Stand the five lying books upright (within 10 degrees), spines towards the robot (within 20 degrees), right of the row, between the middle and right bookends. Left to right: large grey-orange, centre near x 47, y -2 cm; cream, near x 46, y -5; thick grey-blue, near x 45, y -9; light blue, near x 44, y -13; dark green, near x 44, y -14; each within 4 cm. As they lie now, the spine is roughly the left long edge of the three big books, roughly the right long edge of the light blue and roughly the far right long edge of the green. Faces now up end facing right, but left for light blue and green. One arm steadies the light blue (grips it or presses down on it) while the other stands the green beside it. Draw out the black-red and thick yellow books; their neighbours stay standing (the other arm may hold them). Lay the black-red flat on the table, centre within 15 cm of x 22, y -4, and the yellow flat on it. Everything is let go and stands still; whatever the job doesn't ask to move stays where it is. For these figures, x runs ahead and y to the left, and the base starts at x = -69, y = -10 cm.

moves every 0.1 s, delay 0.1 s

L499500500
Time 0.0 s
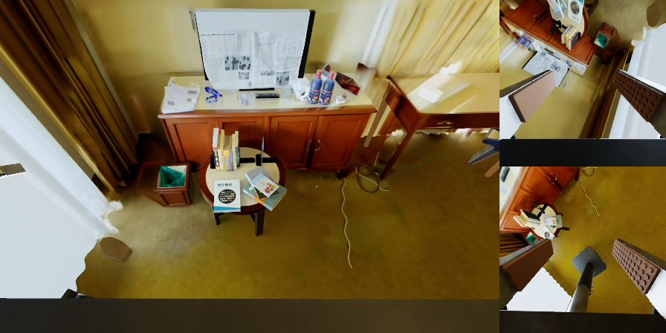C551 R608587315502596529572519433076 L367604332507562578413542474075 E500550

L497500499500500501500
L493500499500501503500
L490499500500501504500
L487498500501501505500
L484497499501502506500
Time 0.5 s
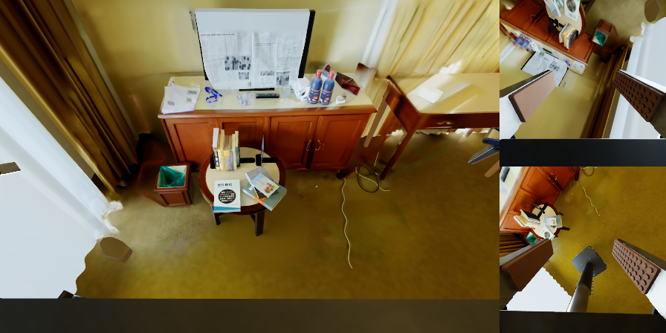C551 R608587315502596529572519433076 L364602332504561579411538475075 E500550

L481496499501503507500
L479494500501503508500
L477492499500504509500
L476490499500505510500
L475488500501505511500
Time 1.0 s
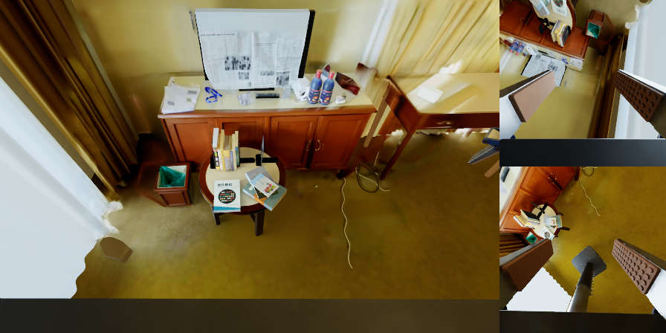C551 R608587315502596529572519433076 L353599332500560580405525482075 E500550

L475485501501506512500
L476483501500507512500
L477480502500508513500
L480478503499509513500
L483477504498510513500
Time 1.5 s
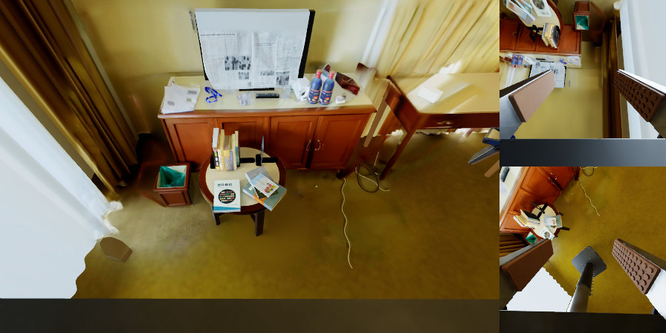C551 R608587315502596529572519433076 L340589334498558581400502495075 E500550

L486474507498511513500
L490473509498512513500
L495472511497513513500
L500473513496514512500
L505474515496515512500
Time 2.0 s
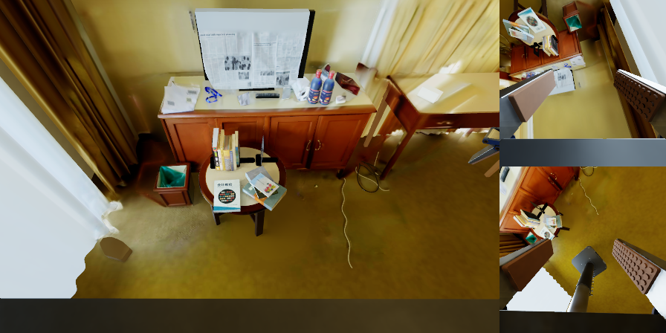C551 R608587315502596529572519433076 L335574339502561580404478518075 E500550

L512475518495516511500
L519477521495517510500
L525483521493517510500
L531486522492517509500
L537490524491518507500
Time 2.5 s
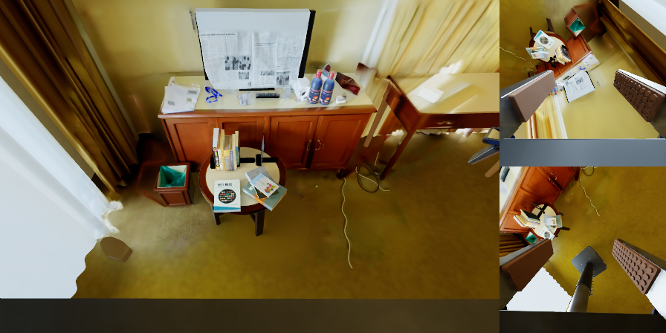C551 R608587315502596529572519433076 L345562349513569572421464549075 E500550

L543496524491518506500
L549501523490519505500
L553507521489519504500
L557513520488518502500
L561519517488518501500
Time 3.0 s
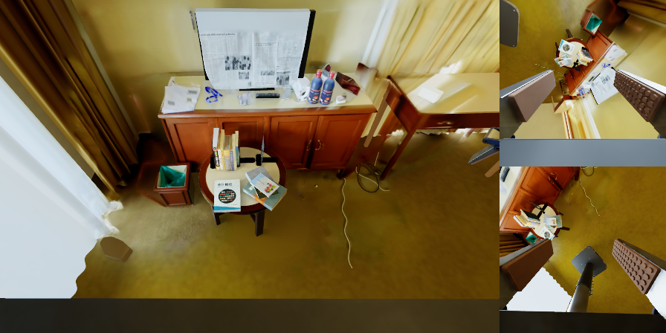C551 R608587315502596529572519433076 L371561362528581551447469579075 E500550

L564524513488517500500
L566529508487516499500
L567533504486516499500
L567536499486515498500
L568539494486514496500
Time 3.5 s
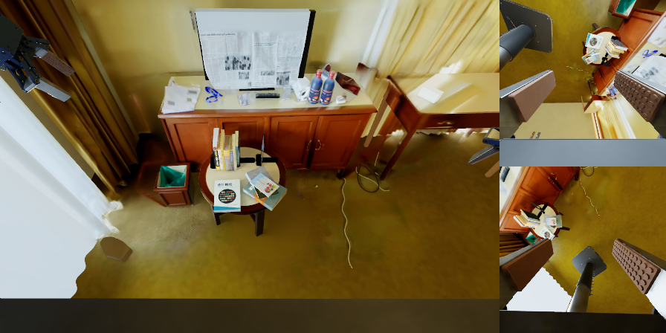C551 R608587315502596529572519433076 L407574367541589520475490596075 E500550

L567540488485513495500
L566541483485513495500
L565540480486512495500
L563539476485510495500
L560538472485509494500
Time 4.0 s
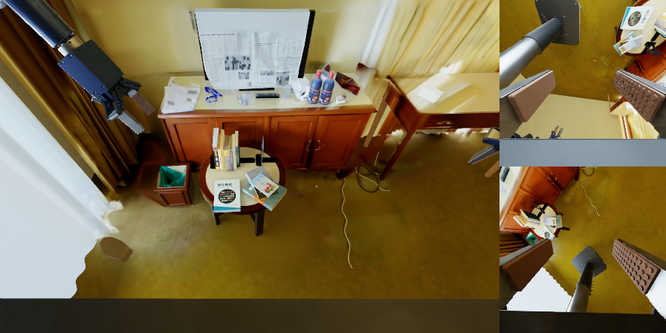C551 R608587315502596529572519433076 L443594359550586486499517599075 E500550

L556535469486508494500
L553533467487507494500
L550530467487506494500
L546526466488506495500
L543523466489505495500
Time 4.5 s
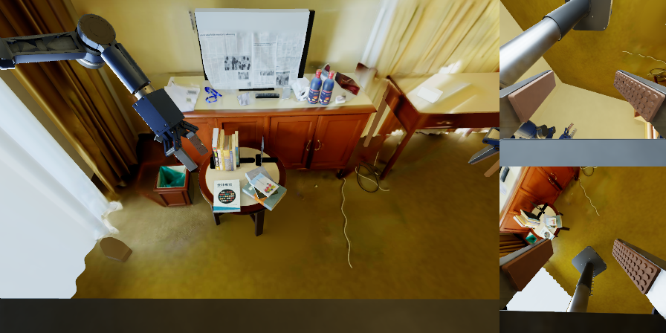C551 R608587315502596529572519433076 L472611342555573459515540590075 E500550

L538520467489504495500
L534517470490503495500
L530514472491503496500
L525511475492502497500
L520509479494502497500
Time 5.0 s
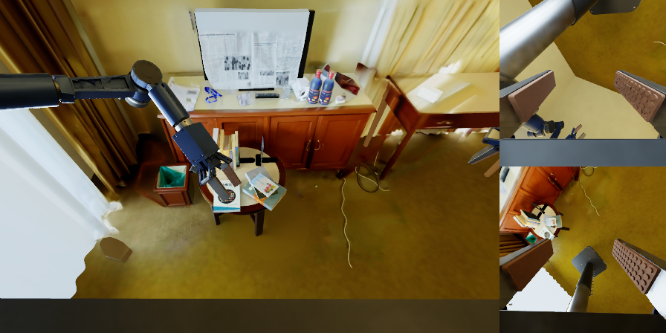C551 R608587315502596529572519433076 L491620326557559443525553581075 E500550

L515507484495502498500
L511505489496500499500
L506502493
L501501497
hold
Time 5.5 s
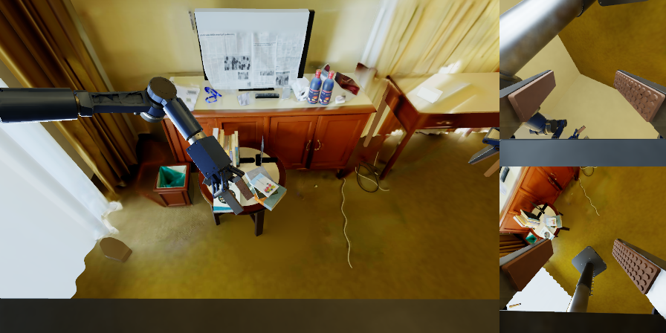C551 R608587315502596529572519433076 L497622320558554439528557577075 E500550

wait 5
R498501499497500501500
R496502498494501502500
R495504497491502503500
R492505496488502504500
R490505495485503505500
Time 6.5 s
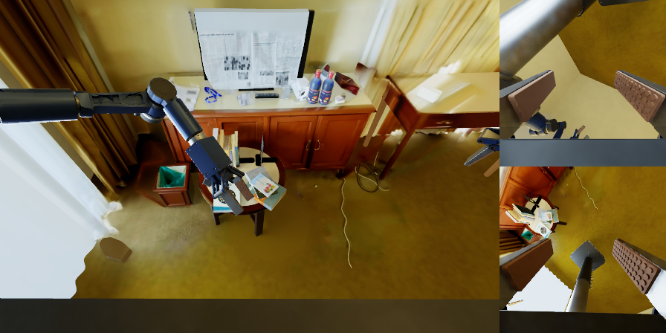C551 R606588314498598519570515430076 L497623320558554439528557577075 E500550

R486506496483504505500
R482508497481505506500
R478509497479506507500
R473510499478508507500
R468513501477510508500
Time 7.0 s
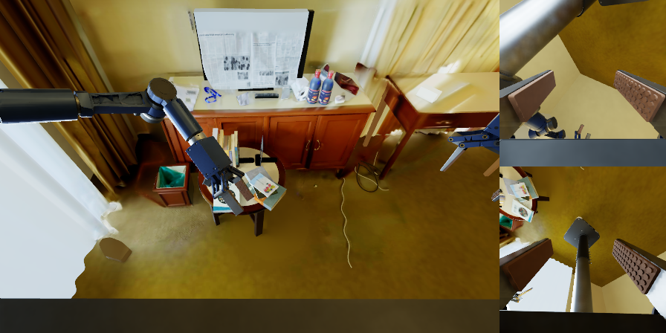C551 R596592313485598485562497421076 L497623320558554439528557577075 E500550

R464517503475511508500
R459521505474513508500
R455526508474515508500
R453531510473516507500
R450538510473518506500
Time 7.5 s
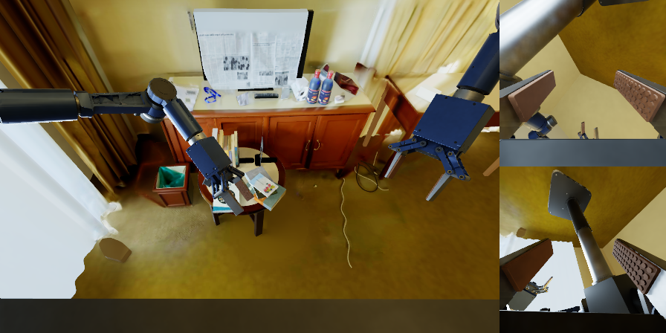C550 R573603317461577449543467416076 L497623320558554439528557577075 E500550

R449545510473519505500
R450551509473520505500
R450558507473521504500
R453563503474521502500
R455566499475521501500
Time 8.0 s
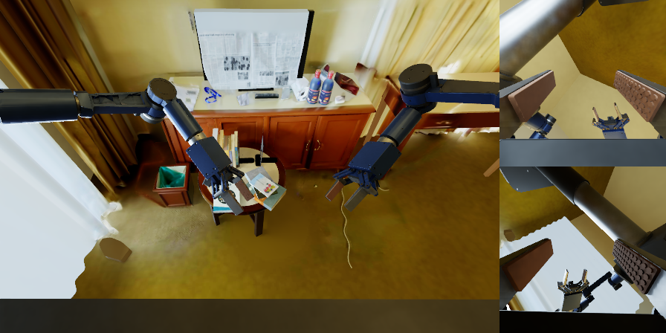C550 R546629323432542441517430431076 L497623320558554439528557577075 E500550

R459569495475522500500
R463570490476521499500
R467569485478520498500
R471566481479519497500
R476563478480518497500
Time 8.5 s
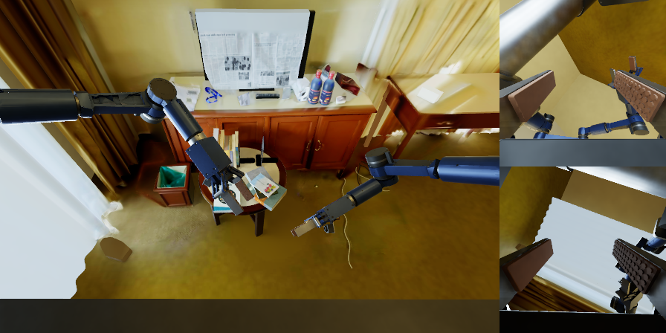C550 R526666320411521460494407465076 L497623320558554439528557577075 E500550

R480557476482517497500
R483551473484515497500
R487544475486513497500
R490537477489510497500
R493528481491508498500
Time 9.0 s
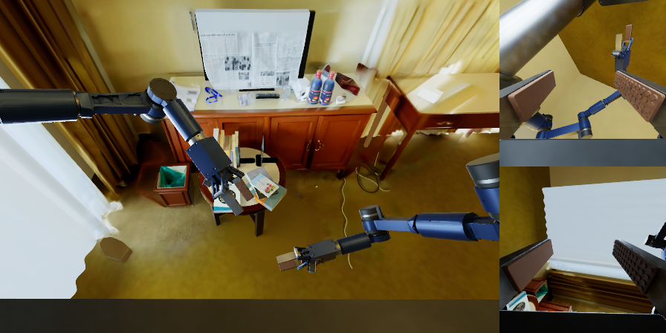C550 R517694308403518482482402498076 L497623320558554439528557577075 E500550

R495519486493506498500
R497511492496503499500
R499503497
R499501498
hold
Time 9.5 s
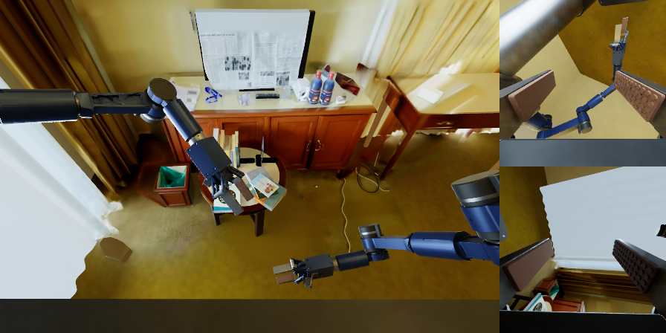C550 R515702304403518487481402508076 L497623320558554439528557577075 E500550

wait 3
R500504501 L500504500
R500508501 L500508500
R500511500 L500511500
R500513500 L500513500
R500517500 L500516500
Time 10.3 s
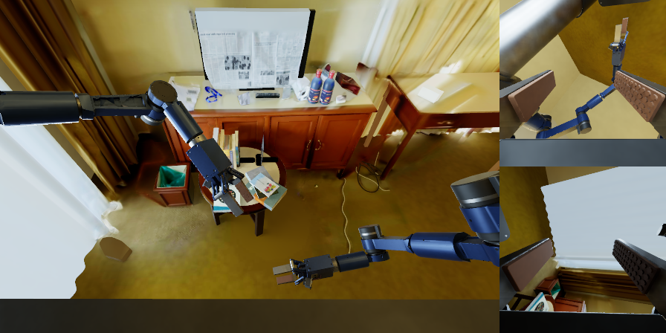C550 R515704303403519488480402508076 L497625320558554439528558577075 E500550

R500516500 L500515500
R500513500 L500513500
R500513500 L500513500
R500514500 L500514500
R500515500 L500515500
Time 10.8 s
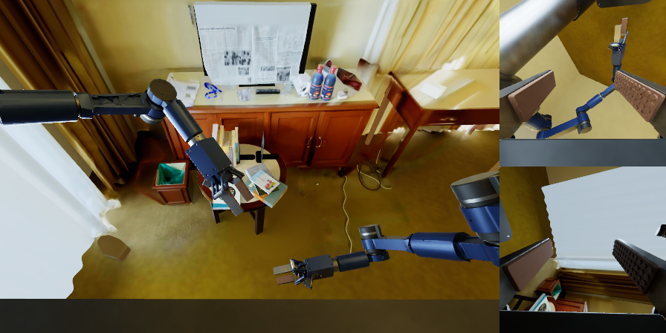C550 R519704302403518487481402508076 L501625319558554439528557577075 E500550

R500515500 L500515500
R500510500 L500510500
R500510500 L500510500
R500513500 L500513500
R500516500 L500515500
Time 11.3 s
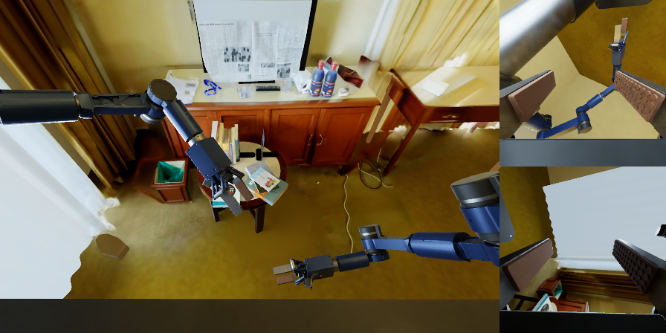C550 R518702303403518487480402508076 L501623320559554439527557577075 E500550

R500515500 L500515500
R500510500 L500510500
R500510500 L500510500
R500513500 L500513500
R500515501 L500515500
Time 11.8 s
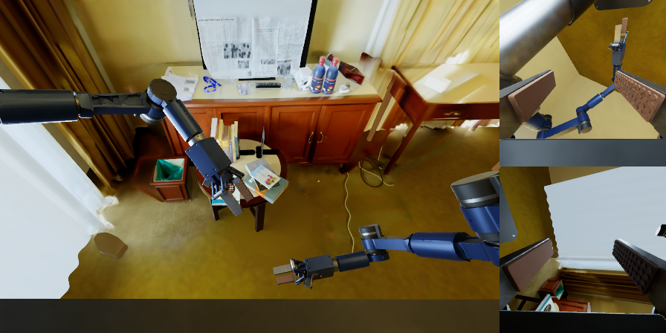C551 R518704301403518487480402508076 L500625318559554439527557577075 E500550

R500515500 L500515500
R500510500 L500510500
R500510500 L500510500
R500513500 L500513500
R500515500 L500515501
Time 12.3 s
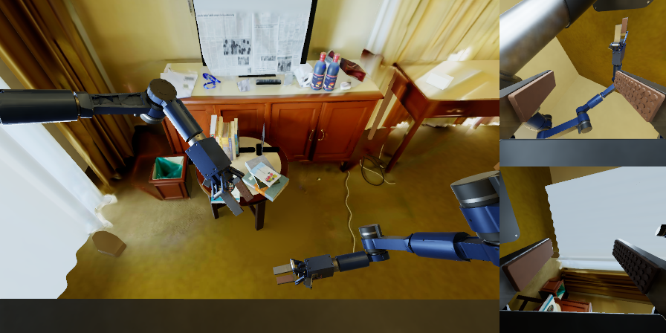C550 R518703304403518487480402508076 L500624320559554439527557577075 E500550

R500515500 L500515501
R500510500 L500510500
R500510500 L500510500
R500513500 L500513500
R500516500 L500516500
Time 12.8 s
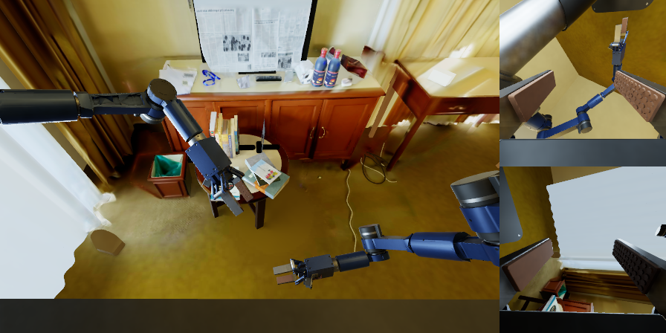C550 R516702302403518488481402508076 L498623318558554439528557577075 E500550

R500515500 L500515500
R500510500 L500510500
R500510501 L500510500
R500513500 L500513500
R500516499 L500516500
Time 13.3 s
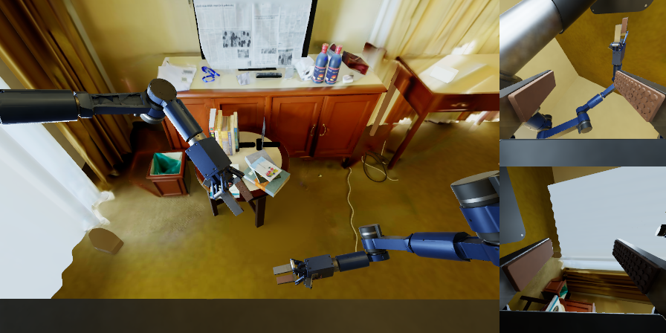C551 R513703302403518487480402508076 L495624319559554439527557577075 E500550

R500515500 L500515500
R500510500 L500510500
R500510500 L500510500
R500513500 L500513500
R500515500 L500515500
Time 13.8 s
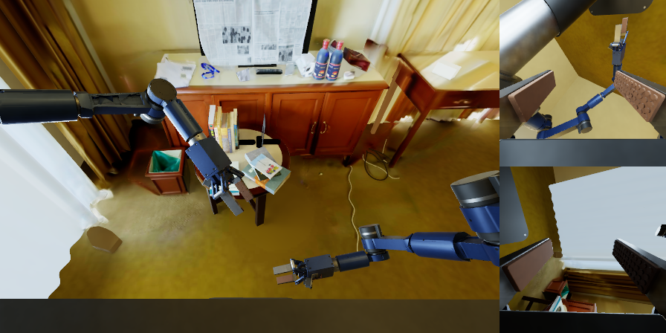C551 R517703299403518486480402508076 L499624316559554440527557577075 E500550

R499514500 L500515500
R500510500 L500510500
R500510500 L500510500
R500513500 L500513500
R500516500 L500515500
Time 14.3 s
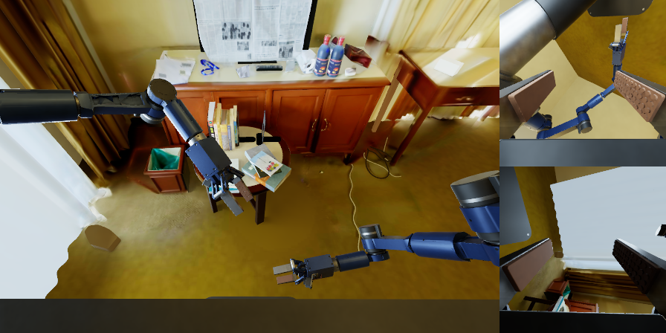C551 R517703303403518486480402508076 L499624319559554440527557577075 E500550

R500515500 L500515500
R500510500 L500510500
R499510500 L500510500
R500512500 L500513500
R500515500 L500515500
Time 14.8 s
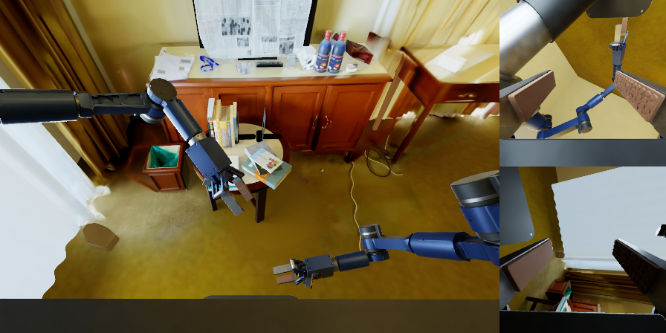C551 R516703305402518488481402508076 L498624321558554439528557577075 E500550

R500515500 L500515500
R500511500 L500510500
R500510500 L500510500
R500513499 L500513500
R500516499 L500515500
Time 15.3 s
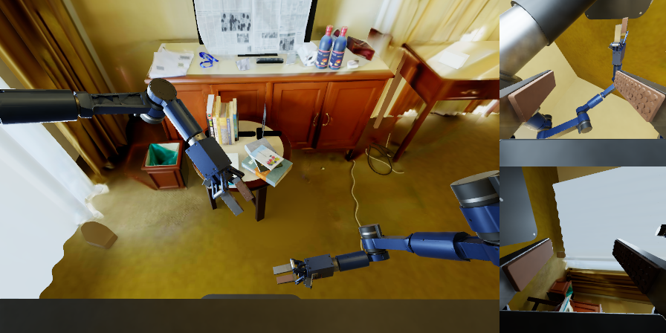C550 R516703302403518487480402508076 L498624318558554439528557577075 E500550

R500515500 L500515500
R500510500 L500511501
R500510500 L500510500
R500513500 L500512500
R500515500 L500515500
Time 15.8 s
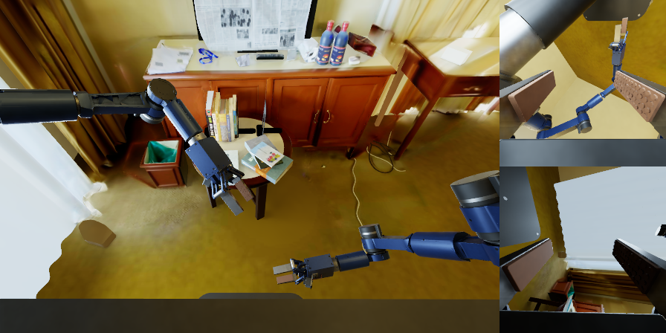C551 R517703302403518487480402508076 L499624318558554439528557577075 E500550

R500515500 L500515500
R500510500 L500510500
R500510500 L500511500
R500513500 L500513500
R500515500 L500515500
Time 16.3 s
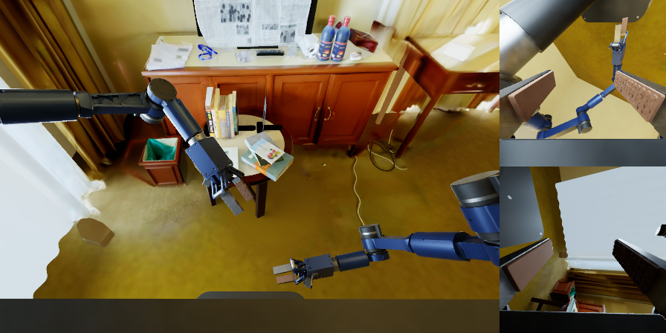C550 R517702303403518487481402508076 L499623320558554439528557577075 E500550

R499515500 L500515500
R500510500 L500510500
R500510500 L500511500
R500513500 L500513500
R500515500 L500515500
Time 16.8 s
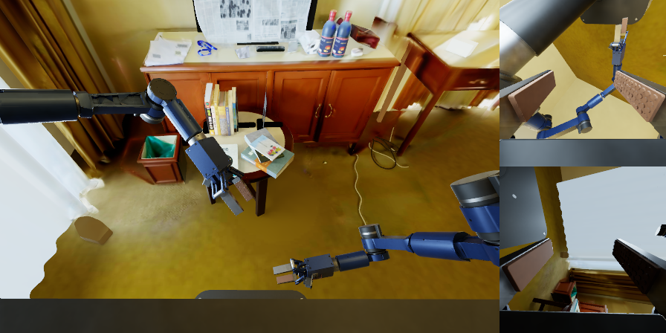C550 R517704303403518487480402508076 L500625319559554439527557577075 E500550

R500515500 L500515500
R500510500 L500510500
R500510500 L500510500
R500513500 L500513500
R500516500 L500515500
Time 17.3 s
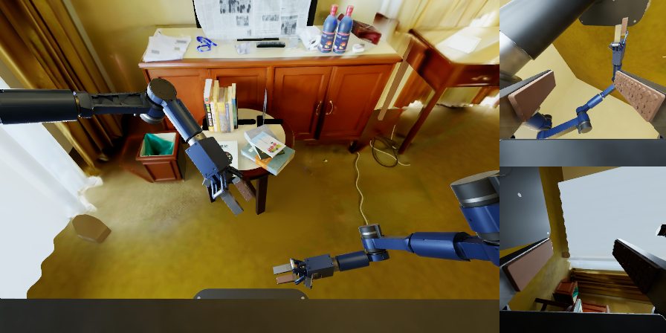C551 R515705302403519487480402508076 L497626318559554440527557577075 E500550

R500515500 L500515500
R500510500 L500510500
R500510500 L500510500
R500512500 L500512500
R500513500 L500514500
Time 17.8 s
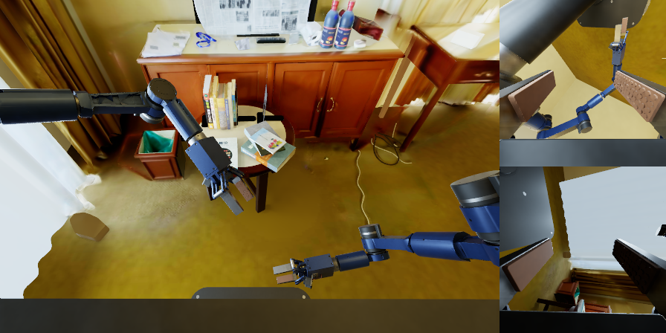C550 R517703303403519487480402508076 L499624319559554440527557577075 E500550

R500512500 L500512500
R500511500 L500510500
R500507500 L500507500
R500506500 L500507500
R500507500 L500508500
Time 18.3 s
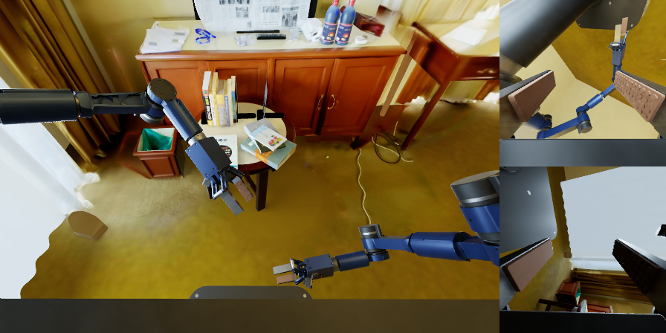C551 R515704302402519488480402508076 L497625319558554439528557577075 E500550

R500508500 L500508500
R500507500 L500507500
R500506500 L500506500
R500507501 L501506500
R500505500 L500505500
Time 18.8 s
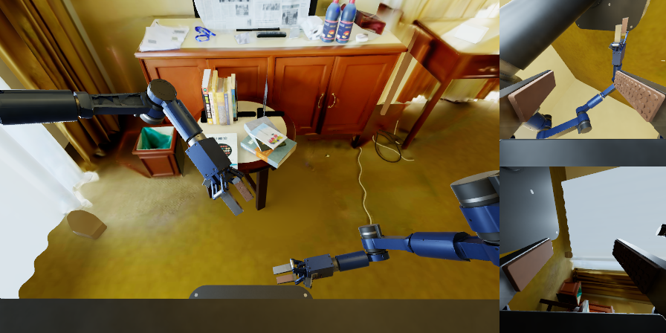C551 R516703302403519487480402508076 L498624318559554440527558577075 E500550

R500505500 L500505500
R500504500 L500504500
R500504500 L500504500
R500504500 L500504500
R501503500 L500503500
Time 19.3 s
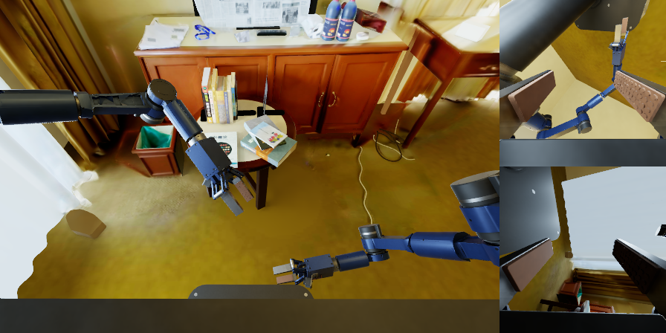C549 R520700306403519486480402508076 L503621322559554439527558577075 E500550

R500503500 L500503500
R500503500 L500502500
R501501500 L500501501499499501500
R502500501 L500501502499498502500
R502500501 L500502501499498503500
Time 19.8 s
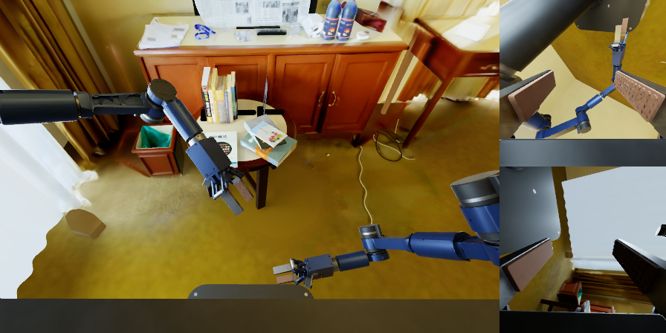C549 R521700306403518486480402508076 L503621322559554440526558577075 E500550

R502500501501501500500 L500502502499497503500
R502500501 L500501502499497503500
R503500501 L500501502499497503500
R503500501 L500501502499497503500
R502501501 L500501502498498503500
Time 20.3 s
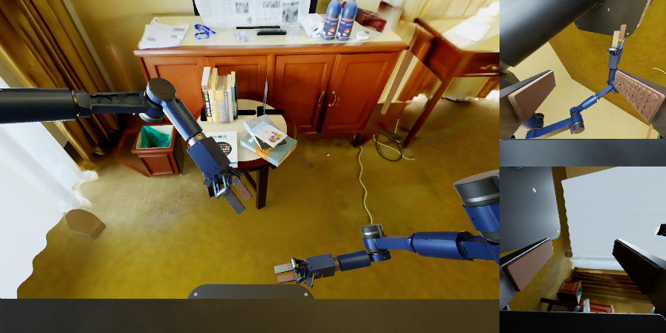C549 R522700306403518487481402507076 L503622323559556442518562577075 E500550

R502501501 L500501501499498503500
hold
hold
hold
hold
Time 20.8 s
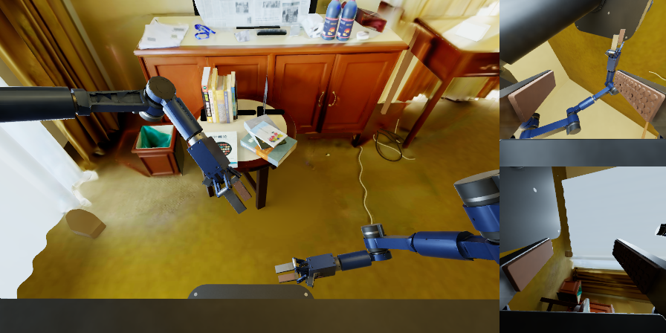C549 R522700306403518487481402507076 L503622323559557442514563576075 E500550

R504499501 L500502503497495505500
R507498503 L500503507495489511500
R509499504501501500495 L500503508495488513500
R509499504502501500495 L500503507495488512500
R509498504501500499495 L500503507496487512494
R509498504 L500503508496487512494
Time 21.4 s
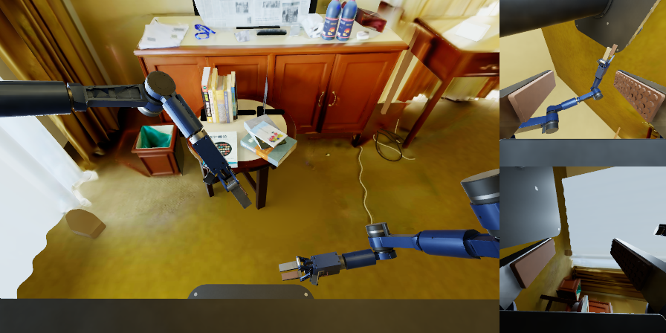C549 R526699308402519488481402506072 L503624327557564449484570570074 E500550

R510499504501501500500 L500503508496487511493
R509499503 L500503507495487511500
R510498503 L499503507496487511500
R510498504501501500500 L500503507496487511500
R509499504501501500495 L500503507496486511500
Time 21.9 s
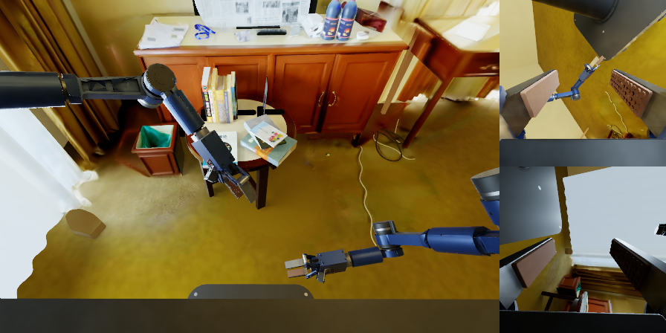C549 R531697310402519490480402505071 L503625331554573458451568555068 E500550

R509499504501501500495 L500503508497486511500
R509499504501501500495 L500503507496486510494
R509498503 L501503507496485510494
R509498503501501499500 L500502507497485509494
R509498504 L500502507497486509500
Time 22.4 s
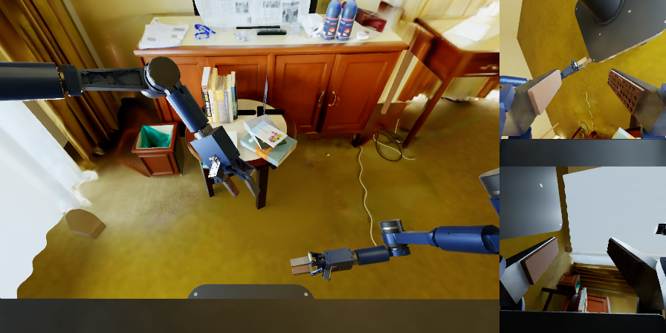C549 R535696312402519491480402504065 L503627335549580467425559531062 E500550

R510498504 L500503506497485509500
R510499504501501500500 L501502506497485509500
R509499504502501500495 L501502506497485508500
R509498504501500500495 L502503507497484508500
R509498504501501500495 L501503506497484508494
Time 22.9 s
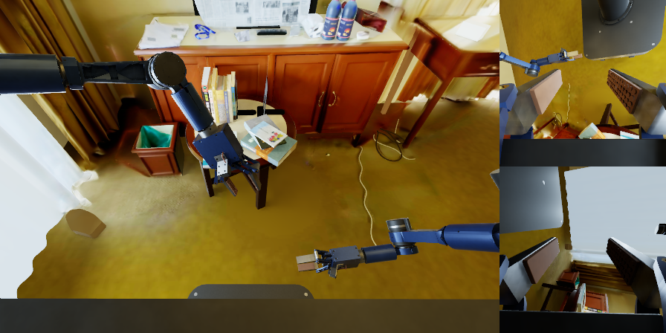C549 R540695314402520493480402502062 L503628339544586476411546501061 E500550

R509499504 L501503506498484507494
R509499504501501499500 L500503507498484507494
R509499503 L501503506498484507500
R510498504 L502503506498484507500
R509499504501501499500 L501503507498484507500
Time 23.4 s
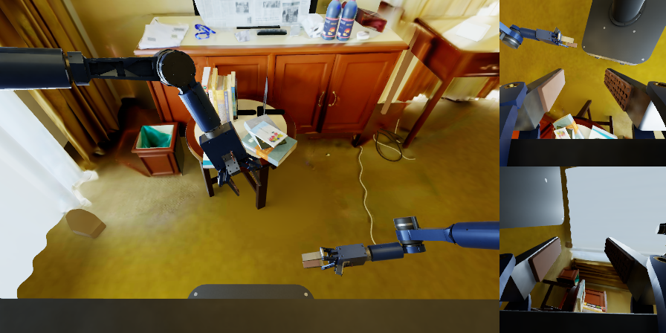C549 R545694316402521495479402501060 L503630343538591485410532469054 E500550

R509499504 L501503507498483506500
R509498504 L501503506499483505500
R509499504501501500494 L500503506499483506494
R509499504502501499494 L500503507499483506494
R509499504501501499495 L501503507499484505494
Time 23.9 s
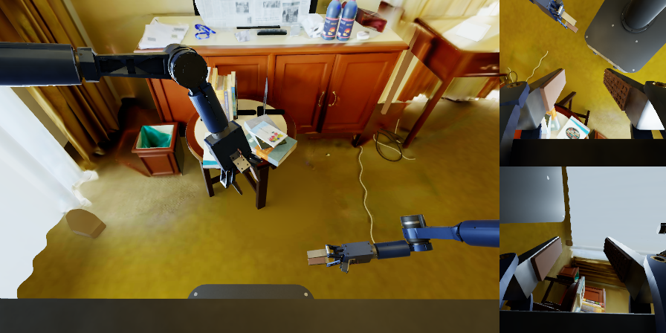C549 R550693318402522497478402499056 L503632346530595493423520439051 E500550

R509498504 L501503506499485505500
R505499502 L501502503500491503500
R504499502501501500500 L501501502500492502500
R506499503 L500502504500488503500
R506499502 L501502503500489503500
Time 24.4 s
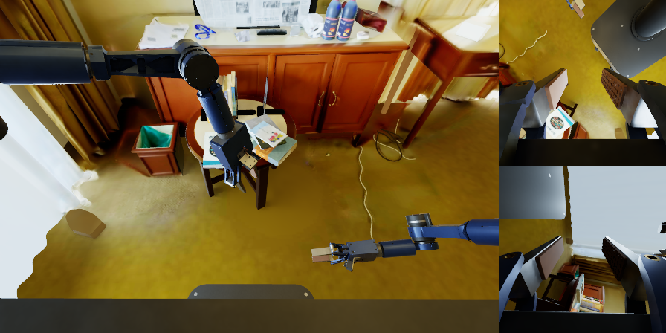C549 R553692319402522498478402498053 L503633349524597498439514422047 E500550

R505499502501501499500 L501502503500490502500
R505499502 L501502503500491502500
R505499502 L500501503500492502500
R504500502 L500501503500492502500
R502500501 L500501501500495501500
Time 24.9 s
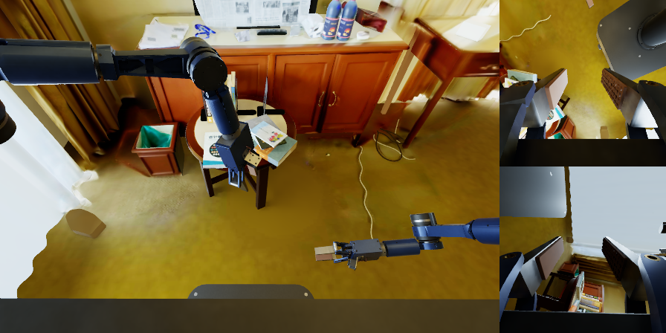C549 R556691320403523499477403498053 L503634351520598502455511412047 E500550

R502500501501500500495 L501501501501496501494
R503499501501500500495 L500501502501495501494
R503499501 L500501501500495501500
R503500502 L500501502500495501500
R502500501 L501500501500495501500
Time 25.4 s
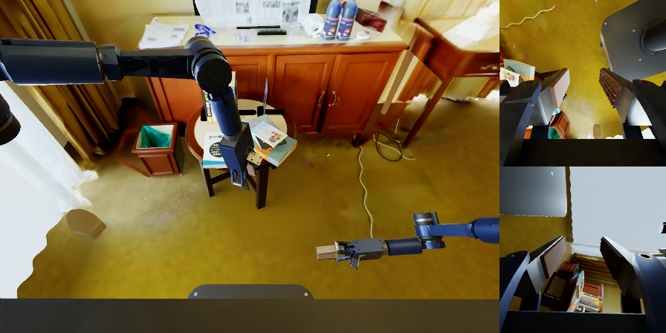C549 R557691321403523500477403497049 L503634352518598505463511408042 E500550

R502499501 L500500501500496501500
R502499501 L501501501500496501500
L500501501500497501500
R501500501500501499500 L500500501501498500500
R502500501 L500500501501496500500
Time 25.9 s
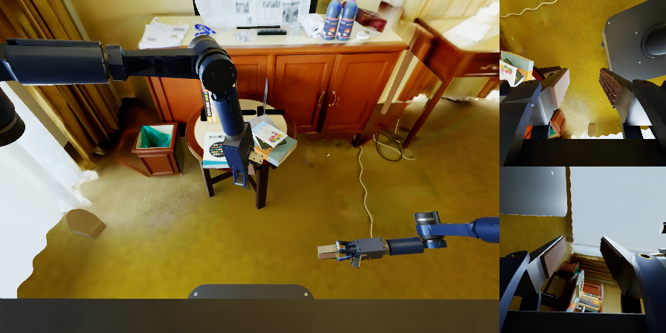C549 R558691321403523500477403497049 L503634352515599506470511405042 E500550

R503499501 L500501502500495501500
R502500501 L501501501500496501500
R502500501 L501501501500496501500
R502500501501500500500 L500500502500496501500
R502499501 L500500501501496500500
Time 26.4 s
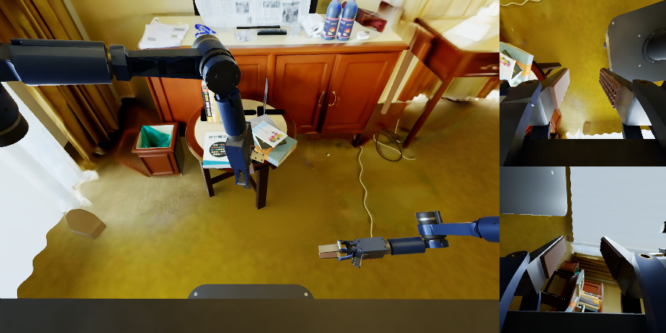C549 R559690322403523500477403497049 L503634353513599508478510403042 E500550

hold
hold
hold
hold
hold
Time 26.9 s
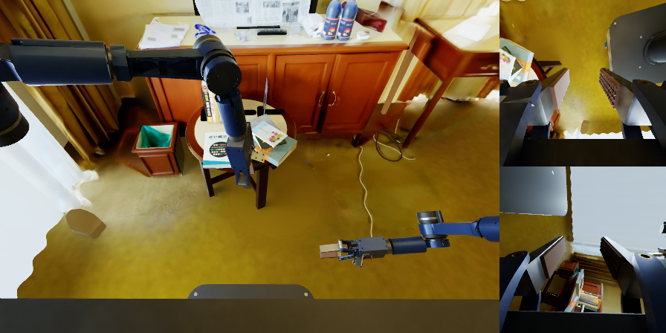C549 R560690322403523500477403496049 L503634353513599509481511402042 E500550

hold
B504498502
B509496504
B513493506
B516492506
B517491506
B517491507
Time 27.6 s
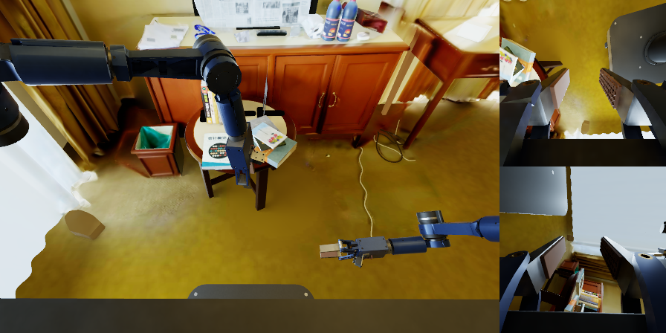C551 R558692320403524500477403496049 L501637351513599509482511402042 E500550

B517491507
B517491507
B516491507
B516491507
B516491507
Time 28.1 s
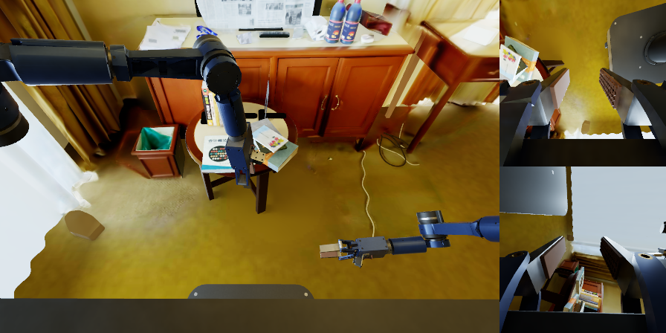C551 R554693317403524503476403497049 L498637350513599509479511403042 E500550

B517491507
B517491507
B517491507
B517491507
B517491507
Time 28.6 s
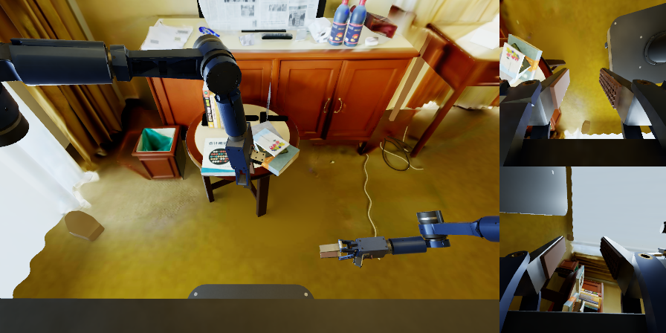C551 R554694316403524501476403497049 L497638348513599509481511403042 E500550

B517491507
B517491507
B517491508
B517491507
B516491507
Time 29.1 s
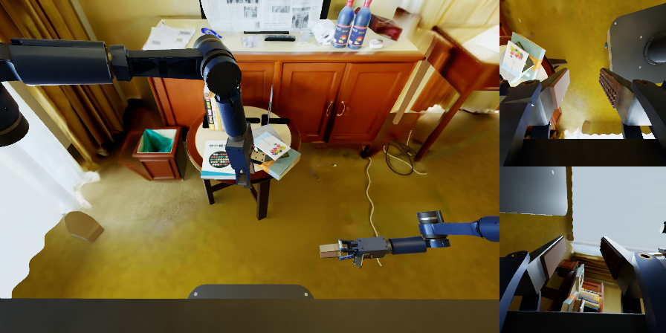C550 R557696317403524501476403496049 L500640349513599509481511402042 E500550

B516491507
B516491507
B517491507
B517491507
B517491507
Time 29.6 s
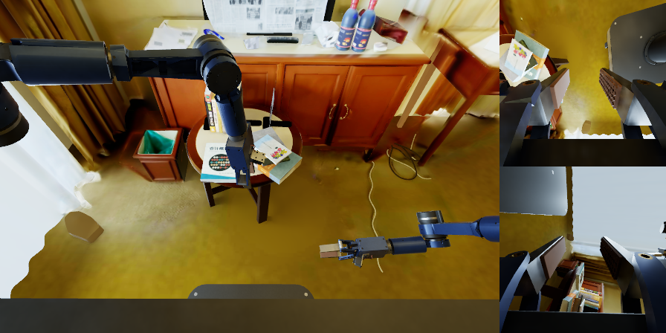C551 R557693318403524501476403496049 L501637350513599509481511402042 E500550

B517491507
B517491508
B517491507
B516491507
B516491507
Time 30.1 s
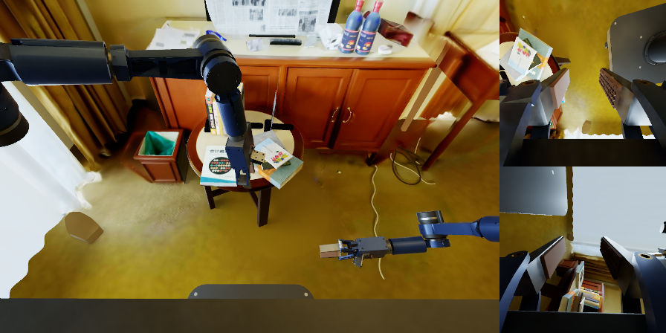C549 R555689326403524499477403496049 L497633356513599509482511402042 E500550

B516491507
B517491507
B517491507
B517491507
B517491507
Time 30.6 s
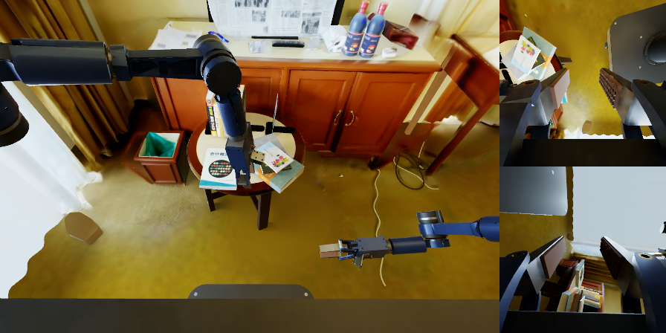C550 R558693319403524501476403497049 L502638351513599509481511403042 E500550

B517491507
B517491507
B516491507
B516491507
B516491508
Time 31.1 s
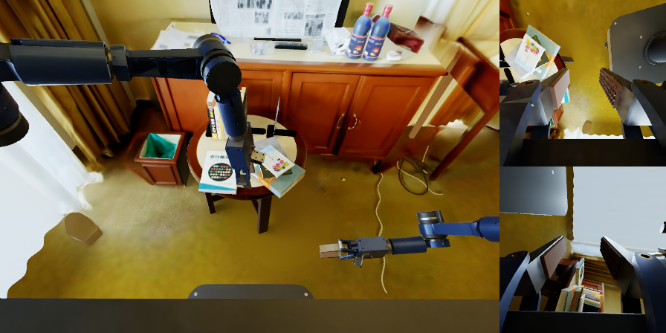C550 R555695318403524501476403496049 L498639350513599509481511402042 E500550

B517491507
B517491507
B517491507
B517491507
B516491507
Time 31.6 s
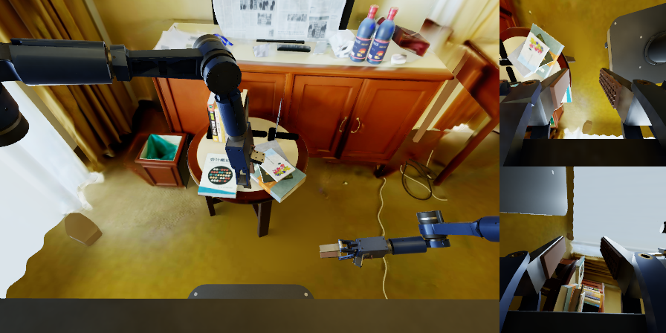C550 R556694323403524501476403497049 L499638355513599509481511403042 E500550

B516491507
B516491507
B517491507
B517491507
B517491507
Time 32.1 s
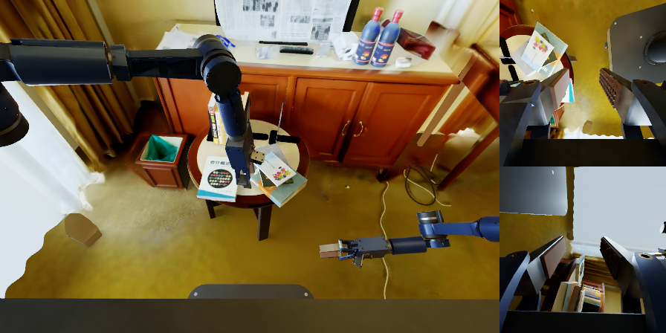C551 R557695318403524501476403497049 L500640350513599509481511403042 E500550

B517491507
B517491507
B517491508
B517491508
B516491507
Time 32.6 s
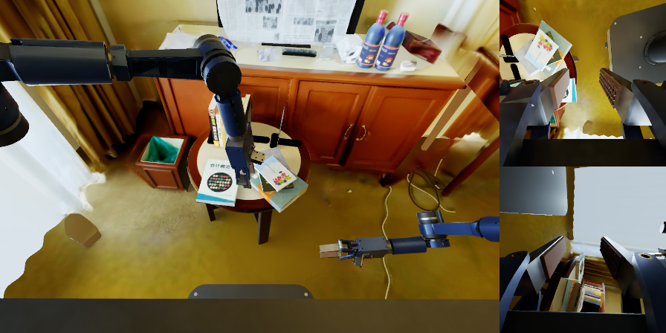C550 R556693321403524501476403497049 L500637353513599509480511403042 E500550

B516491507
B516491507
B516491507
B517491507
B517491507
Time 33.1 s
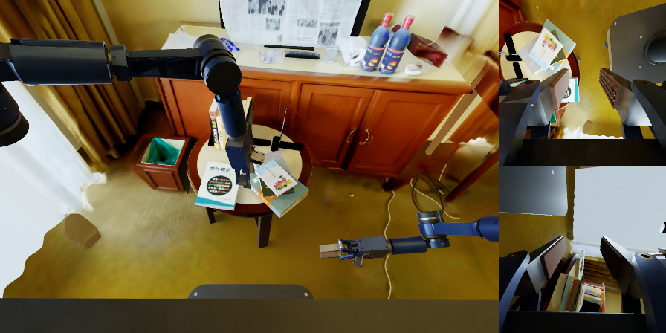C550 R555694319403524501476403497049 L499638351513599509481511403042 E500550

B517491507
B517491507
B516491507
B516491507
B516491507
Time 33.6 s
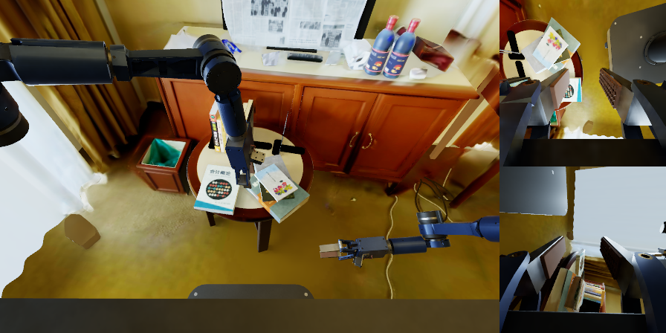C550 R555694324403524500476403496049 L498638355513599509482511402042 E500550

B517491507
B517491507
B517491508
B517491508
B516491507
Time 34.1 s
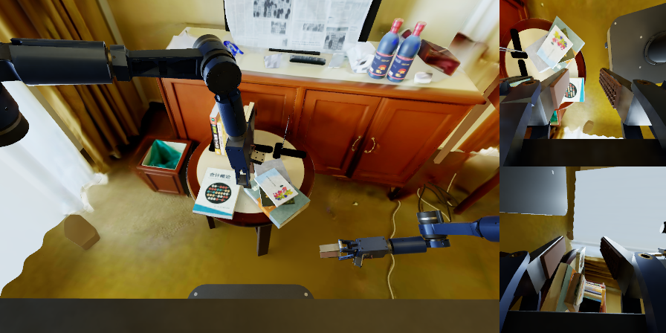C551 R559688318403524500476403496049 L502633350513599509482511402042 E500550

B516491507
B516491507
B517491507
B517491507
B517491507
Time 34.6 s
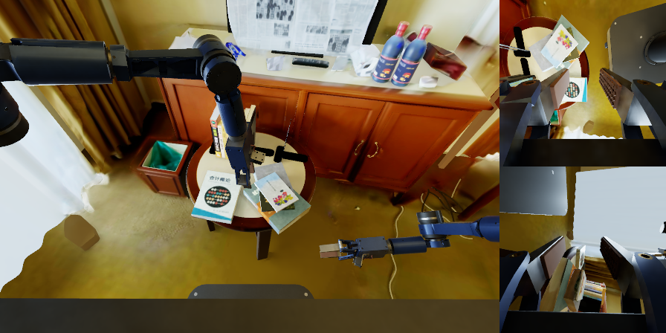C550 R556692319403524500476403496049 L500636351513599509481511402042 E500550

B517491507
B516491507
B516491507
B516491507
B516491507
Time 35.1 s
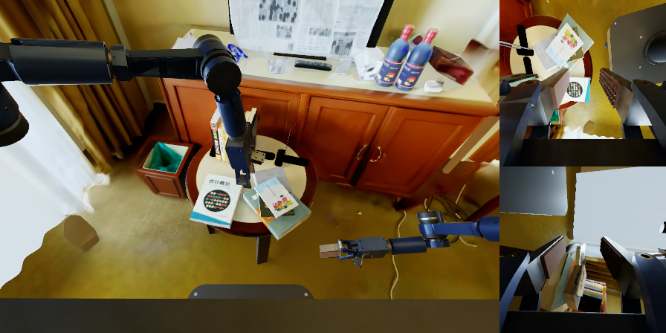C551 R555693320403524501476403496049 L498638351513599509481511402042 E500550

B517491507
B517491507
B517491507
B517491507
B516491507
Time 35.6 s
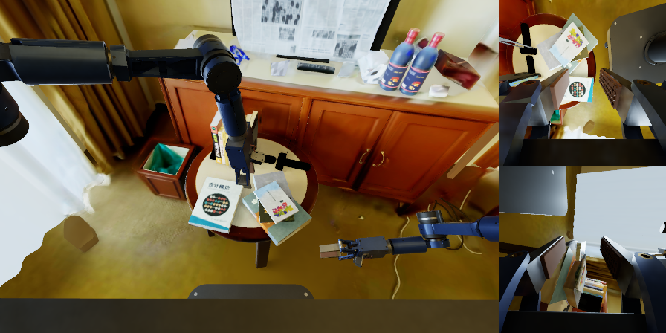C551 R555694320403524501476403497049 L498639352513599509481511403042 E500550

B516491507
B516491507
B516491507
B517491507
B517491507
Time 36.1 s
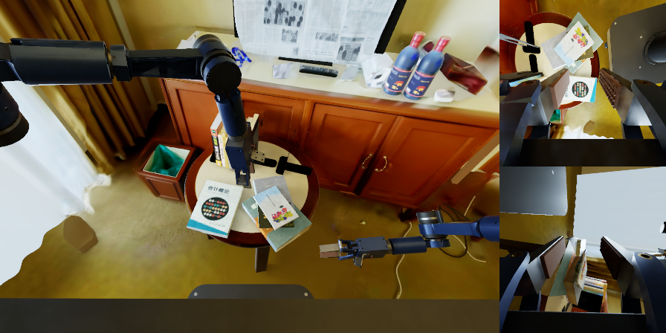C551 R556696320403524502476403497049 L500641352513599509480511403042 E500550

B517491507
B516490507
B516490507
B516491507
B517491507
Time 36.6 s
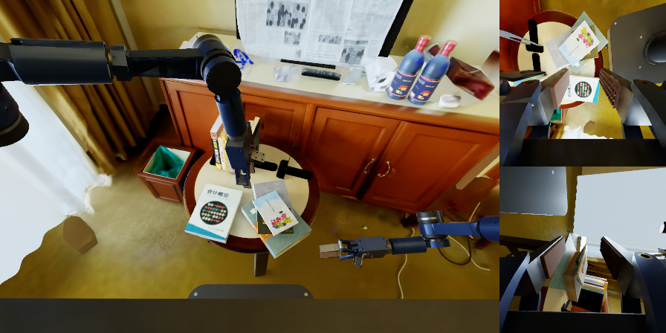C551 R558691320403524501476403497049 L501636352513599509481511403042 E500550

B517491507
B517491507
B516491508
B516491508
B516491507
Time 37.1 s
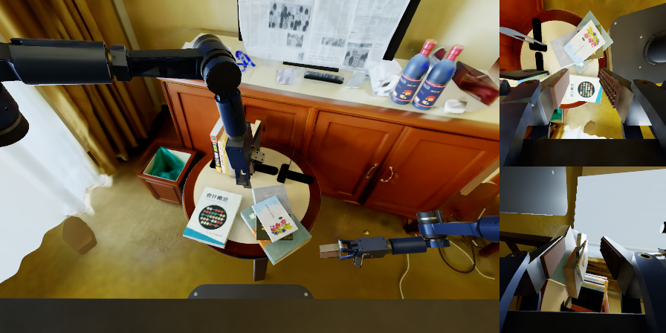C550 R555694321403524502476403497049 L499638353513599509480511403042 E500550

B516491507
B517491507
B517491507
B517491507
B517491507
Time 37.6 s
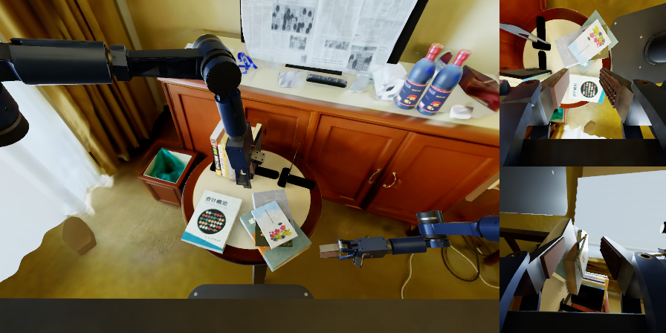C550 R555695317403524501476403497049 L499639349513599509480511403042 E500550

B516491507
B516491507
B516491507
B516490507
B512493505
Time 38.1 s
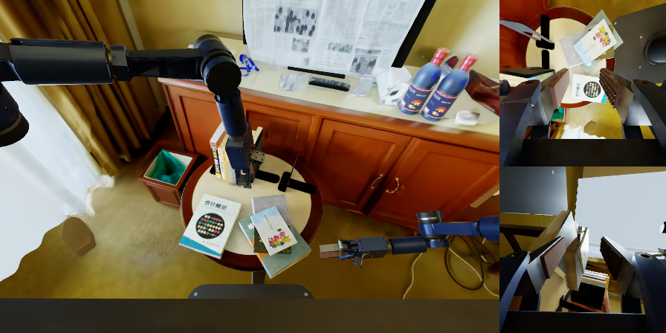C550 R555693322403524501476403497049 L498638354513599509481511403042 E500550

B508495503
hold
hold
hold
hold
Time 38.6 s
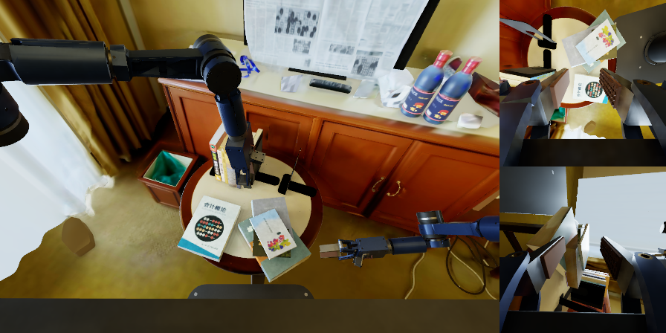C550 R556693319403524501476403496049 L500637350513599509481511402042 E500550

hold
R495502502
R490502505
R489501505
R491502504
R492502504
R492501504
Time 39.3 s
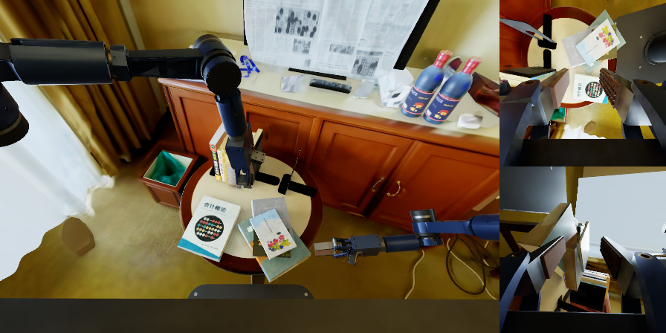C550 R552693321403524501476403496049 L500637350513599509481511402042 E500550

R493501503
R494501503
R495501503
R495501503
R495501502
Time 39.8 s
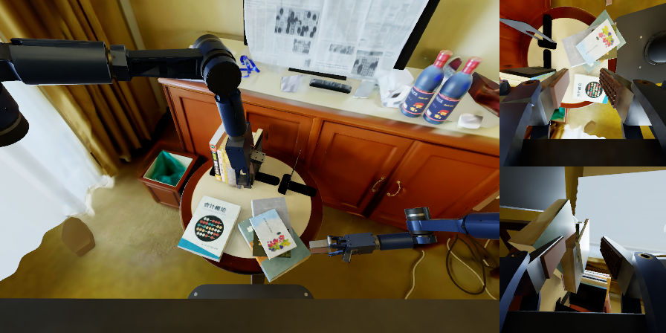C550 R549694322403524501476403496049 L500637350513599509481511402042 E500550

R496501502
R496501502
R497501502
R497501501
R497501501
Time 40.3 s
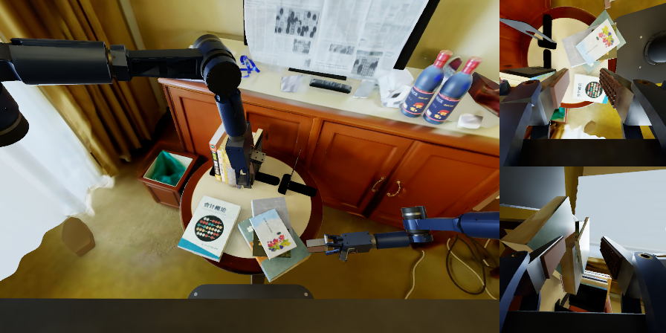C550 R547694323403524501476403496049 L500637350513599509481511402042 E500550

R498501501
R498501501
R498501501
R498500501
R498500501
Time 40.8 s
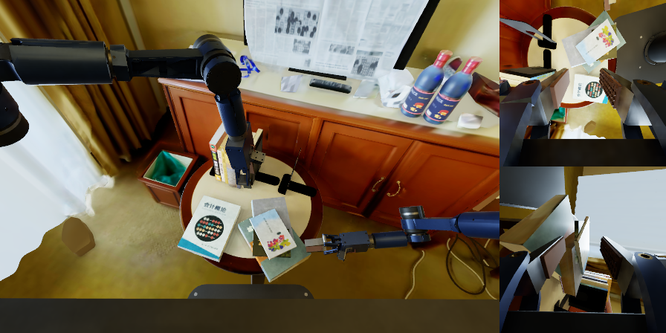C550 R545695324403524501476403496049 L500637350513599509481511402042 E500550

R498501501
R498501501
R498501501
R498501501
R498501501
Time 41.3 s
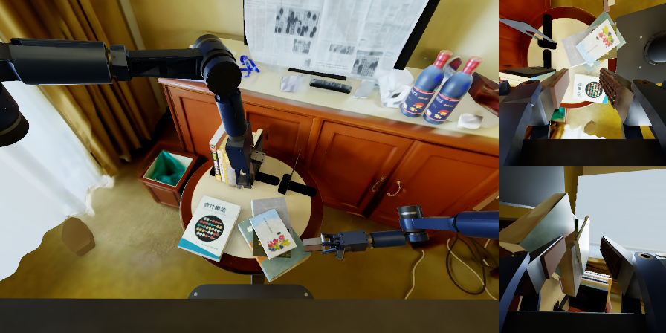C550 R544695325403524501476403496049 L500637350513599509481511402042 E500550

R498500501
hold
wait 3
R494501501
R489501501
R489500501
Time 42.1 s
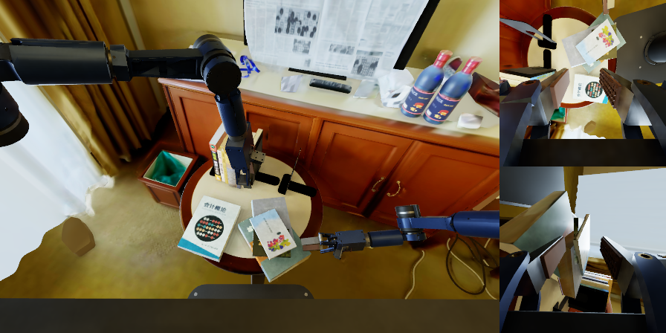C550 R542695325403524501476403496049 L500637350513599509481511402042 E500550

R490501500
R490501500
R494501500
R495501500
R493502500
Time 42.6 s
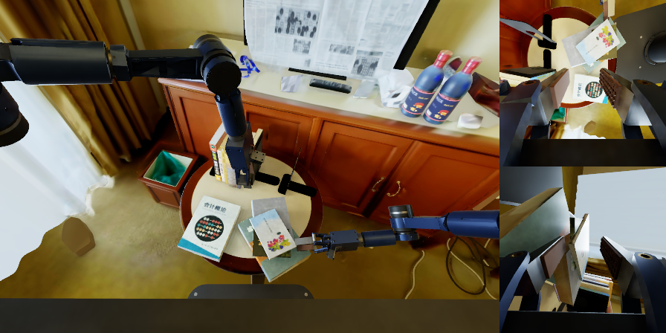C550 R538695325403524501476403496049 L500637350513599509481511402042 E500550

R493502500
R495501500
R496501500
R496501500
R497501500
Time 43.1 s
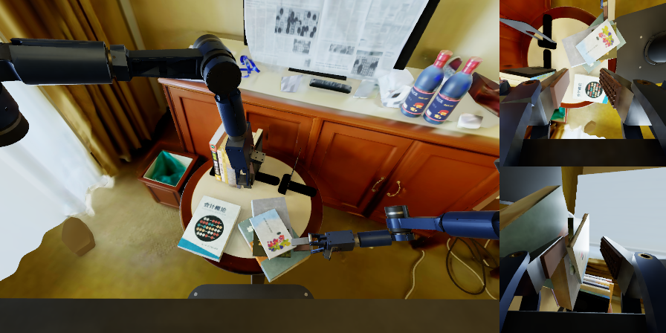C550 R535696325403524501476403496049 L500637350513599509481511402042 E500550

R498501500
hold
R498500500
R500495500500501500489
R502491500500501501489
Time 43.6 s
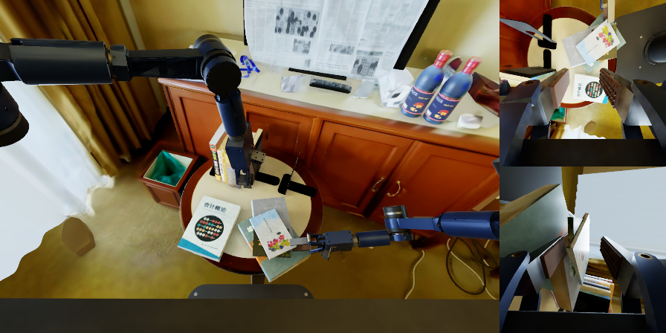C550 R534696325403524501476403496047 L500637350513599509481511402042 E500550

R503492501500500500478
R502494501500500500485
R501495500500500500480
R500497500500500500489
R500498500500500500483
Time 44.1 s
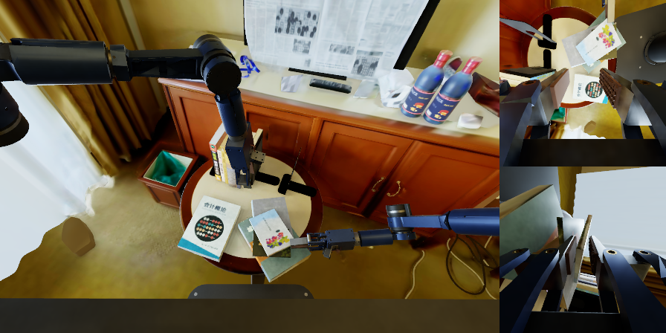C550 R534692325403523502477403497014 L500637350513599509481511402042 E500550

R500500500500500500490
R500500500500500500493
R500500500500500500493
R500500500500500500493
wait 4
R500494500
R500488501
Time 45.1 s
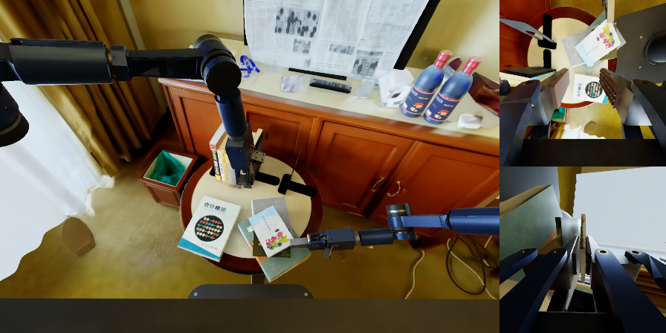C550 R534691325403523501477403497008 L500637350513599509481511402042 E500550

R501487502
R501491502
R500494503502499500493
R500494504504499499493
R500494505511498498493
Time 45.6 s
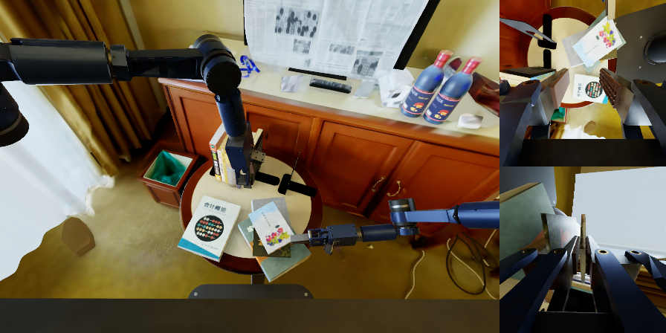C550 R534686326403523501477403495008 L500637350513599509481511402042 E500550

R500494506517496497493
R499494507517496496493
R499494508517496496493
R500494509517496496493
R499494510517496496493
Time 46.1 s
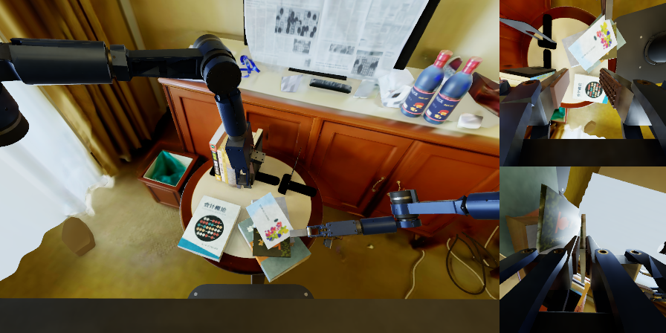C550 R533683330404529503472411464008 L500637350513599509481511402042 E500550

R499493510518496496493
R499493510518496495493
R499494510517496495493
R499494510517496496493
R499494510517496496493
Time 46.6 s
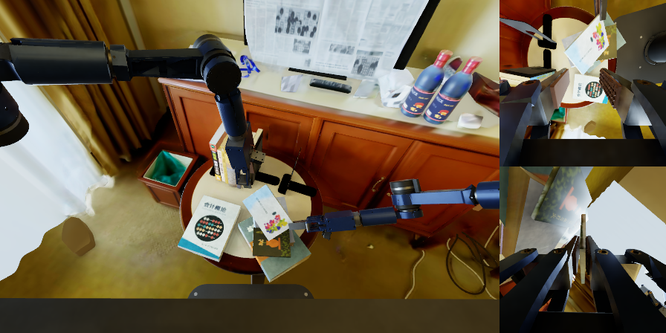C550 R533679335407536506469432434008 L500637350513599509481511402042 E500550

R499494510517495495493
R499494510517495495493
R499493510517496495493
R499494511517496495493
R499494511517495495493
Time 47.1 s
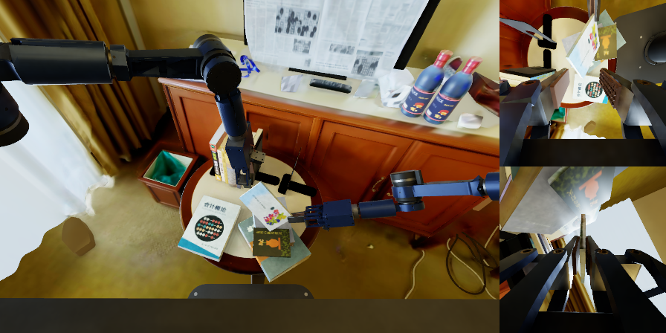C550 R532676341410542511471461412008 L500637350513599509481511402042 E500550

R499494511517495494493
R499494510517496494493
R499493510516495495493
R499493510516495494493
R499494508514496494493
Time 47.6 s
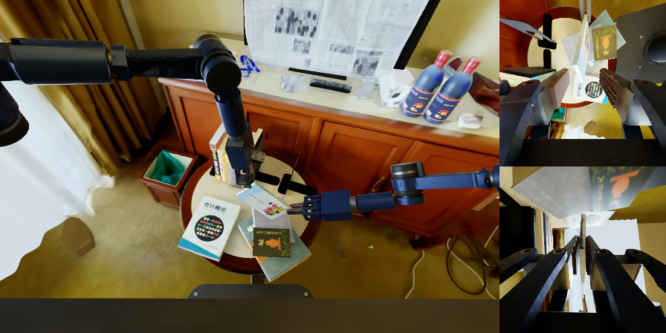C550 R531673347414547517478495403008 L500637350513599509481511402042 E500550

R499494506512496496493
R499497504507498498493
hold
hold
hold
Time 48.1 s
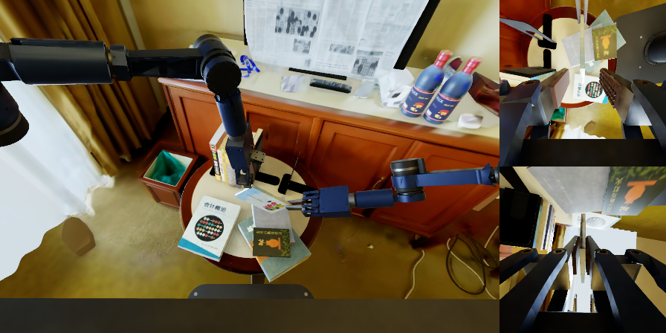C550 R531671349415549520483510402008 L500637350513599509481511402042 E500550

B501502495
B502504489
B503506484
B503508483
B503508480
B503509479
B503509479
B503509479
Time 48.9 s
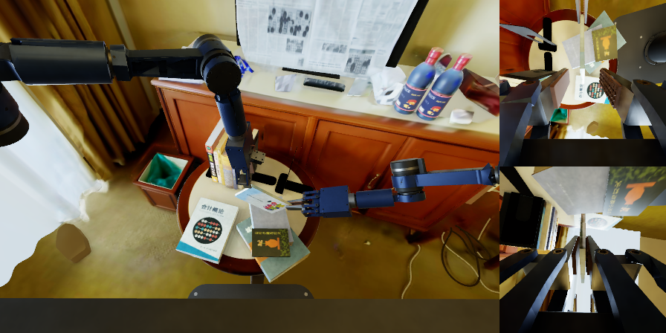C550 R532674349415549520483510402008 L501640350513599509481511402042 E500550

B503509479
B503509479
B503509479
B503509479
B503509479
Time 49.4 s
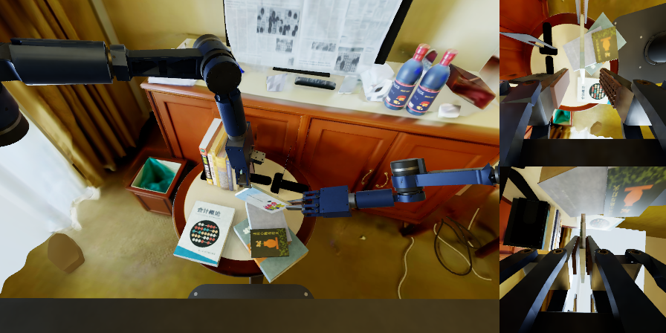C550 R529673351416549522481510402008 L498639353513599509480511403042 E500550

B503509479
B503509479
B503509479
B503508479
B504508479
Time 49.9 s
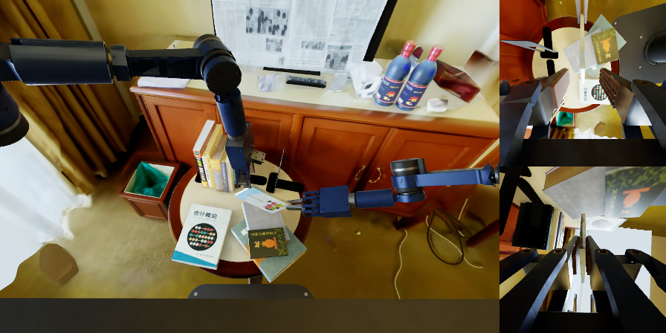C551 R533671347416549521481510402008 L502637349513599509480511403042 E500550

B504508479
B504509479
B504509479
B504509479
B504509479
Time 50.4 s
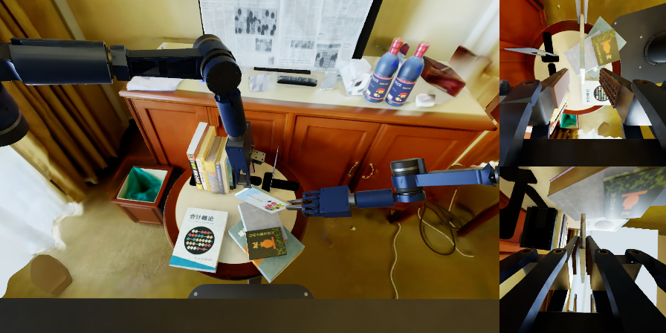C551 R533668353415549521482510402008 L502633354513599509481511403042 E500550

B504509479
B503509479
B503509479
B503509479
B504509479
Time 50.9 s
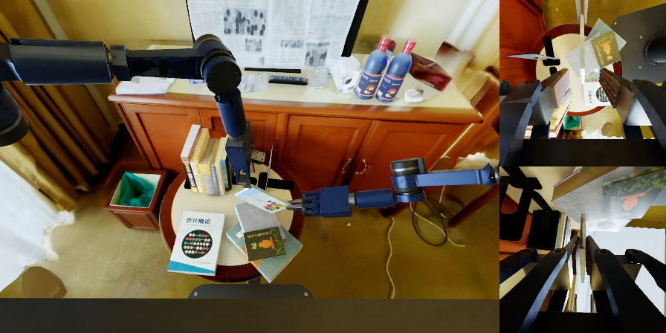C551 R536673349416549521482510402008 L504639350513599509480511403042 E500550

B504509479
B504509479
B504509479
B504509479
B504509480
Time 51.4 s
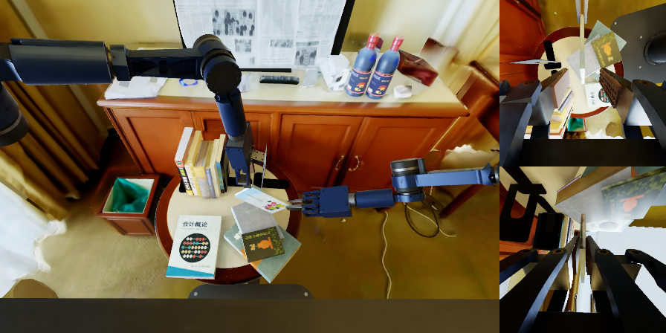C551 R532672349415549521482510402008 L501638351513599509480511403042 E500550

B504509479
B503508479
B503508479
B503508479
B504509479
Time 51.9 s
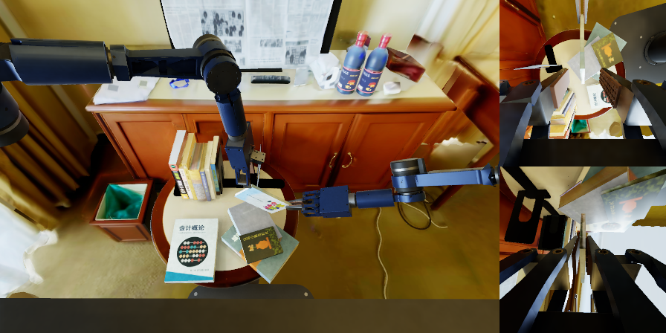C550 R530666351416549521482510402008 L499632353513599509480511403042 E500550

B504509479
B504509479
B504509479
B503507485
B502504491
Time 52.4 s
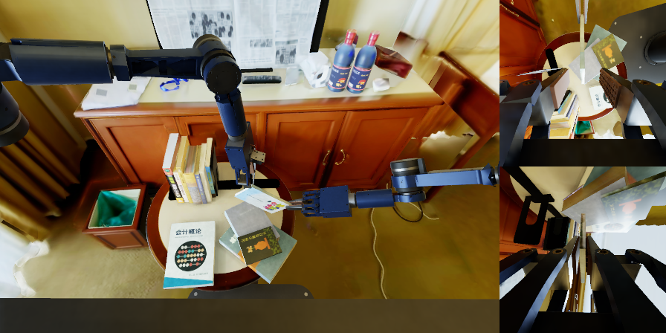C549 R530669352415549521482510402008 L499635353513599509481511403042 E500550

hold
hold
hold
hold
hold
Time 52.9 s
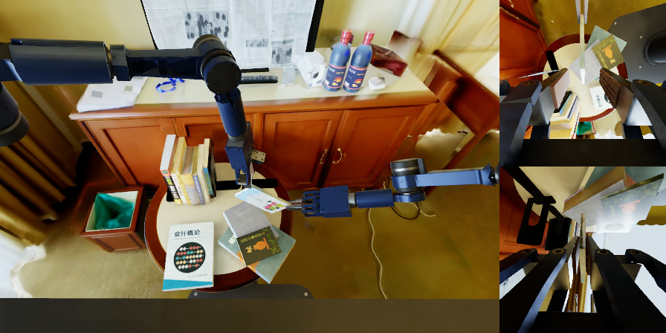C549 R530669352415549520483510402008 L498635353513599509481511402042 E500550

L501506501
L502512502499500500500
L502514502
L502514503499499500500
L502514502
L502508500
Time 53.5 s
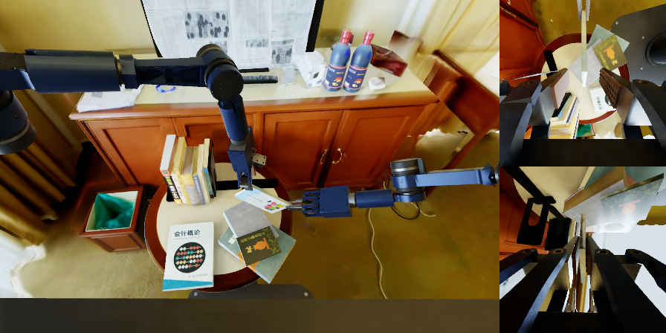C549 R530669352415549520483510402008 L499640355513599508482510402042 E500550

L501507500499500500494
L501510501500500499494
L501511501500500500490
L501512501500500500494
L502512500500500500491
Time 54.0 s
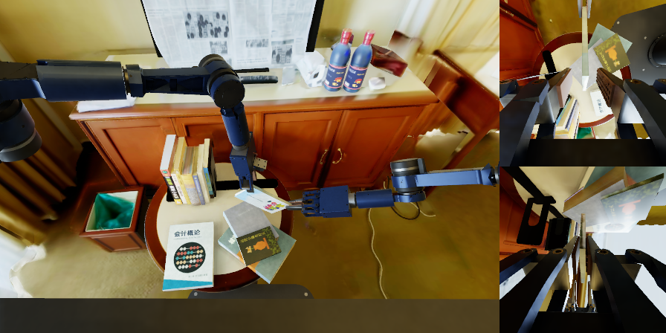C549 R530669352415549520483510402008 L500645355514599508482510402033 E500550

L501512500500500500494
L502509500500500500493
L501507500
L500503500500500500476
L500501500500500500477
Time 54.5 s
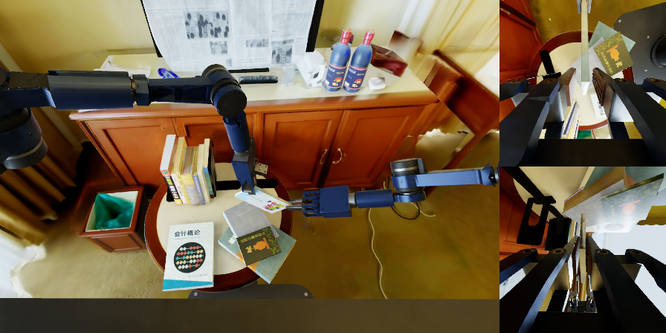C549 R530669352415549520483510402008 L501650356514599508482510402017 E500550

L500501500500500500489
L500500500500500500493
L500500500500500500493
L500500500500500500493
R500500500500500500516
R500500500500500500516
R500500500499500500513
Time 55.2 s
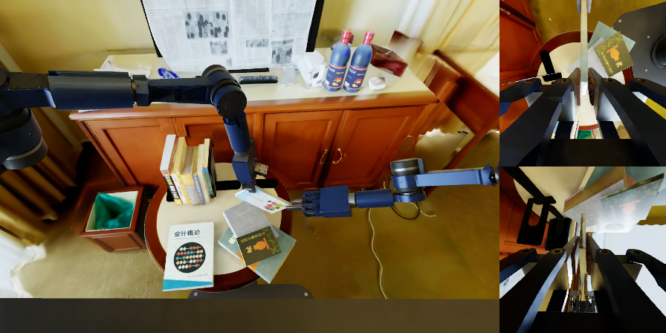C549 R530669352415549520482510402014 L501650356514599508482510402008 E500550

hold
hold
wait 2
R505498498 L495504502
R510495497 L490507503500501500493
R512494498 L489507504
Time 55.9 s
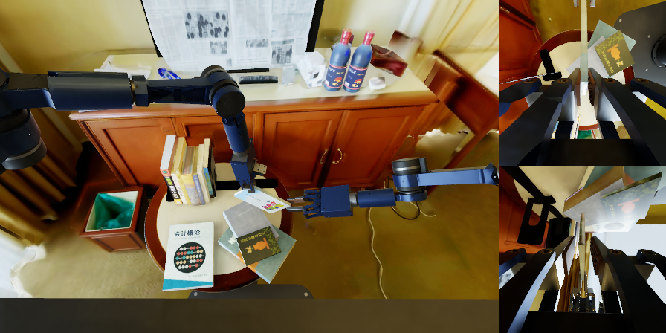C549 R531668352415549520482510402022 L500651356514599508482510402008 E500550

R509496499 L491506507503508503493
R505498499 L492506509506515505493
R504499499 L494505510508515504493
R504499499 L494504512509513504493
R502499500 L497502507505508503493
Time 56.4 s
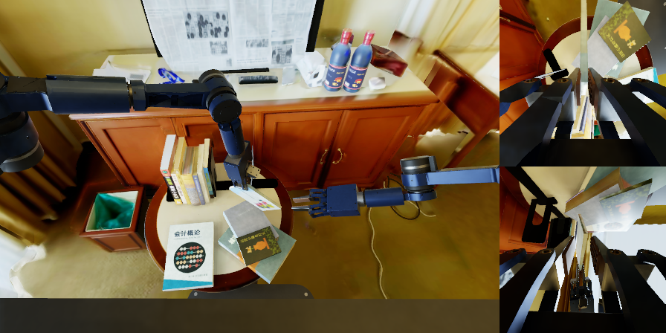C549 R534666351415549520482510402022 L495654361510598515462518409008 E500550

R502499499 L498501507506507502493
R503498499 L497500512509510502493
R503499500 L497500510507508502493
R503499499 L498499510508509503493
R504498499 L498499513510512504493
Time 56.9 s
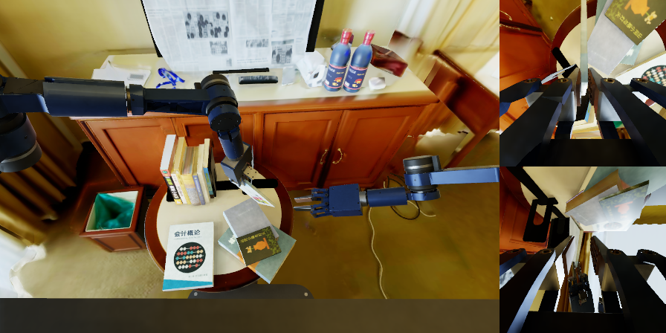C549 R536665351415549520482510402022 L494654366508596527446527420008 E500550

R504499499 L497500513511513505493
R504499499 L497501513511513506493
R504498499 L496503512509512508493
R504498499 L494504511508511509493
R502499499 L497503506505507505493
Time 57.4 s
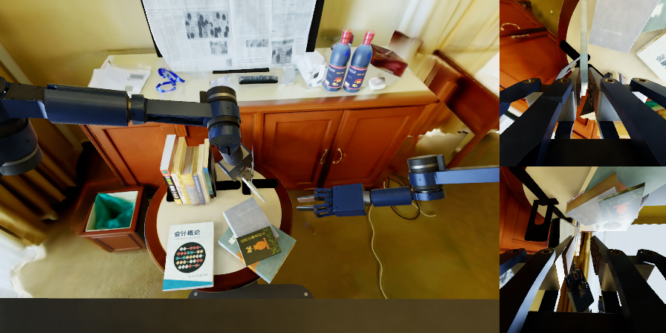C549 R538664350415549520482510402022 L492654374506590544425533442008 E500550

R502499499 L497504507505505505493
R503499499 L495505511507506508493
R504499499 L496505510507506508493
R504499499 L497505510507506507493
R504498499 L497506511506505506493
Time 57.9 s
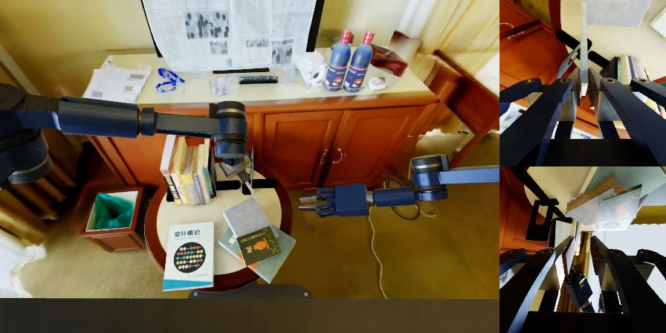C549 R539663350415549520482510402022 L489656379500584554415529455008 E500550

R504498499 L496506511507504506493
R503499500 L497504508505503505493
R503499500 L500506507504504504493
R503499499 L501508510506505505493
R504499499 L500510509506505505493
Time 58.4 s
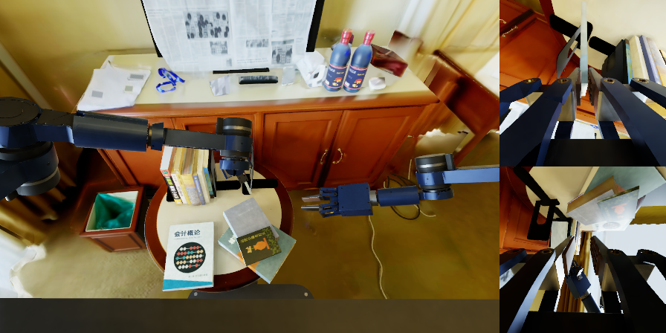C549 R541662349415549520482510402022 L488659385496577564409524466008 E500550

R504498499 L501509509506504505493
R504498499 L501510507504505505493
R503499499 L502511504502505505493
R503499500 L501510505502504505493
R503499500 L502510504502504504493
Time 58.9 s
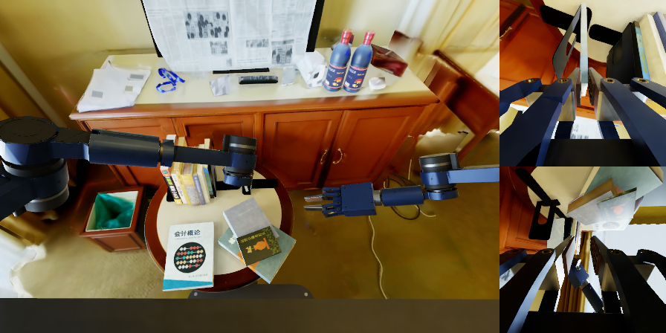C549 R543661349415549520482510402022 L488663390495571571405517476008 E500550

R503499499 L501509503502504504493
R502499499 L501507502502503503493
R502500500 L501507501501503503493
R501500500 L500507501500503503493
R502499500 L500506500500502503493
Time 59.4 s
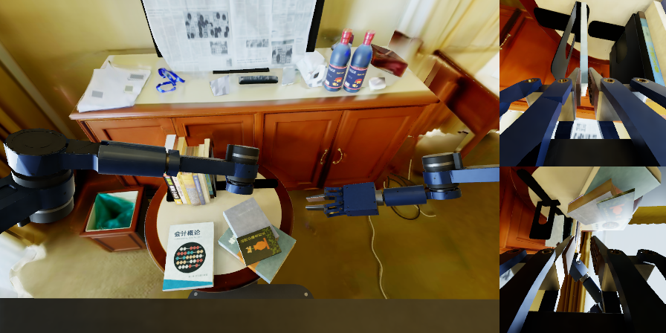C549 R544660349415549520482510402022 L489667391495568573402511483008 E500550

R502499499 L500506500501502503493
L501505501501503502493
R501500500 L500505501500502502493
L500504501500501502493
R501500500 L500504500500502502493
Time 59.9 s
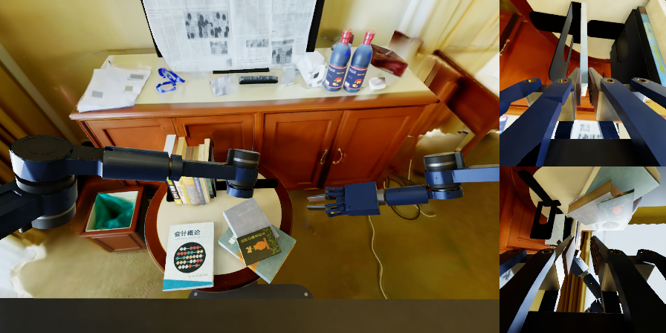C549 R545660349415549520482510402022 L489670392495567574401507487008 E500550

R501500499 L500503500
R501500499 L500503500500501501493
R501499500 L500503500500501502493
R501500500 L501503500
R501500500 L501502501501501501493
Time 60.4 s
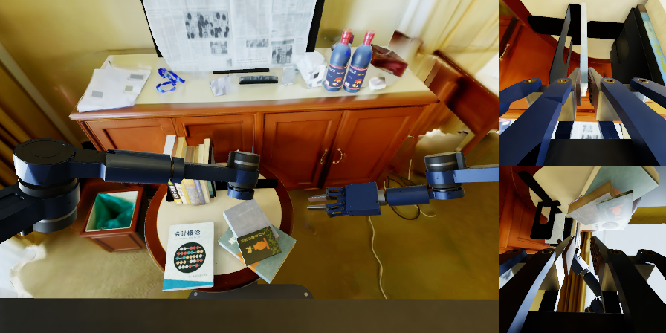C549 R545660348415549520482510402022 L489672392495567574401504489008 E500550

L500502501
R501500500 L500503500500501501493
L500502500
R501499500 L500502500500501501493
L500503500
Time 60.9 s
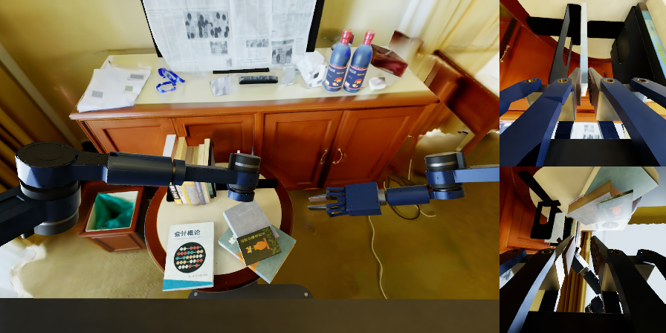C549 R545659348415549520482510402022 L489673392495567574400502491008 E500550

L500503500500501501493
R501500500 L500502500500502502493
L500502500
hold
hold
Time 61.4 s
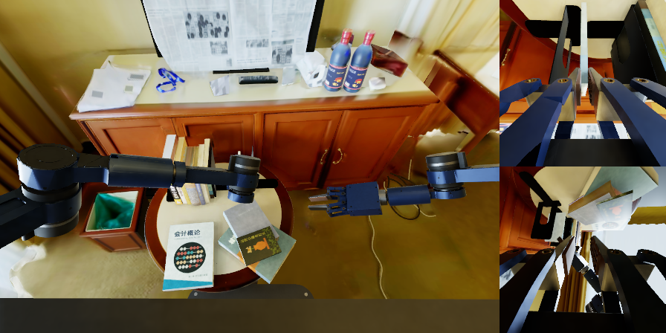C549 R546659349415549520482510402022 L489674392495566575400500493008 E500550

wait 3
L502505500500500501507
L505510499
L506511498499501500500
L505510498
L504510499
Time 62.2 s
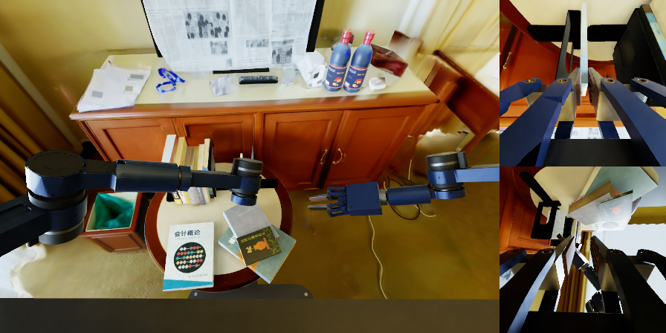C549 R546659349415549520482510402022 L491677392495567574400499494008 E500550

L505511499499500501500
L503508499
L501505499
L500504499
L500504499
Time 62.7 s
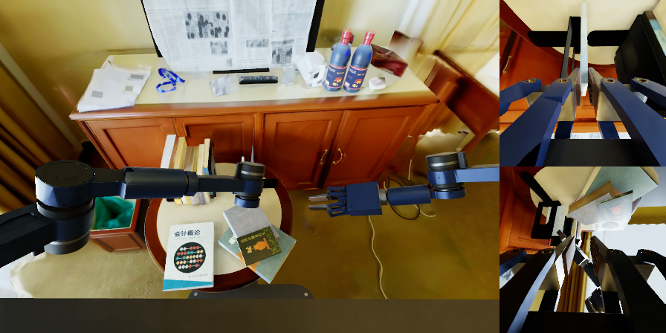C549 R546659349415549520482510402022 L492682392495568574400498494008 E500550

L500503500500500500514
L500501500500500500507
hold
hold
hold
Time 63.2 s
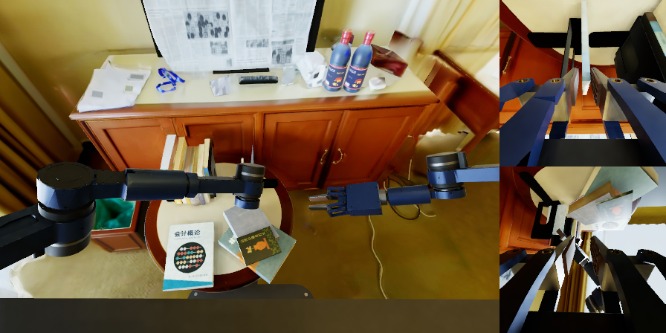C549 R546659349415549520482510402022 L492682391495568574400498494016 E500550

hold
L500497497
L501494493
L501492492
L500492492
L500493492
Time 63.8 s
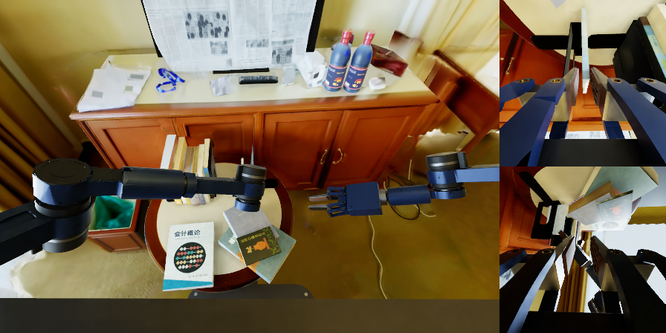C549 R546659349415549520482510402022 L493680388495568573400498494016 E500550

L501492493
L501492493
L500493493
L501491493
L501490493
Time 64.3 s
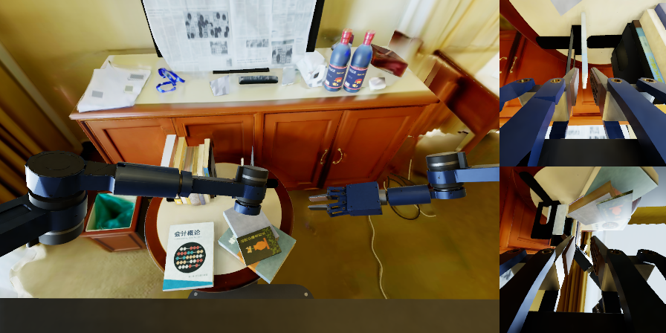C549 R546659348415549520482510402022 L493676384495568574400498495016 E500550

L501489492
L501489492
L501489492
L500493495
L500497499
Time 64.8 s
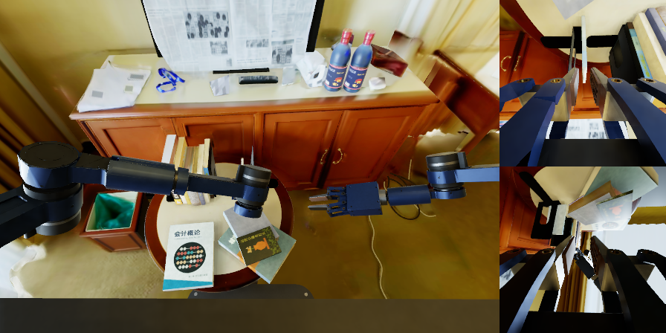C549 R546659348415549520482510402022 L493670380495568574400498495016 E500550

hold
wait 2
R498498500498498500500 L499504495494503501500
R497496499496496499500 L498508490487506501500
R498497501498497499500 L497505495491504500500
R497497501498497499500 L497502495492504500500
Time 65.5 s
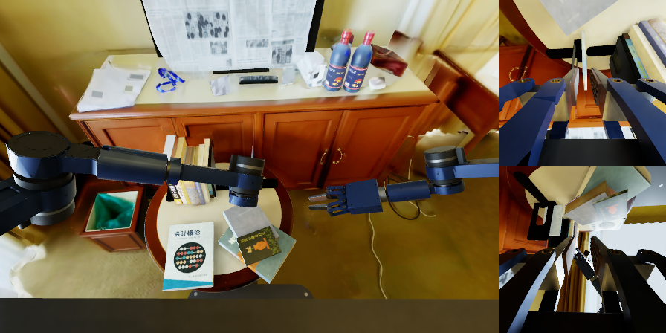C549 R545658348415551516485506401022 L493672377497575566400497500016 E500550

R496496500495495498500 L499505488488506500500
R496496501496496498500 L498503493491504499500
R496496502497496497500 L497502493491503499504
R496496501495495496500 L498503488489505498500
R496495502496495496500 L498502489490505498500
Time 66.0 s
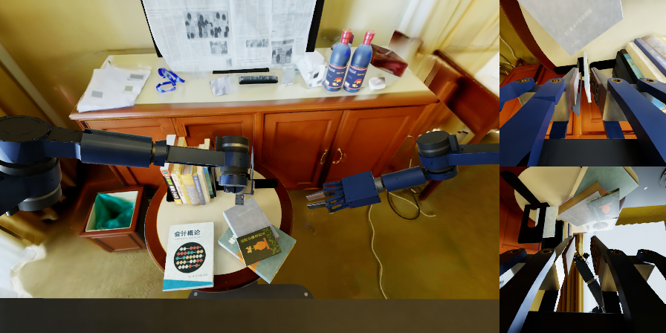C549 R544657348417555505493497400022 L492674370504587550401499510017 E500550

R496495501496496496506 L497503489490505498500
R496495501496496495506 L498504488489505496500
R495495501496496495500 L496504488489504496500
R495495501496496495500 L496504488489504496505
R496495501496496494500 L497504487489504495505
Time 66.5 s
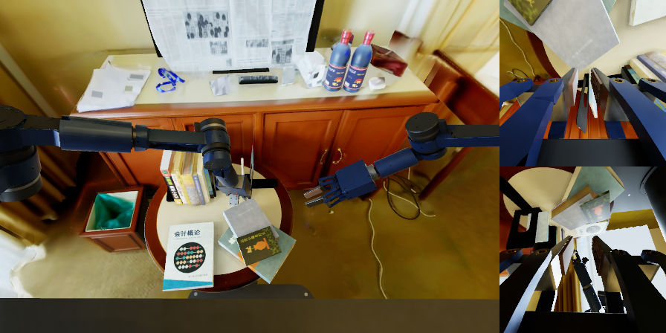C549 R542654348422562493500488401026 L492676364514594530402508520019 E500550

R496496501496496494500 L496504489491503495500
R496496501497497494500 L496505489491503493500
R495496501497497493500 L496505488490504492500
R496496501498497494500 L495505491492503494500
R496496501498498494500 L496505491492502492505
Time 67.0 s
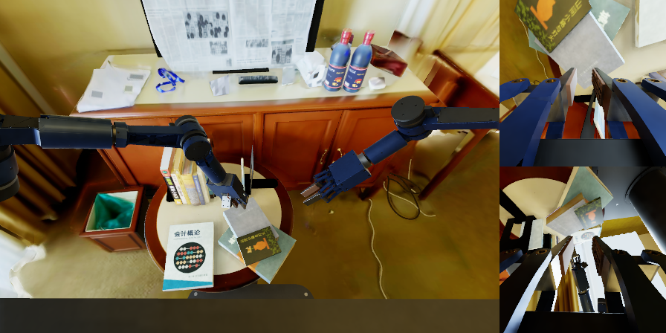C549 R540652348431571483504480402026 L491678356527596510406524526021 E500550

R497496501497498492500 L497506489491502490505
R497497501498498494500 L496506491492501492500
R496497501498499494505 L496505490493501492500
R497496500498499492505 L497506488493501490500
R496496500499498493500 L497506489493500490500
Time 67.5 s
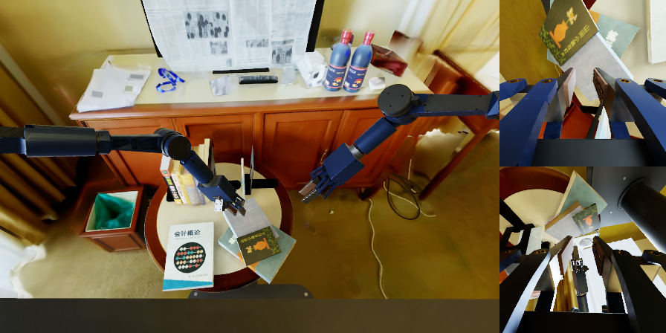C549 R539650348442578478503475403029 L490680350544590495414544525025 E500550

R496497501498499493500 L497506488494499490506
R497497501498499492500 L497506487495499490506
R496496500499499491500 L497507487494499490505
R497497500500499495500 L498505492496499494500
R497497500500499495500 L498504492497499494500
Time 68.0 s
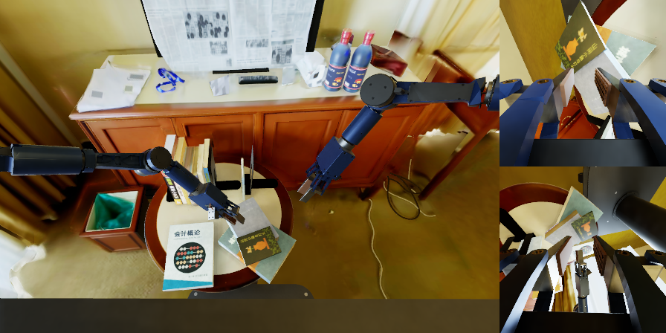C549 R537648348454585474500471404030 L489683344560579486424562520030 E500550

R497497500499500492500 L499504488496499491500
R496497500499500492500 L498506486495497490500
R497498500500500494500 L498504490497498493500
R497497500500499494505 L497504490497498494505
R497497500500500492505 L499504488497497491505
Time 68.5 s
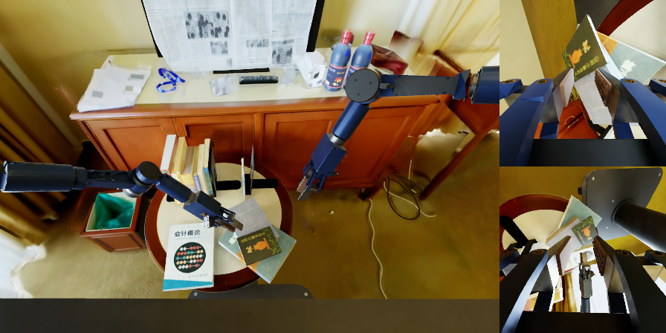C549 R536647348466590473496470405031 L489684339572568483433573514030 E500550

R496497500500500491500 L498506487496496490500
R497497500500500494500 L498505490497497493500
R496497500501500494500 L498505490498496494500
R498497500501500492500 L498505488498495491500
R497497499501500492500 L498506486498494490500
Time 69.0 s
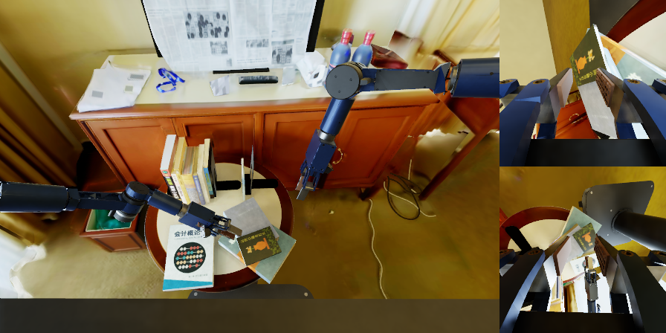C549 R535645348479594474491471405034 L488686333583554486446584507033 E500550

R497498500501501494500 L498505489498495493500
R497498500501501494500 L498505490498495494506
R498497500502501492500 L500505489499493492506
R497497500502500492500 L499506487499492491505
R497498500501500495500 L499505491499495494500
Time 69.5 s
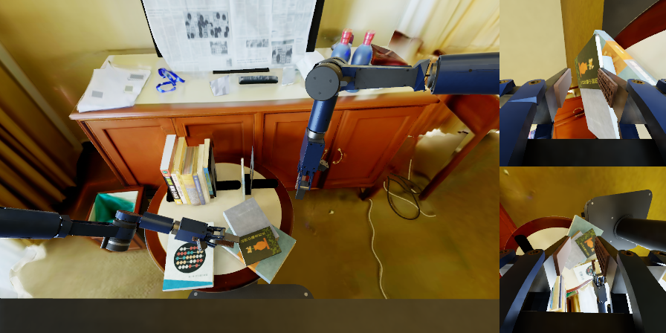C549 R534644348493597476485475404034 L487688328591540495460592500037 E500550

R497499500501501495500 L501505491499495495500
R498498500502501493500 L502504491501493494500
R497498499502501494500 L502504489500492494500
R498498500502501495500 L501504491500493495500
R498498500502501495505 L502504492500494496505
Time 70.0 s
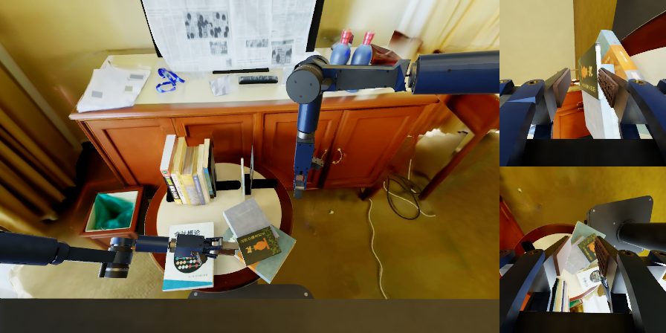C549 R533643348503598479481480404034 L488690323595530507470595497038 E500550

R498498499501501496505 L503503492501494496505
R498499500501500496500 L503503493501494496500
R498499500502500496500 L502503494500495497500
R498499499501501497500 L502502494500496498500
R499499500501501497500 L502502495500496498500
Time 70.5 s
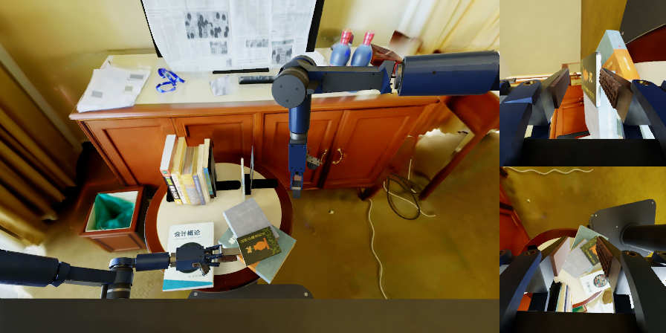C549 R533642348511598482478484404037 L489691320596523517478597495041 E500550

L502501497500497498500
R499499500 L502501497500497499500
R499499500501501498500 L501502497501497499500
L501502497501497499500
R499499500501500498500 L502502497500496499500
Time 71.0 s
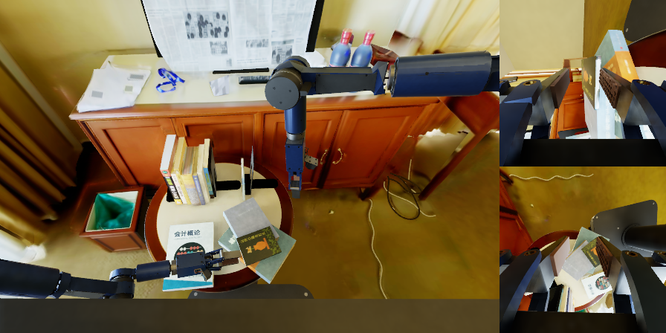C549 R532641348514597483476487404037 L490692318595520523481598495041 E500550

L501501497500497499500
R499500500501500498500 L501501497500498499500
R499500499 L501501498500498499500
R498499499501501499500 L502501498500497499500
R499499500501501498500 L501501498
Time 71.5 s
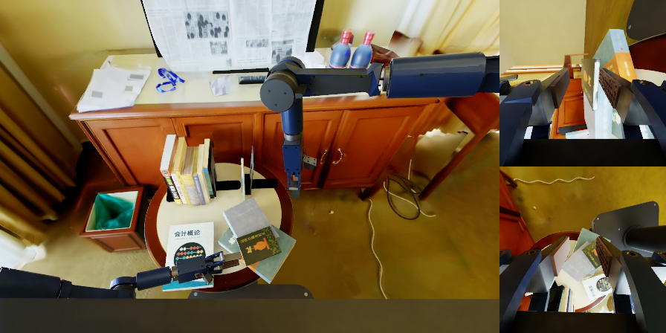C549 R532641348517597484475489404037 L491693317594518529483598494041 E500550

L501501497501498499500
R499500500501501498500 L501501498501497499500
R500499500 L501502498
L501501498500498499500
hold
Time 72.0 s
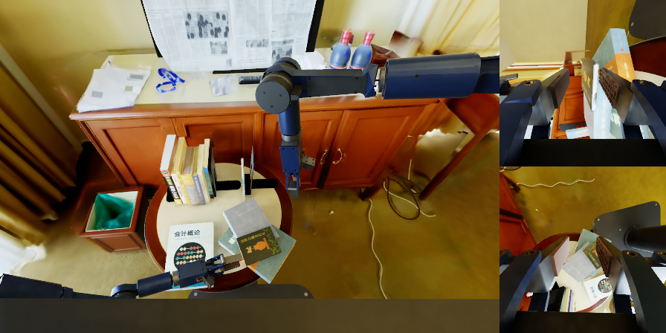C549 R532641348519597485475490404037 L491693316593516533484599495041 E500550

R499499500501500498500 L500501498500498500500
L500502498
R499500500501501499500 L501501498500499500500
hold
hold
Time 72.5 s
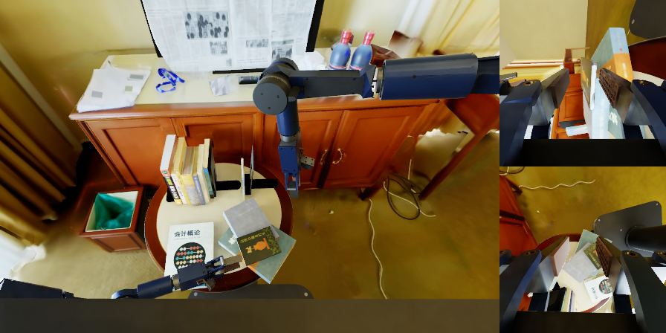C549 R532641348520597486474492404037 L491694315592516536485599495041 E500550

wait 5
L506502501
L511504502
L508502501
L507501502
L509502503
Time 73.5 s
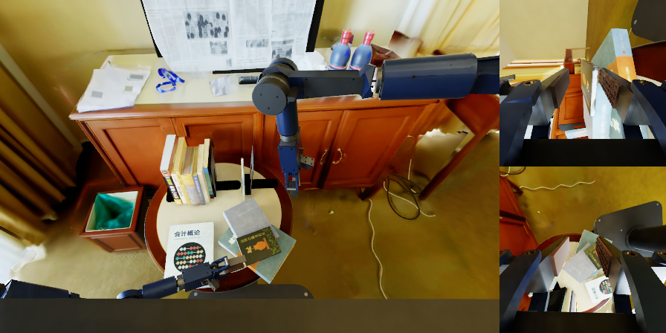C549 R532640348521597486473492404037 L494694316592516536485599495041 E500550

L511501504
L511501504
L510502504
L510502504
L507501502
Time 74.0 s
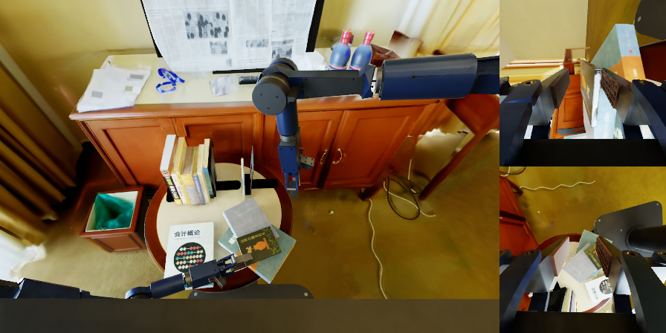C549 R532640348521597486473492404037 L499695318592516536485599495041 E500550

L503500501
L502501501
hold
L500496500500499500490
L498493499500499500490
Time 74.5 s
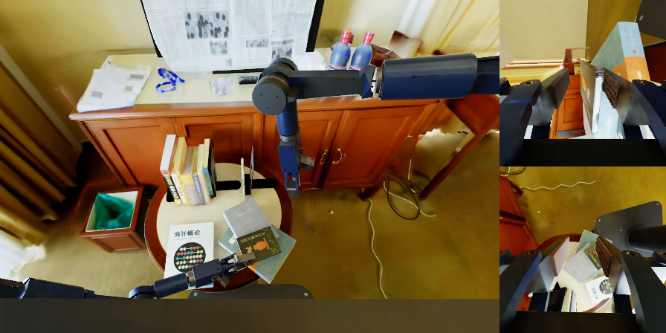C549 R532640348521597486473492404037 L501695318592516536485599495040 E500550

L499495499500500499478
L499499500500500500484
L500500500500500500484
L500500500500500500493
L500501500500500500486
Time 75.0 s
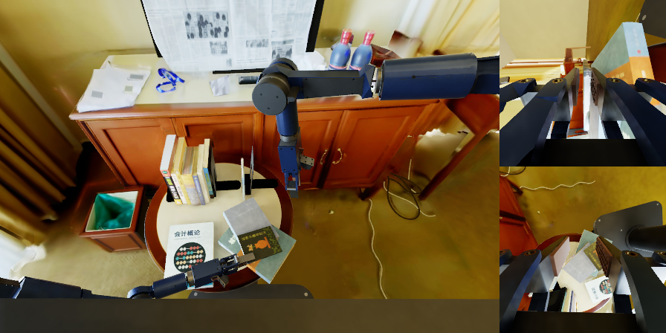C549 R532640348521597486473492404037 L501694318592516536485599495012 E500550

L500500500500500500490
L500500500500500500495
L500500500500500500495
L500500500500500500495
L500494501
L500489501
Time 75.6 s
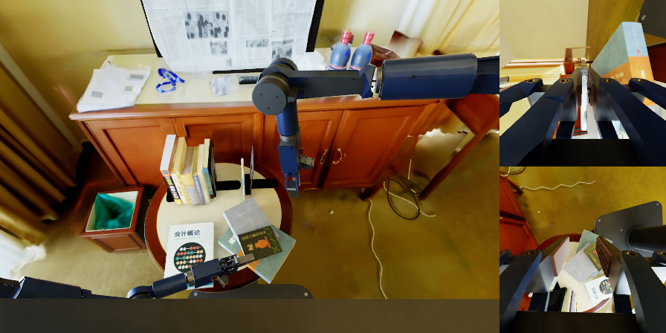C549 R532640348521597486473492404037 L501693318592516536485599494006 E500550

L500487501
L500491501
L501494502501501500495
L502494503502502501495
L503492505508506502495
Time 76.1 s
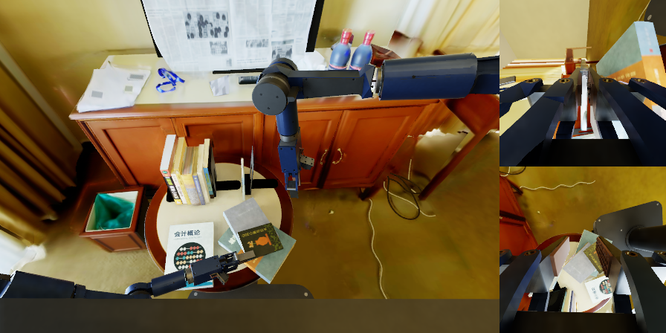C549 R532640348521597486473492404037 L501688319592516536485599495006 E500550

L505491506513510503495
L506493508514511504495
L507493509514511504495
L507493510514511504495
L507493510513511504495
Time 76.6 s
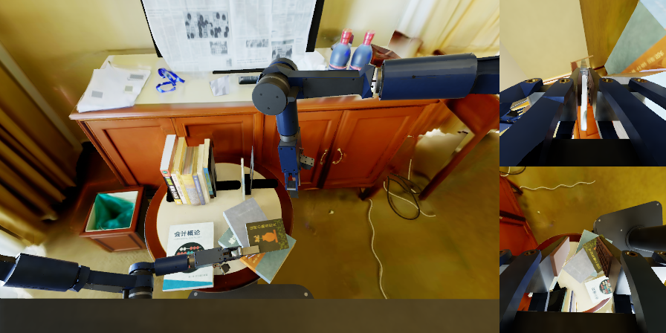C549 R532640348521597486473492404037 L505684322597515521480595522006 E500550

L505495507508507502495
L505495508509506502495
L506495509512509504494
L505496506508507502494
L505496507508507502494
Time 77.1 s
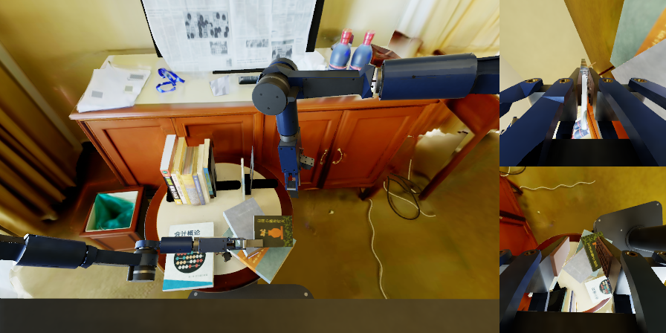C549 R532640348521597486473492404037 L507681326598518509480588544006 E500550

L507495508511509504495
L505495507508506502495
L505495507508507502494
L507495509512509504495
L506495507509506503495
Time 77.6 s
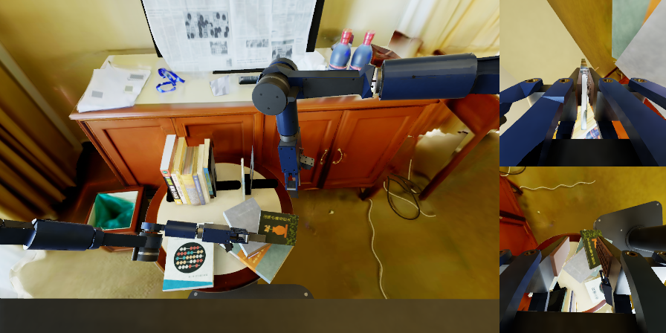C549 R532640348521597486473492404037 L510679329597523498483578561006 E500550

L505495506508506502494
L506494509511509503494
L504496508508507503494
L505496507508506503495
L507495508512509504494
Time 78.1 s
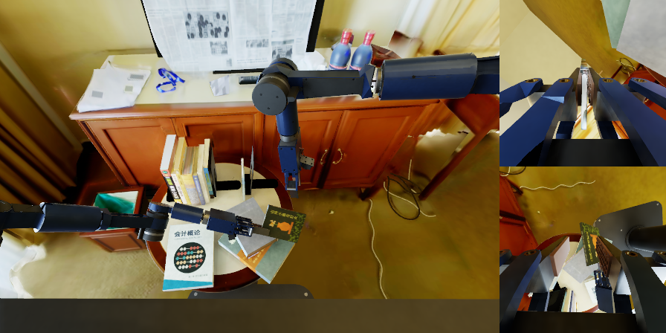C549 R532640348521597486473492404037 L513677333595529490488565575006 E500550

L505495506508507503495
L506495507508506503495
L507495509511508504495
L505495507508506503495
L505496507508506503494
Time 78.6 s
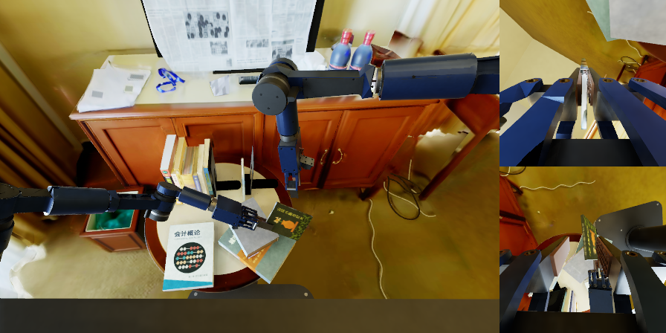C549 R532640348521597486473492404037 L516675337591538483495549587006 E500550

L506495508510508504494
L506495507508507503494
L505496506507506503494
L505496506508506503494
L505495507508506503494
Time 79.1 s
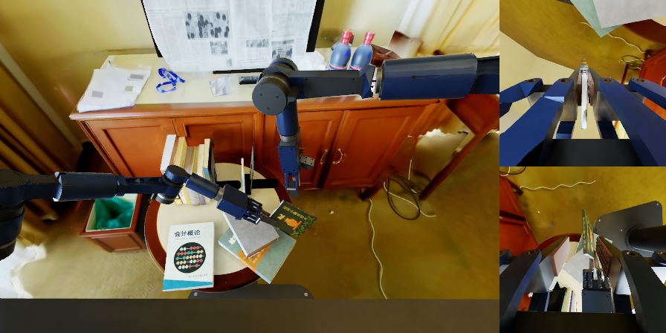C549 R532640348521597486473492404037 L518673340586547478504535593006 E500550

L503497505505504503494
L505496506508506503494
L507494508512509505494
L506495506508507503494
L505494506508507503494
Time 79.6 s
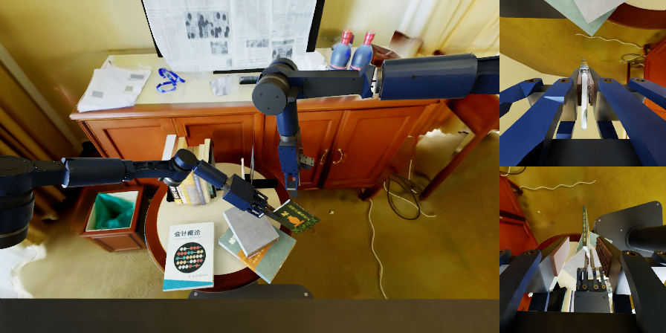C549 R532640348521597486473492404037 L521671344579557476514521597006 E500550

L506493507511509505494
L506494506508507503494
L504497504505504502494
L503497504505504502494
L502497502503502501494
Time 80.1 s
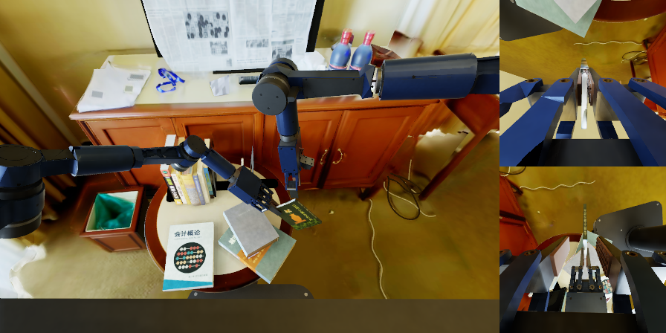C549 R532640348521597486473492404037 L523669347572565476525508597006 E500550

hold
hold
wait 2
B500506499
B500511497
B500515496
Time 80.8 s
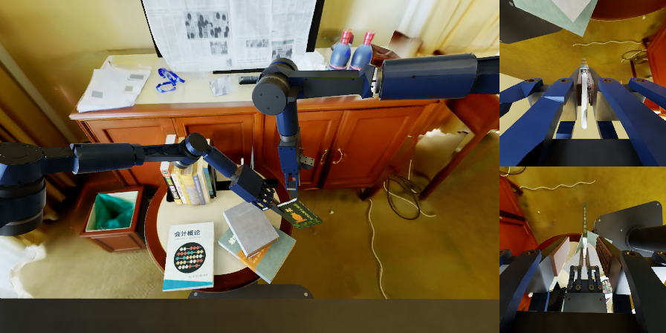C549 R531640348521597486473492404037 L523668347572565476526507596006 E500550

B500518496
B500518496
B500518496
B500518496
B500519495
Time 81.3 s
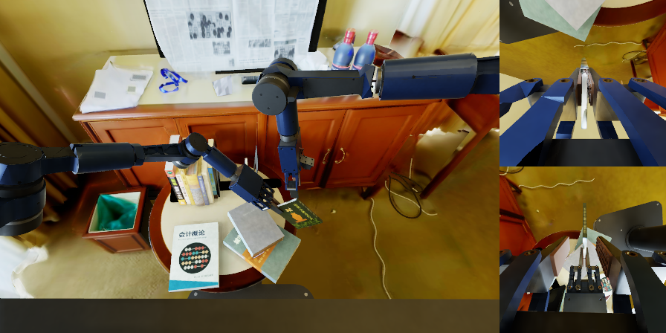C551 R535643344520597486473492404037 L527670343572565476527507596006 E500550

B501519495
B501519495
B501518496
B500518496
B500518496
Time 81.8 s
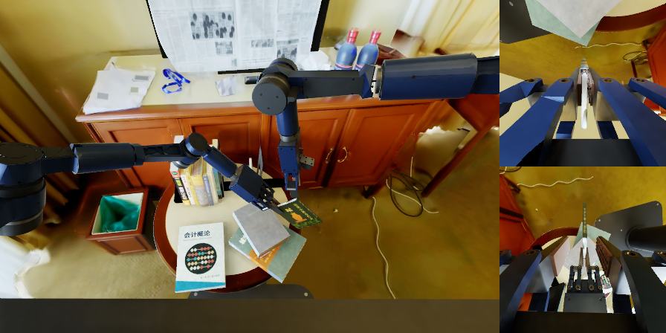C550 R535643346521597486474492404037 L527670345572565477525507597006 E500550

B500518496
B501519495
B501519495
B501519495
B500518496
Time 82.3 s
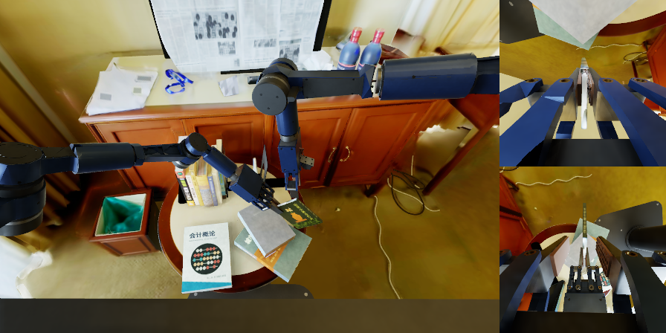C551 R534643345521597486474492404037 L526670344572565476525507596006 E500550

B500518496
B500518496
B501518496
B501519495
B501519495
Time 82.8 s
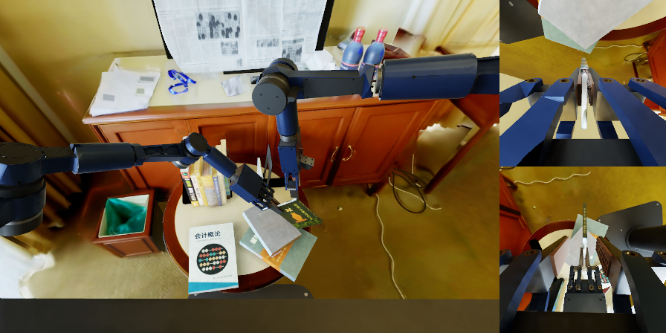C550 R534641346520597486472492404037 L526669346572565475527507596006 E500550

B500519495
B500519496
B500518496
B501518496
B501518496
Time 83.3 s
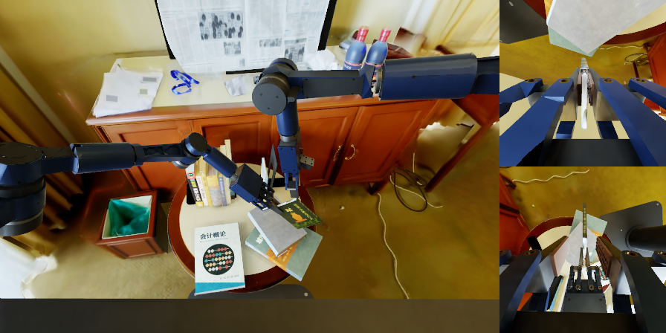C550 R534643348520597486473492404037 L526670347572565476526507596006 E500550

B501518495
B501519495
B500519495
B500519496
B500518496
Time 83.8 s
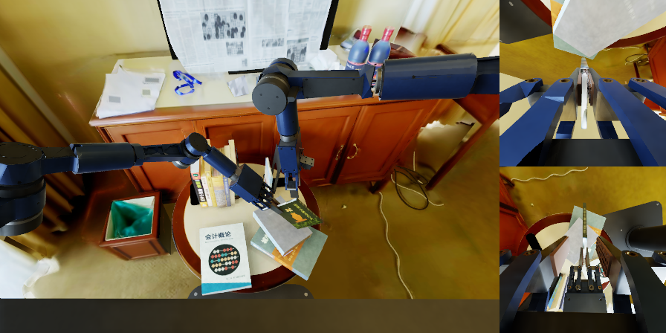C550 R535644345521597486473492404037 L527672345572565476526507596006 E500550

B501518496
B501513497
B501509498
hold
hold
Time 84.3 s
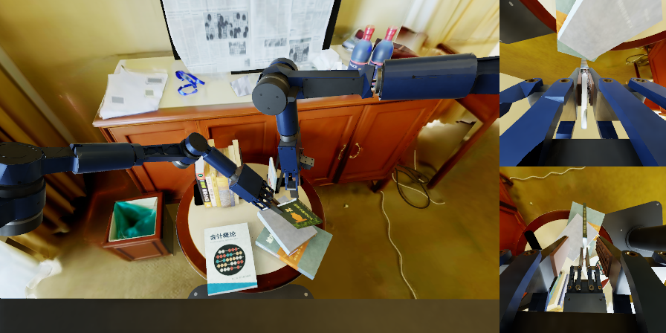C550 R531642347521597486474492404037 L523669346572565477525507597006 E500550

hold
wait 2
R501506498
R502511496500499501500
R503513496
R503513496500499501500
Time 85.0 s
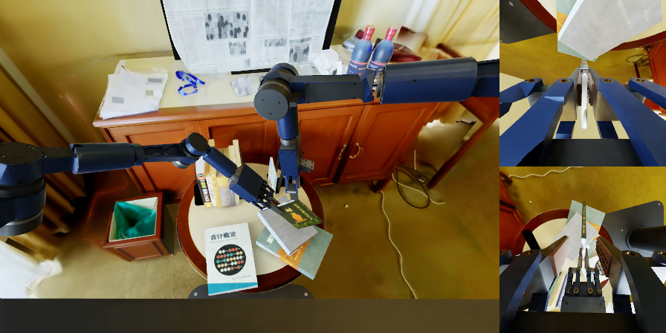C550 R532647345520597487474492404037 L523672345572565476526507596006 E500550

R502510497
R503508498
R502510498
R502511498500500500491
R502511498500500500491
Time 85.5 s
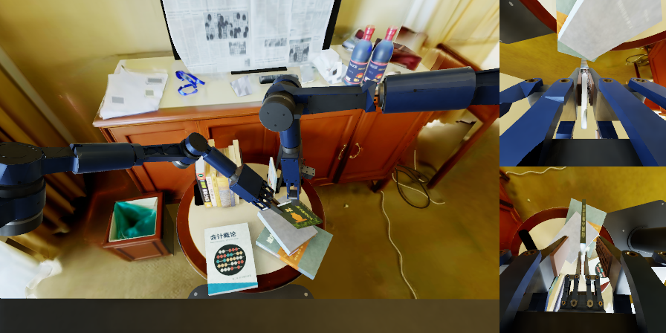C550 R533653344519597487475492403036 L523672345572565476526507596006 E500550

R502512498500500500488
R503512498500500500495
R502507499
R501503499
R500502500500500500477
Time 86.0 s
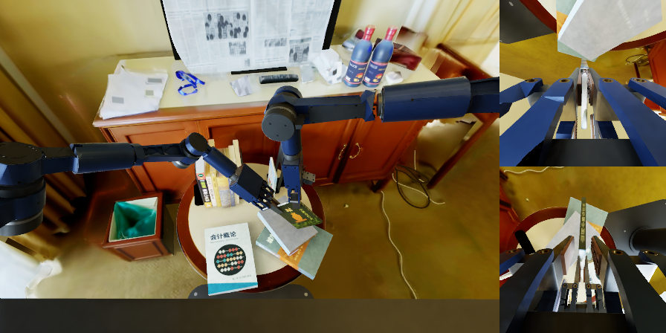C550 R534657343519597487475492403024 L523672345572565476526507596006 E500550

R500501500500500500477
R500500500500500500489
R500500500500500500495
R500501500500500500495
R500501499500500500495
L500501500500500500516
L500501500500500500516
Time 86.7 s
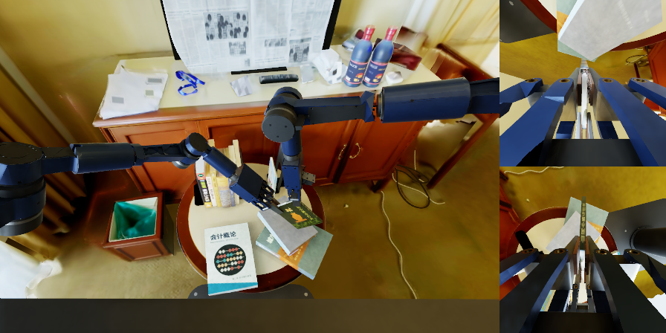C550 R534658343519597488475493404006 L523672345572565476525507596007 E500550

L500500500500500500514
hold
hold
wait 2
R504504500 L495496502
R508508498 L491493503
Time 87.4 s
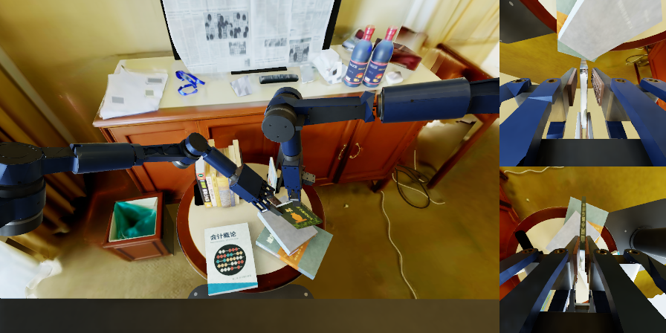C550 R534658343519597487475493403006 L523672345572565476526507596020 E500550

R509508498 L491493504
R506505501504503500495 L493495508504501504500
R503503503509506501495 L493496512509502507500
R503502503509505501495 L494495512510502507500
R503502504509505502495 L494496512509502507507
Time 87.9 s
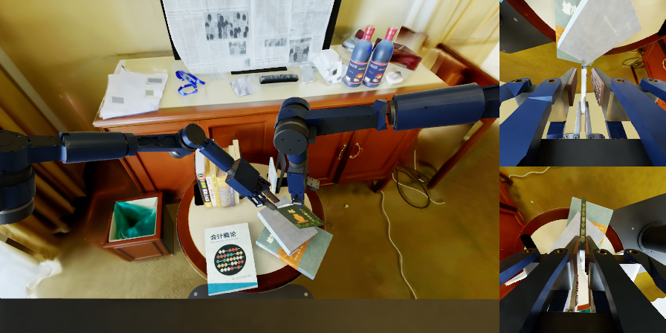C550 R537661343518598495470500405006 L519669349567572481527501596020 E500550

R501502505509506503495 L494497513510501506507
R502501504509506503495 L495497513510501506505
R501501503506504501495 L496497509507501504500
R501501503505504502495 L497498509507500502505
R500501505508506504495 L496500512510500503505
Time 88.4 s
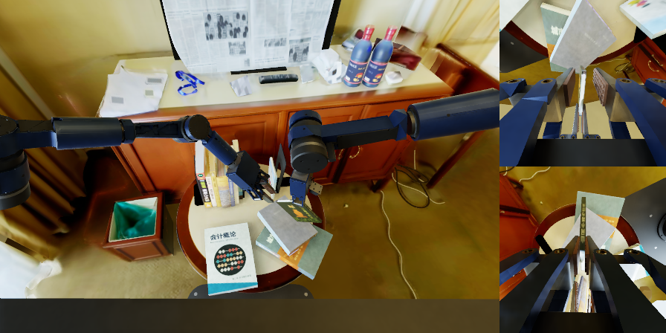C550 R537661345514599508460513409006 L516667355559581492529488595026 E500550

R502501506508507504495 L495499514511501504500
R501501503505504503495 L497499509507501503500
R501502503504505503495 L499501509507500502500
R501502505506508505495 L498503512510500502500
R501502506507508506495 L498503513511500502500
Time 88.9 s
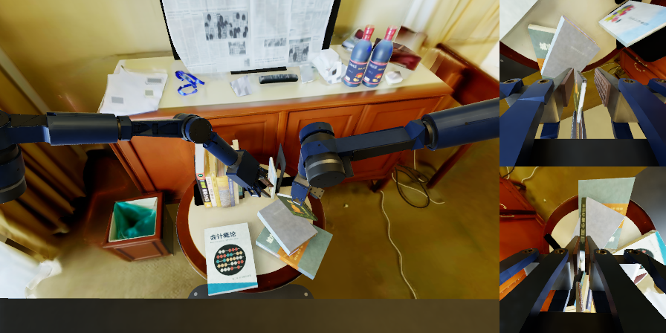C550 R537662348508598519448520417006 L514668361554584507530473591029 E500550

R501501503504505503495 L499501509507500502500
R501502503503505503495 L500502508506501502507
R499502506505508505495 L501505512509501501507
R500503506505509505495 L501505513510500501505
R500502503503505504495 L500504507506500501500
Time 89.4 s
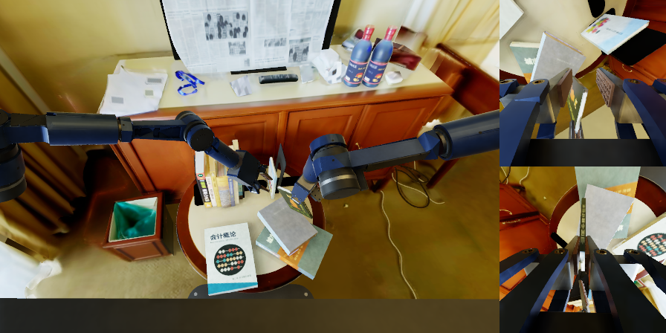C550 R537663351502596528435523428006 L514669368552583521531459586034 E500550

R500502503503505504495 L501504507506501502500
R500503506504508505495 L502506511508501502500
R500504505504509506495 L503507511508501502500
R500502503503506504495 L501505507505500501500
R500503504502506503495 L503504507506501501507
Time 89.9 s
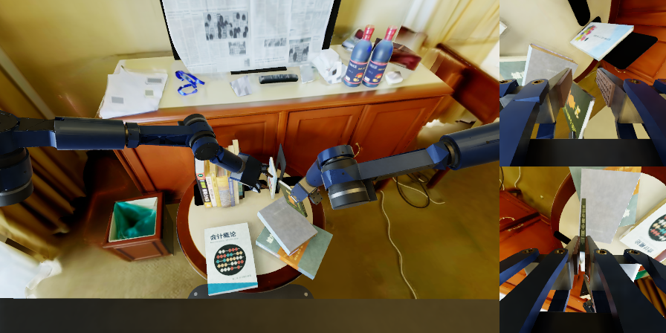C550 R537664353498594534424521439006 L515672373549581531534449579034 E500550

R499503506503508505495 L502507510508501502507
R500504506504509506495 L503508510508501503505
R501503503503506504495 L502505506505501502500
R500503503503505504495 L503504507505501501500
R499504506504508506495 L502506511507501501500
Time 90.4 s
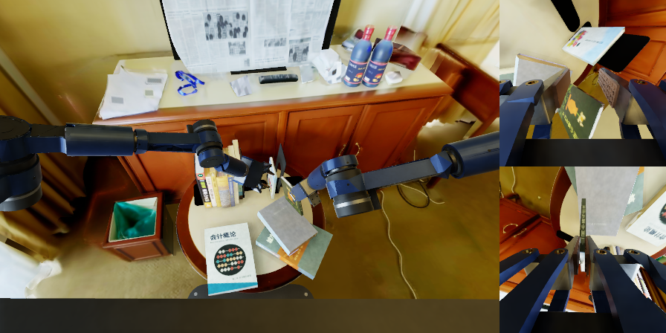C550 R536665356494591541415517451006 L516675378547578540537441572039 E500550

R499505506503509506495 L503507510507501502500
R500503504502506503495 L502505507504501502500
R500503504502505503495 L503504506504501500506
R498504505502506505495 L502505509505500500506
R499504505502506505495 L502505508505501501505
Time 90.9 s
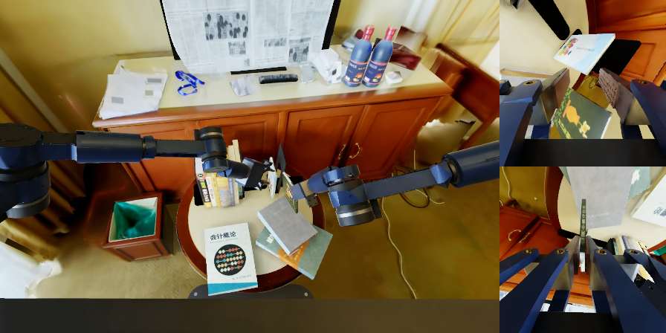C550 R536667359492588546407510464006 L517677383546574548539434565042 E500550

R499503505503505505495 L502504507505501501500
R499503503502504503495 L502503505503500500500
R500504502501504503495 L502503504503500500500
R499503503501504503495 L501503506503500500500
R499503502501503503495 L502503505503501500500
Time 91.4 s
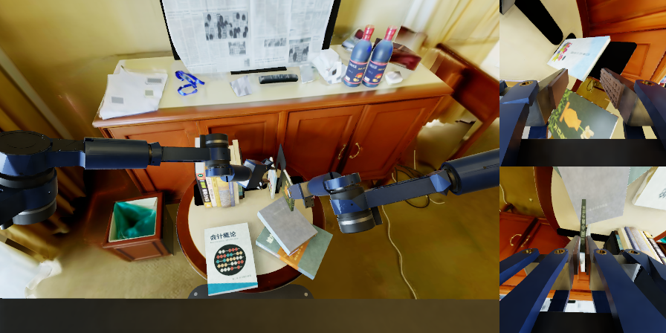C550 R535668361489586550404504473006 L518679387546571553539430559044 E500550

R498502502501503503495 L501503505
R499502502501503502495 L501503504502500500500
R499502503501502502495 L501502504
R499502502501502502495 L502502502502501500500
R500502502501502502495 L501501503
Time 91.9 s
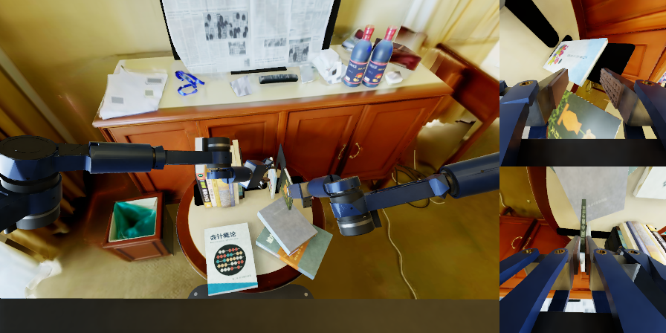C550 R534669362488584553402500478006 L518680389546569556540427556044 E500550

R500502501500502502495 L501502503502500500500
R500502501500502502495 L501502503
hold
L500501501501500500505
R500501501501501501495 L500501502501500500505
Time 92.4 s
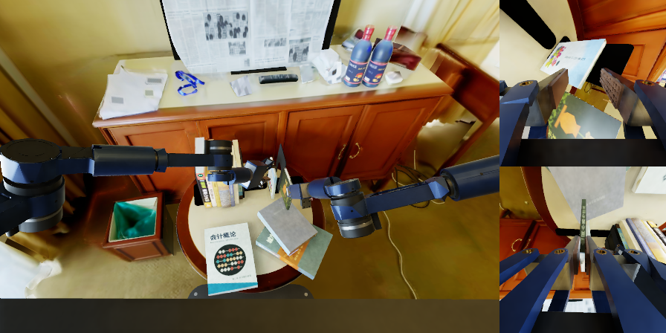C550 R534670363487584553402497480006 L519681391547567558540426554045 E500550

R499501502501502501495 L501501502501500500500
R500502501500502501495 L501501502
R499501501 L501502501501501500500
R500501501501501502495 L500502502
R499501501 L500501502501500500500
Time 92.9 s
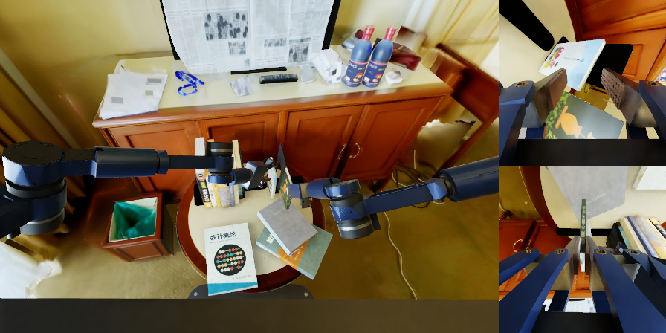C550 R534670363487583554402496483006 L519681392547566559540425552048 E500550

R500502501500502501495 L501501502
R500501501500502502495 L501501501502501500500
R499501501501502502495 L500501502
R500502502 L500502502
hold
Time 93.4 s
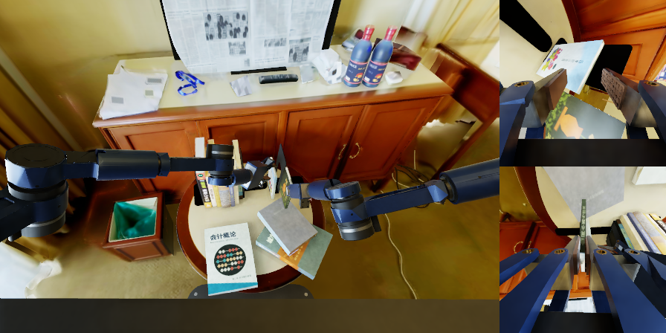C550 R534671364486582555401493486006 L519682393548564560540423550048 E500550

hold
hold
hold
L500503501
L501506501
L501507501
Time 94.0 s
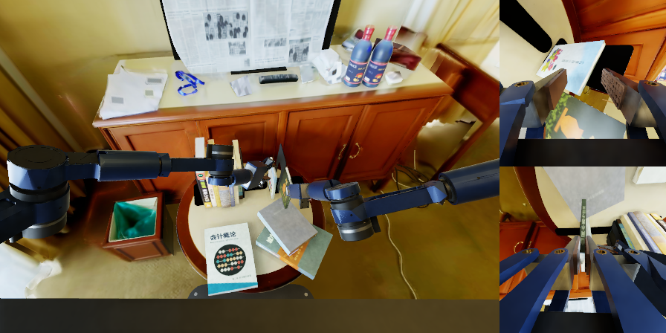C550 R534671364486582556401493486006 L519683393548564560540423550048 E500550

L500505500
L500504501
L500505501
L500505500
L500504501
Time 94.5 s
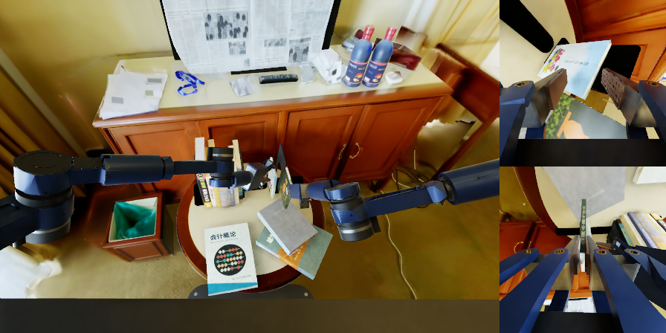C550 R534671364486582556401493486006 L519685394548564560540424551048 E500550

L500504501
L500503500
L501503500
L500503500
L500503500
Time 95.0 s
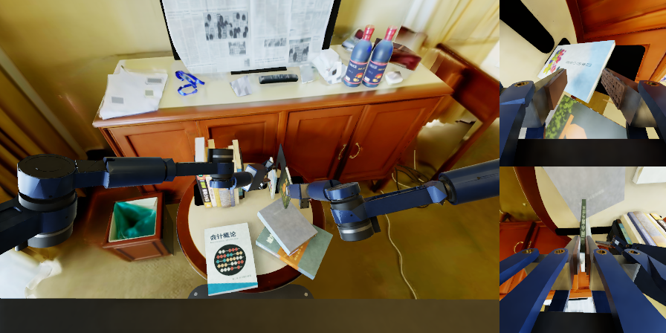C550 R534671364486582556401493486006 L520687394548564560540424550048 E500550

L500502500
L500502500
L500502500
L499503500
L499503500
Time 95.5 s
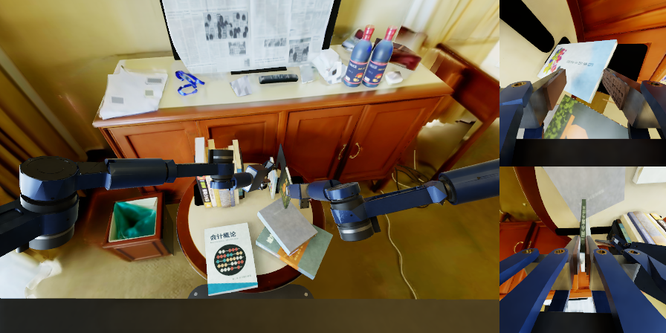C550 R534671364486582556401493486006 L520688394548564560540423550050 E500550

L499503500
L499503500
L499503500
L498503500
L498503499500499500509
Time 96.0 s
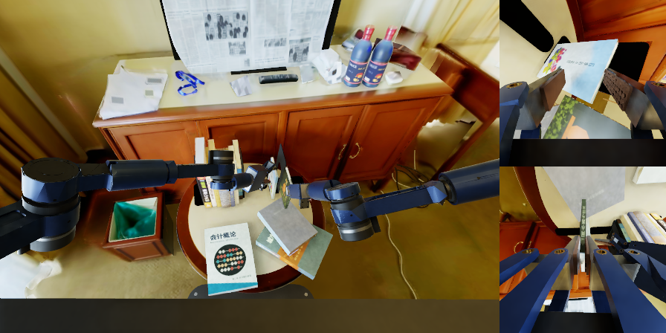C550 R534671364486582556401493486006 L521688394549564560541423549053 E500550

L499503499
L499502500
L498502500500500500509
L499502499
L499501499
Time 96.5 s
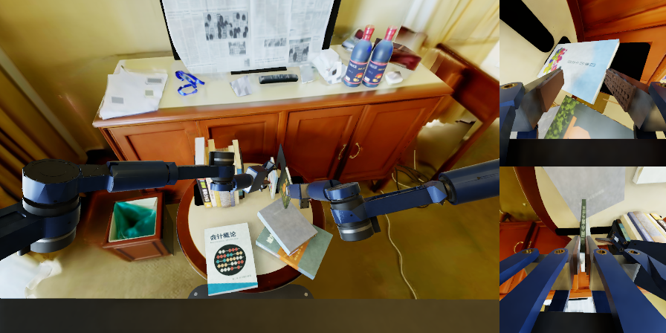C550 R534671364486582556401493486006 L520689394548564560541423549056 E500550

hold
hold
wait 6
R500502503 L499502500500499500509
R500503506
R499502509
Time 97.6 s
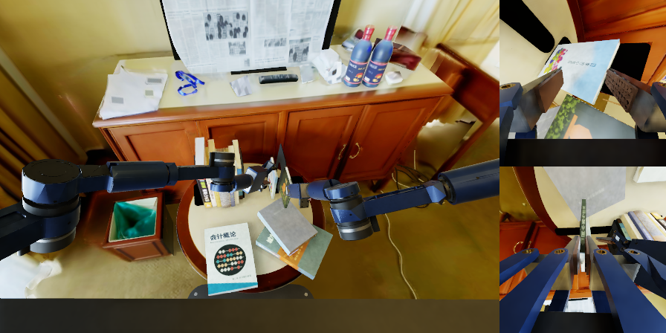C550 R534672365486582556401493486006 L520689394548563561540423549058 E500550

R499501511
R499500512
R498500512
R498500512
R498499512
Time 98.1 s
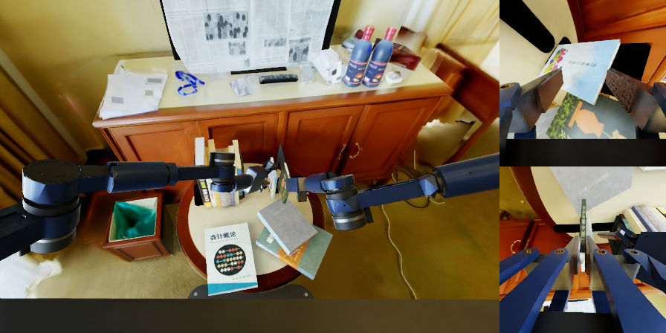C550 R533672371486582556401493486006 L520689394548563561540423549058 E500550

R498499511
R498500511
R499500512
R499500512
R498500511
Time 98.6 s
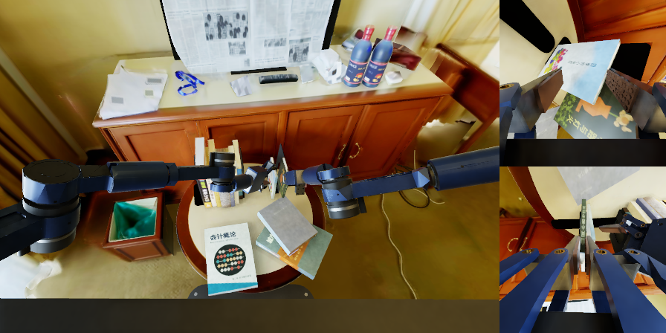C550 R532672377486582556401493486006 L520689394548563561540423549058 E500550

R498500511
R498499512
R498499512
R498500511
R498501511
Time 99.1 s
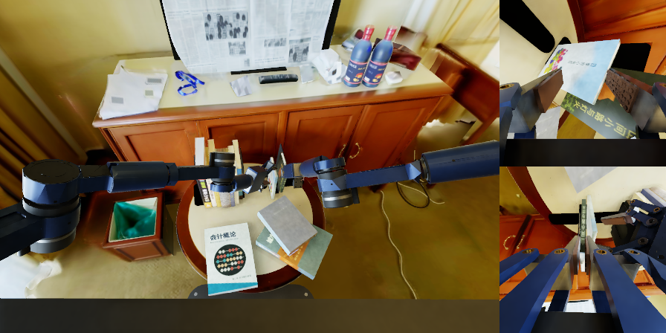C550 R531672383486582556401493486006 L520689394548563561540423549058 E500550

R499502509
R499503506
R499507503
R499511500
R500512499
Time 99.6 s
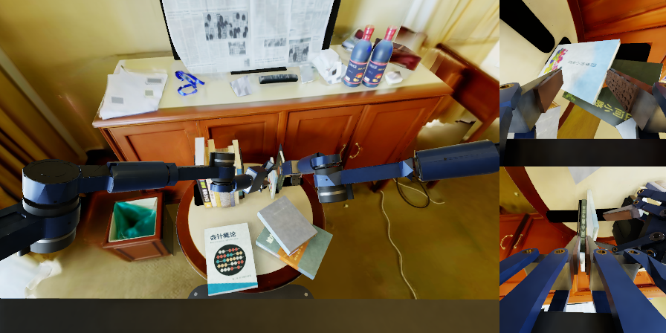C550 R530674387486582556401493486006 L520689394548563561540423549058 E500550

R500512499
R500512499
R500512500
R499512499
R499512499
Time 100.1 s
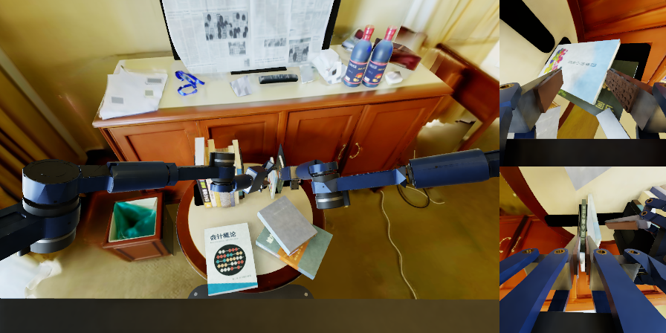C550 R530681386486582556401493486006 L520689394548563561540423549058 E500550

R500512499
R500512499
R500511499
R499511499
R499512500
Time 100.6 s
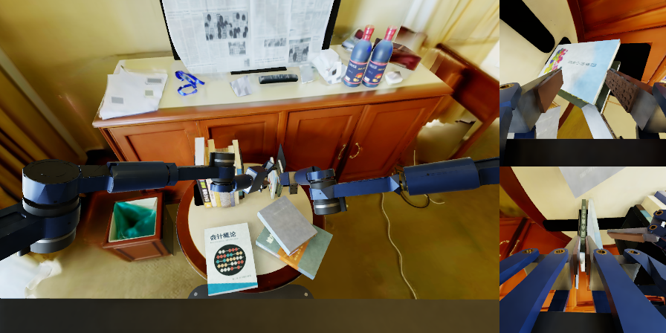C550 R530687386486582556401493486006 L520689394548563561540423549058 E500550

R500512499
R500510499
R500508499
R500507500
R500506500
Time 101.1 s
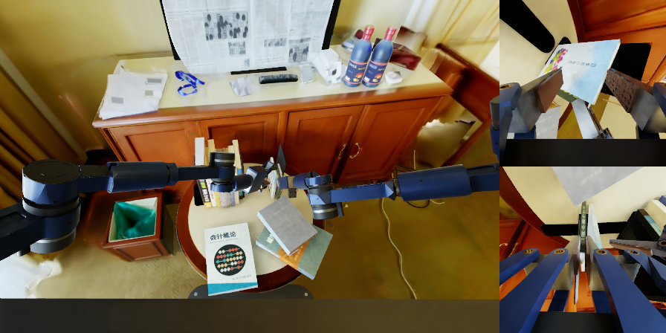C550 R530692386486582556401493486006 L520689394548563561540423549058 E500550

R499505500
R499505500
R500503499499500499514
R500501500499500499509
R499500500500500500507
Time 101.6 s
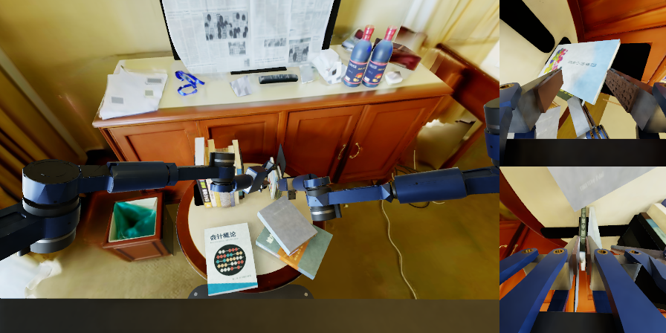C550 R530694386487582555401493486011 L520689394548563561540423549058 E500550

hold
hold
hold
R501496497
R502492495
R502491495
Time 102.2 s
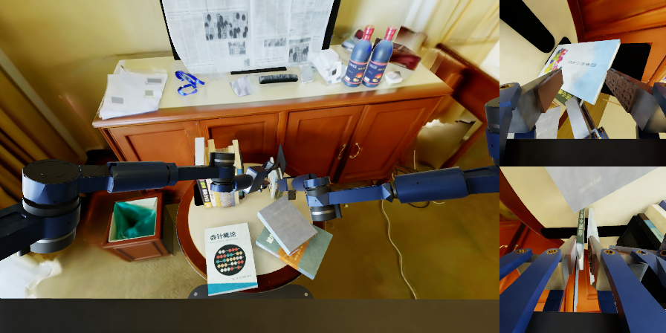C550 R530693385487583555401493486015 L520689394548563561540423549058 E500550

R501491494
R501490494 L499500500
R502490494
R502491495 L500498500
R502491496 L500495500
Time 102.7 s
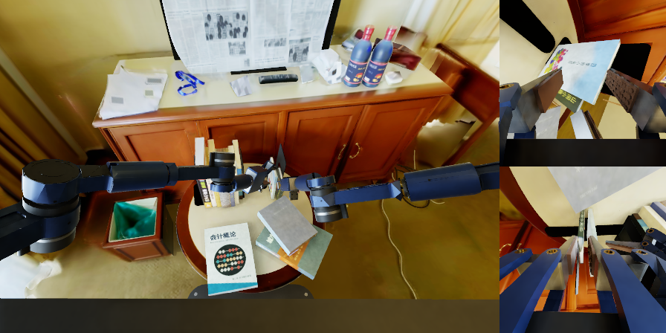C550 R531688381487583555401494486015 L520689394548564561540423549058 E500550

R501492496 L499494499
R501493497 L498493499
R501492496 L497491498
R501491495 L495489496
R501491496 L495488495
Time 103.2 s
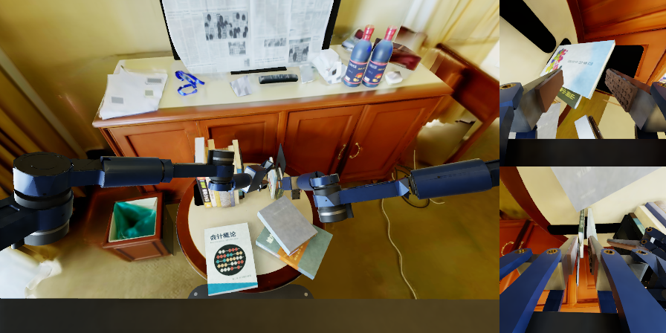C550 R531684379487582555401494486015 L518686392547564560540423550057 E500550

R502491496 L495488496
R501490495 L496488495
R501492496 L496490496
R501497499 L498495499
hold
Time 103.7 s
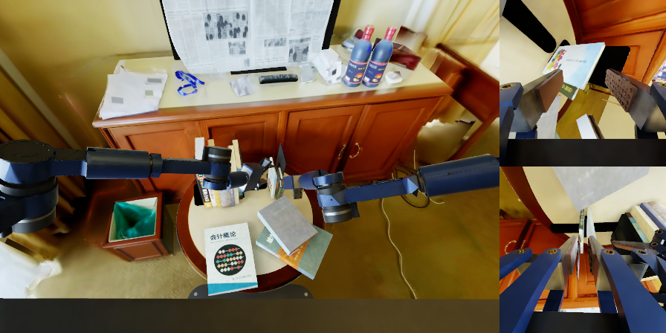C550 R532679377487582555401494486015 L516680390547564560540423550057 E500550

hold
hold
R502502498498502501500 L497498497494495497505
R504504497496505502500 L494495494488490495500
R504504497495506502500 L493492494486489495500
R504505497495506501500 L494491493486489494514
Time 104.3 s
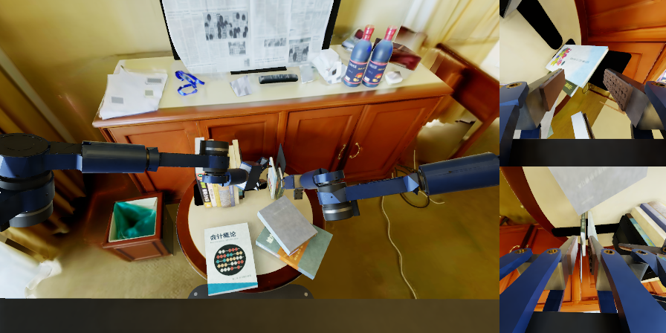C550 R533680376488584552401491491015 L514679388545569557530429563053 E500550

R504504497495506501500 L494492493486489495500
R504504497495506502500 L493493493486489496496
R505504497495507502505 L493492493487488495492
R505504497495507501505 L493492492487488495494
R504504497495506501505 L493493493486489496500
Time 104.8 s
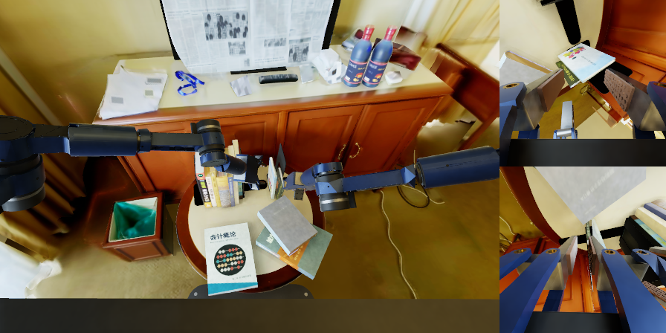C550 R536683374491589545401488505017 L511675383540579546508447584055 E500550

R504504497495506502500 L493493494486489496500
R505504497495506502500 L493492493486488496500
R504504497495506501500 L493492493486488497500
R504505497495507501500 L494492494486489496505
R504505497495507501500 L494492494486489496505
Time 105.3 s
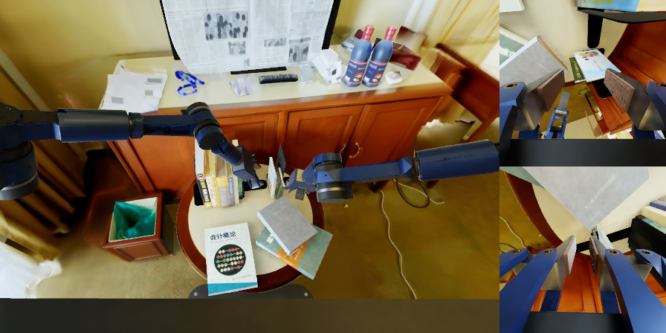C550 R538685372494593536403487518019 L507671378538587531485473595055 E500550

R504504497495507501506 L493493494486488496506
R504504497495507502506 L494493493486489496500
R505504497495506502505 L494493493486489496500
R505504497495506502500 L495492493486489495500
R505504498495507501500 L494492493485489495500
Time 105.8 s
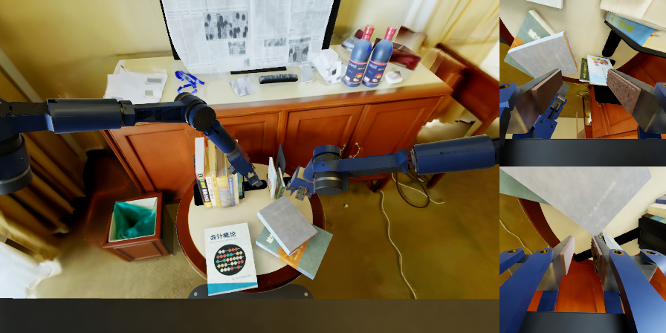C550 R541688370495596527406486532024 L504667374540590515464501593060 E500550

R504505497496507501500 L493493493485489495500
R504505497496507502500 L493494494486490495506
R505505497495507502500 L493494494486490494506
R504504497495508501506 L494493493485490494505
R505504497495508501506 L493494493485490495500
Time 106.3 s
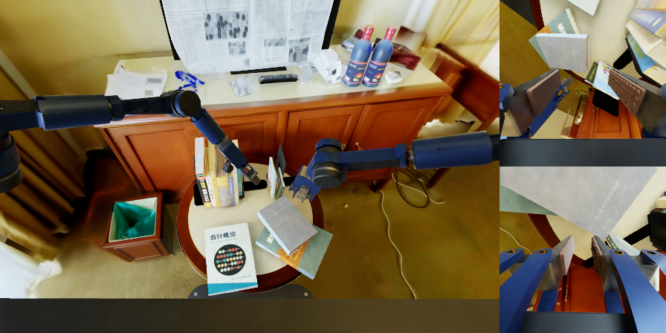C550 R543690368496598519412487546025 L501662370548588497448531579064 E500550

R504504497495507502505 L494494494486490494500
R505504498495507502500 L494493494486490494500
R505505497495508501500 L493493494485490494505
R505505497495508501500 L494494495485491494505
R504504497495507502500 L494494495485491494505
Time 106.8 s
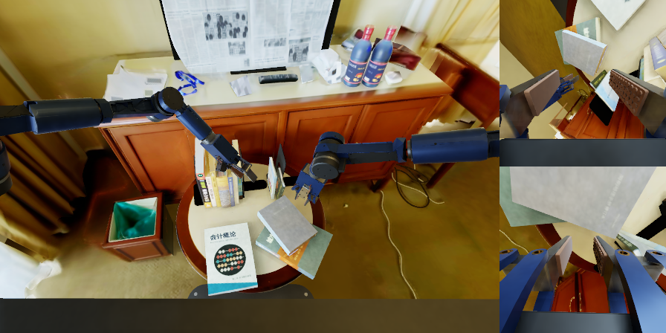C550 R546693367495599510420490560030 L498658366560579483440557556066 E500550

R504504498495507502500 L494494494486491494500
R503503499497505501500 L496497496492495496500
R503503499498504501506 L497498497492496497500
R503503498497505501506 L497496495489494496500
R503503498497505501500 L497496496491494496500
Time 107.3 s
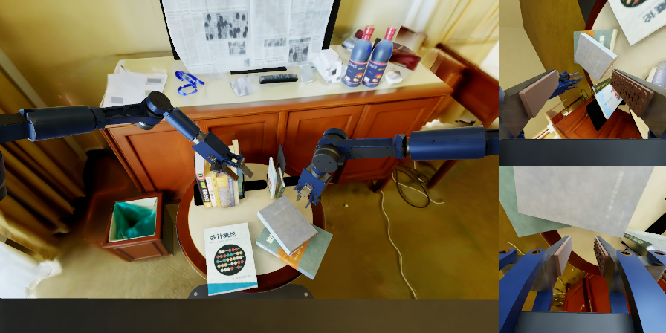C550 R548694366493600504428493568033 L495655363569568475440573534068 E500550

R502503499497504501500 L497497496491495497500
R503503499497504501500 L496497496491495497500
R502502498498504501500 L497497497493496497500
R502502498498504500500 L498498496493497497500
R502503499498504500500 L498498497493496497506
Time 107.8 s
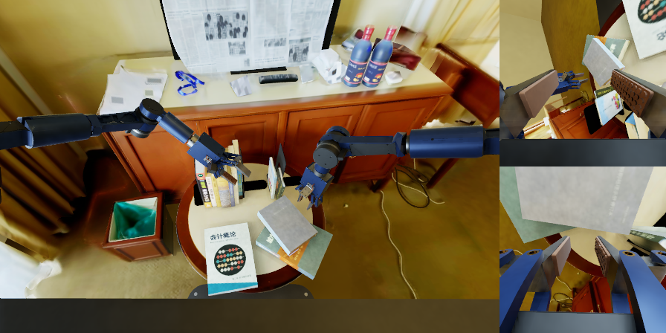C550 R549695365492600499434495575035 L494653361575559471443581516068 E500550

R501502500498503501500 L497498497494496498506
R501502499498502501500 L497498497495498498500
R502502499499502501500 L498498498496498498500
R501501499499502500500 L499499499496497498500
R502501499499502500500 L499499498496498498500
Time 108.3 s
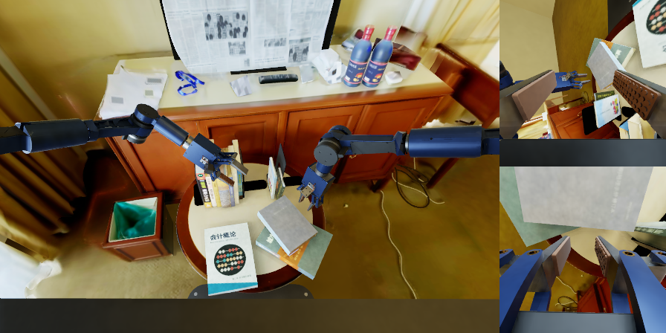C550 R550696364490599496438497578035 L493652359579553470446584505073 E500550

R501502500499502501500 L498499498496498499500
hold
R500501499499501500505 L499500500498499499500
R500501499499501500505 L499499499497499499500
R501501500500502500500 L499499499497499499500
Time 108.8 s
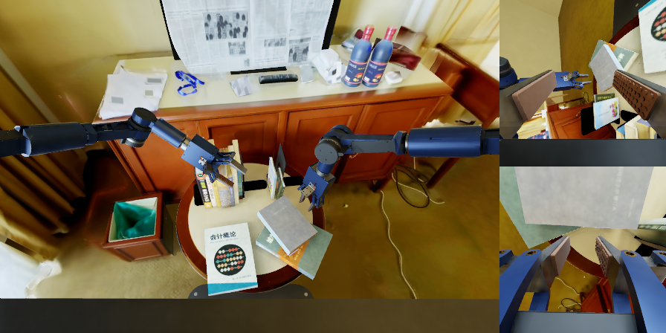C550 R551697364490599495440498580037 L492651359581549469448585498073 E500550

R501501499499502500500 L499499499497499499500
R501501499498502501500 L499499499497498499500
R501502500 L499499499497498498500
R501502499499502500500 L498499499497498498500
R501501499499503500500 L498499499497498499500
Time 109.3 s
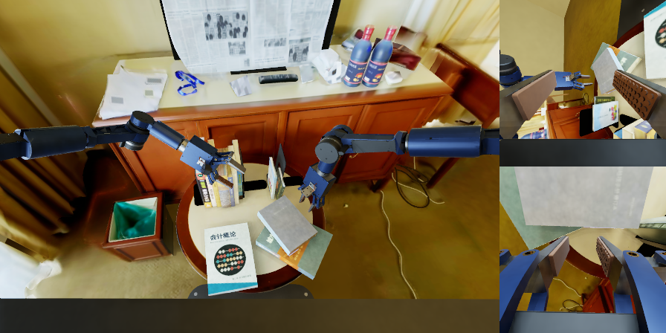C550 R551697364489599494442498582038 L492650358584545469450586492073 E500550

R501501499499503500500 L498499499497499499500
R501501499
hold
hold
hold
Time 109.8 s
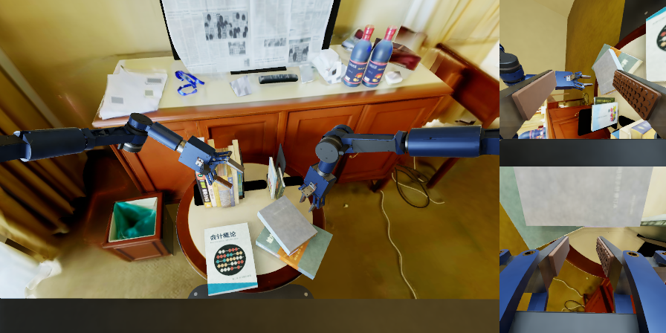C550 R551697364489599493444499583038 L491650358585543469451587488073 E500550

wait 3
R500506499
R499511499
R499512499
R499511500
R499511500
R498512499
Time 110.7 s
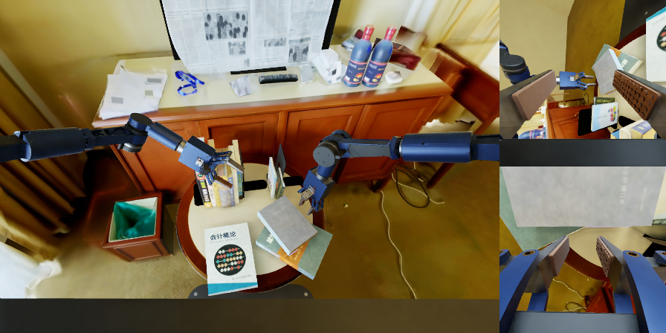C550 R551703363488599493445500583038 L491650358585543469451587488073 E500550

R498512499
R499511499
R499512499500499500500
R499512500
R498509499
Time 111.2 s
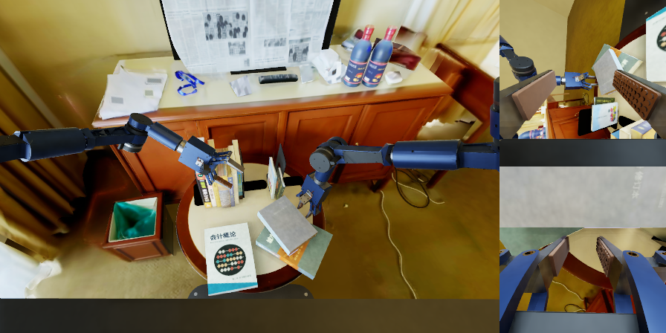C550 R551709363489599493444499583038 L491650358585543469451587488073 E500550

R497507498
R494504496
R491502494
R490501493
R490500493
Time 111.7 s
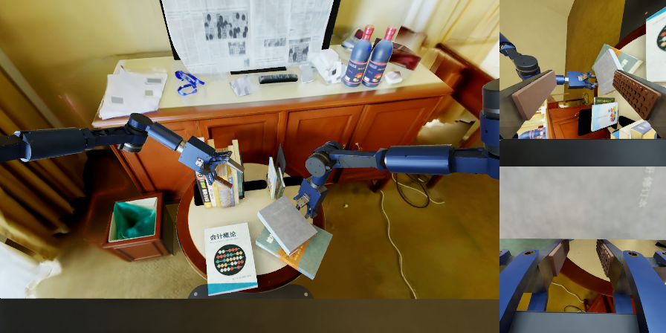C550 R548711362489599493444499583039 L491650358585543469451587488073 E500550

R490500493
R490500493
R490500493
R490500494
R490500494
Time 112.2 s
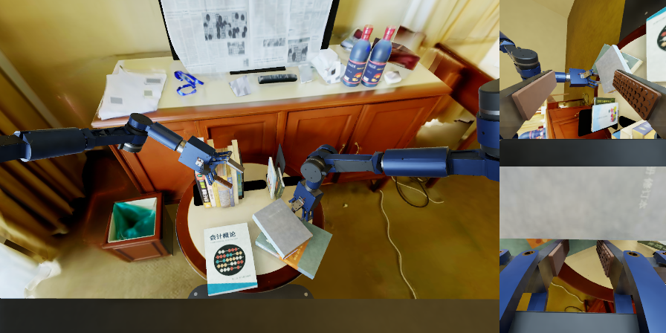C550 R543711358489599493444499583039 L491650358585543469451587488073 E500550

R489500493
R489500493
R490500493
R494500495
R497500498
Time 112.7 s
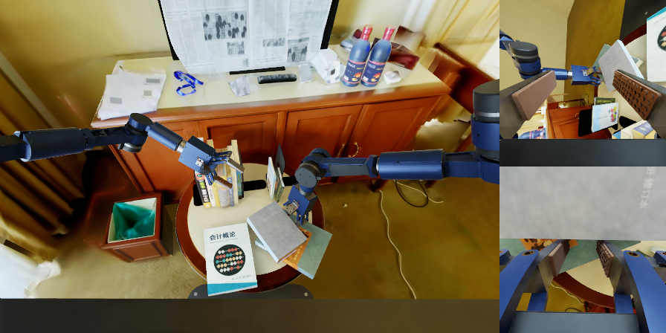C550 R538711355489599493444499583039 L491650358585543469451587488073 E500550

R501495502
R505491504
R504493503
R502492502
R502488501
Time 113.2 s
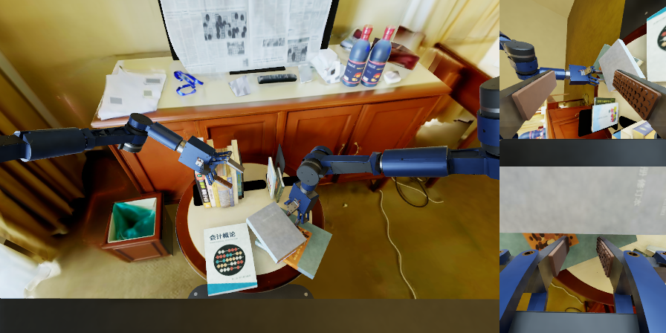C550 R539709355489599493444499583039 L491650358585543469451587488073 E500550

R502486502
R501486502
R501486502
R501486501
R501486501
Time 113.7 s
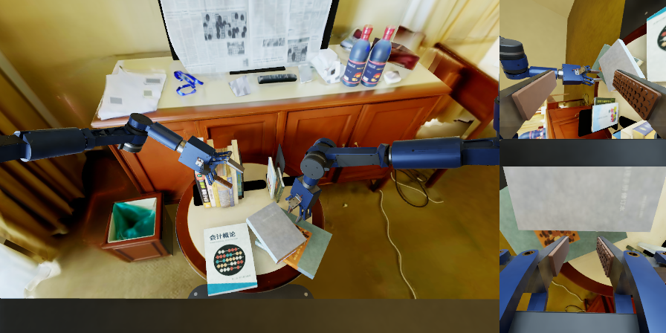C550 R539701355489599493444500583039 L491650358585543469451587488073 E500550

R501489502
R501492500500499502500
R499493497500499504500
R498493493501497508505
R497494490503494513505
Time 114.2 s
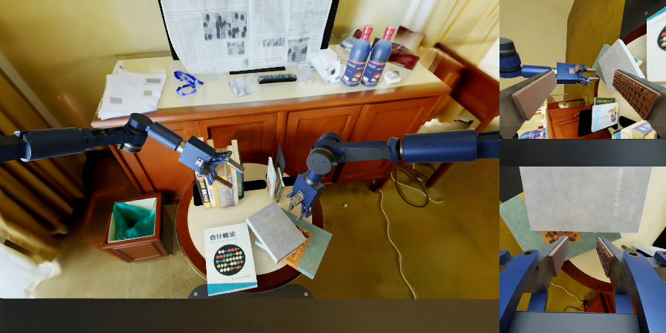C550 R538696354483598493442496582039 L491650358585543469451587488073 E500550

R501497492502496510500
R502499491502498509505
R497498488504497511500
R499499488503497510500
R499500488503498510500
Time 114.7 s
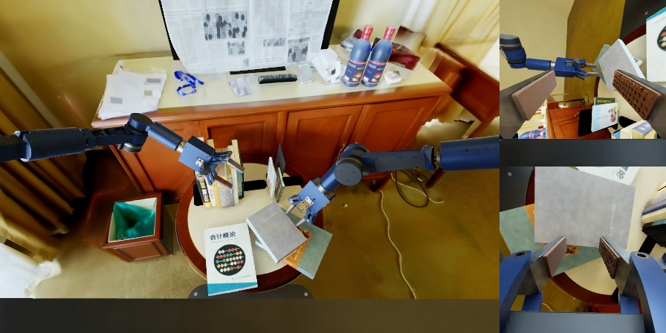C550 R536694349463593496439479576046 L491650358585543469451587488073 E500550

R499501488505499510500
R499501487505498510500
R500501491502499506500
R500501491503500505508
R497499488505499509508
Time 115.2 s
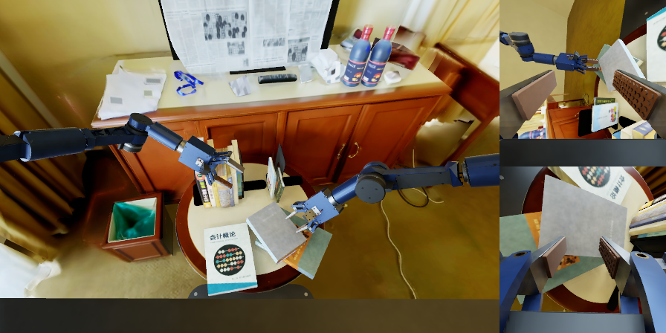C550 R535694343448585502441463572047 L491650358585543469451587488073 E500550

R498500485504499509505
R500500489503500506500
R499499490503501506505
R498498488504501507505
R499498486505501508500
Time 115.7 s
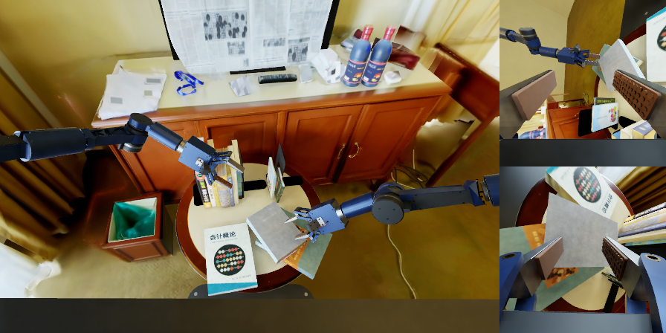C550 R533692337436576508448449568055 L491650358585543469451587488073 E500550

R499499486505501508500
R499502486504502506507
R498503486503503505507
R497503485503503505505
R496503485504503505500
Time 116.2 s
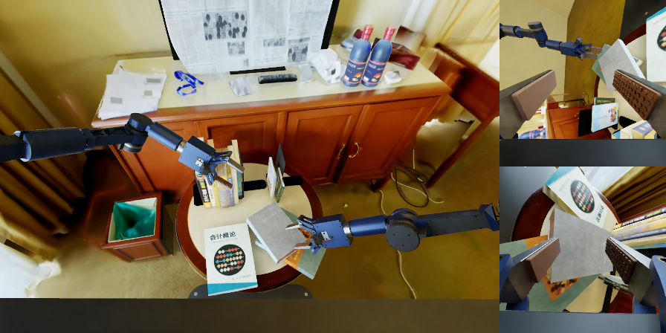C550 R532692330427566517458436565062 L491650358585543469451587488073 E500550

R497503486504503505500
R498502491502502503500
R497505492502502502506
R495507491504503502506
R495508489505504503505
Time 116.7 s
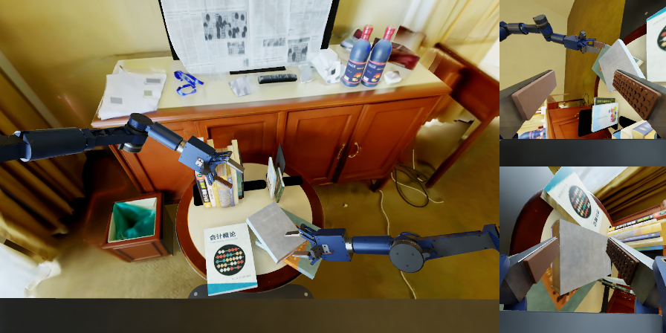C550 R530693325423559525465429561065 L491650358585543469451587488073 E500550

R495508489504504503500
R495508489504503502500
R495506491504502503500
R496507493504502502505
R496508495505503500505
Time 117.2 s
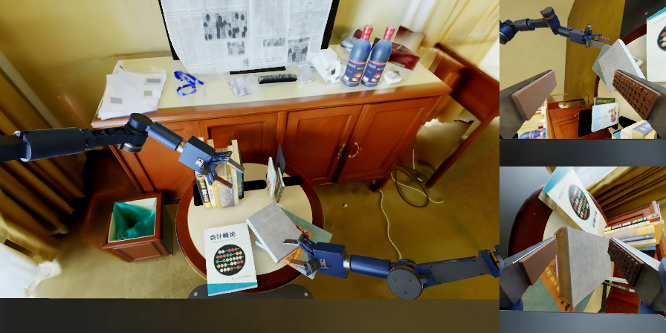C550 R527697320422552535473422556067 L491650358585543469451587488073 E500550

R496507496505503500500
R497506496504502501500
R497505497504502501500
R497505497504502500500
R497505497503501500500
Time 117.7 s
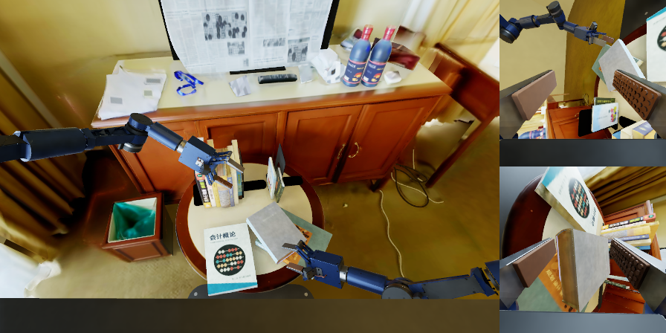C550 R526700319424548543476417550070 L491650358585543469451587488073 E500550

R498503498502501500500
R498503499503501499500
R498504500503502499500
R499504500503502500500
R499503499503501500500
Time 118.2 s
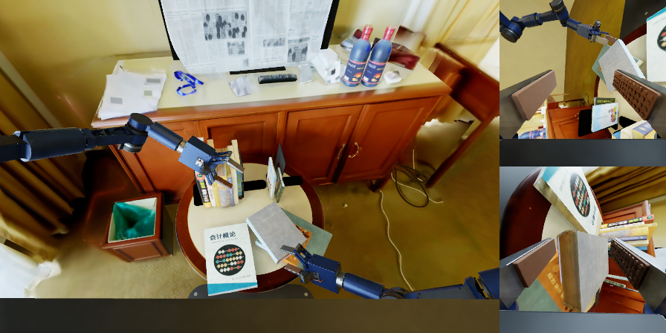C550 R525702319425546548477414546070 L491650358585543469451587488073 E500550

R498503498503501499500
R498502499
R499502500502501500500
R499502500
R499503499502501499500
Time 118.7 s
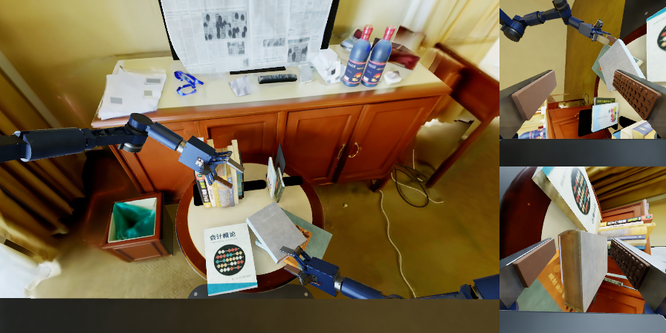C550 R525703319427544552477412542070 L491650358585543469451587488073 E500550

R499502500503501499500
R499502499
R499503499502501500500
R499502500503501499505
R499502499503501499505
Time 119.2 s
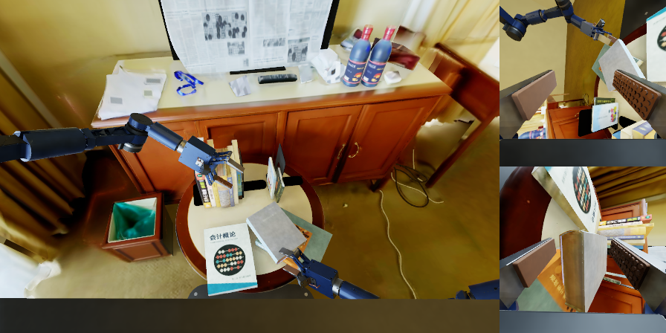C550 R524704318428543555476411539071 L491650358585543469451587488073 E500550

R499502500
R499503499502501499500
hold
hold
hold
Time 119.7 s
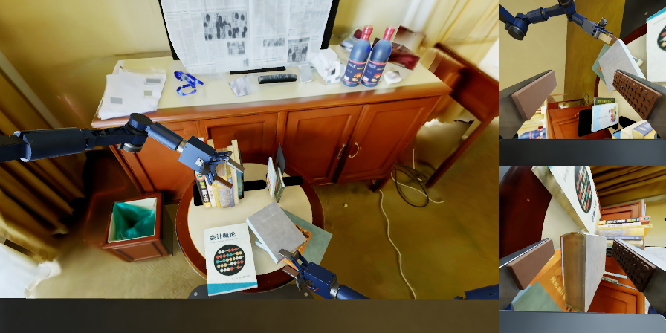C550 R524705318430541558476410536074 L491650358585543469451587488073 E500550

hold
R496503503
R492506507
R491506507500501500500
R491505506
R491505506
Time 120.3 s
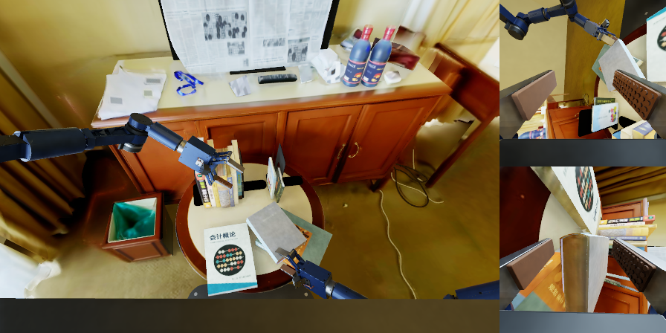C550 R521708320430542558476410536074 L491650358585543469451587488073 E500550

R492505507
R491504507
R491504507
R492504507
R494503504
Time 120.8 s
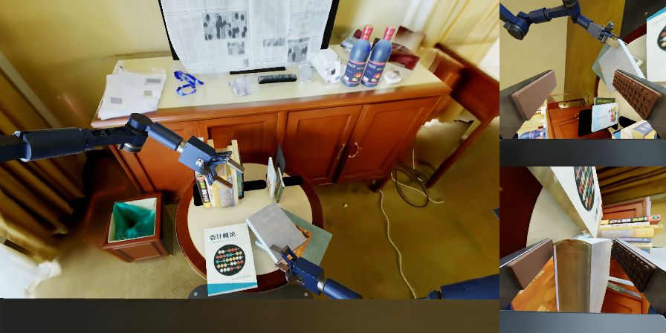C550 R517710324430542558476410536074 L491650358585543469451587488073 E500550

R496501502
R498501502
R499501502
R499501501
R498500501
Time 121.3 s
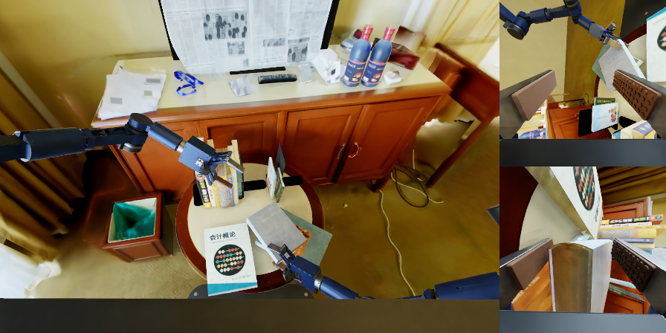C550 R515711325430542558476410536074 L491650358585543469451587488073 E500550

R499495501
R500490500
R501489500500500500496
R501489500
R501489500500500500494
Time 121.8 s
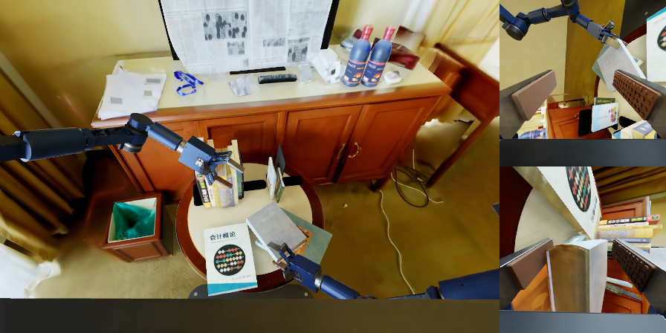C550 R515708325430542558476410537073 L491650358585543469451587488073 E500550

R501488501
R500488501500500500493
R500489501500500500495
R500489502500500500492
R500489502500500500495
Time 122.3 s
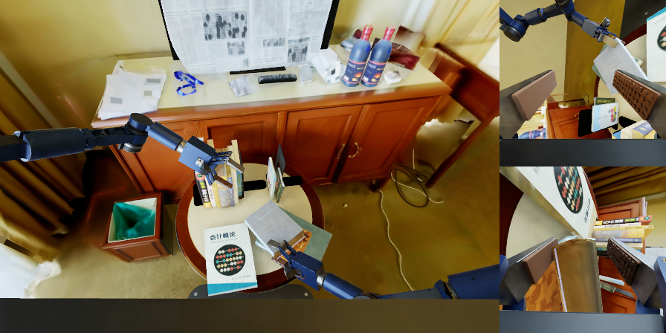C550 R515701325430542558476410537063 L491650358585543469451587488073 E500550

R499489502500500500492
R499489502500500500495
R499488503501500500492
R498489504501500500495
R498491503500500500493
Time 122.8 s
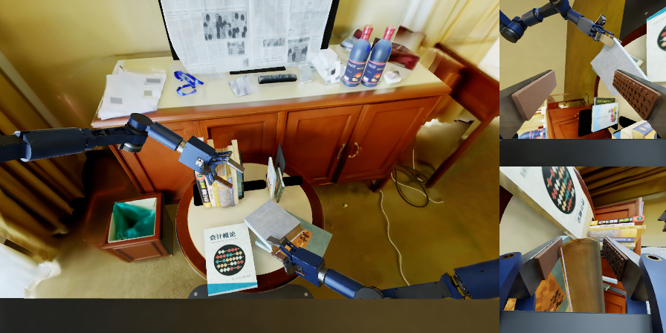C550 R515695326430542558476410537053 L491650358585543469451587488073 E500550

R499492503
R500495502500500500460
R500499501500500500460
R499500501501500500460
R499500500501500500460
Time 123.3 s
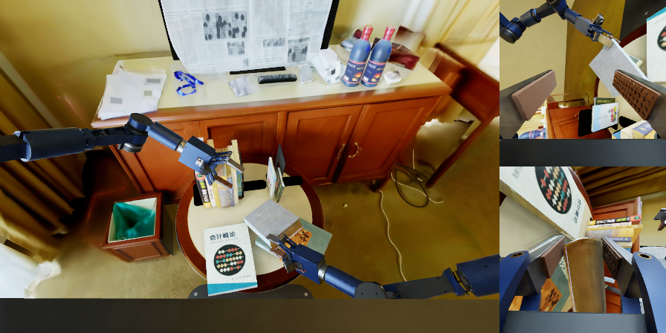C550 R515693327431542558476410537048 L491650358585543469451587488073 E500550

hold
R500493500
R500488500501500501490
R500486500
R500486499
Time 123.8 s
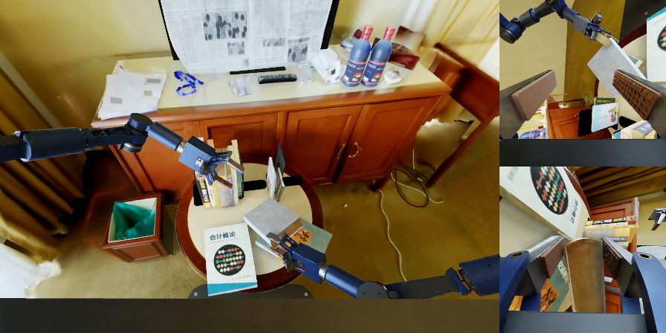C550 R515690327430542558477410537048 L491650358585543469451587488073 E500550

R500488500501501501490
R501488499503502505490
R501487497504503509490
R500487495504503510490
R500491496503501507490
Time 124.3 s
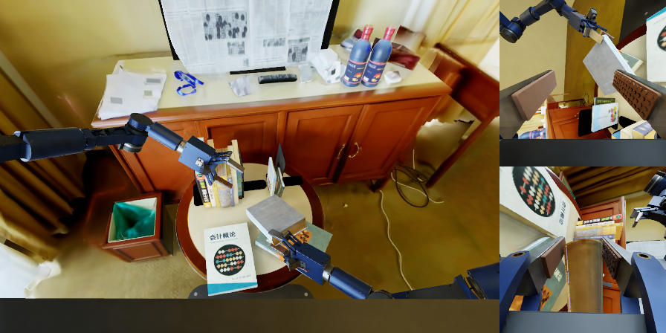C550 R515682326429532563488407534047 L491650358585543469451587488073 E500550

R500492496503501506490
R501488496504502509490
R500487494504502510490
R500491495504501507490
R500491496504500507490
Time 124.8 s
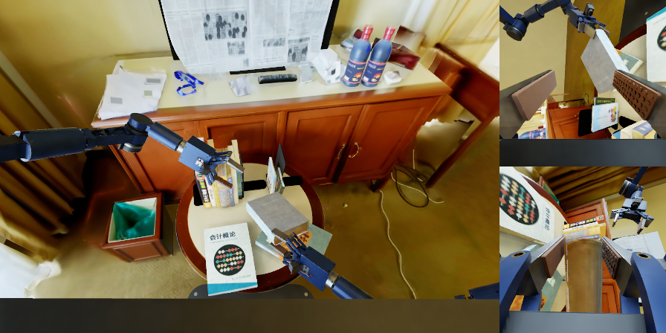C550 R515676325427516566505404528047 L491650358585543469451587488073 E500550

R501488496504500509490
R500487495504500510490
R500491496503501507490
R500491495503500507490
R500487495504499510490
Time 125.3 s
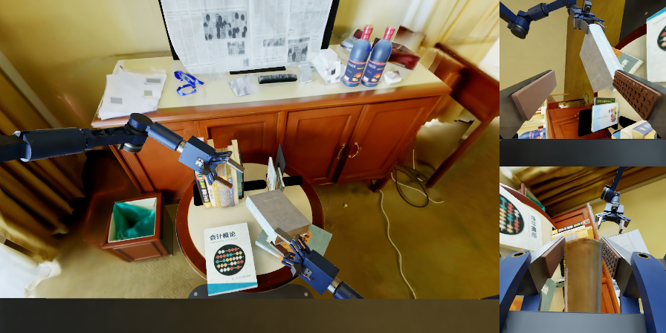C550 R516670323426500568520405522047 L491650358585543469451587488073 E500550

R500487494504499510490
R499491495503499506490
R499491496503499507490
R501488496504498510490
R500487494504498510490
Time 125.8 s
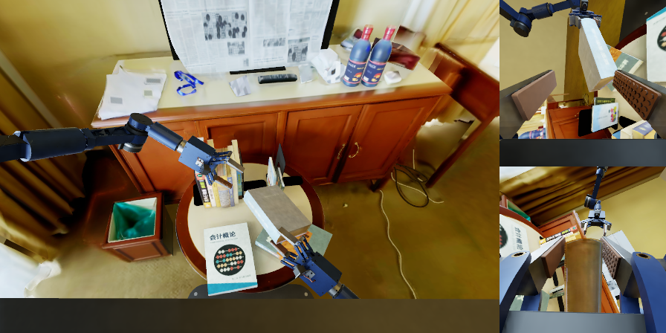C550 R516663321426483565536408517047 L491650358585543469451587488073 E500550

R500492496503499506490
R499492496502498506490
R500488496503498509490
R499493497502499505490
R498498498
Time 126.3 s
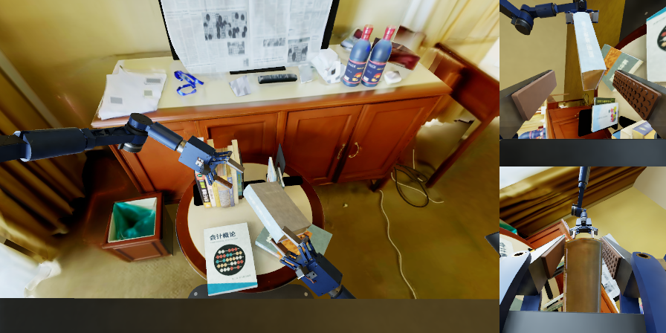C550 R517658319428469562549414514047 L491650358585543469451587488073 E500550

hold
hold
hold
B500495501
B500490502
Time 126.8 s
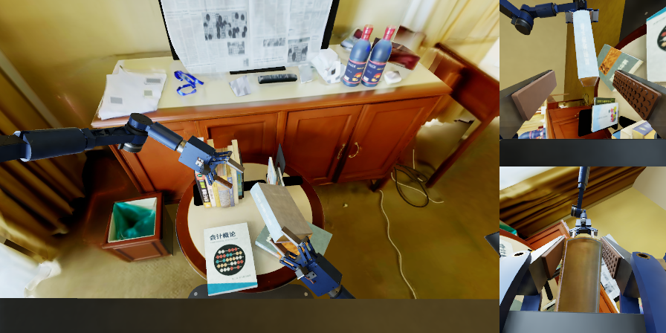C550 R517658319428469562549414514047 L491650358585543469451587488073 E500550

B501485504
B501482504
B500481504
B500481505
B499482505
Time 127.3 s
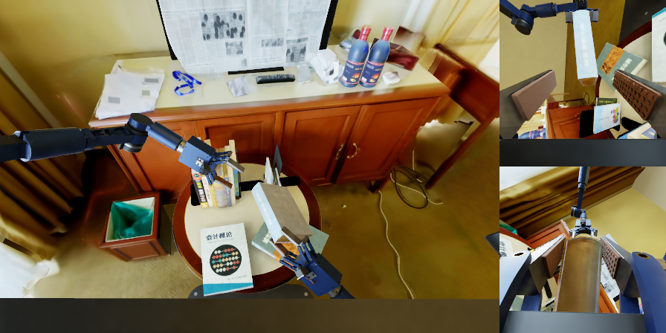C550 R519656320428469562549414514047 L494648359585543469451587488073 E500550

B499482505
B499482505
B500482505
B500481505
B500481505
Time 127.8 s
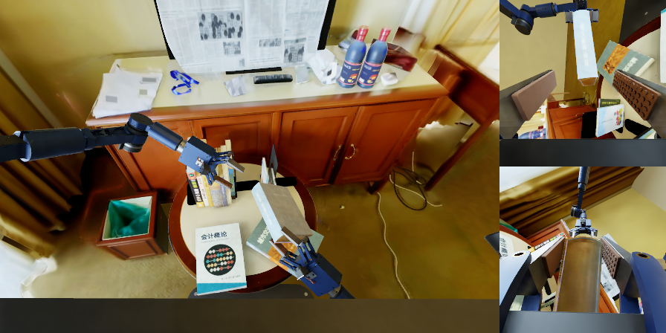C551 R519654319428469562549414513047 L494647358584543468451587489073 E500550

B500481505
B499481505
B499482505
B499482504
B500482505
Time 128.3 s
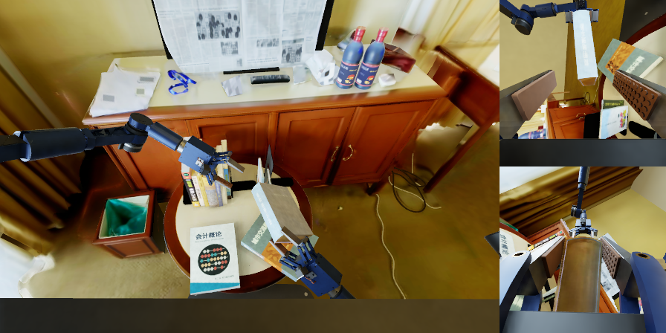C550 R519655319428469562549414514047 L494647358585543469451587488073 E500550

B500482505
B500481505
B499481505
B499481505
B499482505
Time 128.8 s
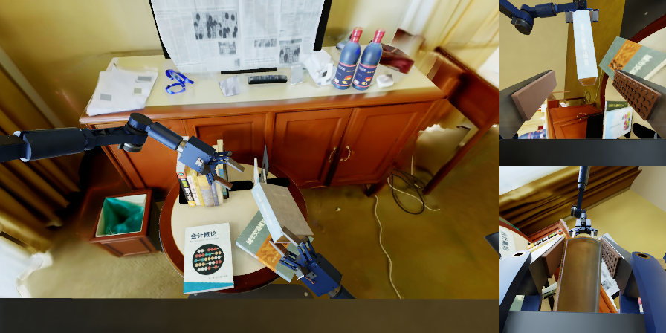C551 R518656318428469562549414514047 L493649358585543469451587488073 E500550

B500482505
B500482505
B500482505
B500481504
B499481504
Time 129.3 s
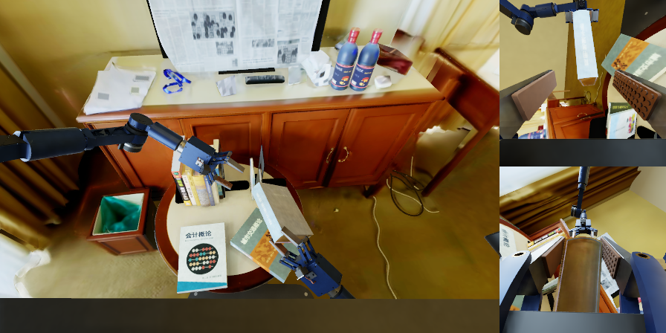C550 R522656319427469561549414514047 L496648358585543469452587488073 E500550

B499481505
B499481505
B500482505
B500482505
B500482505
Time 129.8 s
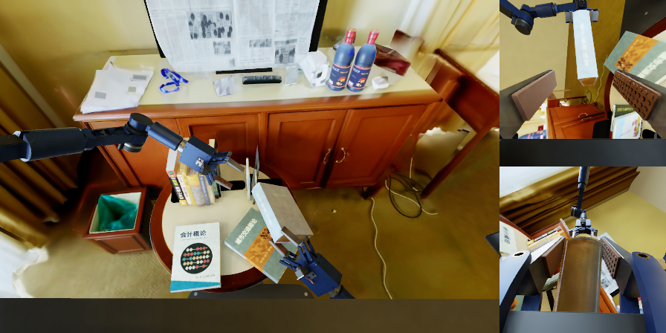C551 R518656319428469562549414514047 L493649358585543469451587488073 E500550

B500482505
B499481505
B499486503
B499491502
hold
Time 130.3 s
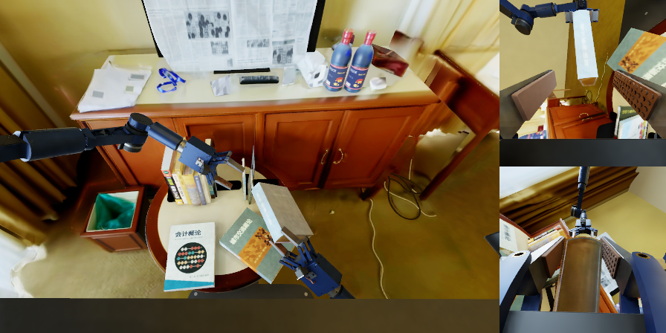C549 R517654321428469562549414514047 L492646360585543469451587488073 E500550

hold
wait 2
R499498499500496500490 L498501499497498500500
R499495498500492501490 L496503497494497500500
R501494499501492501490 L495504497494498499500
R501495499501493500490 L496503497494498499500
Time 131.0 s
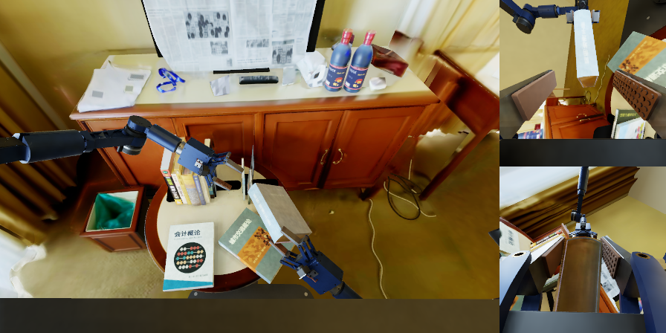C549 R516652320424468556549414518047 L490646359586541469452586482073 E500550

R500496499500494500490 L497503498496498500500
R500497500500494500490 L497502498496499500500
R500497500500495500490 L497502499496498499500
R500496500500495500490 L498502499497498499500
R500496499500495500490 L498502498496499500500
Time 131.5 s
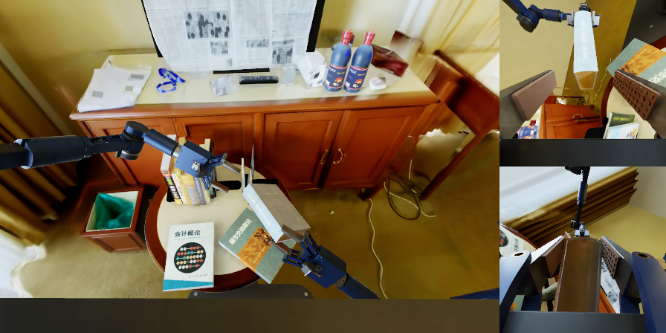C549 R516650320418468547546414523047 L489647359587537468454585473073 E500550

R500497499501496500490 L498502499497499500500
R500498500500496500490 L498502498498499500500
R500498500500497500490 L498502499497499500500
R500498500500497500490 L498501499497499499500
R500498499500497500490 L499501499
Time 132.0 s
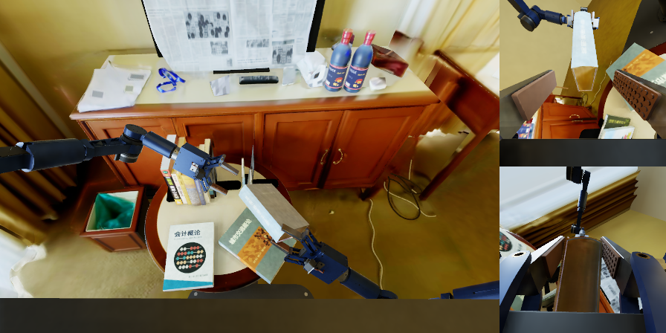C549 R516648319414468540545414526047 L487648358588535468455583468073 E500550

R500498500500497500490 L498502499498499500500
R500498500500497500490 L498502499497499500500
R500498500500497499490 L498502499497499500500
R500498500500497499490 L499501498
R500497500500497500490 L499501498498499500500
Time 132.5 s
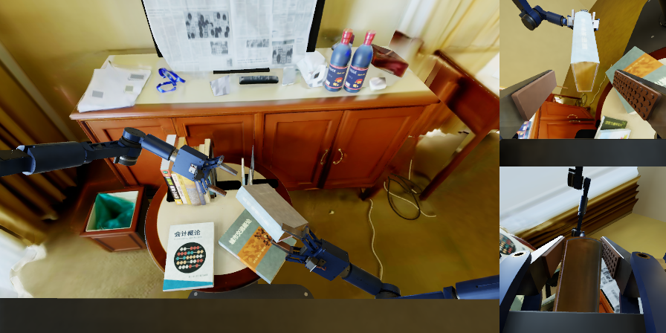C549 R516647319412469535542414529047 L487649357589533468456582463073 E500550

R500498499500497500490 L498501499497499499500
R500498499500497500490 L498501499498499499500
hold
hold
hold
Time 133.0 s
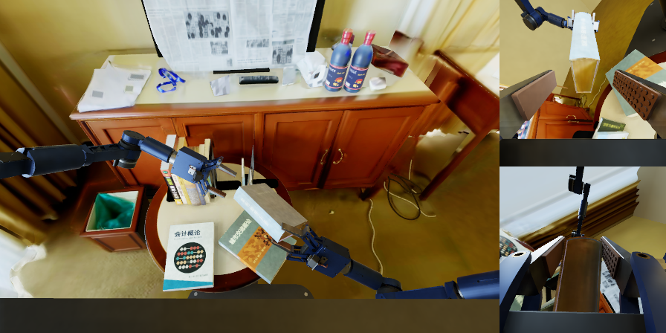C549 R516646319410469531541414530047 L486649356589532468457581460073 E500550

hold
L505502498
L511504496
L513504496
L513504496
L509503497
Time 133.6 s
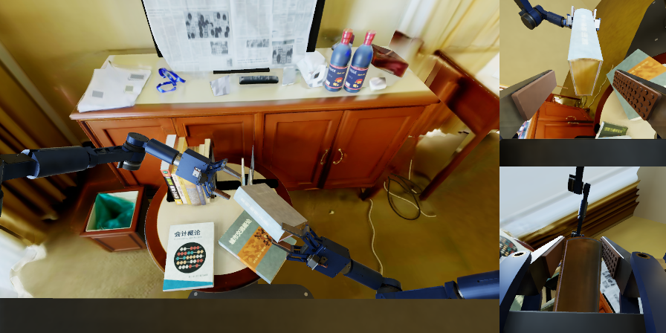C549 R516646318410469531541414530047 L490650355589532468457581460073 E500550

L507502497
L509503496
L510504496499501500493
L510504496499501500493
L511504496500500500490
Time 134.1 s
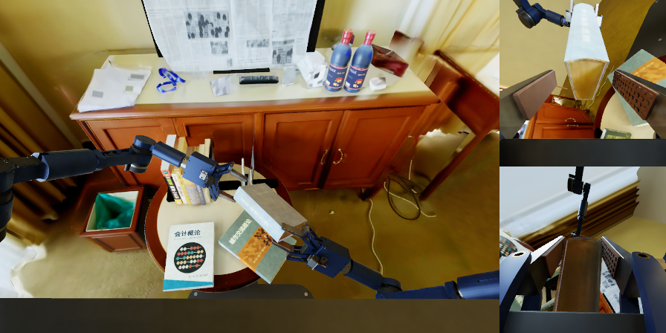C549 R516646319410469531541414531047 L495652354589531468457581460070 E500550

L510503496500500500494
L508503497500500500494
L506503497
L503501498500500500460
L501500500500500500460
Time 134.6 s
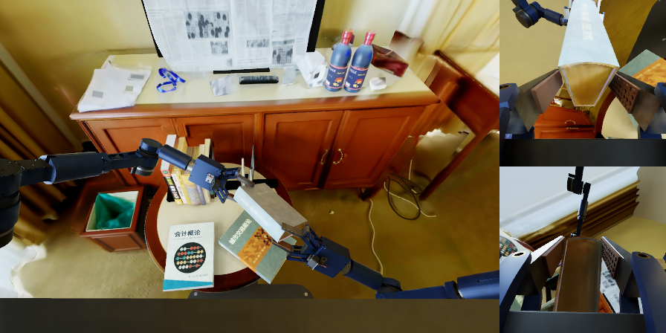C549 R516646319410469531541414530047 L499653352589531468457581460054 E500550

L500500500500500500460
L500500499500500500460
L500500500500500500460
L500500500500500500460
R500501500500500500514
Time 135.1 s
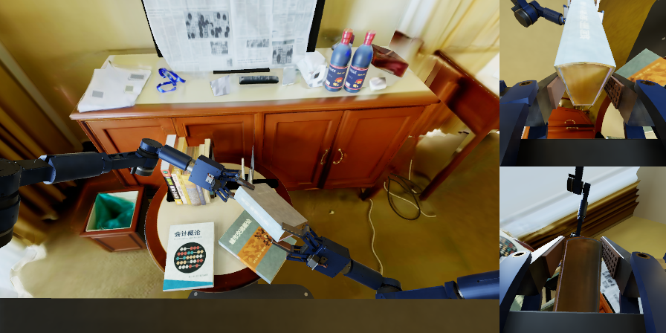C549 R516646318410468531541414530047 L499654352589532468457581460045 E500550

R500501500500500500513
R500500500500500500512
hold
hold
hold
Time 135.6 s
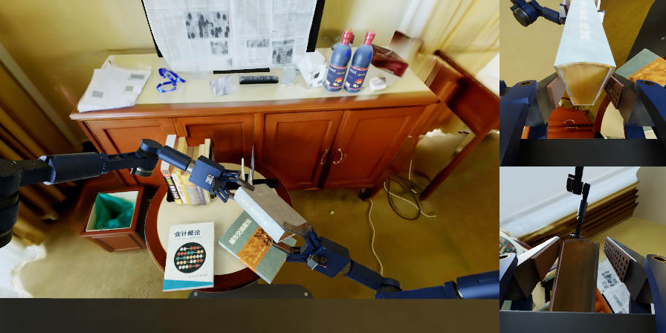C549 R516646318411468531541414530058 L499654352589532468456581460045 E500550

hold
R505503499 L494499502
R510505497 L489497504
R511505496 L488496506
R511505496 L488496505
R507509497492503498500 L491498504502502505490
R503511499485506496500 L493500504503505510490
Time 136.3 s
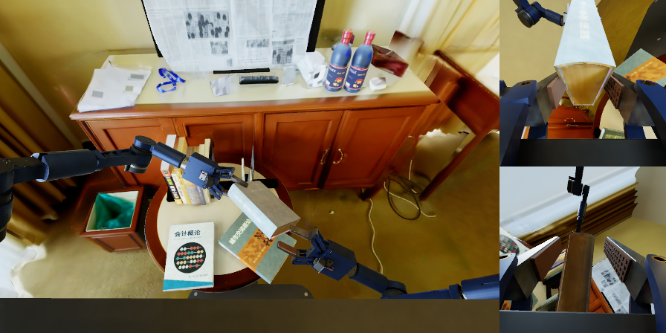C549 R520648317411469532541414532058 L494653354588534467455580460045 E500550

R502511498483507496500 L494499506504505511490
R502512498483506496500 L495499506505504511490
R501512497483506496500 L494498506505504511490
R501512498483506496500 L493499507505504511490
R501506499490503499500 L496499504503502506490
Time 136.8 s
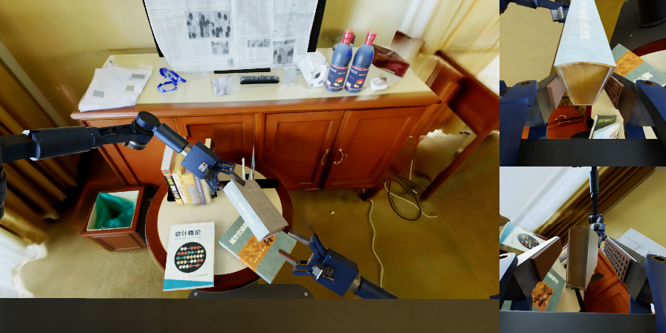C549 R520655316414490550539425553058 L490653357576554464436571471045 E500550

R501505499491502499500 L497499504503502505490
R501510499487503497500 L495501505504502508490
R501507499489502498500 L497500505504502507490
R501506499490502498500 L497500503503502506490
R500507500490502498500 L497500503503502506490
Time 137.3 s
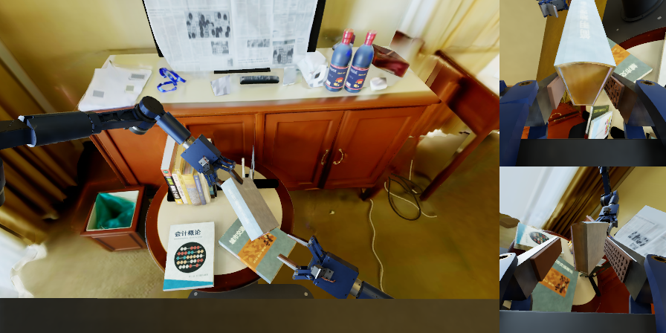C549 R521659315416504555540436566058 L488653359567566465426563477045 E500550

R500507500491502498500 L497500504504502506490
R500505500493502498500 L498500503503501504490
R500504500493501499505 L498500502502501504490
R500505500493501499505 L497500503503501504490
R500505500494501499500 L499500503503501503490
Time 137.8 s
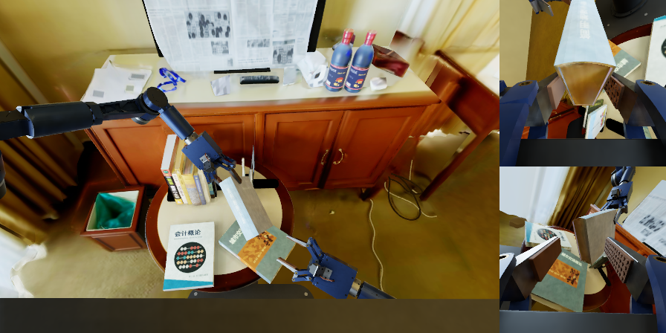C549 R521662315418516556540446574060 L486653360559574467420557483045 E500550

R500504500494500499500 L499500502502501504490
R500503500495500499500 L499500502502501504490
R500503500496501499500 L499500501502501502490
R500503500497501499500 L499501501
R499502500497500500500 L499501501501500502490
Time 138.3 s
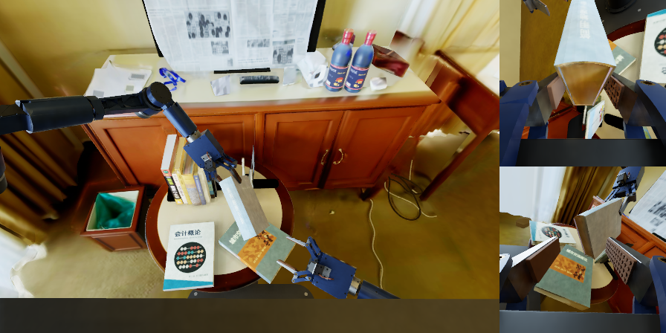C549 R521665315419523555540452579061 L486653361555578469416553486045 E500550

R499502500497500500500 L499500501501500503490
R500502500497500499500 L499500501501501502490
R500502500497500499500 L499501502502501501490
R500502500497501500500 L500501502502500502490
R500503500497501500500 L499500500
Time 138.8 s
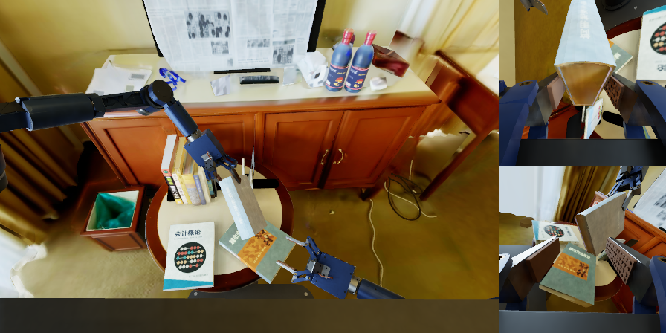C549 R521666315420527553540457581062 L485654362551581471414550488045 E500550

R499503499497500499500 L499500501501501501490
R499502499497500499500 L499501502502501502490
R500502500496500500500
R500502500497500500500 L499500501501500502490
R500502500497500499500 L499500501501500503490
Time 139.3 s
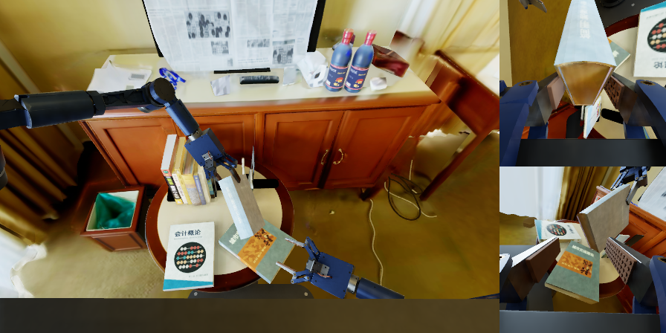C549 R520667314420531552540462583062 L485654362549583472413548489045 E500550

R499502500 L499500501
hold
hold
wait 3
R499506499491501499500 L498501503504501505490
R498512497483501497500 L496502506508502509490
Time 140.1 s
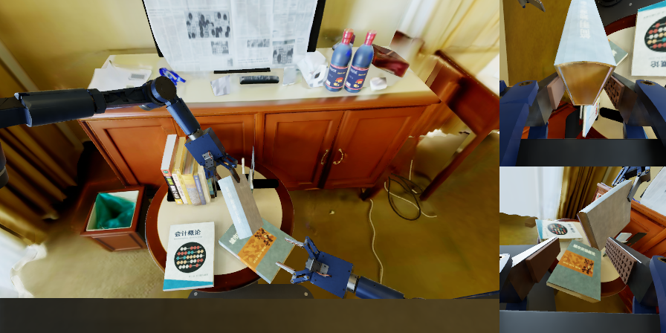C549 R520669314421535550539466585062 L484654363546585474411545490045 E500550

R498512498483501497500 L496502507508502510490
R499513499483501498500 L495502507508501510490
R499513500483501498500 L496502508508501509490
R499512500483502498500 L495502508508501509490
R499512500482503498505 L496503508508500508490
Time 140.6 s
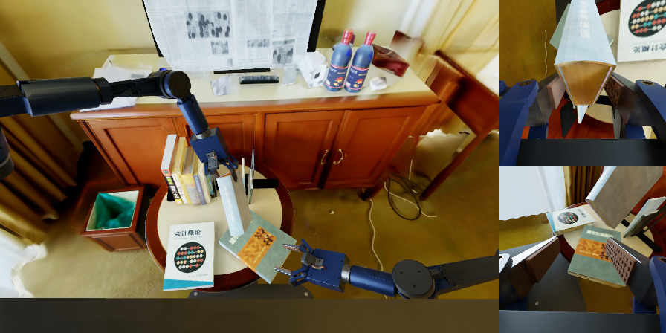C549 R520677312424554536540495591062 L481655367528595486404528497045 E500550

R499512501482503498505 L496503508508500508490
R500512502483504499500 L496503508508500507490
R500512502483505500500 L497503508508500506490
R500512501483506501500 L497504508508500506490
R499511500483507502500 L498504508508500506490
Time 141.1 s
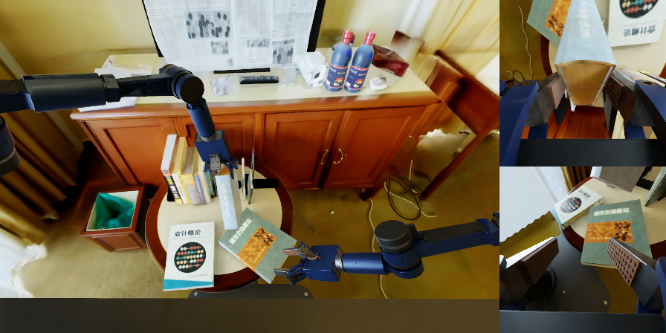C549 R520684312427566521547526584065 L478657372514599502401514499045 E500550

R499511499483507504500 L498504508508499505490
R499511499484508505500 L499504508508499505490
R499511498485509505500 L499505509508500505490
R498511496485510505500 L500505508508500504490
R499511494488508505500 L500504508508500503490
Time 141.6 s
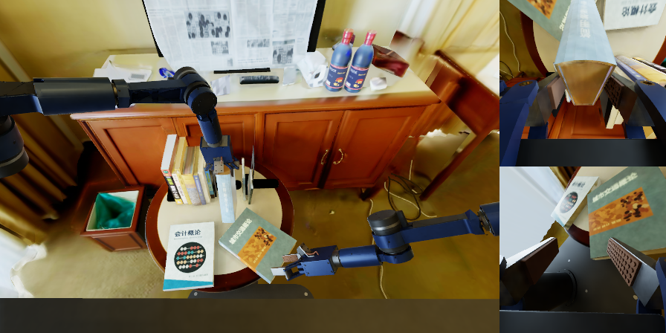C549 R519690311424565511555554564065 L477659377505598517400505499045 E500550

R500507498494507504500 L500503504504500502490
R501509501492510505500 L500503504504500502490
R501513499488514507505 L501504508507500502490
R501514497489514506505 L501505508507500502490
R501515496489515506505 L501505508507500502490
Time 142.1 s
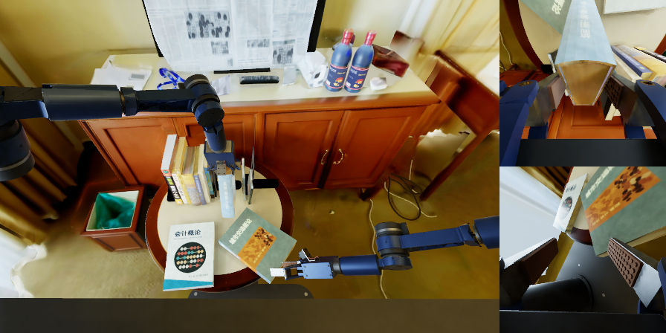C549 R519695309420558514558570542067 L477661380500596529400501498045 E500550

R501514497491514506500 L501505508507500502490
R501509497494508504500 L501503504504500501490
R500508498495508503500 L501503503504500500490
R500510500494512504500 L501504506505499501490
R500509498494510503500 L500504505504500501490
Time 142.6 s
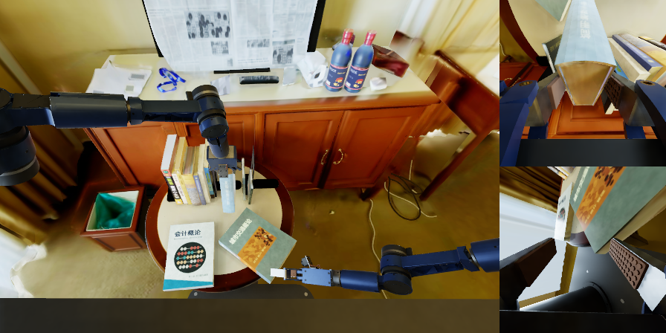C549 R519700309419553524558579519070 L478663383498592539400499497045 E500550

R500508498495509503500 L501503504504500500490
R499508499495510504500 L500503506504499501490
R498508498494510503500 L500504505504500501490
R499505498497506501500 L500503502
R499504499497505502500 L500502503502500500490
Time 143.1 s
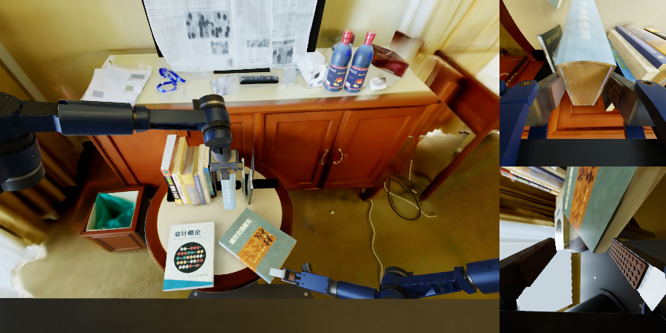C549 R518704308421551534555584501070 L478665386497589545400499496045 E500550

R498505500496507503500 L500502505503500500490
R497505499496508502500 L500503504503500500490
R497505499496507502500 L500502503503500500490
R499504499498505501500 L500501502
R499503499498504501500 L500502502502500500490
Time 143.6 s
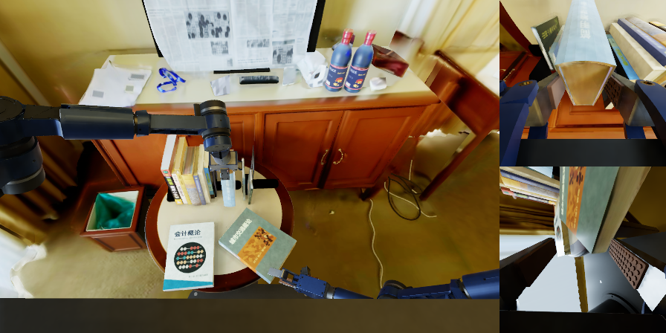C549 R517706309424551540551585489070 L478666388497587549400499495045 E500550

R498503499497505502500 L500502503503499500490
R498503500497505501500 L500502502
R498503499497504501500 L501502502502500500490
R498502500498504501500 L500501503
R499503500499504501500 L500501502
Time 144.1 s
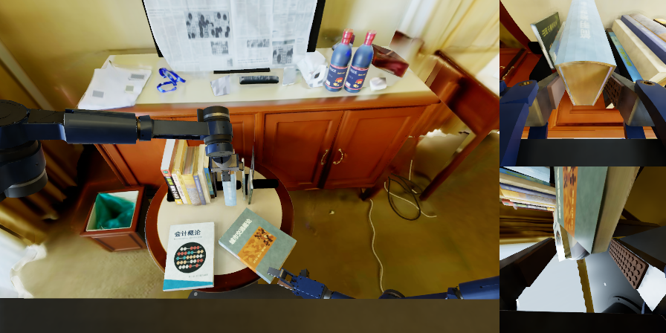C549 R516707309426551544548586481070 L479667389497585552400500495045 E500550

R499503499498503501500 L501501502502500500490
R499502499498503501500 L500501502
R499502500499503501500 L500501501
R499503500498503501500 L500501502502500500490
R499502500498504501500 L500501502
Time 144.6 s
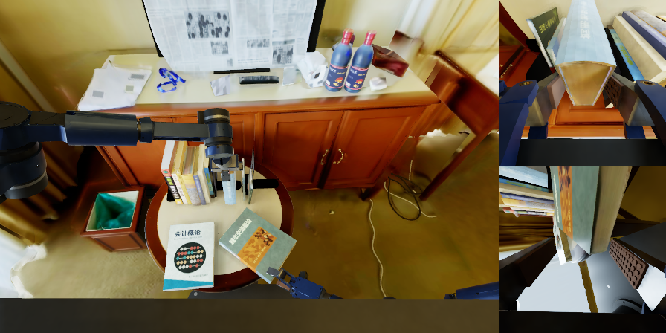C549 R516709309428551548545586476070 L478667390496584554400500494045 E500550

R499502499498504501500 L500501501
R499503499498503500500 L501501502502500500490
R500503500499503500500 L501501502
R499502499498503501500 L500502501
R499502499 L500501502501500500490
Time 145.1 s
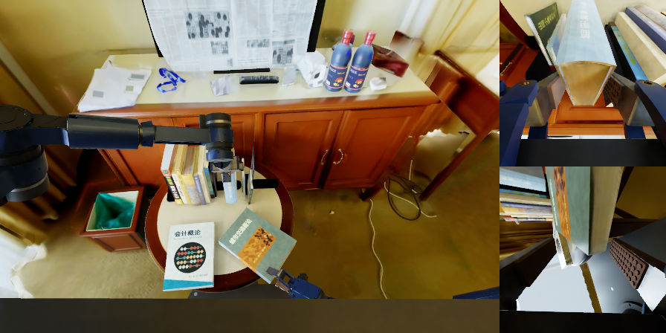C549 R516710309431552551542586470070 L479668390497582556400500494045 E500550

hold
hold
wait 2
L502504502
L505508504
L506509504
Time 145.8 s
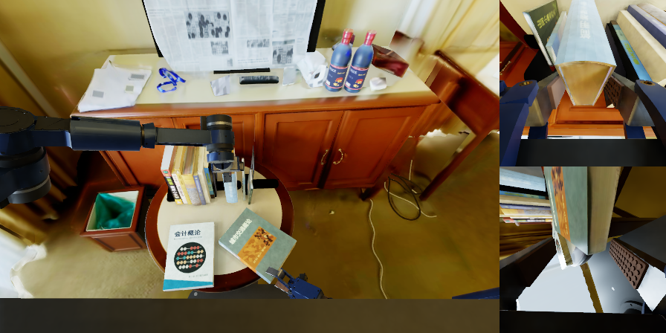C549 R516710309431552551542585469070 L479669391497582557400501493045 E500550

L506509504
L506509504
L506509504
L506509504
L506509503
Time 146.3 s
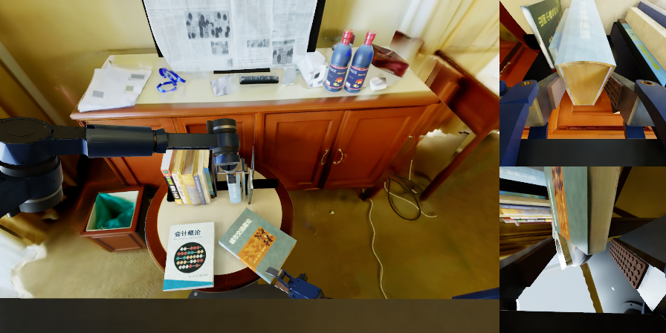C549 R516710309431552551542585469070 L483674394497582557400501493045 E500550

L506505502
L506502501
L506501500
L506500500
L506500501
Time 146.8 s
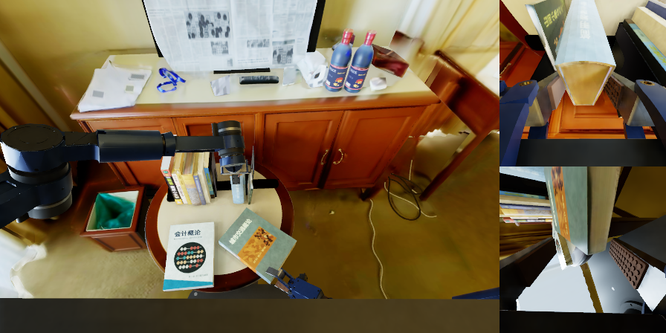C549 R516710309431552551542585469070 L486676395497582557400500493045 E500550

L506500501
L506500500
L506500500
L506500501
L506501501
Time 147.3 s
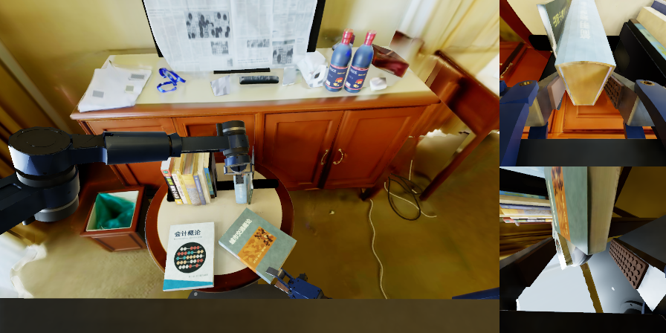C549 R516710309431552551542585469070 L489676395497582557400500494045 E500550

L504502500
L501503499
L499502500501500500514
L500500500501500500507
L500500500500500500506
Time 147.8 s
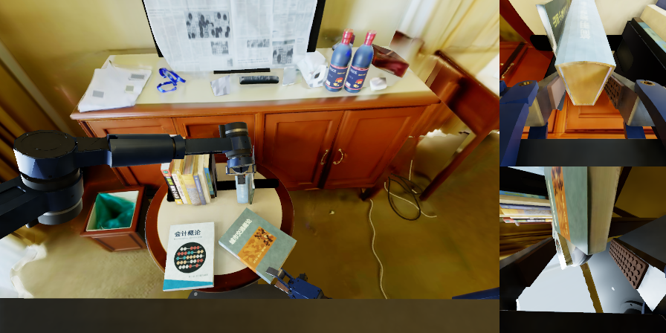C549 R516710309431552551542585469070 L490677395497581558400500494047 E500550

hold
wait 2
L500496497
L501492494
L501491494
L500491494
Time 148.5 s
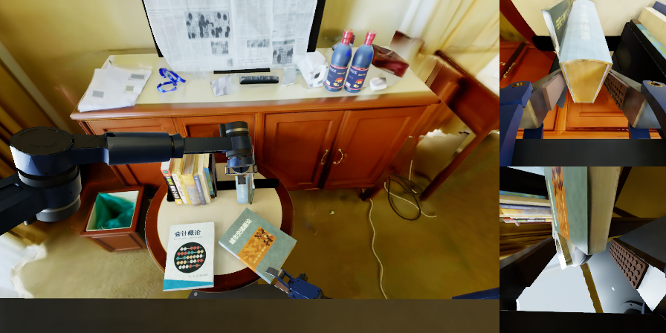C549 R516710309431552551542585469070 L490675394497581558400500494050 E500550

L500490494
L500490494
L500491495
L500491496
L500490495
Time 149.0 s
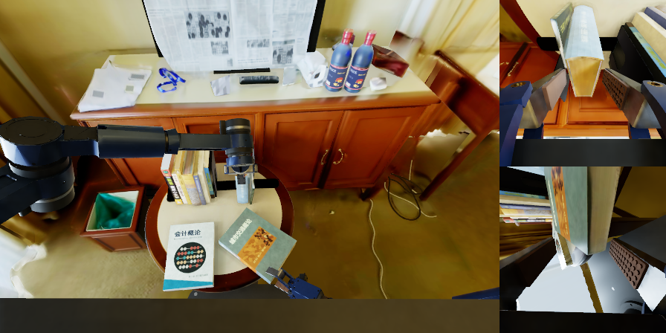C549 R516710309431552551542585469070 L490670390497581558400500494050 E500550

L501488494
L501487494
L501488494
L500488494
L500490495
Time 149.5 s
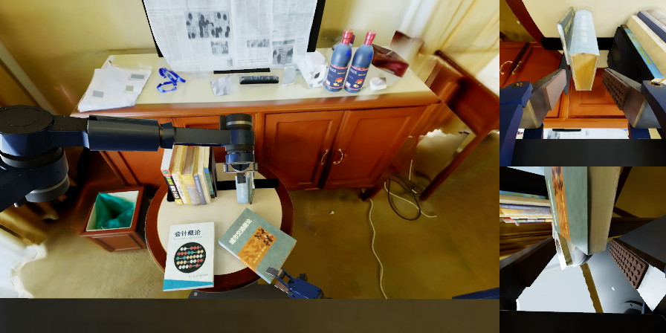C549 R516710309431552551542585469070 L491663387497581558400500494050 E500550

L500496499
hold
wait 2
R498505502
R495510505
R495507504
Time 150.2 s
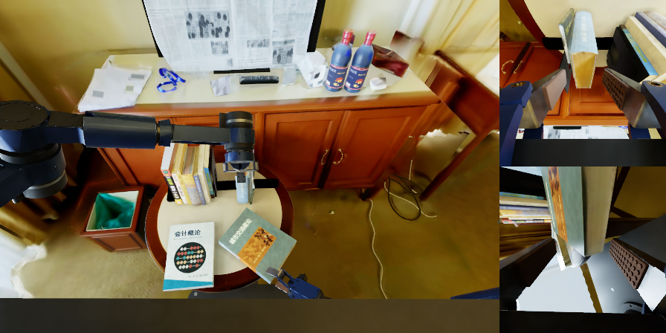C549 R515712309432552551542585468070 L491662386497581558400500494050 E500550

R495504504
R493505505
R492506505
R492505505
R491505506
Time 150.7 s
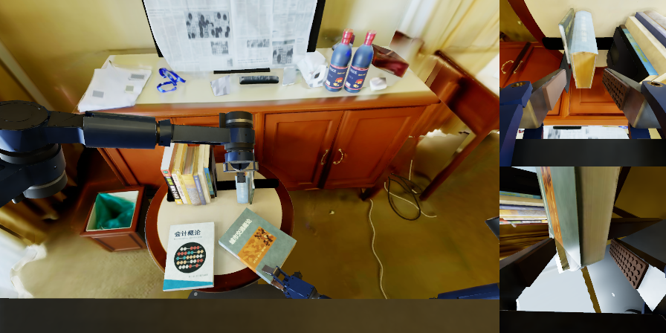C549 R512715312432552551542585468070 L491662386497581558400500494050 E500550

R491506506
R494504504
R496501502
R498501501
R498501501
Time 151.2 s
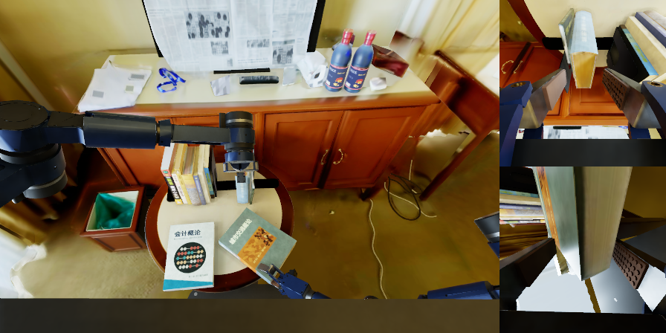C549 R509717314432552551542585468070 L491662386497581558400500494050 E500550

R498500501
R499500501
R500495501
R500490500
R500489500
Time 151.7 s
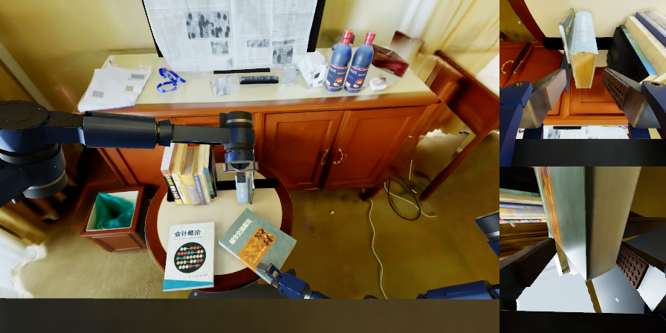C549 R508716314431552551542585469070 L491662386497581558400500494050 E500550

R500489500
R500488500
R501488501
R501489500500500500496
R500489500
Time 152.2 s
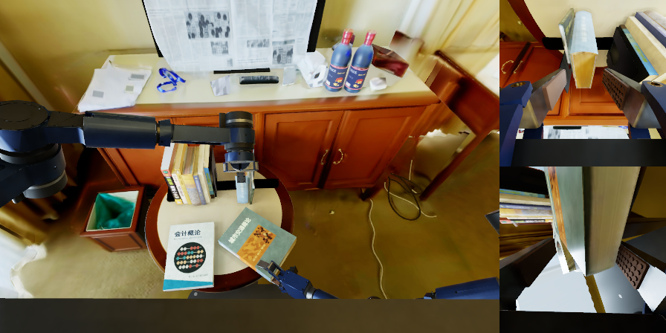C549 R509710314432552551542585469070 L491662386497581558400500494050 E500550

R499489501500500500493
R499489501500500500495
R499488501500500500493
R499488501500500500495
R498488501500500501493
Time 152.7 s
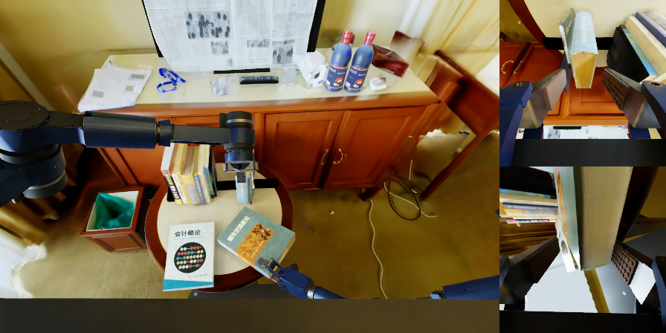C549 R508704314432553551542585468062 L491662386497581558400500494050 E500550

R499489501501500501495
R499489501501500500493
R499489501500500500495
R497488502500500500494
R497489503
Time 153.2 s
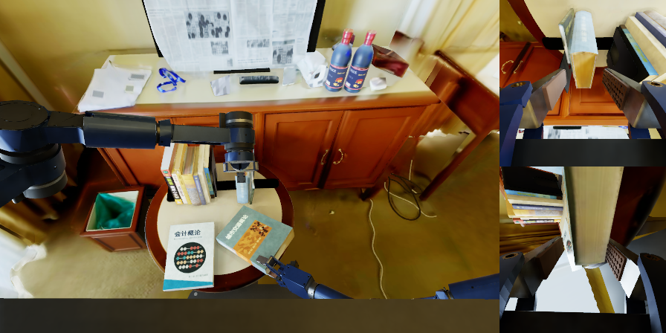C549 R508698315431552551542585469052 L491662386497581558400500494050 E500550

R497489503500500500493
R497489503500500500495
R496489503500500500493
R496489503500500500495
R497490503500500500493
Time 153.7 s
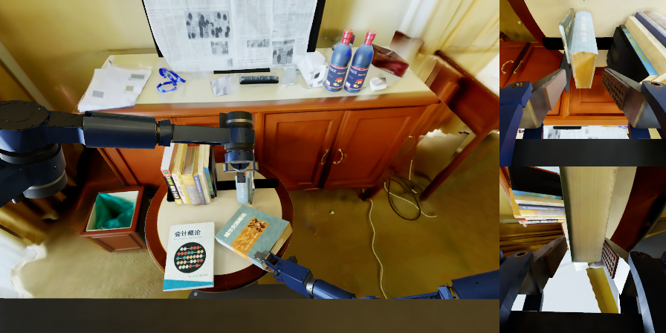C549 R506692316432552551542585468044 L491662386497581558400500494050 E500550

R497491503
R498495501500500500460
R499499500500500500461
R500500500500500500466
R500500500501500500466
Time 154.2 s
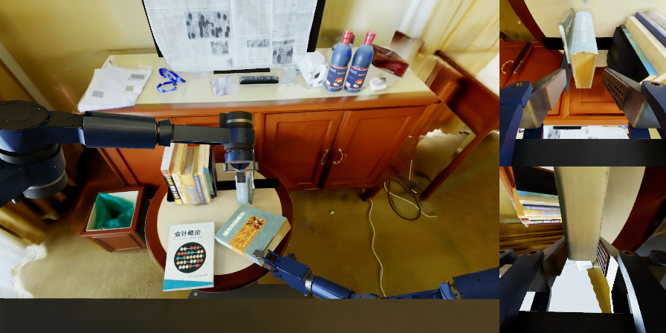C549 R505689317432552551541585468034 L491662386497581558400500494050 E500550

R500500500501500500466
hold
hold
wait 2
R500494500 L500496500497502499500
R501487500 L500491500494504498500
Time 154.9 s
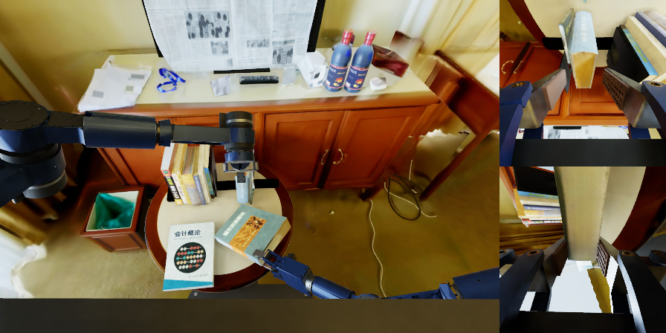C549 R505689317432552551541585468034 L491661386497582557400501495050 E500550

R501486499 L498489502494503497500
R501486499 L498490501493503497500
R500491500 L498493501495502499500
R502491499501501502490 L499493502496501498500
R504488497501503504490 L500491500495503497500
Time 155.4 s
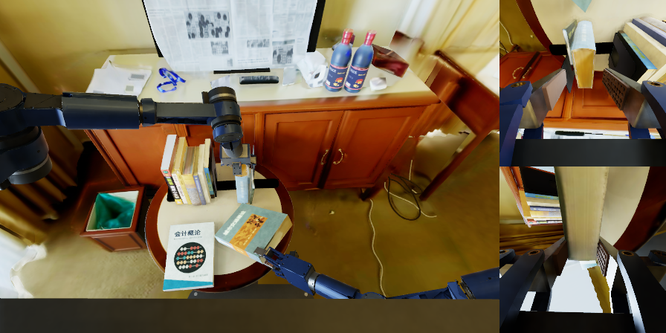C549 R506683317432552552541586468034 L490657386504588547400504500050 E500550

R504488496502504504490 L498490500495503496500
R504488497502503504490 L498490500494503496500
R503489496501503504490 L498491500494502497500
R505489497502502503490 L499491501495502496506
R505488497502500503490 L499491501494503495506
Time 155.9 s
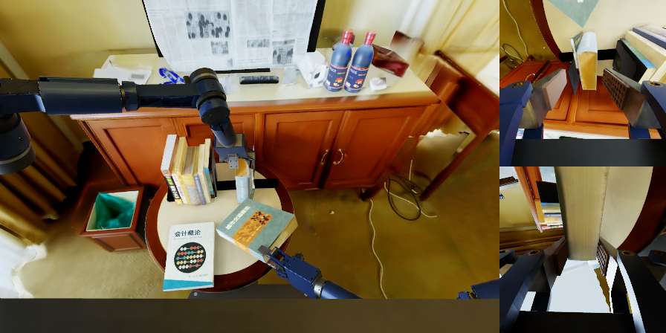C549 R508676316432545557531589468034 L490652385513592537401511506051 E500550

R506487499502500504490 L498491501494503495505
R506487499502500504490 L499490500494503495500
R504491498502500502490 L498493500496502496500
R505491499503500503490 L498493501497502496500
R506489500503499504490 L499491500495503495500
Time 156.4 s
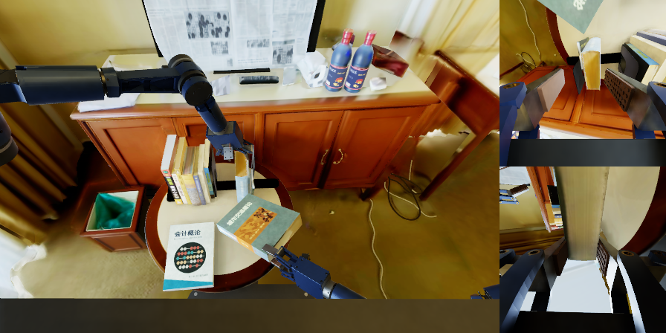C549 R511670315429538559525592470034 L490647385523594527403521510055 E500550

R507488500503499504490 L498490501495502494500
R507488500503500504490 L498490500495502494500
R505492500502500503490 L498493500496502496500
R504491503503502504490 L500494500497502495505
R504489506504505506490 L500491500497503494505
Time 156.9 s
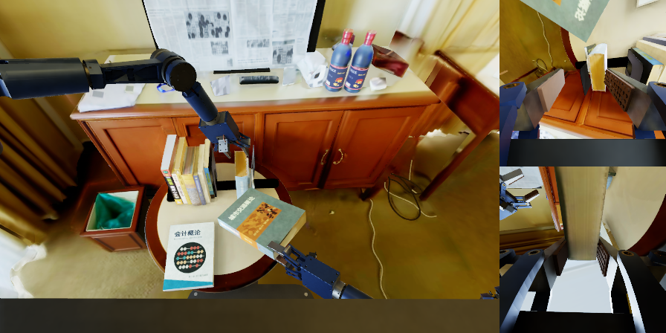C549 R514665315427530561517595474034 L490642384534593517406532513055 E500550

R503489506503506507490 L498490500496503494500
R502490505503505506490 L498492500496502494500
R503490507503506506490 L498492500497502494500
R504490509503507507490 L498491500497503493500
R503491509503507507490 L499490500496503493500
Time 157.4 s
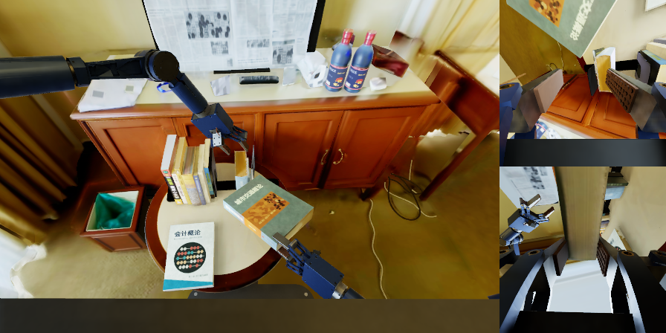C549 R516659319431517571502598478034 L490637384545589509412544517058 E500550

R501494506502505505490 L499493500497501495500
R501493506503505505490 L499494500498501494500
R504491509504506506490 L498492500497503493500
R503492509504505507490 L497491500497502493500
R503493509504505506490 L499491500497502493500
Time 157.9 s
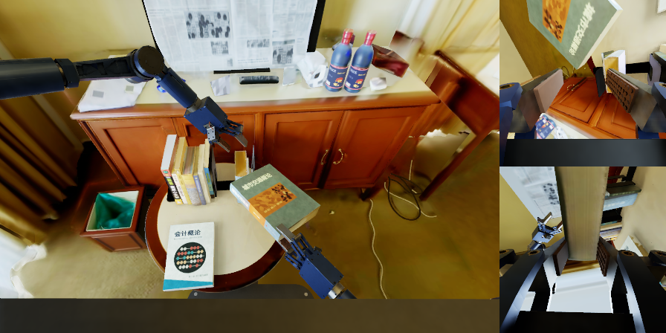C549 R518655324439505579488598484034 L490633384556583502419555518058 E500550

R502492509505503505490 L498492500497502493506
R501491510506500506490 L499491500498502492506
R502491511506500506490 L498490500498502492505
R502492511506500506490 L498491500497502492500
R500495507504500504490 L498495500498501495500
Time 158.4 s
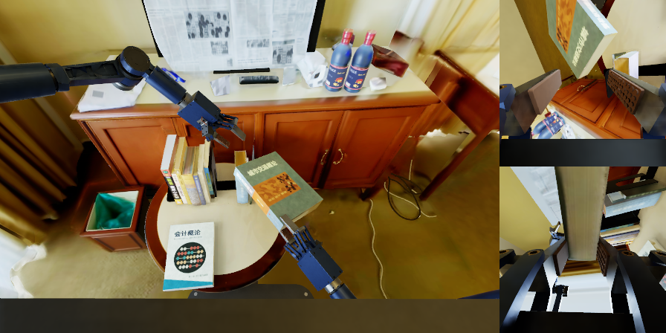C549 R520651330442491581475597494034 L489627383568573495429568519062 E500550

R500495507505499502490 L499495500499501494500
R501493509506498503490 L500492499499502492500
R502494509506498503490 L499493499498501493500
R501495508506498503490 L499494500498501494500
R500495507505498502490 L499494500499501494500
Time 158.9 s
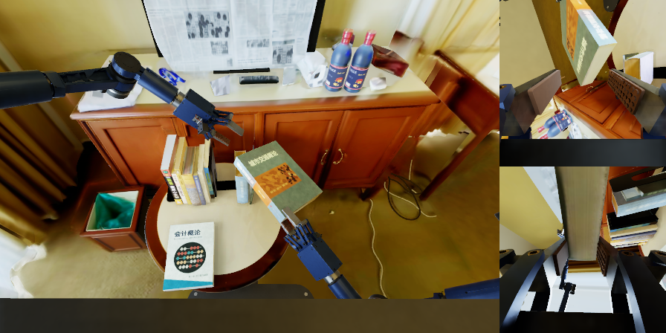C549 R521648335441479578469595502034 L489623383577564491439577519063 E500550

R500496504503499501490 L500497500499501497500
R502495506505498502490 L500496499499501496505
R502492509508497503490 L500491499500501492505
R502491510509497503490 L499491498499501490500
R502491510509497503490 L499491499499502491500
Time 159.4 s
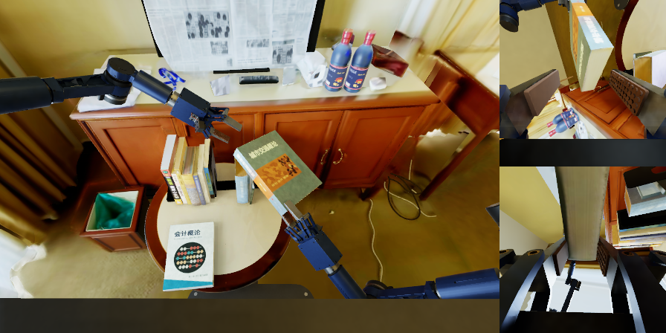C549 R522645339439468573464593510034 L489619382583554488449584520066 E500550

R502492508508497502490 L499493500499501493500
R501492506507497502490 L499494500500500493500
R501495503504499501490 L499497500500500496500
hold
hold
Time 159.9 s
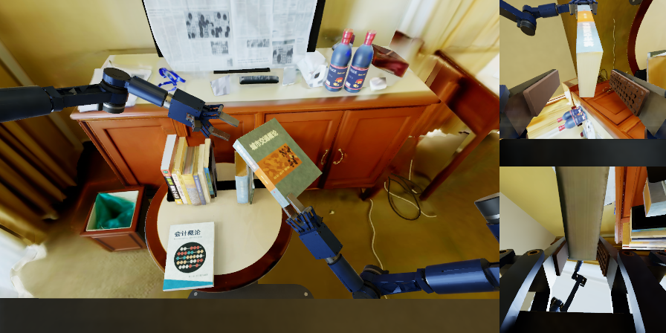C549 R523642342438459566460590518034 L488616382589544487459589520066 E500550

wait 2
L504504499
L509508498499499499500
L510510497499498499500
L506507498
L506504498
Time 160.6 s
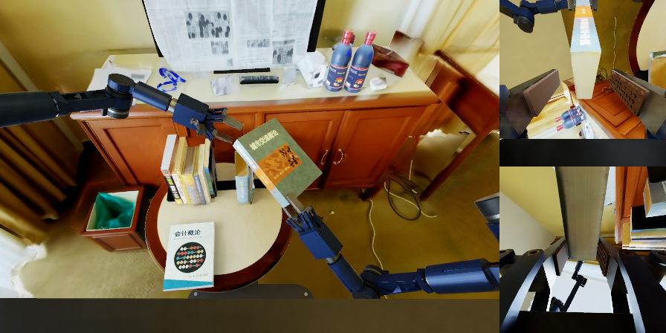C549 R523641342438459566460590519034 L491619382589543488459589519066 E500550

L509505498
L510505498499500500492
L510505499499500500492
L511505499500500500489
L511505498500500500494
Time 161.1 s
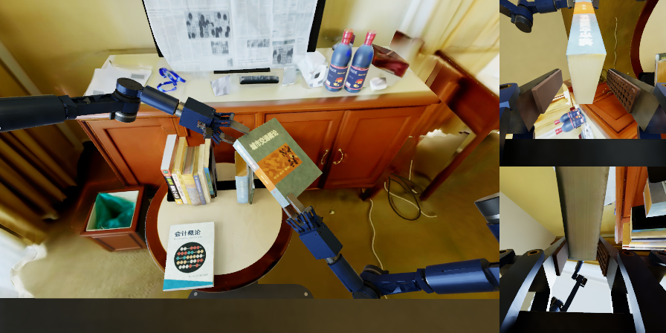C549 R523641342438459566460590519034 L496621381589543488459590518058 E500550

L509505498500500500493
L507504498
L504502499500500500460
L501501500500500500460
L500500500500500500462
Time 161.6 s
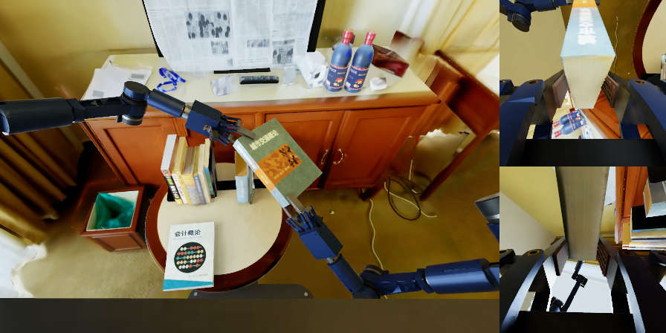C549 R523641342438459566460590519034 L500623380589543488459590518036 E500550

L500500500500500500466
L500500500500500500466
L500500500500500500466
R500500500500500500517
R500500500500500500517
R500500500500500500515
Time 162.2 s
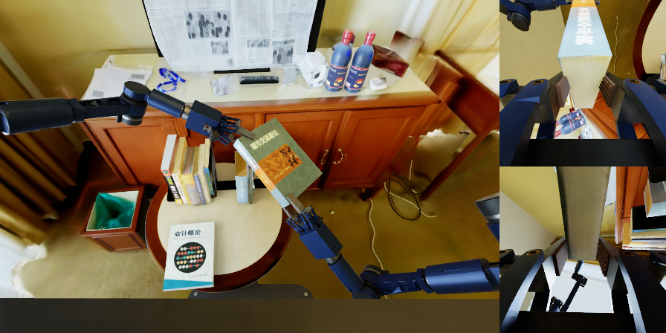C549 R523641342438458566461590520040 L499624380589543488459589518034 E500550

hold
hold
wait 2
R503503496 L497497504
R507506492 L493494508
R509507491 L492493509
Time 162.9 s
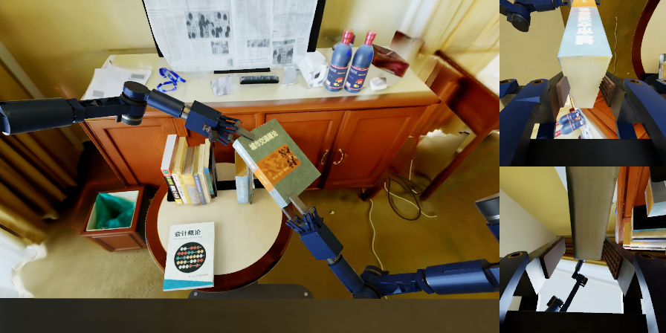C549 R524641341438458566460590520049 L498623381589543488459589518034 E500550

R507505493 L494495507
R503503496 L493494504500499504490
R502502498 L492491502499499508490
R502502498 L491488502499499509490
R502502498 L492488502500499509490
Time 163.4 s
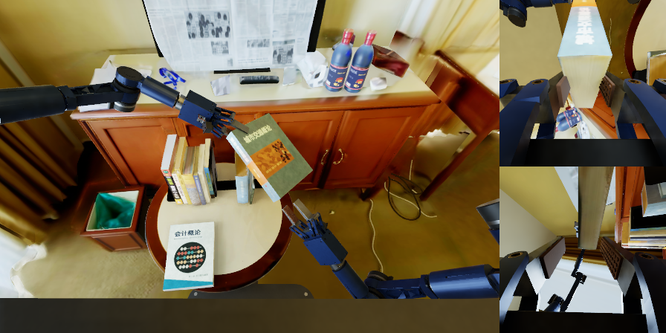C549 R526643338438458566460590520049 L494619384586550488452586516034 E500550

L495492501500499506490
R501501499 L494493501502499508490
R501501498 L490492501504498514490
L493492501503499510490
R501501499 L494492500504499510490
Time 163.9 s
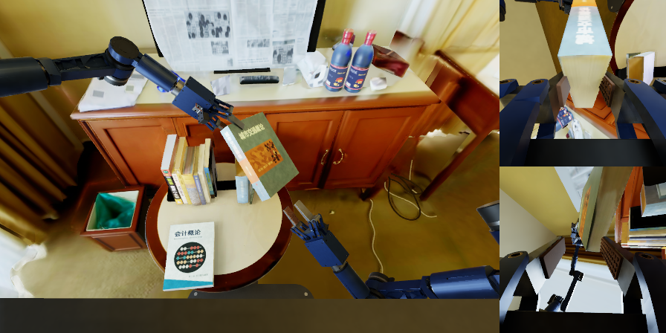C549 R527644338438458566460590520049 L490615384575566492436575517034 E500550

R502501498 L492492499506497516490
R502502498 L494489498508498517490
R502502498 L495490498509498516490
R502501498 L496491498509498516490
R501501498 L496491499509498516490
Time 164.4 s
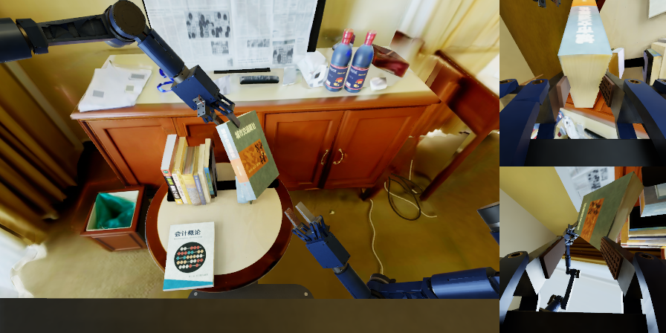C549 R528644337438458566460590520049 L486612383552585505416550520034 E500550

R502502498 L496492500510497515490
R502502498 L495493500510496515490
R501501499 L494494502510495515490
R501501499 L495494503511495515490
R502501498 L494496503511495514490
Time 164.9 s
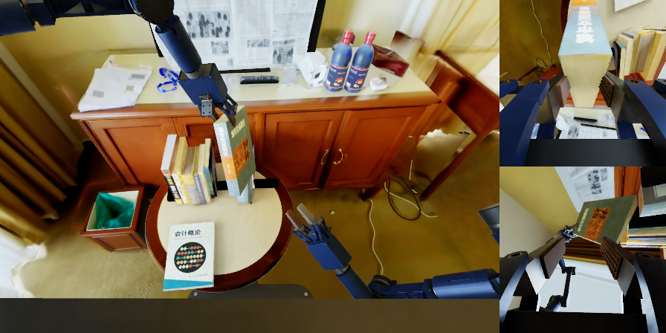C549 R529645336438458566460590520049 L482608383524594524404520518034 E500550

R502501498 L494498504511494512490
R502502498 L493504504511493510490
R502502498 L493509503511493509490
R501501498 L496507502508495506490
R501501498 L499508501504498502490
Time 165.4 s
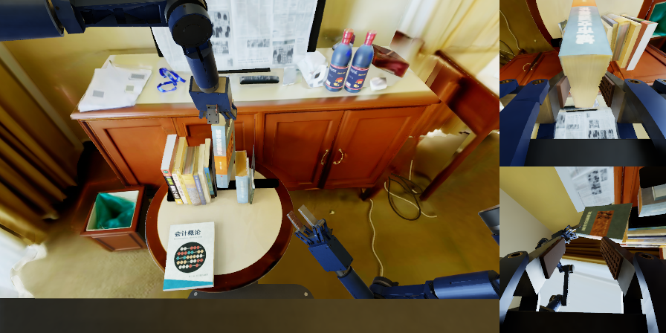C549 R530645335438458566460590520049 L478610385500590544400498505034 E500550

R502501498 L498512501503499501490
R502501498 L497514501503499500490
R502502499 L497514501502498500490
R501502498 L497514502502498500490
R501501498 L498513502502499500490
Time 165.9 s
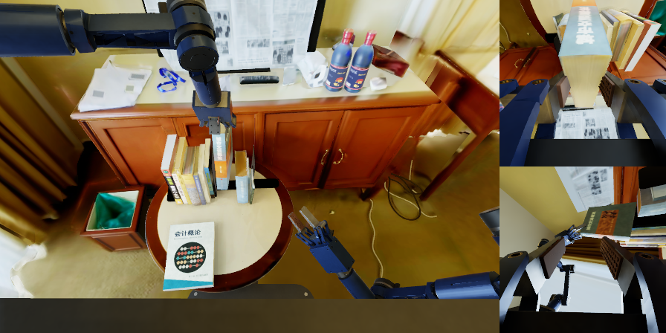C549 R531646334438458566460590520049 L477616385498587549400497501034 E500550

R502501498 L497514501502499501490
R501501499 L498509501
R501501499 L498509500501499499490
R502501498 L498512501
R502502498 L498514501
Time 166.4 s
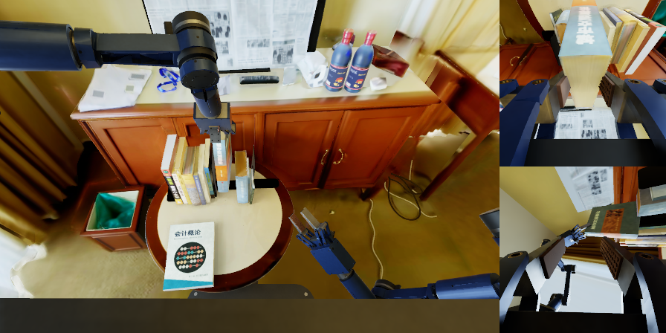C549 R531646333438458566460590520049 L476622386497586551400498498034 E500550

R501502498 L498514501501500499490
R501501498 L498514501
R502501499 L498513501500500499490
R502502498 L498513500
R501502498 L498513501501499499490
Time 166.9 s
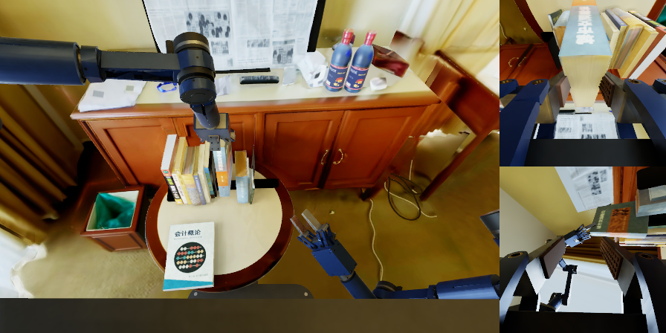C549 R532647332438458566460590520049 L475630386499586551400500498034 E500550

R501502499 L498513501
R502501498 L498513501
R502501498 L499514501
R501502498 L499514501501500499490
R501502498 L498514501
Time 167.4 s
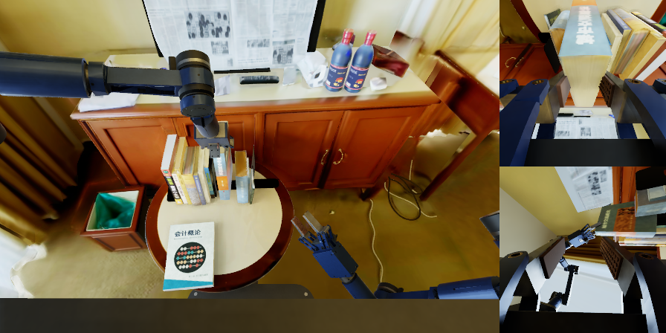C549 R533647331438458566460590520049 L474637386499585552400501496034 E500550

R502502498 L498514501
R502501498 L499514501
R502501499 L498512501501500499490
R501501499 L498512502
R501502498 L498513502501499501490
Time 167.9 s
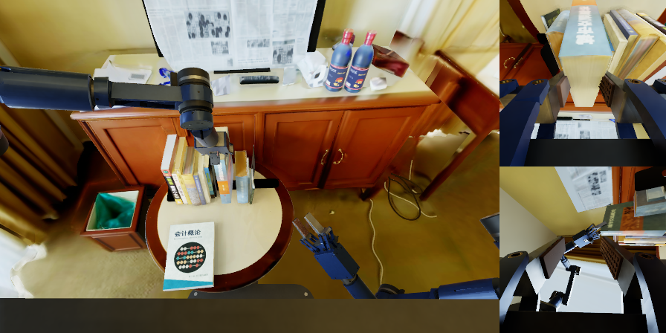C549 R534648331438458566460590520049 L474644386500585553400503496034 E500550

R502502498 L499513501
R501501498 L500511501
R501501499 L500510502501500501490
R501501499 L499509502
R501501499 L499508501
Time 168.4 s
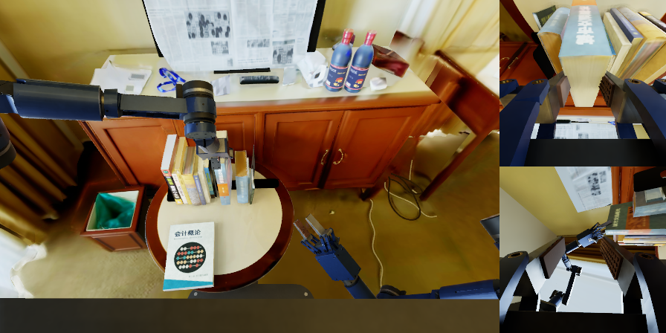C549 R534649330438458566460590520049 L473650387499584554400502494034 E500550

R501501499 L499507501501500500490
L500506502
R501501499 L500506501
L499505501501501501490
L499505501
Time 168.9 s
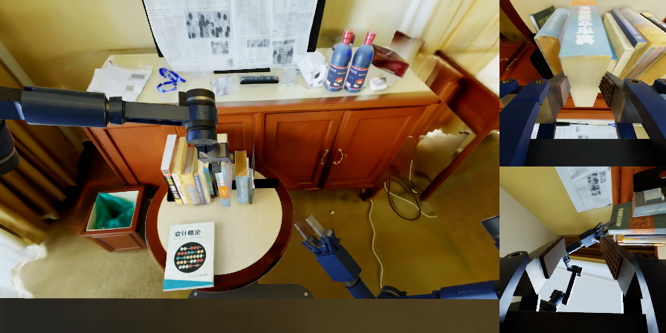C549 R535649330438458566460590520049 L473653387498583555400502495034 E500550

R501501499 L500505501
L500503501
L500503501501500500490
L500503501
L500503501
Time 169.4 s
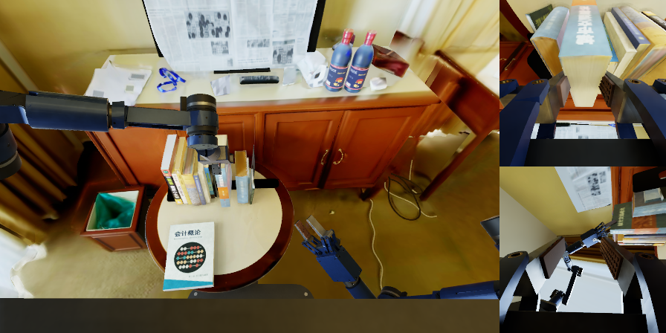C549 R535649329438458566460590520049 L473655388498583556400501495034 E500550

R500501499 L500502501
L499502501501500501490
R501500499 L500502501
L500503501
L500503501
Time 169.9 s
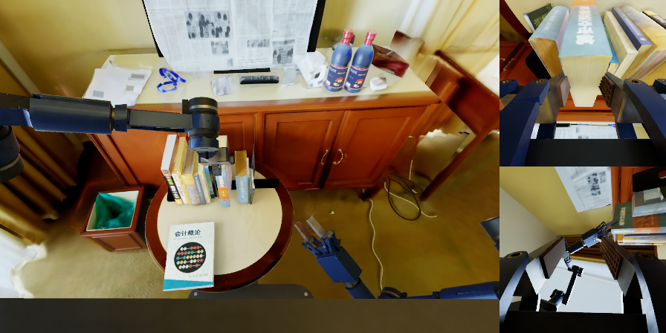C549 R535649329438458566460590520049 L473657388498583556400501494034 E500550

L500502501
L500502501
L500502501
R500501500 L500502501501500501490
R501501500 L500502501
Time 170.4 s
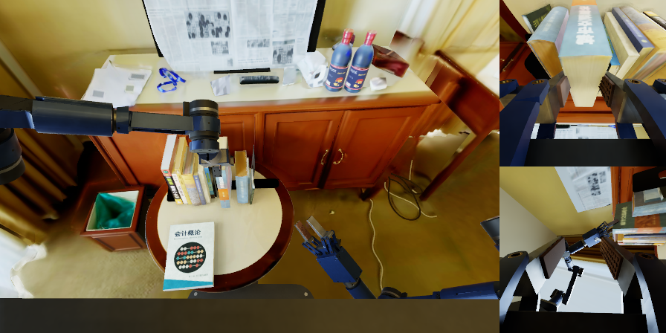C549 R535649329438458566460590520049 L473658388497582557400501494034 E500550

L500502501
hold
hold
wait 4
L497502503
L494504507501500500490
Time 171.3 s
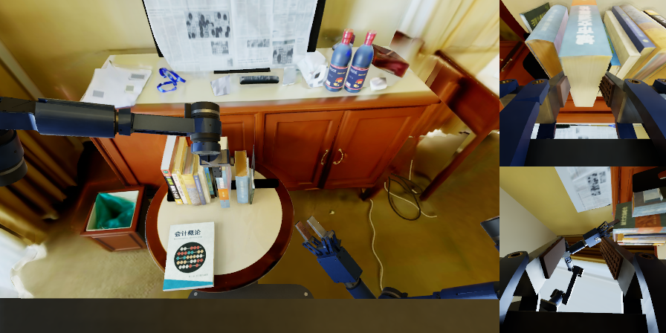C549 R535649329438458566460590520049 L473659388497582557400500494034 E500550

L493505508
L493505508502500500490
L493505508
L493505507
L495504506501500501490
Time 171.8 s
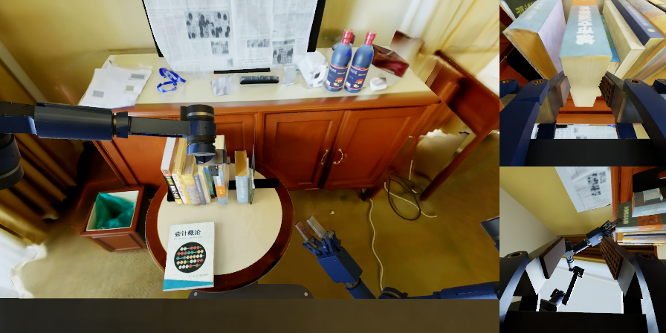C549 R535649329438458566460590520049 L469661393497581559400501494034 E500550

L496504504
L499505502
L499505501
L499504501
L499504501
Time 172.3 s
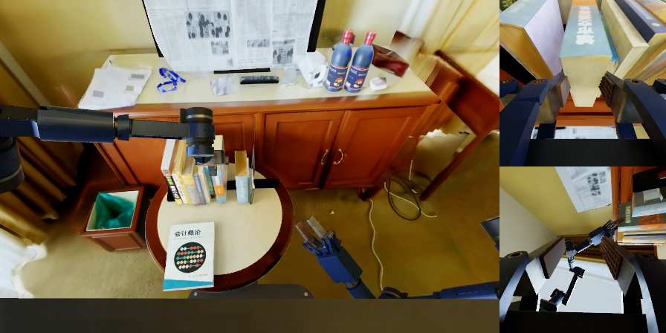C549 R535649329438458566460590520049 L468663394496580560400500494034 E500550

L499502500500500500514
L500500500500500500509
L500500500500500500507
hold
hold
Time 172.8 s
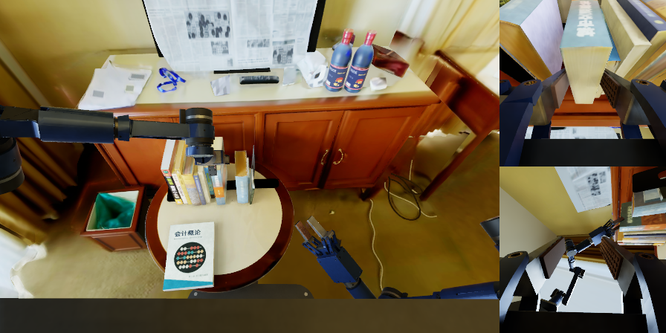C549 R535649329438458566460590520049 L467664395496580560400500494041 E500550

hold
L500496497
L501492494
L501491493
L501491493
L501491494
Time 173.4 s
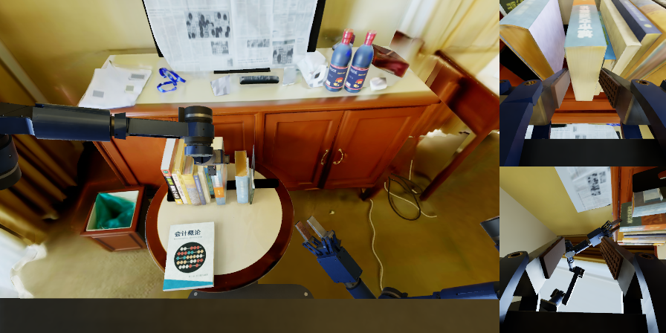C549 R535649329438458566460590520049 L468661393496580560400500494041 E500550

L500491494
L500491494
L501490494
L501489494
L501488494
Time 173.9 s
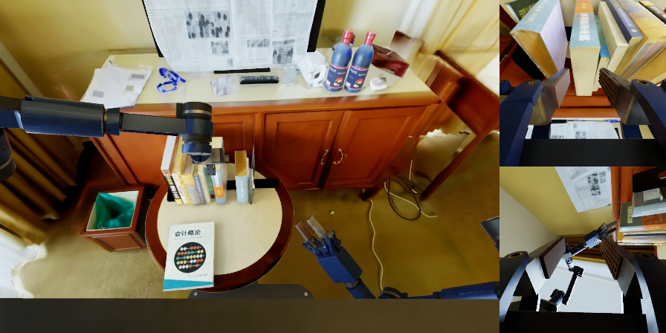C549 R535649329438458566460590520049 L468655389496580560400500494041 E500550

L500488494
L500488494
L501488494
L501492495
L500497498
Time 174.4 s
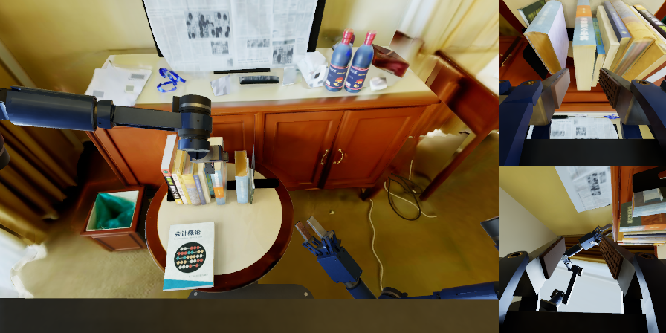C549 R535649329438458566460590520049 L468649386496580560400500494041 E500550

hold
hold
hold
R498500501499499497500 L498503496498500497500
R497500502498499493500 L496507491496500495500
R499499502498499492500 L494508491495500495500
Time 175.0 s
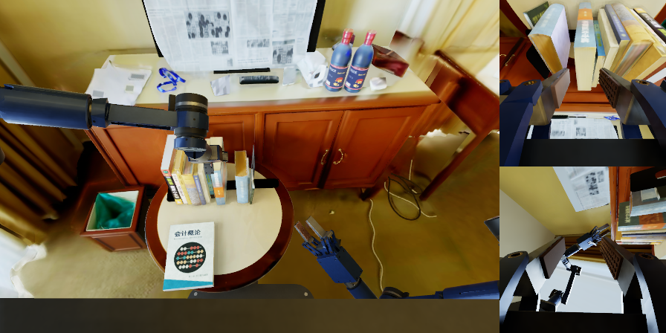C549 R535650329436461566463591518049 L468649385499581559400503494041 E500550

R499498502498499492500 L494509490495500494500
R499499502499499494500 L494507492497499495500
R499498502499499494500 L495506492497499496500
R497497501499499492500 L496507489495500495500
R498496500498499492500 L495507489495500494500
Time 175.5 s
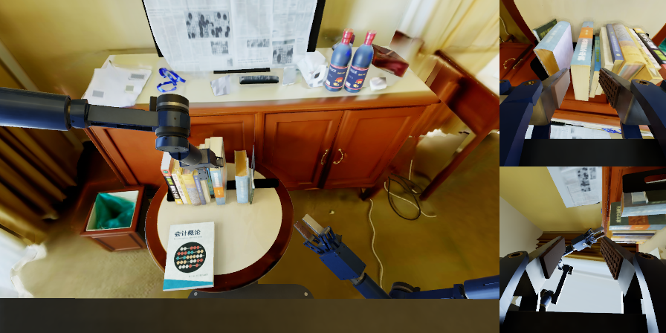C549 R533649329430473566476596515049 L466653379507585552401512493041 E500550

R498497500498498492500 L495507490496499494500
R499498501499498494500 L496507491497500495500
R499497501499499494500 L496507490496500495500
R498497501499499492500 L495507489496499494500
R498497501498498492500 L495507490496499493500
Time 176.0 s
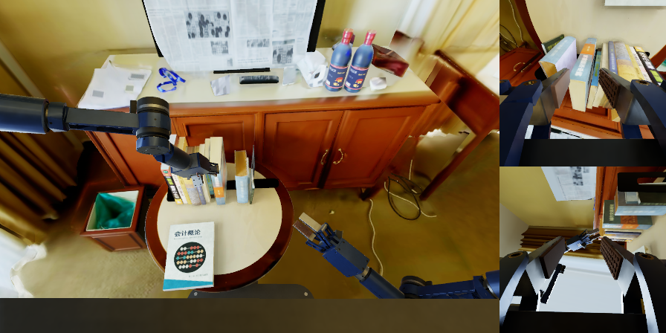C549 R531648329425485564490599511049 L464657373517588545403523492041 E500550

R498497501498498493500 L496507489496499493500
R499497501499499494500 L496506491497499495500
R498498501499499493500 L496507490497499495505
R498498502498498493500 L496507489497499493505
R498497502498497493500 L495508489496499493500
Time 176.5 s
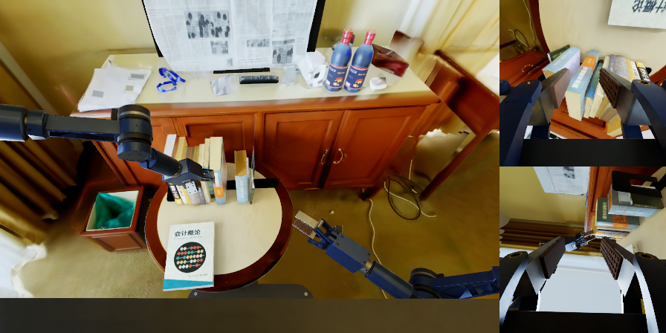C549 R530647329421498562503600508049 L463660368527588540407534489043 E500550

R498498502499498492500 L495508489496499494500
R499498502499499494500 L496507491497499495500
R499498501498498494500 L495507491497499494500
R498499501498497493500 L495507489497499493500
R499498502498497493500 L494508489497498494500
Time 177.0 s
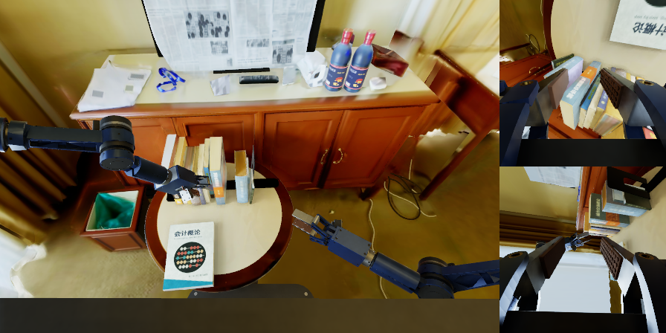C549 R528646330419511558516599505049 L461664362538586535412545485044 E500550

R499498502498498492500 L495509489497498494500
R499498502499498494500 L496507491498499495500
R499498501498497494500 L495507491498499495500
R498498501498497493500 L495507489498498494500
R498498501498497493500 L493508488498497494500
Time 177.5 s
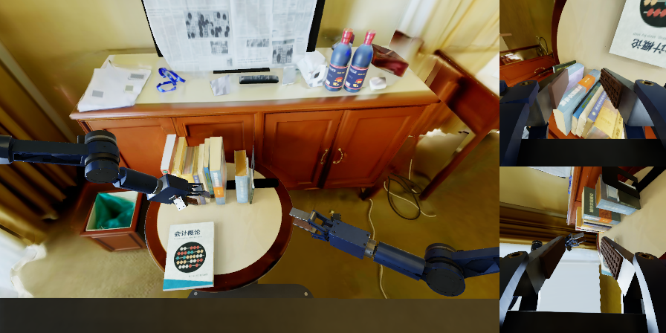C549 R528645330419524553529596502049 L459667356547582532418554481044 E500550

R499498501498497493500 L494508489498498494500
R499498502499497494500 L495507491498499495500
R499498502499497494500 L494507490498498495505
R499497501498496494500 L494508489498497495505
R498497501498496494500 L494508489498497495500
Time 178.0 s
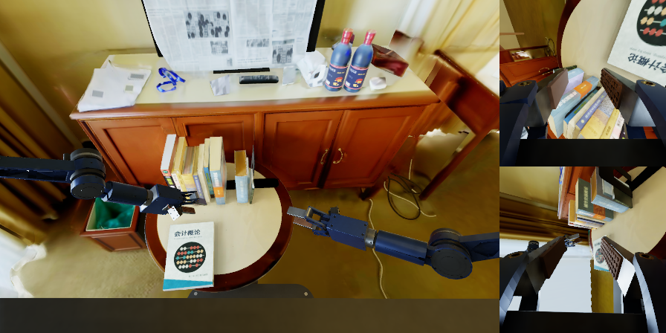C549 R527645330419536547541591501049 L457671351555578531426562476046 E500550

R498497501499496493500 L494507489498497494500
R499497501499497495500 L494507490498498496500
R499497501498496495500 L494507490498497496500
R499498501498495494500 L495506489499496494500
R499496502499495494500 L494508488499496495500
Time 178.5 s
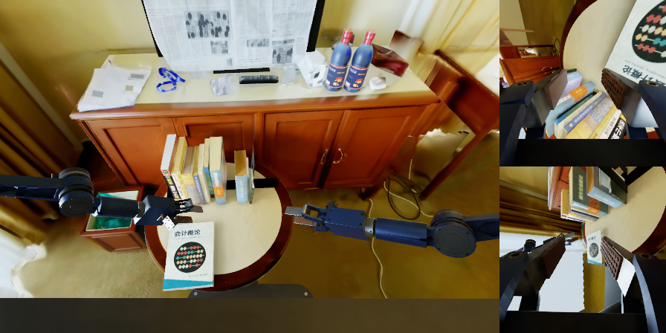C549 R526644330421547539552586501049 L455674345561572532434569470048 E500550

R498497501499495494500 L494509488498496495500
R498497501499496495500 L495506490499496496500
R499497501498496496500 L495506490499496496500
R499497501498494495500 L495508489499495495500
R499497503499493495500 L495509488499495496500
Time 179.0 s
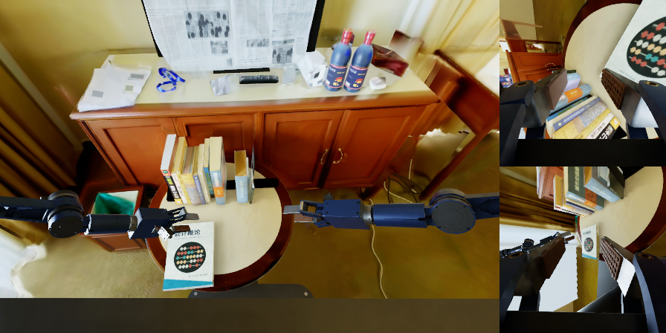C549 R525643330423557529560580502049 L452677340565567535443574464048 E500550

R499497502498494495500 L495508487499494496500
R499497502498495497500 L496507489499495496500
R499497502498494498500 L496508490500495496505
R499497501497493497500 L496508489501494496505
R499497501496494497500 L496508487500494496500
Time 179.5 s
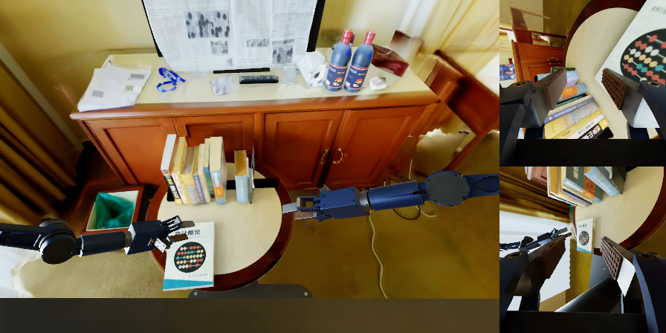C549 R525642330426565518567574508049 L450680335567561543454579459050 E500550

R498497503498494497500 L496508488500494496500
R498497502498495497500 L497507490500495497500
R499497502498494498500 L497508489500494497500
R499497502498493498500 L497508488500493497500
R498497501496493498500 L497508487500493497500
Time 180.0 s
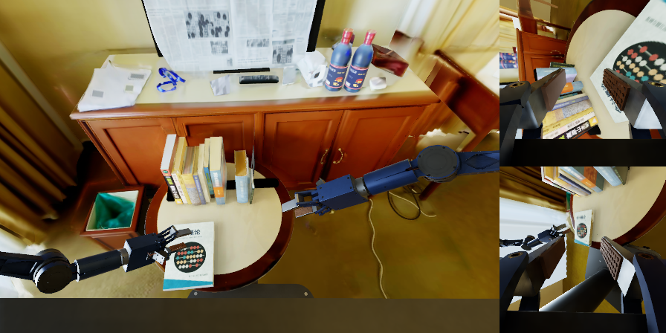C549 R525640331428569506569571512049 L448684329565556551464582455051 E500550

R497497501497493498500 L496508488501493497500
R498497502498495498500 L497507489501494498500
R498497501497494499500 L497506489501493498500
R498497501496493500500 L496507488501492498500
R498497501496493500500 L497508486501493498500
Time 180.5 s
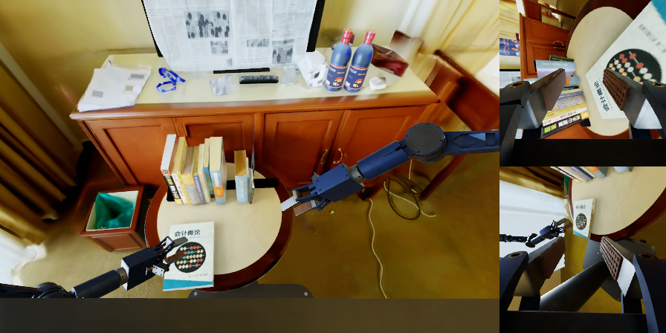C549 R524639331431572492570570516049 L446687324560552561475585453051 E500550

R498497501497493499500 L497507487501493498500
R498497500498494499500 L497506489500494498500
R498497500497494500500 L497506489501493498505
R498497500496493501500 L496506488502492499505
R498497501496493501500 L497506486501492499500
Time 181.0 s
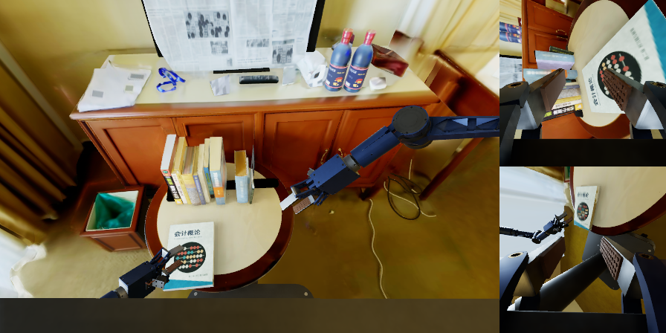C549 R524637331433571478568570520049 L444690318553548570484587453053 E500550

R498497500496493501500 L496506487501492499500
R498498500497495501500 L497505490501494499500
R498498500497495501505 L498505490501494499500
R499497500497493502505 L496506488501493500500
R498497500497493502500 L496506487501493500500
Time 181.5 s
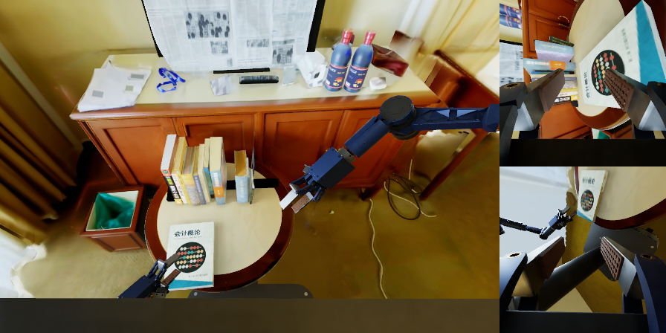C549 R523636330435568465564573523051 L441692313543545578492588454054 E500550

R498497500496494502500 L496506487502492499500
R498497500497495502500 L497505489501493499500
R498498500497494502500 L498506489501494500500
R498497500496493502500 L497507489502493501500
R498497500497494503500 L497507488501492501500
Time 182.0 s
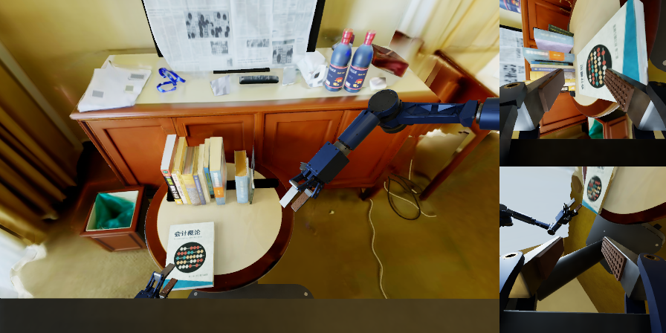C549 R523634330438562453558577526053 L439695307532542585498590456054 E500550

R498497500497493503500 L496507488501492500500
R498498500497494502500 L497507490501494500500
R497498501497495503500 L498508492501494501505
R499497501497494503500 L497509493501493502505
R498498500498494503500 L498509492501494502500
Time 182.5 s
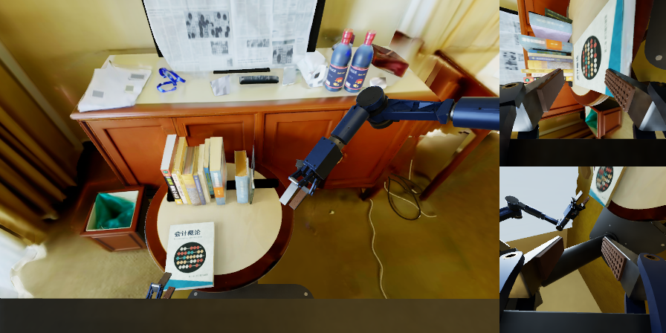C549 R522632330441556442551582527053 L436699302519540589502591458056 E500550

R498498500498494503500 L498509493502494501500
R499498500498495503500 L497508494501495501500
R498499500498497502500 L499506495500496501500
R498498500498497502500 L499505497501496501500
R498497500499496502500 L498506498501497501500
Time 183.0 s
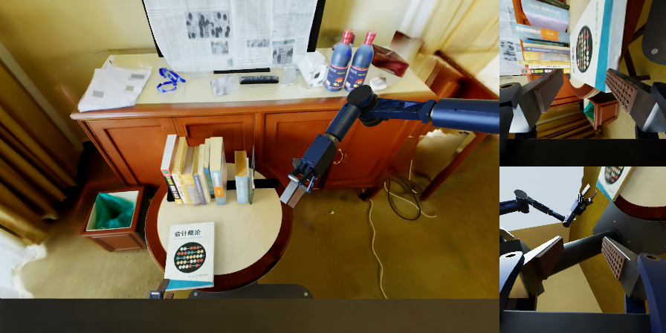C549 R522631330444551435544585528053 L434703299509539592504592461058 E500550

R499498500499496502500 L498506499501497501500
R499498500499497502500 L498506499501497501500
R499499500499498502500 L499505499500497501500
R499499499500498502500 L498504499500497501500
R499498500500498501500 L499504499501498501500
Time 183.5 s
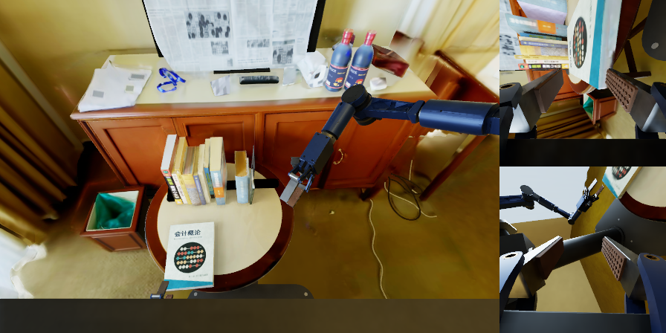C549 R522630330446547430539587529053 L433707299503538593504592462058 E500550

R500498500499498501500 L499504499501498501500
R499499500499498501500 L499503499
R499499500500498501500 L499503499500498501500
L499503500
R499499500499499501500 L500502500500499500500
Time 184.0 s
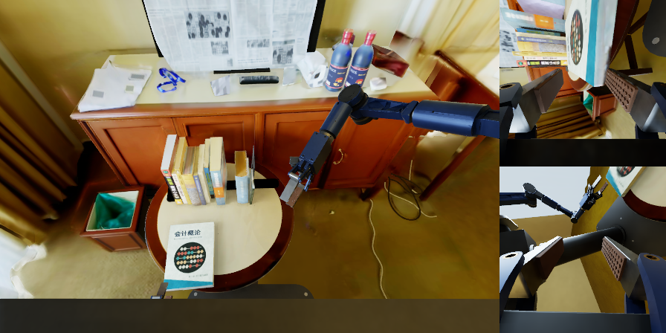C549 R521629330447545428536588529053 L432708298499537593504593463058 E500550

L499502499500499501500
R499500500500498501500 L499502499500498501500
hold
R499499499 L500502500
R500499499500499501500 L499502500501499501500
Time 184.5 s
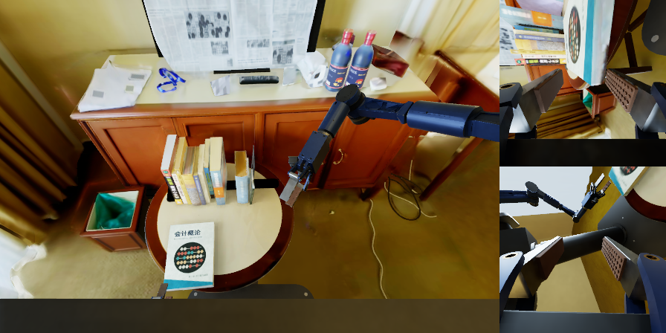C549 R521628330448544426534589529053 L432710298496537593504593463058 E500550

L498502500
R499499500 L500502500500498500500
R500498500499499501500 L499502500
L499501500501499501500
R499499499500499501500 L499501500
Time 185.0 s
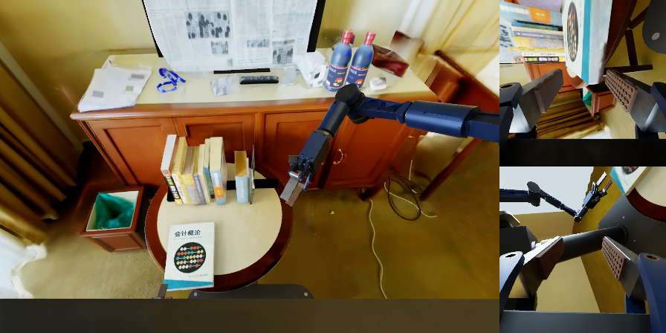C549 R521628330449543426533590529053 L431711298493536593504593464058 E500550

L500501500500499500500
hold
hold
hold
hold
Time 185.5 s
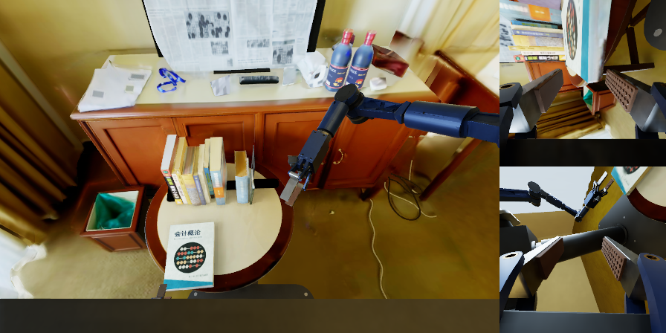C549 R521628330449543425532590530053 L430711298492536593503593465058 E500550

L500503505
L500506511
L500504509
L500502507
L499503509
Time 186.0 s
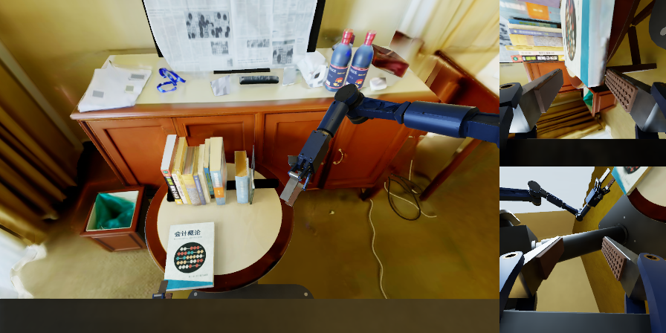C549 R521628330449543425532590530053 L430712301492535593504594465058 E500550

L499504511
L499504511
L499504511
L499504511
L500502507
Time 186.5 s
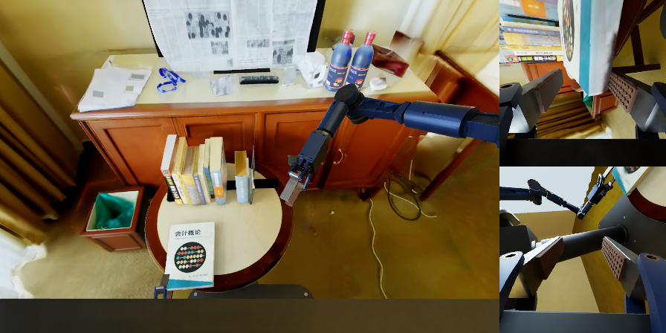C549 R521628330449543425532590530053 L430715307492536593504593465058 E500550

L500501504
L500501502
L500501502
L500501502
hold
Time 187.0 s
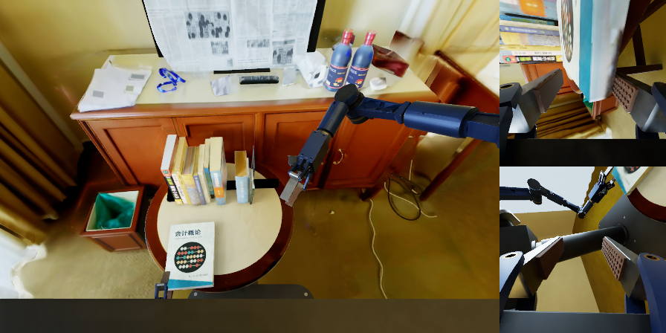C549 R521628330449543425532590530053 L430715309492535593504594465058 E500550

L500495500
L500490500
L499489500
L499489499
L499489499500499500493
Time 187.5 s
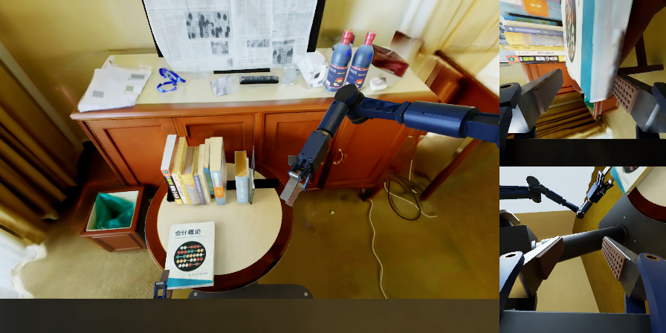C549 R521628330449543425532590530053 L430712309492536593504593465058 E500550

L499489500500499500493
L500489500500500500489
L500489500500500500493
L499489500500500500490
L500489501500500500493
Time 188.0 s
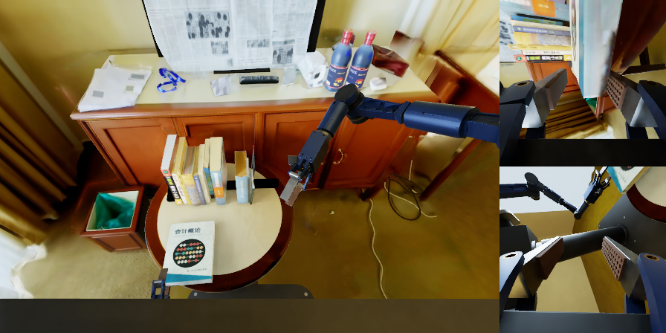C549 R521628330449543425532590530053 L430705309491536593504593465046 E500550

L499490502500500500489
L499489502500500500493
L499489502500500500489
L500490503500500500493
L500492503500500500492
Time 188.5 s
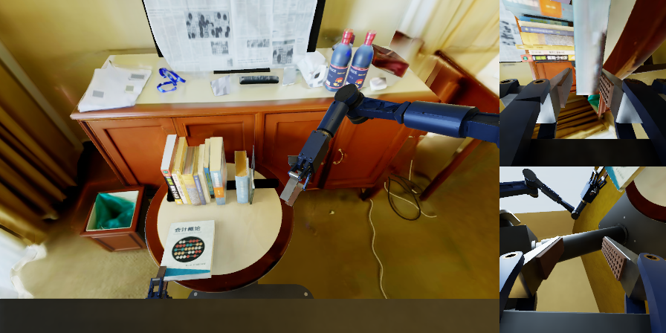C549 R521628330449543425532590530053 L429700309491536593504593464031 E500550

L500494502
L499496501500500500472
L499499500500500500474
L500500500500500499479
L501500500500500499479
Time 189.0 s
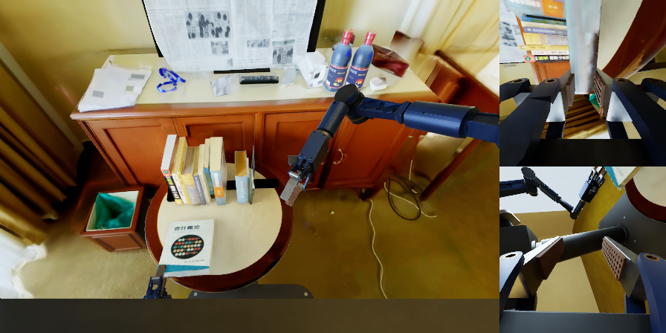C549 R521628330449543425532590530053 L429698310491536593503593464021 E500550

L500500500501500500479
L500493500
L502488500
L501487501
L500488501
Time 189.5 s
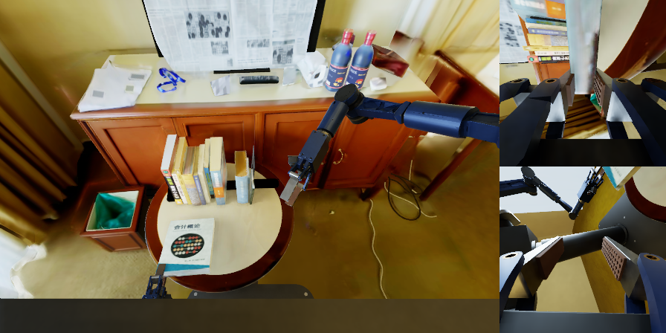C549 R521628330449543425532590530053 L430694310492536593503593465021 E500550

L503489501503503498490
L507488501505506497490
L506489501505506498490
L507490501506507498490
L508490501507508498490
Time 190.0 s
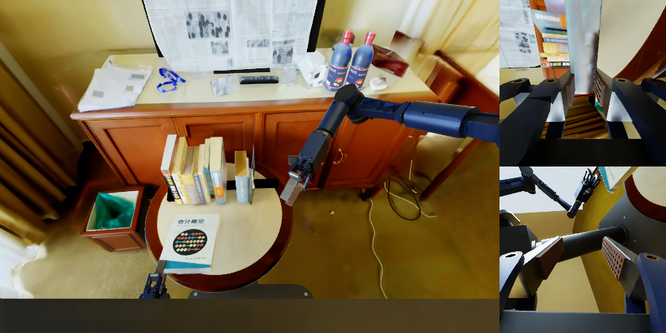C549 R521628330449543425532590530053 L433688311501529596503596471021 E500550

L508490501507508498490
L507492501505507498490
L508492501505507498490
L509491502506508498490
L509490502507508498490
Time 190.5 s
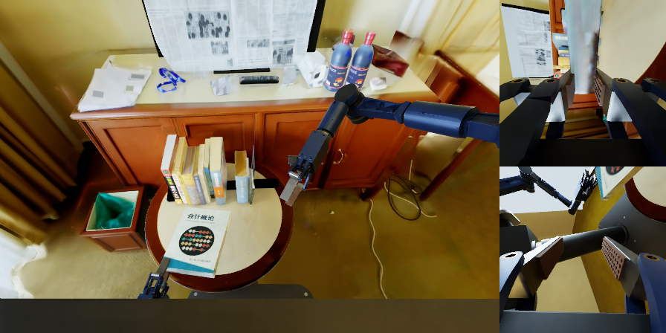C549 R521628330449543425532590530053 L437682311516518597504598482021 E500550

L507492501505506499490
L507493501504507499490
L509491502506509498490
L509490503507509498490
L506494502504506498490
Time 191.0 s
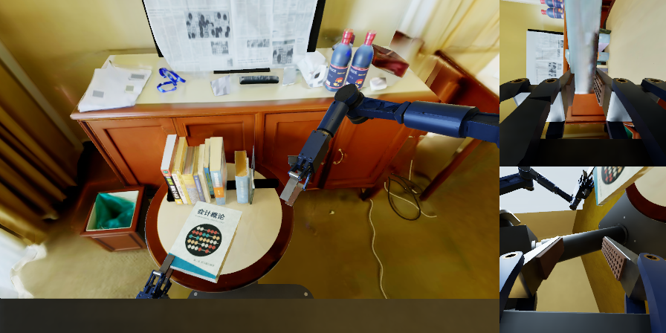C549 R521628330449543425532590530053 L442677312531506595505600492021 E500550

L506494501504506498490
L509490501506508498490
L509490502506509498490
L506493502505506499490
L506493502505506499490
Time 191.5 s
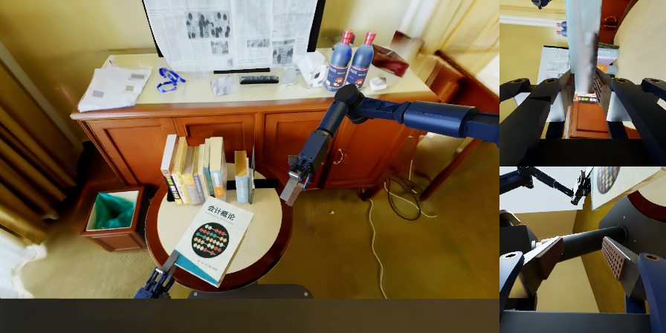C549 R521628330449543425532590530053 L446673313543496590508600500021 E500550

L509490502505509498490
L509489502506509498490
L507492502505507498490
L508492501504507499490
L509490501505508499490
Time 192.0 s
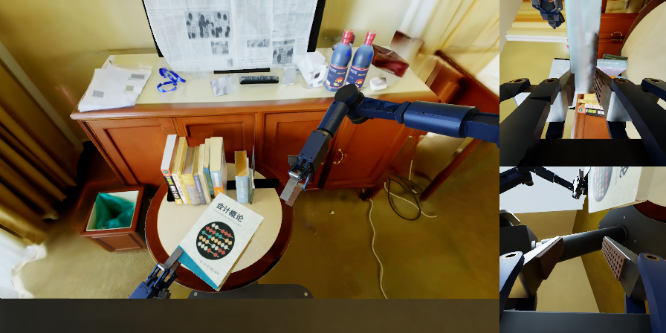C549 R521628330449543425532590530053 L451668314556486582512599509021 E500550

L509490502506509498490
L508492502505507498490
L508492501505507499490
L509491501505509499490
L510491502506510498490
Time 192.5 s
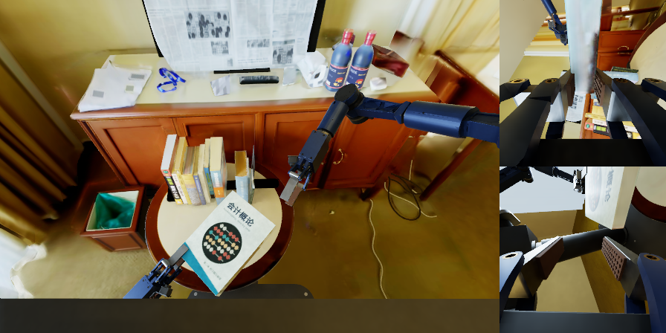C549 R521628330449543425532590530053 L456663314567477571516597516021 E500550

L507493501504507499490
L507493501504507499490
L509491501506509499490
L510490501506509499490
L507493501504507499490
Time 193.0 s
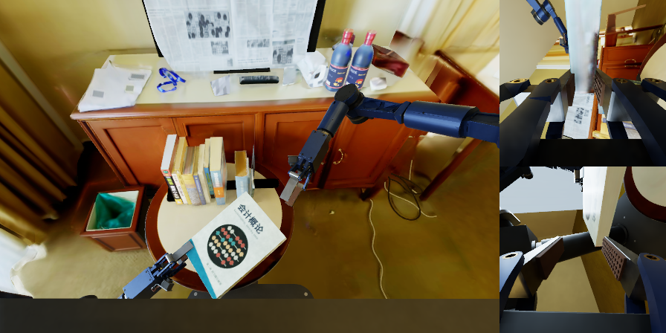C549 R521628330449543425532590530053 L460658314577469556521595523021 E500550

L507493501504507499490
L509491501505509499490
L509490501506509499490
L507492501504507500490
L507492501504508500490
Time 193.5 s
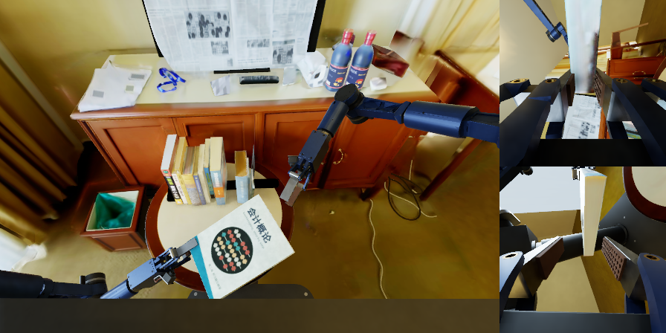C549 R521628330449543425532590530053 L465653315584464541527592527021 E500550

L507490501506510499490
L508491501505509499490
L505495501502504500490
hold
hold
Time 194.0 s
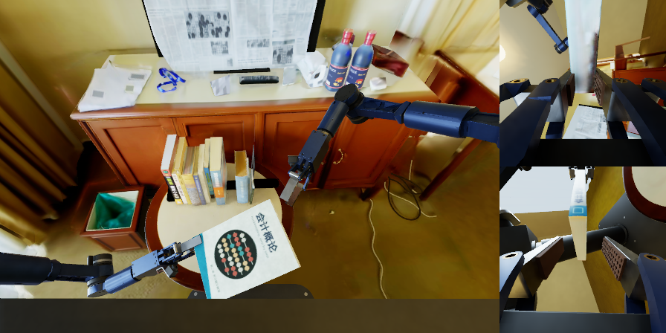C549 R521628330449543425532590530053 L468649315588461527531590530021 E500550

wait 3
B500505499
B499510498
B499514497
B499517497
B499518497
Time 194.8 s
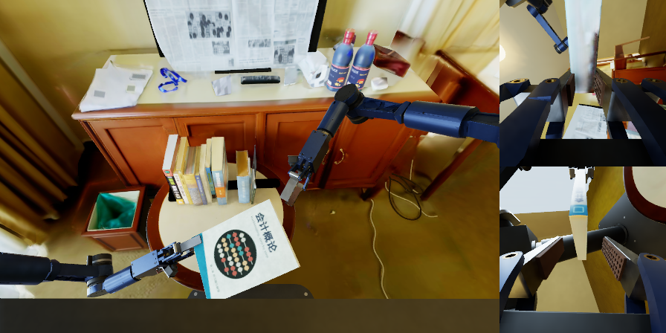C550 R522630327449543425532590530053 L468652312588461527531590530021 E500550

B499518496
B499519496
B499519496
B500519496
B500519496
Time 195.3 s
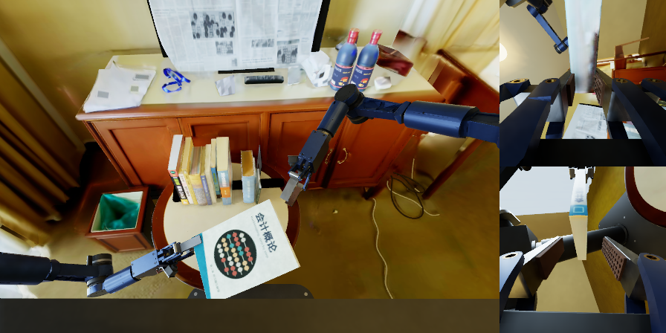C551 R521631328449543425532590530053 L468652313588461528531590530021 E500550

B500518496
B500518496
B500518496
B500518497
B500519497
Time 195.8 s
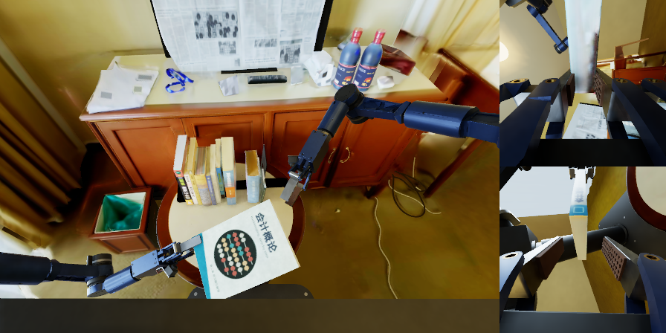C550 R519630329448543426532590529053 L465651314588461527531590530021 E500550

B500519497
B500519496
B500518496
B501518496
B501518496
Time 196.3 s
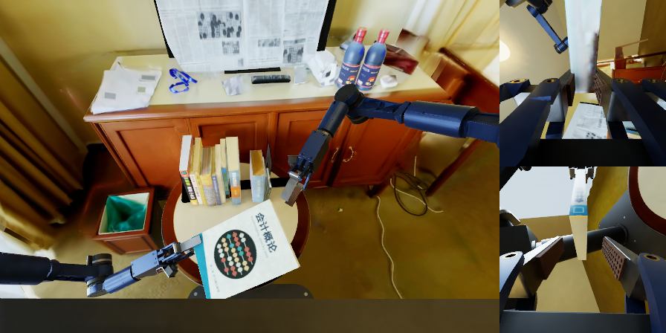C551 R522631327449543425532590530053 L468652312588461527531590530021 E500550

B501518496
B500519496
B500519496
B500519496
B500519497
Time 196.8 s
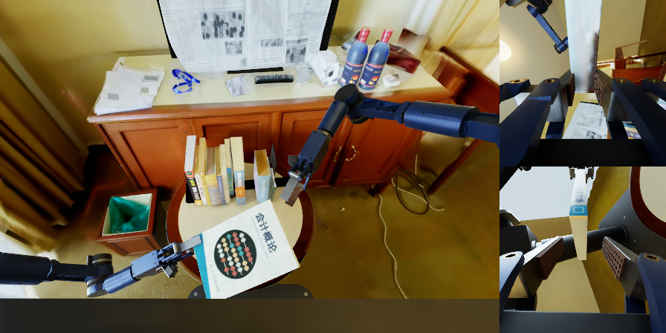C550 R523629327449543425532590530053 L469651313588461527531590530021 E500550

B501518497
B501518496
B501518496
B500518496
B500519496
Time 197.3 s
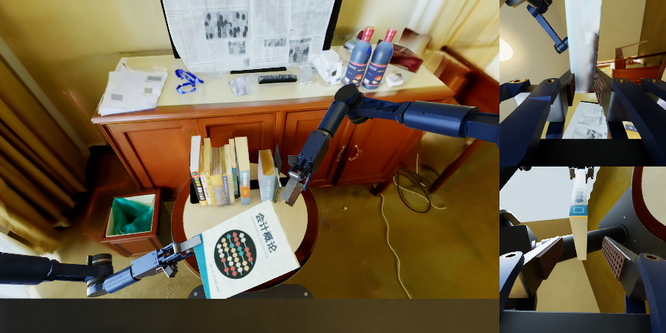C550 R524631328449543425532590530053 L471653313588461527531590530021 E500550

B500519496
B501519496
B501519496
B501518496
B500518497
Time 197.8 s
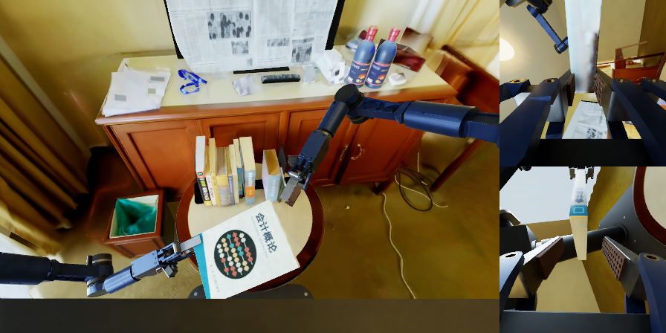C551 R521630327449543425532590530053 L467651312588461528530590530021 E500550

B500518496
B500518496
B500519496
B501519496
B501519497
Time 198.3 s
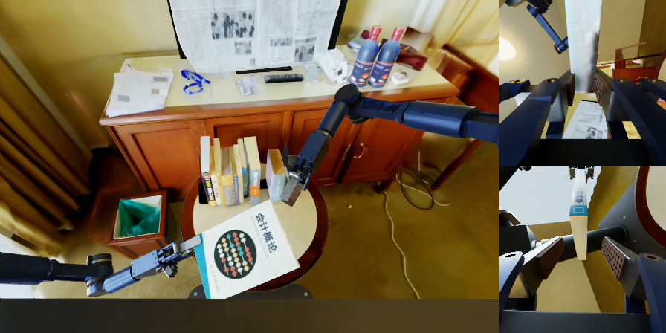C551 R523632326448543426532590529053 L469654311588461526531590530021 E500550

B501519497
B500518496
B500513497
B500508498
hold
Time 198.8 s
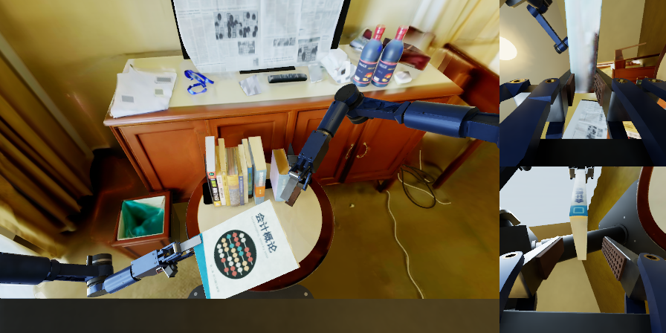C551 R525632328450543425532590530053 L471654312588461529530590530021 E500550

hold
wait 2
R496502496
R491504493499499500500
R490504492
R490505491
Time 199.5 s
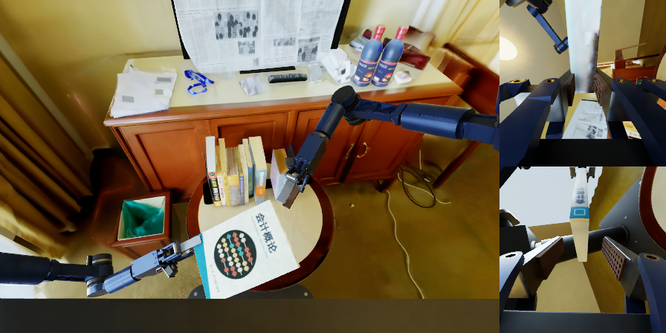C551 R522633326451542424531590530053 L472654312588461529530590530021 E500550

R494503494
R496503495
R494505492
R494505491500500501492
R495505492500500501492
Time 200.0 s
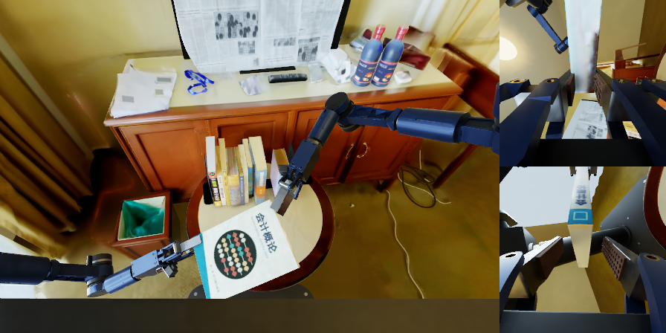C551 R519636322451542424531590530052 L472654312588461529530590530021 E500550

R495505491500500500489
R494505491500500500495
R495504493500500500494
R496503493
R498502496499500500461
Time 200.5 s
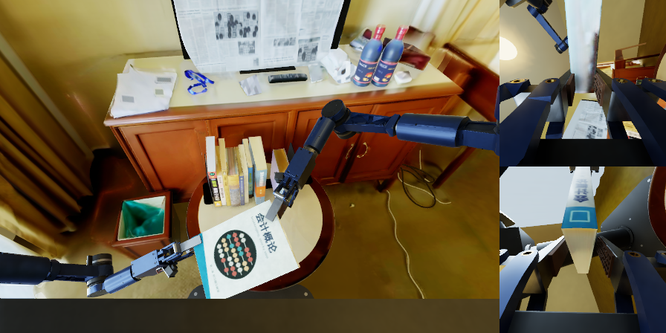C551 R516638318450542424530591530039 L472654312588461529530590530021 E500550

R500501499499500500462
R500500500500500500476
R500500500500500500480
R500500501500500500480
R500500500500500500480
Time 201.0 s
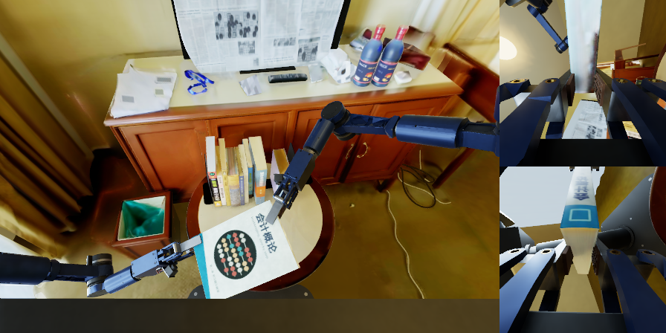C551 R516638317450541424530591530021 L472654312588461529530591530021 E500550

L500500500501500500516
L500500500501500500516
L500500500500500500514
L500501500500500500505
hold
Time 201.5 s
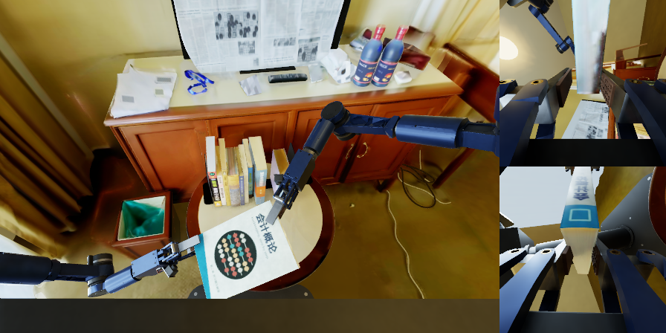C551 R516639317450542424531590530021 L472653312587460528531590530035 E500550

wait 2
R505498502 L494503499
R511496504 L489505497
R512496505 L489506497
R509499505505496500490 L491507503500497502500
R505502504511492501490 L493508508500493505500
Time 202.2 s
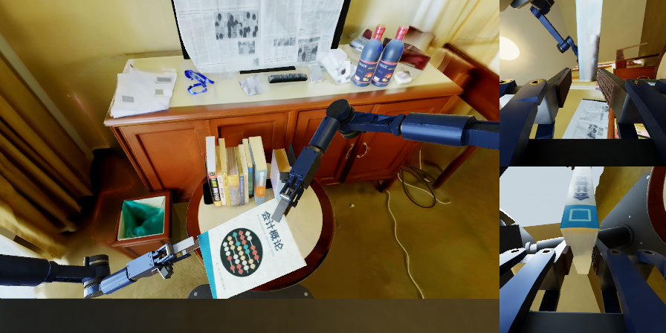C551 R520638319451543424530590531021 L468655312587461529530590531036 E500550

R502501503510494501490 L494507507499494504500
R502502503509493501490 L494506508499494504500
R503504504511491501490 L496507510500492505500
R501503504509493500490 L496505508500494504500
R502502504509493500490 L498505508500494504500
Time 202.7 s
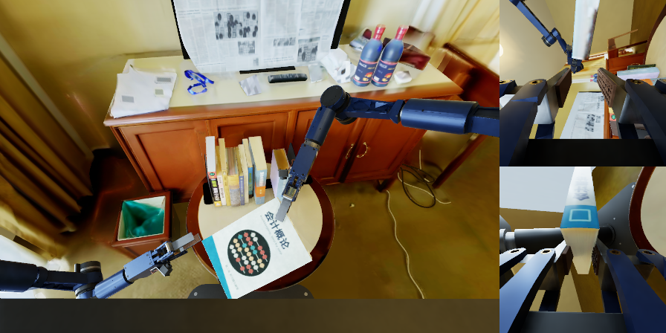C551 R522639321461556427522582552021 L466659317586468541518592534036 E500550

R503504505511491501490 L499507512500492505500
R502503504508493501490 L499505509500494504500
R501503504508493500490 L500504508500493504500
R502505505511490500490 L502506511500491506500
R501503504508492500490 L502504509499494504500
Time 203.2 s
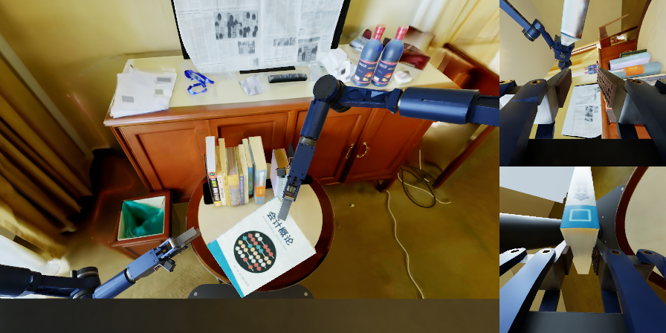C551 R523642324472569433512572569021 L465662322582476552505593536036 E500550

R501503504508492500490 L503503509499494504500
R502505504510490500490 L505505511500492505500
R502503504508492500490 L504503508500494504500
R501503504508492500490 L504503508499495504505
R501505505510490500490 L505504511499493505505
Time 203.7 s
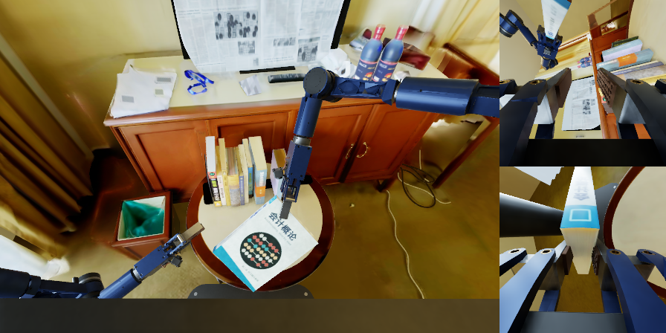C551 R524644326482579441500560580021 L467664328576483562492593535036 E500550

R501504503508492500490 L504503508500495504500
R501504503507491500490 L505503508499495504500
R502505505509489500490 L506505511498493506500
R501504504507492499490 L505503508499495505500
R501504504507491499490 L505503508499496505500
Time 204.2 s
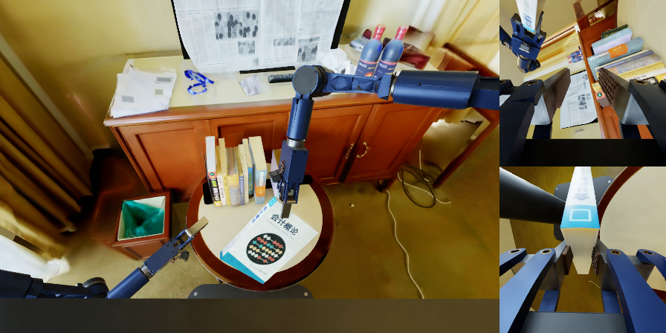C551 R525646328491587452484546587021 L470666333570492571478593531039 E500550

R501505505510489500490 L506505510498494506500
R500503504507492500490 L504504508498495504500
R501504505507491499490 L504504508498496505500
R501506506509488499490 L506505510497495507500
R501503503506491500490 L505504507497496505500
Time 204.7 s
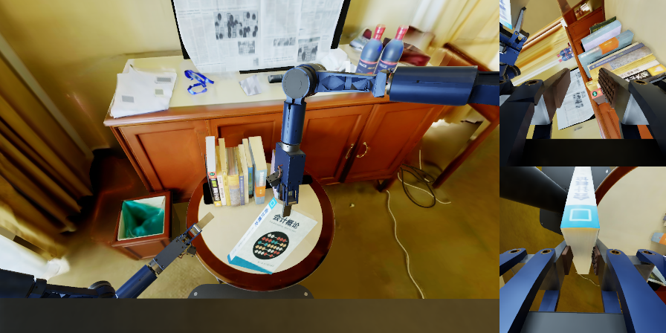C551 R526649331500594466468533589021 L472669338563503578465590525039 E500550

R501503504506492500490 L504504508497496505500
R501505506509489499490 L505505511497495507500
R501504504507491499490 L504504508498496505500
R501504504506491499490 L505504508497496505505
R501505506508488499490 L505506511496496508505
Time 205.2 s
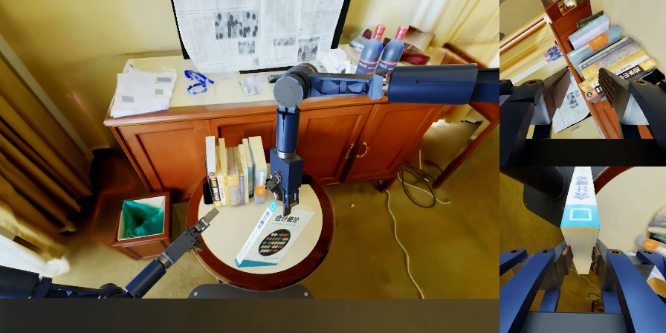C551 R526651334506597479452522585021 L474672343555514582453587517040 E500550

R501504504506490500490 L504503508497497505500
R501504504506491500490 L504502509497496505500
R502505506508489499490 L505505511497495507500
R501504505506491499490 L505503508498497505500
R501504505506490499490 L505502509498497505500
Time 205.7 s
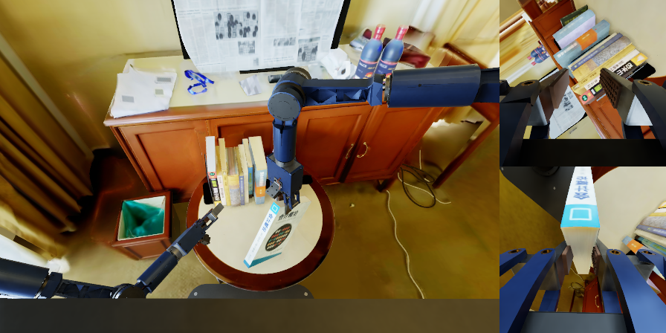C551 R527654337510599493436512576021 L476674348546525585442581508043 E500550

R502505505508488499490 L505504512497496507500
R501504504506491499490 L505502509498497505500
R501504505506491499490 L505502509499497505500
R501505506508488499490 L505504511498496507500
R501504504506490499490 L505502508499497505500
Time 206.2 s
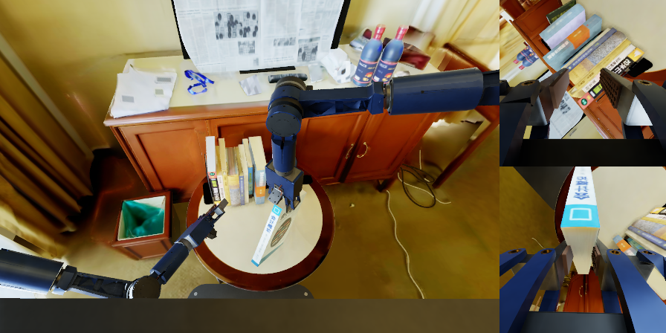C551 R527656339511599508422504562021 L478676353537534586432573500043 E500550

R501504504506491499490 L505503508499497506500
R502505506507488499490 L505505511499496509500
R501504504506490500490 L506502509499497506500
R501504504506491500490 L507503508499497507505
R501506506507488499490 L506505510500496510505
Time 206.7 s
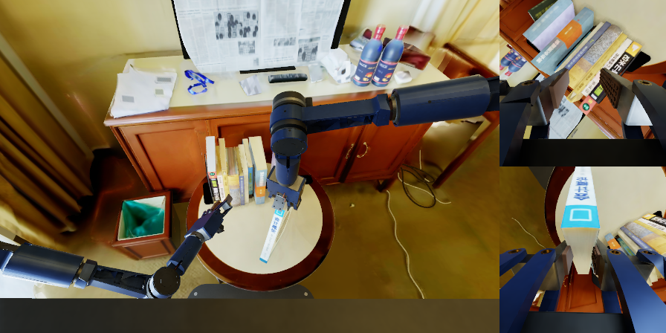C551 R528658342509597522411498545021 L481678358527540588423563494043 E500550

R501505505505491499490 L507503507500497507500
R501504504506491499490 L507503507500498508500
R501505506507488499490 L507505509500497511500
R501505504505491500490 L507504507500498509500
R501504504505492500490 L508503506500499508500
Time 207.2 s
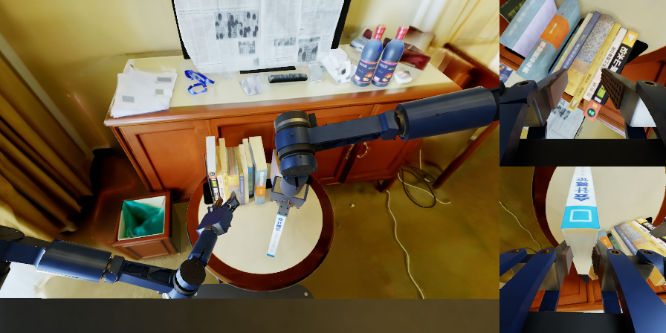C551 R528661345505593535403496525021 L483680363514544589413548490046 E500550

R501504505506491499490 L506503507500498509500
R501504505505492499490 L507503506499498509500
R500504503504494499490 L506502504499499507500
R501503503504494499490 L505501504500500506500
R501503504504494499490 L504502505500500507500
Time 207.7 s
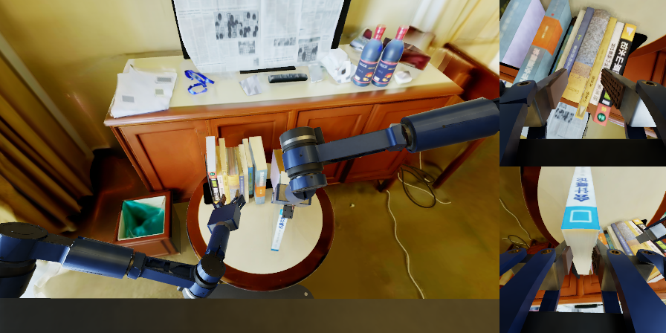C551 R528663347500590544401495510021 L486682366504547588406533487046 E500550

R501503504503495499490 L504502504500499507500
R500503503503495499490 L504502504500499506500
R501502503503495499490 L503502504500500505500
R501502502502496500490 L502501503500500505500
R500502502502497500490 L502501503500500505505
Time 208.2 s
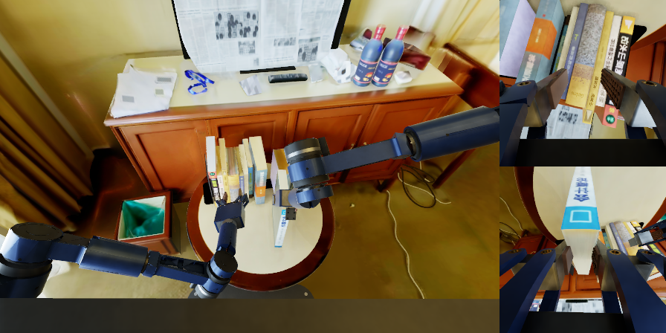C551 R529664349497587549400497500021 L487683369498547588403521486046 E500550

R500502502503497499490 L503501503500500504505
R500501502502497499490 L502501503500500504500
R500501501501497500490 L501500503500500504500
R500501501502498500490 L501500502500500503500
R500501502502498499490 L501501502500500503500
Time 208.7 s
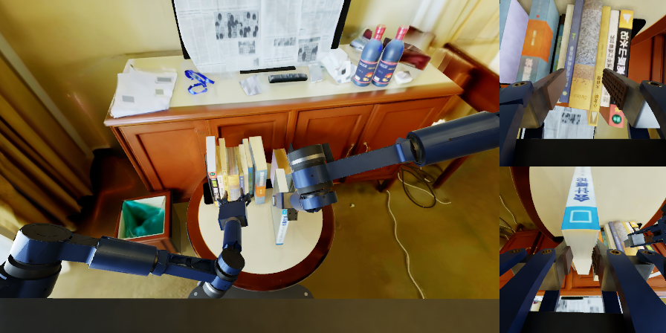C551 R529665350495585552400498494021 L488684370494547588402513486049 E500550

R500501501501498500490 L501501502500500503500
R500501501501498500490 L502501502499500503500
R500501502502498500490 L501500502499500503500
R500501502502498500490 L501500502500500502500
hold
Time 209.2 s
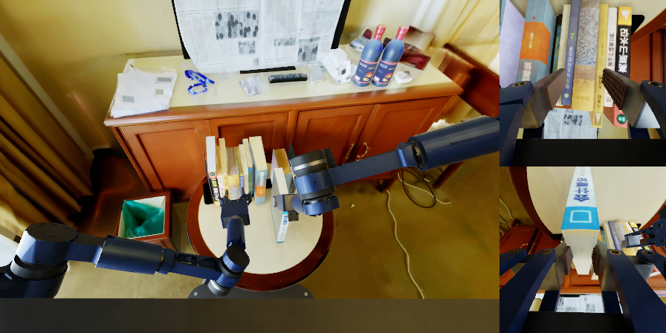C551 R529665350493584554401499490021 L488684372492547588401507486049 E500550

R500500501501499500490 L501500501500500502500
R500500501502498499490 L501500502500500504500
R500501501502498499490 L501500502500499504500
R500501501501497500490 L501500502500500503500
R500501501
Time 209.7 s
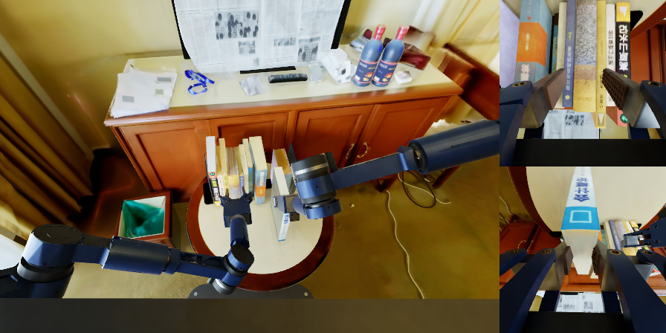C551 R529665351492582556401500487021 L488684373489547588401502486049 E500550

hold
hold
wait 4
R499499502502500501490 L500500503
R498497505 L499500506
R498499508 L499499507
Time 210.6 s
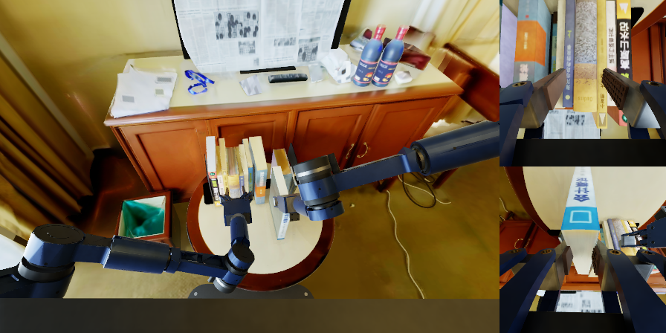C551 R529665352491581557401500485021 L488684374489547588401501486049 E500550

R498501513 L498499509
R499501509 L499499506
R499500508 L499498504
R499501512 L499496505
R499500510 L499496505
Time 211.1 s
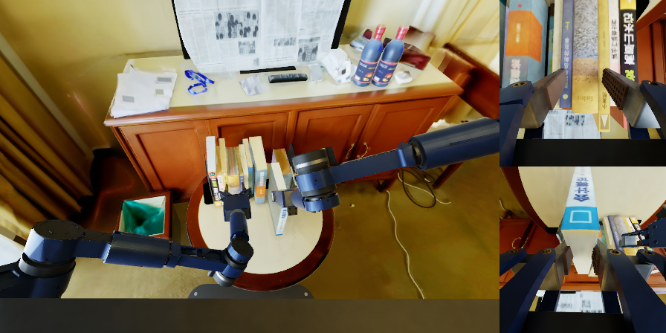C551 R528665357491581557401499485021 L488683377488547588401501486049 E500550

R499500509 L500496505
R498501512 L499495505
R499501509 L499497503
R499501509 L500497504
R498501512 L499495506
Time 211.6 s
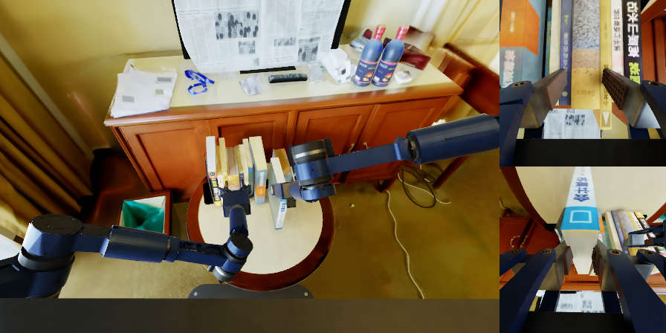C551 R527666362491581558401499485021 L487681379489547588401501486049 E500550

R498500509 L500496504
R499500509 L500496504
R498501512 L499495505
R499501509 L499496504
R500500506 L500498501
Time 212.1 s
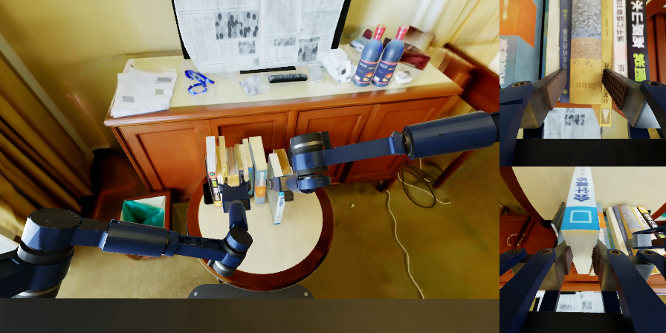C551 R526666368491581558401499485021 L487679382488547587401501486049 E500550

R499500506 L500498500
R498501510 L500498500500500501483
R498501513 L500498499500500501483
R498501514 L501499498500500500473
R498501514 L500500499500500500480
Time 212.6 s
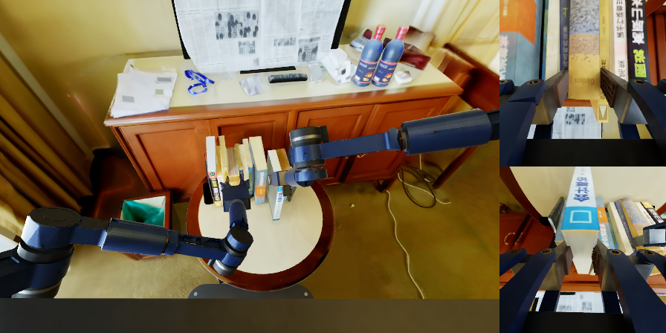C551 R526667373491581557401499485021 L487678381488547587401501486038 E500550

R498501513 L500500500500500500469
R498501513 L500500500500500500469
R498501512 L500499498500500500463
R498500512 L501498496500500500463
R498500512 L501499492500500500463
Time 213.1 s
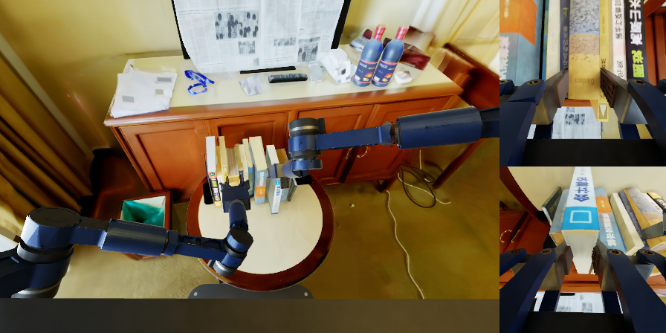C551 R525667380491581557401499485021 L487678381488547587401501486038 E500550

R499501513 L502499490
R498502513 L502500489
R498501514 L502501488
R498501513 L502501488
R498501513 L502501488
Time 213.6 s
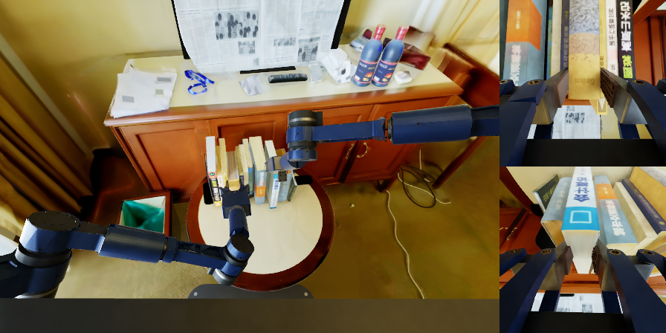C551 R523668387491581557401499485021 L487678375488547587401500486038 E500550

R498501514 L503501488
R498501510 L502501491
R499502505 L502501491
R499504503 L502500490
R499505503 L503500489
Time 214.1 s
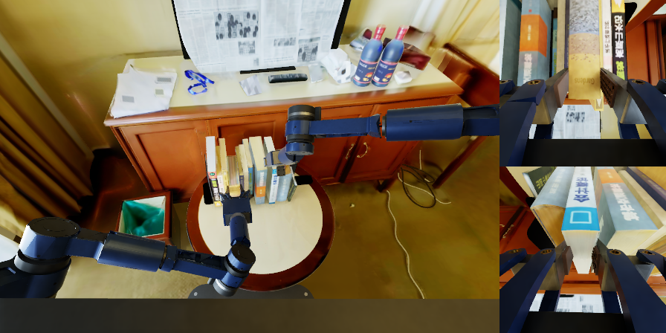C551 R523669392491581558401499485021 L488678370488547587401500486038 E500550

R499506502 L503501488
R500504501 L502501491
L501500496
R500500501501500501514 L501500499500500500517
R500500501500500501509 L501500500500500500517
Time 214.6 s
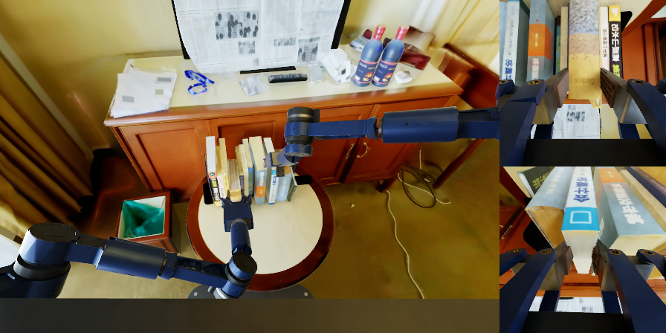C551 R522670393491581558401499485021 L489678366488547587401500486038 E500550

R500501500500500500507 L500500500500500500516
L500500500500500500506
hold
hold
hold
R501496497 L500498496
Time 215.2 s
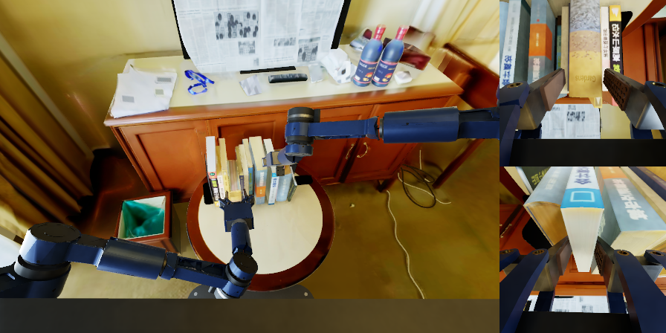C551 R522670394491581558401499485029 L489678366488547588401500486052 E500550

R501492494 L501496492
R501491494 L501495491
R501490494 L501495491
R501490494 L501494492
R501491494 L501493493
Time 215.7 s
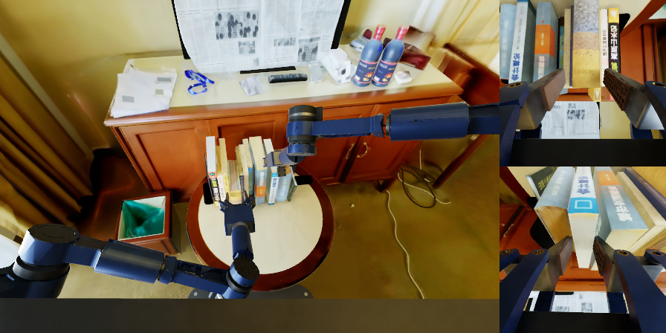C551 R523666390490581558401499485029 L490675362488547588401501486052 E500550

R501491494 L500492496
R501490495 L500491498
R501489495 L500491498
R501488494 L500490499
R501488494 L500490499
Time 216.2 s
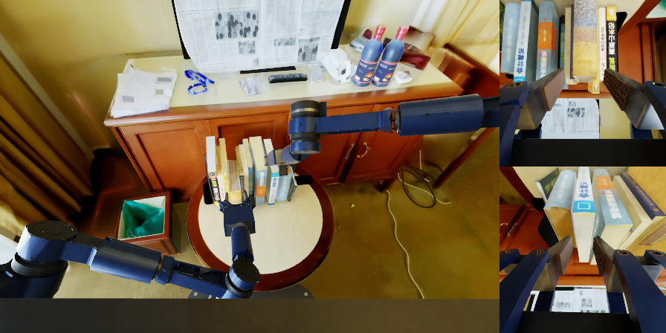C551 R523661387490581558401499485029 L490670360488547588401501486052 E500550

R501488494 L501490499
R501488494 L501490499
R500491496 L500492500
R500496499 L500497500
hold
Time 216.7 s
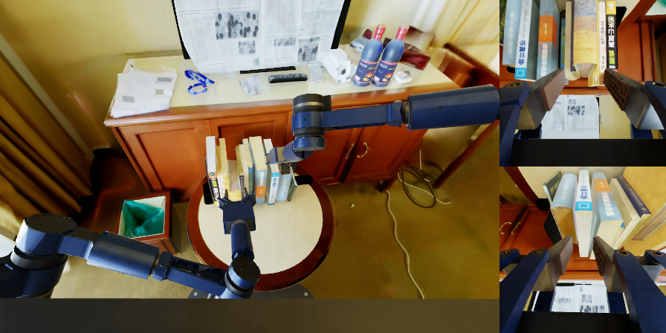C551 R524655384490581558401499485029 L491666359488547588401501486052 E500550

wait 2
R504500499 L497498504496499500500
R508499498 L494495508493499499500
R510499497 L493492511493499499500
R510500497 L492492511493499499500
R510500497 L493492511494499499500
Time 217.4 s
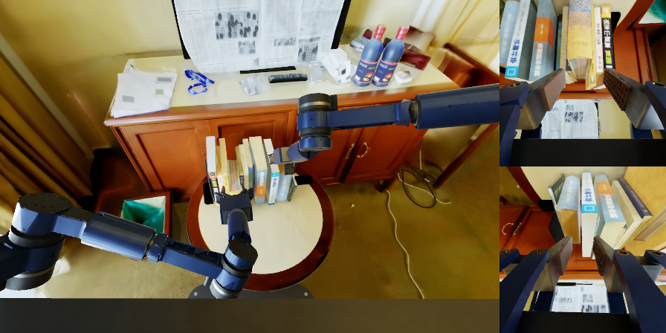C551 R527655383490581558401499485029 L488664362487556582401500484052 E500550

R510499497 L492494511495500499494
R510499497 L492495512495501498494
R510500497499499500500 L491496512495501498495
R510500497 L491496512495502499500
R511499498 L490496511495502499500
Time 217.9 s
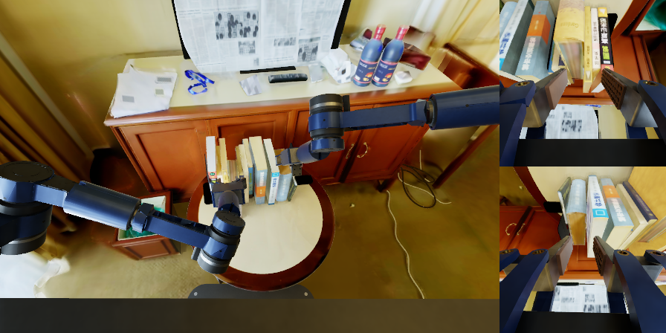C551 R532654382490581558401499484029 L484662367490565576401501486047 E500550

R510499497 L490496512495501498500
R509500497 L492497511496501498500
R509500498 L492496510497501499495
R510499498 L491496510497500499495
R511499497 L491495511496500499500
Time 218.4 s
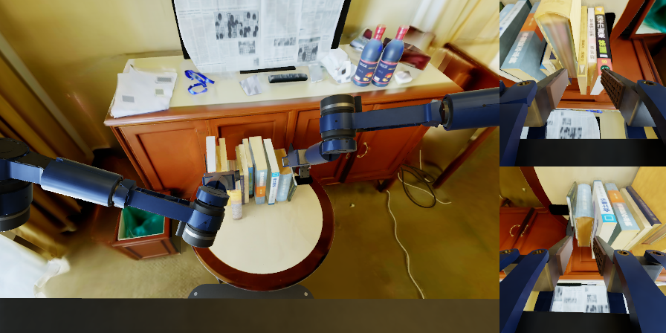C551 R537654380490581557401499484029 L479660372494571570401503488044 E500550

R511500497 L491495511496500499500
R510500498 L491495511497500498500
R510500498 L491495511497501498500
R509499498 L491495510497500499500
R508499498 L492496509497500499500
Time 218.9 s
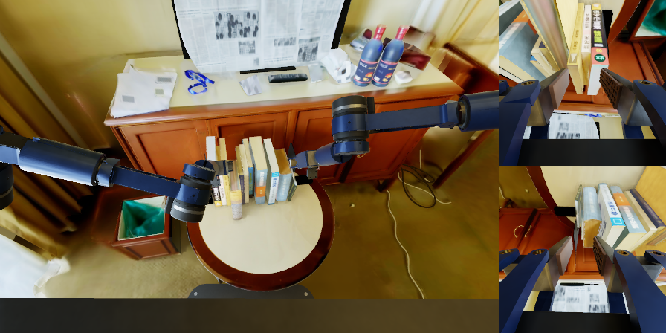C551 R543653378490581557401499484029 L475658378496576565401505489043 E500550

R506500498 L495497507
R506500498 L494499507498499500500
R506500499 L494502506496499501500
R506500499 L495502506497500501500
R506500499 L496501505497500500500
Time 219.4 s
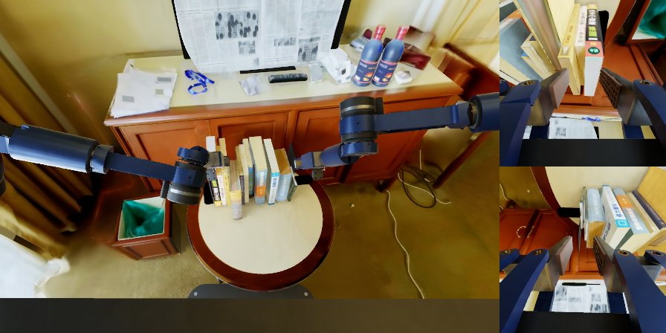C551 R546653377490581557401499484029 L472657381497580560401505488043 E500550

R505500499 L496501505
R504500499 L496501505498499500500
R504500499 L497501504
R504500499 L497501504498500500500
R503500499 L497502503
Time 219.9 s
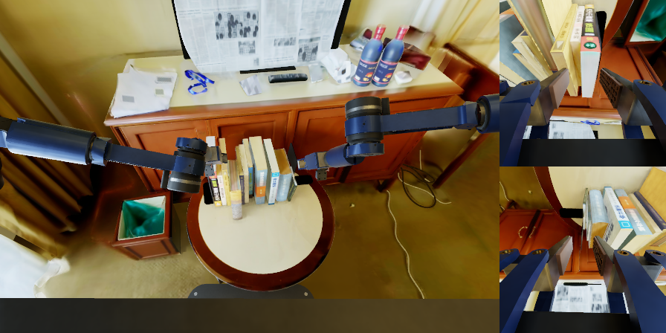C551 R548653377490581557401499484029 L470658383496582556401504488043 E500550

R503500499 L497501504499499500500
R503500500 L498501503498499501500
R502500500 L499500502
hold
R501500500 L499501501499500500495
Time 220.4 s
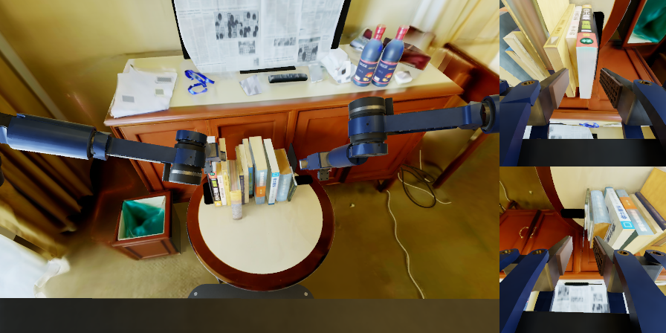C551 R550653377490581557401499484029 L468658384495584554401503487043 E500550

R502500499 L499502502498500500495
R502500499 L499502502
R502500500501501500500 L499502501499499500500
R502500500 L499502501
R502500499 L499501502499500501500
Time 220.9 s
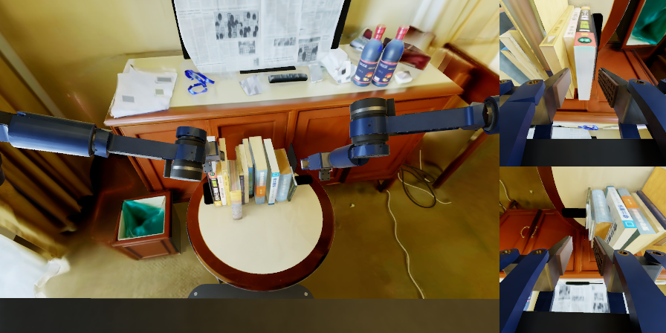C551 R551652377490581558401499485029 L468659385495585552401502486038 E500550

R502501499 L499501502498500501500
R502501500 L500502501
R502500500 L499502501499499500500
L499502501
R501500499 L499501501499500500500
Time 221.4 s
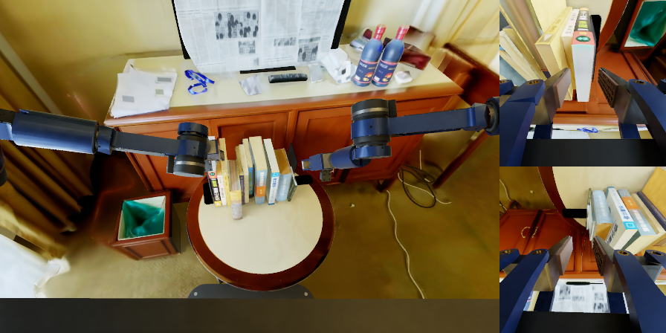C551 R551652376490581558401499485029 L467660386493586550401501485038 E500550

hold
hold
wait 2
L500505503
L500509505
L500506503
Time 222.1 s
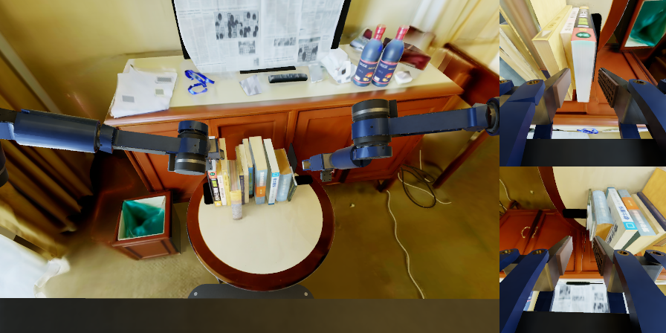C551 R552652376490581558401499485029 L467661387494587549401501485038 E500550

L500505502
L500507504
L500508504
L500508503
L500506502
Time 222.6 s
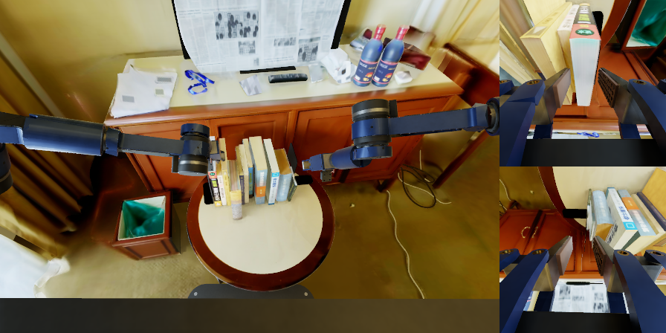C551 R552652376490581558401499485029 L467665389494587549401501485038 E500550

L499505502
L499505503
L500505503
L500503501
L500503501
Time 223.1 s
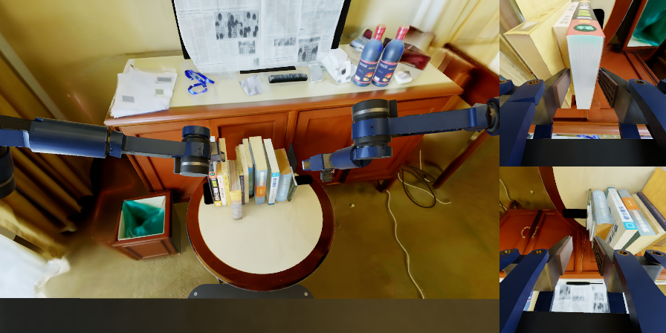C551 R552652376490581558401499485029 L467667391493587549401501485038 E500550

L500504502
L500504502
L500503502
L500503501
L499503501
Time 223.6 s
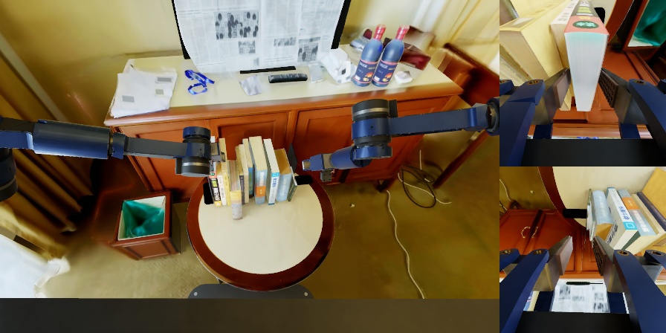C551 R552652376490581558401499485029 L467669392493587549401501485038 E500550

L499503501
L500502501
L500502501
L500502501
L500501501500500500489
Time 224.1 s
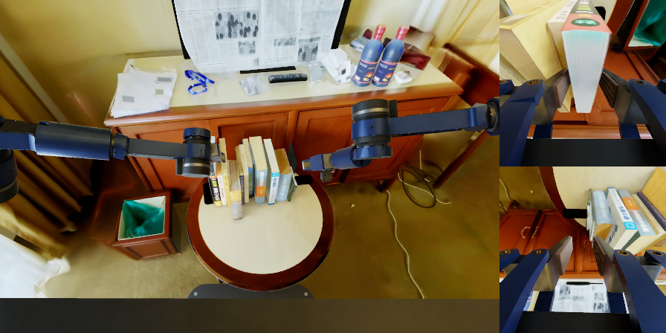C551 R552652376490581558401499485029 L467670392493587549401501485038 E500550

L500501500500500500489
L500501500500500500493
hold
hold
hold
L500500500500500500473
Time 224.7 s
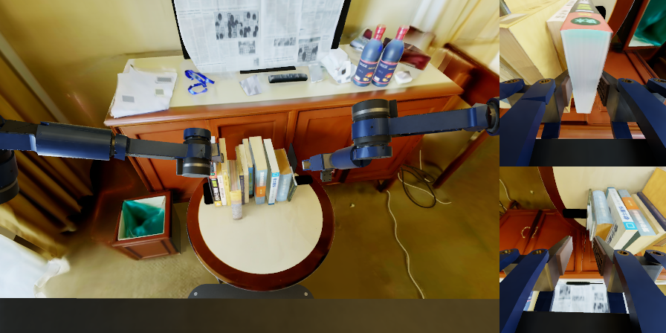C551 R552652376490581558401499485029 L467670392493587549401501485027 E500550

L500500500500500500473
L500500500500500500474
L500500500500500500474
L500500500500500500474
L500497498
L501494496
L501496497
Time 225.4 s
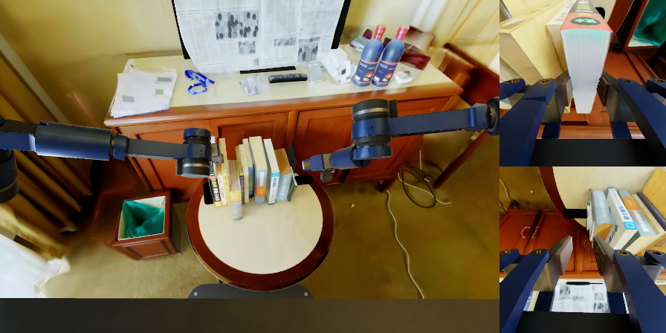C551 R552652376490581558401499485029 L467670391493587549401501485027 E500550

hold
hold
hold
L501500495
L501500489
L502500486
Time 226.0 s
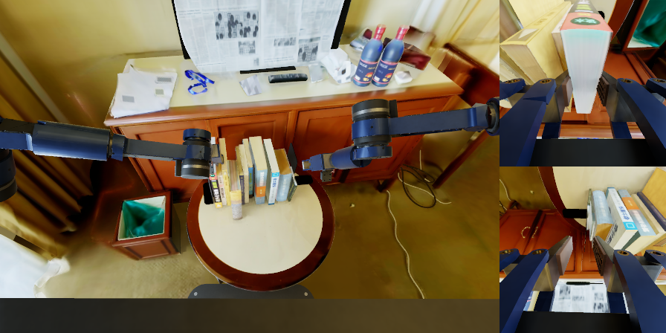C551 R552652376490581558401499485029 L467669389494587549401501485027 E500550

L502500486
L502500487
L502500487
L502499487
L501499488
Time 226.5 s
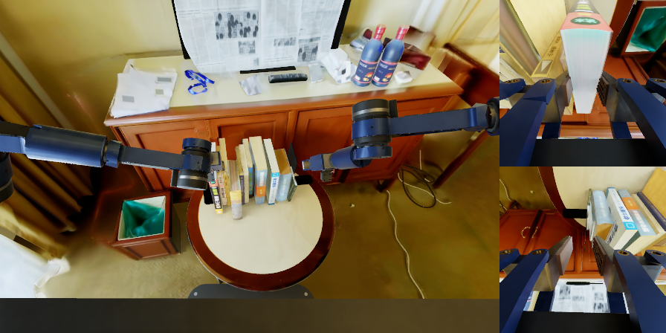C551 R552652376490581558401499485029 L468669382494587549401501485027 E500550

L501500488
L502500487
L502500486
L502500487
L502500487
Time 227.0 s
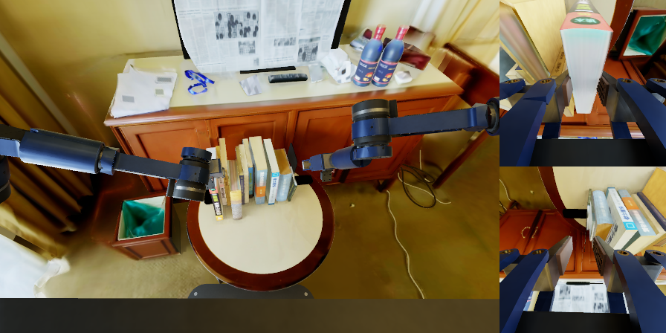C551 R552652376490581558401499485029 L469668375494587549401501485027 E500550

L502500486
L502500486
L502500488
L502500488
L502500487
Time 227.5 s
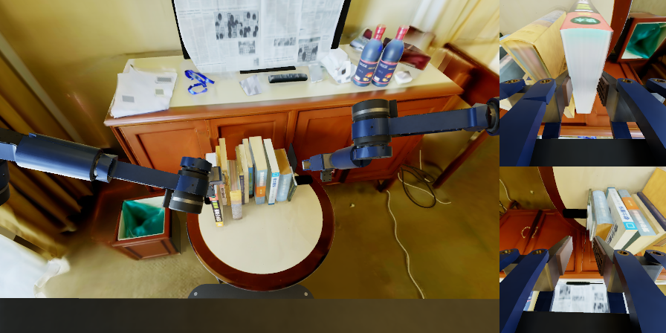C551 R552652376490581558401499485029 L470668368493587549401501485027 E500550

L502500487
L503500486
L502500486
L502500486
L502500486
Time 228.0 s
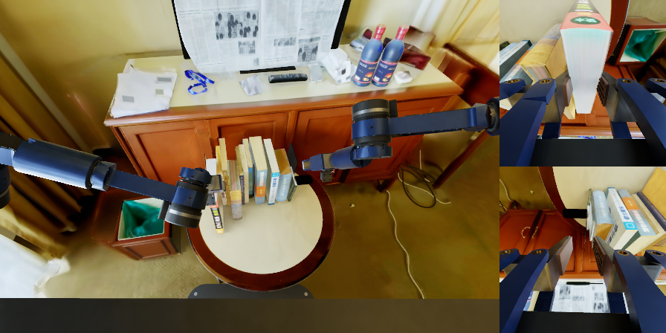C551 R552652376490581558401499485029 L471668361493587549401501485027 E500550

L502500488
L502500488
L502500487
L503500486
L503500486
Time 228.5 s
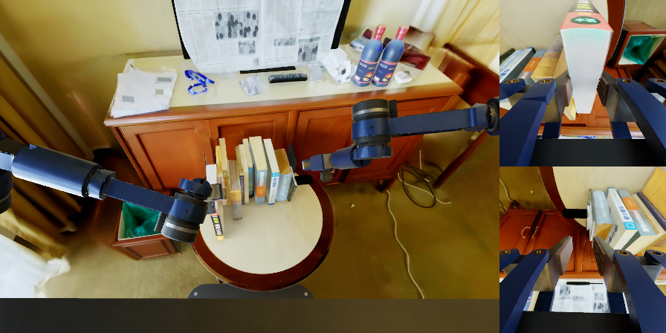C551 R552652376490581558401499485029 L472668354493587549401501485027 E500550

L502500486
L502500486
L502500486
L502501487
L502501487
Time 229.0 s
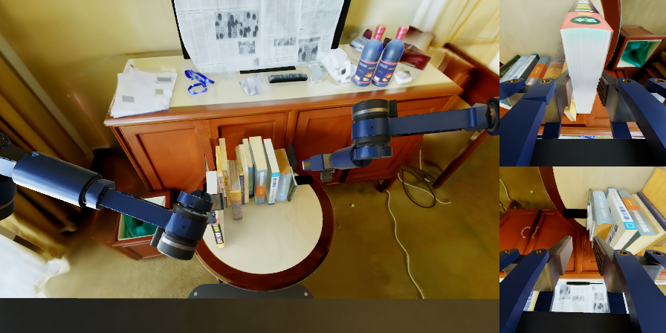C551 R552652376490581558401499485029 L473668346493587549401501485027 E500550

L501500486
L500500489
L499500493500500498490
L497499496501500496490
L491499499502499492490
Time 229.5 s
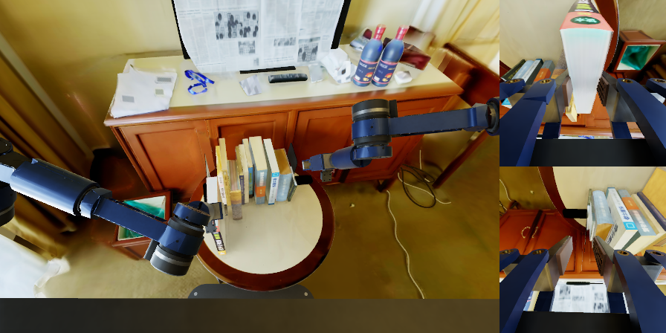C551 R552652376490581558401499485029 L474667340496587549401504485027 E500550

L487499502502499488490
L486499503502499489490
L485499500501501493490
L485500497500504495490
L485501497499504495490
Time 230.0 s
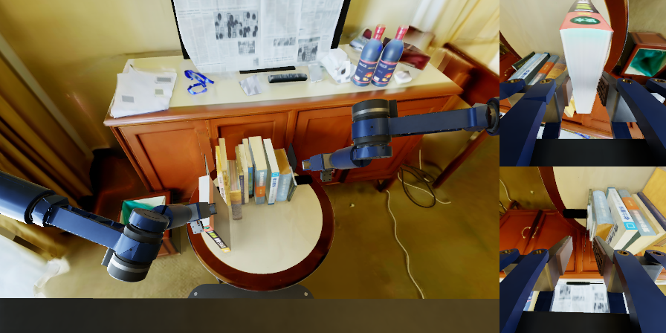C551 R552652376490581558401499485029 L469666340512585552403522486027 E500550

L484500497499504495490
L488500498500503496490
L489502497500505499490
L488502494500509500490
L487502493500510500490
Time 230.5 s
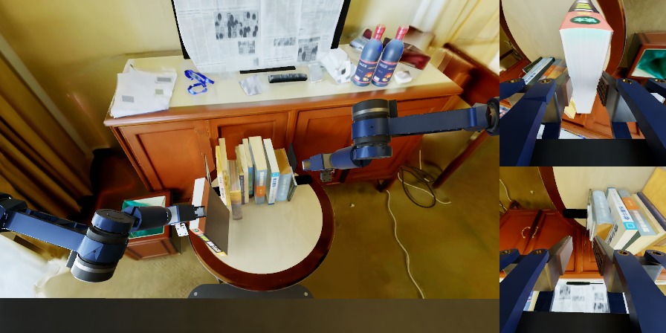C551 R552652376490581558401499485029 L463667338523584549404528496027 E500550

L488502494499508500490
L489502493500511501490
L489501492502516502490
L491502495501509501490
L495501495502510502490
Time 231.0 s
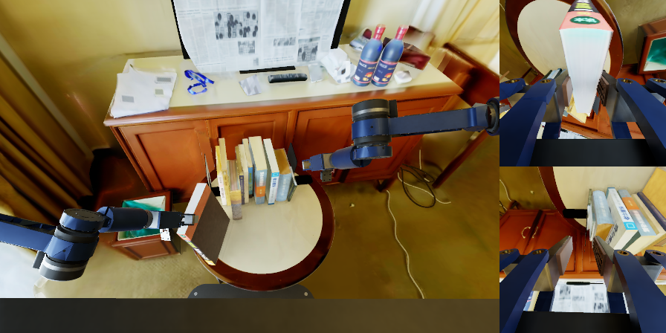C551 R552652376490581558401499485029 L458667334532584544405527518027 E500550

L498499491504517503490
L498498492505517503490
L499498493506516503490
L503498492507516503490
L504498492507516503490
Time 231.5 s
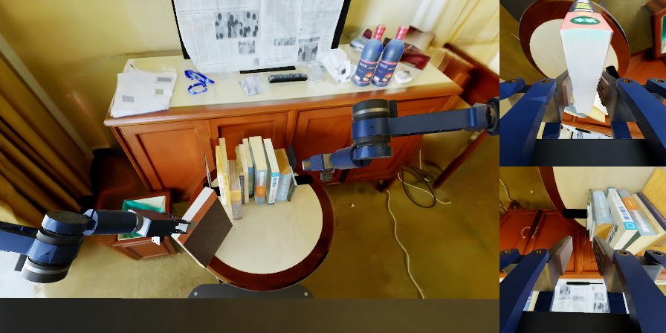C551 R552652376490581558401499485029 L458666330541582540414519548027 E500550

L507498492508516503490
L508498492509516503490
L510499491508515503490
L510499492509514504490
L511499492509514504490
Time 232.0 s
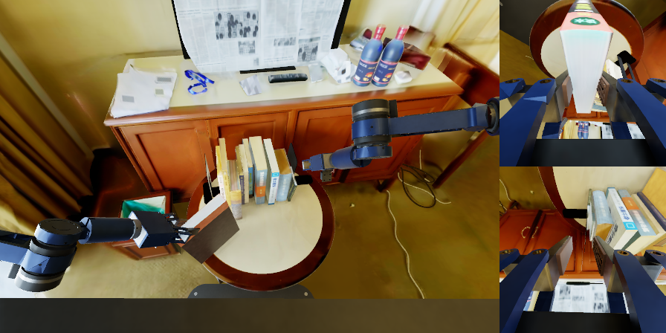C551 R552652376490581558401499485029 L462665326547578540433503574027 E500550

L512500492508513503490
L508500495506508502490
L508501494506507502490
L511501493508511503490
L509501494506508502490
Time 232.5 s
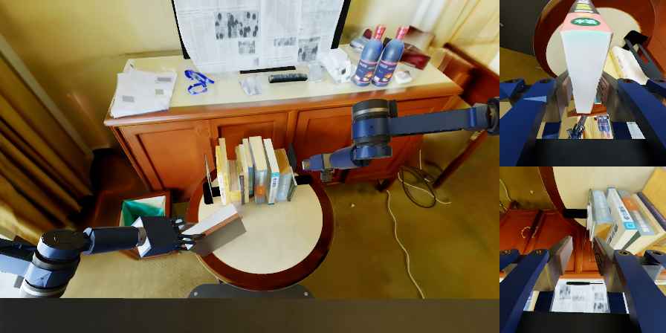C551 R552652376490581558401499485029 L467665322551575541450487586027 E500550

L509502494506507502490
L512503492509509503490
L511502493507508502490
L510504493507508502490
L510505494509508503490
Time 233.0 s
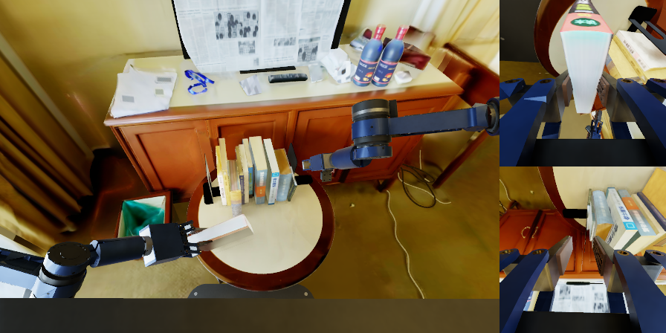C551 R552652376490581558401499485029 L473666319554572543465472589027 E500550

L511505493508507503490
L511505494508507503490
L511507494509507503490
L511508493509507503490
L508505494505504501490
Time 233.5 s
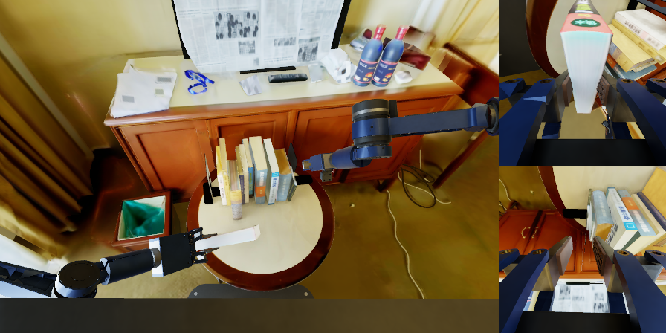C551 R552652376490581558401499485029 L478669317556568548480455587027 E500550

L507505496505504501490
L508508496508506503490
L509509494508505503490
L507507495506504502490
L508507496506504502490
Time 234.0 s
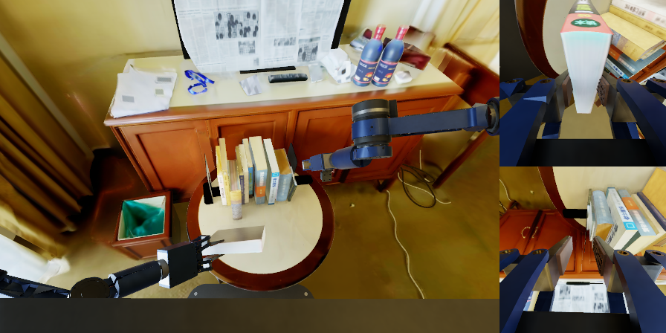C551 R552652376490581558401499485029 L482673314557564551490444582027 E500550

L509509496508505502490
L509510495508505502490
L507509496507504502490
L508508496507504502490
L508508496507504502490
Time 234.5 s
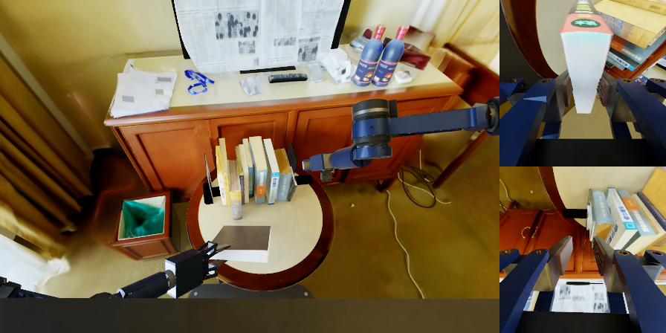C551 R552652376490581558401499485029 L486677313559559555499432574027 E500550

L508508496506504501490
L507507497506504501490
L506506497506503501490
L506505497504503501490
L506505497504503501490
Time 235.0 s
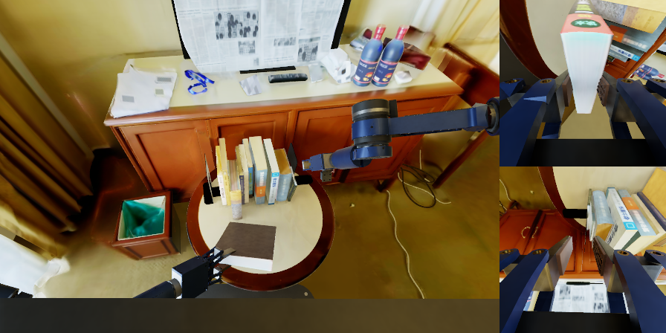C551 R552652376490581558401499485029 L490681311562554557506424565027 E500550

L505504497504503500490
L504504497503503500490
L503504498503502501490
L504503498502502501490
L504502498502502500490
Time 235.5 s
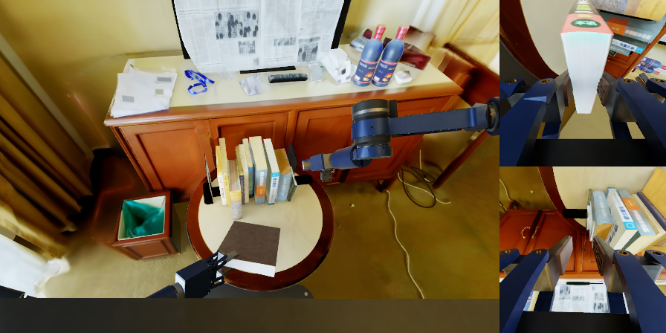C551 R552652376490581558401499485029 L492684310564552557510421560027 E500550

L503502499503501500490
L502503499502501500490
L502502498502502500490
L502502499
L502502499501501501490
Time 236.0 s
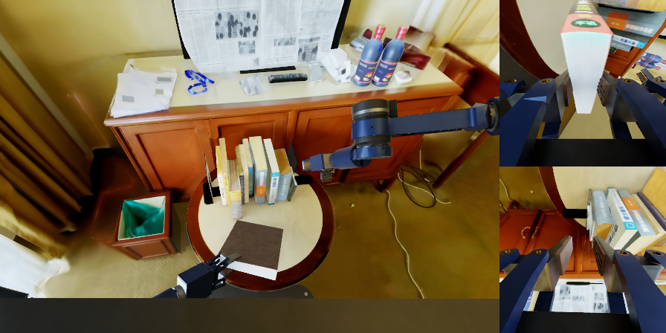C551 R552652376490581558401499485029 L494685309565549557512419557027 E500550

L502501499
hold
L501501499501501500490
L502502499
L502502499502501500490
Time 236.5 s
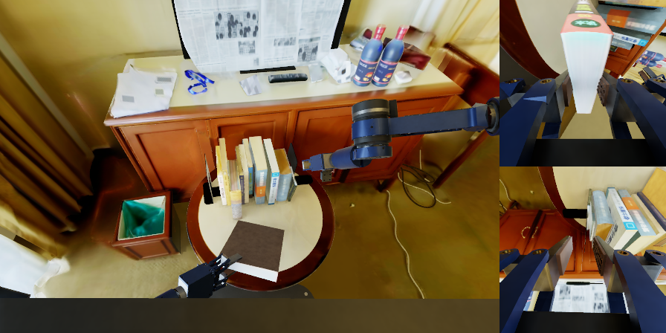C551 R552652376490581558401499485029 L494685309566549557513418556027 E500550

L502501499
L501501499501501500490
L501501499
L501501499501501500490
L502502498502501501490
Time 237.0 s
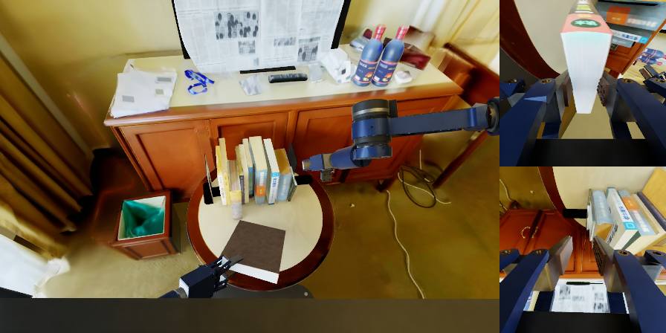C551 R552652376490581558401499485029 L495686308567548557514417554027 E500550

L502501499
hold
hold
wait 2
L501505498500501500490
L501510497499502500490
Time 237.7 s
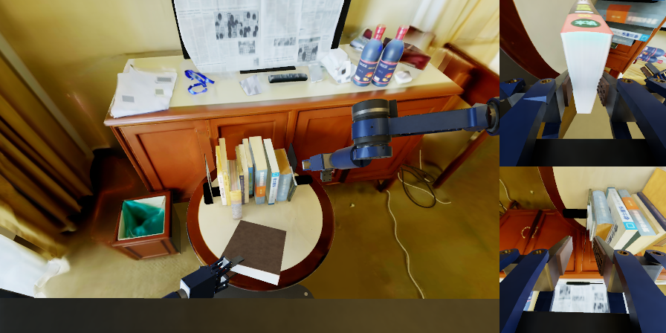C551 R552652376490581558401499485029 L496687308567548557515416553027 E500550

L500509498
L500506499
L501505499
L501506499
L500504500
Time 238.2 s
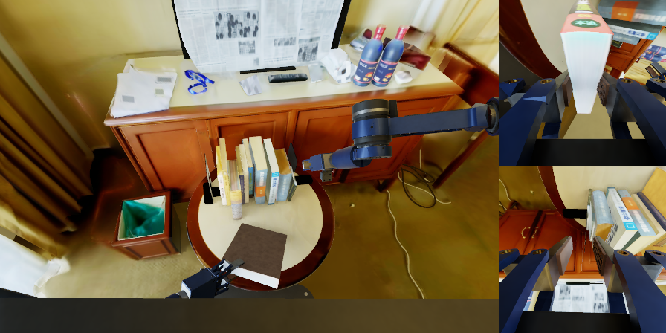C551 R552652376490581558401499485029 L496691307568548556516417553027 E500550

L500502500
L500501500500500499514
L500501500500500499505
hold
hold
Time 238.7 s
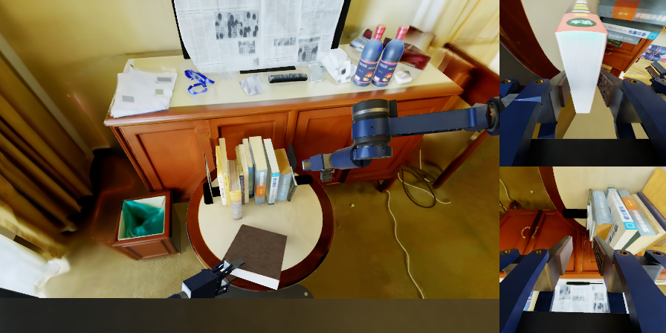C551 R552652376490581558401499485029 L496691307568548556515416553032 E500550

hold
hold
L500504498
L500508497
L499509497500500500505
L499509497500500500505
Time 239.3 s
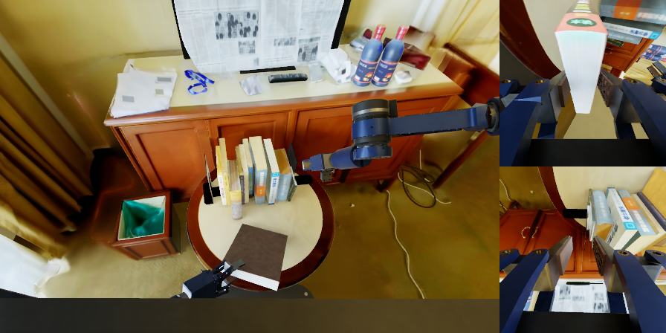C551 R552652376490581558401499485029 L496693306568547556515416552033 E500550

L500509497500500500507
L500509496
L500509496500500500506
L499509497
L499509497500500500506
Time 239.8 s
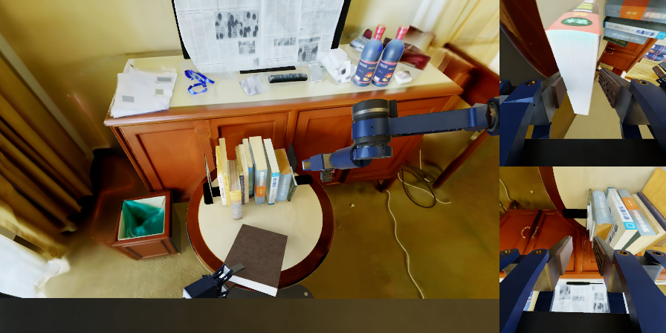C551 R552652376490581558401499485029 L496698304568547556516416552041 E500550

L500509497
L500509497500500500505
L500509498
L500509499500500500505
L501509499
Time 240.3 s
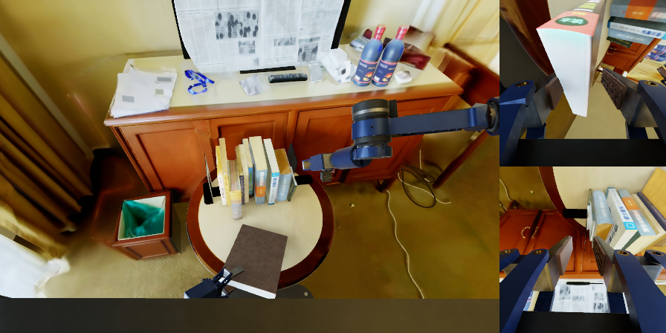C551 R552652376490581558401499485029 L496703303568547556516416552048 E500550

L501510498500500500506
L500510498
L500509499500500500505
L500509499
L500509498500500500505
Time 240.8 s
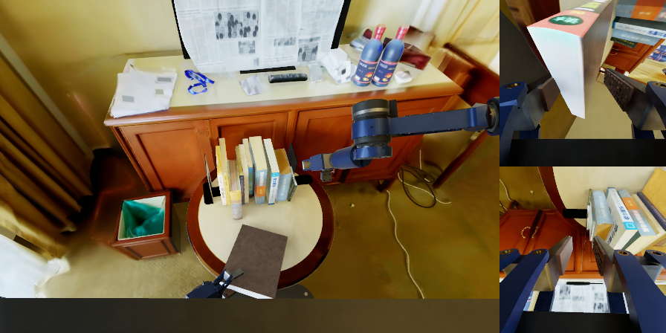C551 R552652376490581558401499485029 L496708302568547556516416552054 E500550

L501509498
L501510499500500500505
L500510500
L500509500
L501509500
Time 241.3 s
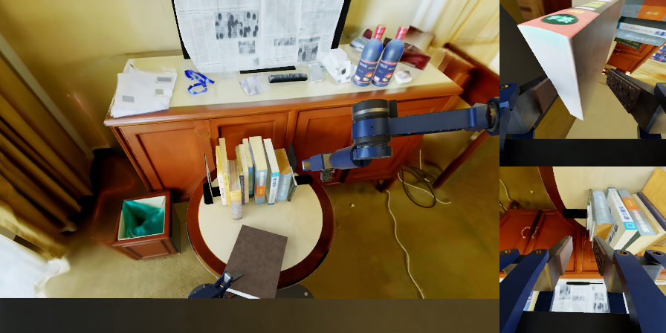C551 R552652376490581558401499485029 L496713302568547556516416552060 E500550

L501509500
L501509500
L500510500500500500506
L501509500500500500506
L501509500500500500506
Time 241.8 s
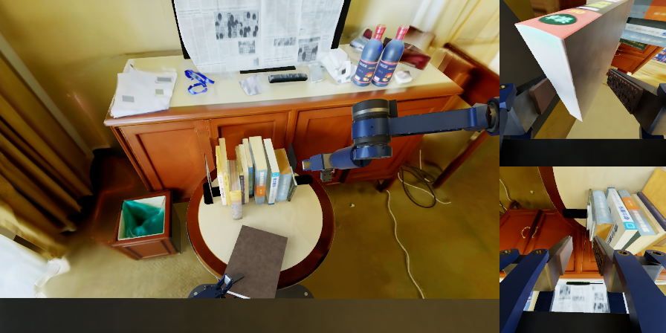C551 R552652376490581558401499485029 L496718302568548556516416552063 E500550

L501509500
L501509500
L500508499
L496502496
L491496494
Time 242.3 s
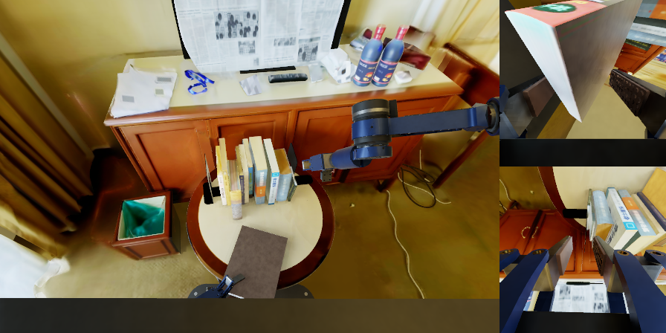C551 R552652376490581558401499485029 L496721301568547556515416552066 E500550

L489494493
L490494492
L490495492
L490495493
L491492495
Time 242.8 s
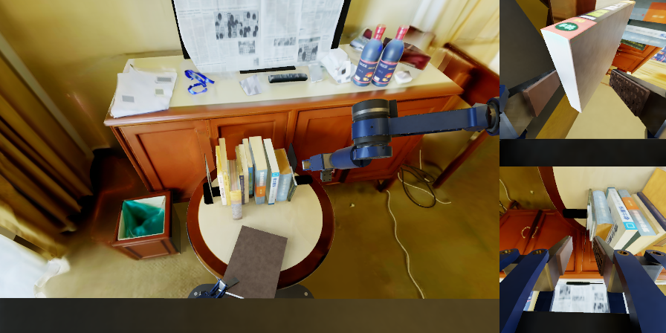C551 R552652376490581558401499485029 L492718297569547556515416552066 E500550

L493489496
L495491497
L496491497
L497489498
L497488498
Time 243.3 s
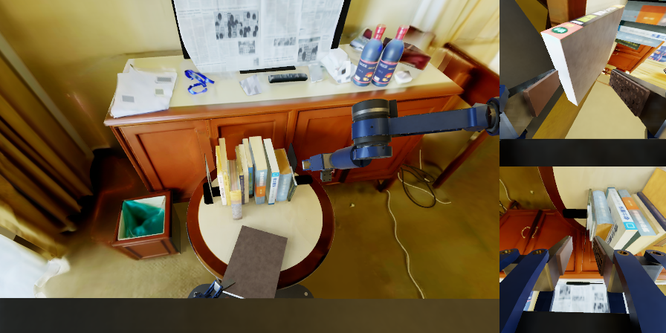C551 R552652376490581558401499485029 L489712296569547556515416552066 E500550

L496488498
L496488498
L497490498
L498496499
hold
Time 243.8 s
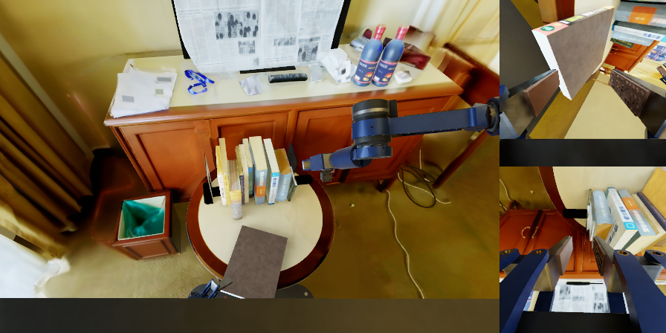C551 R552652376490581558401499485029 L488706294569547556515416552066 E500550

hold
hold
L500497505496496498500
L501494510493492496500
L501493510492492496500
L501492511492492496500
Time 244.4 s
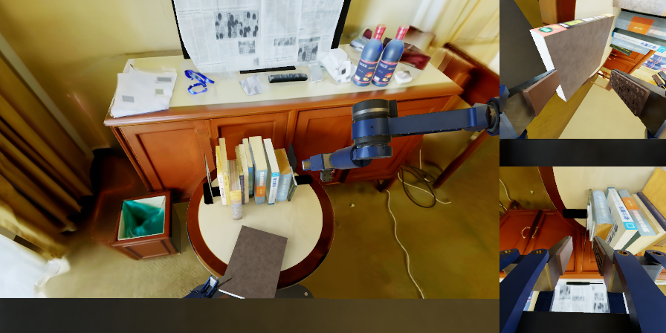C551 R552652376490581558401499485029 L488704297566549557508419559066 E500550

L500492511492492495500
L500493510492493496500
L500494511492493496500
L500494512492492495500
L500494510493492496500
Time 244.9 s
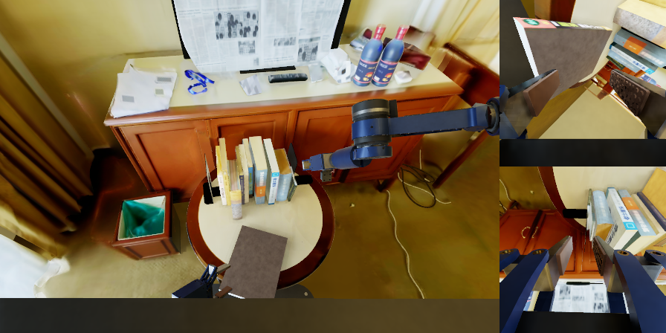C551 R552652376490581558401499485029 L488700303562552559492430571066 E500550

L501493510492493496500
L501493511492493495500
L500493513493492496500
L501496508495495498500
L501496507495495497500
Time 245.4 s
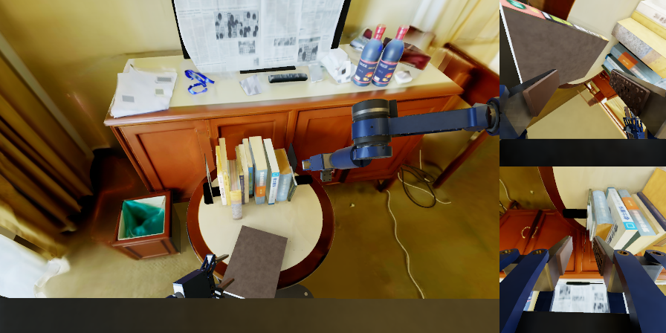C551 R552652376490581558401499485029 L488697309557556560476442578066 E500550

L500494511494493496500
L501493512494493495500
L501495509495495496500
L501495508496495497500
L501493511495493496500
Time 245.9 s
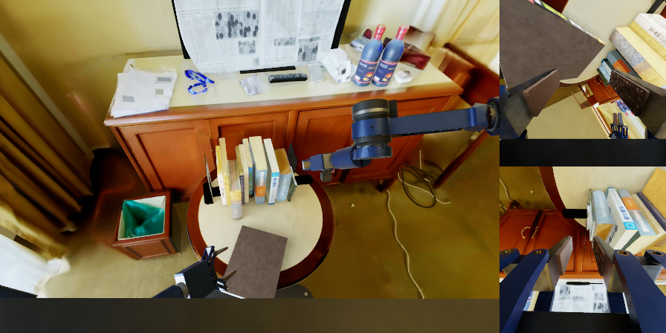C551 R552652376490581558401499485029 L488694314555558560463452580066 E500550

L501493511494493496500
L501494509495494497500
L501494510495494497500
L502492511495493496500
L502492512495493496500
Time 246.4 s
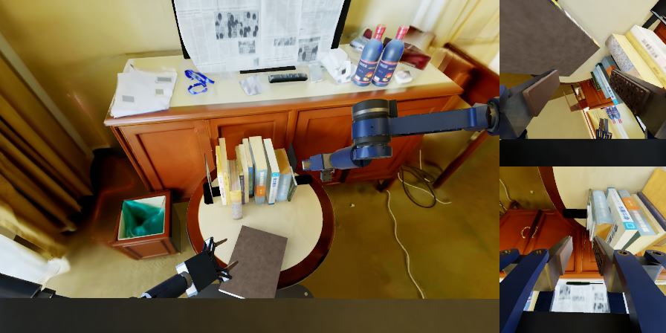C551 R552652376490581558401499485029 L488690319551561561450463578066 E500550

L501494509496494496500
L501493509496493497500
L501493511495492497500
L502492511495493496500
L501493509496494497500
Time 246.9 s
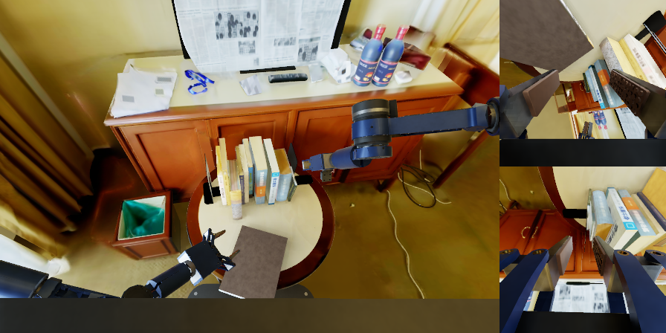C551 R552652376490581558401499485029 L488686325546563562437474573066 E500550

L501493510497493498496
L501493511496492497500
L502493511495492497500
L502494510496494498500
L502494510496494498500
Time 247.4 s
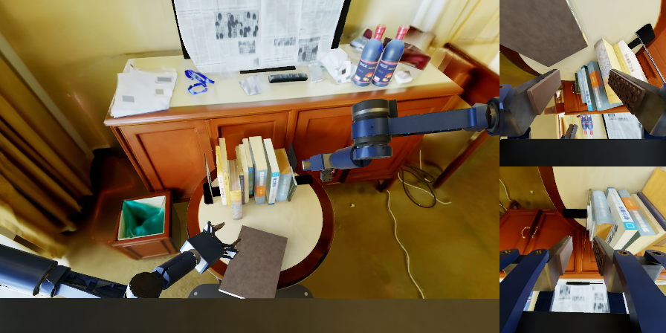C551 R552652376490581558401499485029 L488683331541566563426483565063 E500550

L501493512496492498500
L503492512496492498500
L502493511496493498500
L502493511496493499500
L502493512496492499500
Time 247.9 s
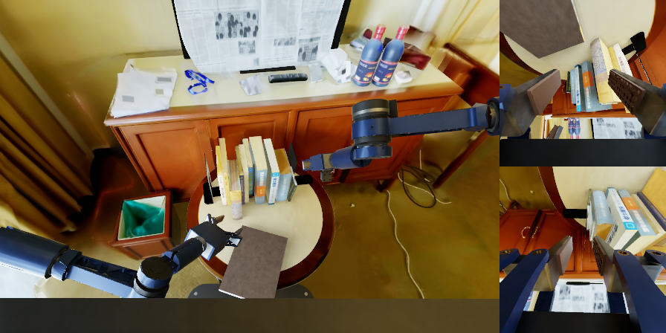C551 R552652376490581558401499485029 L488679337534570563417491554063 E500550

L504492512496492499500
L503492511495492499500
L503491511496492499500
L503491512497493500500
L503492512496493500500
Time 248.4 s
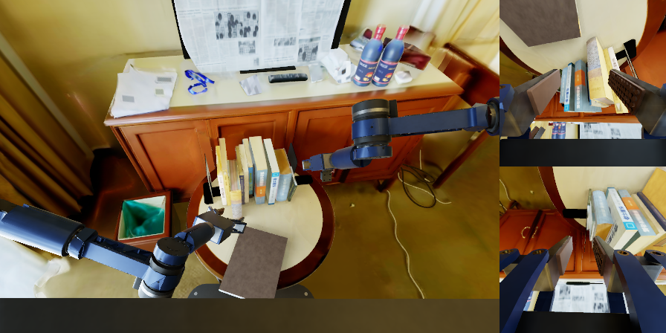C551 R552652376490581558401499485029 L489675342525575561409497541063 E500550

L502492512496492499500
L503493508498495499500
L502494508498495500500
L501493510497493500500
L502491511498492500500
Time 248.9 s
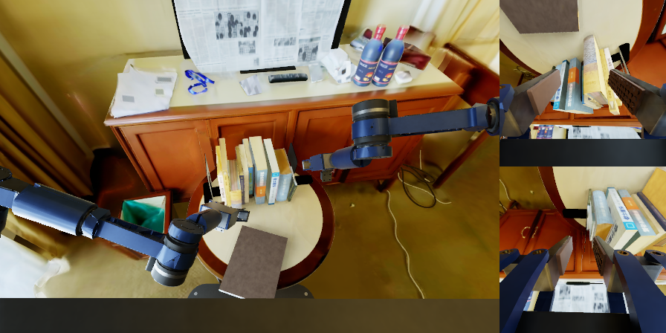C551 R552652376490581558401499485029 L490672347518579559404500529063 E500550

L502491512498492500500
L503494508498495500500
L502495509499495500495
L501495511499493500495
L501494512499492500500
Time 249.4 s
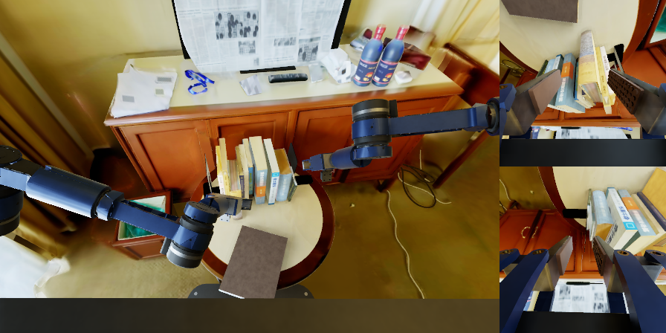C551 R552652376490581558401499485029 L490668353510581558401500516061 E500550

L501495510499493500500
L502496509499494500500
L501498505500497500500
L501499506500497500500
L500500507500495500500
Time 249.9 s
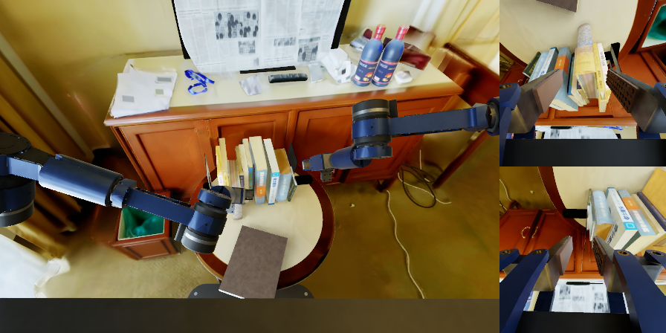C551 R552652376490581558401499485029 L490666357503582557400500505059 E500550

L500499507500496500500
L500500506500496500500
L500500507500496500500
L501500505500497500500
L500500505500497500500
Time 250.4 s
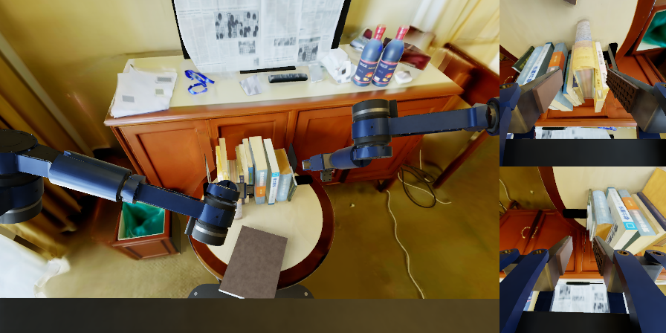C551 R552652376490581558401499485029 L490666361499582557400500498059 E500550

L500500504500497499500
L500500504
L500500504500498500500
L500500503
L500500502500498500500
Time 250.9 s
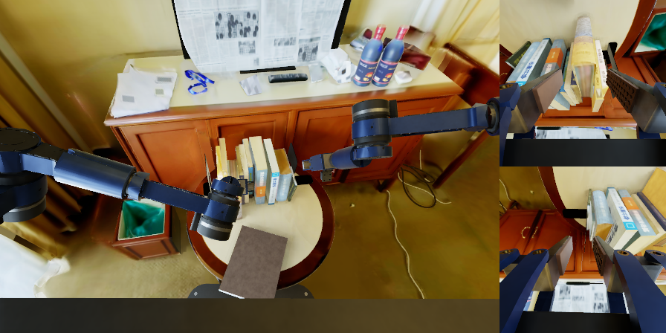C551 R552652376490581558401499485029 L489666363497582557400501493059 E500550

L500501502
L500501502
L500500502500498500500
L500500503
L500501502500499500500
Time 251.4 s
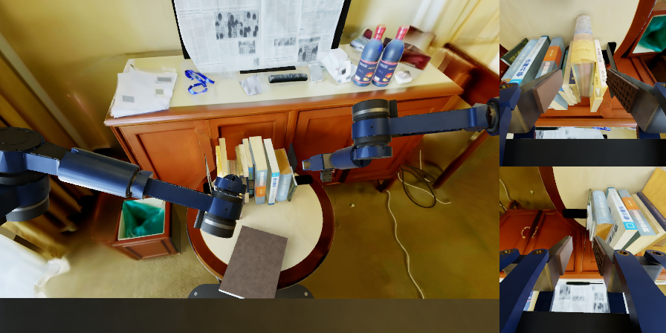C551 R552652376490581558401499485029 L489666364495582557401500490059 E500550

L500501502500498500500
L500500502
L500500503501499500500
L500501503501498500500
L500501502
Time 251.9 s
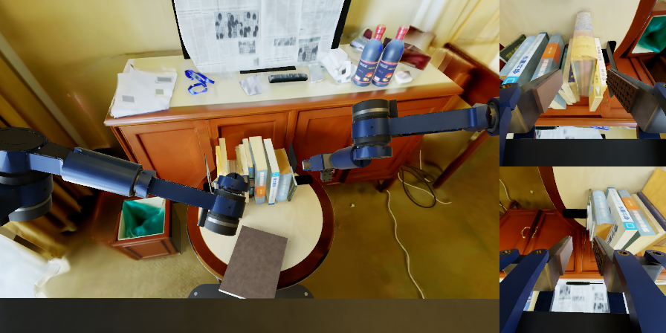C551 R552652376490581558401499485029 L489666365493582557401500487059 E500550

L500500502500499499500
hold
hold
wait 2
L499506504
L499511507499501501500
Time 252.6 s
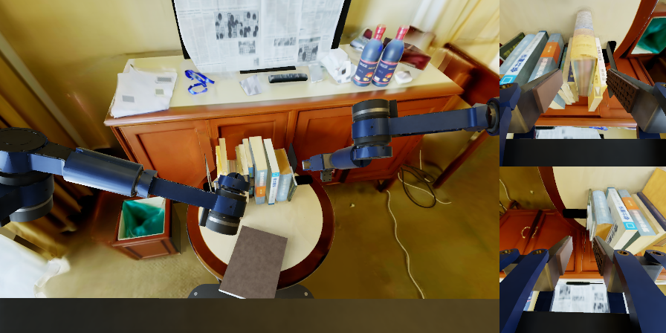C551 R552652376490581558401499485029 L489667366493582557401501486059 E500550

L499509505
L500507504
L500507504
L499508505
L499508505
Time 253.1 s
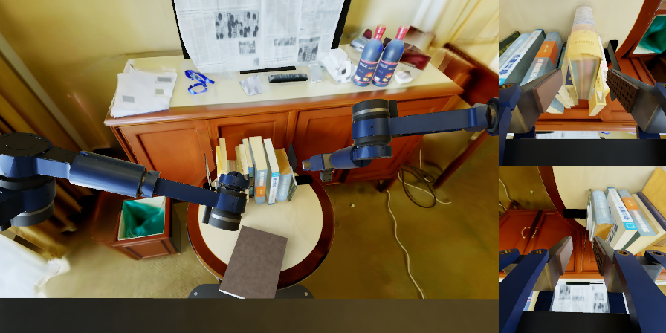C551 R552652376490581558401499485029 L489671369493582556401500486059 E500550

L499508505
L500508505
L499508505
L499508504
L499508504
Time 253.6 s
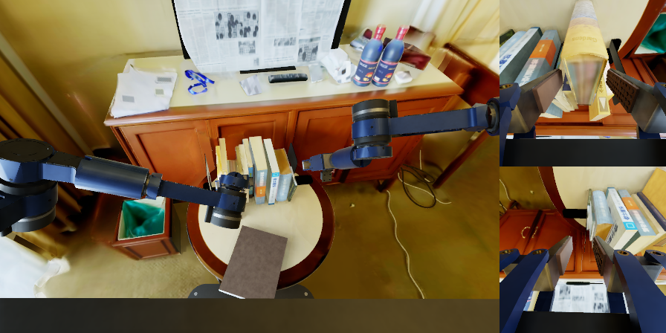C551 R552652376490581558401499485029 L488675372493582556401500486059 E500550

L499508505
L499508505
L500508505
L500505503
L499502501
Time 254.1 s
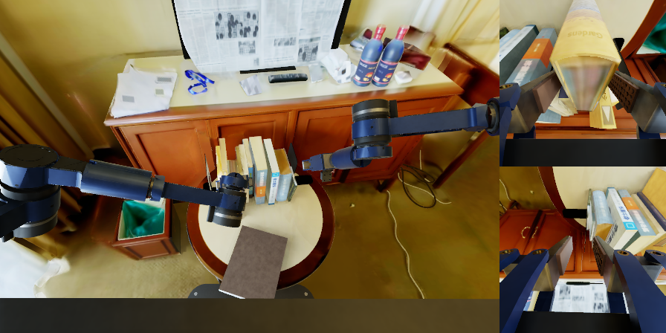C551 R552652376490581558401499485029 L488679375492582556401500486059 E500550

L500501500500500500460
L500501500500500500460
L500501500500500500460
L500500500500500500463
L500500500500500500463
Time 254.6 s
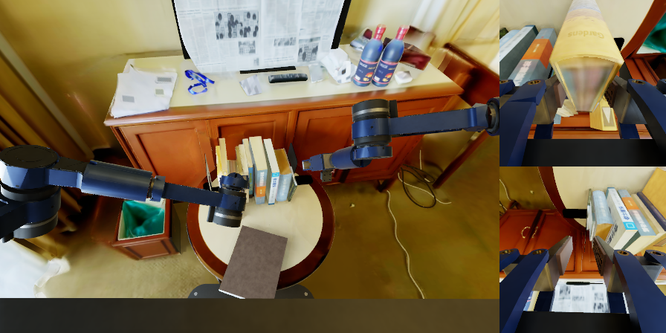C551 R552652376490581558401499485029 L488679375492582556401500487038 E500550

L500501500500500500463
L501497498
L501494496
L500494496
L500493496
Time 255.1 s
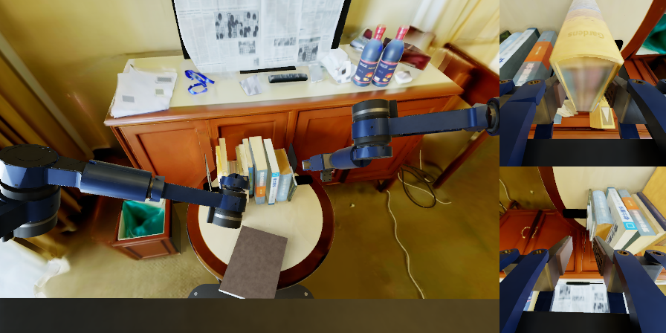C551 R552652376490581558401499485029 L488678373492583556401500487038 E500550

L501492493
L502491492
L502490491
L502490491
L502490491
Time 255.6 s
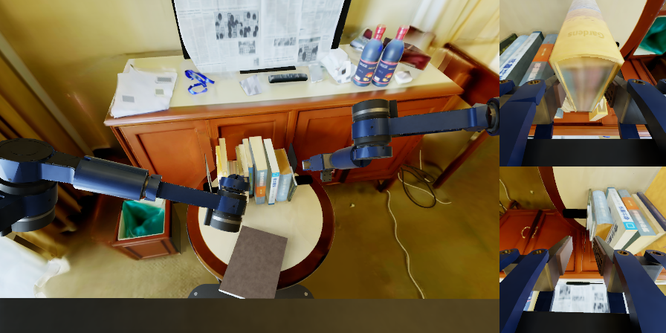C551 R552652376490581558401499485029 L489674369492583556401500486038 E500550

L501495496
hold
hold
hold
L501498494
L502496489
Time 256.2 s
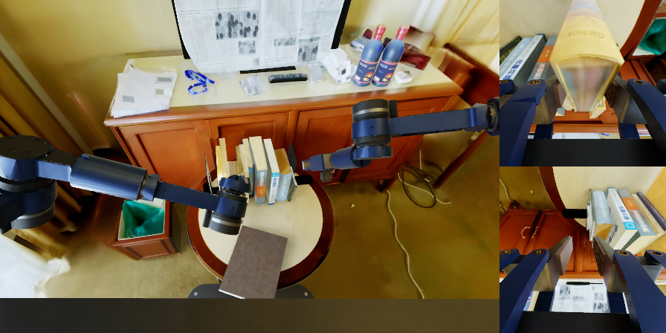C551 R552652376490581558401499485029 L489672367492583556401500486038 E500550

L502497487
L501498492
L502499491
L502499488
L502499486
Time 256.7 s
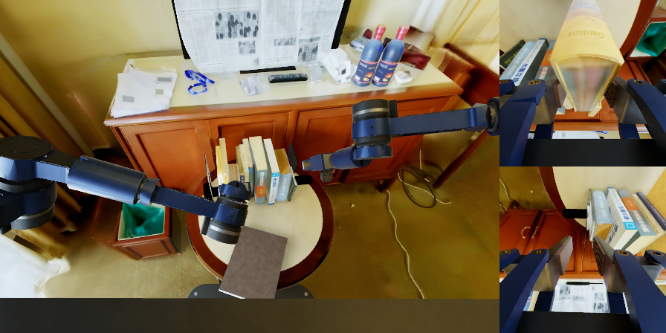C551 R552652376490581558401499485029 L489670361492582556401500486038 E500550

L502499486
L502499486
L502498487
L503499487
L502499488
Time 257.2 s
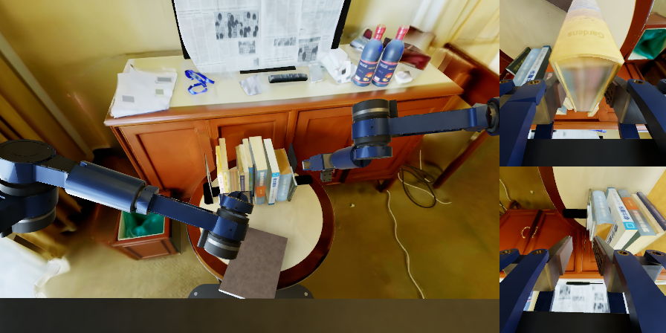C551 R552652376490581558401499485029 L490669354492582556401500486038 E500550

L502498487
L502498487500502500490
L501499492
L500500495502508498490
L501499494503516496490
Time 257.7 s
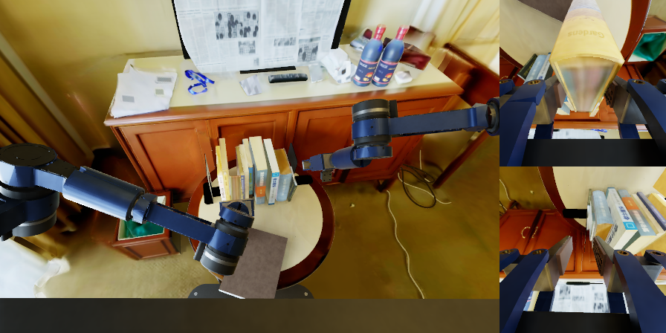C551 R552652376490581558401499485029 L492668348496582557400501491038 E500550

L498500493504517496490
L498499494506516496490
L498500492506516495490
L497499492508515495490
L495501490508513497490
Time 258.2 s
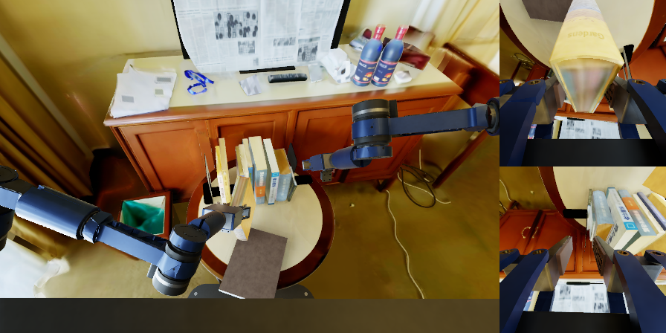C551 R552652376490581558401499485029 L493666345522574563403509524038 E500550

L497502486507511498490
L498501489506508499490
L498502488505508500490
L499501486506509501490
L499501486506508502490
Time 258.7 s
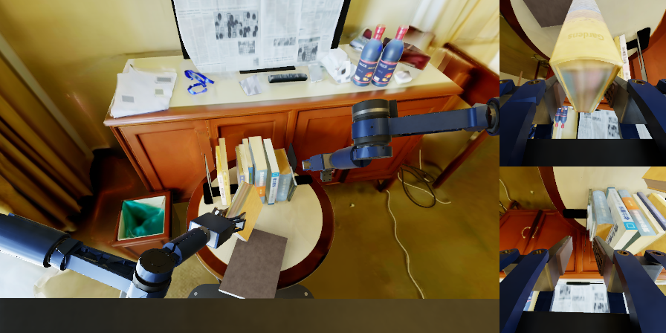C551 R552652376490581558401499485029 L493666338537565566410506544038 E500550

L500501490504506501490
L500502490504506502490
L500501487506508503490
L500501486506508503490
L499502491504505502490
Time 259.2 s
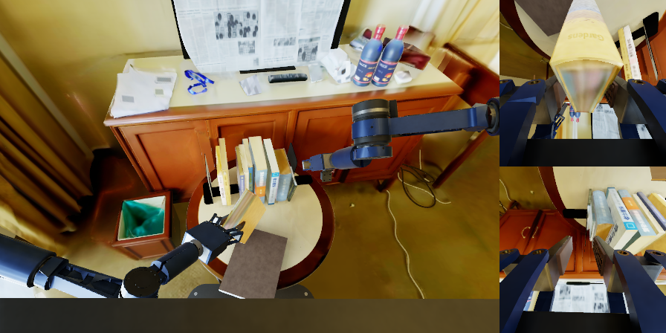C551 R552652376490581558401499485029 L493666332544559567418497557038 E500550

L500502491505505503490
L501501488507508505490
L502502487506508505490
L501503487507508506490
L501503486509510507490
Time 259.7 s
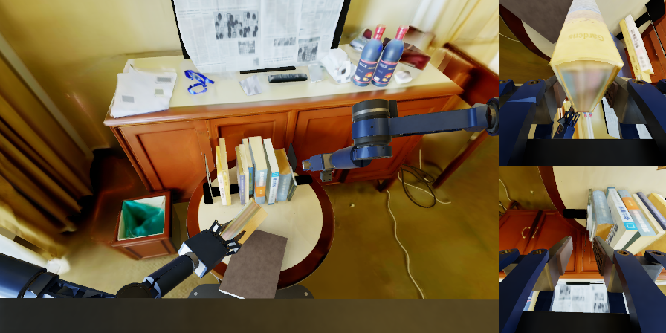C551 R552652376490581558401499485029 L494667326548556568427483566038 E500550

L501502491506506505490
L500503492507506505490
L502504488510510507490
L500504491506506505490
L500505492506506504490
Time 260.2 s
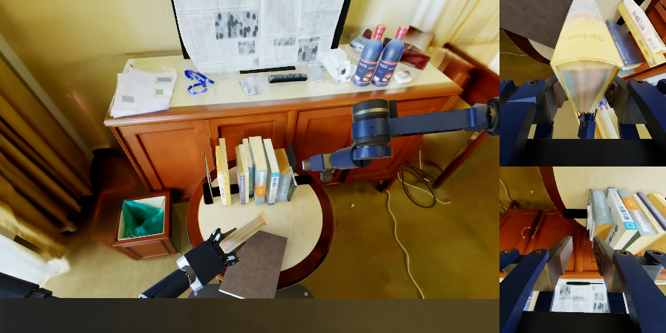C551 R552652376490581558401499485029 L494668320553551568441465573038 E500550

L501506489510509507490
L499506491508506506490
L500506491507506504490
L500507490508507505490
L499508490508506506490
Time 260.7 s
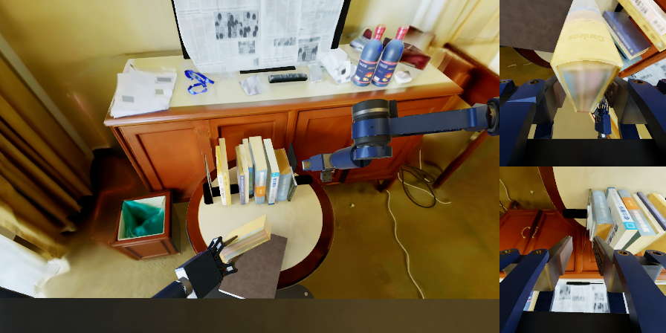C551 R552652376490581558401499485029 L495671315557547568455448573038 E500550

L500508490508507505490
L500509489508507505490
L499509489508506505490
L500506493505504503490
L500507493505504503490
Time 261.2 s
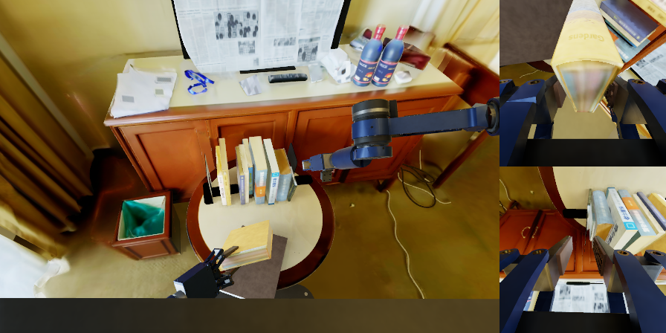C551 R552652376490581558401499485029 L495675310561542567470434569038 E500550

L500508491507506504490
L499509490507506505490
L500507492505504504490
L500507492506505504490
L500508492507506504490
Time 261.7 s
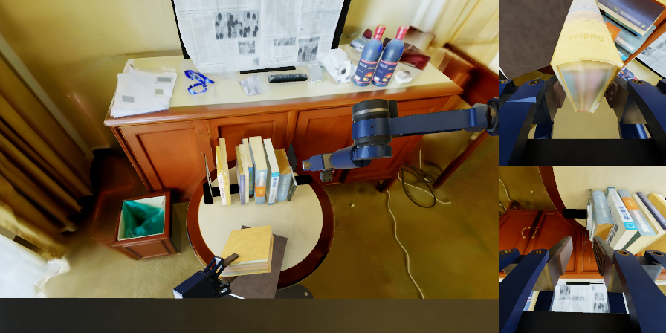C551 R552652376490581558401499485029 L494679305564540566482425563038 E500550

L499509492507505504490
L500508492506505504490
L500507493506504503490
L500506495506504503490
L500506495505504503490
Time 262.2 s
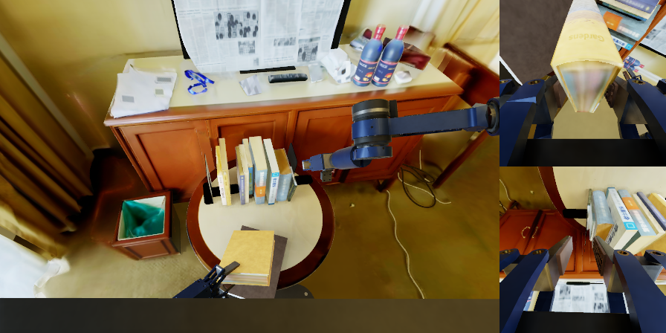C551 R552652376490581558401499485029 L494683301567536564493416555038 E500550

L500506495504503502490
L500505496504503502490
L500504496504503502490
L500503497503502501490
L500503498502501501490
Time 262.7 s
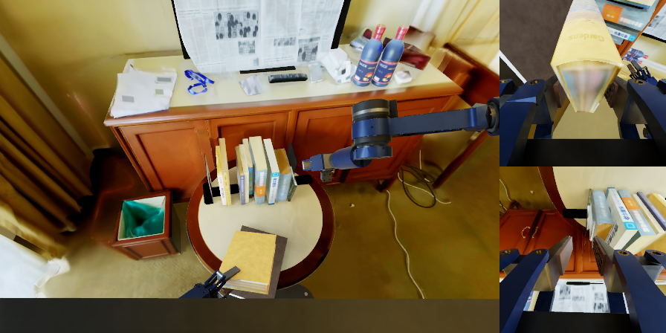C551 R552652376490581558401499485029 L494686299570534563499412548038 E500550

L500503498503502502490
L501503498503502502490
L501503498502502501490
L500502497502502501490
L500502498502501501490
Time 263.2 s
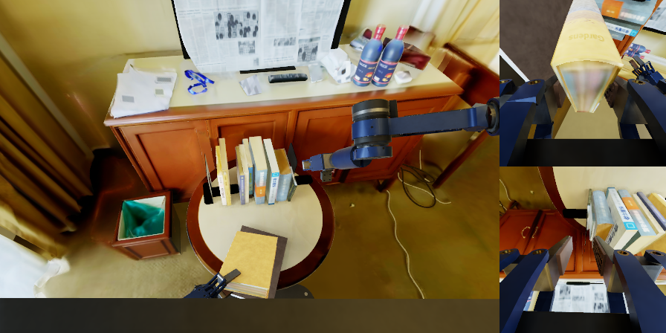C551 R552652376490581558401499485029 L494688298571533562503411545038 E500550

L500502498502501501490
L500501498
L500501499502501501490
L501502499
L501502499502501501490
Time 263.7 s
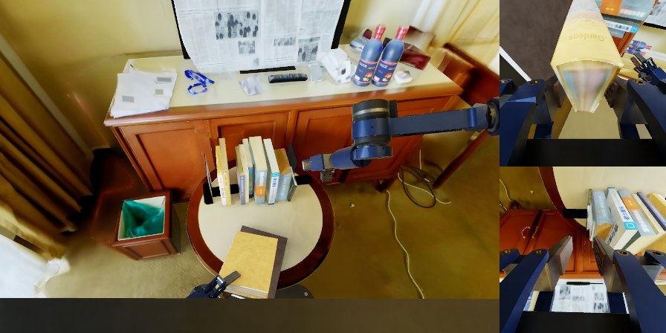C551 R552652376490581558401499485029 L494689297572533562506409542038 E500550

L500501498
L500502498502501501490
L500502499502502501490
L500501499
L500501499501501500490
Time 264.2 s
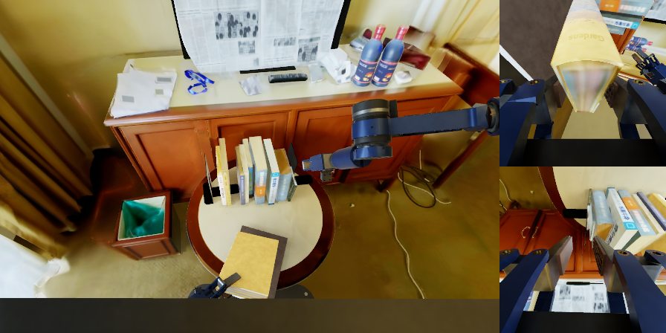C551 R552652376490581558401499485029 L494690296573532561508408539038 E500550

L500501499502501500490
L501501499
hold
hold
hold
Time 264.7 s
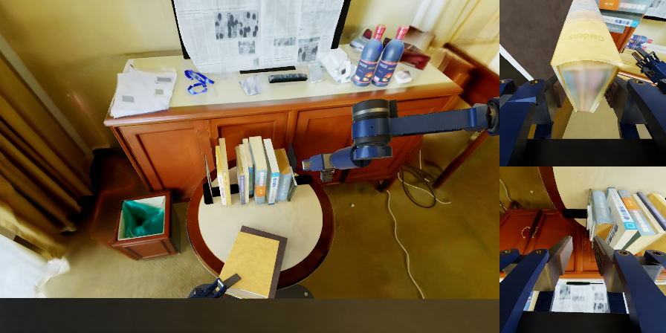C551 R552652376490581558401499485029 L494690296573531561509408537038 E500550

hold
L500505499501500501490
L500510497501499501490
L501511496
L501511495501499500490
L500508497
L501506498
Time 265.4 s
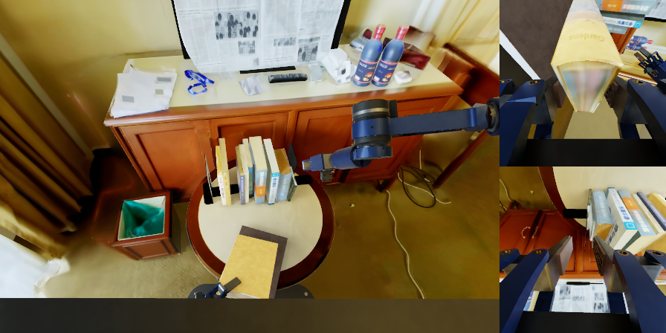C551 R552652376490581558401499485029 L494695294572531562509407536038 E500550

L500506499
L500506500
L500503500
hold
L500501500500499500514
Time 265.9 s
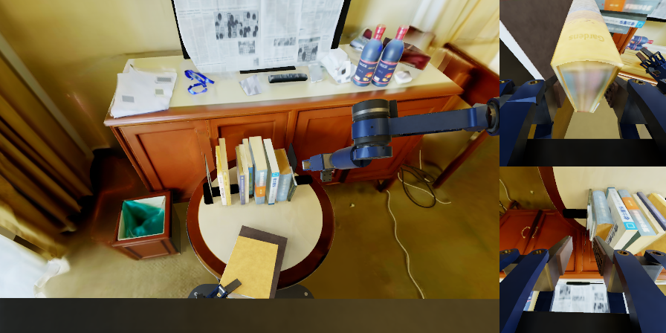C551 R552652376490581558401499485029 L494697294572531562509407535038 E500550

L500501500500499500507
L500501500500500500506
hold
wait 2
L500504499
L501508499
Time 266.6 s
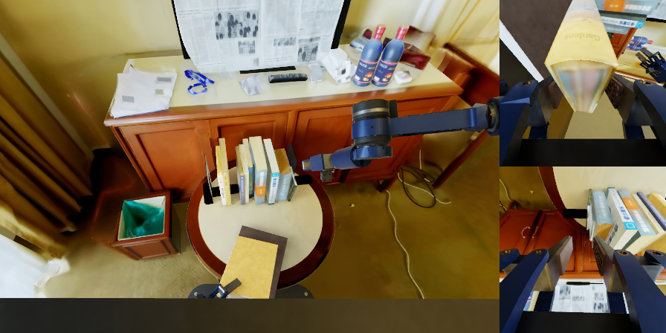C551 R552652376490581558401499485029 L495697294572530563509407535044 E500550

L501509499499500500509
L501509499499500500509
L501509499500500500511
L501509499500500500506
L501509499500500500507
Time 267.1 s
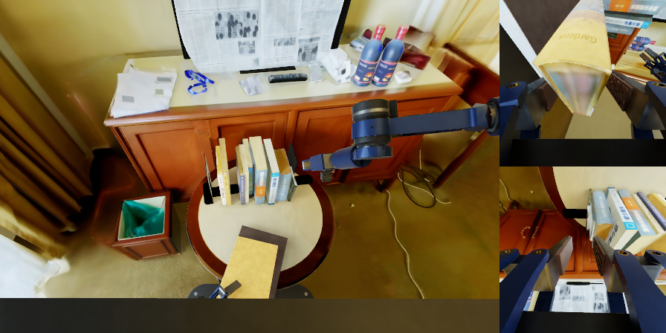C551 R552652376490581558401499485029 L495702293571531563509407536054 E500550

L501510500500500500505
L502509500500500500508
L502509500500500500506
L502509500500500500507
L501509500500500500505
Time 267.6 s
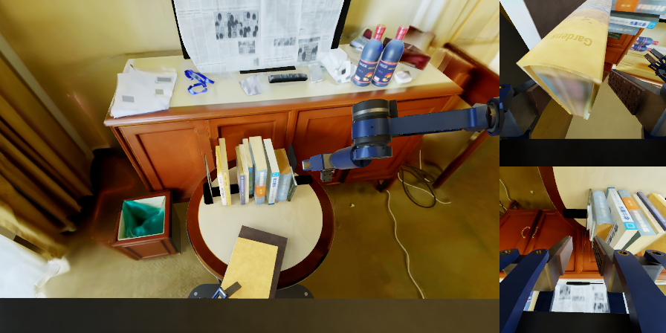C551 R552652376490581558401499485029 L495707293571531563509407536064 E500550

L501509500500500500506
L502509500
L502509500500500500505
L501509501
L501509501500500500505
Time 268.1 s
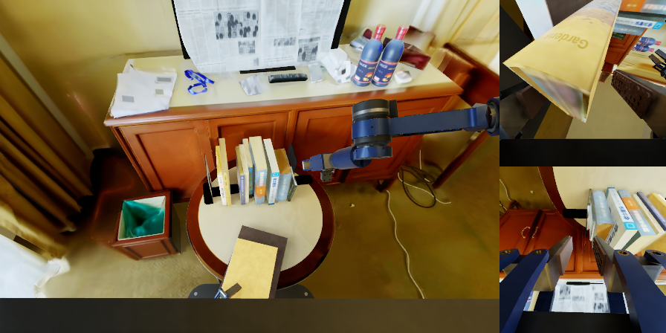C551 R552652376490581558401499485029 L496712293571531563509407536071 E500550

L501509500
L500506499
L498502498
L494499495
L492497493
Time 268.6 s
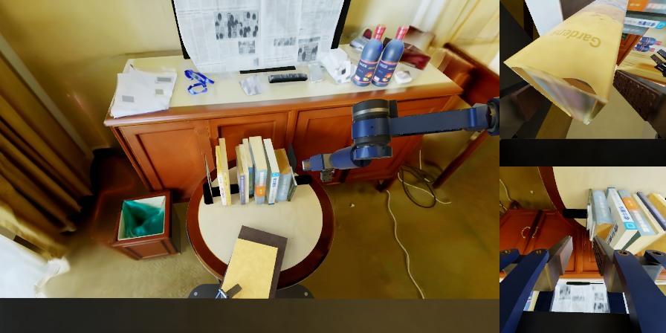C551 R552652376490581558401499485029 L496714293572531563509407536073 E500550

L490496492
L489496491
L489497491
L489497492
L490496492
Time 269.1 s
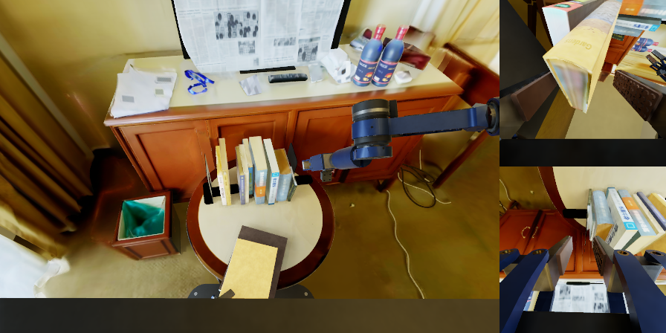C551 R552652376490581558401499485029 L491712289572531563508407536073 E500550

L492498494
L494495495
L495490495
L496494497
L497493498
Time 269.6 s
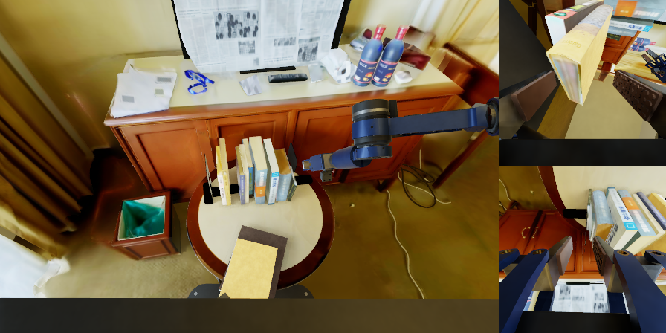C551 R552652376490581558401499485029 L488708286572530563508407536073 E500550

L498489498
L497488499
L497488499
L497487498
L497487498
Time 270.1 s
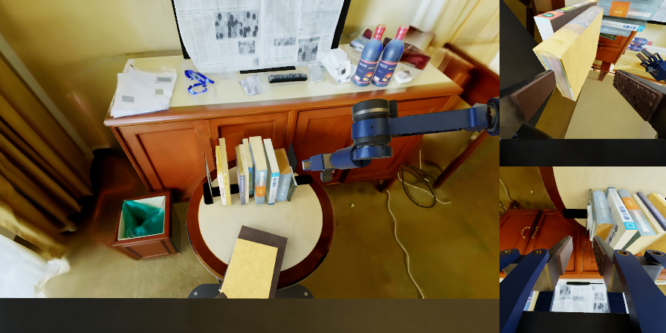C551 R552652376490581558401499485029 L486701285572530563508407536073 E500550

L497488498
L498489498
L498491499
L498493499
L499497499
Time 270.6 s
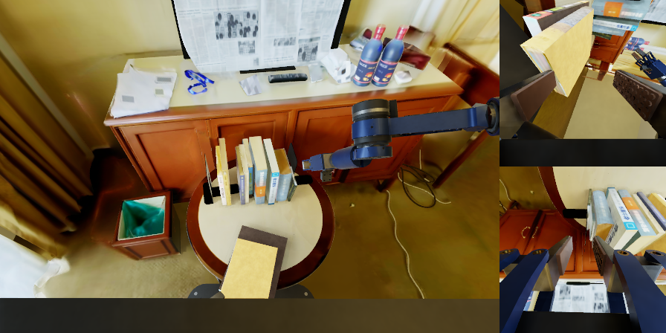C551 R552653376490581558401499485029 L485695284572530563508407536073 E500550

hold
hold
hold
hold
hold
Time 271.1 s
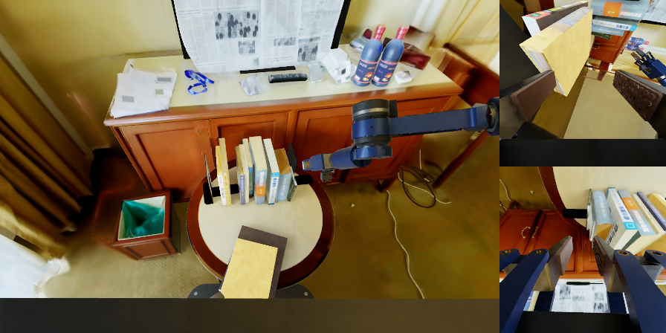C551 R552653376490581558401499485029 L485694284572530563508407536073 E500550

hold
hold
hold
hold
hold
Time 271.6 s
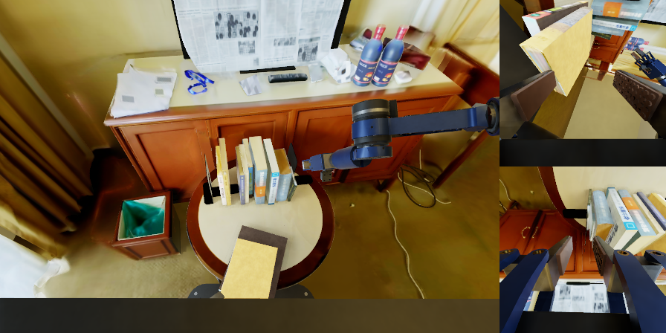C551 R552653376490581558401499485029 L485694284572530563508407536073 E500550

hold
hold
hold
hold
hold
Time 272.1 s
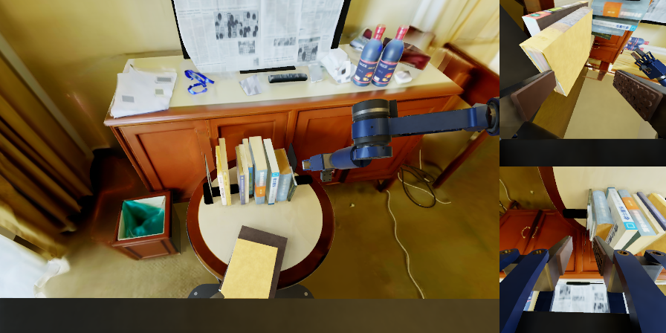C551 R552653376490581558401499485029 L485694284572530563508407536073 E500550

done
